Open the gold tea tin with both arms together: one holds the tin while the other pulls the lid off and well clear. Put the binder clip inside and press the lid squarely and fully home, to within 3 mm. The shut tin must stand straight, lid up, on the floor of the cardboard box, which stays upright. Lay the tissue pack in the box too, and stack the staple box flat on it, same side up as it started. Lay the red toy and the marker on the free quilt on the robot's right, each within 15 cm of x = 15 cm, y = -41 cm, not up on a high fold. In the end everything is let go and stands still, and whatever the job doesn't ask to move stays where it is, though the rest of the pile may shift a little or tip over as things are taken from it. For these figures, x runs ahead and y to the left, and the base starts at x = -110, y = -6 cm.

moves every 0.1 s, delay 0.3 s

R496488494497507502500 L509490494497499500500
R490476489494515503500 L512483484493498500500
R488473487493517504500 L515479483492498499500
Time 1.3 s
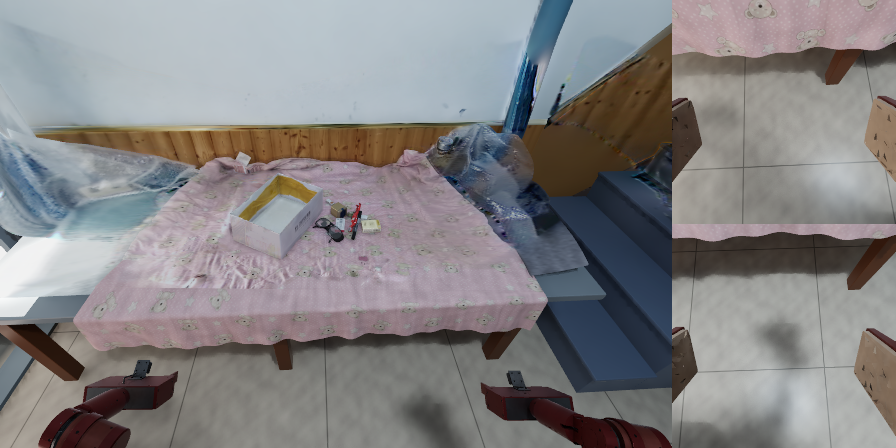C543 R602707328498582557600501502074e606645215 L395703332497580560600502502074e394644216 E500542

R488473487493516504500 L514479483492497499500
R488472488493516504500 L515479483492497499500
R487472488493516504500 L515479483492498500500
R487472487493516504500 L515479483492498500500
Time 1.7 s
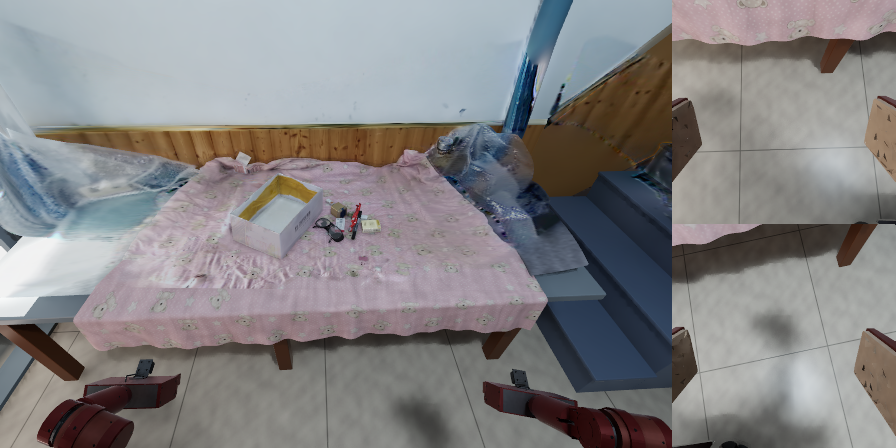C543 R599699323506587550598504481074e599645216 L402695327497584553600501504074e397644217 E500542

R487472487493517504500 L515479483492498499500
R487472488493517504500 L516479484492498499500
R487472488493516504500 L516478484492497500500
R487472488493516504500 L515478484492497500500
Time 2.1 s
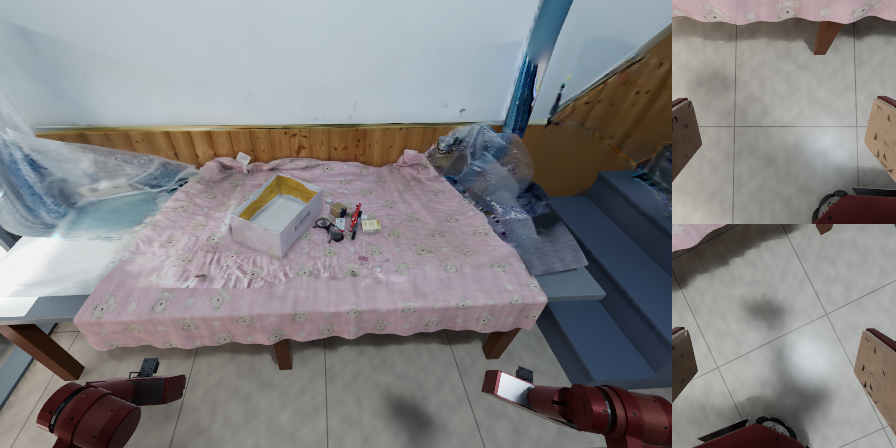C543 R594686316512592536589506454074e586644223 L411684319497590543600500507074e404644222 E500542

R487472488493517504500 L515478484493498499500e506496519
R487471488493517504500 L516478484493498499500e503496520
R487471487493516504500e494491527 L516479483492498500500
R487471487493516504500e499492528 L516478484492498500500
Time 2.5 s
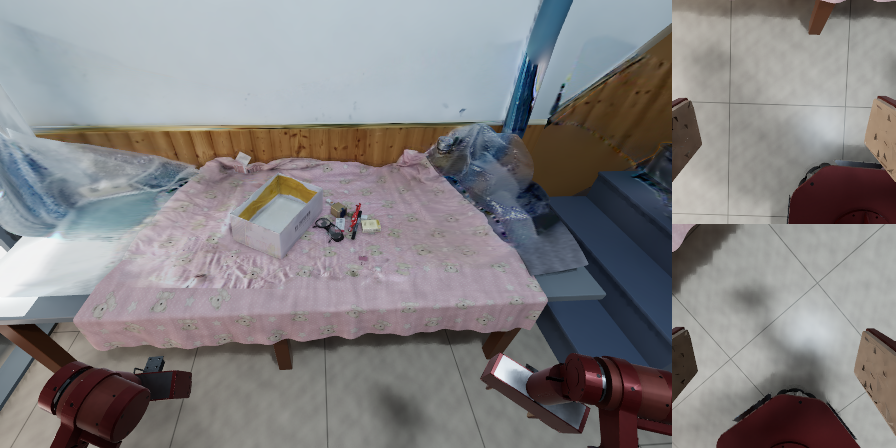C543 R590676311514596524576505436074e578641231 L419675314497594534599499510074e410643229 E500542

R488471488493516504500 L516478484492498499500
R492483494496510503500 L508488491495498500500e502495514
R496495500 L500498498e493499506
L495503499
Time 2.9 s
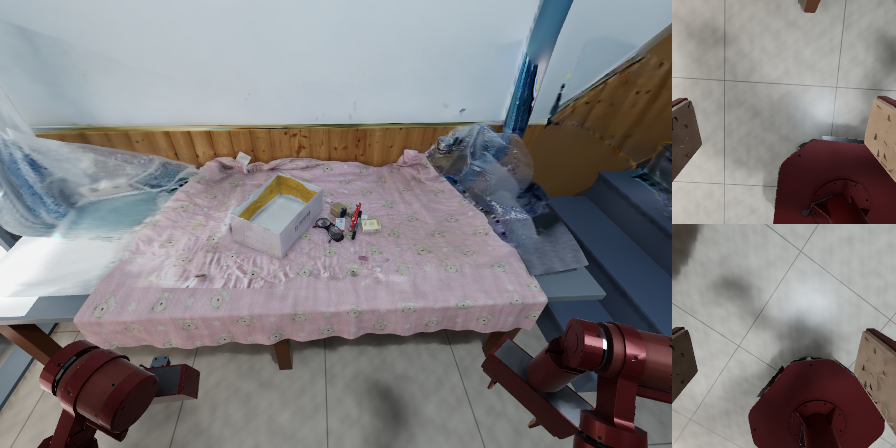C543 R584662304513599509555500417074e574637241 L428663306498597522599499513074e415641237 E500542

L496503498
L496502498
L497501499
hold
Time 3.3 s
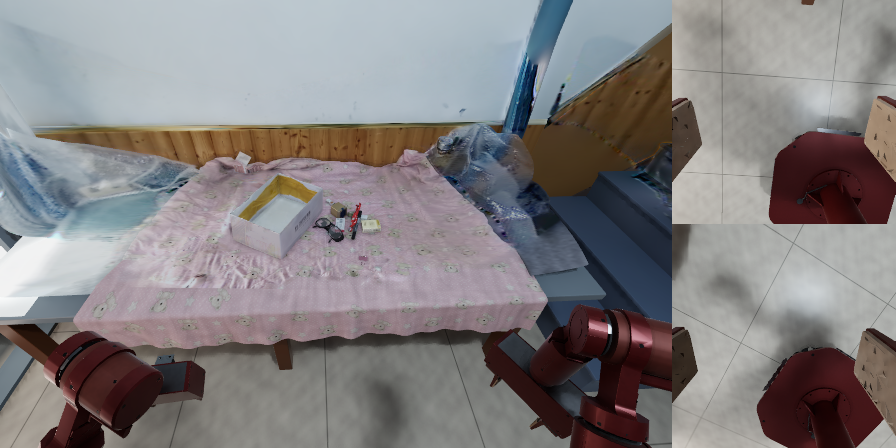C543 R584661304512599508554500416074e573636244 L429662306498598522599499513074e416640240 E500542

hold
B505500499
B510499497
B514499496
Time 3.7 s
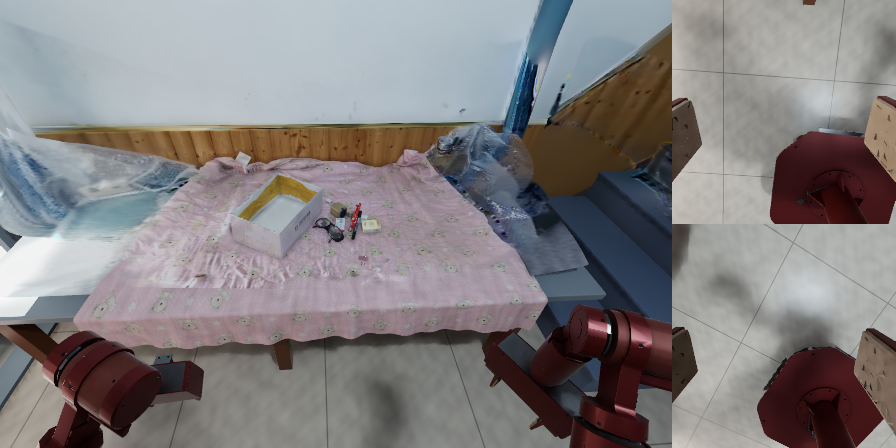C543 R584661304512599508553500415074e572636244 L429662306498598522599499514074e415640240 E500542

B518498495
B519498494
B519497494
B519497494
B519497494
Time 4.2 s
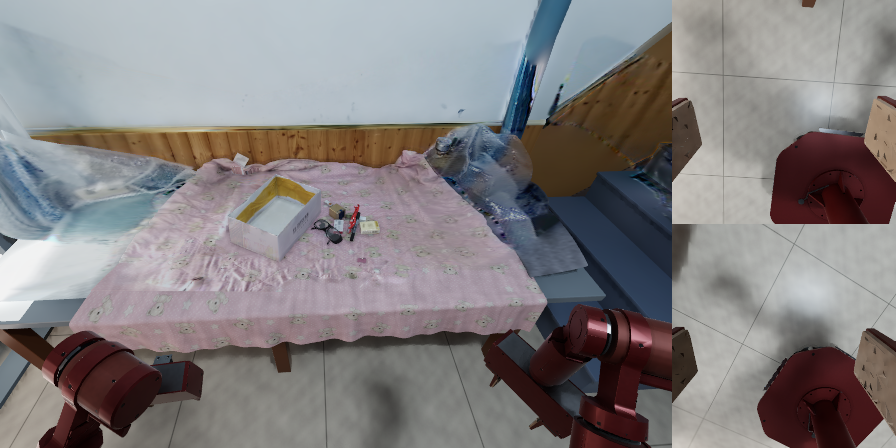C542 R582658305512599508552500415074e570633246 L427660309498598522599500513074e413637243 E500542

B519497494
B519497494
B519497494
B519497494
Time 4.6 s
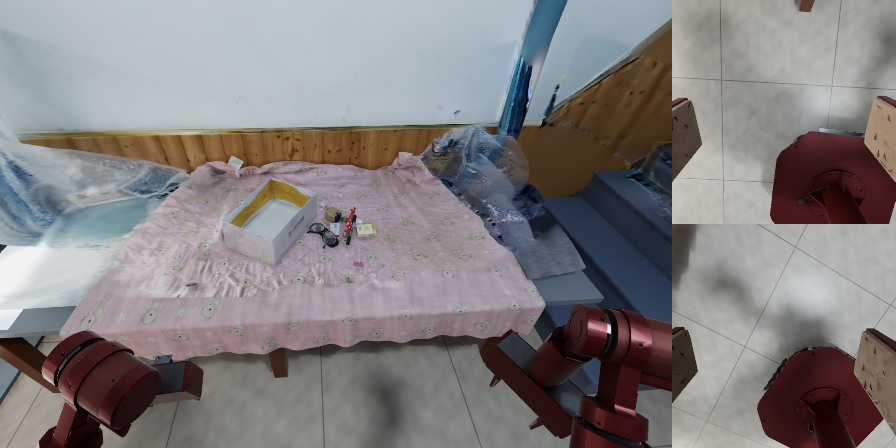C543 R581658303512599508553500415074e569633244 L426659306498598522599500513074e412637241 E500542

B519497494
B519498493
B519498493
B519498494
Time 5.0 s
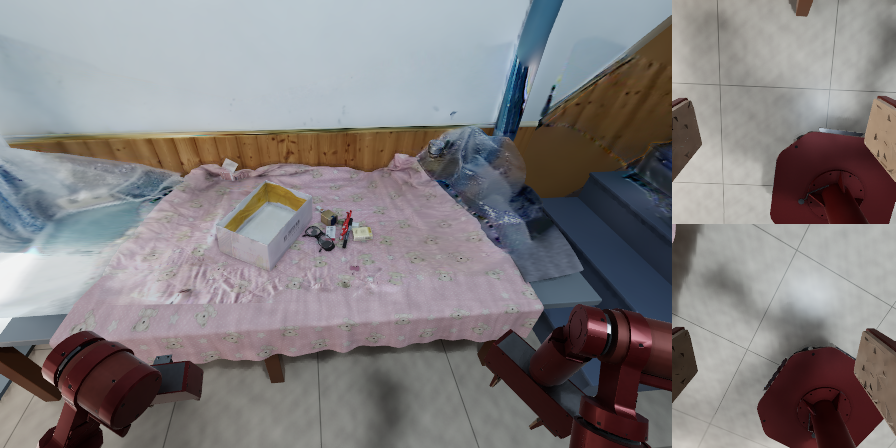C542 R581658305512599508553500415074e569633246 L426660309498598522599500513074e412637243 E500542

B520497494
B520497494
B520497494
B519497494
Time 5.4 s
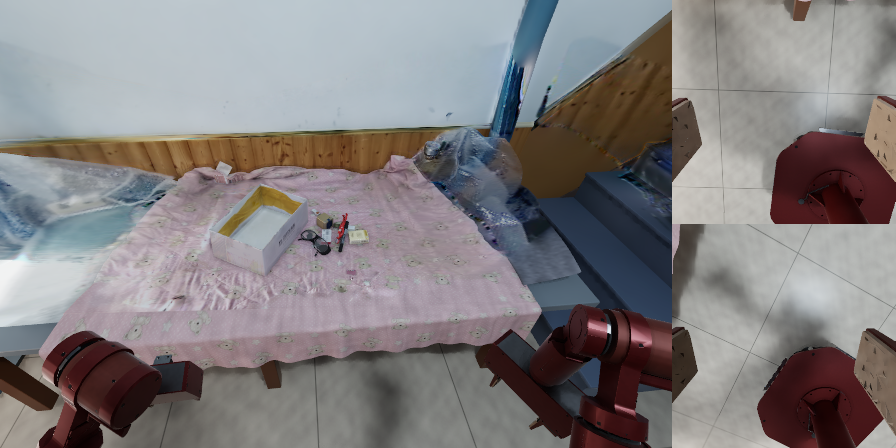C541 R584656305512599508553500415074e572631246 L429658308498598522599500513074e415635243 E500542

B519497494
B519497494
B519497493
B519497494
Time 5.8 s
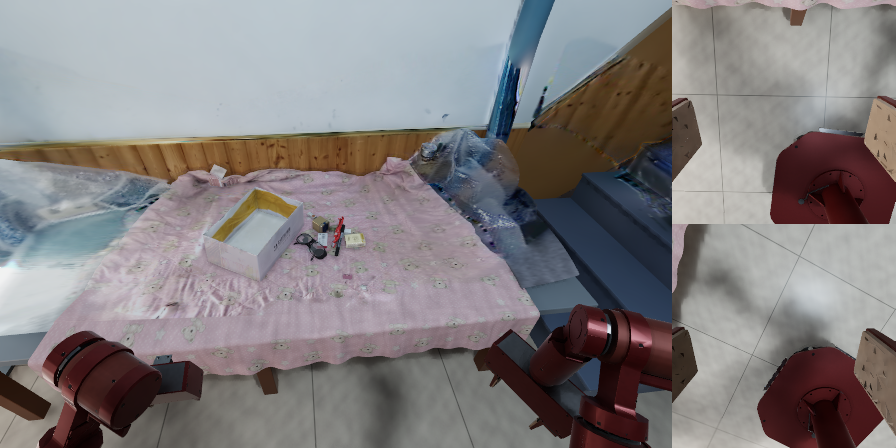C542 R583657307512599508553500415074e572632247 L428658309497598521599500514074e415636243 E500542

B519497494
B519497494
B519498494
B519498493
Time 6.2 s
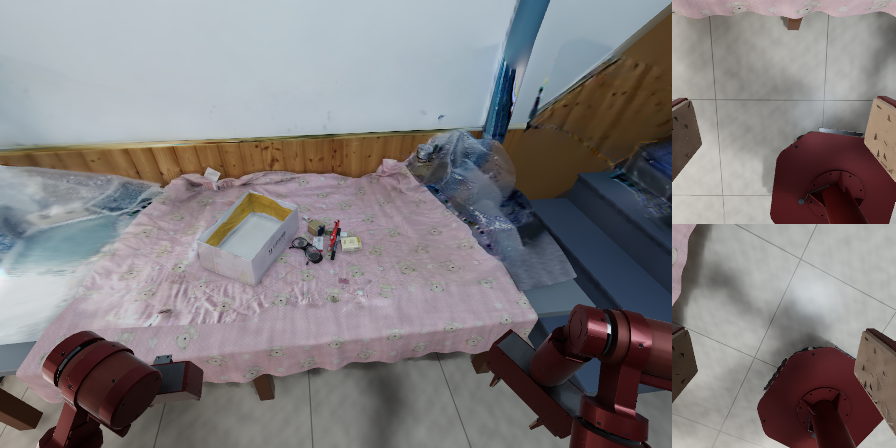C542 R582658305512599507551500414074e569632246 L427659310498598522599500511074e412637245 E500542

B519498493
B519497494
B520497494
B520497494
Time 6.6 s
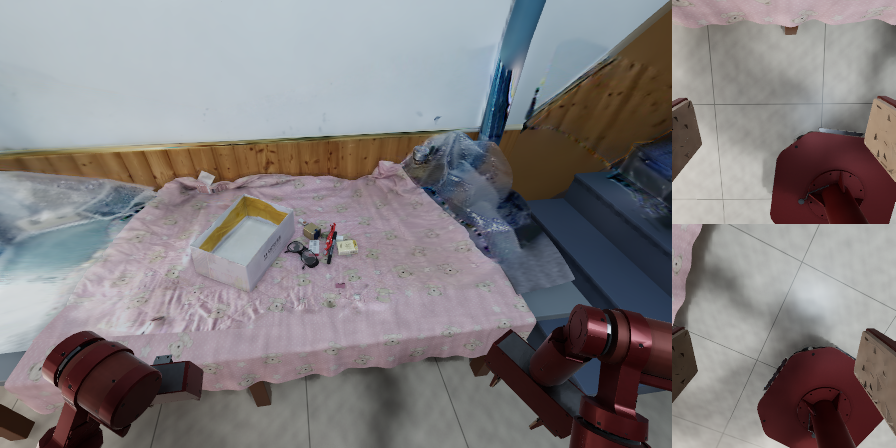C542 R587659305512599508554500416074e576633246 L432660307497598521599500514074e419638241 E500542

B520497494
B519497494
B519497494
B519497494
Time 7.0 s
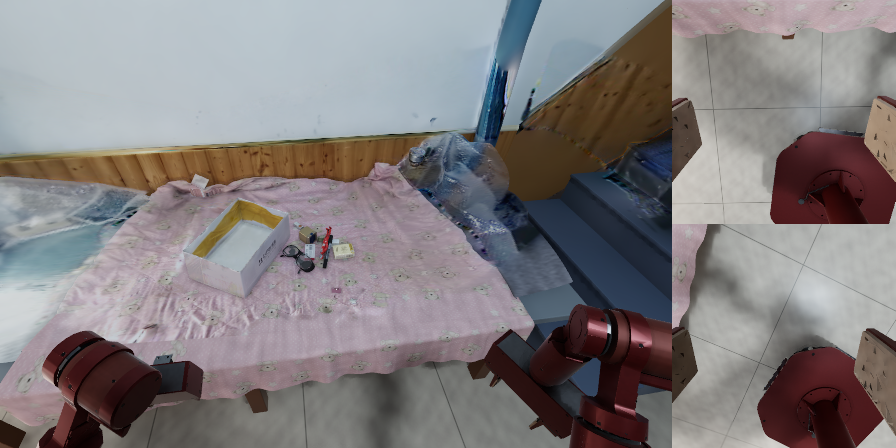C542 R585659310512599508553500415074e574634251 L430660313497598522599500513074e417638247 E500542

B519498494
B519498494
B519498494
B519497493
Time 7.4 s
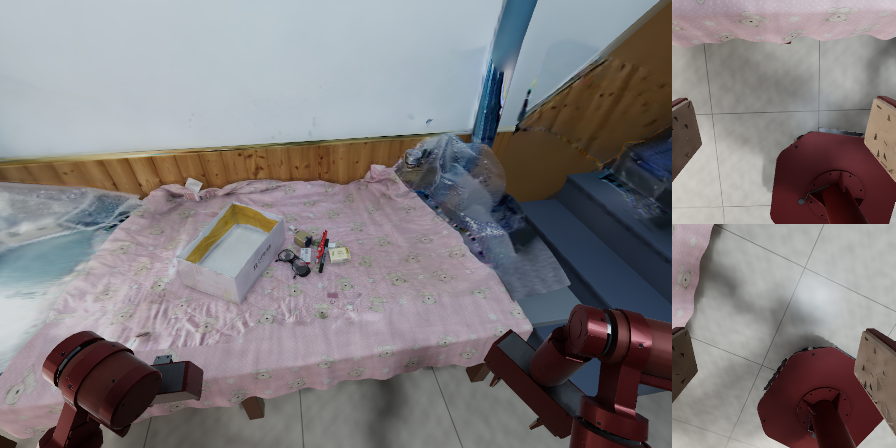C542 R584659306512599508554500416074e573633247 L429660308497598521599500514074e416638242 E500542

B519497494
B520497494
B520497494
B520497494
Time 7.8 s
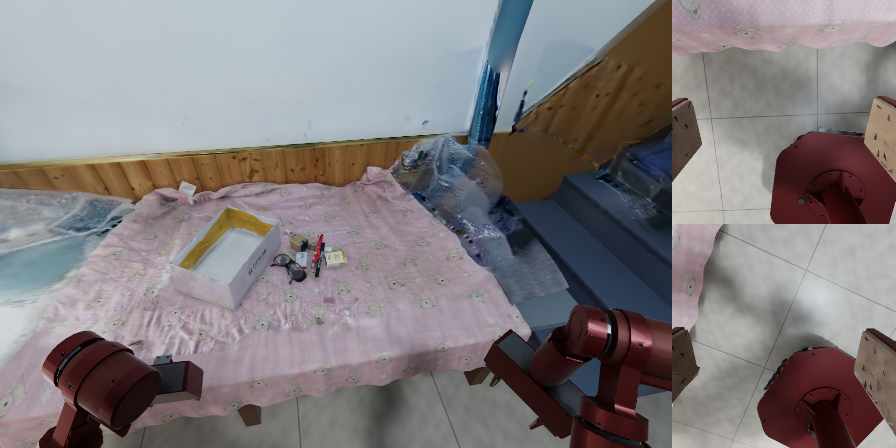C542 R582659306512599508554500416074e571633246 L427660307497598521599500514074e414637242 E500542

B519497493
B519497493
B519498494
B519498494
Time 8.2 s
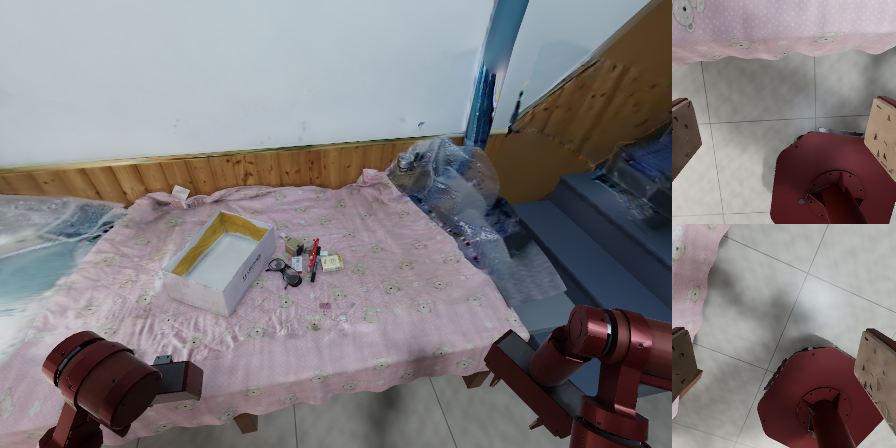C542 R581655306512599508553500415074e570630247 L426657308497598521599500514074e413634243 E500542

B519498494
B519497494
B519497494
B519497494
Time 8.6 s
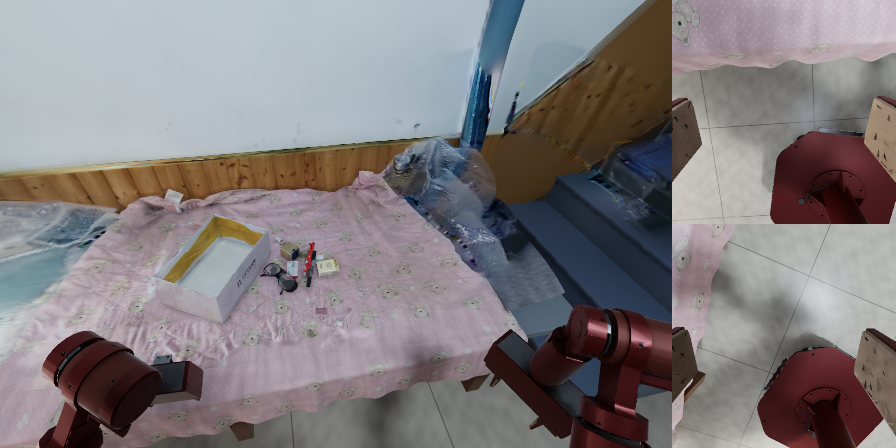C542 R579656309512599508553500415074e567631250 L424657313498598522599500513074e410635247 E500542

B520497494
B520497494
B520498493
B519498494
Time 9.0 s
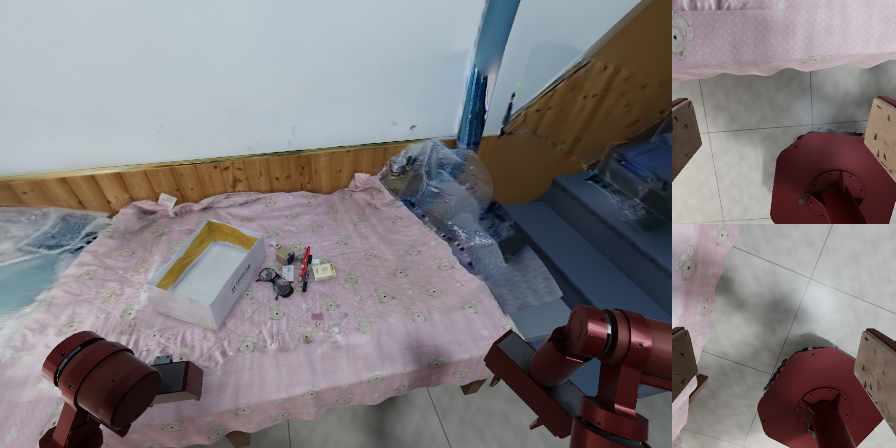C541 R580655307512599508553500415074e569630248 L425657310497598522599500513074e412634244 E500542

B519498494
B519497494
B519497494
B519497494
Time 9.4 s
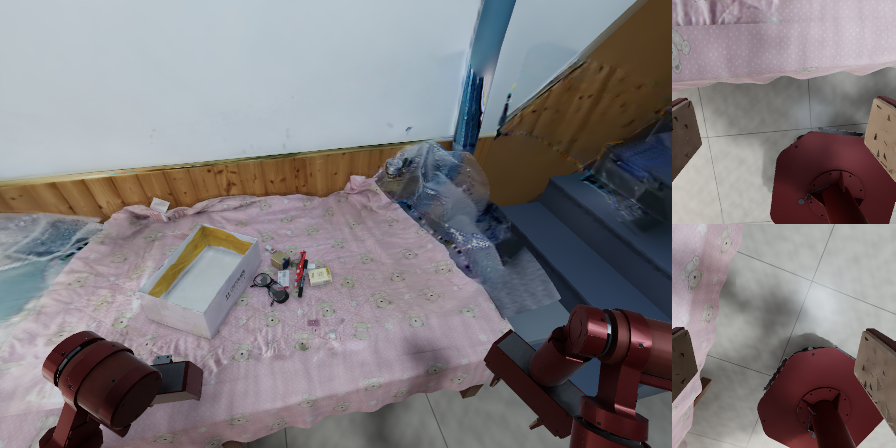C541 R581657308512599508554500416074e571632248 L426658309497598521599500514074e414636244 E500542

B519497494
B519497493
B520498494
B520498494
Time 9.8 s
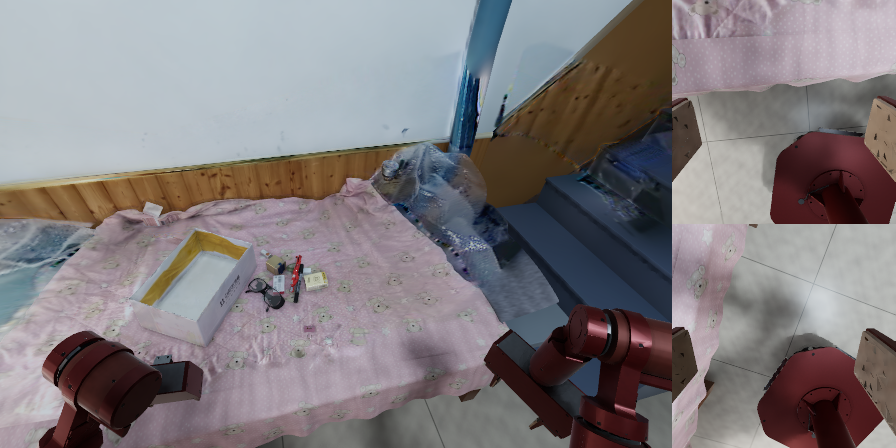C542 R582656305512599508553500415074e570631246 L427657308498598522599500513074e413635243 E500542

B520498493
B520497494
B519497494
B519497494
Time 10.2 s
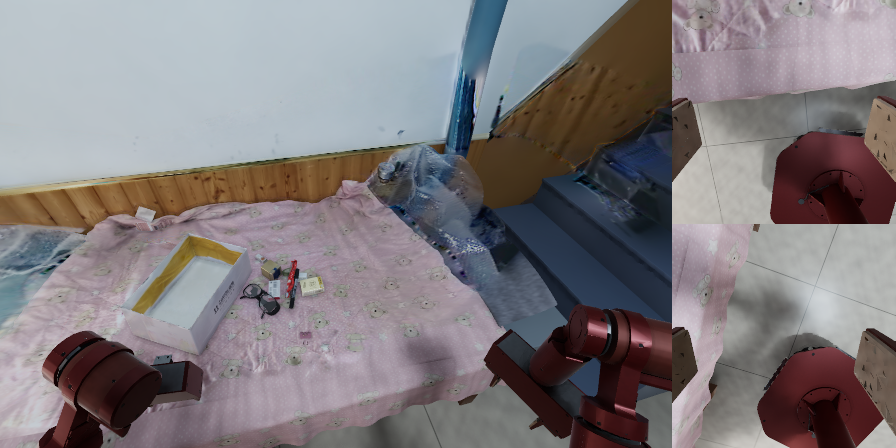C542 R584660309512599508553500415074e572634250 L429661312498598522599500513074e415639247 E500542

B519497494
B519498494
B519498494
B519498494
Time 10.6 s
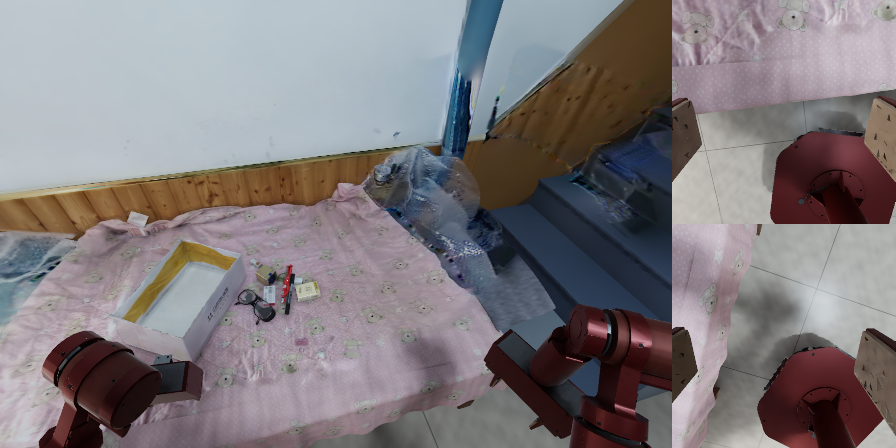C542 R587655307512599508554500416074e576629248 L432656309497598521599500514074e419634243 E500542

B519497494
B520497494
B520497493
B520497493
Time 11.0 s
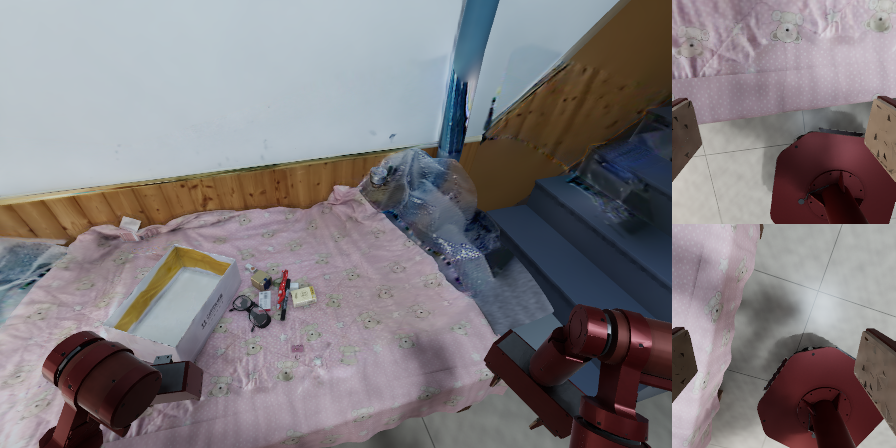C542 R581656306512599508552500415074e569631247 L426658310498598522599500513074e412635245 E500542

B519498494
B519498494
B519498494
B519497494
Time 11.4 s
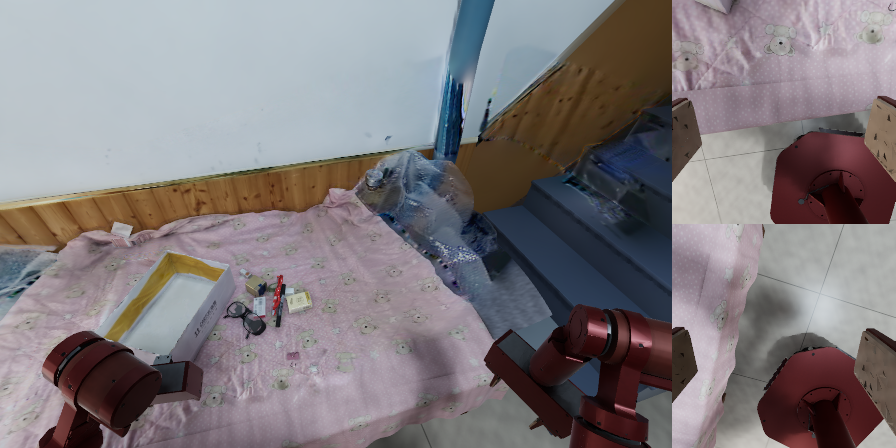C542 R583656305512599508553500415074e572631246 L428658307497598521599500514074e415635241 E500542

B520497494
B520497494
B520497494
B519498494
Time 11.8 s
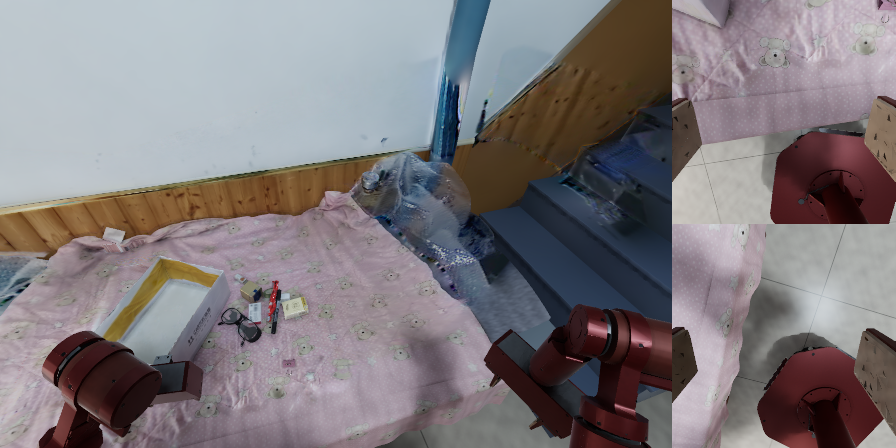C541 R579659308512599508552500415074e567634249 L424660312498598522599500513074e410638247 E500542

B519498494
B519498494
B519497493
B519497493
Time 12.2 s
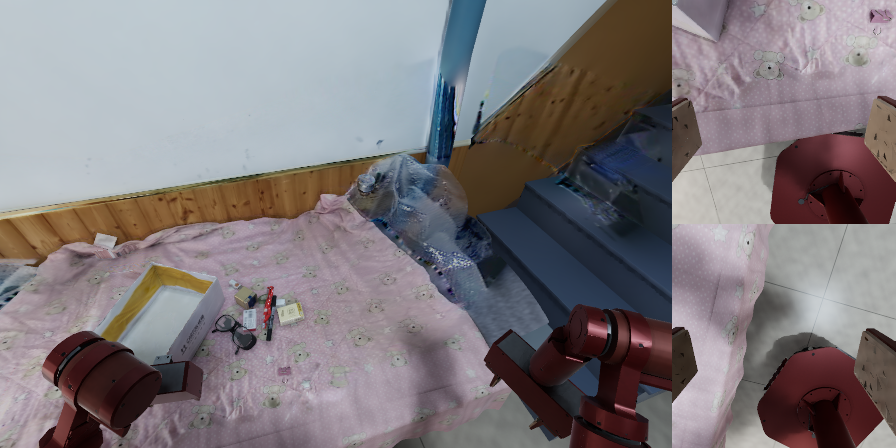C542 R584658304512599508552500415074e572633245 L429660308498598522599500512074e415637243 E500542

B519497494
B520498494
B520498494
B520498494
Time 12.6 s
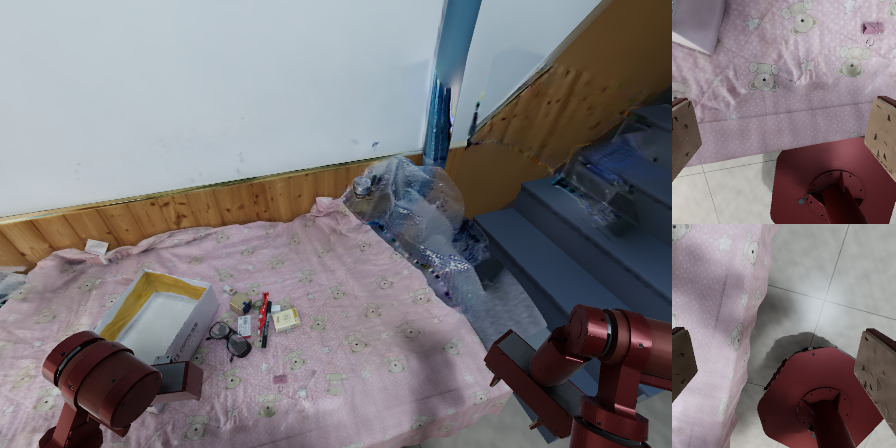C542 R584657306512599508554500416074e573632247 L429658308497598521599500514074e416636242 E500542

B519497494
B519497494
B519497494
B519498493
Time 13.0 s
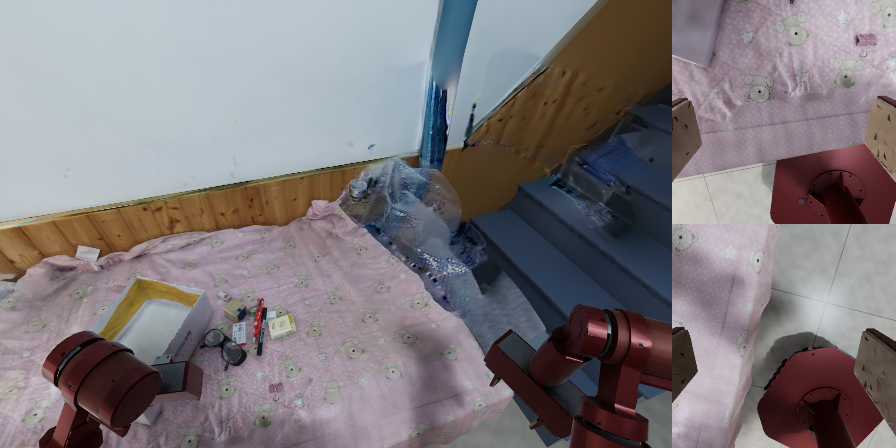C543 R582659304512599508552500415074e570634245 L427661308498598522599500512074e413638243 E500542

B520498493
B520498494
B520497494
B519497494
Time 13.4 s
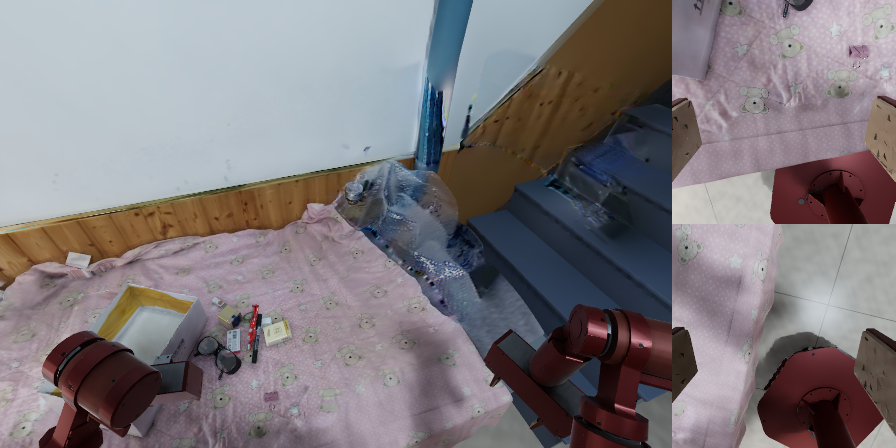C542 R582655306512599508553500415074e571630247 L427657309498598522599500513074e414634244 E500542

B519497494
B519498494
B519498494
B520498494
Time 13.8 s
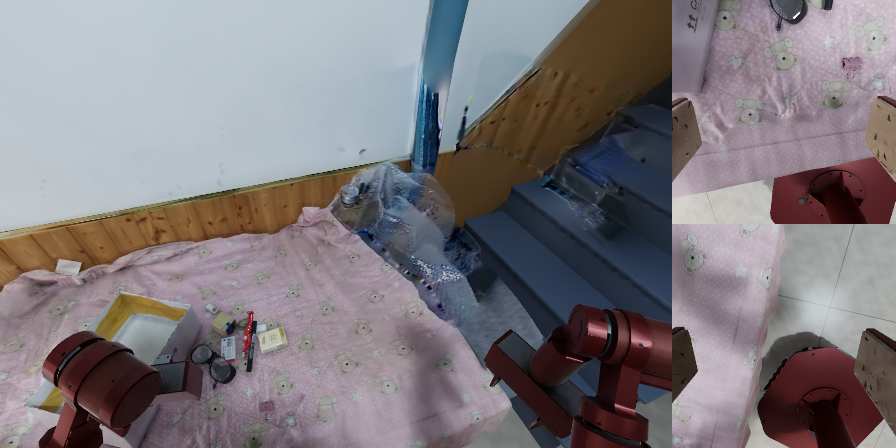C542 R582659302512599508553500415074e570633243 L427660305498598522599500513074e413638240 E500542

B520497494
B520497494
B519497494
B519498493
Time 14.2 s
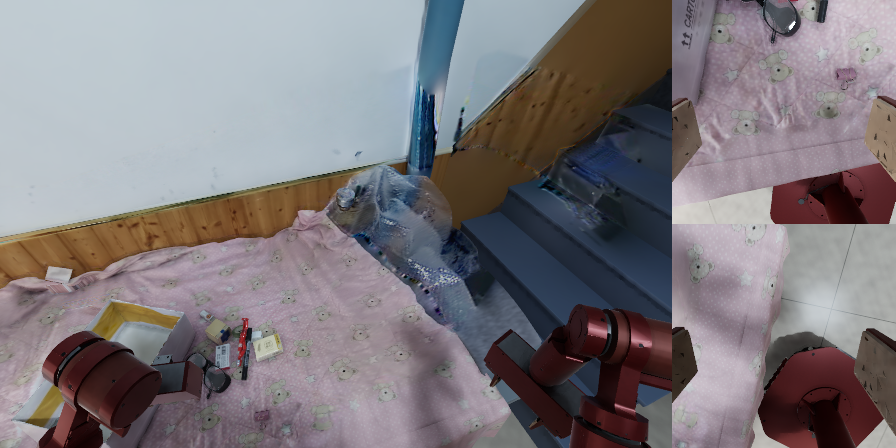C542 R585658300512599508552500415074e573633241 L429659304498598522599500512074e416637239 E500542

B519498494
B519498494
B520498494
B520497494
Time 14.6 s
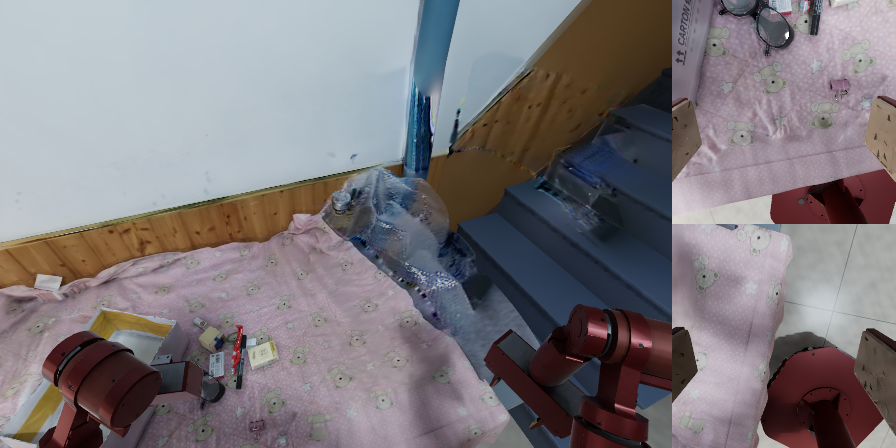C542 R582654303512599508552500415074e570629244 L427655307498598522599500512074e413633241 E500542

B520497493
B519497494
B519498494
B519498494
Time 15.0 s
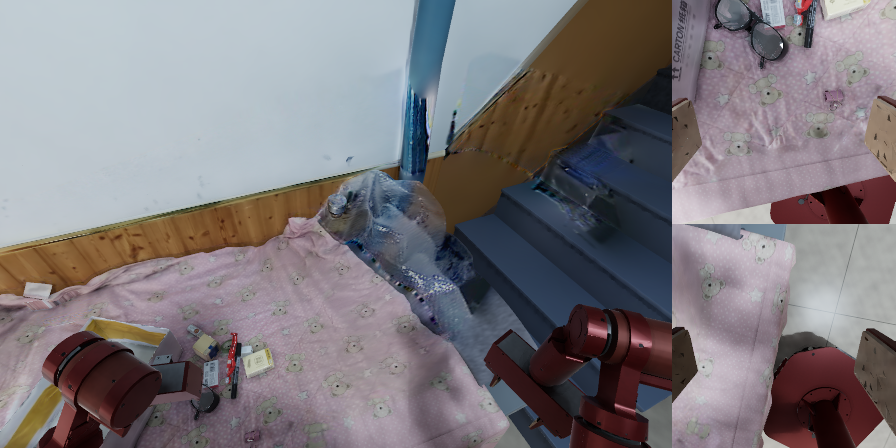C542 R586657301512599508554500416074e576632242 L431658302497598521599500514074e419636237 E500542

B519498494
B520498494
B520497494
B520497493
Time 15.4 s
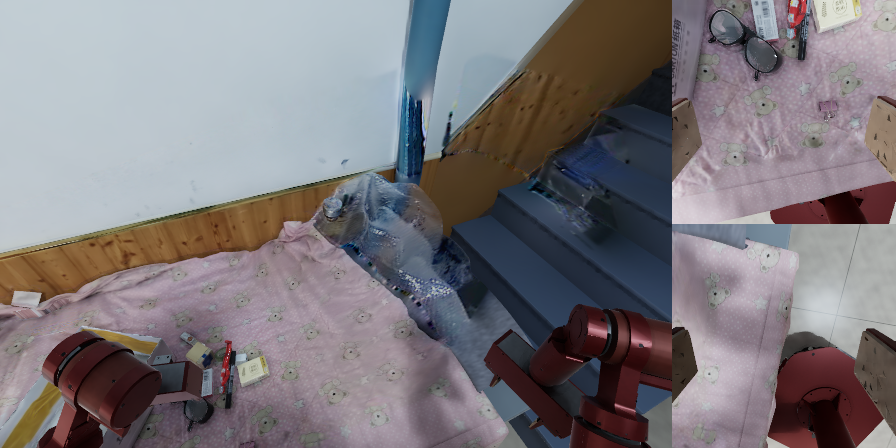C542 R582658305512599508554500416074e571633246 L427660307497598521599500514074e414637241 E500542

B519497493
B519498494
B519498494
B519498494
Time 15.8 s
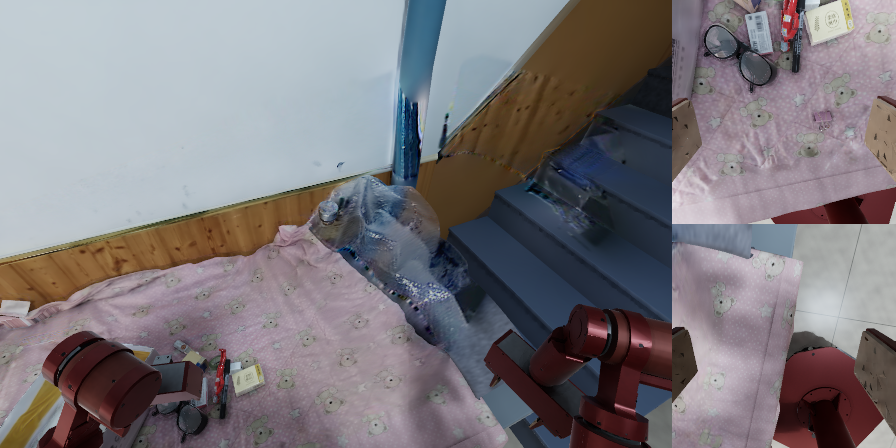C542 R580658305512599508552500415074e568633245 L425659308498598522599500513074e411637243 E500542

B520498494
B520498494
B520497494
B519497494
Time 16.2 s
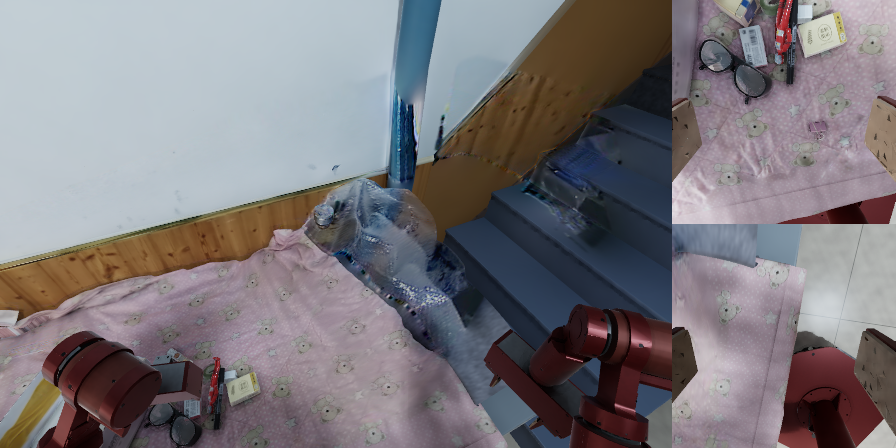C542 R585658305512599508554500416074e574633246 L429660305497598521599500515074e417637240 E500542

B519497493
B519498493
B519498494
B520498494
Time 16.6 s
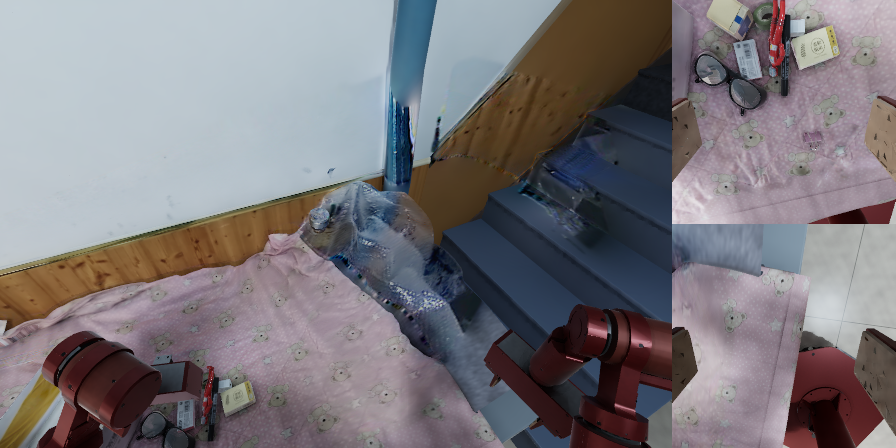C541 R584661308512599508553500415074e573635249 L429662310497598521599500513074e416640245 E500542

B520498494
B520498494
B520498494
B519497494
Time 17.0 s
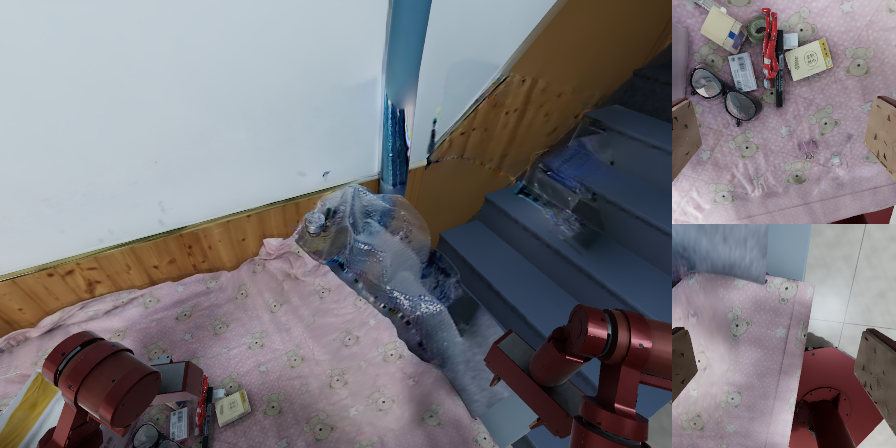C542 R582657305512599508552500415074e570632246 L427658309498598522599500512074e413636244 E500542

B519497494
B519497494
B519498494
B520498493
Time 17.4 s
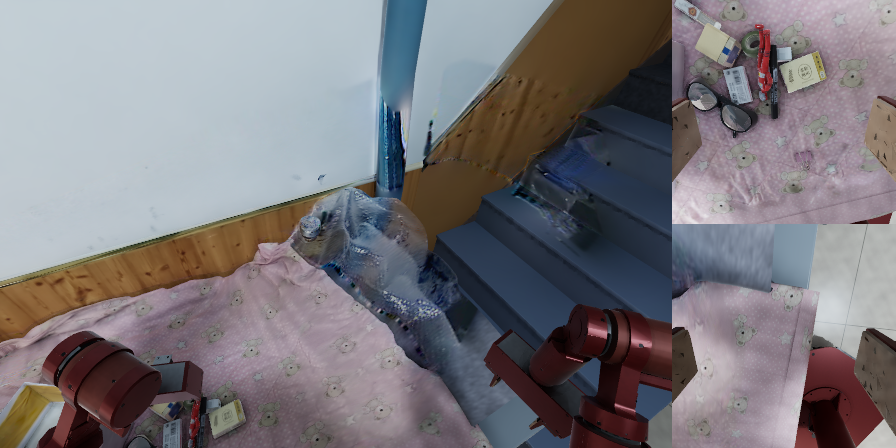C542 R580658307512599508554500416074e569633247 L425659308497598521599500514074e412637243 E500542

B520498494
B520498494
B519498494
B519498494
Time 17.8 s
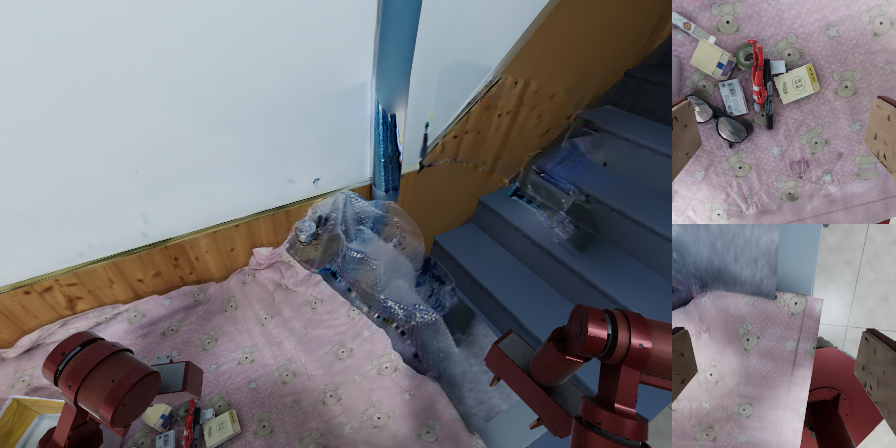C542 R588656306512599508553500415074e576631247 L433657310498598522599500513074e419635244 E500542

B519497494
B514498495
B510498497
B505499498
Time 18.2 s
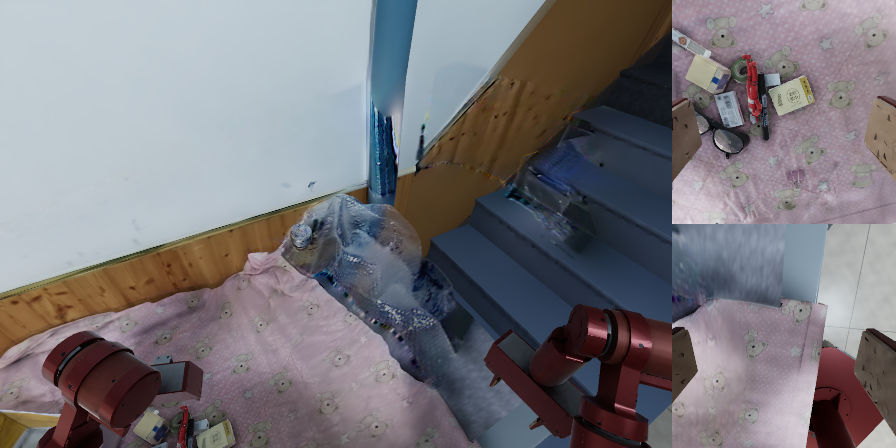C542 R584658304512599508552500415074e572633245 L429660308498598522599500512074e415637242 E500542

hold
hold
hold
E640642
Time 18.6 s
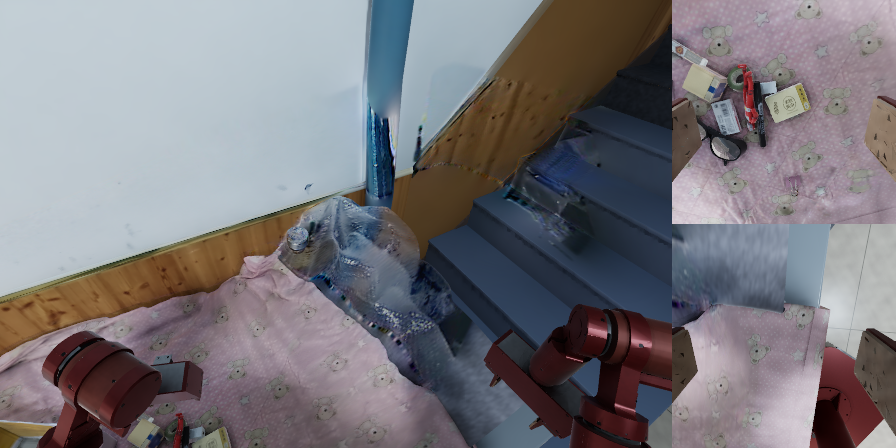C541 R583656305512599508553500415074e571631246 L428657308498598521599500513074e414635242 E502544

E640642
E597598
E529528
hold
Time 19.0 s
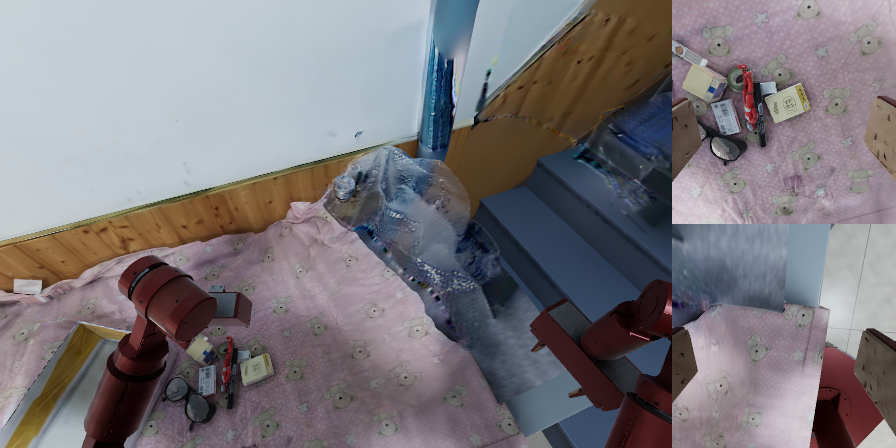C550 R590656292513599506541500409074e570631235 L436657316501598522600500499074e414635253 E511553

hold
L500504501e496501498
L497512504502500499500e488504493
L493523507504499498500e478507487
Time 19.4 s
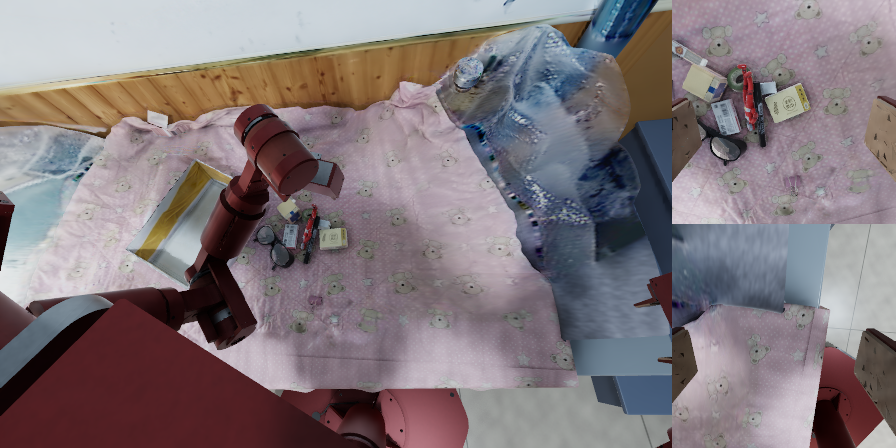C568 R610649257514599502510500400074e573624209 L472650328507598520595500468074e430628275 E528570

L489533507505498498500e469509481
L485538507506499499500e462508478
L482541505507500499500e458506475
L480542501507501498500e455504472
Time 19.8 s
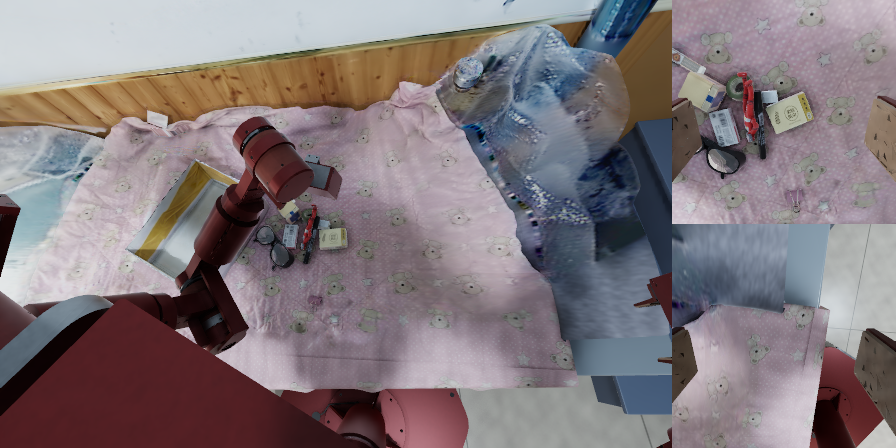C568 R610649257514599502510500400074e573624209 L470658332510596526595498470074e422630270 E528570

L479540497506503498500e455500472
L480535494506503499500e459497475
L483528491505503499500e465495479
L487521491503504499500e473495484
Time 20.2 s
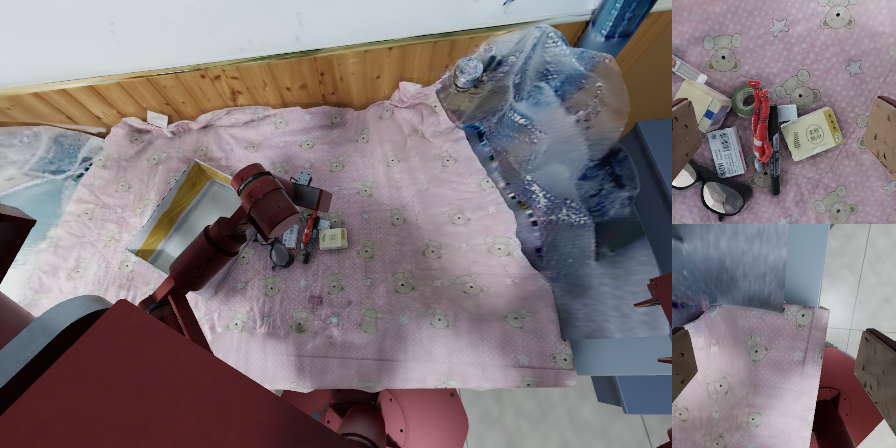C568 R610649257514599502510500400074e573624209 L464673333513593534595498469074e407632261 E528570

L492512494e484497490
L496505498e494499496
hold
hold
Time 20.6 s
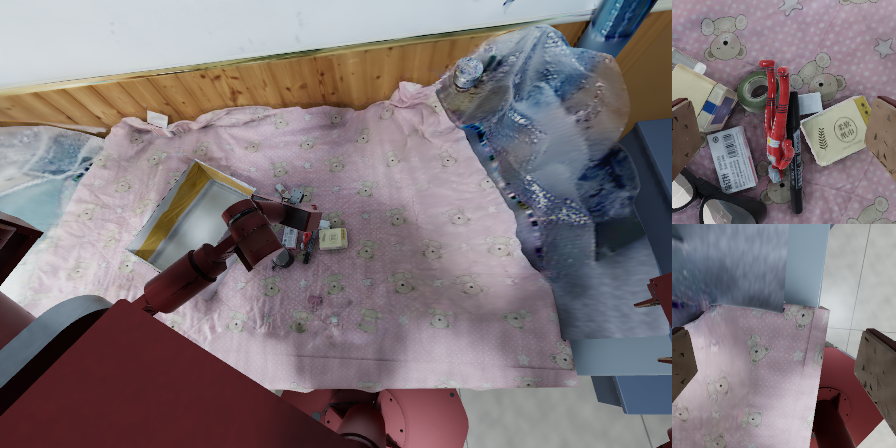C568 R610649257514599502510500400074e573624209 L457684330516590539593499464074e394631253 E528570

hold
hold
L501505502500501500460
L502511505500503500460
L503512506500503500470
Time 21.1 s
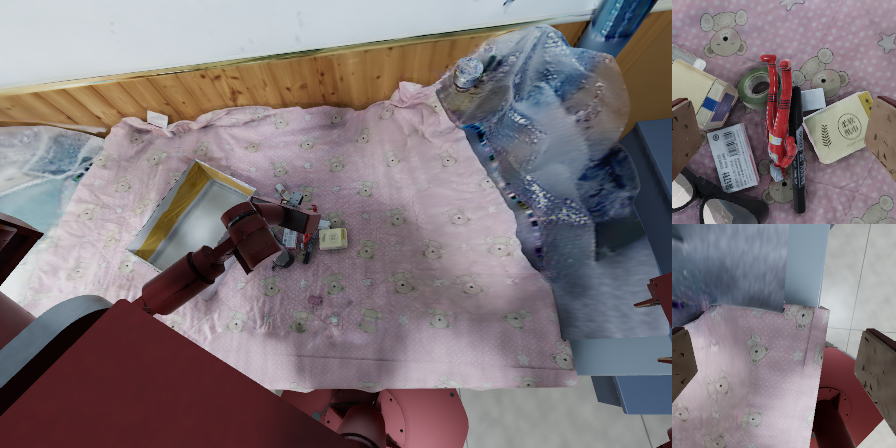C568 R610649257514599502510500400074e573624209 L457684330516590540593499464074e393631253 E528570

L503512506500503500481
L503512507501503500493
L502508505
L502508504
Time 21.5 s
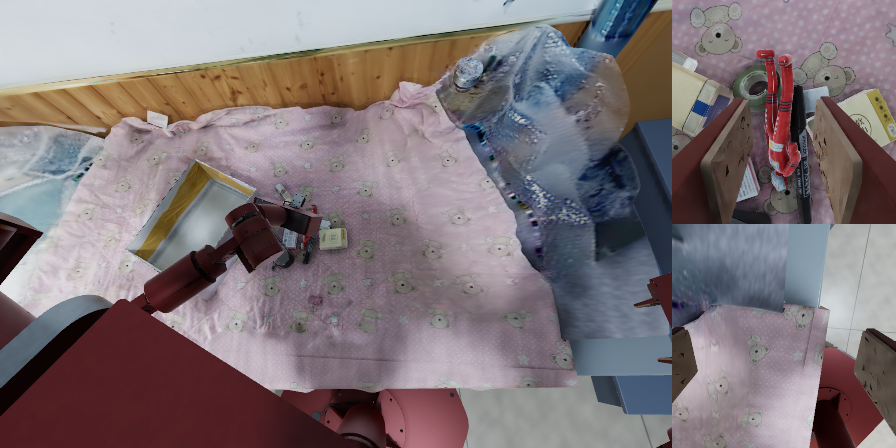C568 R610649257514599502510500400074e573624209 L458690331517591538592499460022e393630254 E528570

L502511505
L502513505
L503513505
L502510505
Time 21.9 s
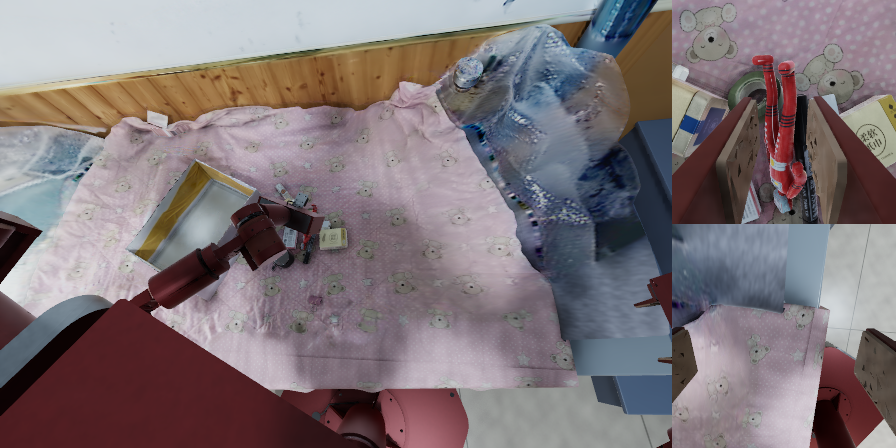C568 R610649257514599502510500400074e573624209 L458693333518590539591500459020e393631256 E528570

L502507504
L502506503
L501503502500500499480
L500500500500500499480
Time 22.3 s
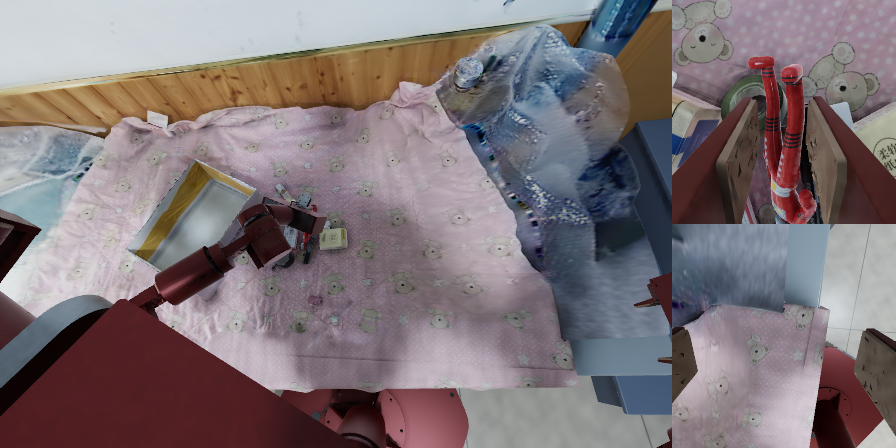C568 R610649257514599502510500400074e573624209 L459698336517590539591500459020e394631257 E528570

L500500500500500500492
L500500500500500500492
L500500500500500500492
L500478500
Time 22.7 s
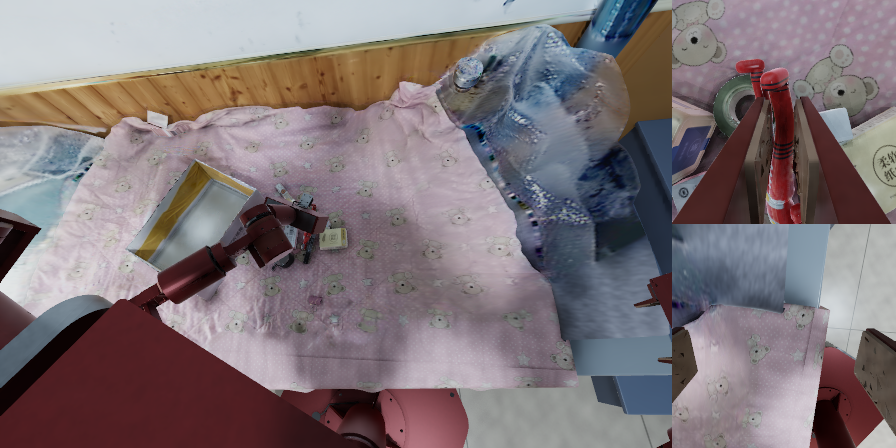C568 R610649257514599502510500400074e573624209 L460699336518590539591499458009e394631258 E528570

L500455500
L517452498498508502492
L532457496496516504492
L538458497495518503492
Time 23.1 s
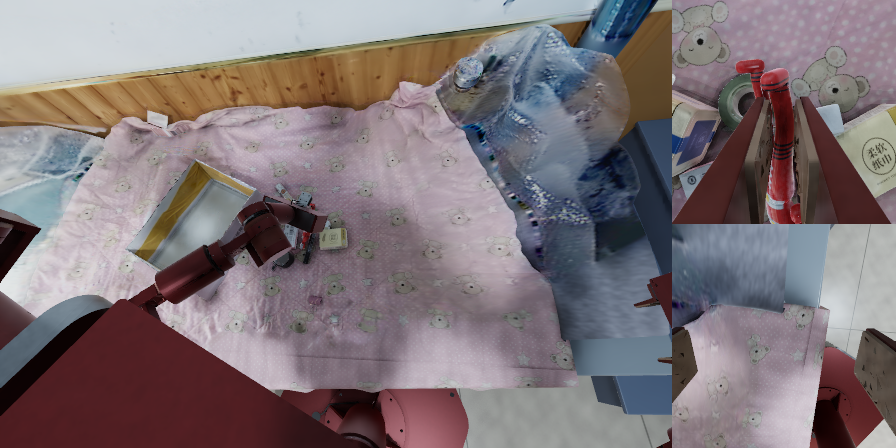C568 R610649257514599502510500400074e573624209 L460693335518590539591499459009e395631259 E528570

L538458497495518503492
L523475499498510502492
L507492501
hold
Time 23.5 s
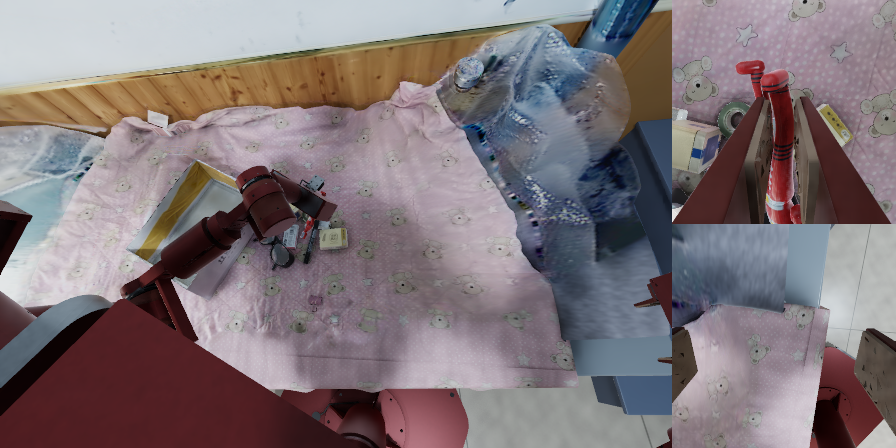C568 R610649257514599502510500400074e573624209 L473673334521594527578501437009e402630271 E528570

hold
hold
L504502499e502500501
L516507497498503500492e508499504
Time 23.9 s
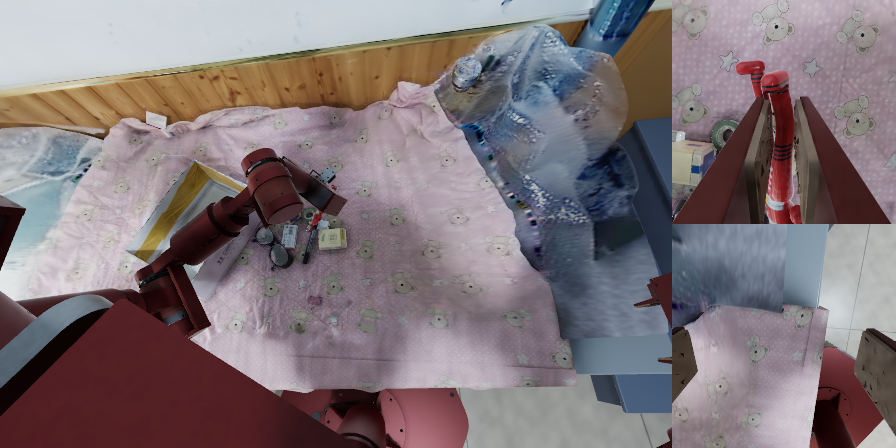C568 R610649257514599502510500400074e573624209 L476670334523593527576501435009e407630276 E528570

L531513493497506499492e516498508
L544517490497507499492e523497511
L552521487496509499492e530495514
L558522485495510499492e535492516
L558523484496510500492e539489517
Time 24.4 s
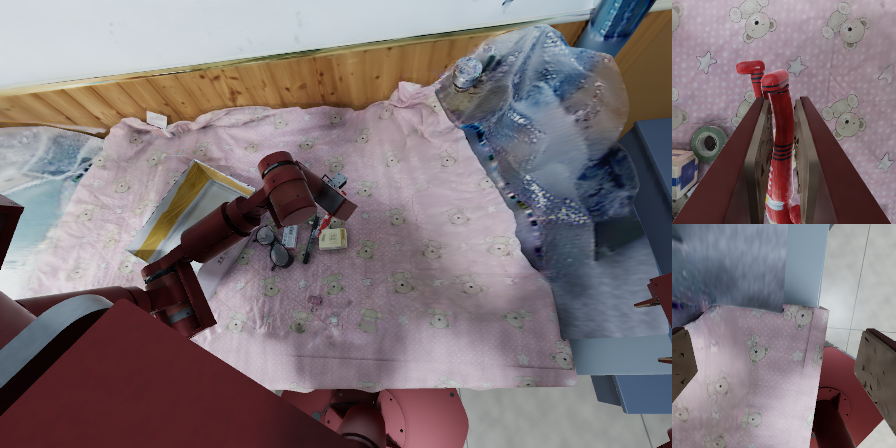C568 R610649257514599502510500400074e573624209 L487676331523595522572499430009e413629279 E528570

L556522486497509501492e541486517
L551520489498508502492e541484516
L545517493499507502492e540482514
L538514499500505502492e537481512
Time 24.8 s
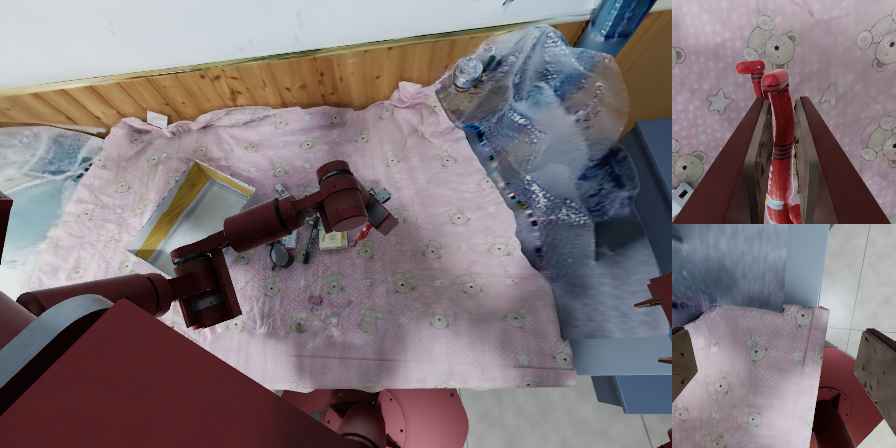C568 R610649257514599502510500400074e573624209 L511687324525596512561494421009e427625285 E528570

L531511504502503502492e534480511
L525507508503502502492e529481508
L518504510503502502492e524484506
L513502510e518487504
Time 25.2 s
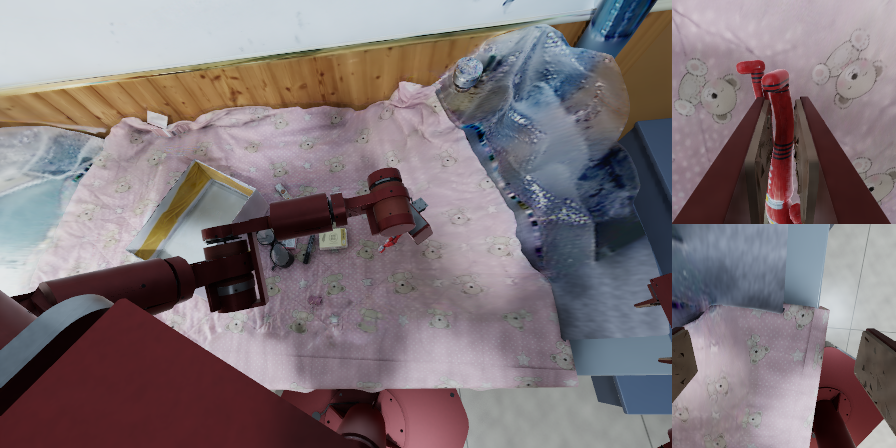C568 R610649257514599502510500400074e573624209 L527694323523597510554496416009e443618291 E528570

L507501507501500500492e510493502
L503499503e504497501
hold
hold
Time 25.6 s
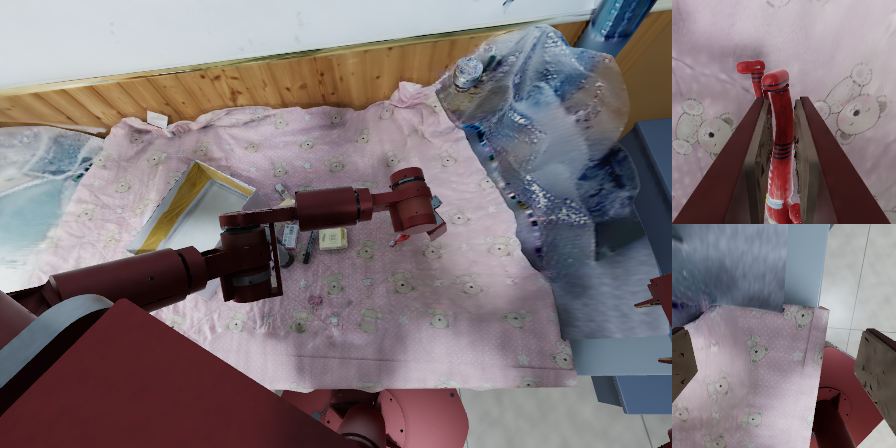C568 R610649257514599502510500400074e573624209 L532695326521597512553499415009e450612293 E528570

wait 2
L500506500
L500512500
L500514499
L500514499
L501510499
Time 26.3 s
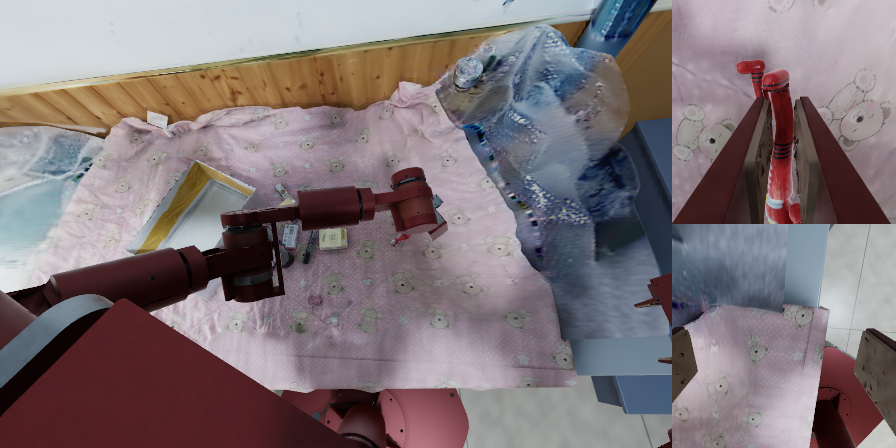C568 R610649257514599502510500400074e573624209 L533697327521597513553499415009e451612292 E528570

L501507500e503495505
L500507500e502495506
L500503501501500500535
L500501500500500500535
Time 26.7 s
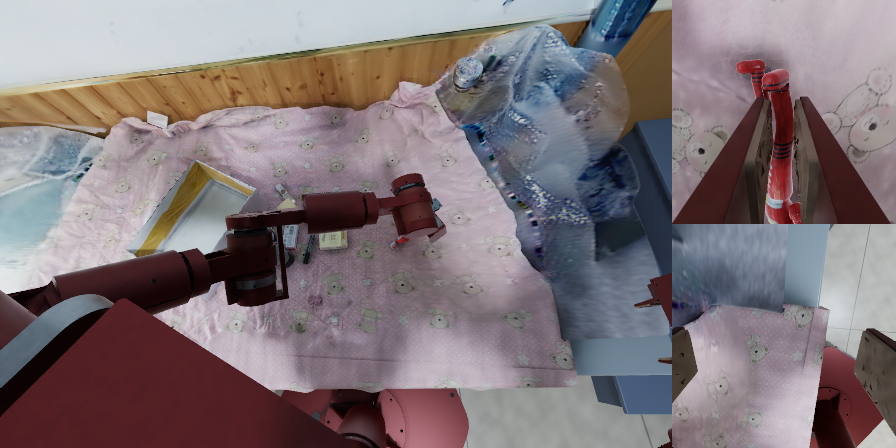C568 R610649257514599502510500400074e573624209 L534702325522597512553499415009e454611291 E528570

L500500500500500500515
hold
hold
hold
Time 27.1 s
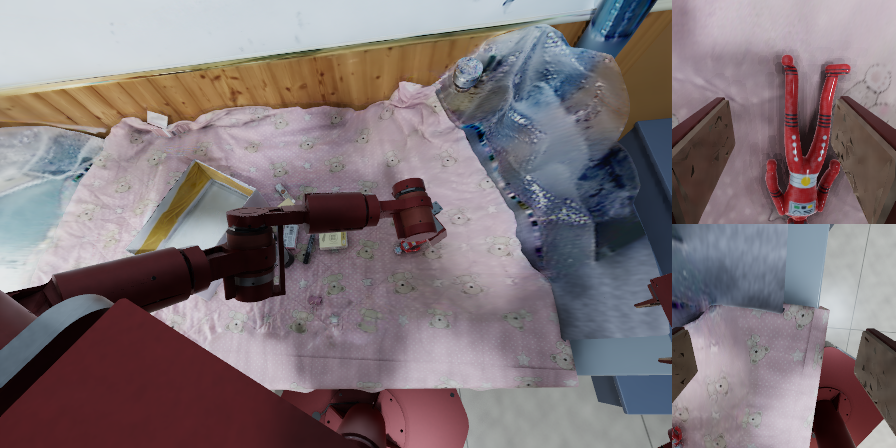C568 R610649257514599502510500400074e573624209 L534703326522597512553499415043e454610292 E528570

L500478500
L500455500
L484452499503492499484
L468457497505484497484
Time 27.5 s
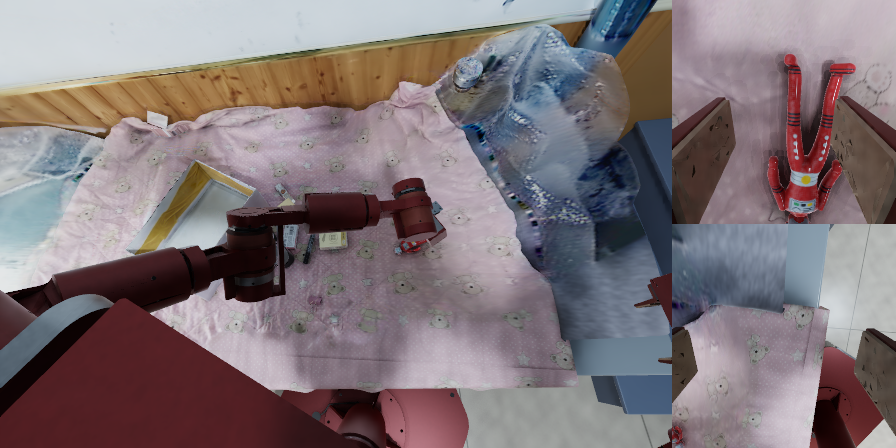C568 R610649257514599502510500400074e573624209 L533700325521597512553499415042e451611293 E528570

L476480498503491498494e470510507
L492497499e491500506
hold
hold
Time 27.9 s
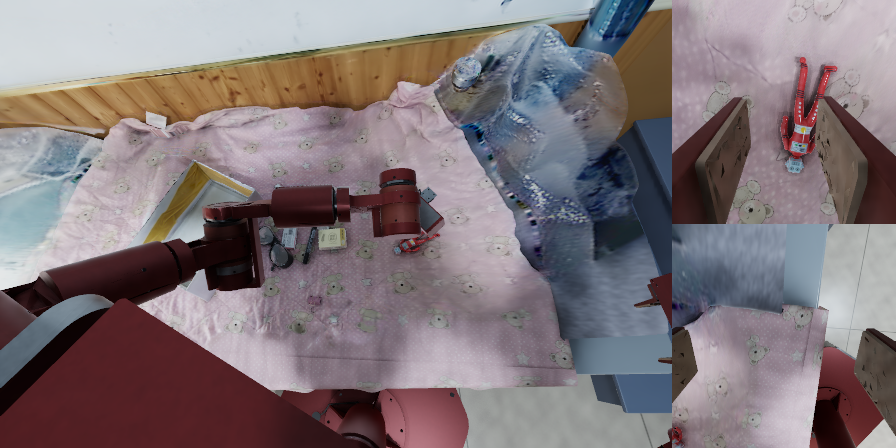C568 R610649257514599502510500401074e573624209 L525683324522596519564500423027e440615298 E528570

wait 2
L495503501500499500500e496502499
L478512501501494500500e482510495
L457522500503489500500e463518489
L437528497504485500500e445523483
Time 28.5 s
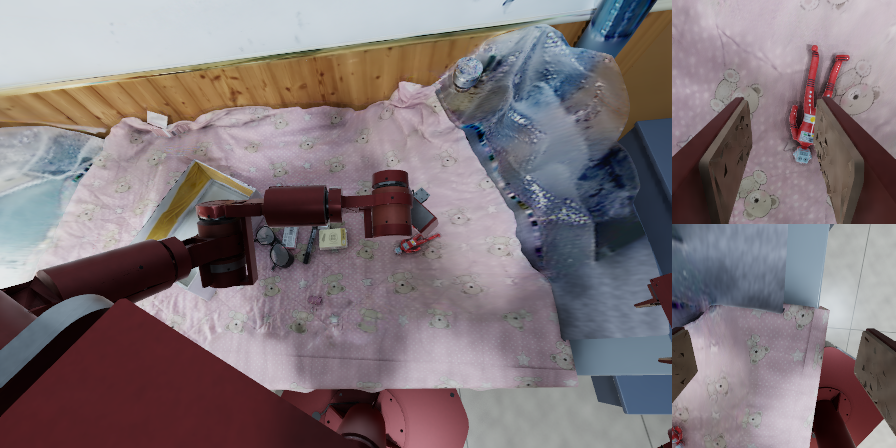C568 R610649257514599502510500400074e573624209 L525683325522596520565501424027e435617298 E528570

L423528492505482499500e432522477
L414523487506482498500e423517471
L411515482506482497500e420509467
L415505478506483496500e422499467
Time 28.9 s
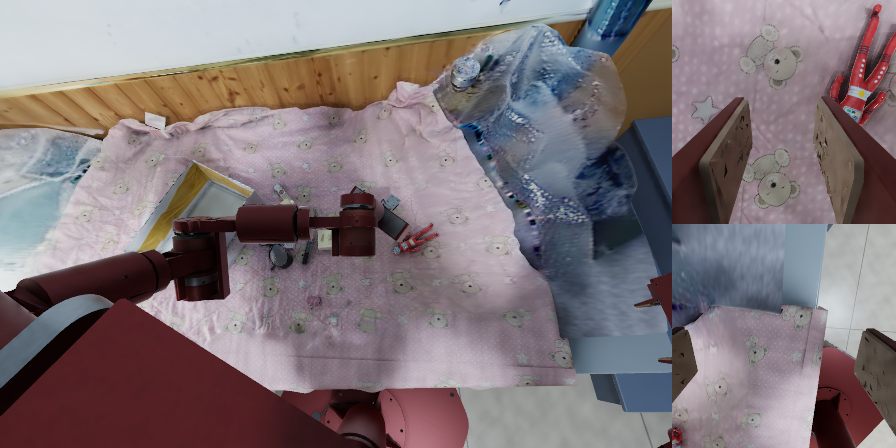C568 R610649257514599502510500400074e573624209 L506691325520594528578502437027e420622293 E528570

L424495477506486496500e430491470
L438489478505489496500e441487474
L454488483503492497500e456486481
L473491489501495498500e474490489
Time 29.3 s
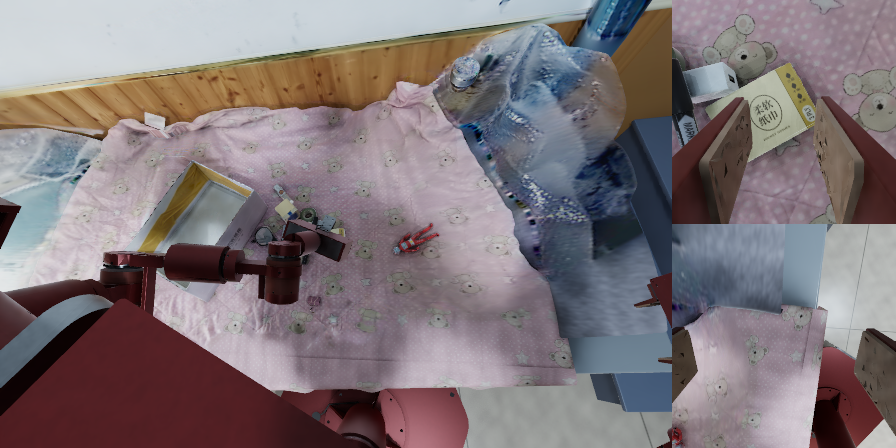C568 R610649257514599502510500400074e573624209 L470695318516590541592502461027e389625280 E528570

L490496495e490496496
L498500499
hold
hold
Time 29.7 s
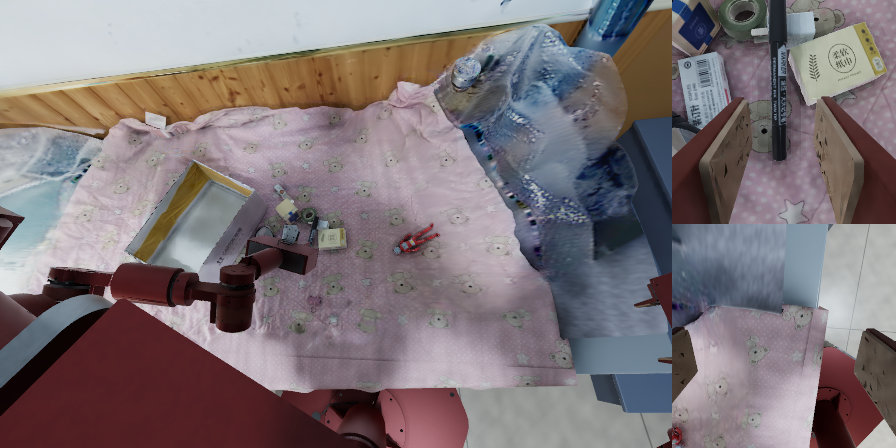C568 R610649257514599502510500400074e573624209 L454691311515588546596499471027e373620273 E528570

hold
L500506500
L499512501
L499514502
L500514502500501500500
L500514501
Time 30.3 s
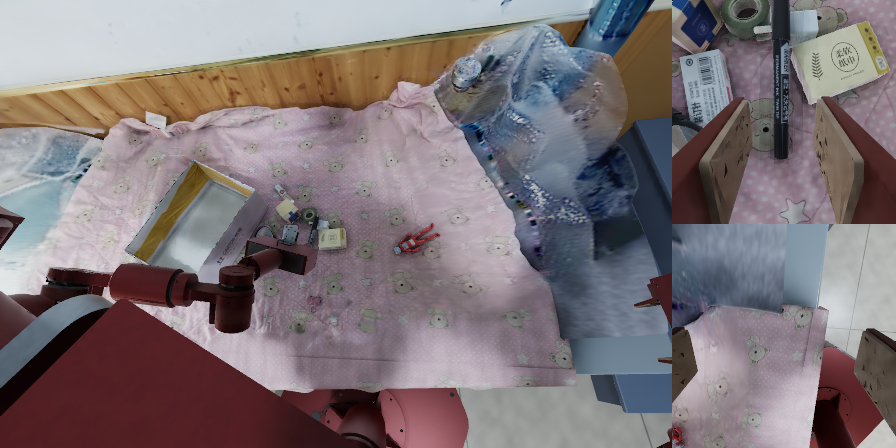C568 R610649257514599502510500400074e573624209 L454693312515587546596499472027e372620273 E528570

L500514501
L500514501
L500512501
L501511504
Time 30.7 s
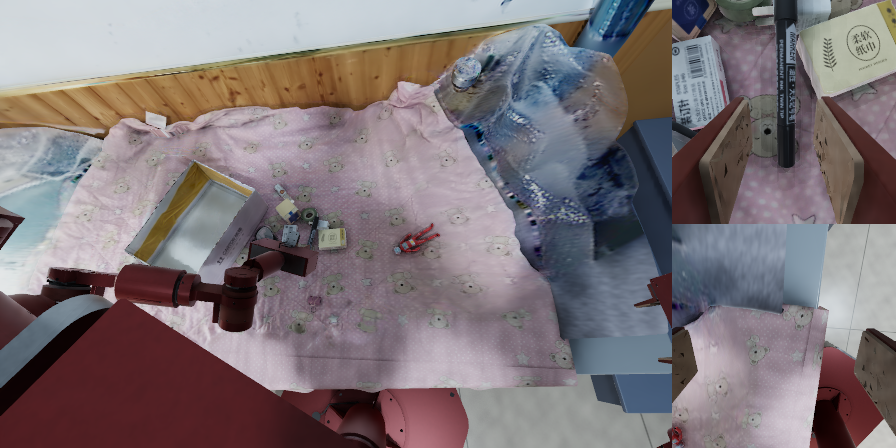C568 R610649257514599502510500400074e573624209 L454699312515588546596499471027e373620273 E528570

L502511506
L502512507
L502512507
L502509505
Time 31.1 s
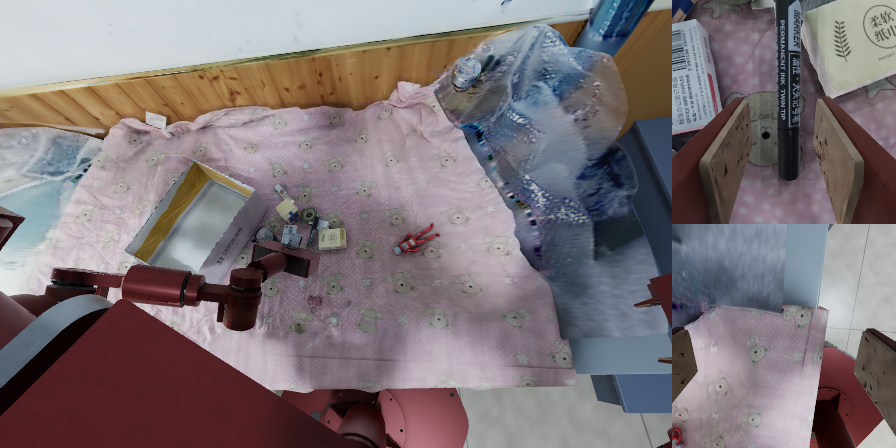C568 R610649257514599502510500400074e573624209 L454704313515588546596499471027e374621273 E528570

L502507504
L501507503
L501504502500501500474
L500500500500501500474
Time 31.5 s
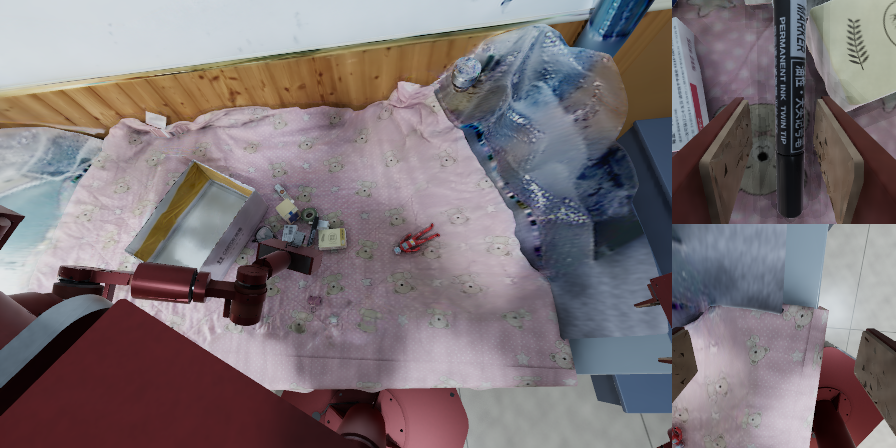C568 R610649257514599502510500400074e573624209 L455709316515588546596499471027e376622274 E528570

L500500500500500500488
L500500500500500500488
L500500500500500500488
L500478500
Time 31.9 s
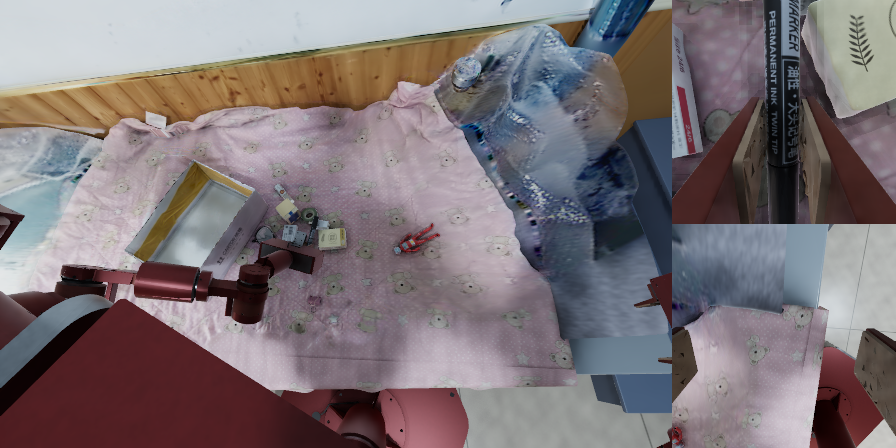C568 R610649257514599502510500400074e573624209 L455710316516588546595499470014e376622275 E528570

L500455500
L515453504498508502490
L530458508496515504490
L537458511496517503490
L537458511495517503490
L522475507497509501490
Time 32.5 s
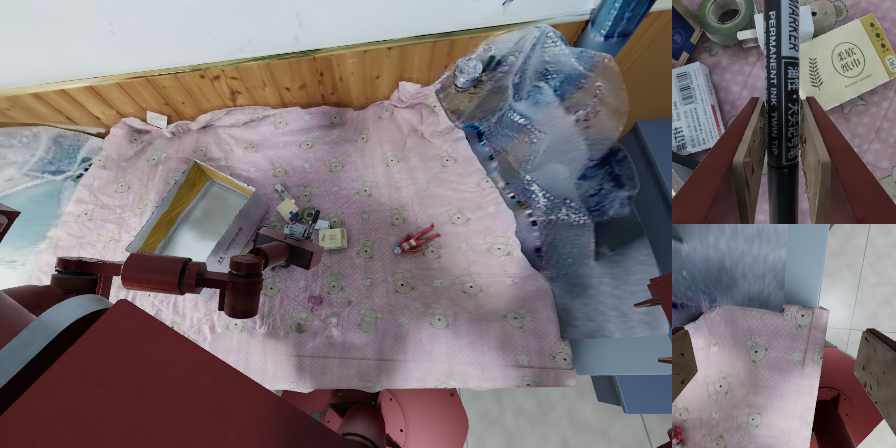C568 R610649257514599502510500401074e573624209 L460692317517590541591501459014e377620281 E528570

L507492503
hold
hold
hold
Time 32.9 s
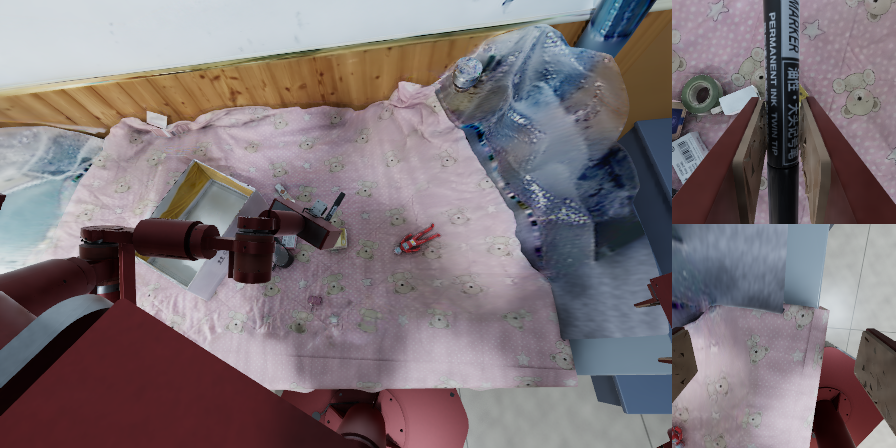C568 R610649257514599502510500400074e573624209 L472680321522591535584501445014e384619291 E528570

L503503500500501501490e503501501
L510510501499504502490e511502503
L519519502497508503490e519503506
L528525504496510503490e528504509
L535527506496511503490e536503511
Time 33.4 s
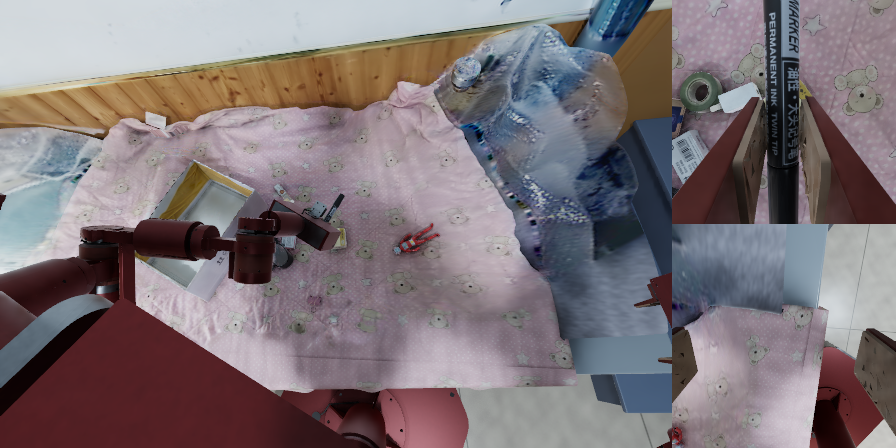C568 R610649257514599502510500400074e573624209 L471682320521592534583502444014e385619292 E528570

L539527508496512504490e541502512
L541525509496513503490e544499512
L542521511496512501490e543497512
L540516512496511501490e542494511
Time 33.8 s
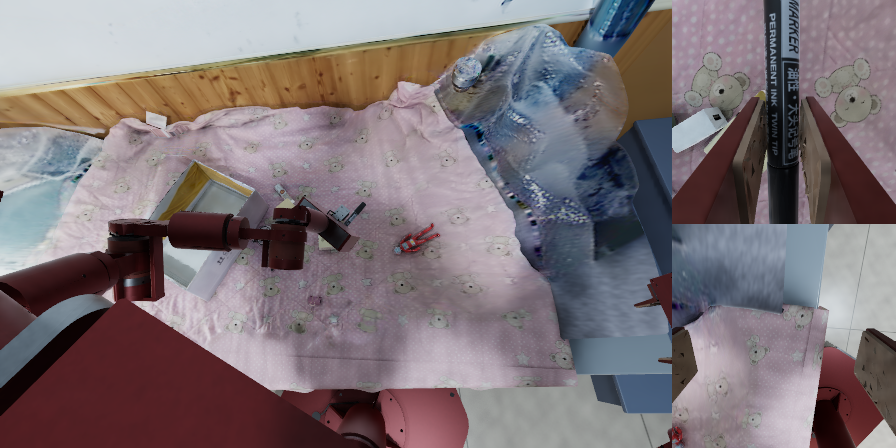C568 R610649257514599502510500400074e573624209 L483693322520595525573503432014e397621295 E528570

L537511512497509500490e540493509
L532507512499507499490e533493507
L524504510500505500490e525494505
L514501506500503500490e516496503
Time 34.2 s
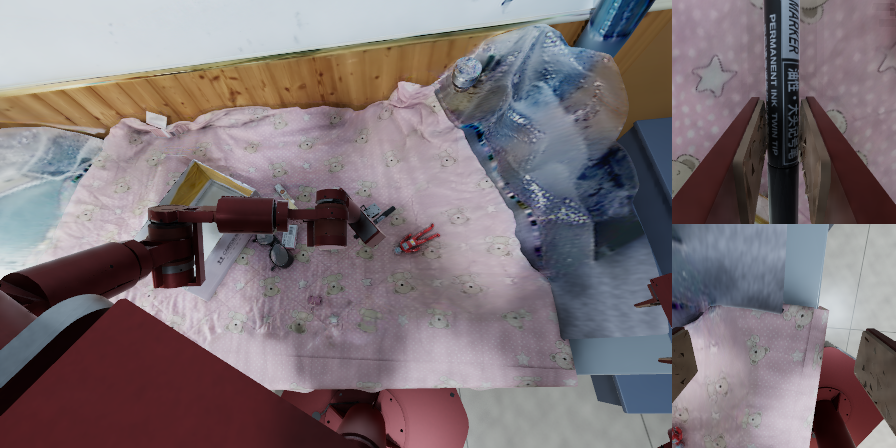C568 R610649257514599502510500400074e573624209 L499702327521596516559500419014e414619300 E528570

L506499502e505498501
hold
hold
hold
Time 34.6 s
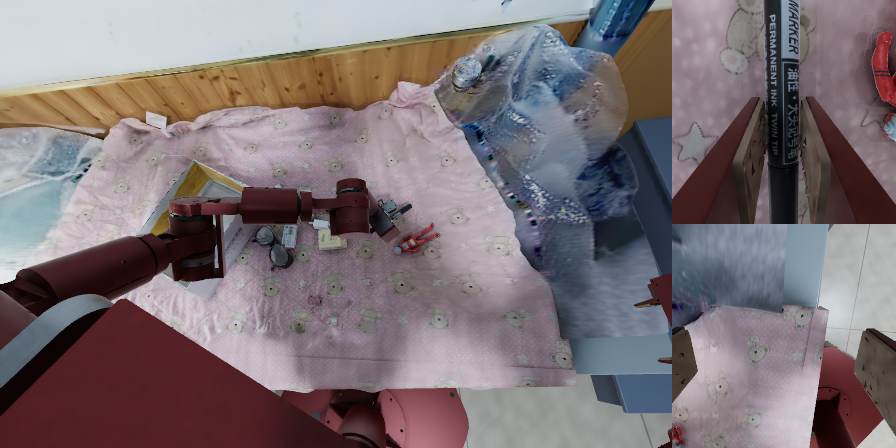C568 R610649257514599502510500400074e573624209 L508704330522596514554500416014e424617302 E528570

hold
L500506500
L500512500
L500514500
L500514500
L501510499
L501507499
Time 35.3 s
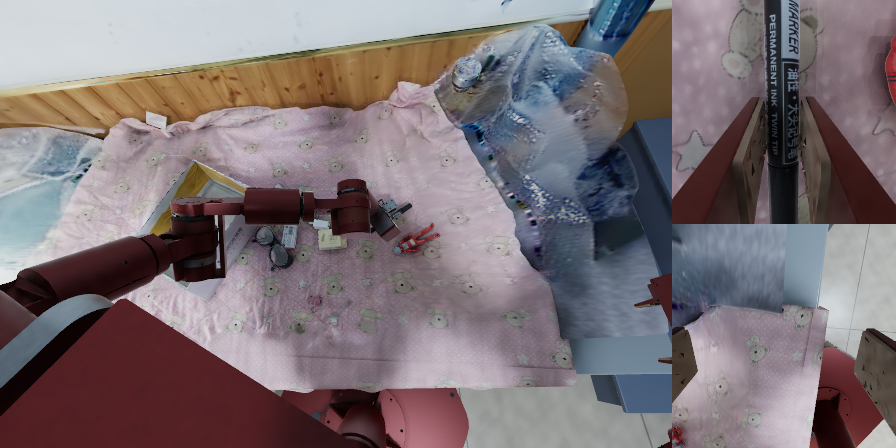C568 R610649257514599502510500400074e573624209 L508707331523596515554500416014e425617301 E528570

L500507500
L500504499500500500518
L500501499500500500518
L500500500500500500506
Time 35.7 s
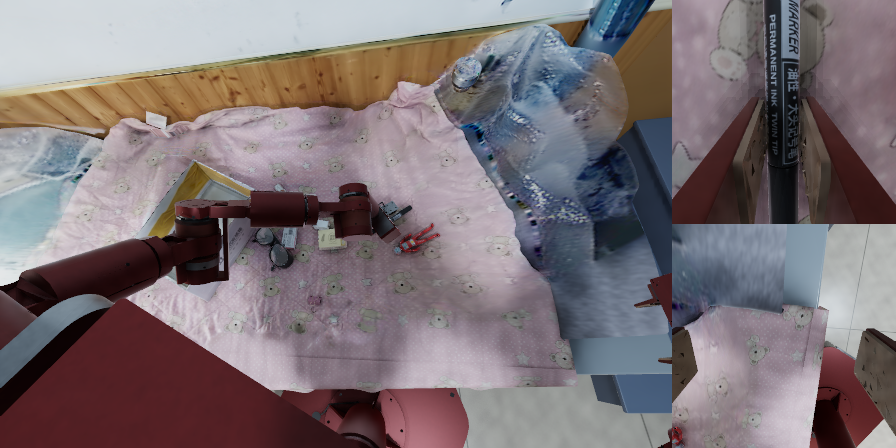C568 R610649257514599502510500400074e573624209 L508711331523596515554500416014e427617300 E528570

hold
hold
hold
L500478500500500500535
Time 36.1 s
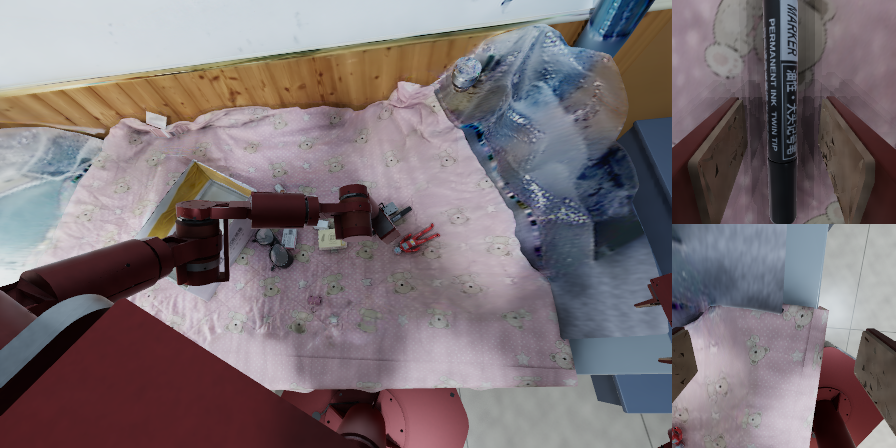C568 R610649257514599502510500400074e573624209 L508711331523596515554500416031e426617300 E528570

L500455500500500500535
L484453496499508502511
L468458494499516504500
L477478497499510502500
L494494501
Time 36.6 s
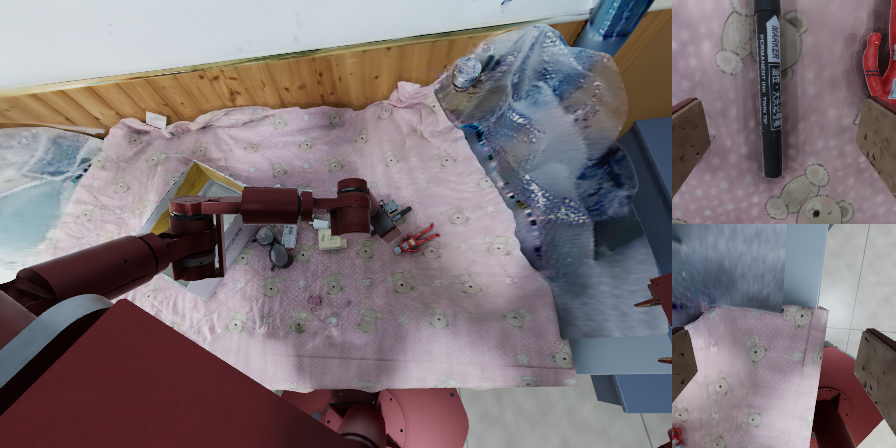C568 R610649257514599502510500400074e573624209 L506698328522597512548500412066e422616303 E528570

hold
hold
hold
L492502499500503501500e494499501
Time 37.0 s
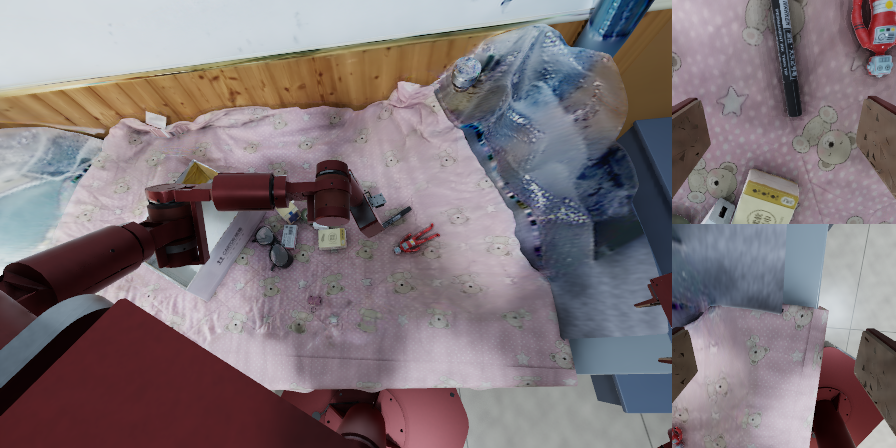C568 R610649257514599502510500400074e573624209 L500692328521597510541500409066e414614307 E528570

L471505496500510503500e477497504
L448507492499518505500e458493507
L436507488498522506500e449490506
L439505486498519505500e452488503
L459503489498512503500e467491502
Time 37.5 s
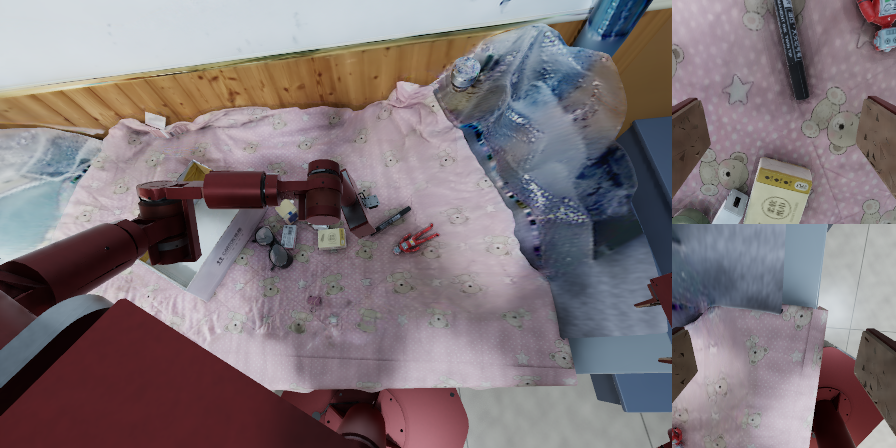C568 R610649257514599502510500400074e573624209 L489693327519598507526502403066e406613309 E528570

L483501495499505501500e487496500
L496500499
hold
hold
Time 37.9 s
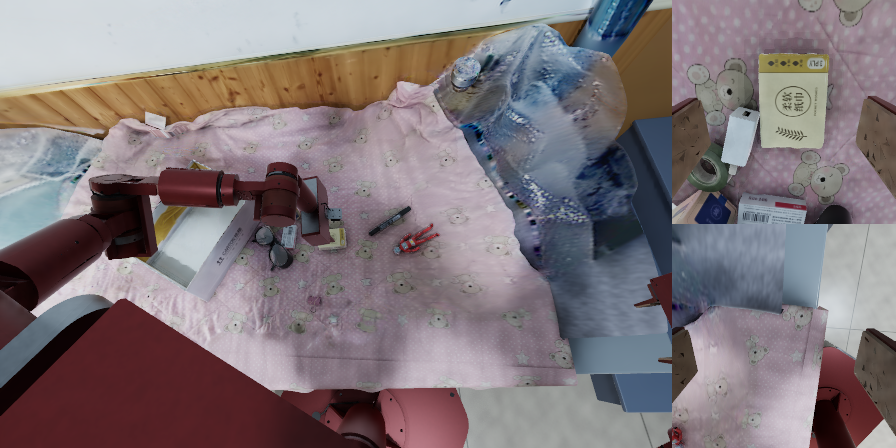C568 R610649257514599502510500400074e573624209 L471695323514599501507500400066e392609310 E528570

hold
L502506499
L503512498
L503514498
L504514498
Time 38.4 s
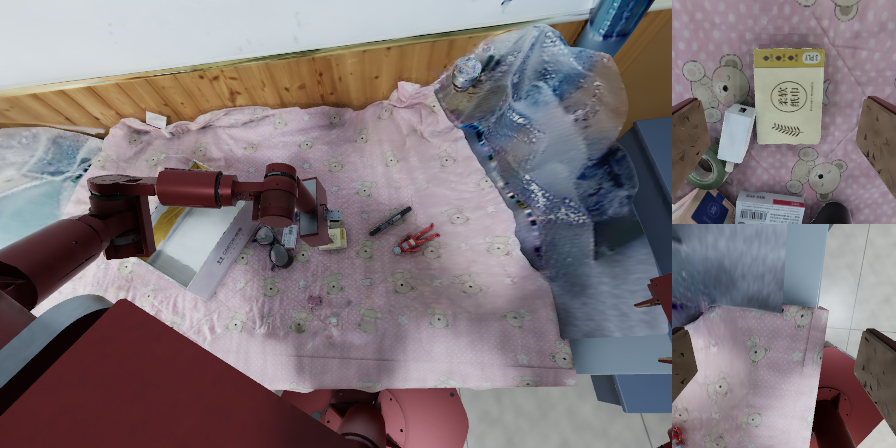C568 R610649257514599502510500400074e573624209 L472695322515599501506500400066e392610310 E528570

L504513499
L504513499
L503511498
L502511499
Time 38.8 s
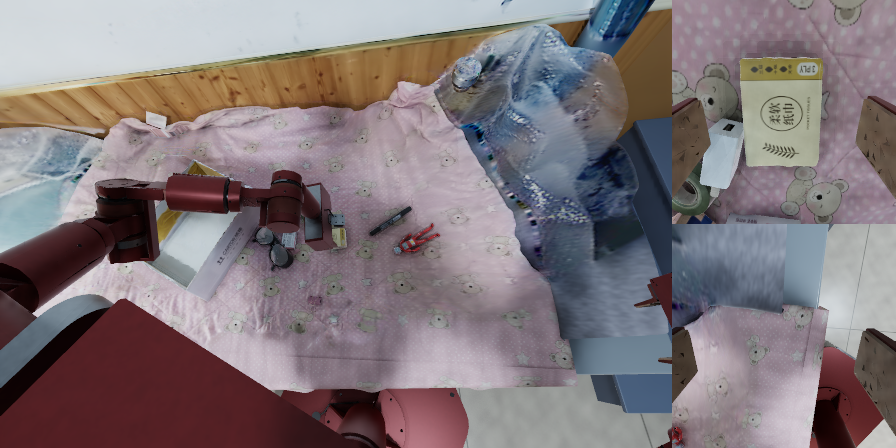C568 R610649257514599502510500400074e573624209 L474701321515599501506500400066e394611308 E528570

L501513500
L502514500
L502514500
L502511500
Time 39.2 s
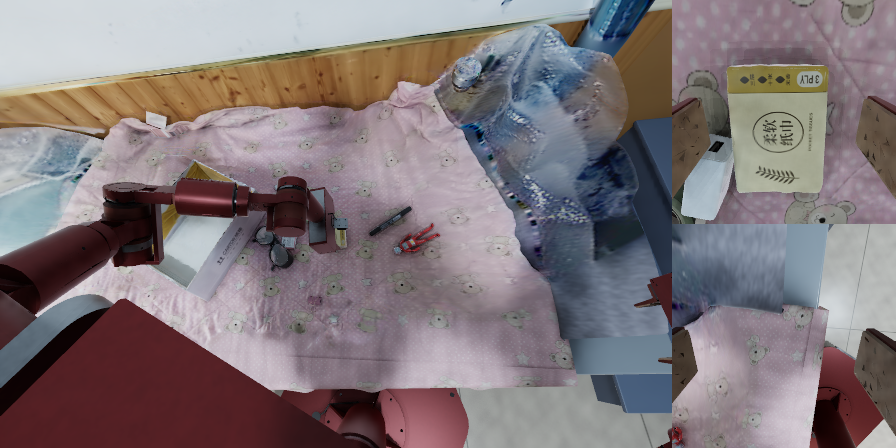C568 R610649257514599502510500400074e573624209 L475705321515599501506500400066e396613307 E528570

L501508499
L501507500
L501504500500501501460
L500501500500501501460
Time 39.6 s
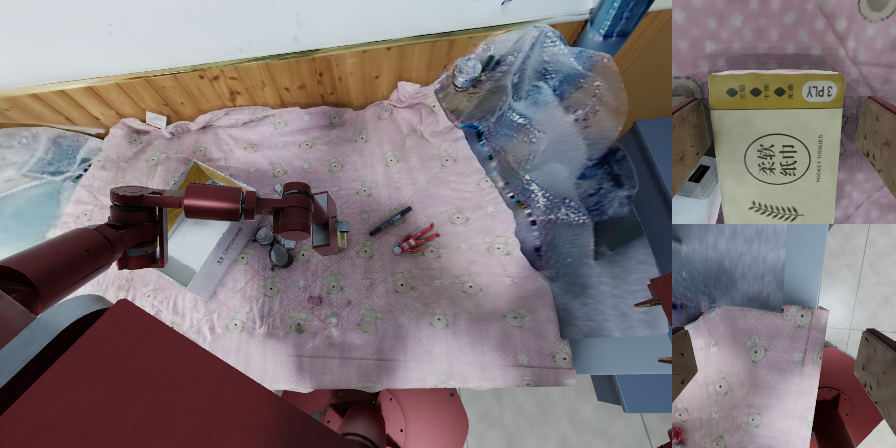C568 R610649257514599502510500400074e573624209 L476710321515599501506500400066e398614306 E528570

L500500500500500500460
L499501500500500500460
L500500500500500500460
L500477500
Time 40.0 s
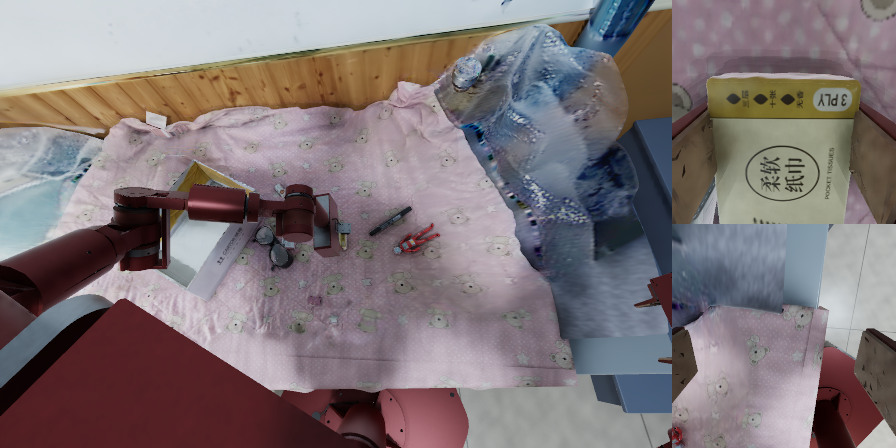C568 R610649257514599502510500400074e573624209 L476712321515599501505500400047e399614306 E528570

L499455500
L484453505500491500490
L469458510500483500490
L463460511500482500490
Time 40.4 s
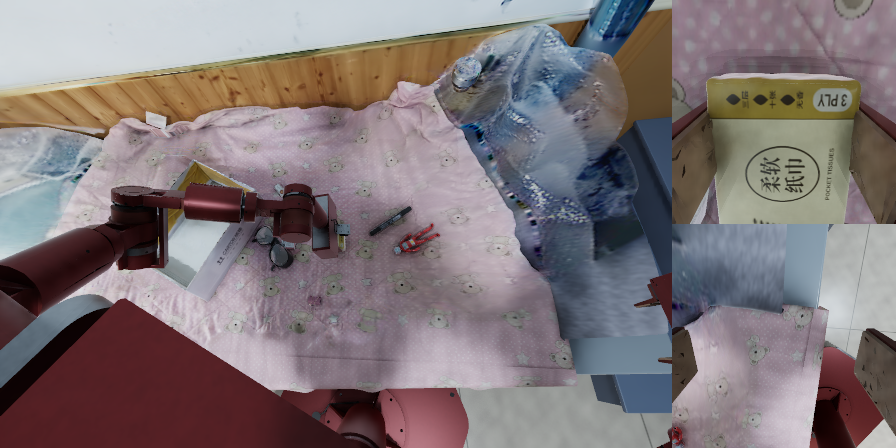C568 R610649257514599502510500400074e573624209 L475704320514599500505499400047e395613307 E528570

L463459510501482500490
L463459510501481500490
L463460510500481500490
L462460510500481500490
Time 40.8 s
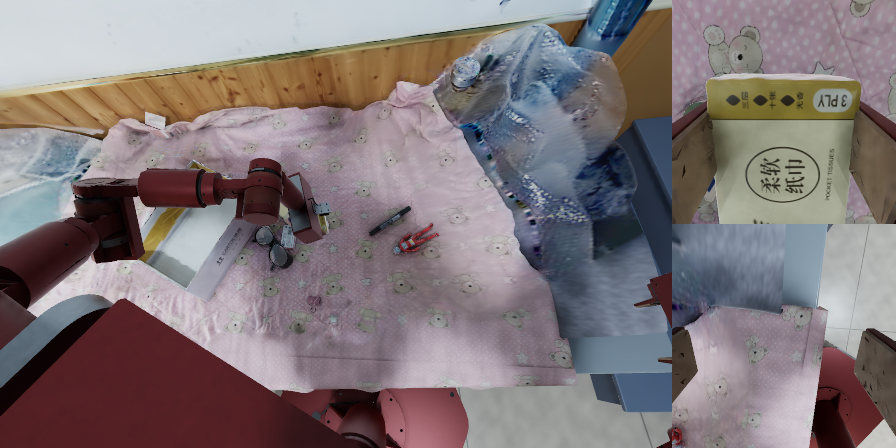C568 R610649257514599502510500400074e573624209 L462685324514599504532500405047e382607308 E528570

L463460510500481500490
L479477506500490501490
L494494501
hold
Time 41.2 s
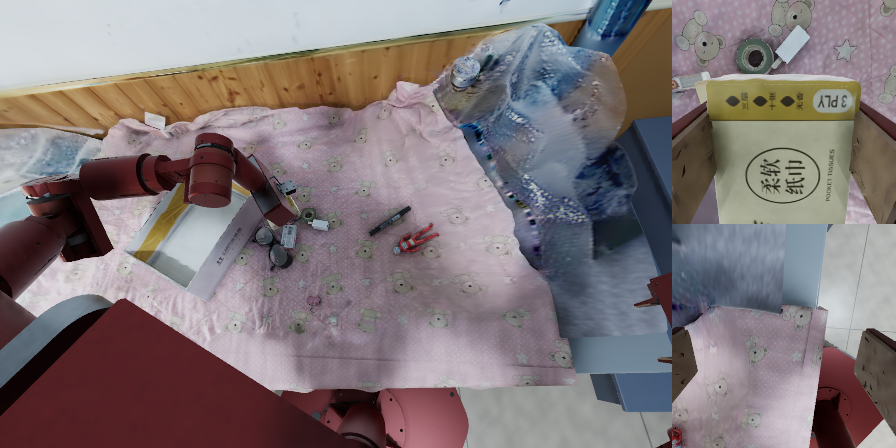C568 R610649257514599502510500400074e573624209 L448670328513599508555500416047e370602306 E528570

hold
hold
L489505502498497499490e490497494
L460516507496489499490e469489480
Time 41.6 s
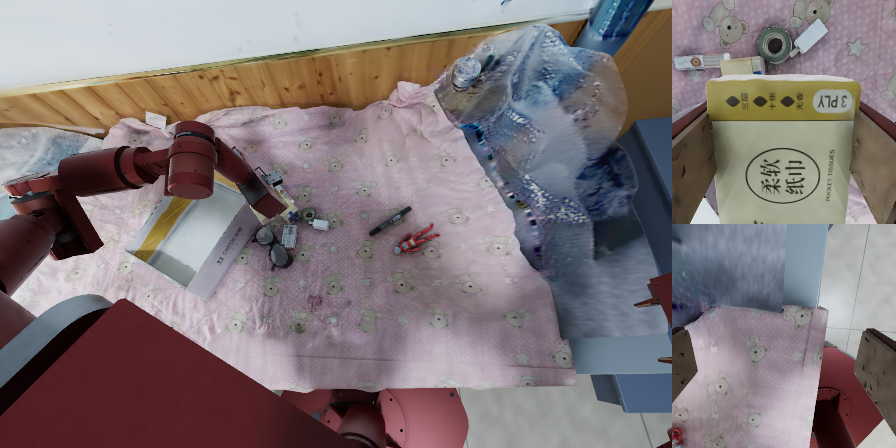C568 R610649257514599502510500400074e573624209 L445665330512599509560500420047e364598304 E528570

L424523515495480499490e448476466
L396520522497476500490e439461459
L386508528501477502490e444450462
L399496528504482503490e459449472
L434492520504489503490e476464484
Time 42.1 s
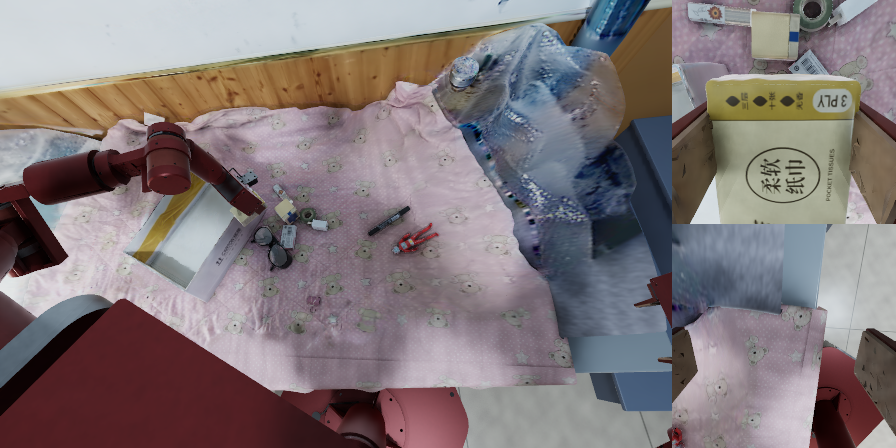C568 R610649257514599502510500400074e573624209 L423672334513599506574494433047e352592296 E528570

L473496507501496502490e491485494
L495499501
hold
hold
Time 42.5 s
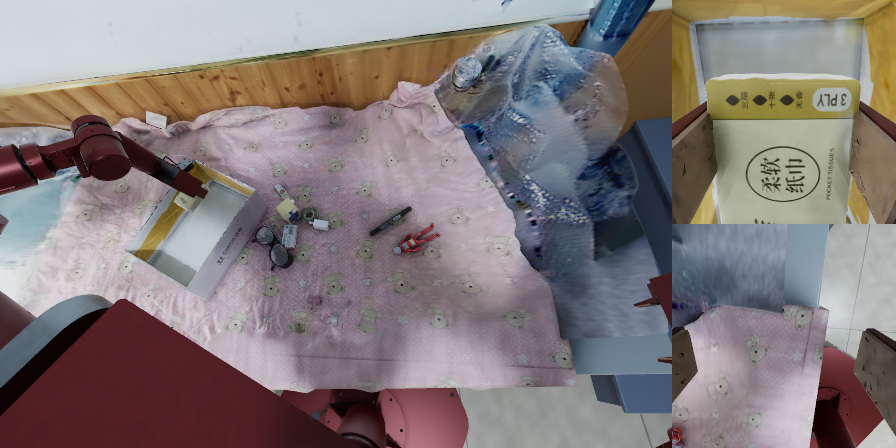C568 R610649258514599502510500401074e573624209 L387671344507599513588500452047e336575286 E528570

hold
L500507503501500499490e501506498
L500526511502500499490e508525495
L500549514502499499490e518546492
L501566508e527557487
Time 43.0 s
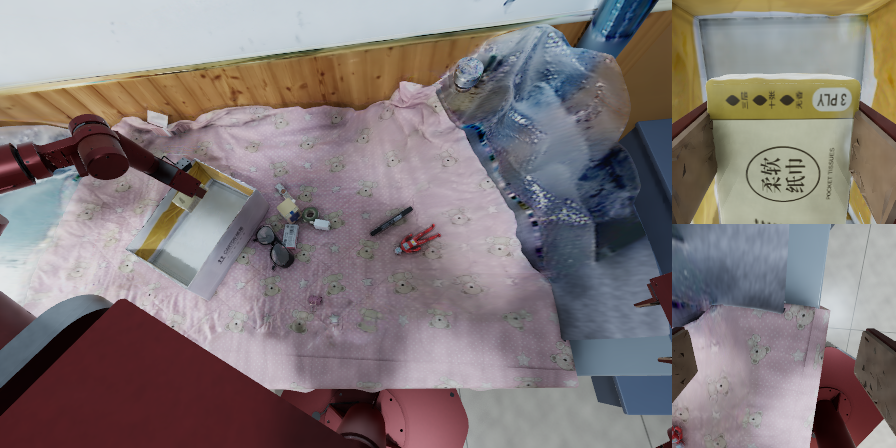C568 R610649257514599502510500400074e573624209 L388672344507599512587500451047e337577285 E528570

L501573495e531557483
L503566484498500501490e530547482
L503544483497500501490e521530488
L503517492e509512495
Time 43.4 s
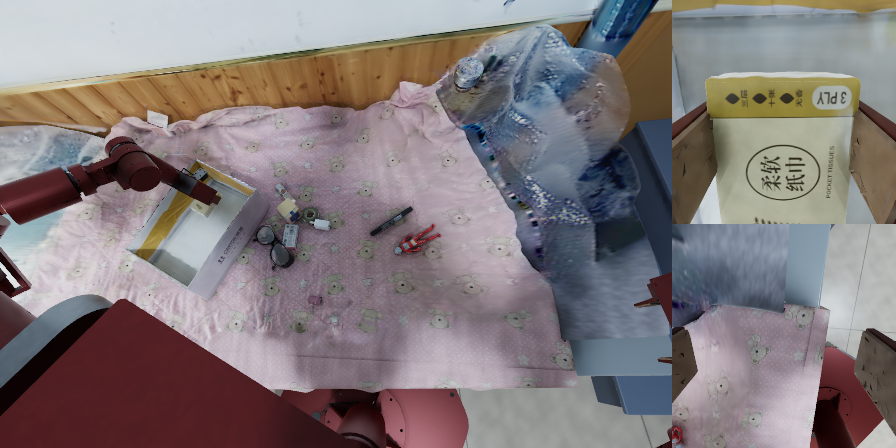C568 R610649257514599502510500400074e573624209 L387694348508599515587500451047e345593282 E528570

L501503499
hold
hold
hold
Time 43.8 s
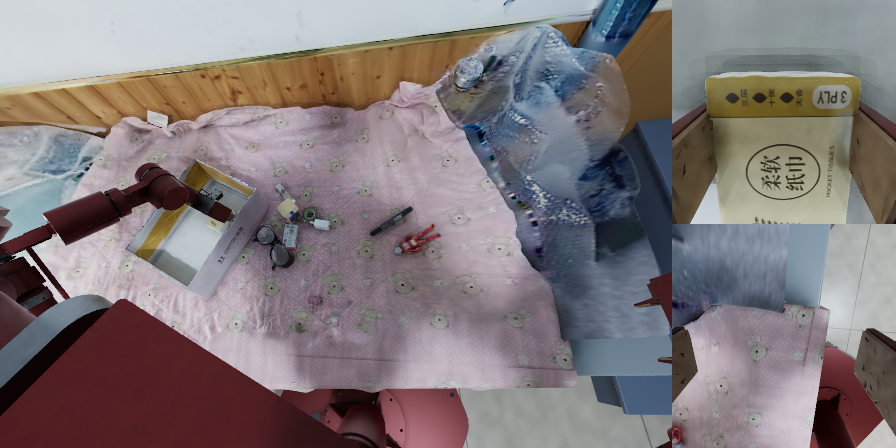C568 R610649257514599502510500400074e573624209 L389709343508599512587499451047e352605278 E528570

L500501500
L500502500
L500502500
L500502500
L500503501
L500503501
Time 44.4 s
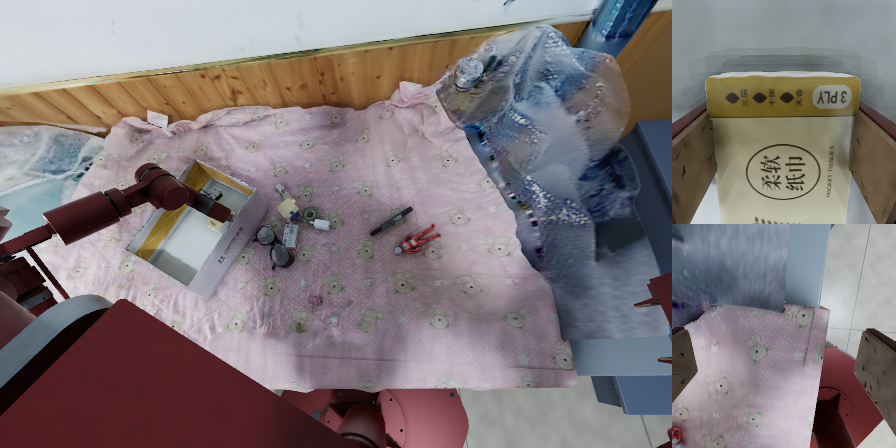C568 R610649257514599502510500400074e573624209 L388709343507599512587499452047e353605278 E528570

L500503500
L500502500
L500502500
L500503500
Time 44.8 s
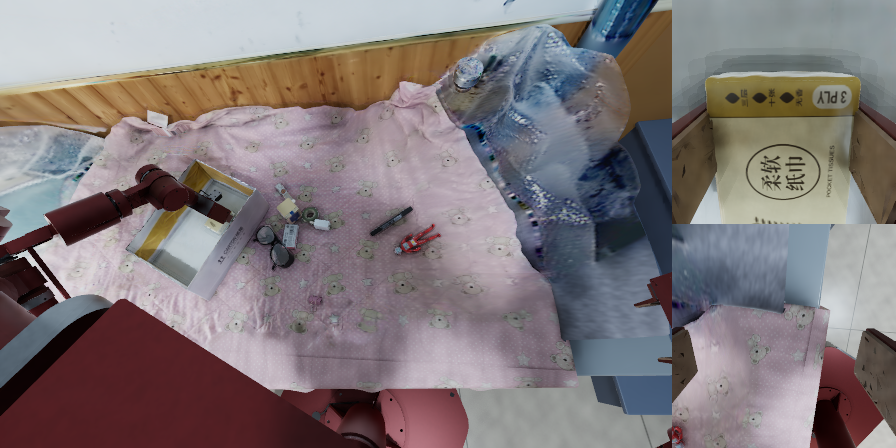C568 R610649257514599502510500400074e573624209 L388710343507599512588499452047e353606277 E528570

L501503500
L500500500
L500500500
hold
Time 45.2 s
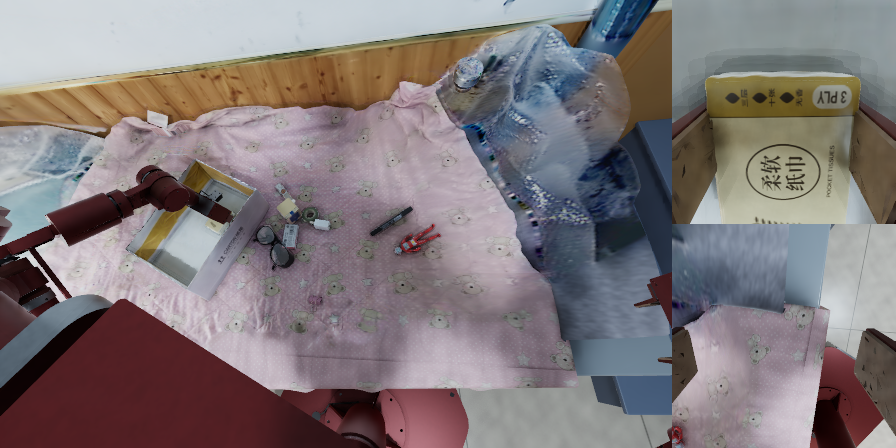C568 R610649257514599502510500400074e573624209 L388711343507599512588499452047e353606277 E528570

hold
L500500500500500500520
L500500500500500500520
L501500500500500500512
hold
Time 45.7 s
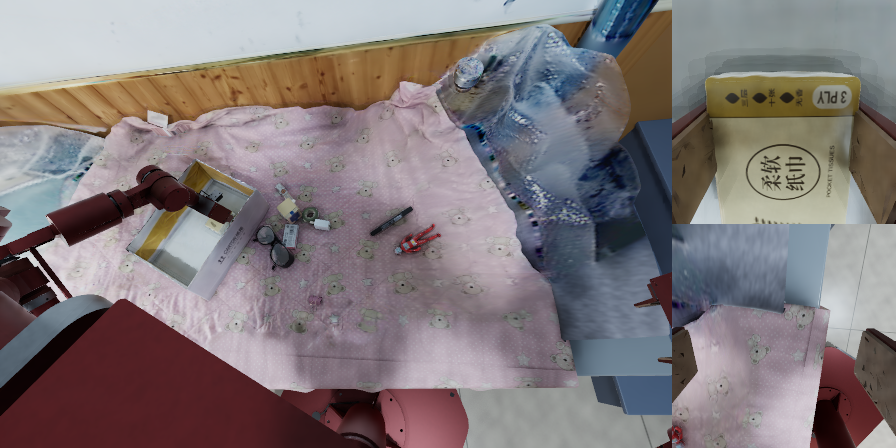C568 R610649257514599502510500400074e573624209 L388711343507599512588499452051e353606277 E528570

hold
hold
L500483500
L500465500
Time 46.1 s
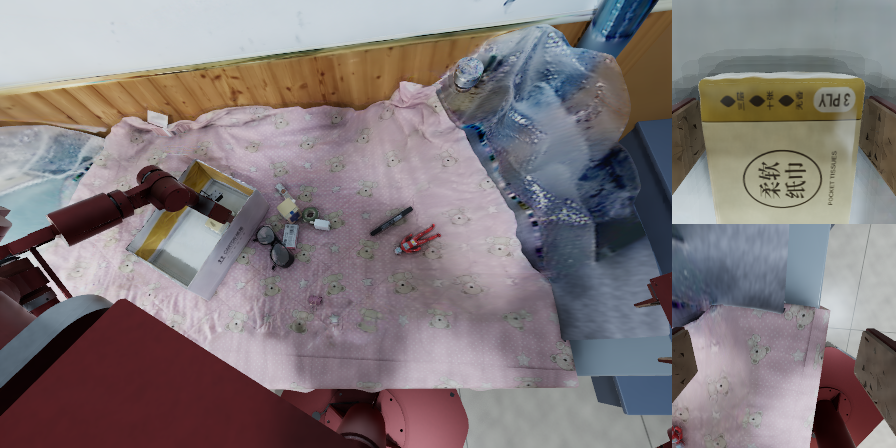C568 R610649257514599502510500400074e573624209 L388711343507599512588499452068e353606277 E528570

L498459501
L498460500
L507455497499495501483
L516450494497490501483
L519448494496490501494
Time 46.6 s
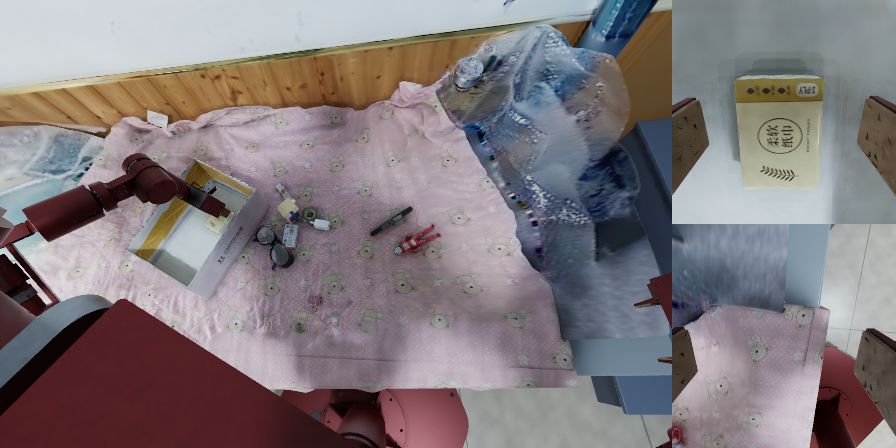C568 R610649257514599502510500400074e573624209 L388696344508599512587499451068e348600278 E528570

L519448495497490501500
L520448495497490501500
L520448495497490501500
L520448496497489501500
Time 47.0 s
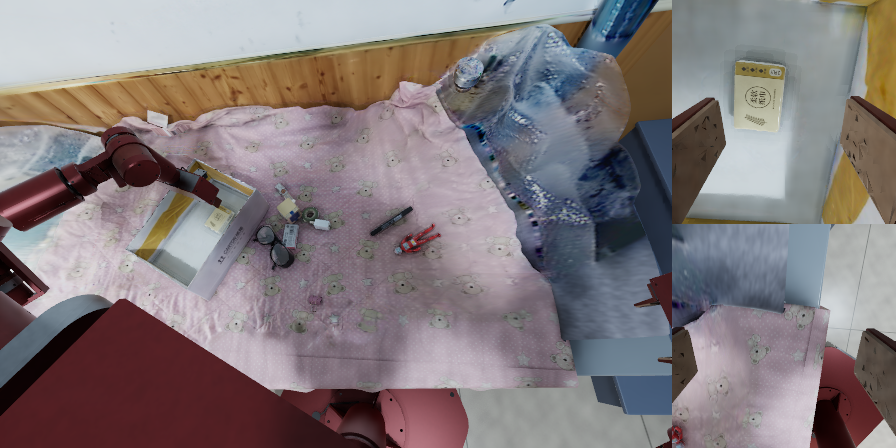C568 R610649257514599502510500400074e573624209 L395675340504600507594499466051e346596282 E528570

L520448495497489501500
L520448496497490501500
L520448496497490501500
L513469498499495500500
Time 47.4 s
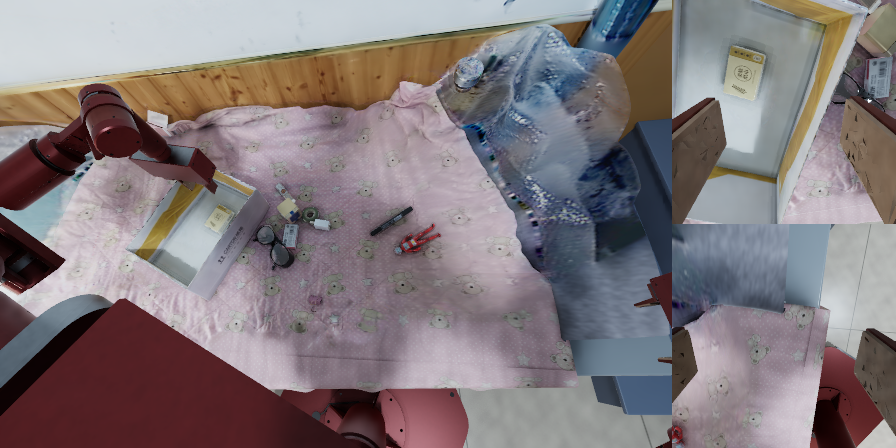C568 R610649257514599502510500400074e573624209 L402655338501600503598499481051e349595289 E528570

L504491501
hold
hold
hold
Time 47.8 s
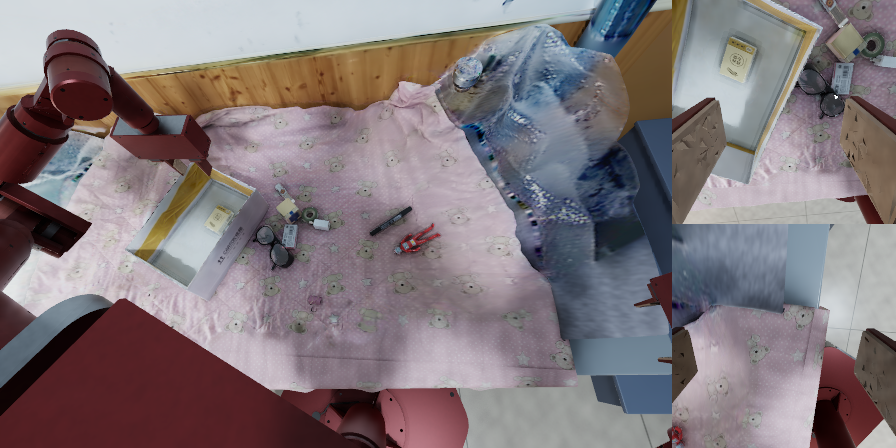C568 R610649257514599502510500400074e573624209 L409638337501600501600499492051e355596299 E528570

L508513501499499500500e506506501
L526545503498496499500e518519499
L546582499497495499500e531533494
L557606488e540541488
L559609475501502501500e543541482
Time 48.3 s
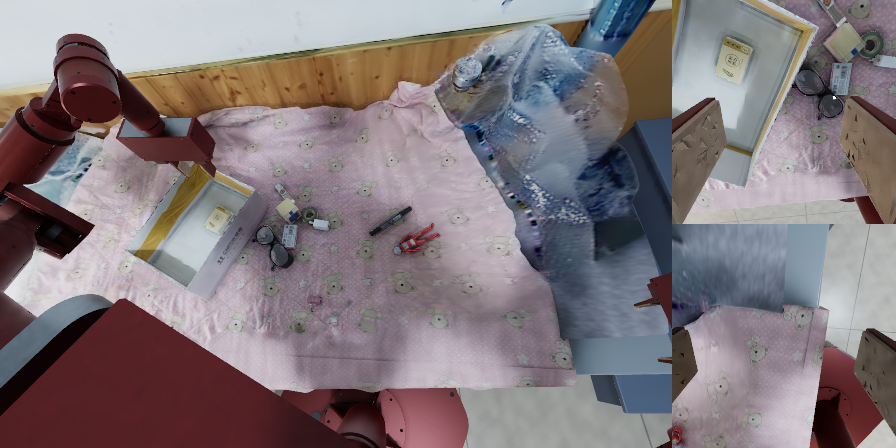C568 R610649257514599502510500400074e573624209 L413647338502600500600498494051e360600298 E528570

L551591468502505501500e539534480
L534556475502505500500e526521485
L513521489e510508493
L502504497
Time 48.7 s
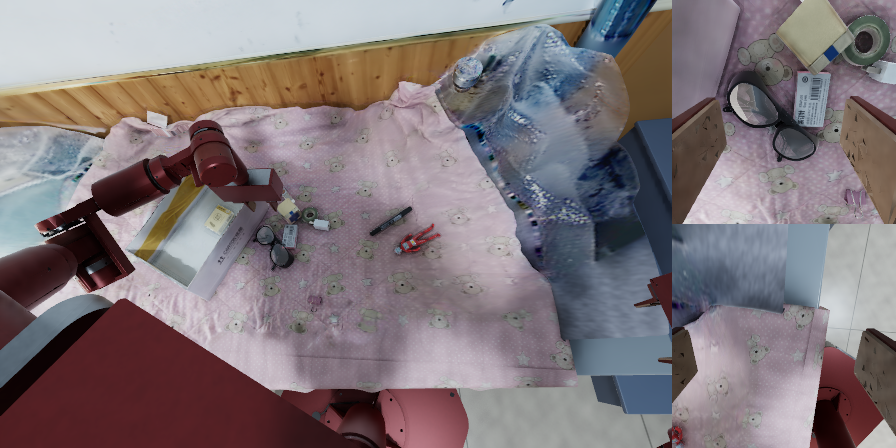C568 R610649257514599502510500400074e573624209 L435685332501600499600499494051e372612294 E528570

hold
hold
hold
L500506501
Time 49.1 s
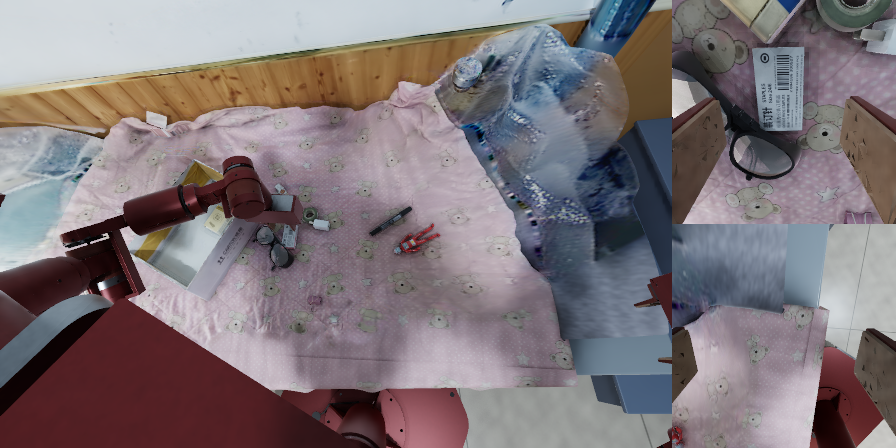C568 R610649257514599502510500400074e573624209 L441695326501600500600499491051e378617291 E528570

L500512502
L499514502
L499513502
L499513503
L499514502500499500500
L500511501
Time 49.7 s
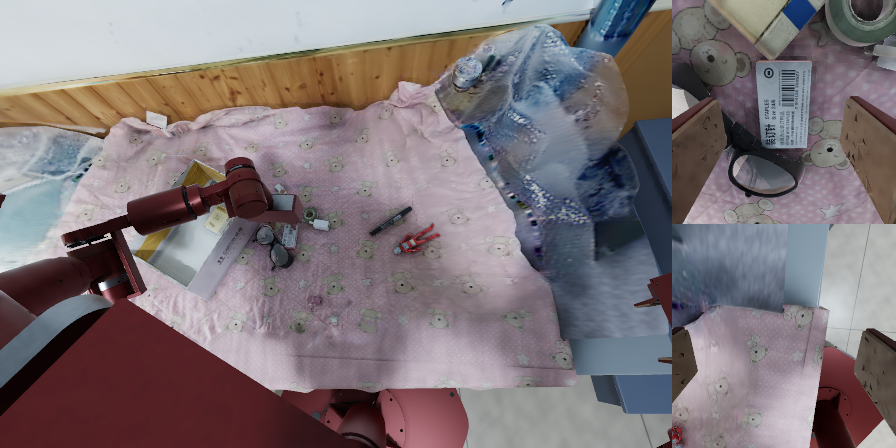C568 R610649257514599502510500400074e573624209 L440700328501600501600499492051e379618290 E528570

L500511501
L500513500
L500514500
L500514500
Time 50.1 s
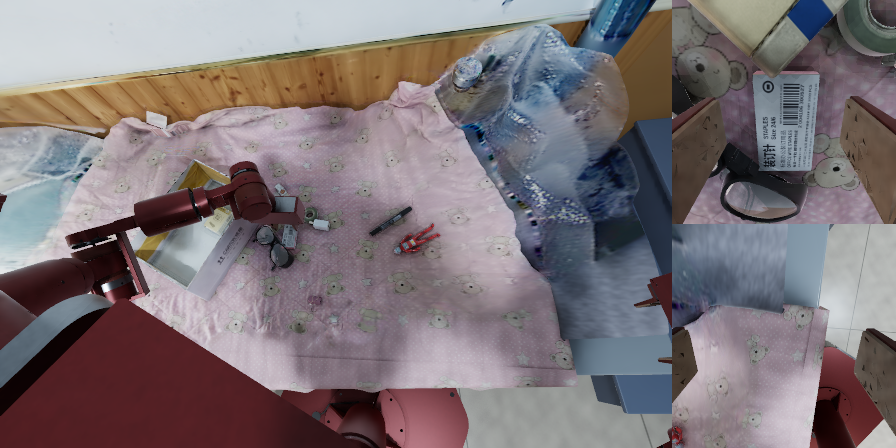C568 R610649257514599502510500400074e573624209 L440704329502600501600499493051e380618290 E528570

L500511500
L500508500
L500507499
L500504499500500500460
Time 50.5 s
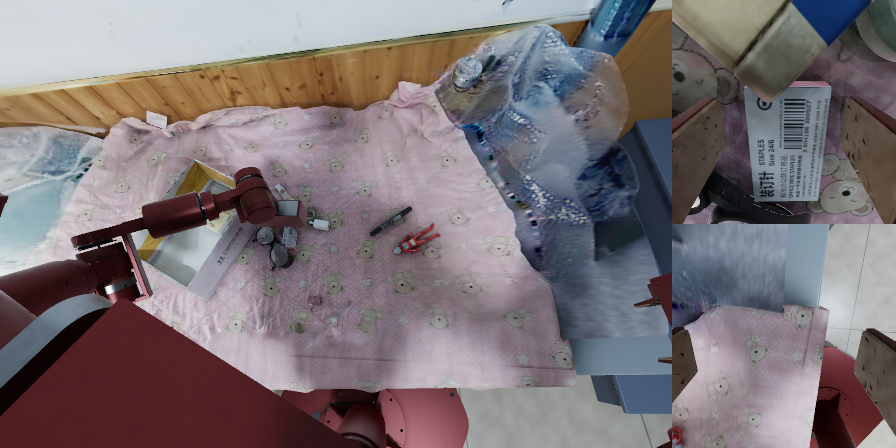C568 R610649257514599502510500400074e573624209 L440710329502600501600498493051e382619290 E528570

L500501500500500500460
L500500500500500500463
L500500500500500500463
L500500500500500500463
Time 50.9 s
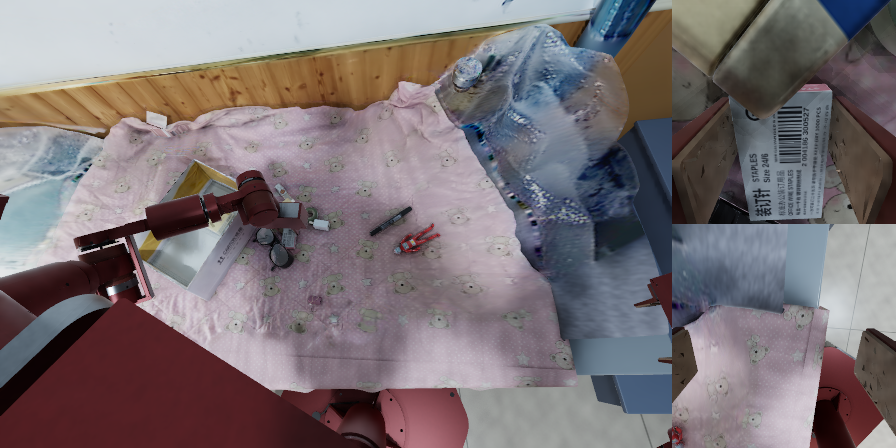C568 R610649257514599502510500400074e573624209 L440712329502600501600498493038e382620289 E528570

L506498500
L511495501
L511496501
L506478501
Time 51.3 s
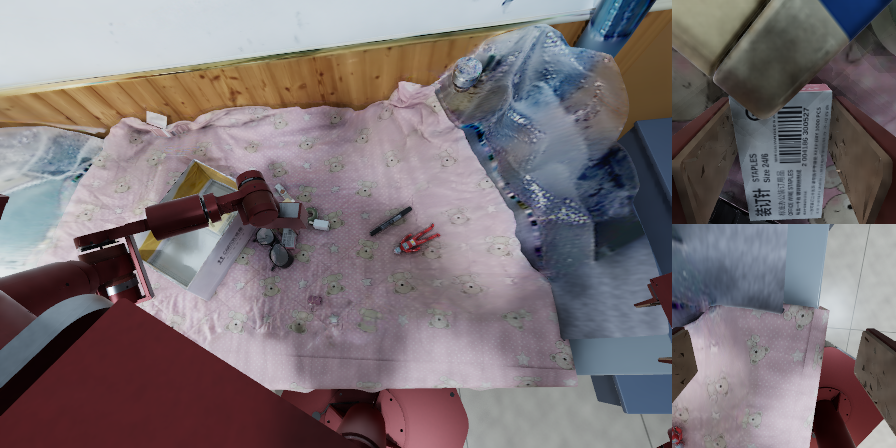C568 R610649257514599502510500400074e573624209 L440712329501600501600499493038e383620289 E528570

L501459500
L490451503500508501490
L482450505500517501490
L479449506500519500490
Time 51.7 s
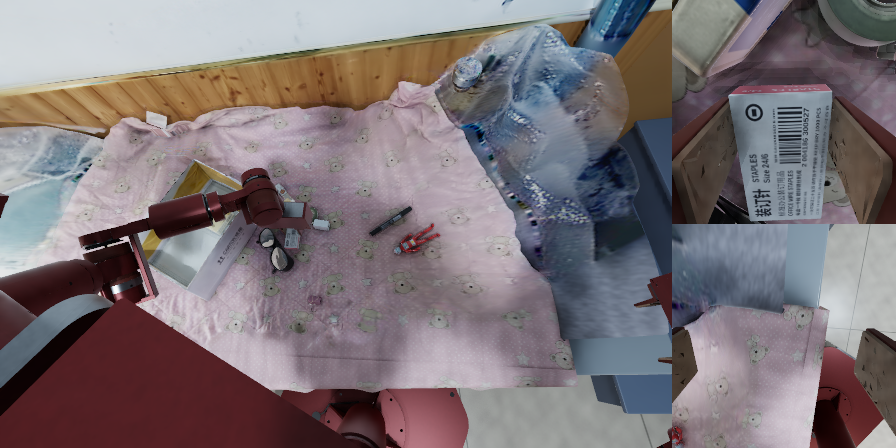C568 R610649257514599502510500400074e573624209 L444706328501600500600499492038e383619291 E528570

L479448506500518500490
L479448506500518500490
L480449507500518500490
L488471505501510500490
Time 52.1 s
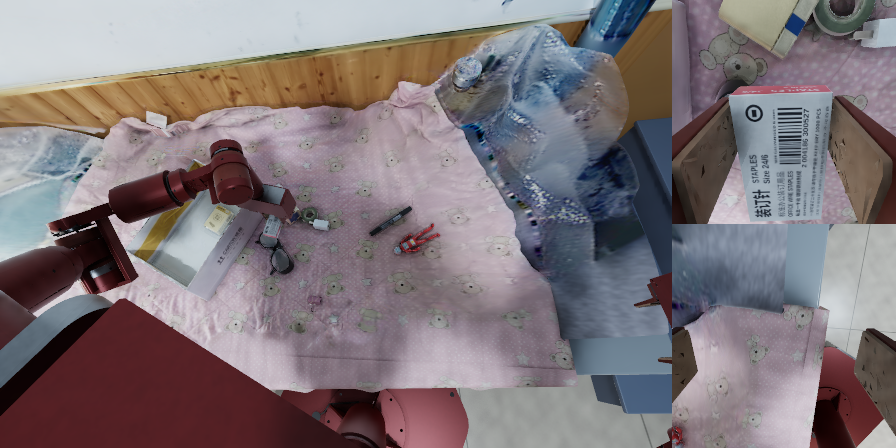C568 R610649257514599502510500400074e573624209 L436682330500600499594499466038e373611296 E528570

L496492502
hold
hold
hold
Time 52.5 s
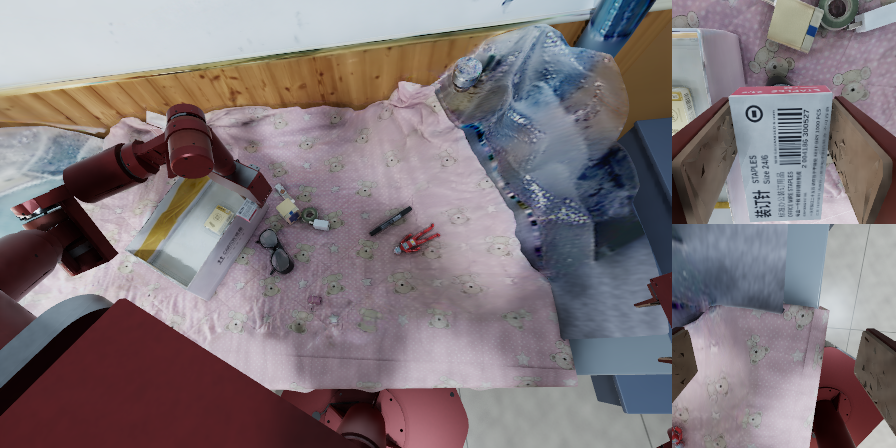C568 R610649257514599502510500400074e573624209 L430668333501600501588500452038e367605300 E528570

hold
L496501503e499500498
L484502509e493501491
L467504515499500499490e485502482
L451506518e479501475
L439507517e476499471
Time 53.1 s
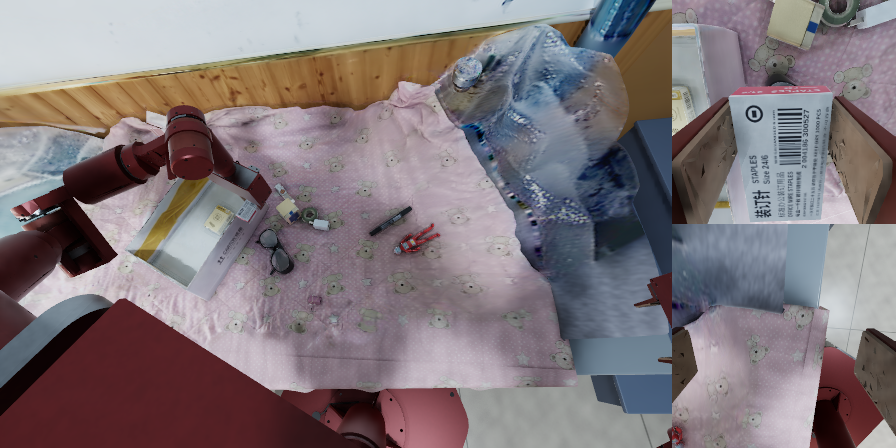C568 R610649257514599502510500400074e573624209 L428669333501600500587499451038e365605297 E528570

L432506514e476497470
L433505510e478496472
L443503505500499501490e483496477
L464502501e490497486
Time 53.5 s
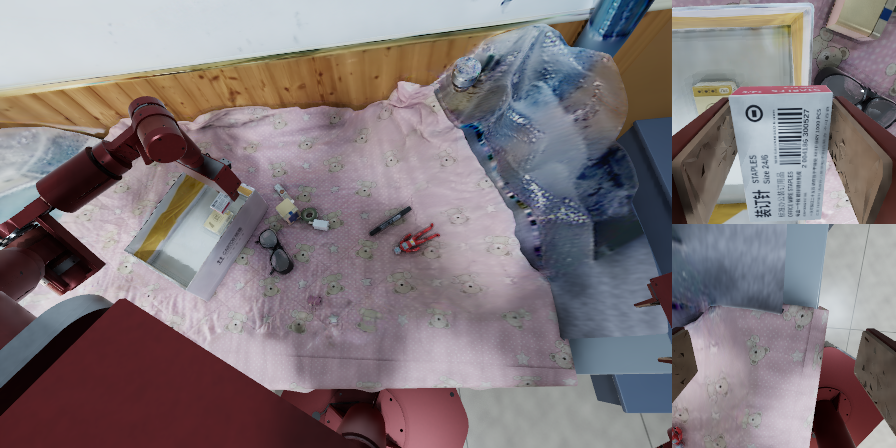C568 R610649257514599502510500400074e573624209 L408671340502600500587498450038e358605289 E528570

L486501500e496499494
L497500500
hold
hold
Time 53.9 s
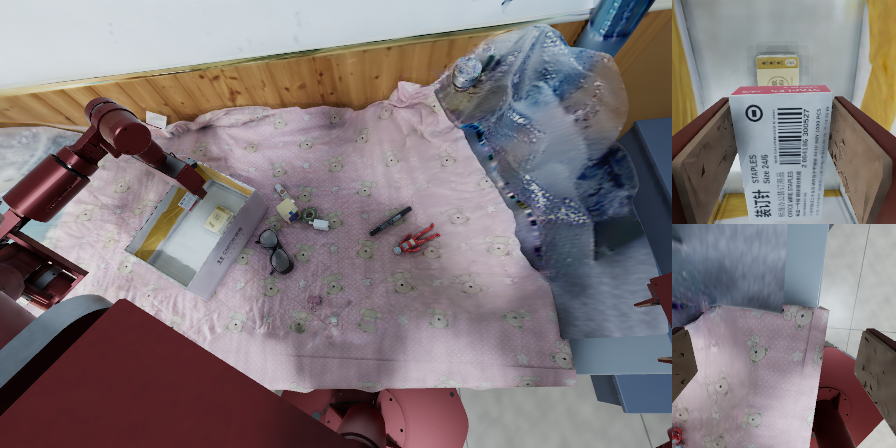C568 R610649257514599502510500400074e573624209 L388672343501600500587499451038e352604281 E528570

hold
L500509502e503504499
L500531505501499500490e511513496
L500555505e519521492
L499568500e524525491
L499563494499501500490e524523491
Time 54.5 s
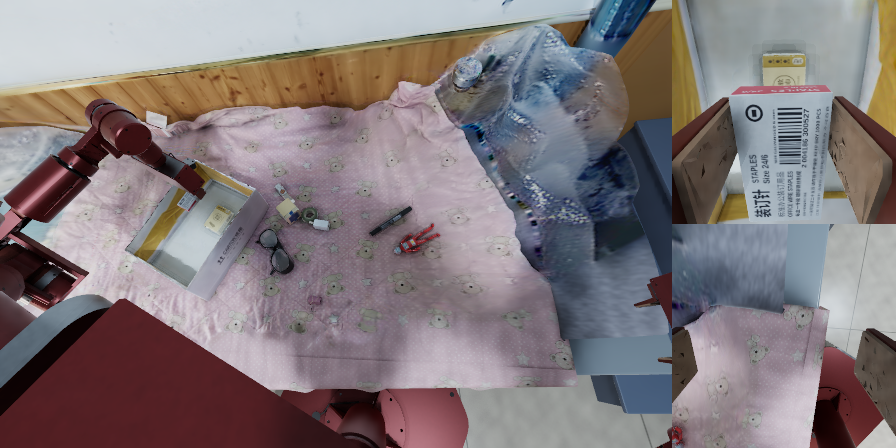C568 R610649257514599502510500400074e573624209 L387677345501600501588500452038e354607280 E528570

L500542493e517515493
L500517496e507506497
L500503499
hold
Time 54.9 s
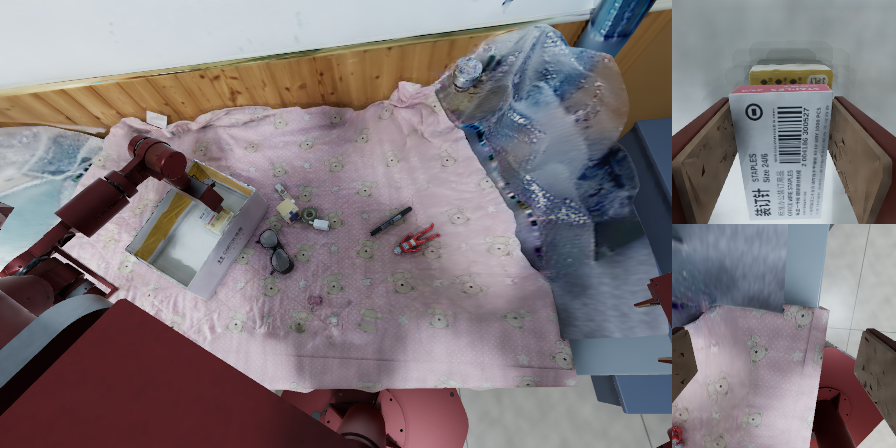C568 R610649257514599502510500400074e573624209 L387702343501600500587499451038e361614277 E528570

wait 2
L500505500
L500509500
L500506500500500500514
L500501500500500500513
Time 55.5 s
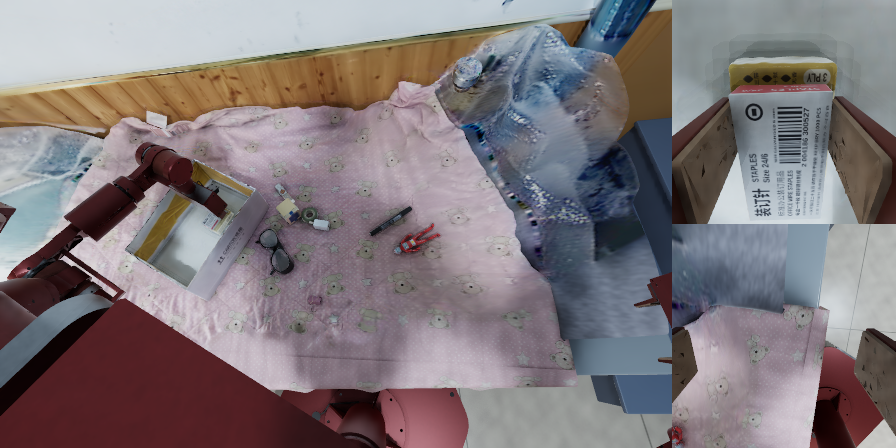C568 R610649257514599502510500400074e573624209 L387703343501600500587499451038e363615276 E528570

L500500500500500500508
hold
hold
hold
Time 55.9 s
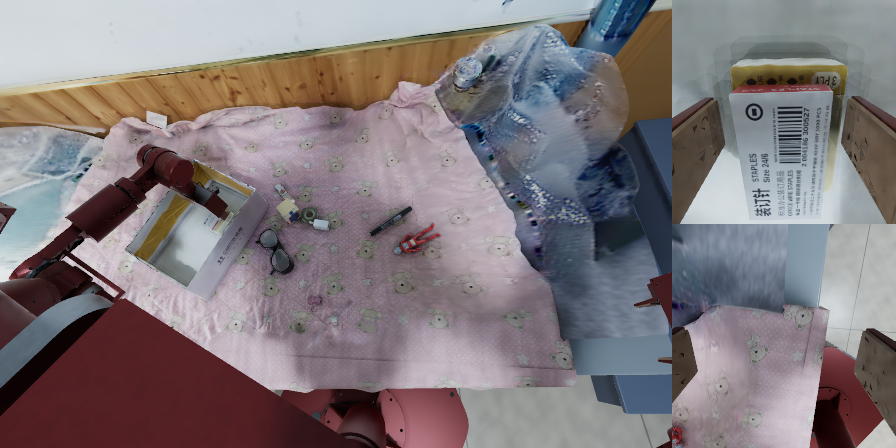C568 R610649257514599502510500400074e573624209 L386705343501600500587499452052e363616276 E528570

hold
L500483500
L500465500
L499459501
L499460500
L515459499500508502509
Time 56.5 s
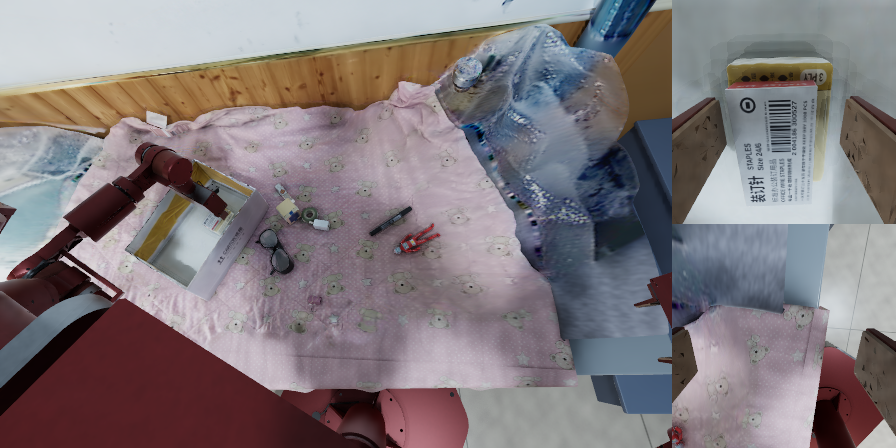C568 R610649257514599502510500400074e573624209 L387698343501600500587499451051e362614276 E528570

L531459498500516503509
L537459499500519503500
L536458499500519503500
L537458500500519503500
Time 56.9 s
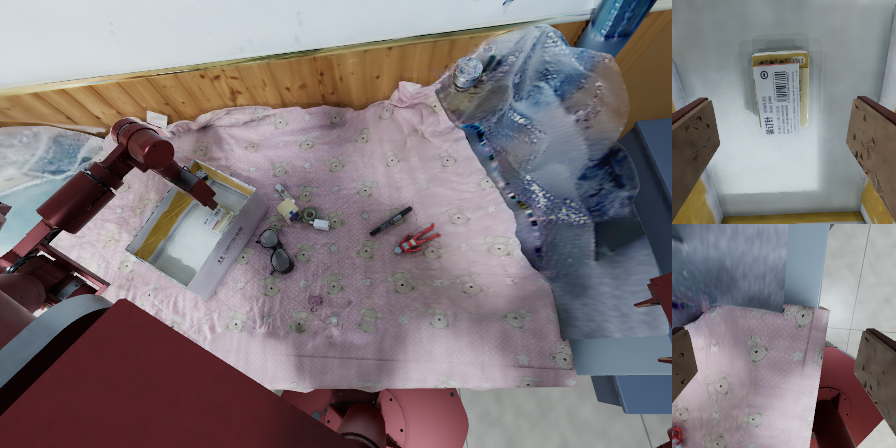C568 R610649257514599502510500401074e573624209 L392681342498600500581501442060e359611280 E528570

L537458500500519503500
L522476501500511501500
L507494501
hold
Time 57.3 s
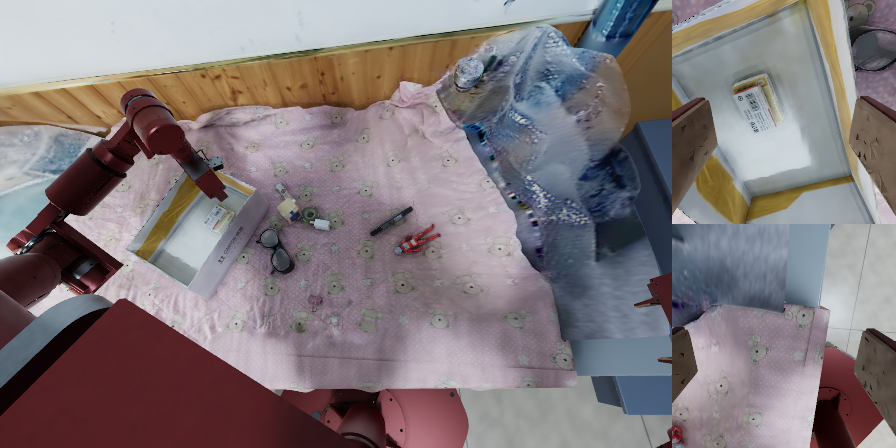C568 R610649257514599502510500400074e573624209 L408663341493600500561505421060e364610289 E528570

hold
hold
L502501500500502500500e501500500
L507505501500508501500e503500503
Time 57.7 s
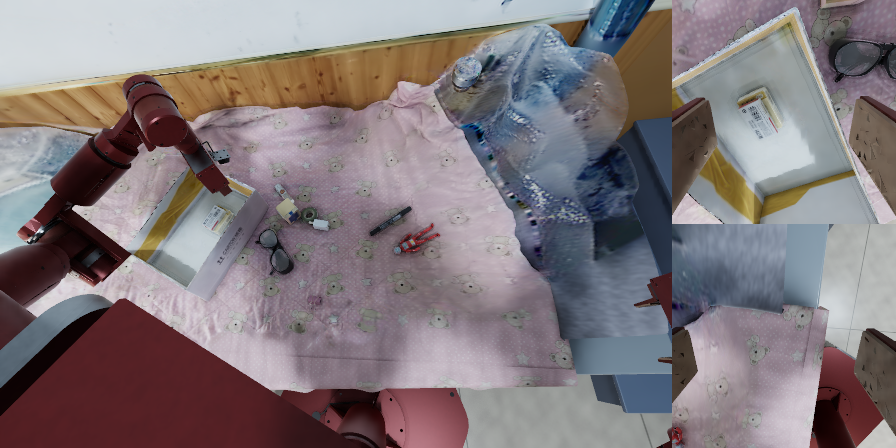C568 R610649257514599502510500400074e573624209 L410661342494600502559505419060e366610293 E528570

L514511502501515502500e506500506
L521516502501522503500e509500509
L526519502500528503500e513500512
L529522501500532504500e515500513
L531524500500535505500e517499514
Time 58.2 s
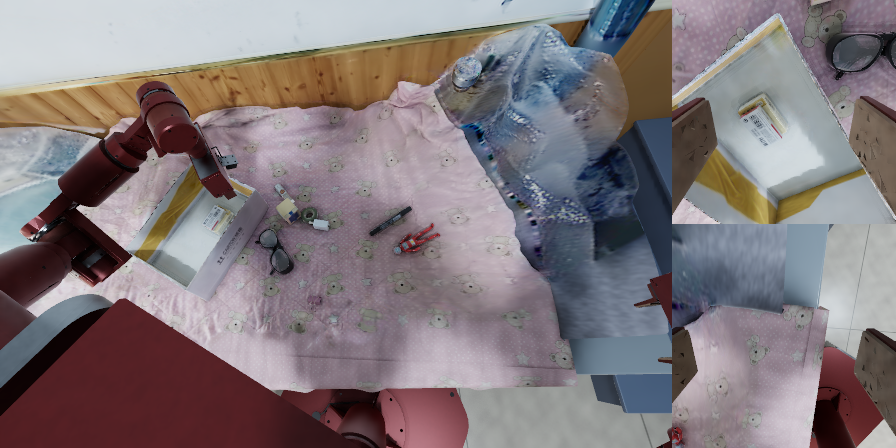C568 R610649257514599502510500400074e573624209 L415665342491600503539506408060e369610295 E528570

L531525500500537506500e518499514
L529525499501538506500e518499514
L526525498501537506500e516498512
L523523498500534507500e516498512
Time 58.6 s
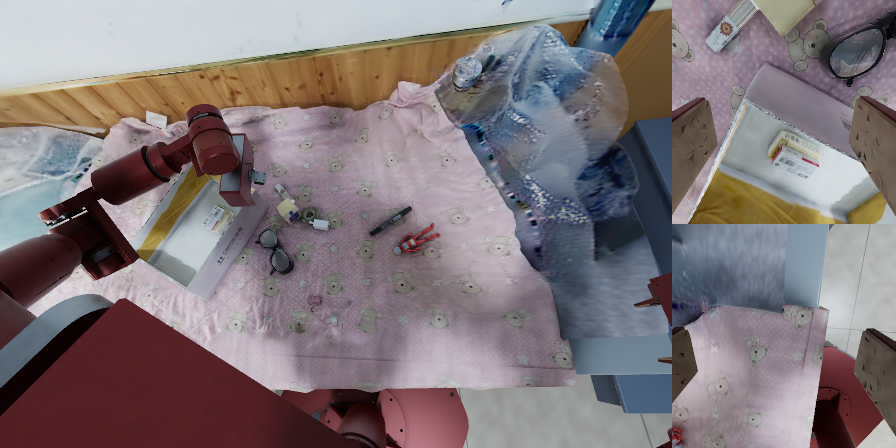C568 R610649257514599502510500400074e573624209 L427674342487599507494506400060e374610300 E528570

L519520498500530506500e516498511
L515517498500525505500e512498508
L510513498500519504500e509499506
L506507500500511502500e506499503
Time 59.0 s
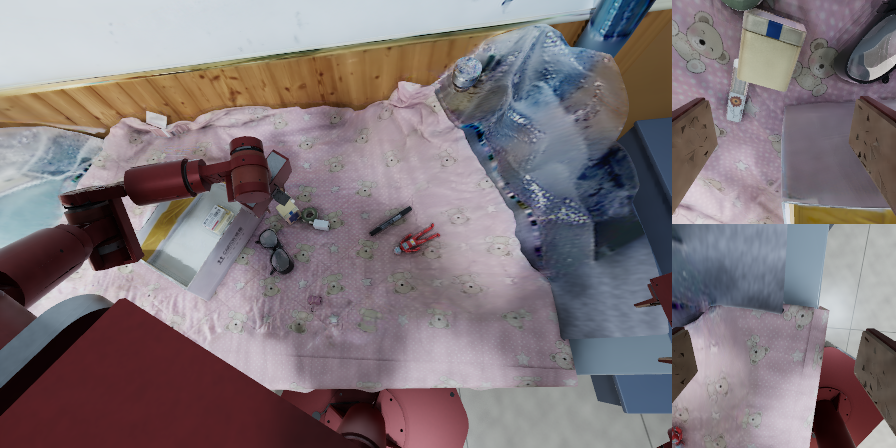C568 R610649257514599502510500400074e573624209 L437685340484598515443504418060e381609305 E528570

L502502500500504501500e503500501
hold
hold
hold
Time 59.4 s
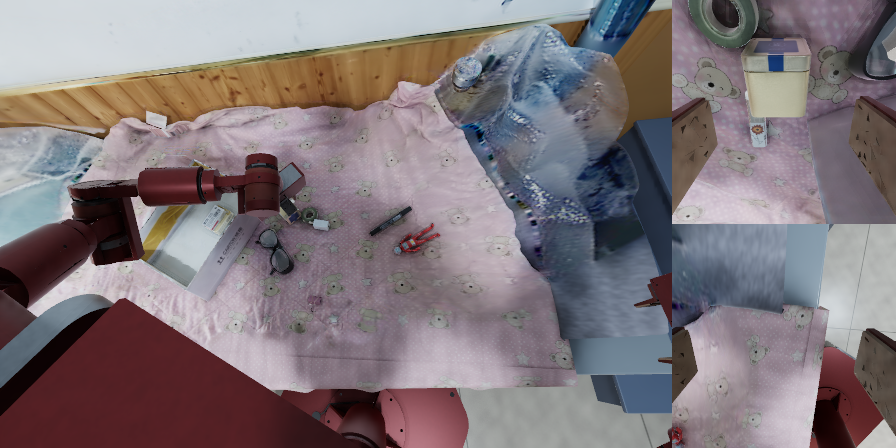C568 R610649257514599502510500400074e573624209 L441689339484597519425500434060e384609307 E528570

hold
L499506502
L498511504
L498513504
L498513503
L498513503
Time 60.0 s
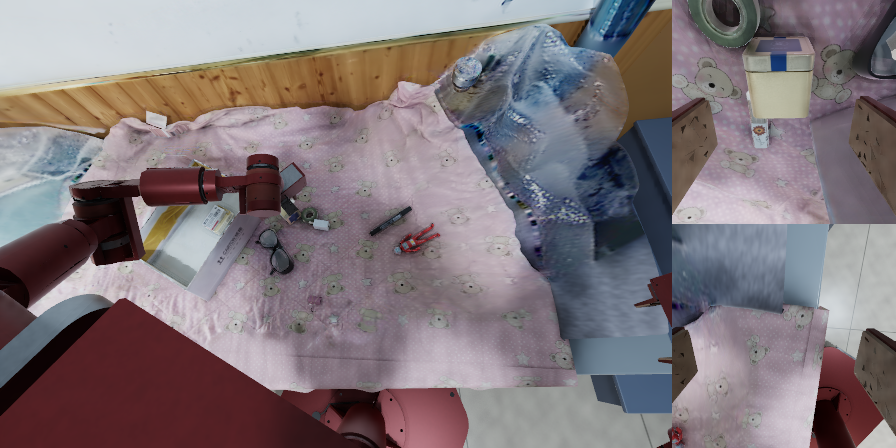C568 R610649257514599502510500400074e573624209 L441691341484597519425500434060e385609307 E528570

L497514504
L497514504
L498508502
L499508501
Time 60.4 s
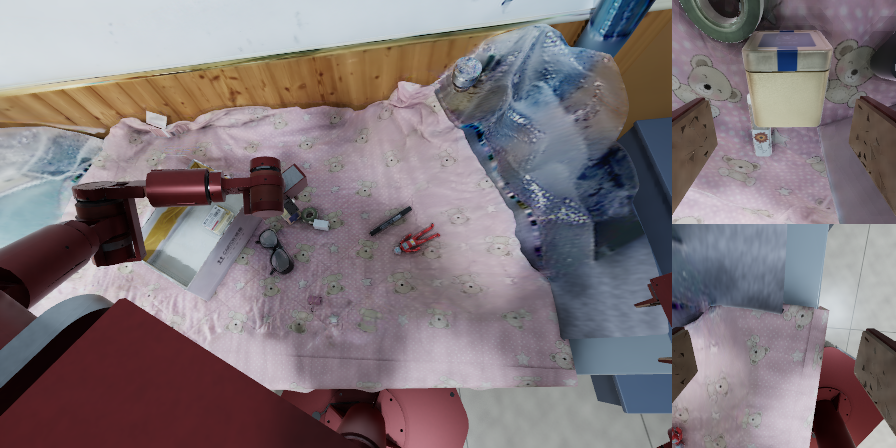C568 R610649257514599502510500400074e573624209 L440696343484597520425501434060e385610307 E528570

L498512502
L498513502
L498513502
L498511502
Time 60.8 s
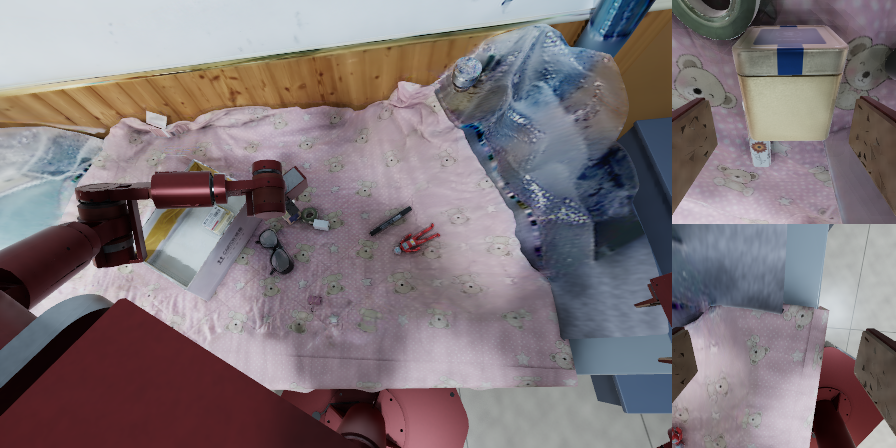C568 R610649257514599502510500400074e573624209 L439701344484597520425501434060e386610306 E528570

L499508501
L499507501
L499504501500501500460
L500501500500501500460
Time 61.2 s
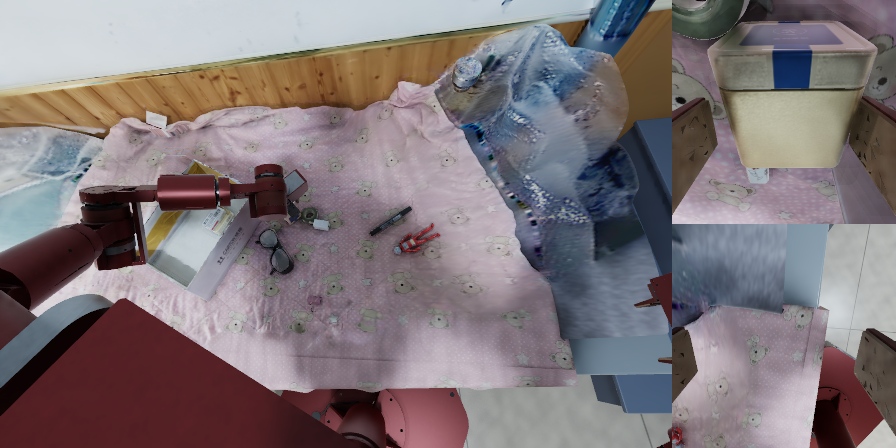C568 R610649257514599502510500400074e573624209 L439706345484597520425501434060e387611306 E528570

L500500500500500500460
L500500500500500500460
L500500500500500500460
L500478500
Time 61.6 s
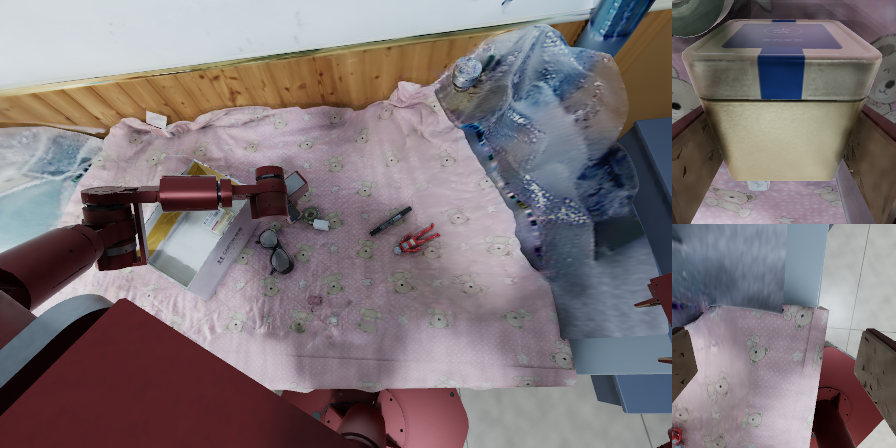C568 R610649257514599502510500400074e573624209 L439707345484597520424501435047e387611306 E528570

L500455500
L505448494497497493490
L513448488493494486490
L513449485491494485490
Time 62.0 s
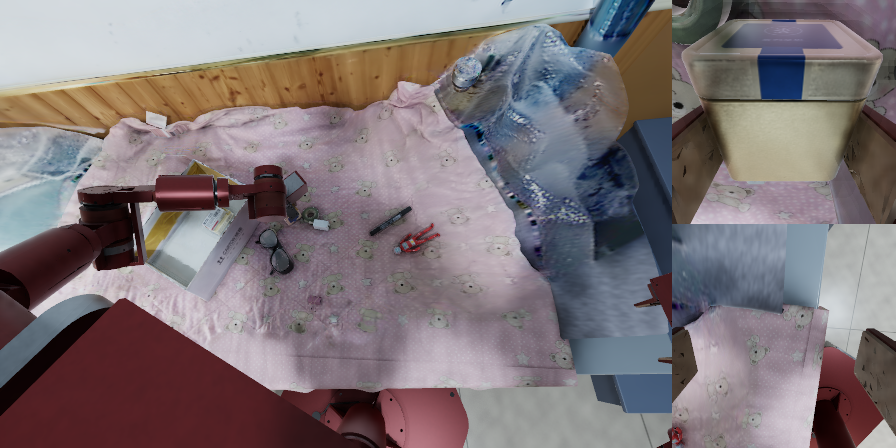C568 R610649257514599502510500400074e573624209 L438702344484597519424500435047e385610306 E528570

L514449485492494485490
L508471491496496491490
L501493498
hold
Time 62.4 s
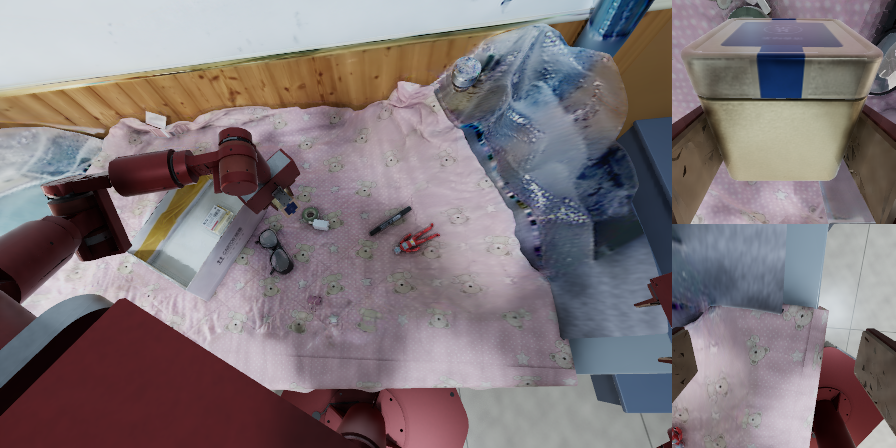C568 R610649257514599502510500400074e573624209 L444679338501600509430507429047e376605308 E528570

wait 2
L502501499499500499490e501501500
L509506495496502497490e505506497
L519511489493503495490e509512494
L529515482491503491490e513517490
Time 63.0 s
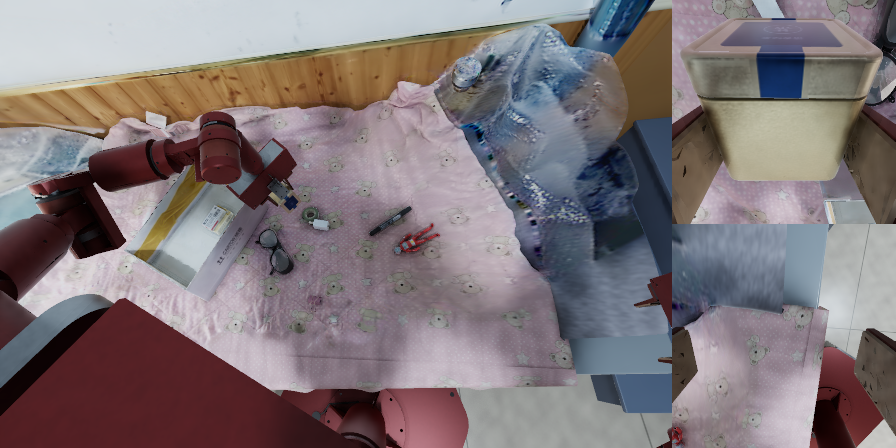C568 R610649257514599502510500400074e573624209 L445674338507600507432510427047e374604307 E528570

L537518476489504487490e515521485
L543521471487504485490e519525481
L549522465485504482490e523528476
L553521460484502479490e525529470
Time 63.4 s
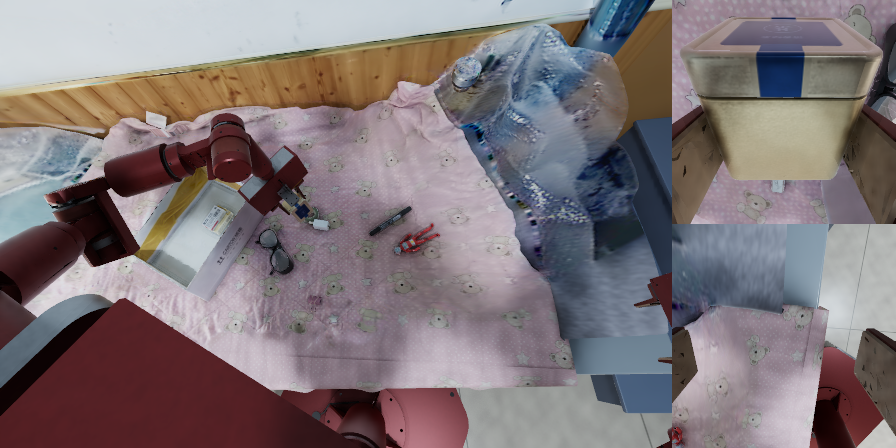C568 R610649257514599502510500400074e573624209 L454679333517599496429509430047e378608304 E528570

L556520457483499477490e527529465
L556519454483497476490e528527460
L555517452484494475490e529525455
L552516450484490476490e528522451
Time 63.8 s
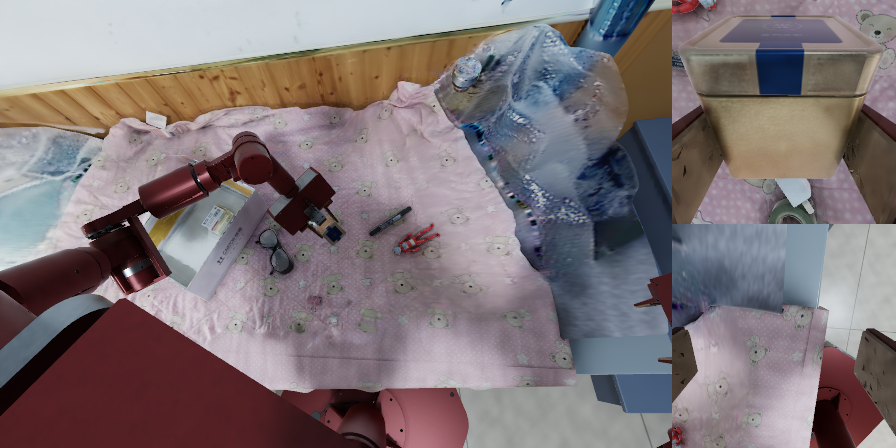C568 R610649257514599502510500400074e573624209 L475688318543587474429515431047e387620293 E528570

L548517449484487478490e529517449
L543517448485485481490e529513448
L538516447486484485490e527508448
L533516446486483488490e525504451
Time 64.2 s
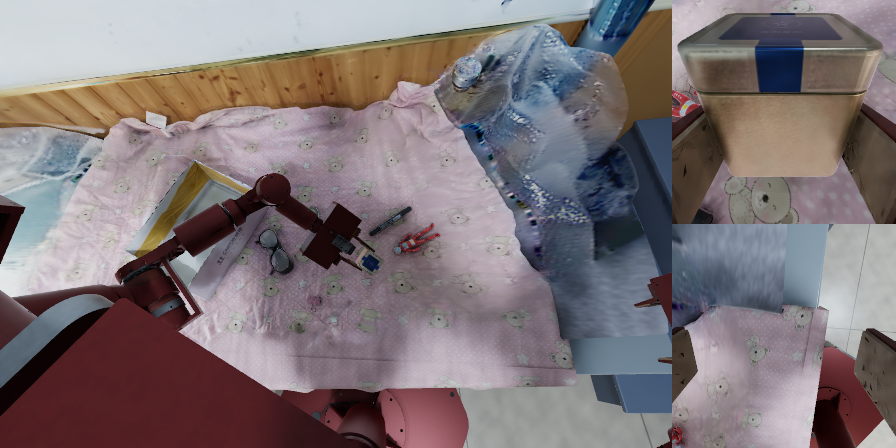C568 R610649257514599502510500400074e573624209 L498695299573558464443522421047e400629275 E528570

L528515447487483491490e524500454
L524514449488485494490e522497458
L519511453489487496490e519496465
L515508459491490498490e515495471
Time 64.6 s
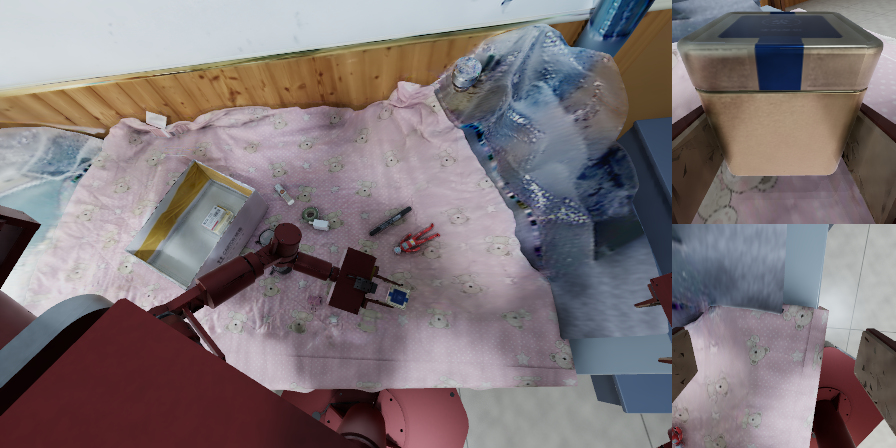C568 R610649257514599502510500400074e573624209 L514702277591534475468516407047e411633254 E528570

L511506469493493500490e511496479
L507503482496496500490e506497488
L502501493e502499496
hold
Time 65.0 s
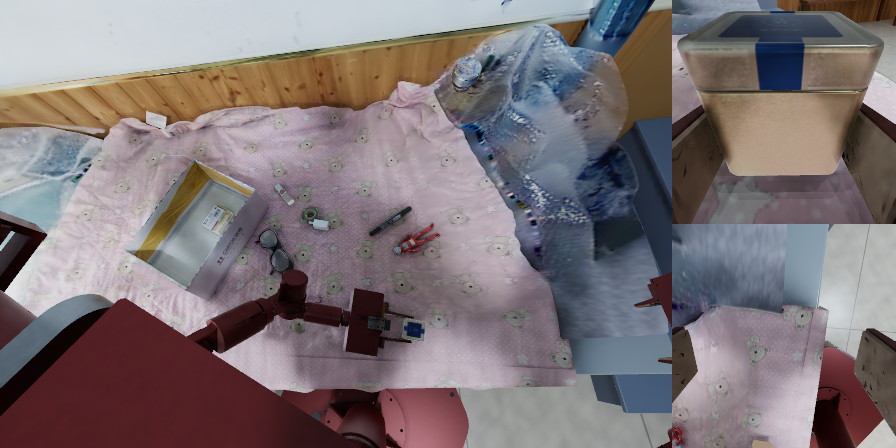C568 R610649257514599502510500400074e573624209 L521706259596526486485504401047e418631240 E528570

hold
hold
hold
R499501501e499501498
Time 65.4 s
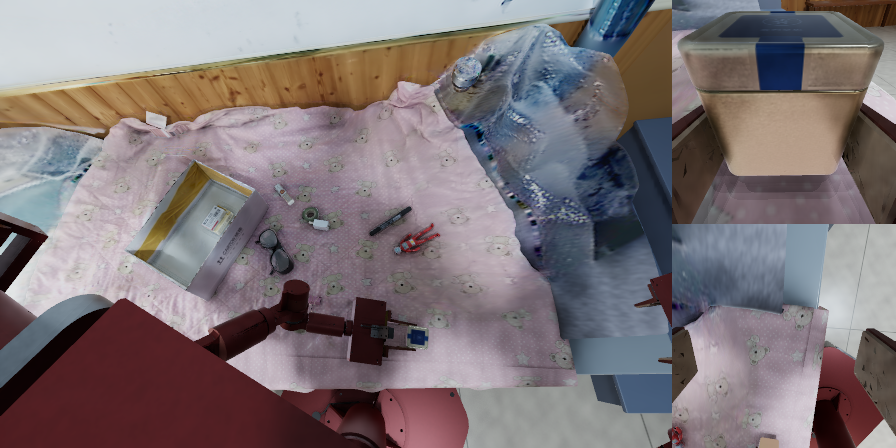C568 R610649257514599502510500400074e573624209 L522707256596526488487501401047e420631238 E528570

R494503504e497501497
R486506509501500499500e495502496
R478510513e493503494
R472514515e491503494
R465516516501500500500e489503493
R457519516502501501500e488503491
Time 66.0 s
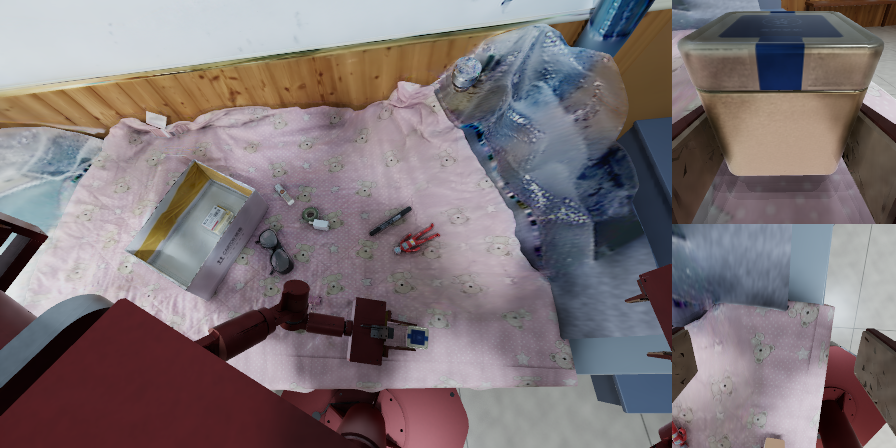C568 R605651260515599502508501400074e572624208 L522707256596526488487501401047e420631238 E528570

R451522515502501502500e487503490
R446523512501501502500e487503490
R441525508501501502500e487503489
R438526504501502503500e487503489
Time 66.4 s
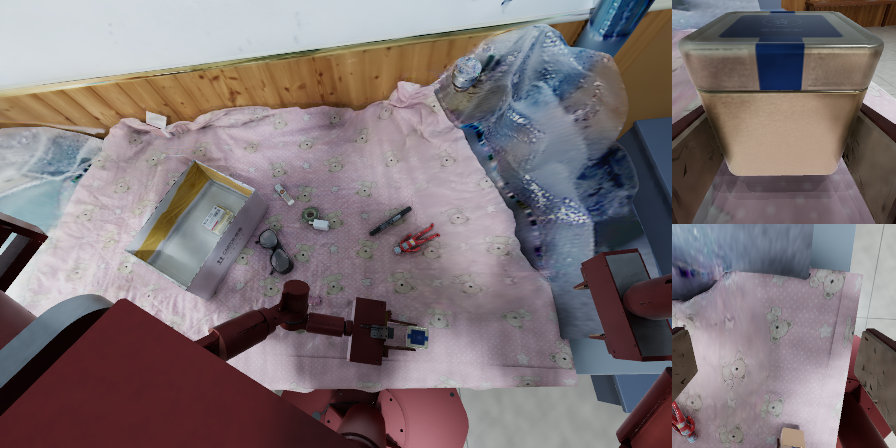C568 R587659267514599505506504400074e567625204 L522707256596526488487501401047e420631238 E528570

R437527498500503504500e487502489
R437527493500503504500e487502489
R439526489499504504500e488502489
R442524485498504504500e489501490
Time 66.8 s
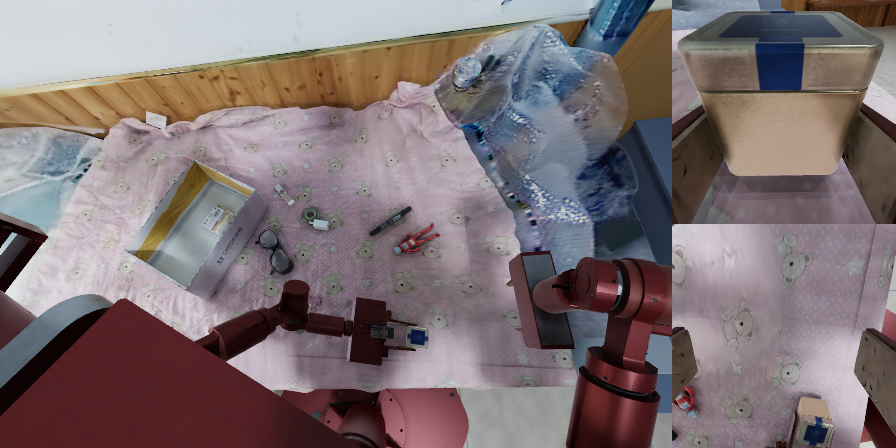C568 R561671269510599505501505400074e562626200 L522707256596526488487501401047e420631238 E528570

R447522483499504504500e491501490
R454520482499504504500e492501491
R462517482498503503500e493500493
R469513484498503502500e494500495
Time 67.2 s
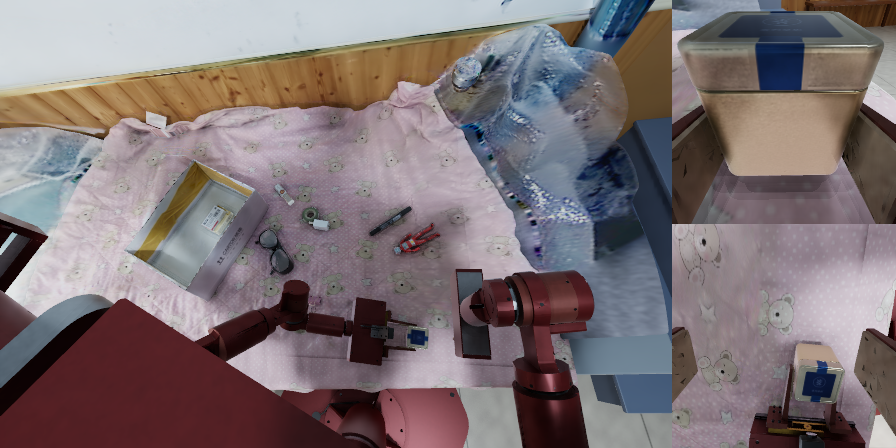C568 R540680264505600504495504400074e558627196 L522707256596526488487501401047e420631238 E528570

R478509488498502501500e495500496
R488505493e497500498
R495502497e500500499
hold
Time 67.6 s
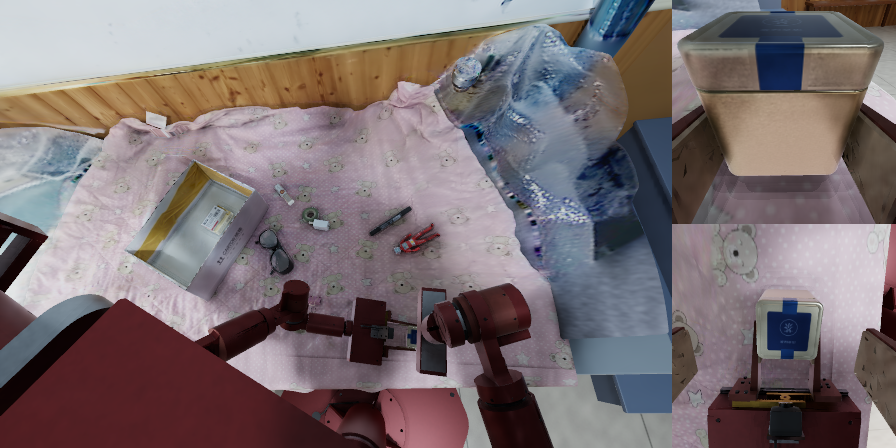C568 R524687257501600500489501401074e555627193 L522707256596526488487501401047e420631238 E528570

hold
hold
hold
R501506500500501501486
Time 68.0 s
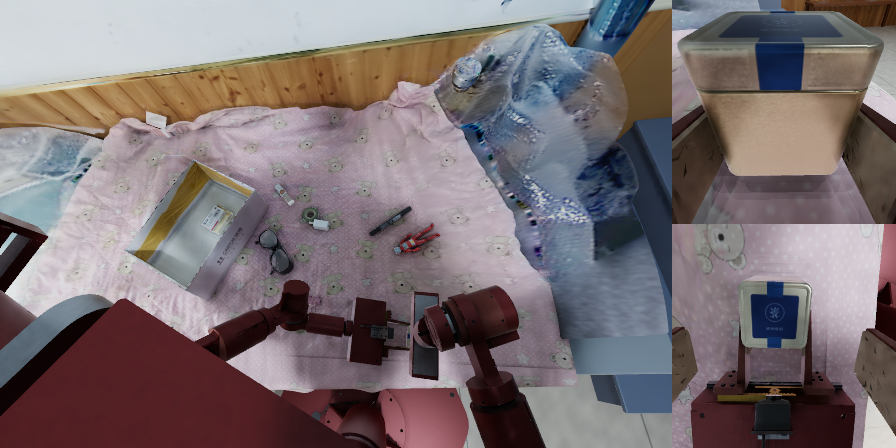C568 R522688256501600500489500401074e554627193 L522707256596526488487501401047e420631238 E528570

R503512501500502500486
R503514501500502500495
R503512500e512503503
R502512500e514504504
R502513501
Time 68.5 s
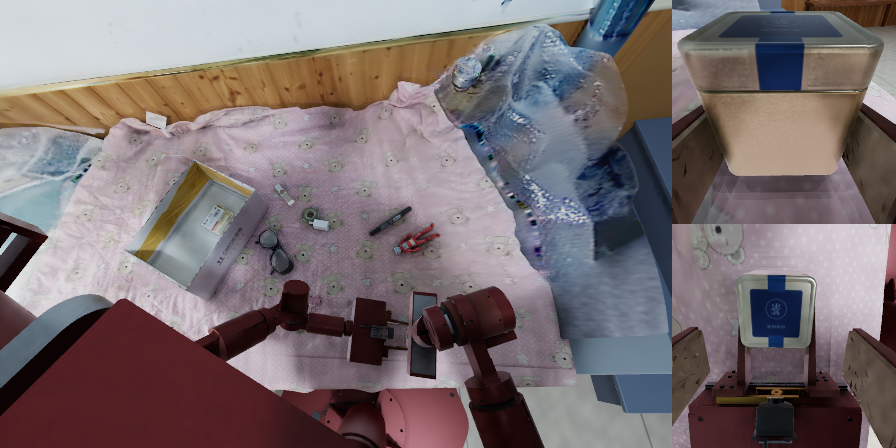C568 R522691256500600501488501401062e555627193 L522707256596526488487501401047e420631238 E528570

R500514500
R500509500
R500506500
R500506500e509502505
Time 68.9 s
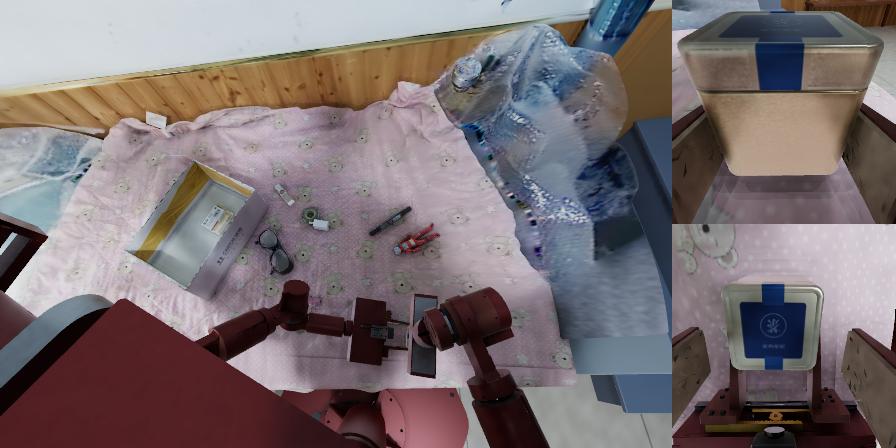C568 R522696256499600500487500401061e558628194 L522707256596526488487501401047e420631238 E528570

R501503500500500500460e509502505
R502501501500500500460
R500500500500500500460
R500500499500500500460
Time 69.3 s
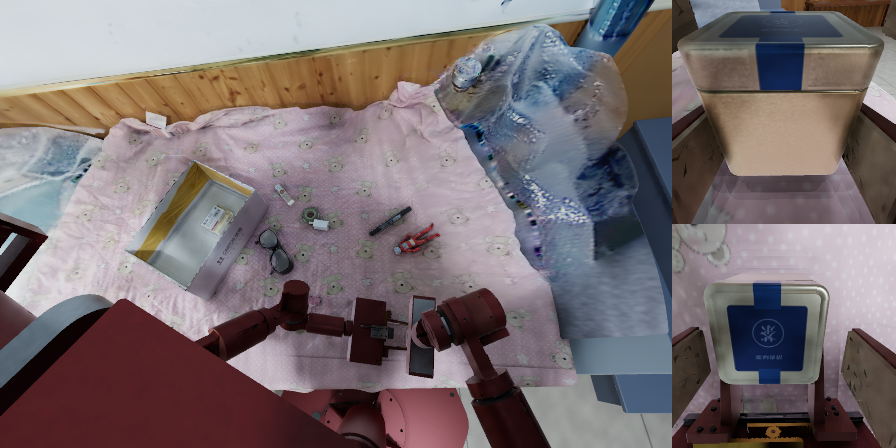C568 R522699256499600501487501401047e559628194 L522707256596526488487502401047e420631238 E528570

R500500500500500500460
R500497500
R500494500
R500492499
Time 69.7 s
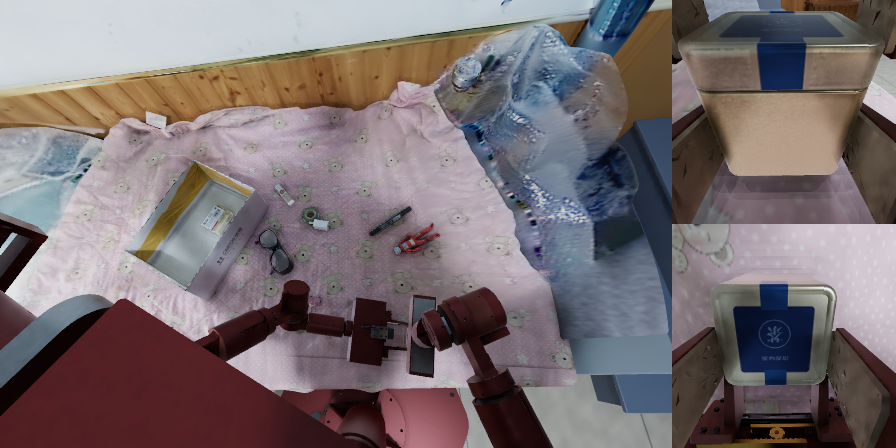C568 R522699256499600501487501401047e560628195 L522707256596526488487502401047e420631238 E528570

R500490500
R500479500e507500507
R500468500e508499510
R515464499
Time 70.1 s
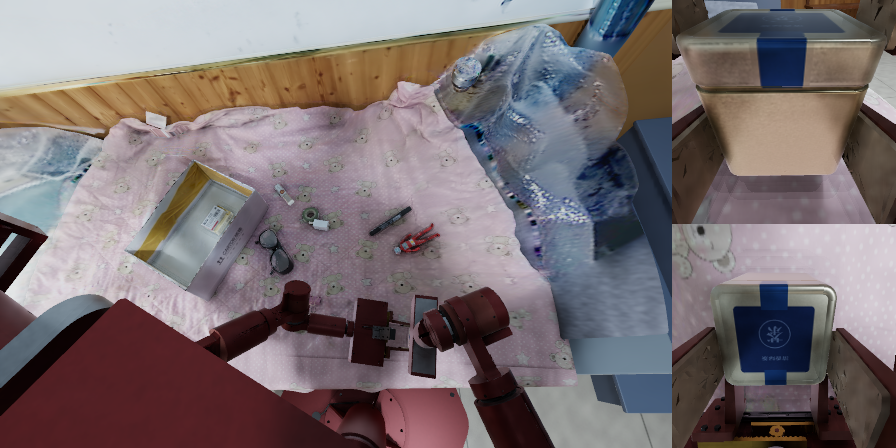C568 R523696256500600500487500401047e561628195 L524705256596524488487501401047e420631238 E528570

R528464497
R534465496
R534464496
R534464496e526500511
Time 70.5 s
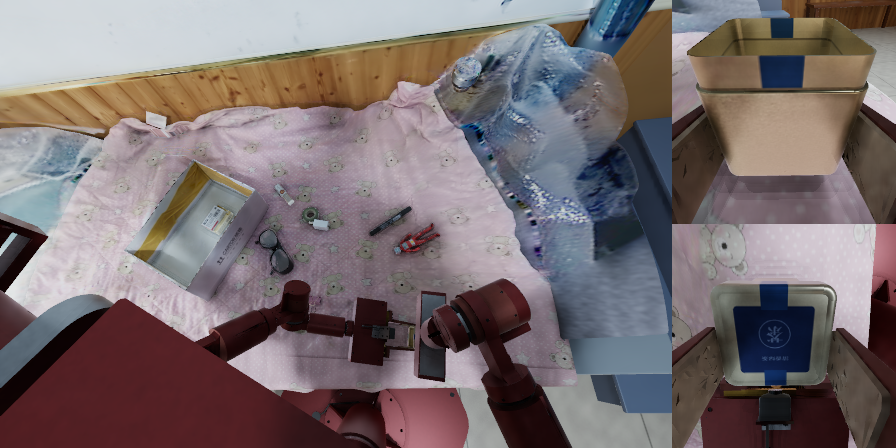C568 R528681255499600500487500401047e566629198 L523706256596525489488502401047e420631238 E528570

R534464496e526498513
R534464497
R533464497
R519480498
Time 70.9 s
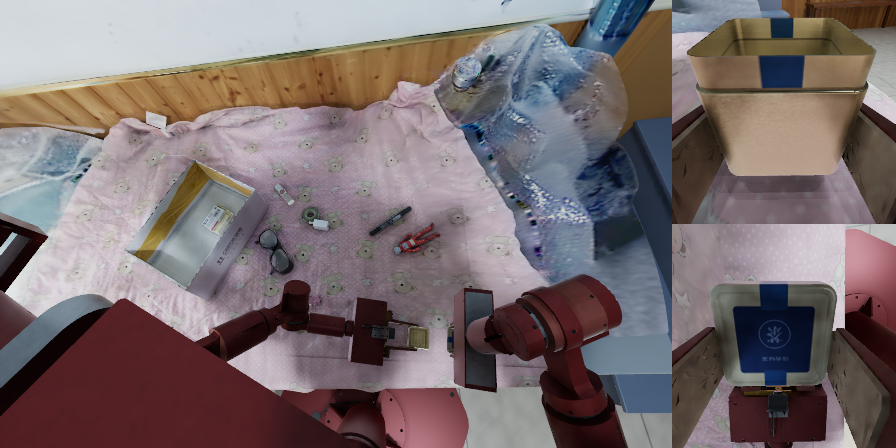C568 R542665253499600500487500401047e575629201 L523706256596525489488502401047e420631238 E528570

R505495500
hold
hold
L500501500
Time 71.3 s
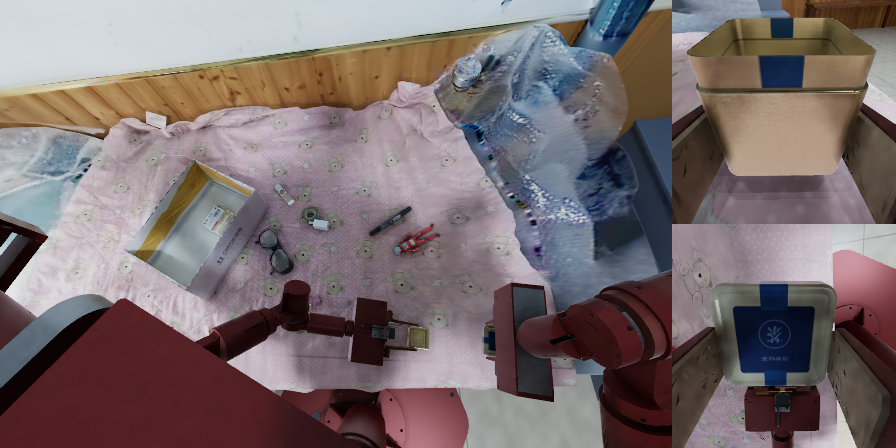C568 R551656253499600501487501401047e580628205 L523706256596525489488502401047e420631238 E528570

L500502500
L500503500
L500503500
L501502501
L501502500
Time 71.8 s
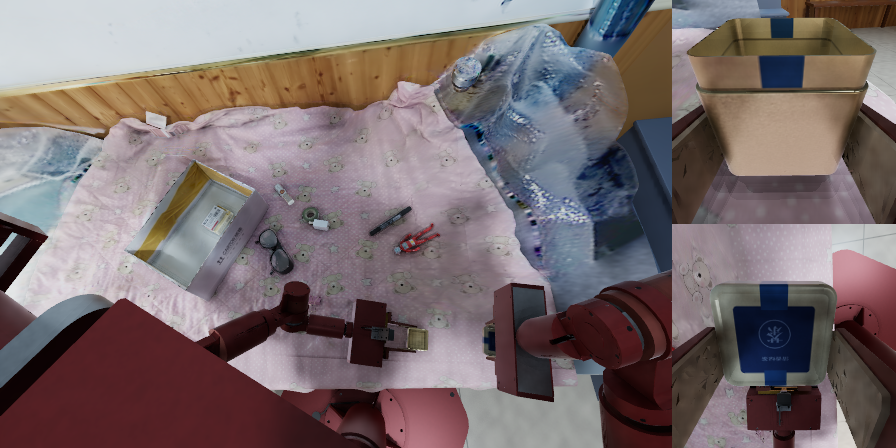C568 R551656253499600501487501401047e580628205 L522708255596526488488501401047e420631238 E528570

L500502500e496501508
L500502500e495502509
L499504501
L500503501
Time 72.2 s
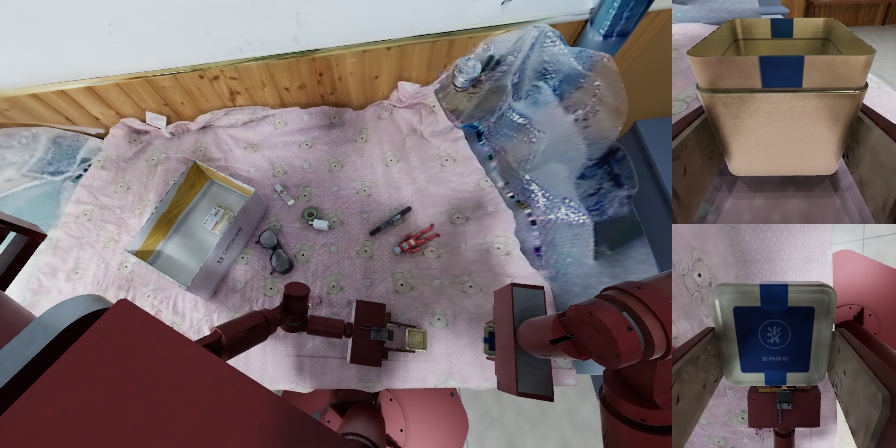C568 R551656253499600501487501401047e580628205 L523708255596525489488500401047e420631239 E528570

L500502501
L500502500
L500503500
L500503500
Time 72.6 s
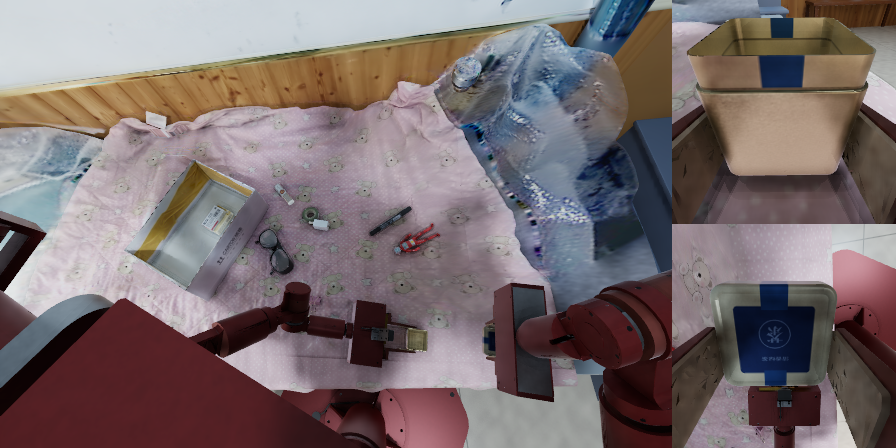C568 R551656253499600501487501401047e580628205 L522710255596526488488501401047e420631242 E528570

L501502501
L500500500
L500500500
hold
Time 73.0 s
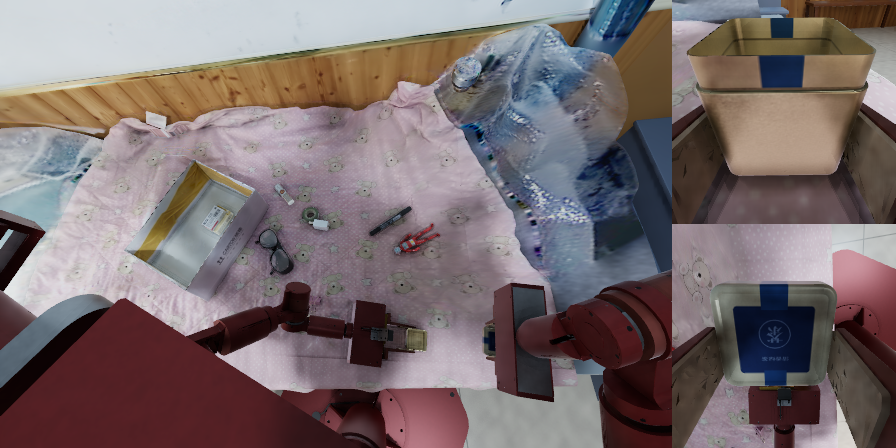C568 R551656253499600501487501401047e580628205 L522711255596525488488500401047e421632243 E528570

hold
L500500500500500500520
L500500500500500500520
L500500500500500500512
hold
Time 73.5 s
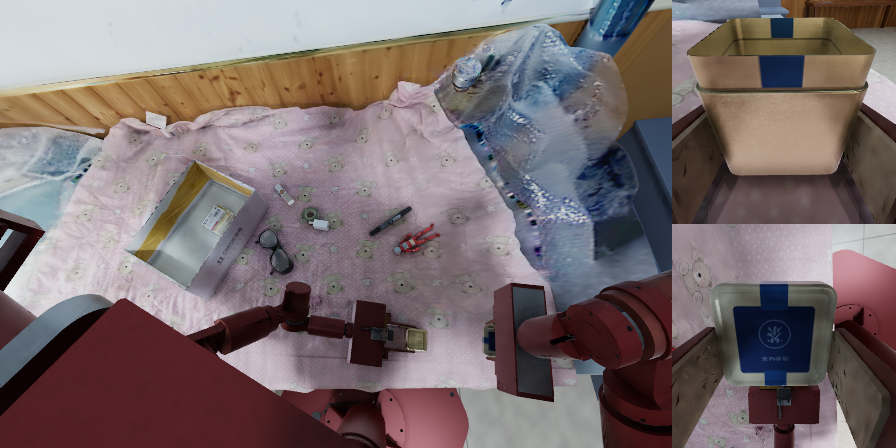C568 R551656253499600501487501401047e580628205 L522711255596525488488500401050e421632243 E528570

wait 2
L484483502
L468466504
L467458499506505505480
L475453501512510509480
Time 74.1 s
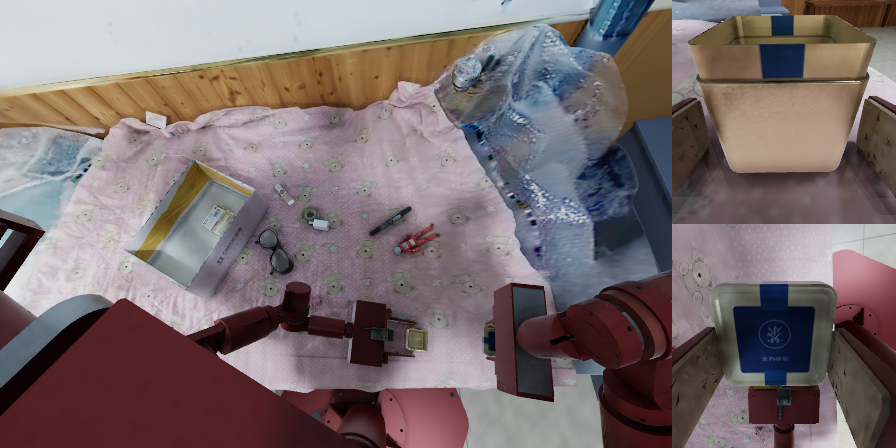C568 R551656253499600501487501401047e580628205 L521707258596525489488500401067e415631240 E528570

L478451501514511509493e443488499
L477452503514511509500e453489505
L477451503514511510500
L478451504514511510500
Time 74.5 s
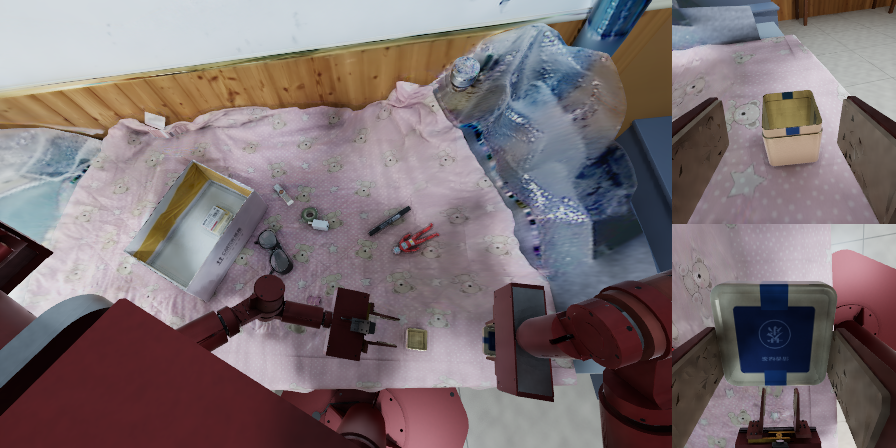C568 R551656253499600501487501401047e580628205 L510690258593534484480508402048e397628231 E528570

L478451505514511509500
L479451506514511509500
L488473503508507506500
L497494502503502501500
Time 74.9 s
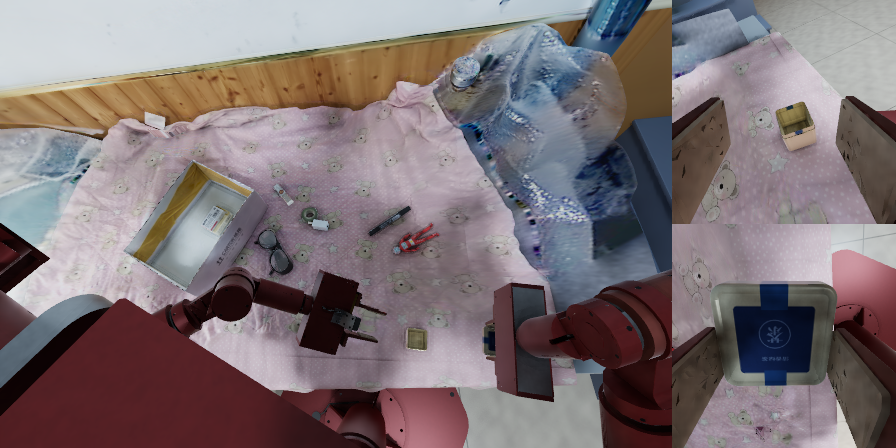C568 R551656253499600501487501401047e580628205 L500666261582552478461524411047e384624233 E528570

Le502500496
Le503500496
hold
hold
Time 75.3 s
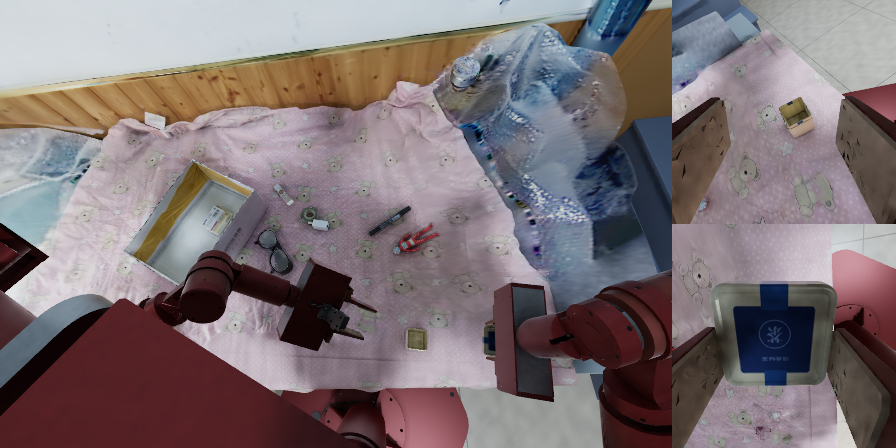C568 R551656253499600501487501401047e580628205 L497658261578558477454529416047e383624234 E528570

hold
L499503498501501502500e501500500
L496512492504506505500e501502505
L490524485509512509500e500503511
L484535483514517513500e500503517
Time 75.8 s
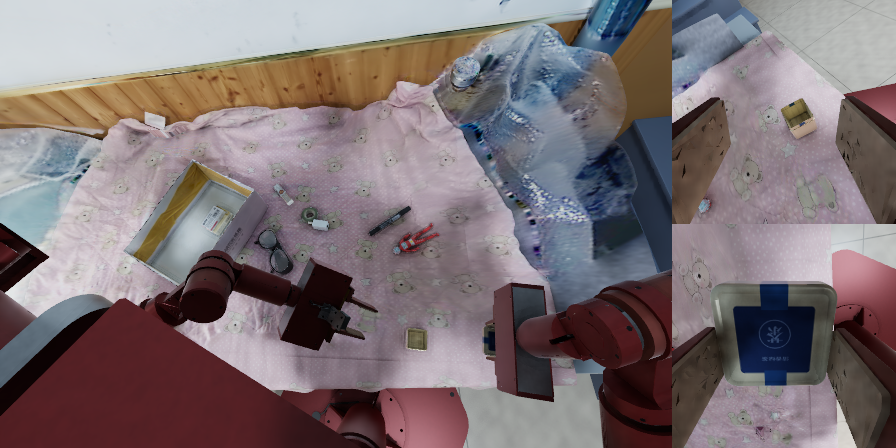C568 R551656253499600501487501401047e580628205 L497659261578558477454529416047e383625235 E528570

L477543484518521517500e501504522
L469546490522523519500e501504525
L462546500525524520500e500503526
L459542510527525520500e501503527
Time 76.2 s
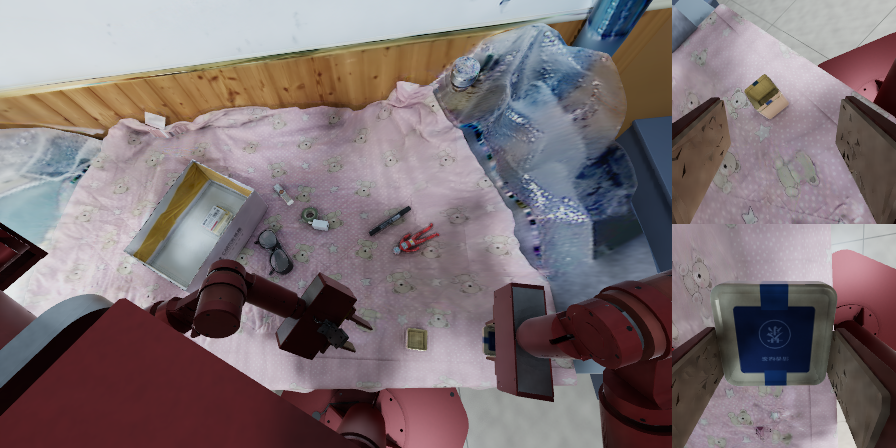C568 R551656253499600501487501401047e580628205 L491673253559576473430532436047e383626241 E528570

L459535520529525519500e502502527
L461526528529523518500e501501525
L466517532528520515500e501500522
L473509532526518512500e501500520
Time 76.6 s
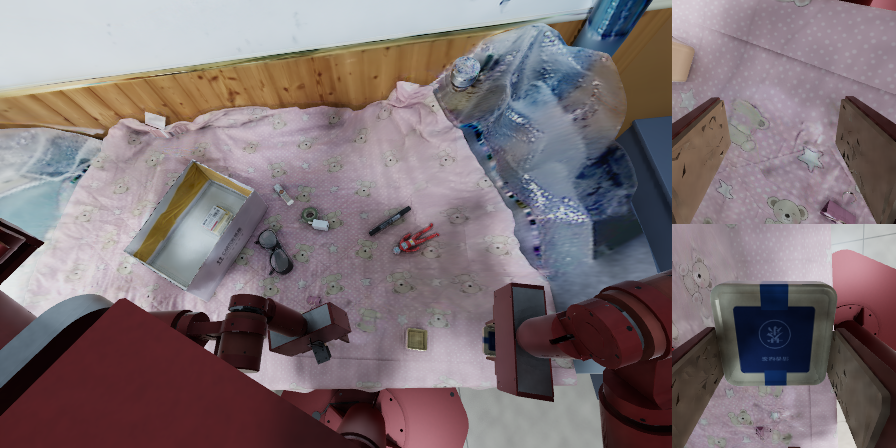C568 R551656253499600501487501401047e580628205 L474691255526596493405524478047e384627252 E528570

L479504528522515510500e501500516
L486500522516510507500e501500512
L493498513509506504500e501500507
L497499505503502501500e500500502
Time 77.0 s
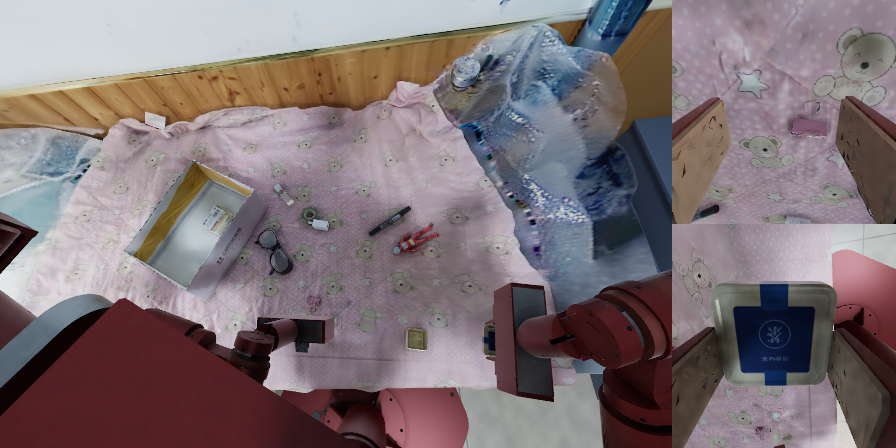C568 R551656253499600501487501401047e580628205 L462697267509596526401506511047e384627260 E528570

hold
hold
hold
hold
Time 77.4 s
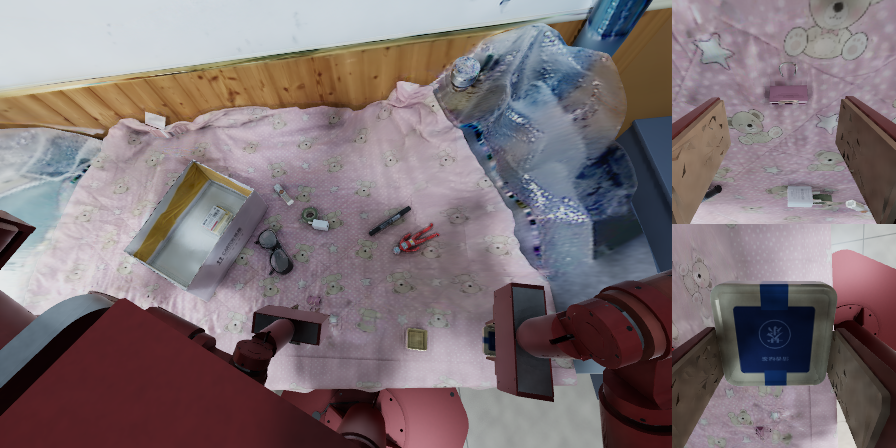C568 R551656253499600501487501401047e580628205 L459696271507594533401502516047e384627262 E528570

L500505502
L500511505
L499513506
L499513506500501500500
L500513505
L499510505
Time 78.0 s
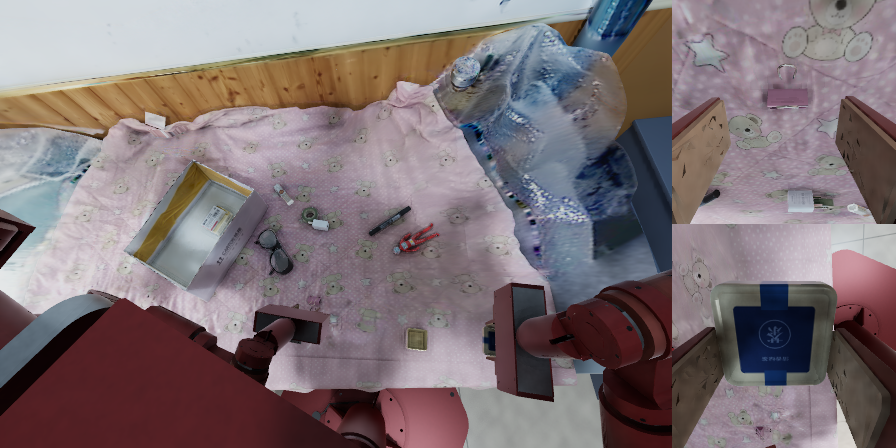C568 R551656253499600501487501401047e580628205 L459700272507594533401502517047e384627263 E528570

L500510505
L501513505
L501513505
L501513504
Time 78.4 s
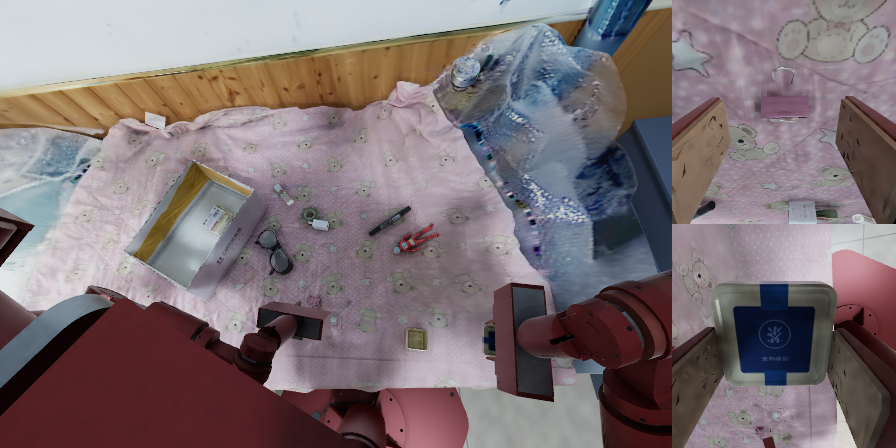C568 R551656253499600501487501401047e580628205 L459704273507594533402501518047e384627265 E528570

L501510503
L500508503
L500507503
L500504502500500500460
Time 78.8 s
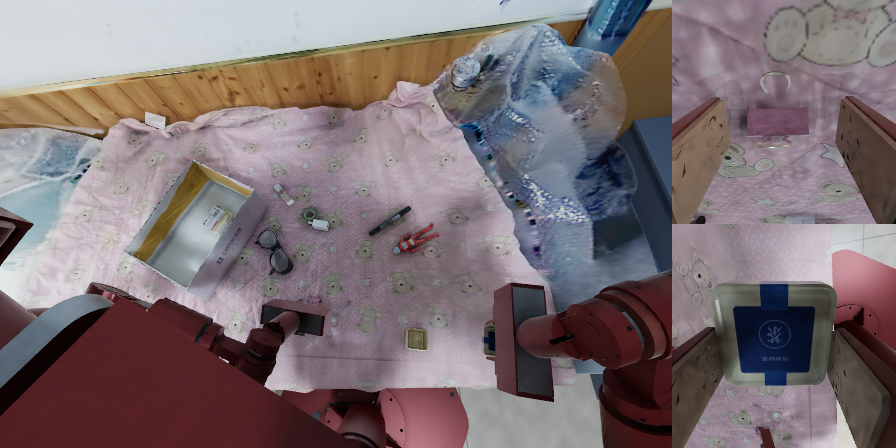C568 R551656253499600501487501401047e580628205 L459710276507594533402501517047e385627266 E528570

L500501500500500500460
L500500500500500500471
L500500500500500500471
L501500500500500500471
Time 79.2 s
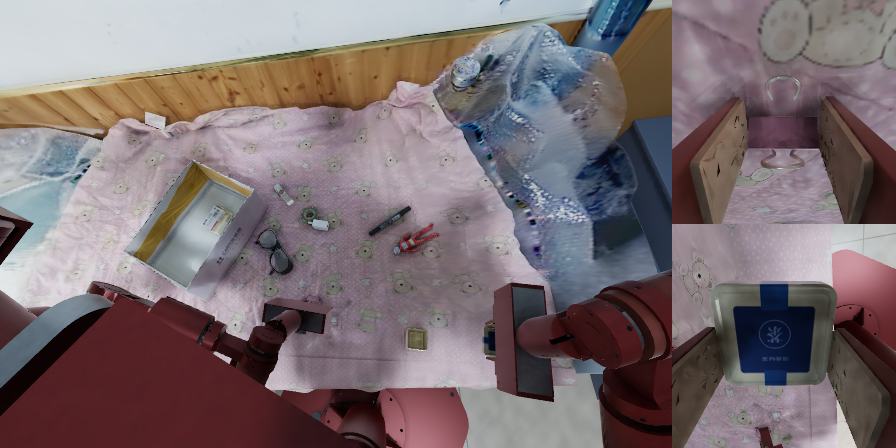C568 R551656253499600501487501401047e580628205 L459712277507594533402501517030e385627266 E528570

L500477500
L500455500
L508449497496493497490
L516449493491487494490
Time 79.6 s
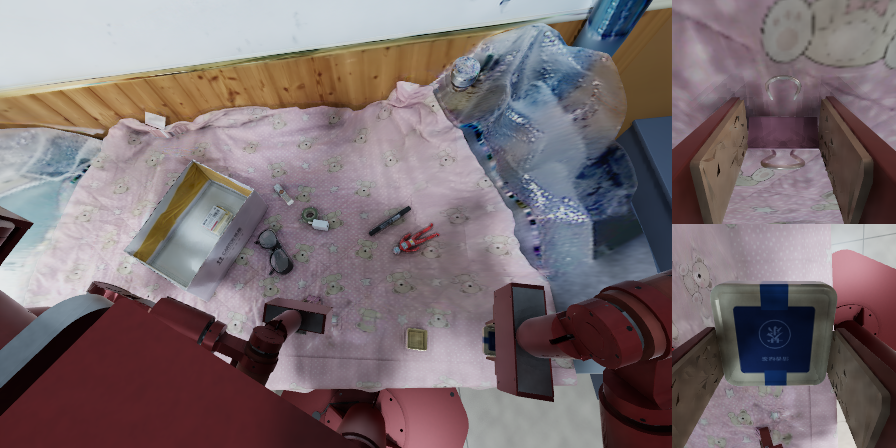C568 R551656253499600501487501401047e580628205 L459710277507594533402501518030e385627266 E528570

L512471494494492496490
L503493498
hold
hold
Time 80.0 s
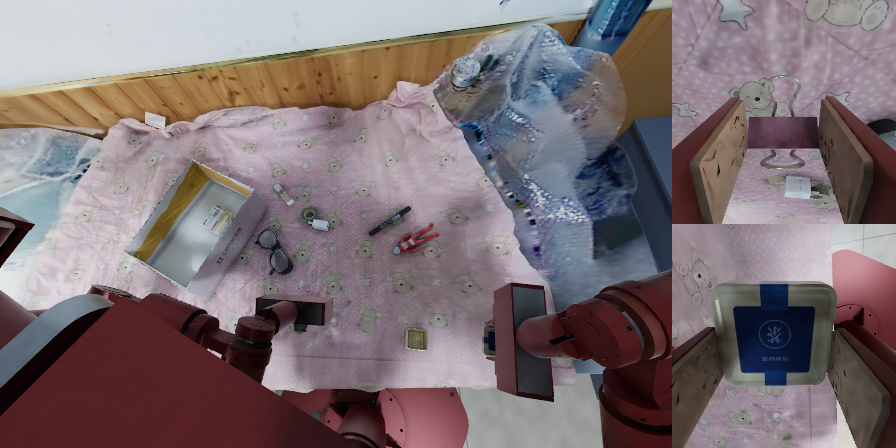C568 R551656253499600501487501401047e580628205 L464690276509596528401507507030e386627265 E528570

hold
L505501498498498498490e501500497
L519505491494493493490e505503490
L537508482488486488490e512505480
L552508474482479483490e519506469
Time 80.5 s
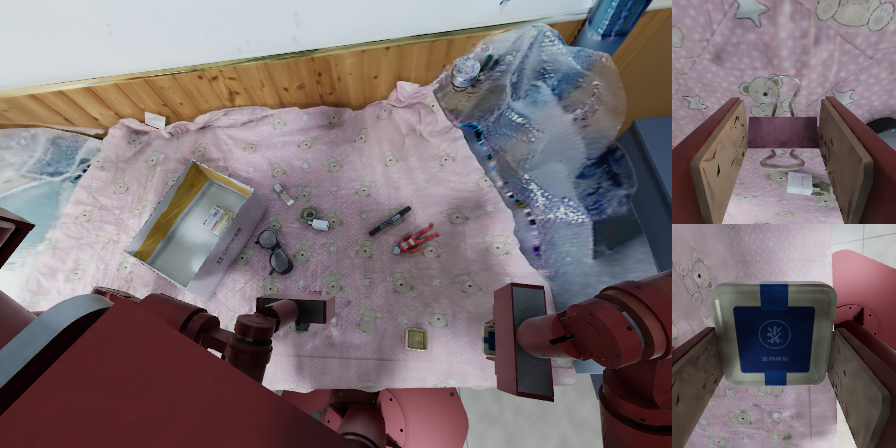C568 R551656253499600501487501401047e580628205 L464689275509596527400508505030e388628263 E528570

L563506470478472480490e523506461
L568503469473467479490e527503456
L569499471470464478490e528500452
L565496476469462479490e529496451
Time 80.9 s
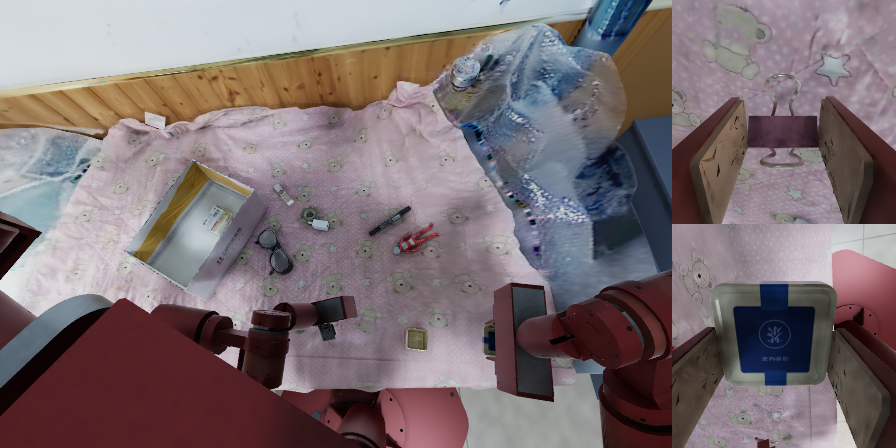C568 R551656253499600501487501401047e580628205 L485692266527596509409529471030e394629252 E528570

L557495481469462482490e529492452
L547495486471464485490e527489457
L536496491475468488490e522489464
L524498495481476491490e517490473
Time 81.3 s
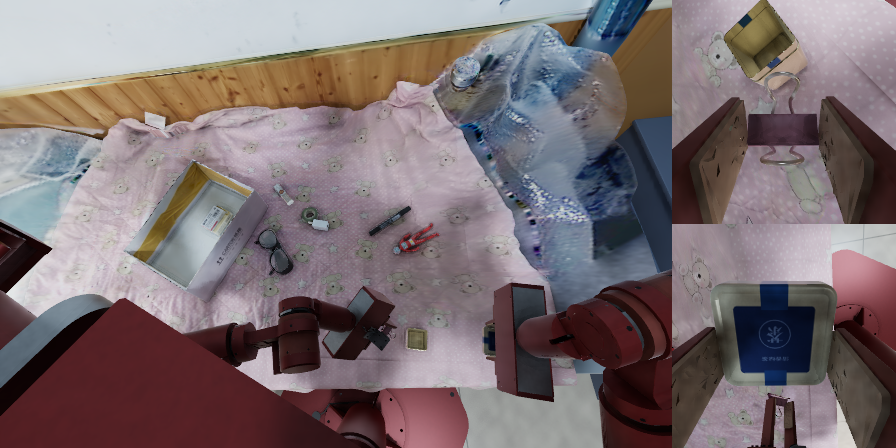C568 R551656253499600501487501401047e580628205 L512691257557582491451525416030e405628234 E528570

L513499497488486495490e510493484
L505499498495495498490e504497494
hold
hold
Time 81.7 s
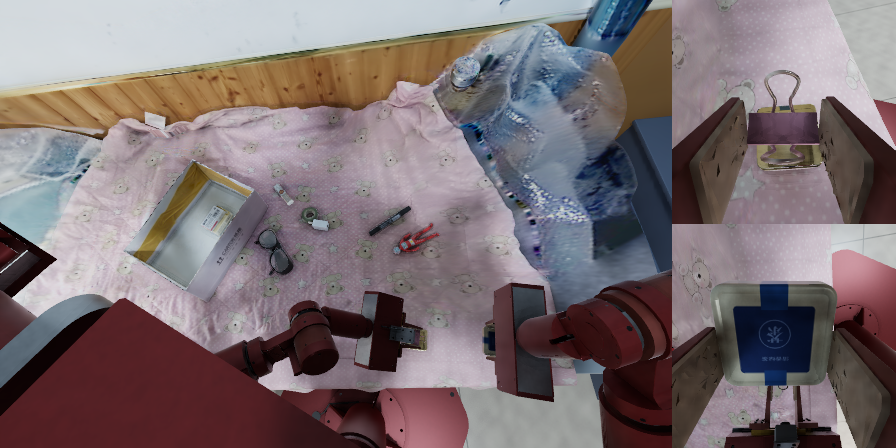C568 R551656253499600501487501401047e580628205 L523690255570571492487502401030e413625222 E528570

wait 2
L500506500
L500512499
L501514499
L501512500e490507519
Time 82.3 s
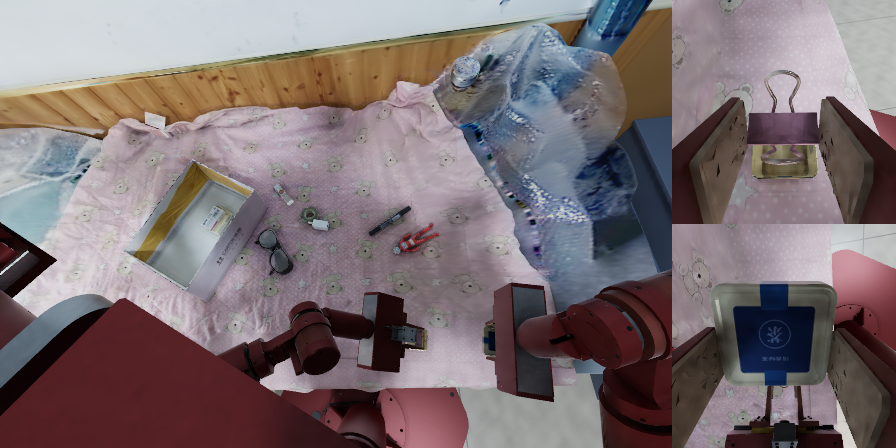C568 R551656253499600501487501401047e580628205 L524690255571570492487501401030e414625221 E528570

L500511500e487509522
L499514501
L500512501
L500505501500500500515
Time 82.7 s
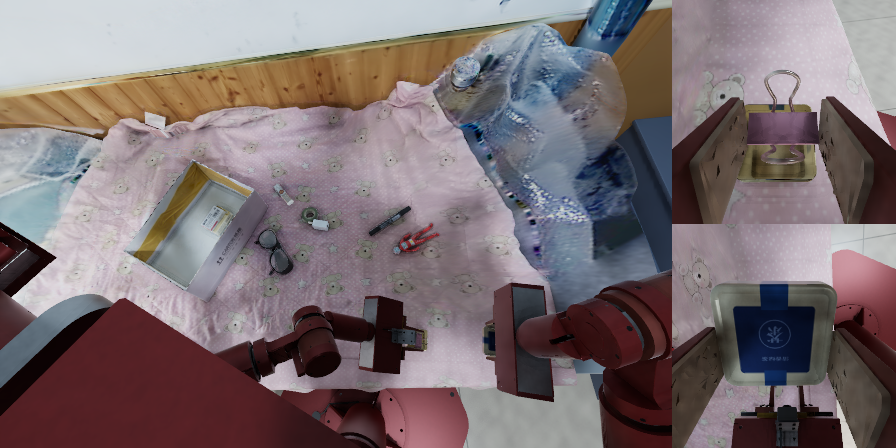C568 R551656253499600501487501401047e580628205 L523697254571570491488500401031e412626225 E528570

L500501500500500500515e497502506
L500500500500500500508e496502505
hold
hold
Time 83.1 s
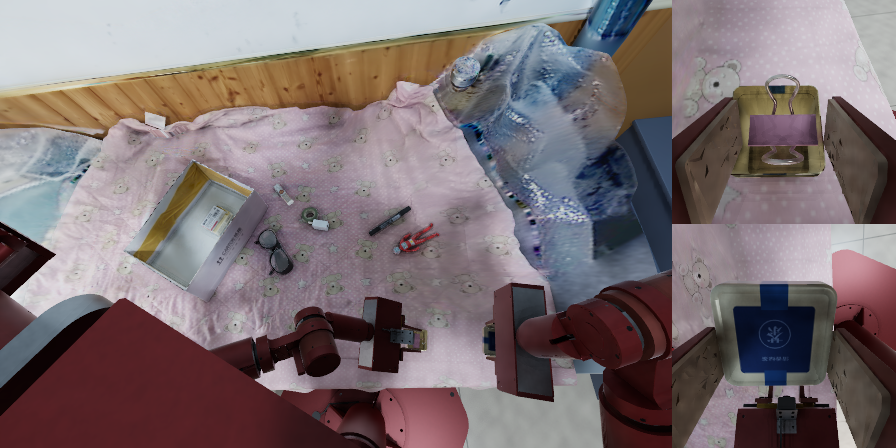C568 R551656253499600501487501401047e580628205 L524700254571570491488500401041e411627228 E528570

hold
L500483500
L501465500
L485460506501502503517
L469462510501504506517e476502511
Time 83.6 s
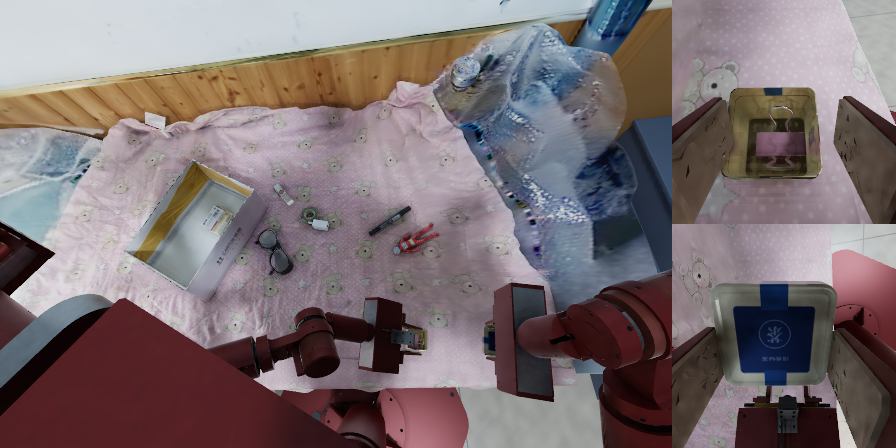C568 R551656253499600501487501401047e580628205 L523699255571570491488500401045e410628229 E528570

L463464511501504507500e474504518
L463463511502505507500
L465462512502505507500
L465462513502504507500
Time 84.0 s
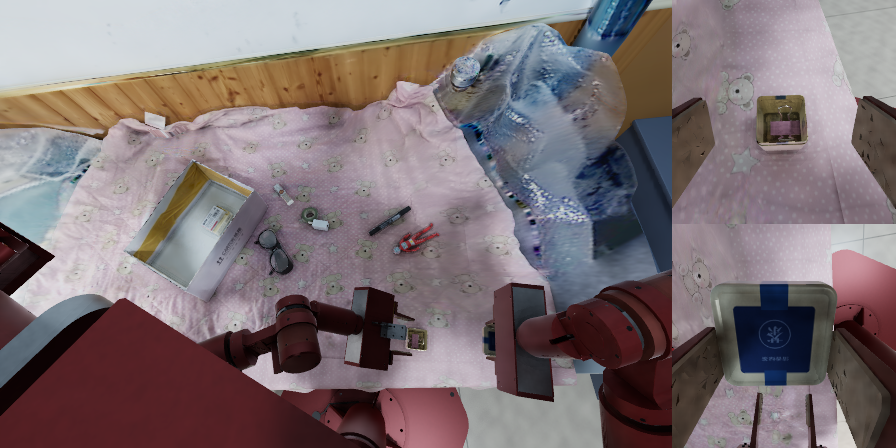C568 R551656253499600501487501401047e580628205 L515682257566574489485500401062e405627229 E528570

L480479508501502504500
L495495502
hold
hold
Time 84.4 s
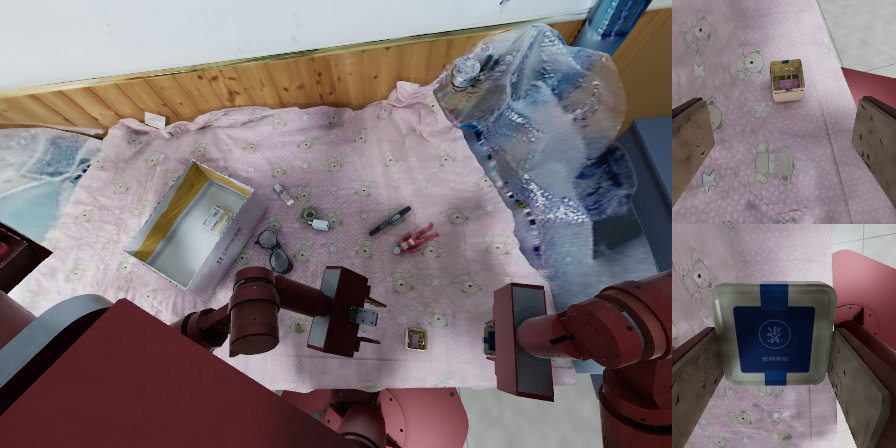C568 R551656253499600501487501401047e580628205 L501666262558580488478501402062e400628234 E528570

R496504502e498500500
R485515505e494501499
R471528508e489501498
R460539509499500501490e484501498
R455546507e482500497
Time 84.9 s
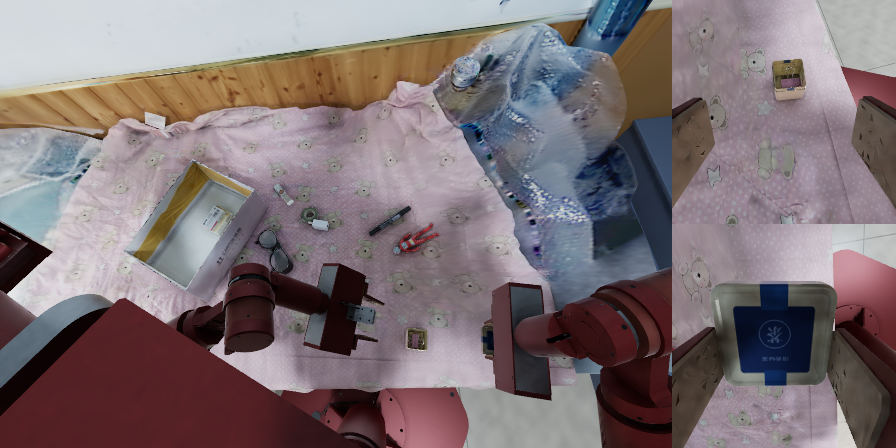C568 R550658254500600500487500401047e580628205 L501666262558580488478501402062e400628235 E528570

R456549503e482500497
R462545500501499499490e484500497
R471536498e487500498
R483522498e492500499
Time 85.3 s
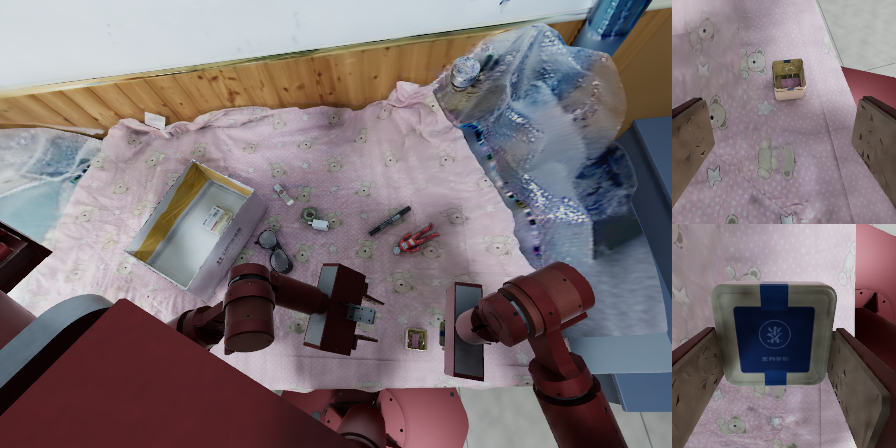C568 R533676257499600499486499401047e574628203 L501666262558580488478501402062e400628235 E528570

R494508499e497500499
R499502499
R500500500
hold
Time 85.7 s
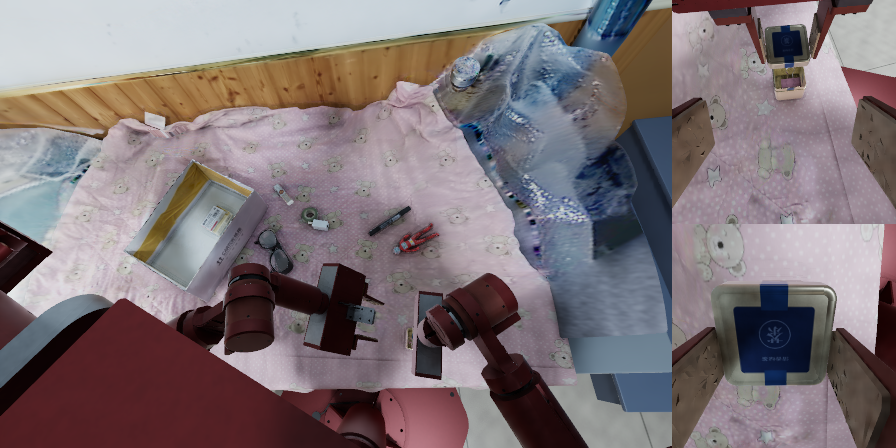C568 R523688256500600500487500401047e570628202 L501666262558580488478501402062e400628235 E528570

hold
R498511500e499500499
R496531499e499501497
R496534498500499500490e499501497
R498517499e499500499
R499503500
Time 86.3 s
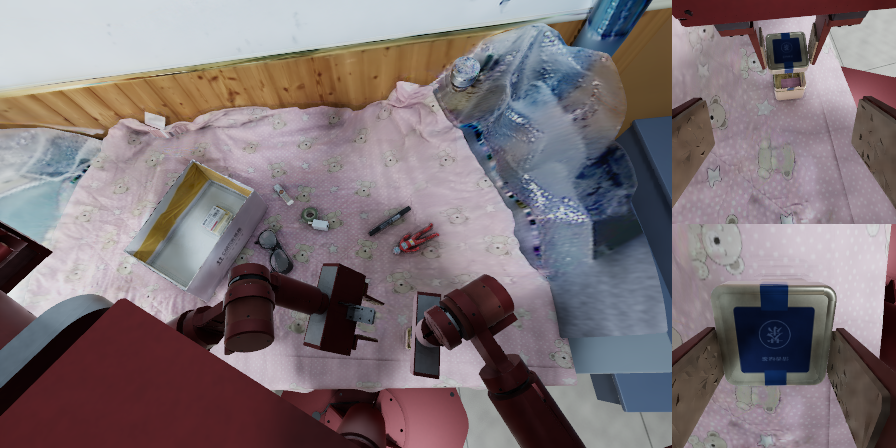C568 R523695256500600501487501401047e569628202 L501666262558580488478501402062e400628235 E528570

hold
hold
hold
R499501499
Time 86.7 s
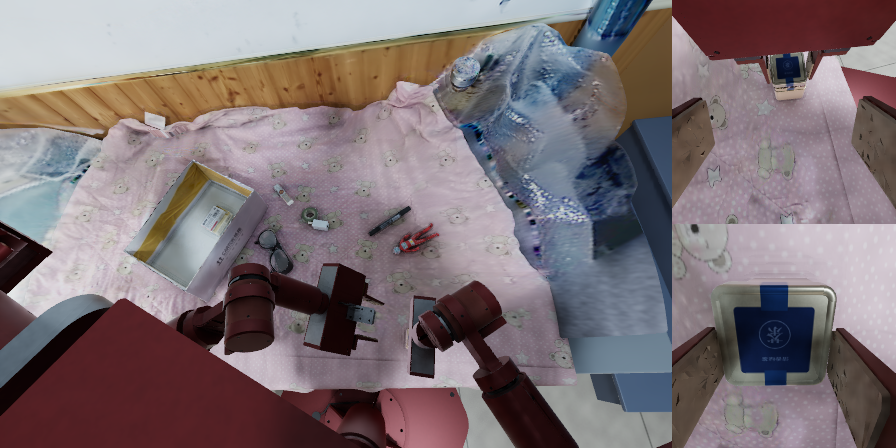C568 R522699256500600501488501401047e569628201 L501666262558580488478501402062e400628235 E528570

R499503498
R500506499
R500509500
R500509500
R500509499
R500510499e494500495
R500510500e493500495
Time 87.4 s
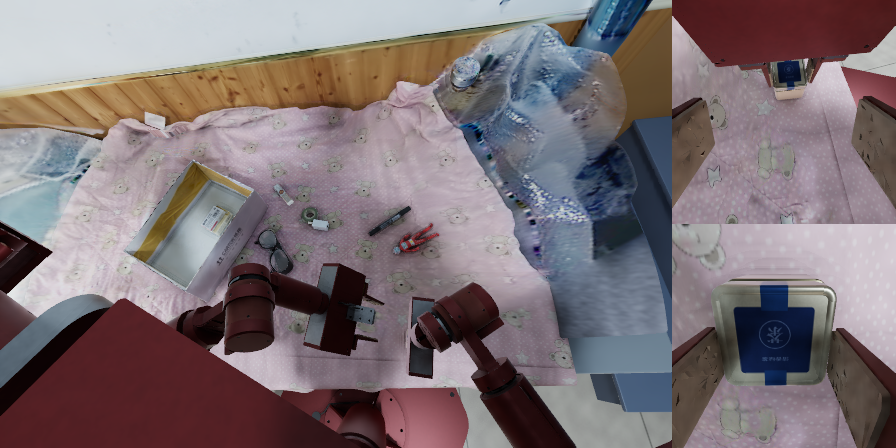C568 R522701256499600501488501401047e568629201 L501666262558580488478501402062e400628235 E528570

R500500500
R500500500
R500503500
R500500500
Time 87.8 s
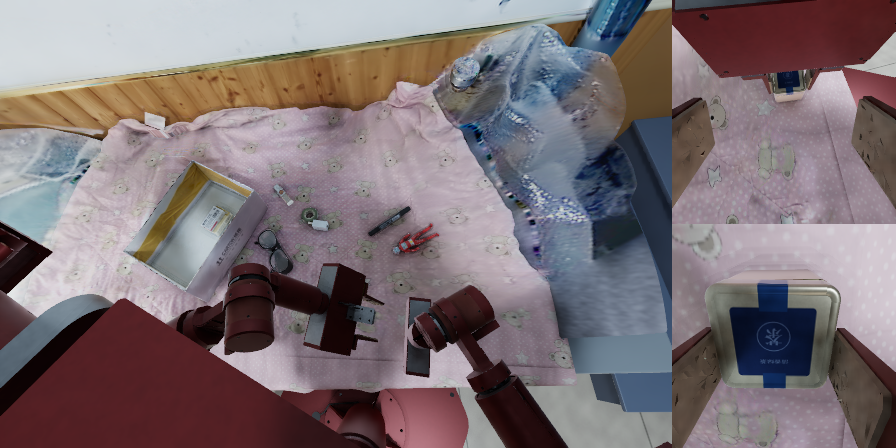C568 R520704256499600502488501401047e566628200 L501666262558580488478501402062e400628235 E528570

R500498499
R501499499
hold
R500500500500500500515
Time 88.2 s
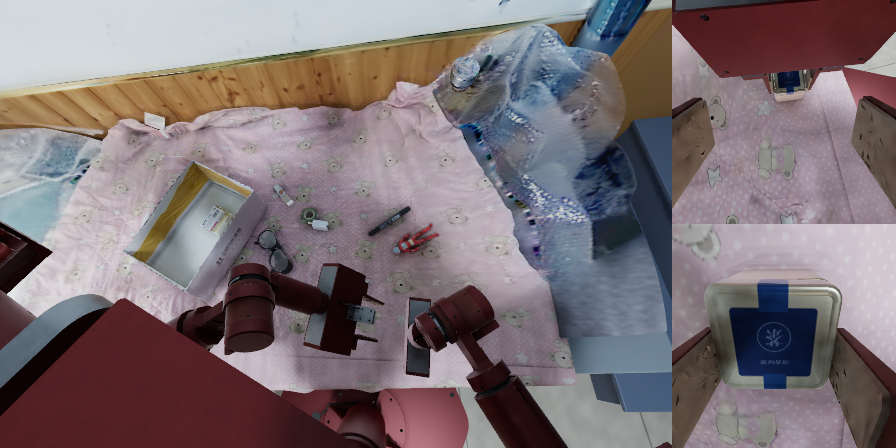C568 R520704256499600501488501401047e566628200 L501666262558580488478501402062e400628235 E528570

R500500500500500500515
R500500500500500500510
hold
hold
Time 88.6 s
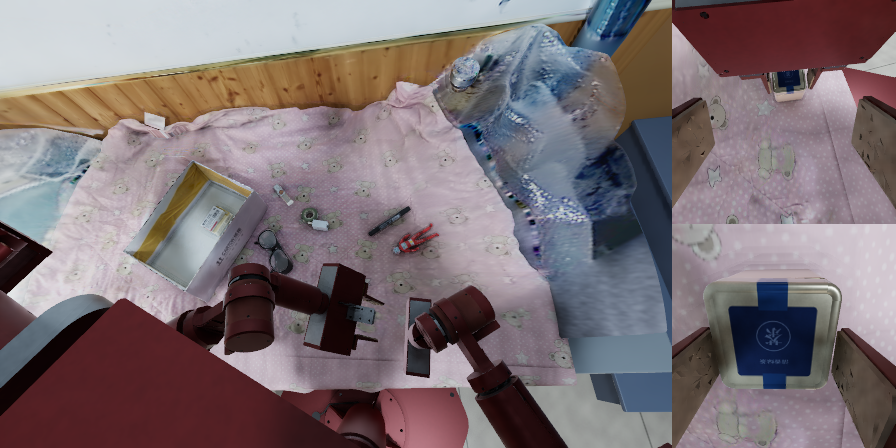C568 R521704256499600501488501401058e567629200 L501666262558580488478501402062e400628235 E528570

hold
R500480500
R500460500
R514459499
R528464497
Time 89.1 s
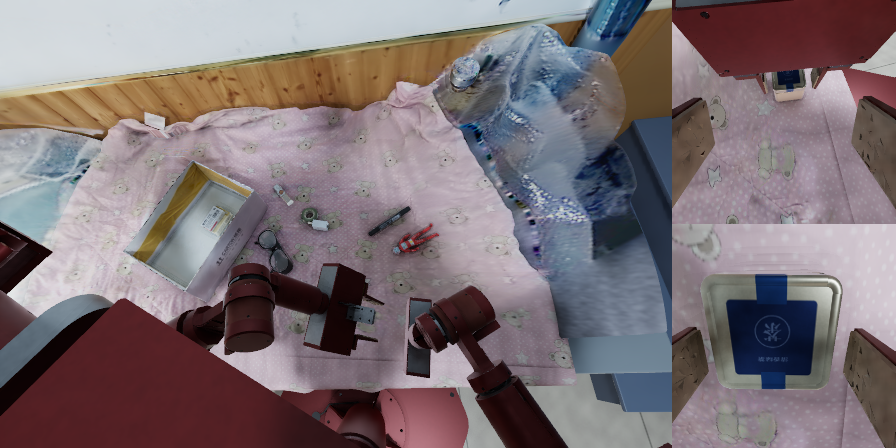C568 R521701255499600500489500401063e568629200 L501666262558580488479501402062e400628235 E528570

R534466496
R532465496
R532466497
R533466497
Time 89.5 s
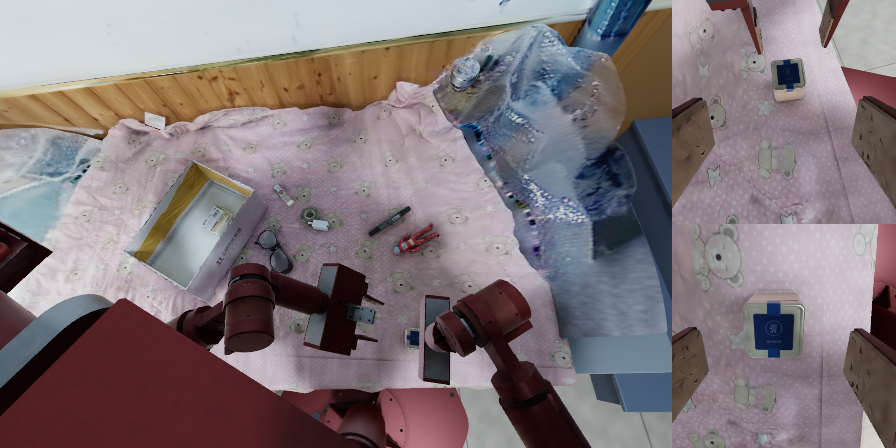C568 R530684254499600501489501401063e574629200 L501666262558580488478501402062e400628235 E528570

R533465497e525496509
R532465497e524495511
R519481499
R505496500
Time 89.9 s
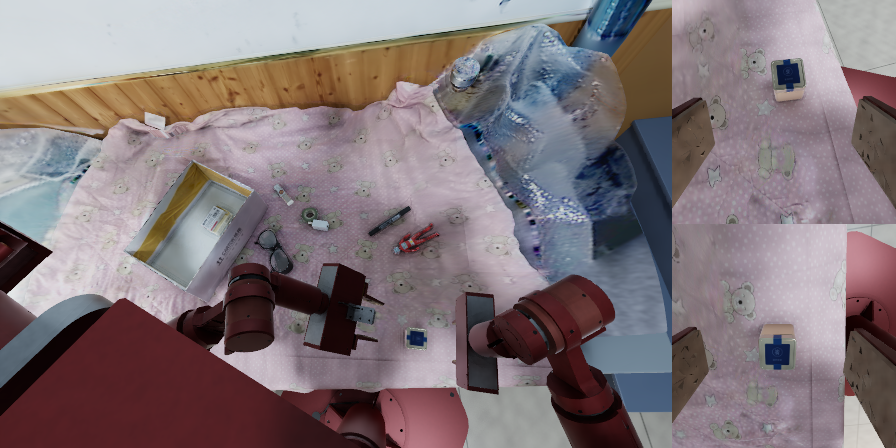C568 R542671253499600501489500401063e581629202 L501666262558580488478501402062e400628235 E528570

hold
hold
L504503497499500501500e504501503
L513512490497500504500e514503508
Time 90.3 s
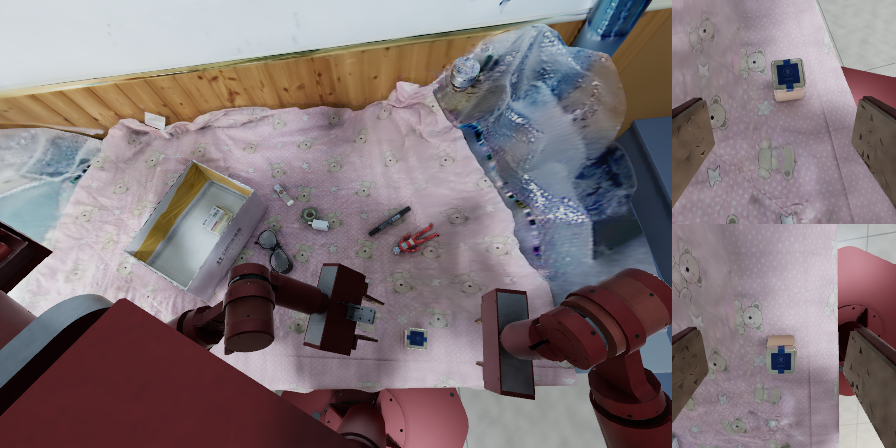C568 R548664253499600501488501401063e587628204 L501666262558580488478501402062e400629235 E528570

L522522483496500509500e527505514
L529527480497500513500e539506519
L531530482500499515500e546504523
L528530488503497516500e547500524
L523526497507497516500e546497523
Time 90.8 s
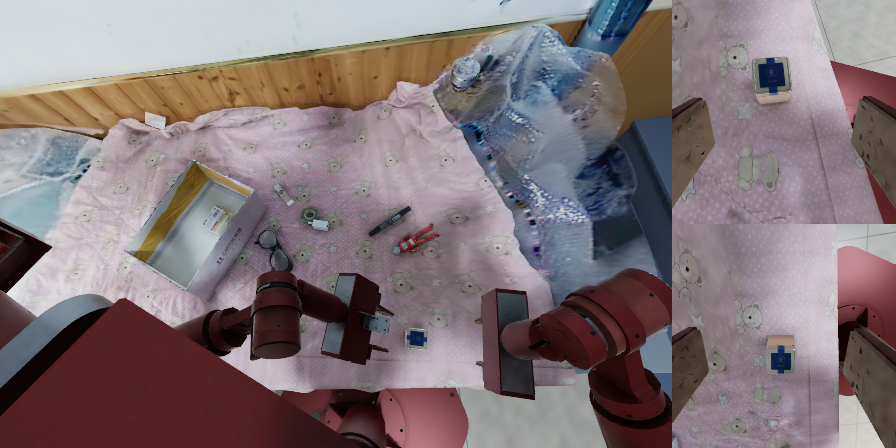C568 R548664253499600501488501401063e587628204 L509675255548586483479492402062e410630241 E528570

L519520505509497514500e542495521
L514514510509496510500e532494516
L508507509506497506500e519496509
L503502504503499502500e507498503
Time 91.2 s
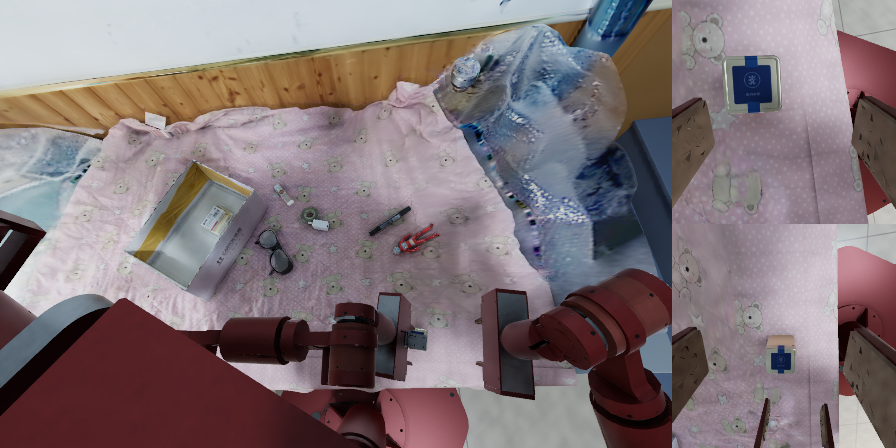C568 R548664253499600501488501401063e587628204 L519687252527596491486495401062e427630249 E528570

hold
hold
hold
hold
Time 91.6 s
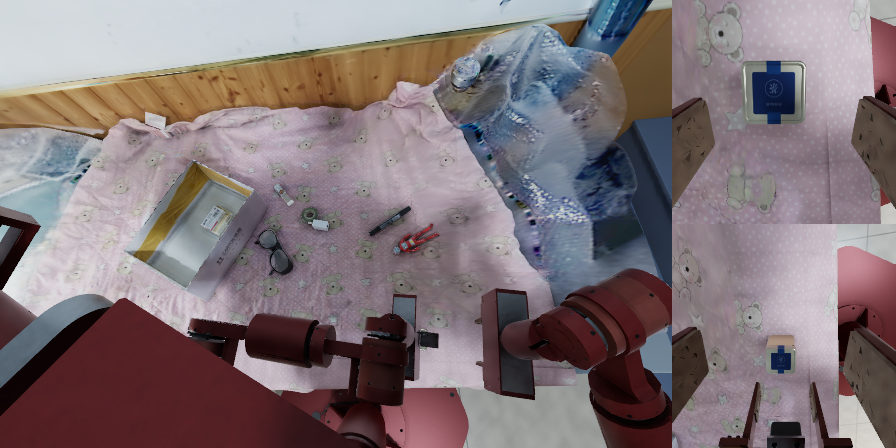C568 R548664253499600501488501401063e587628204 L521688254522598498489500401062e434628253 E528570

L501506501
L502512502
L501514502
L501513502500501500500e500500518
L502514502e501500521
L502514505
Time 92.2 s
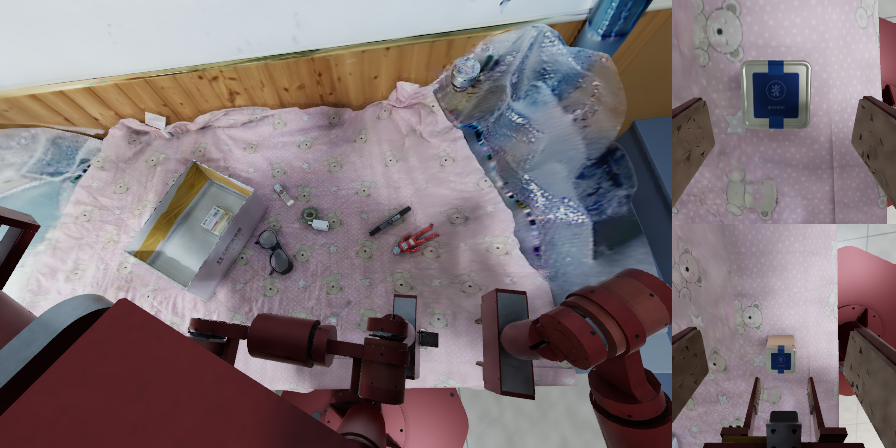C568 R548664253499600501488501401063e587628204 L522692255522598498489500401062e434628254 E528570

L501510502
L502510500
L503512500e503499511
L503513500e503498513
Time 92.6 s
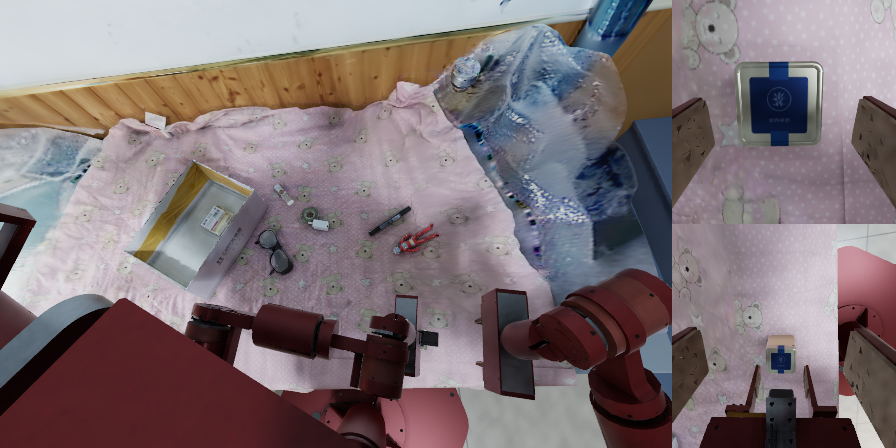C568 R548664253499600501488501401063e587628204 L522697255522598498488500401062e435628259 E528570

L503513501
L502511500
L502508500
L502507500e503498509
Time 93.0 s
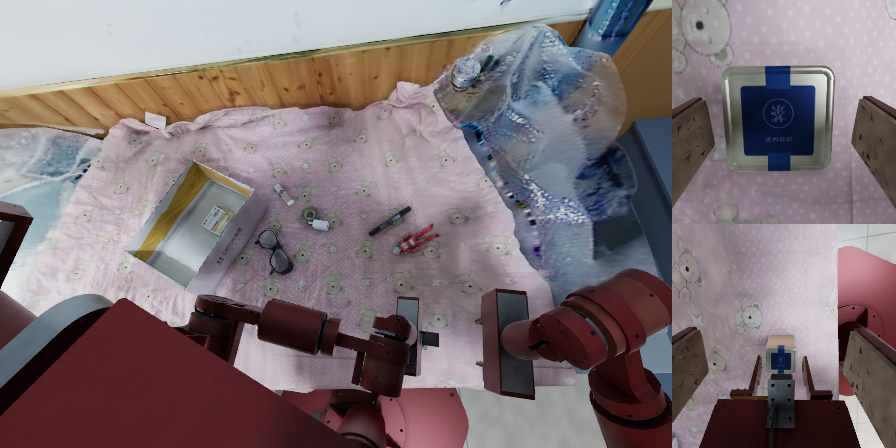C568 R548664253499600501488501401063e587628204 L523703255521598498488500401062e436628262 E528570

L501503499500500500460e502499509
L501500501500501500460
L500500500500500500460
L500500500500500500460
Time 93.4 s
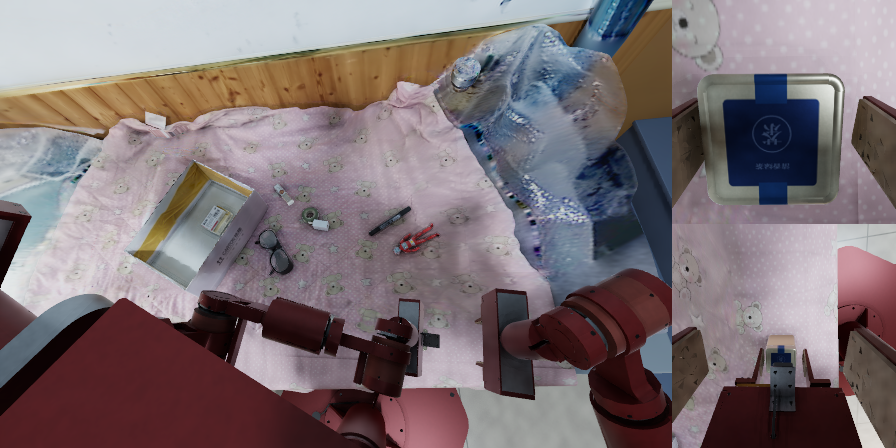C568 R548664253499600501488501401063e587628204 L525705255522597497488500401048e437627263 E528570

L500500500500500500460
L500478500
L500455500
L490453514500492500490
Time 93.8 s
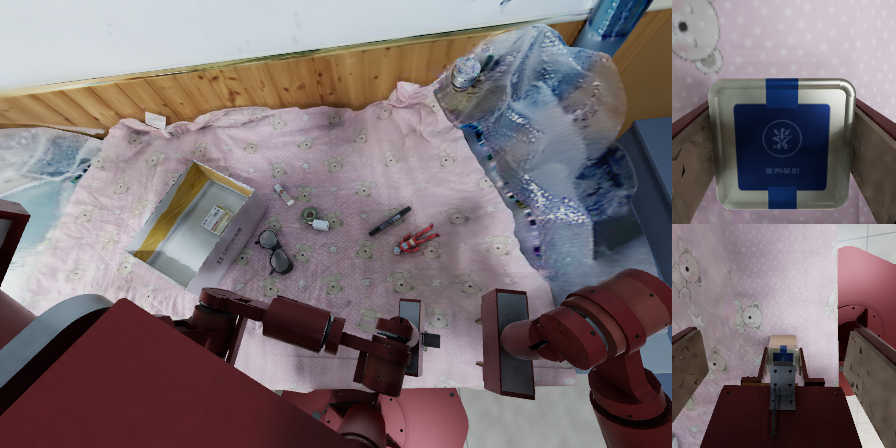C568 R548664253499600501488501401063e587628204 L525705255522597497488500401048e437627264 E528570

L481458526500484500490
L477461531500481500490e484503514
L478460530500481500490e488501514
L478459532500482500490
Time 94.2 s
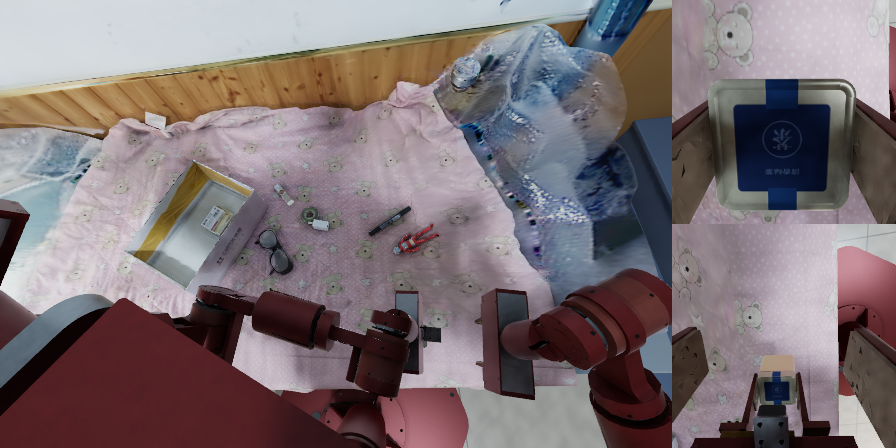C568 R548664253499600501488501401063e587628204 L520687261521598500499500400048e434628266 E528570

L479459531500481500490
L478460530501481500490
L478459530500481500490
L488477517500489500490e502498509
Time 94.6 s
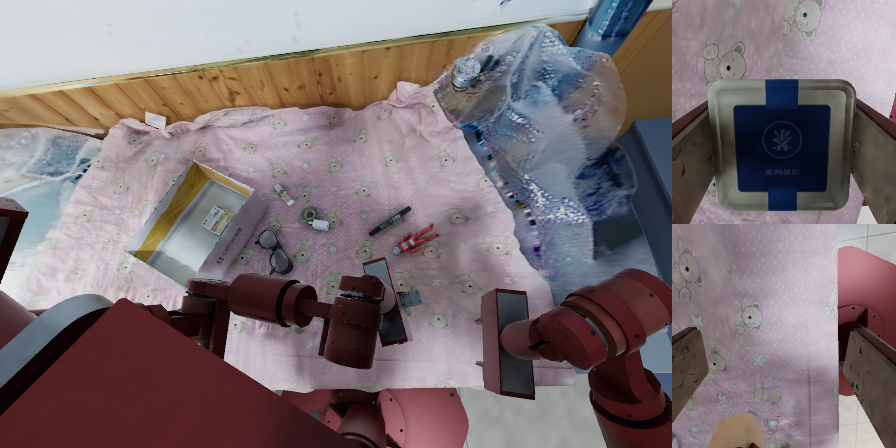C568 R548664253499600501488501401063e587628204 L510670273520598505528499404048e430628270 E528570

L498494504e500499508
hold
hold
hold
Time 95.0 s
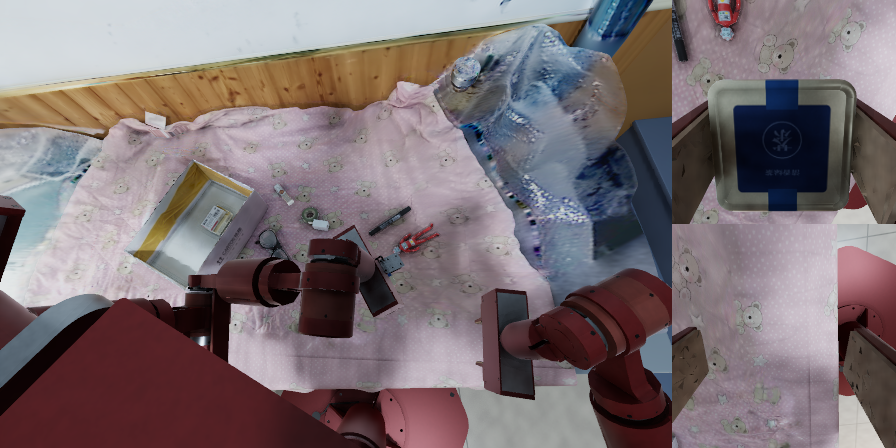C568 R548664253499600501488501401063e587628204 L504659281519598509545500411048e431628272 E528570

L500500501e499500500
L497500506499499499490e496501500
L492501512498498499490e493502499
L487502518497497500490e491503498
L483502523497496500490e489503498
L478503527497495499490e485504497
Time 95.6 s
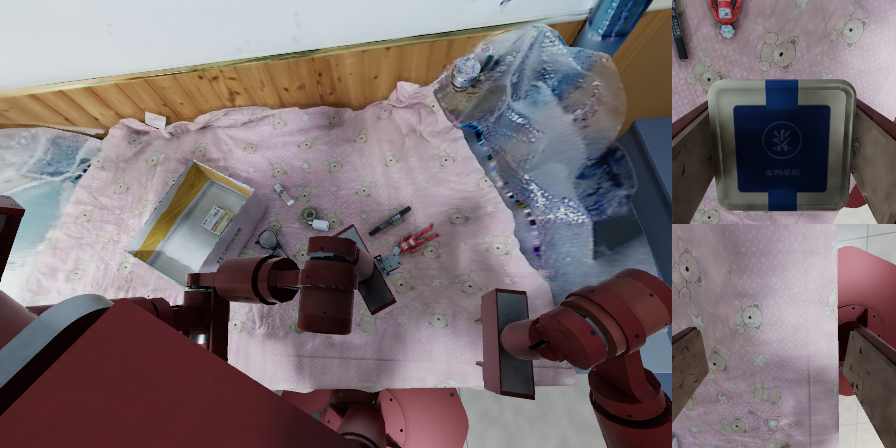C568 R548664253499600501488501401063e587628204 L503660283519598509545499411048e430628272 E528570

L472504531496494499490e482505496
L466505534496494499490e481505495
L460506536497493498490e479505493
L453507536497492498490e477505491
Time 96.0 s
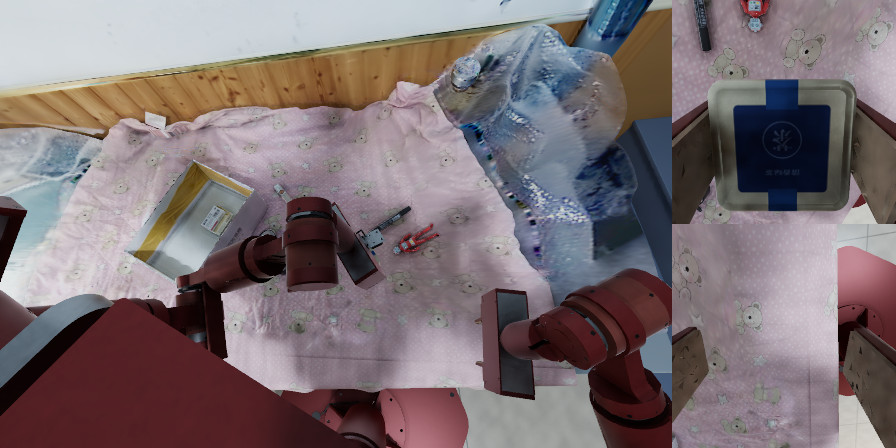C568 R548664253499600501488501401063e587628204 L494661296521598505551494414048e424630271 E528570

L447508535497491499490e477504491
L441508534498490499490e477503490
L435508532499490499490e477503489
L429508528499490500490e477502488
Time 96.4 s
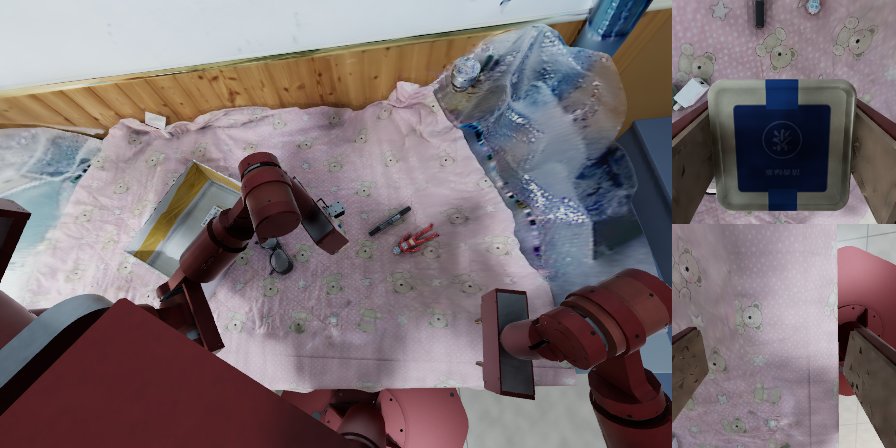C568 R548664253499600501488501401063e587628204 L478663310522597503559489420048e416631268 E528570

L426507523500490500490e477502487
L424505518501491500490e478501486
L423504512501491501490e479500486
L424503507502490502490e481500486
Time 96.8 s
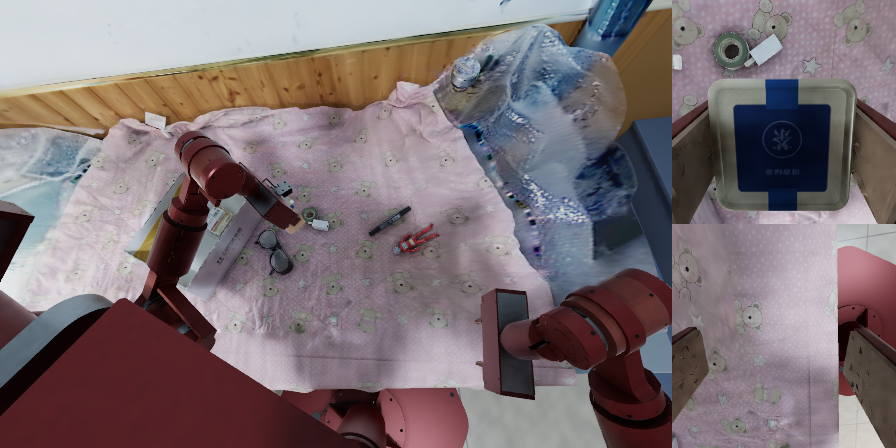C568 R548664253499600501488501401063e587628204 L449666323523597505569488429048e406633264 E528570

L425501502502491502490e482499486
L429499498502492503490e484499488
L434497495503492503490e486498488
L440497492503493503490e487498489
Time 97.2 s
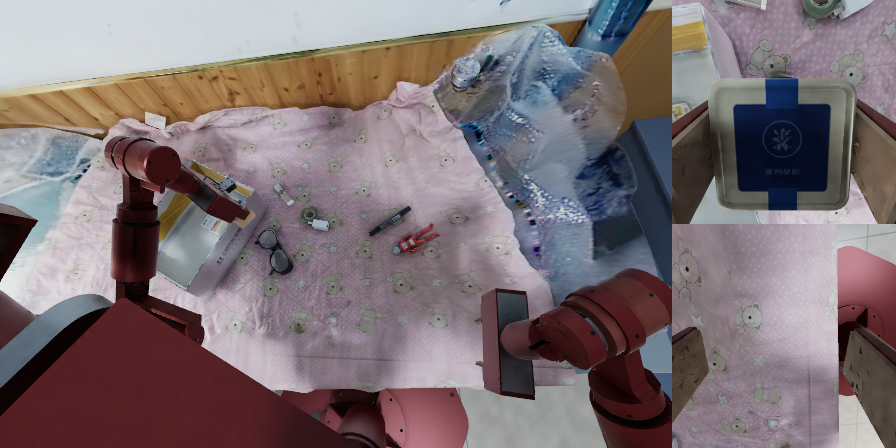C568 R548664253499600501488501401063e587628204 L412668327520597511579491439048e397633257 E528570

L448497491502494503490e489498491
L456496490501495502490e491498493
L465496491501496502490e493499494
L475497493501497502490e496499495
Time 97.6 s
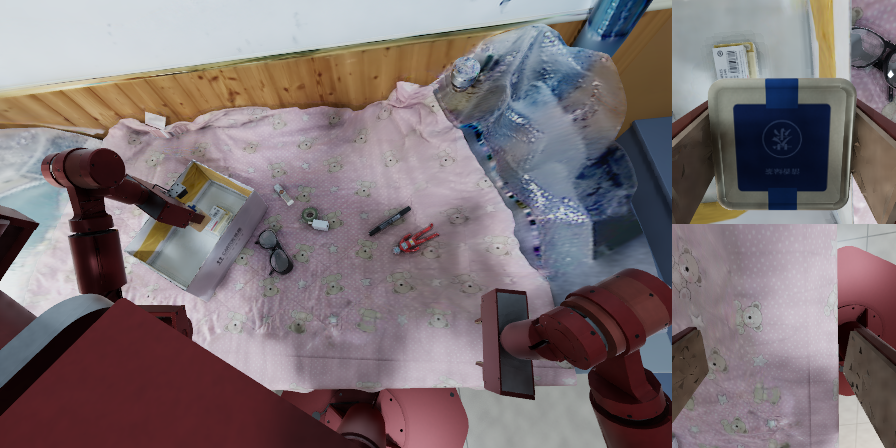C568 R548664253499600501488501401063e587628204 L390667325515598516584496446048e392632253 E528570

L486498496e498499497
L495499499e499500498
hold
hold
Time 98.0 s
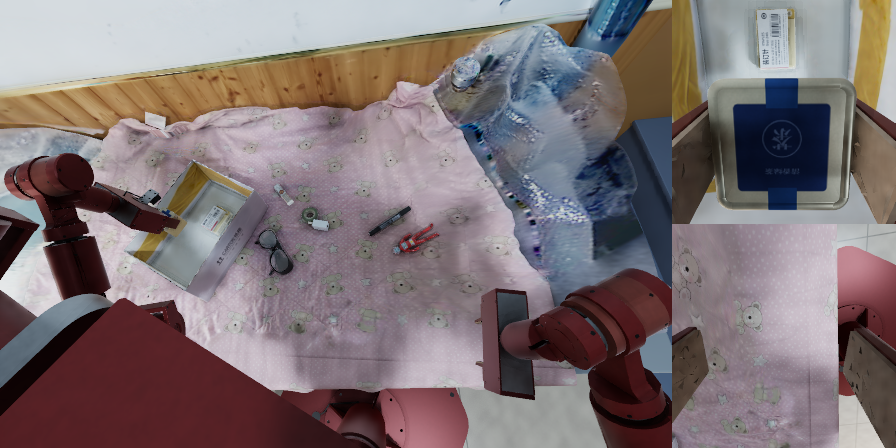C568 R548664253499600501488501401063e587628204 L376666322511598518587499451048e390632251 E528570

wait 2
L499505501e502500497
L499518504501499500490e504501494
L500533507e507501490
L500546505e509501489
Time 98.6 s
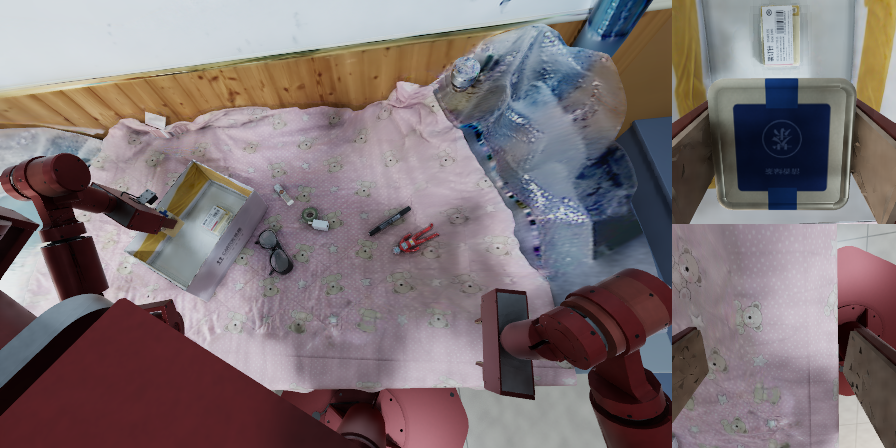C568 R548664253499600501488501401063e587628204 L375666322511598518587500451048e389632251 E528570

L500554502e510501488
L500557497e510501487
L500553493e509500489
L501542492e507500491
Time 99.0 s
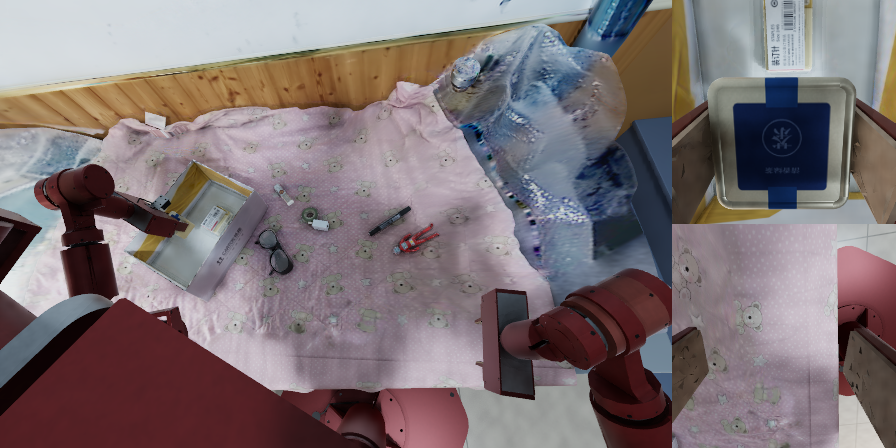C568 R548664253499600501488501401063e587628204 L375684325510597520587501451048e393632246 E528570

L501526494e504500495
L500510497e501500498
L500502499
hold
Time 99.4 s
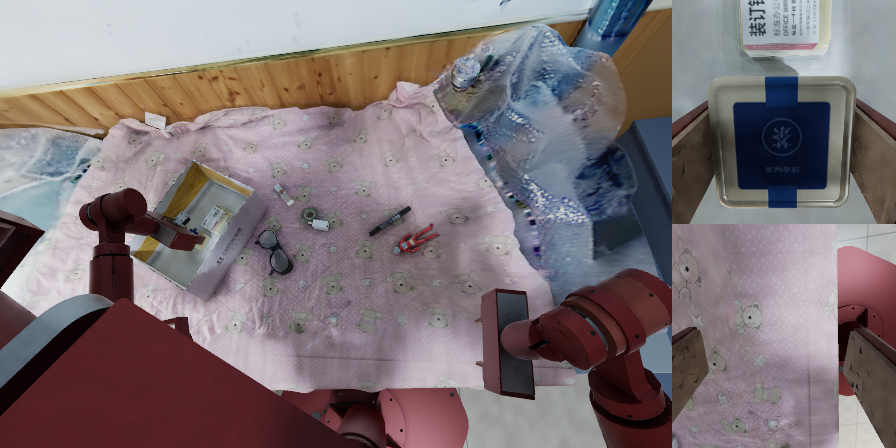C568 R548664253499600501488501401063e587628204 L375700323511597520587500451048e396632242 E528570

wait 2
L500501500
L500502500
L500503500
L500503500
L500503500
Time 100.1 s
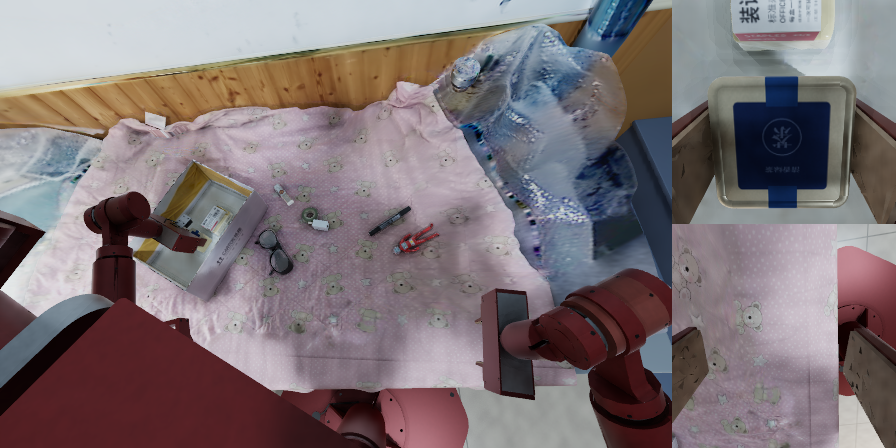C568 R548664253499600501488501401063e587628204 L375702322511597520587500452048e396632242 E528570

L500503500
L500503499
L500502500
L500502500
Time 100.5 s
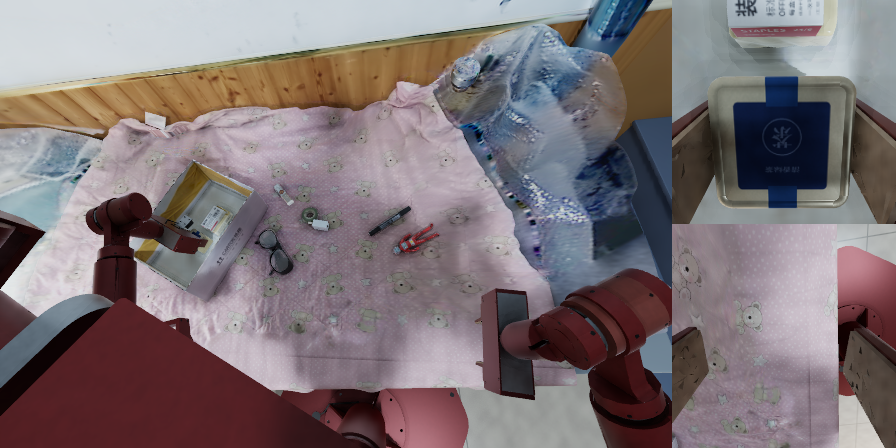C568 R548664253499600501488501401063e587628204 L375703322510598520587500452048e396632242 E528570

L500503500
L500500500
L500500500
hold
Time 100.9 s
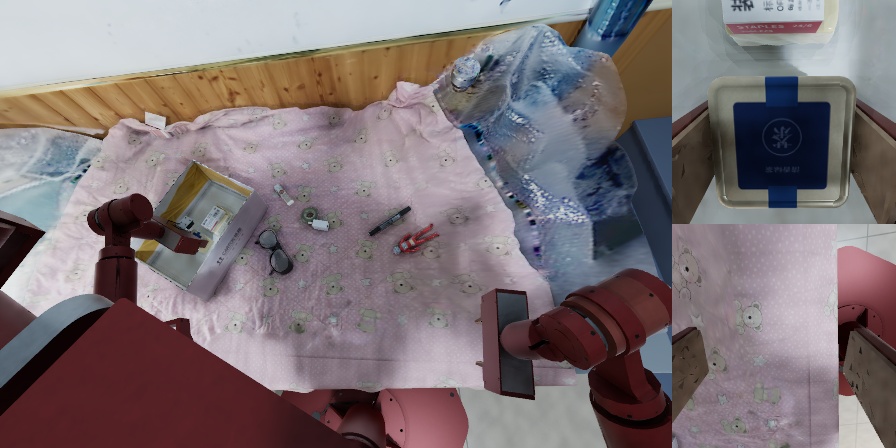C568 R548664253499600501488501401063e587628204 L375704322511598519587500451048e396632242 E528570

L500500500
L500499499
L500498499
hold
L500500500500500500516
L500500500500500500516
L500500500500500500509
hold
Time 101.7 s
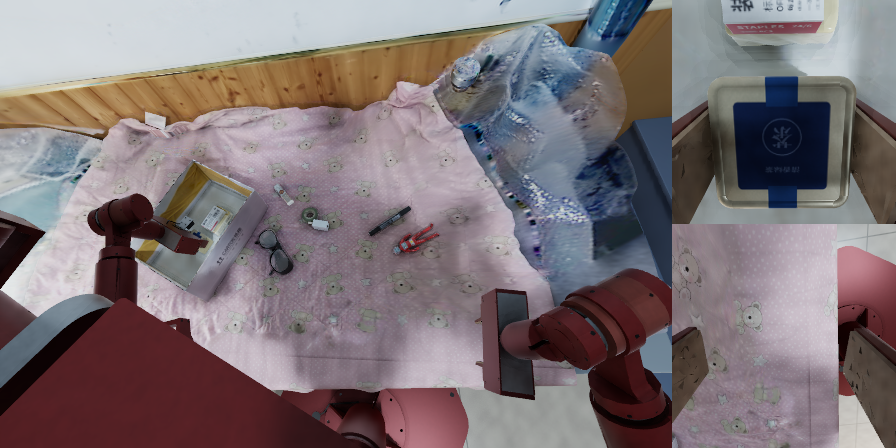C568 R548664253499600501488501401063e587628204 L375704322510598520587500451050e396632242 E528570

hold
hold
hold
L500480500
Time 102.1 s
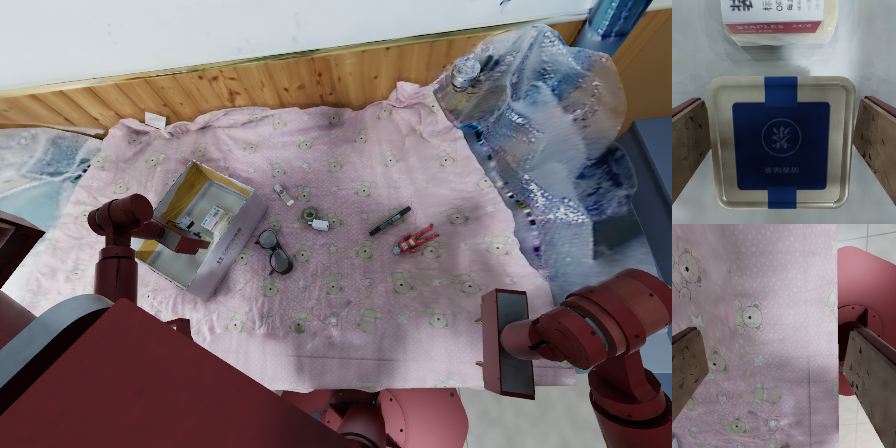C568 R548664253499600501488501401063e587628204 L375704322510598520587500451063e396632242 E528570

L500461500
L500455499
L500454500
L500454500
L500454500
L499454501
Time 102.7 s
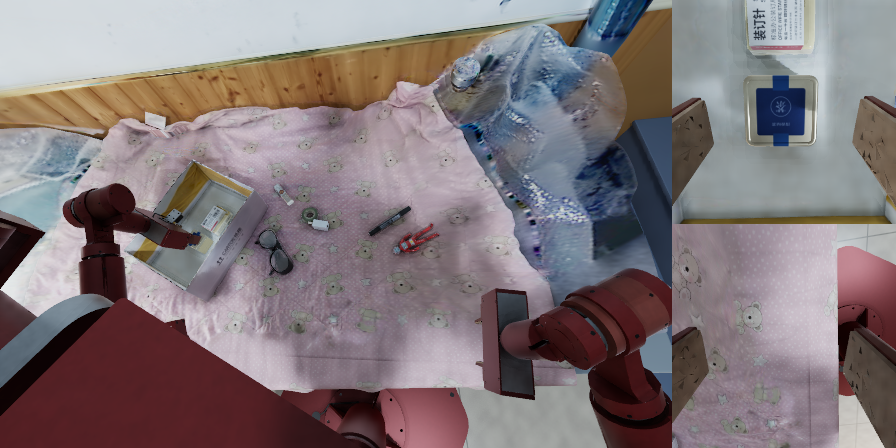C568 R548664253499600501488501401063e587628204 L375689321510598519588500452063e394632242 E528570

L499454501
L500474501
L500493501
hold
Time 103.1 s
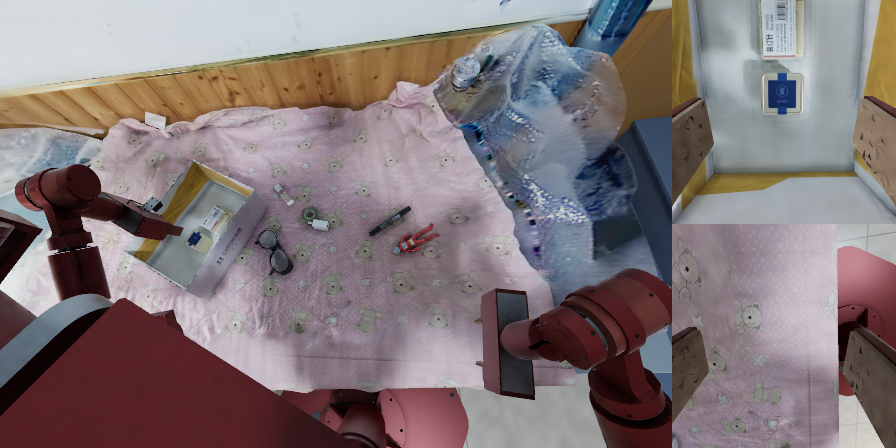C568 R548664253499600501488501401063e587628204 L375669320510598519588500452063e390631247 E528570

hold
hold
hold
hold
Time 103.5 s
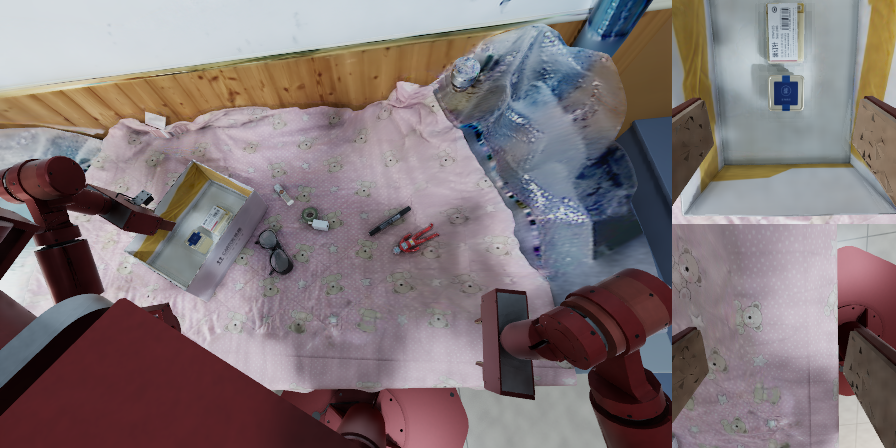C568 R548664253499600501488501401063e587628204 L374664321510598519588501452063e388631250 E528570

hold
hold
hold
hold
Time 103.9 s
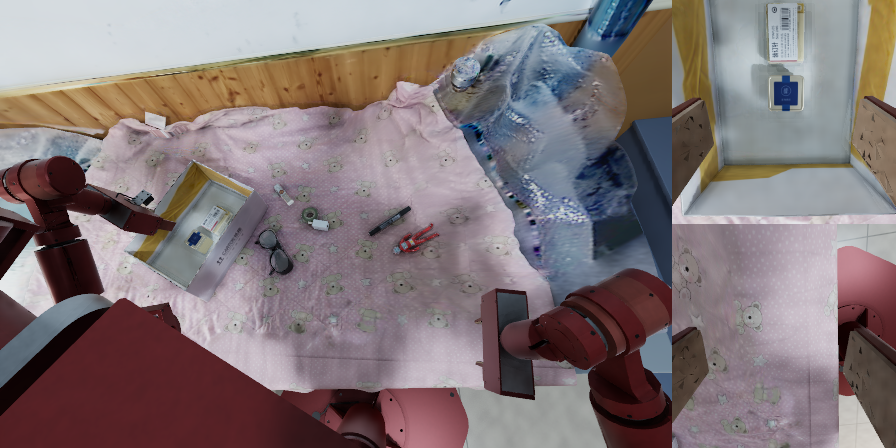C568 R548664253499600501488501401063e587628204 L374664321510598519588501452063e388631250 E528570

hold
hold
hold
hold
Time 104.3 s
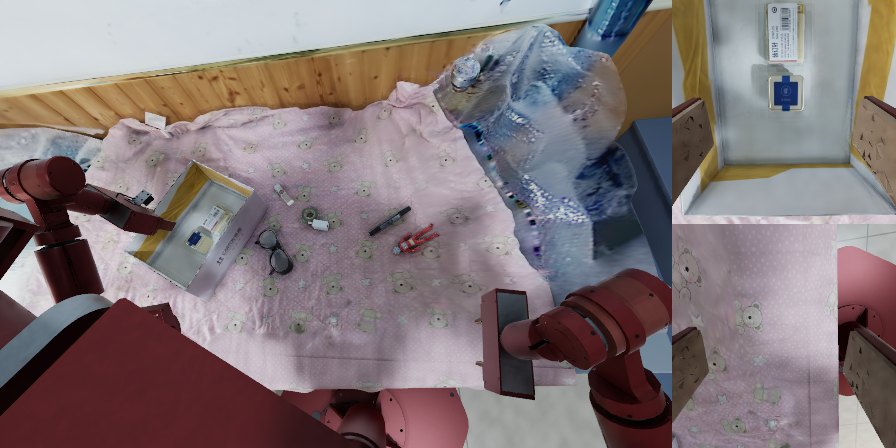C568 R548664253499600501488501401063e587628204 L374664321510598520588501452063e388631250 E528570

done
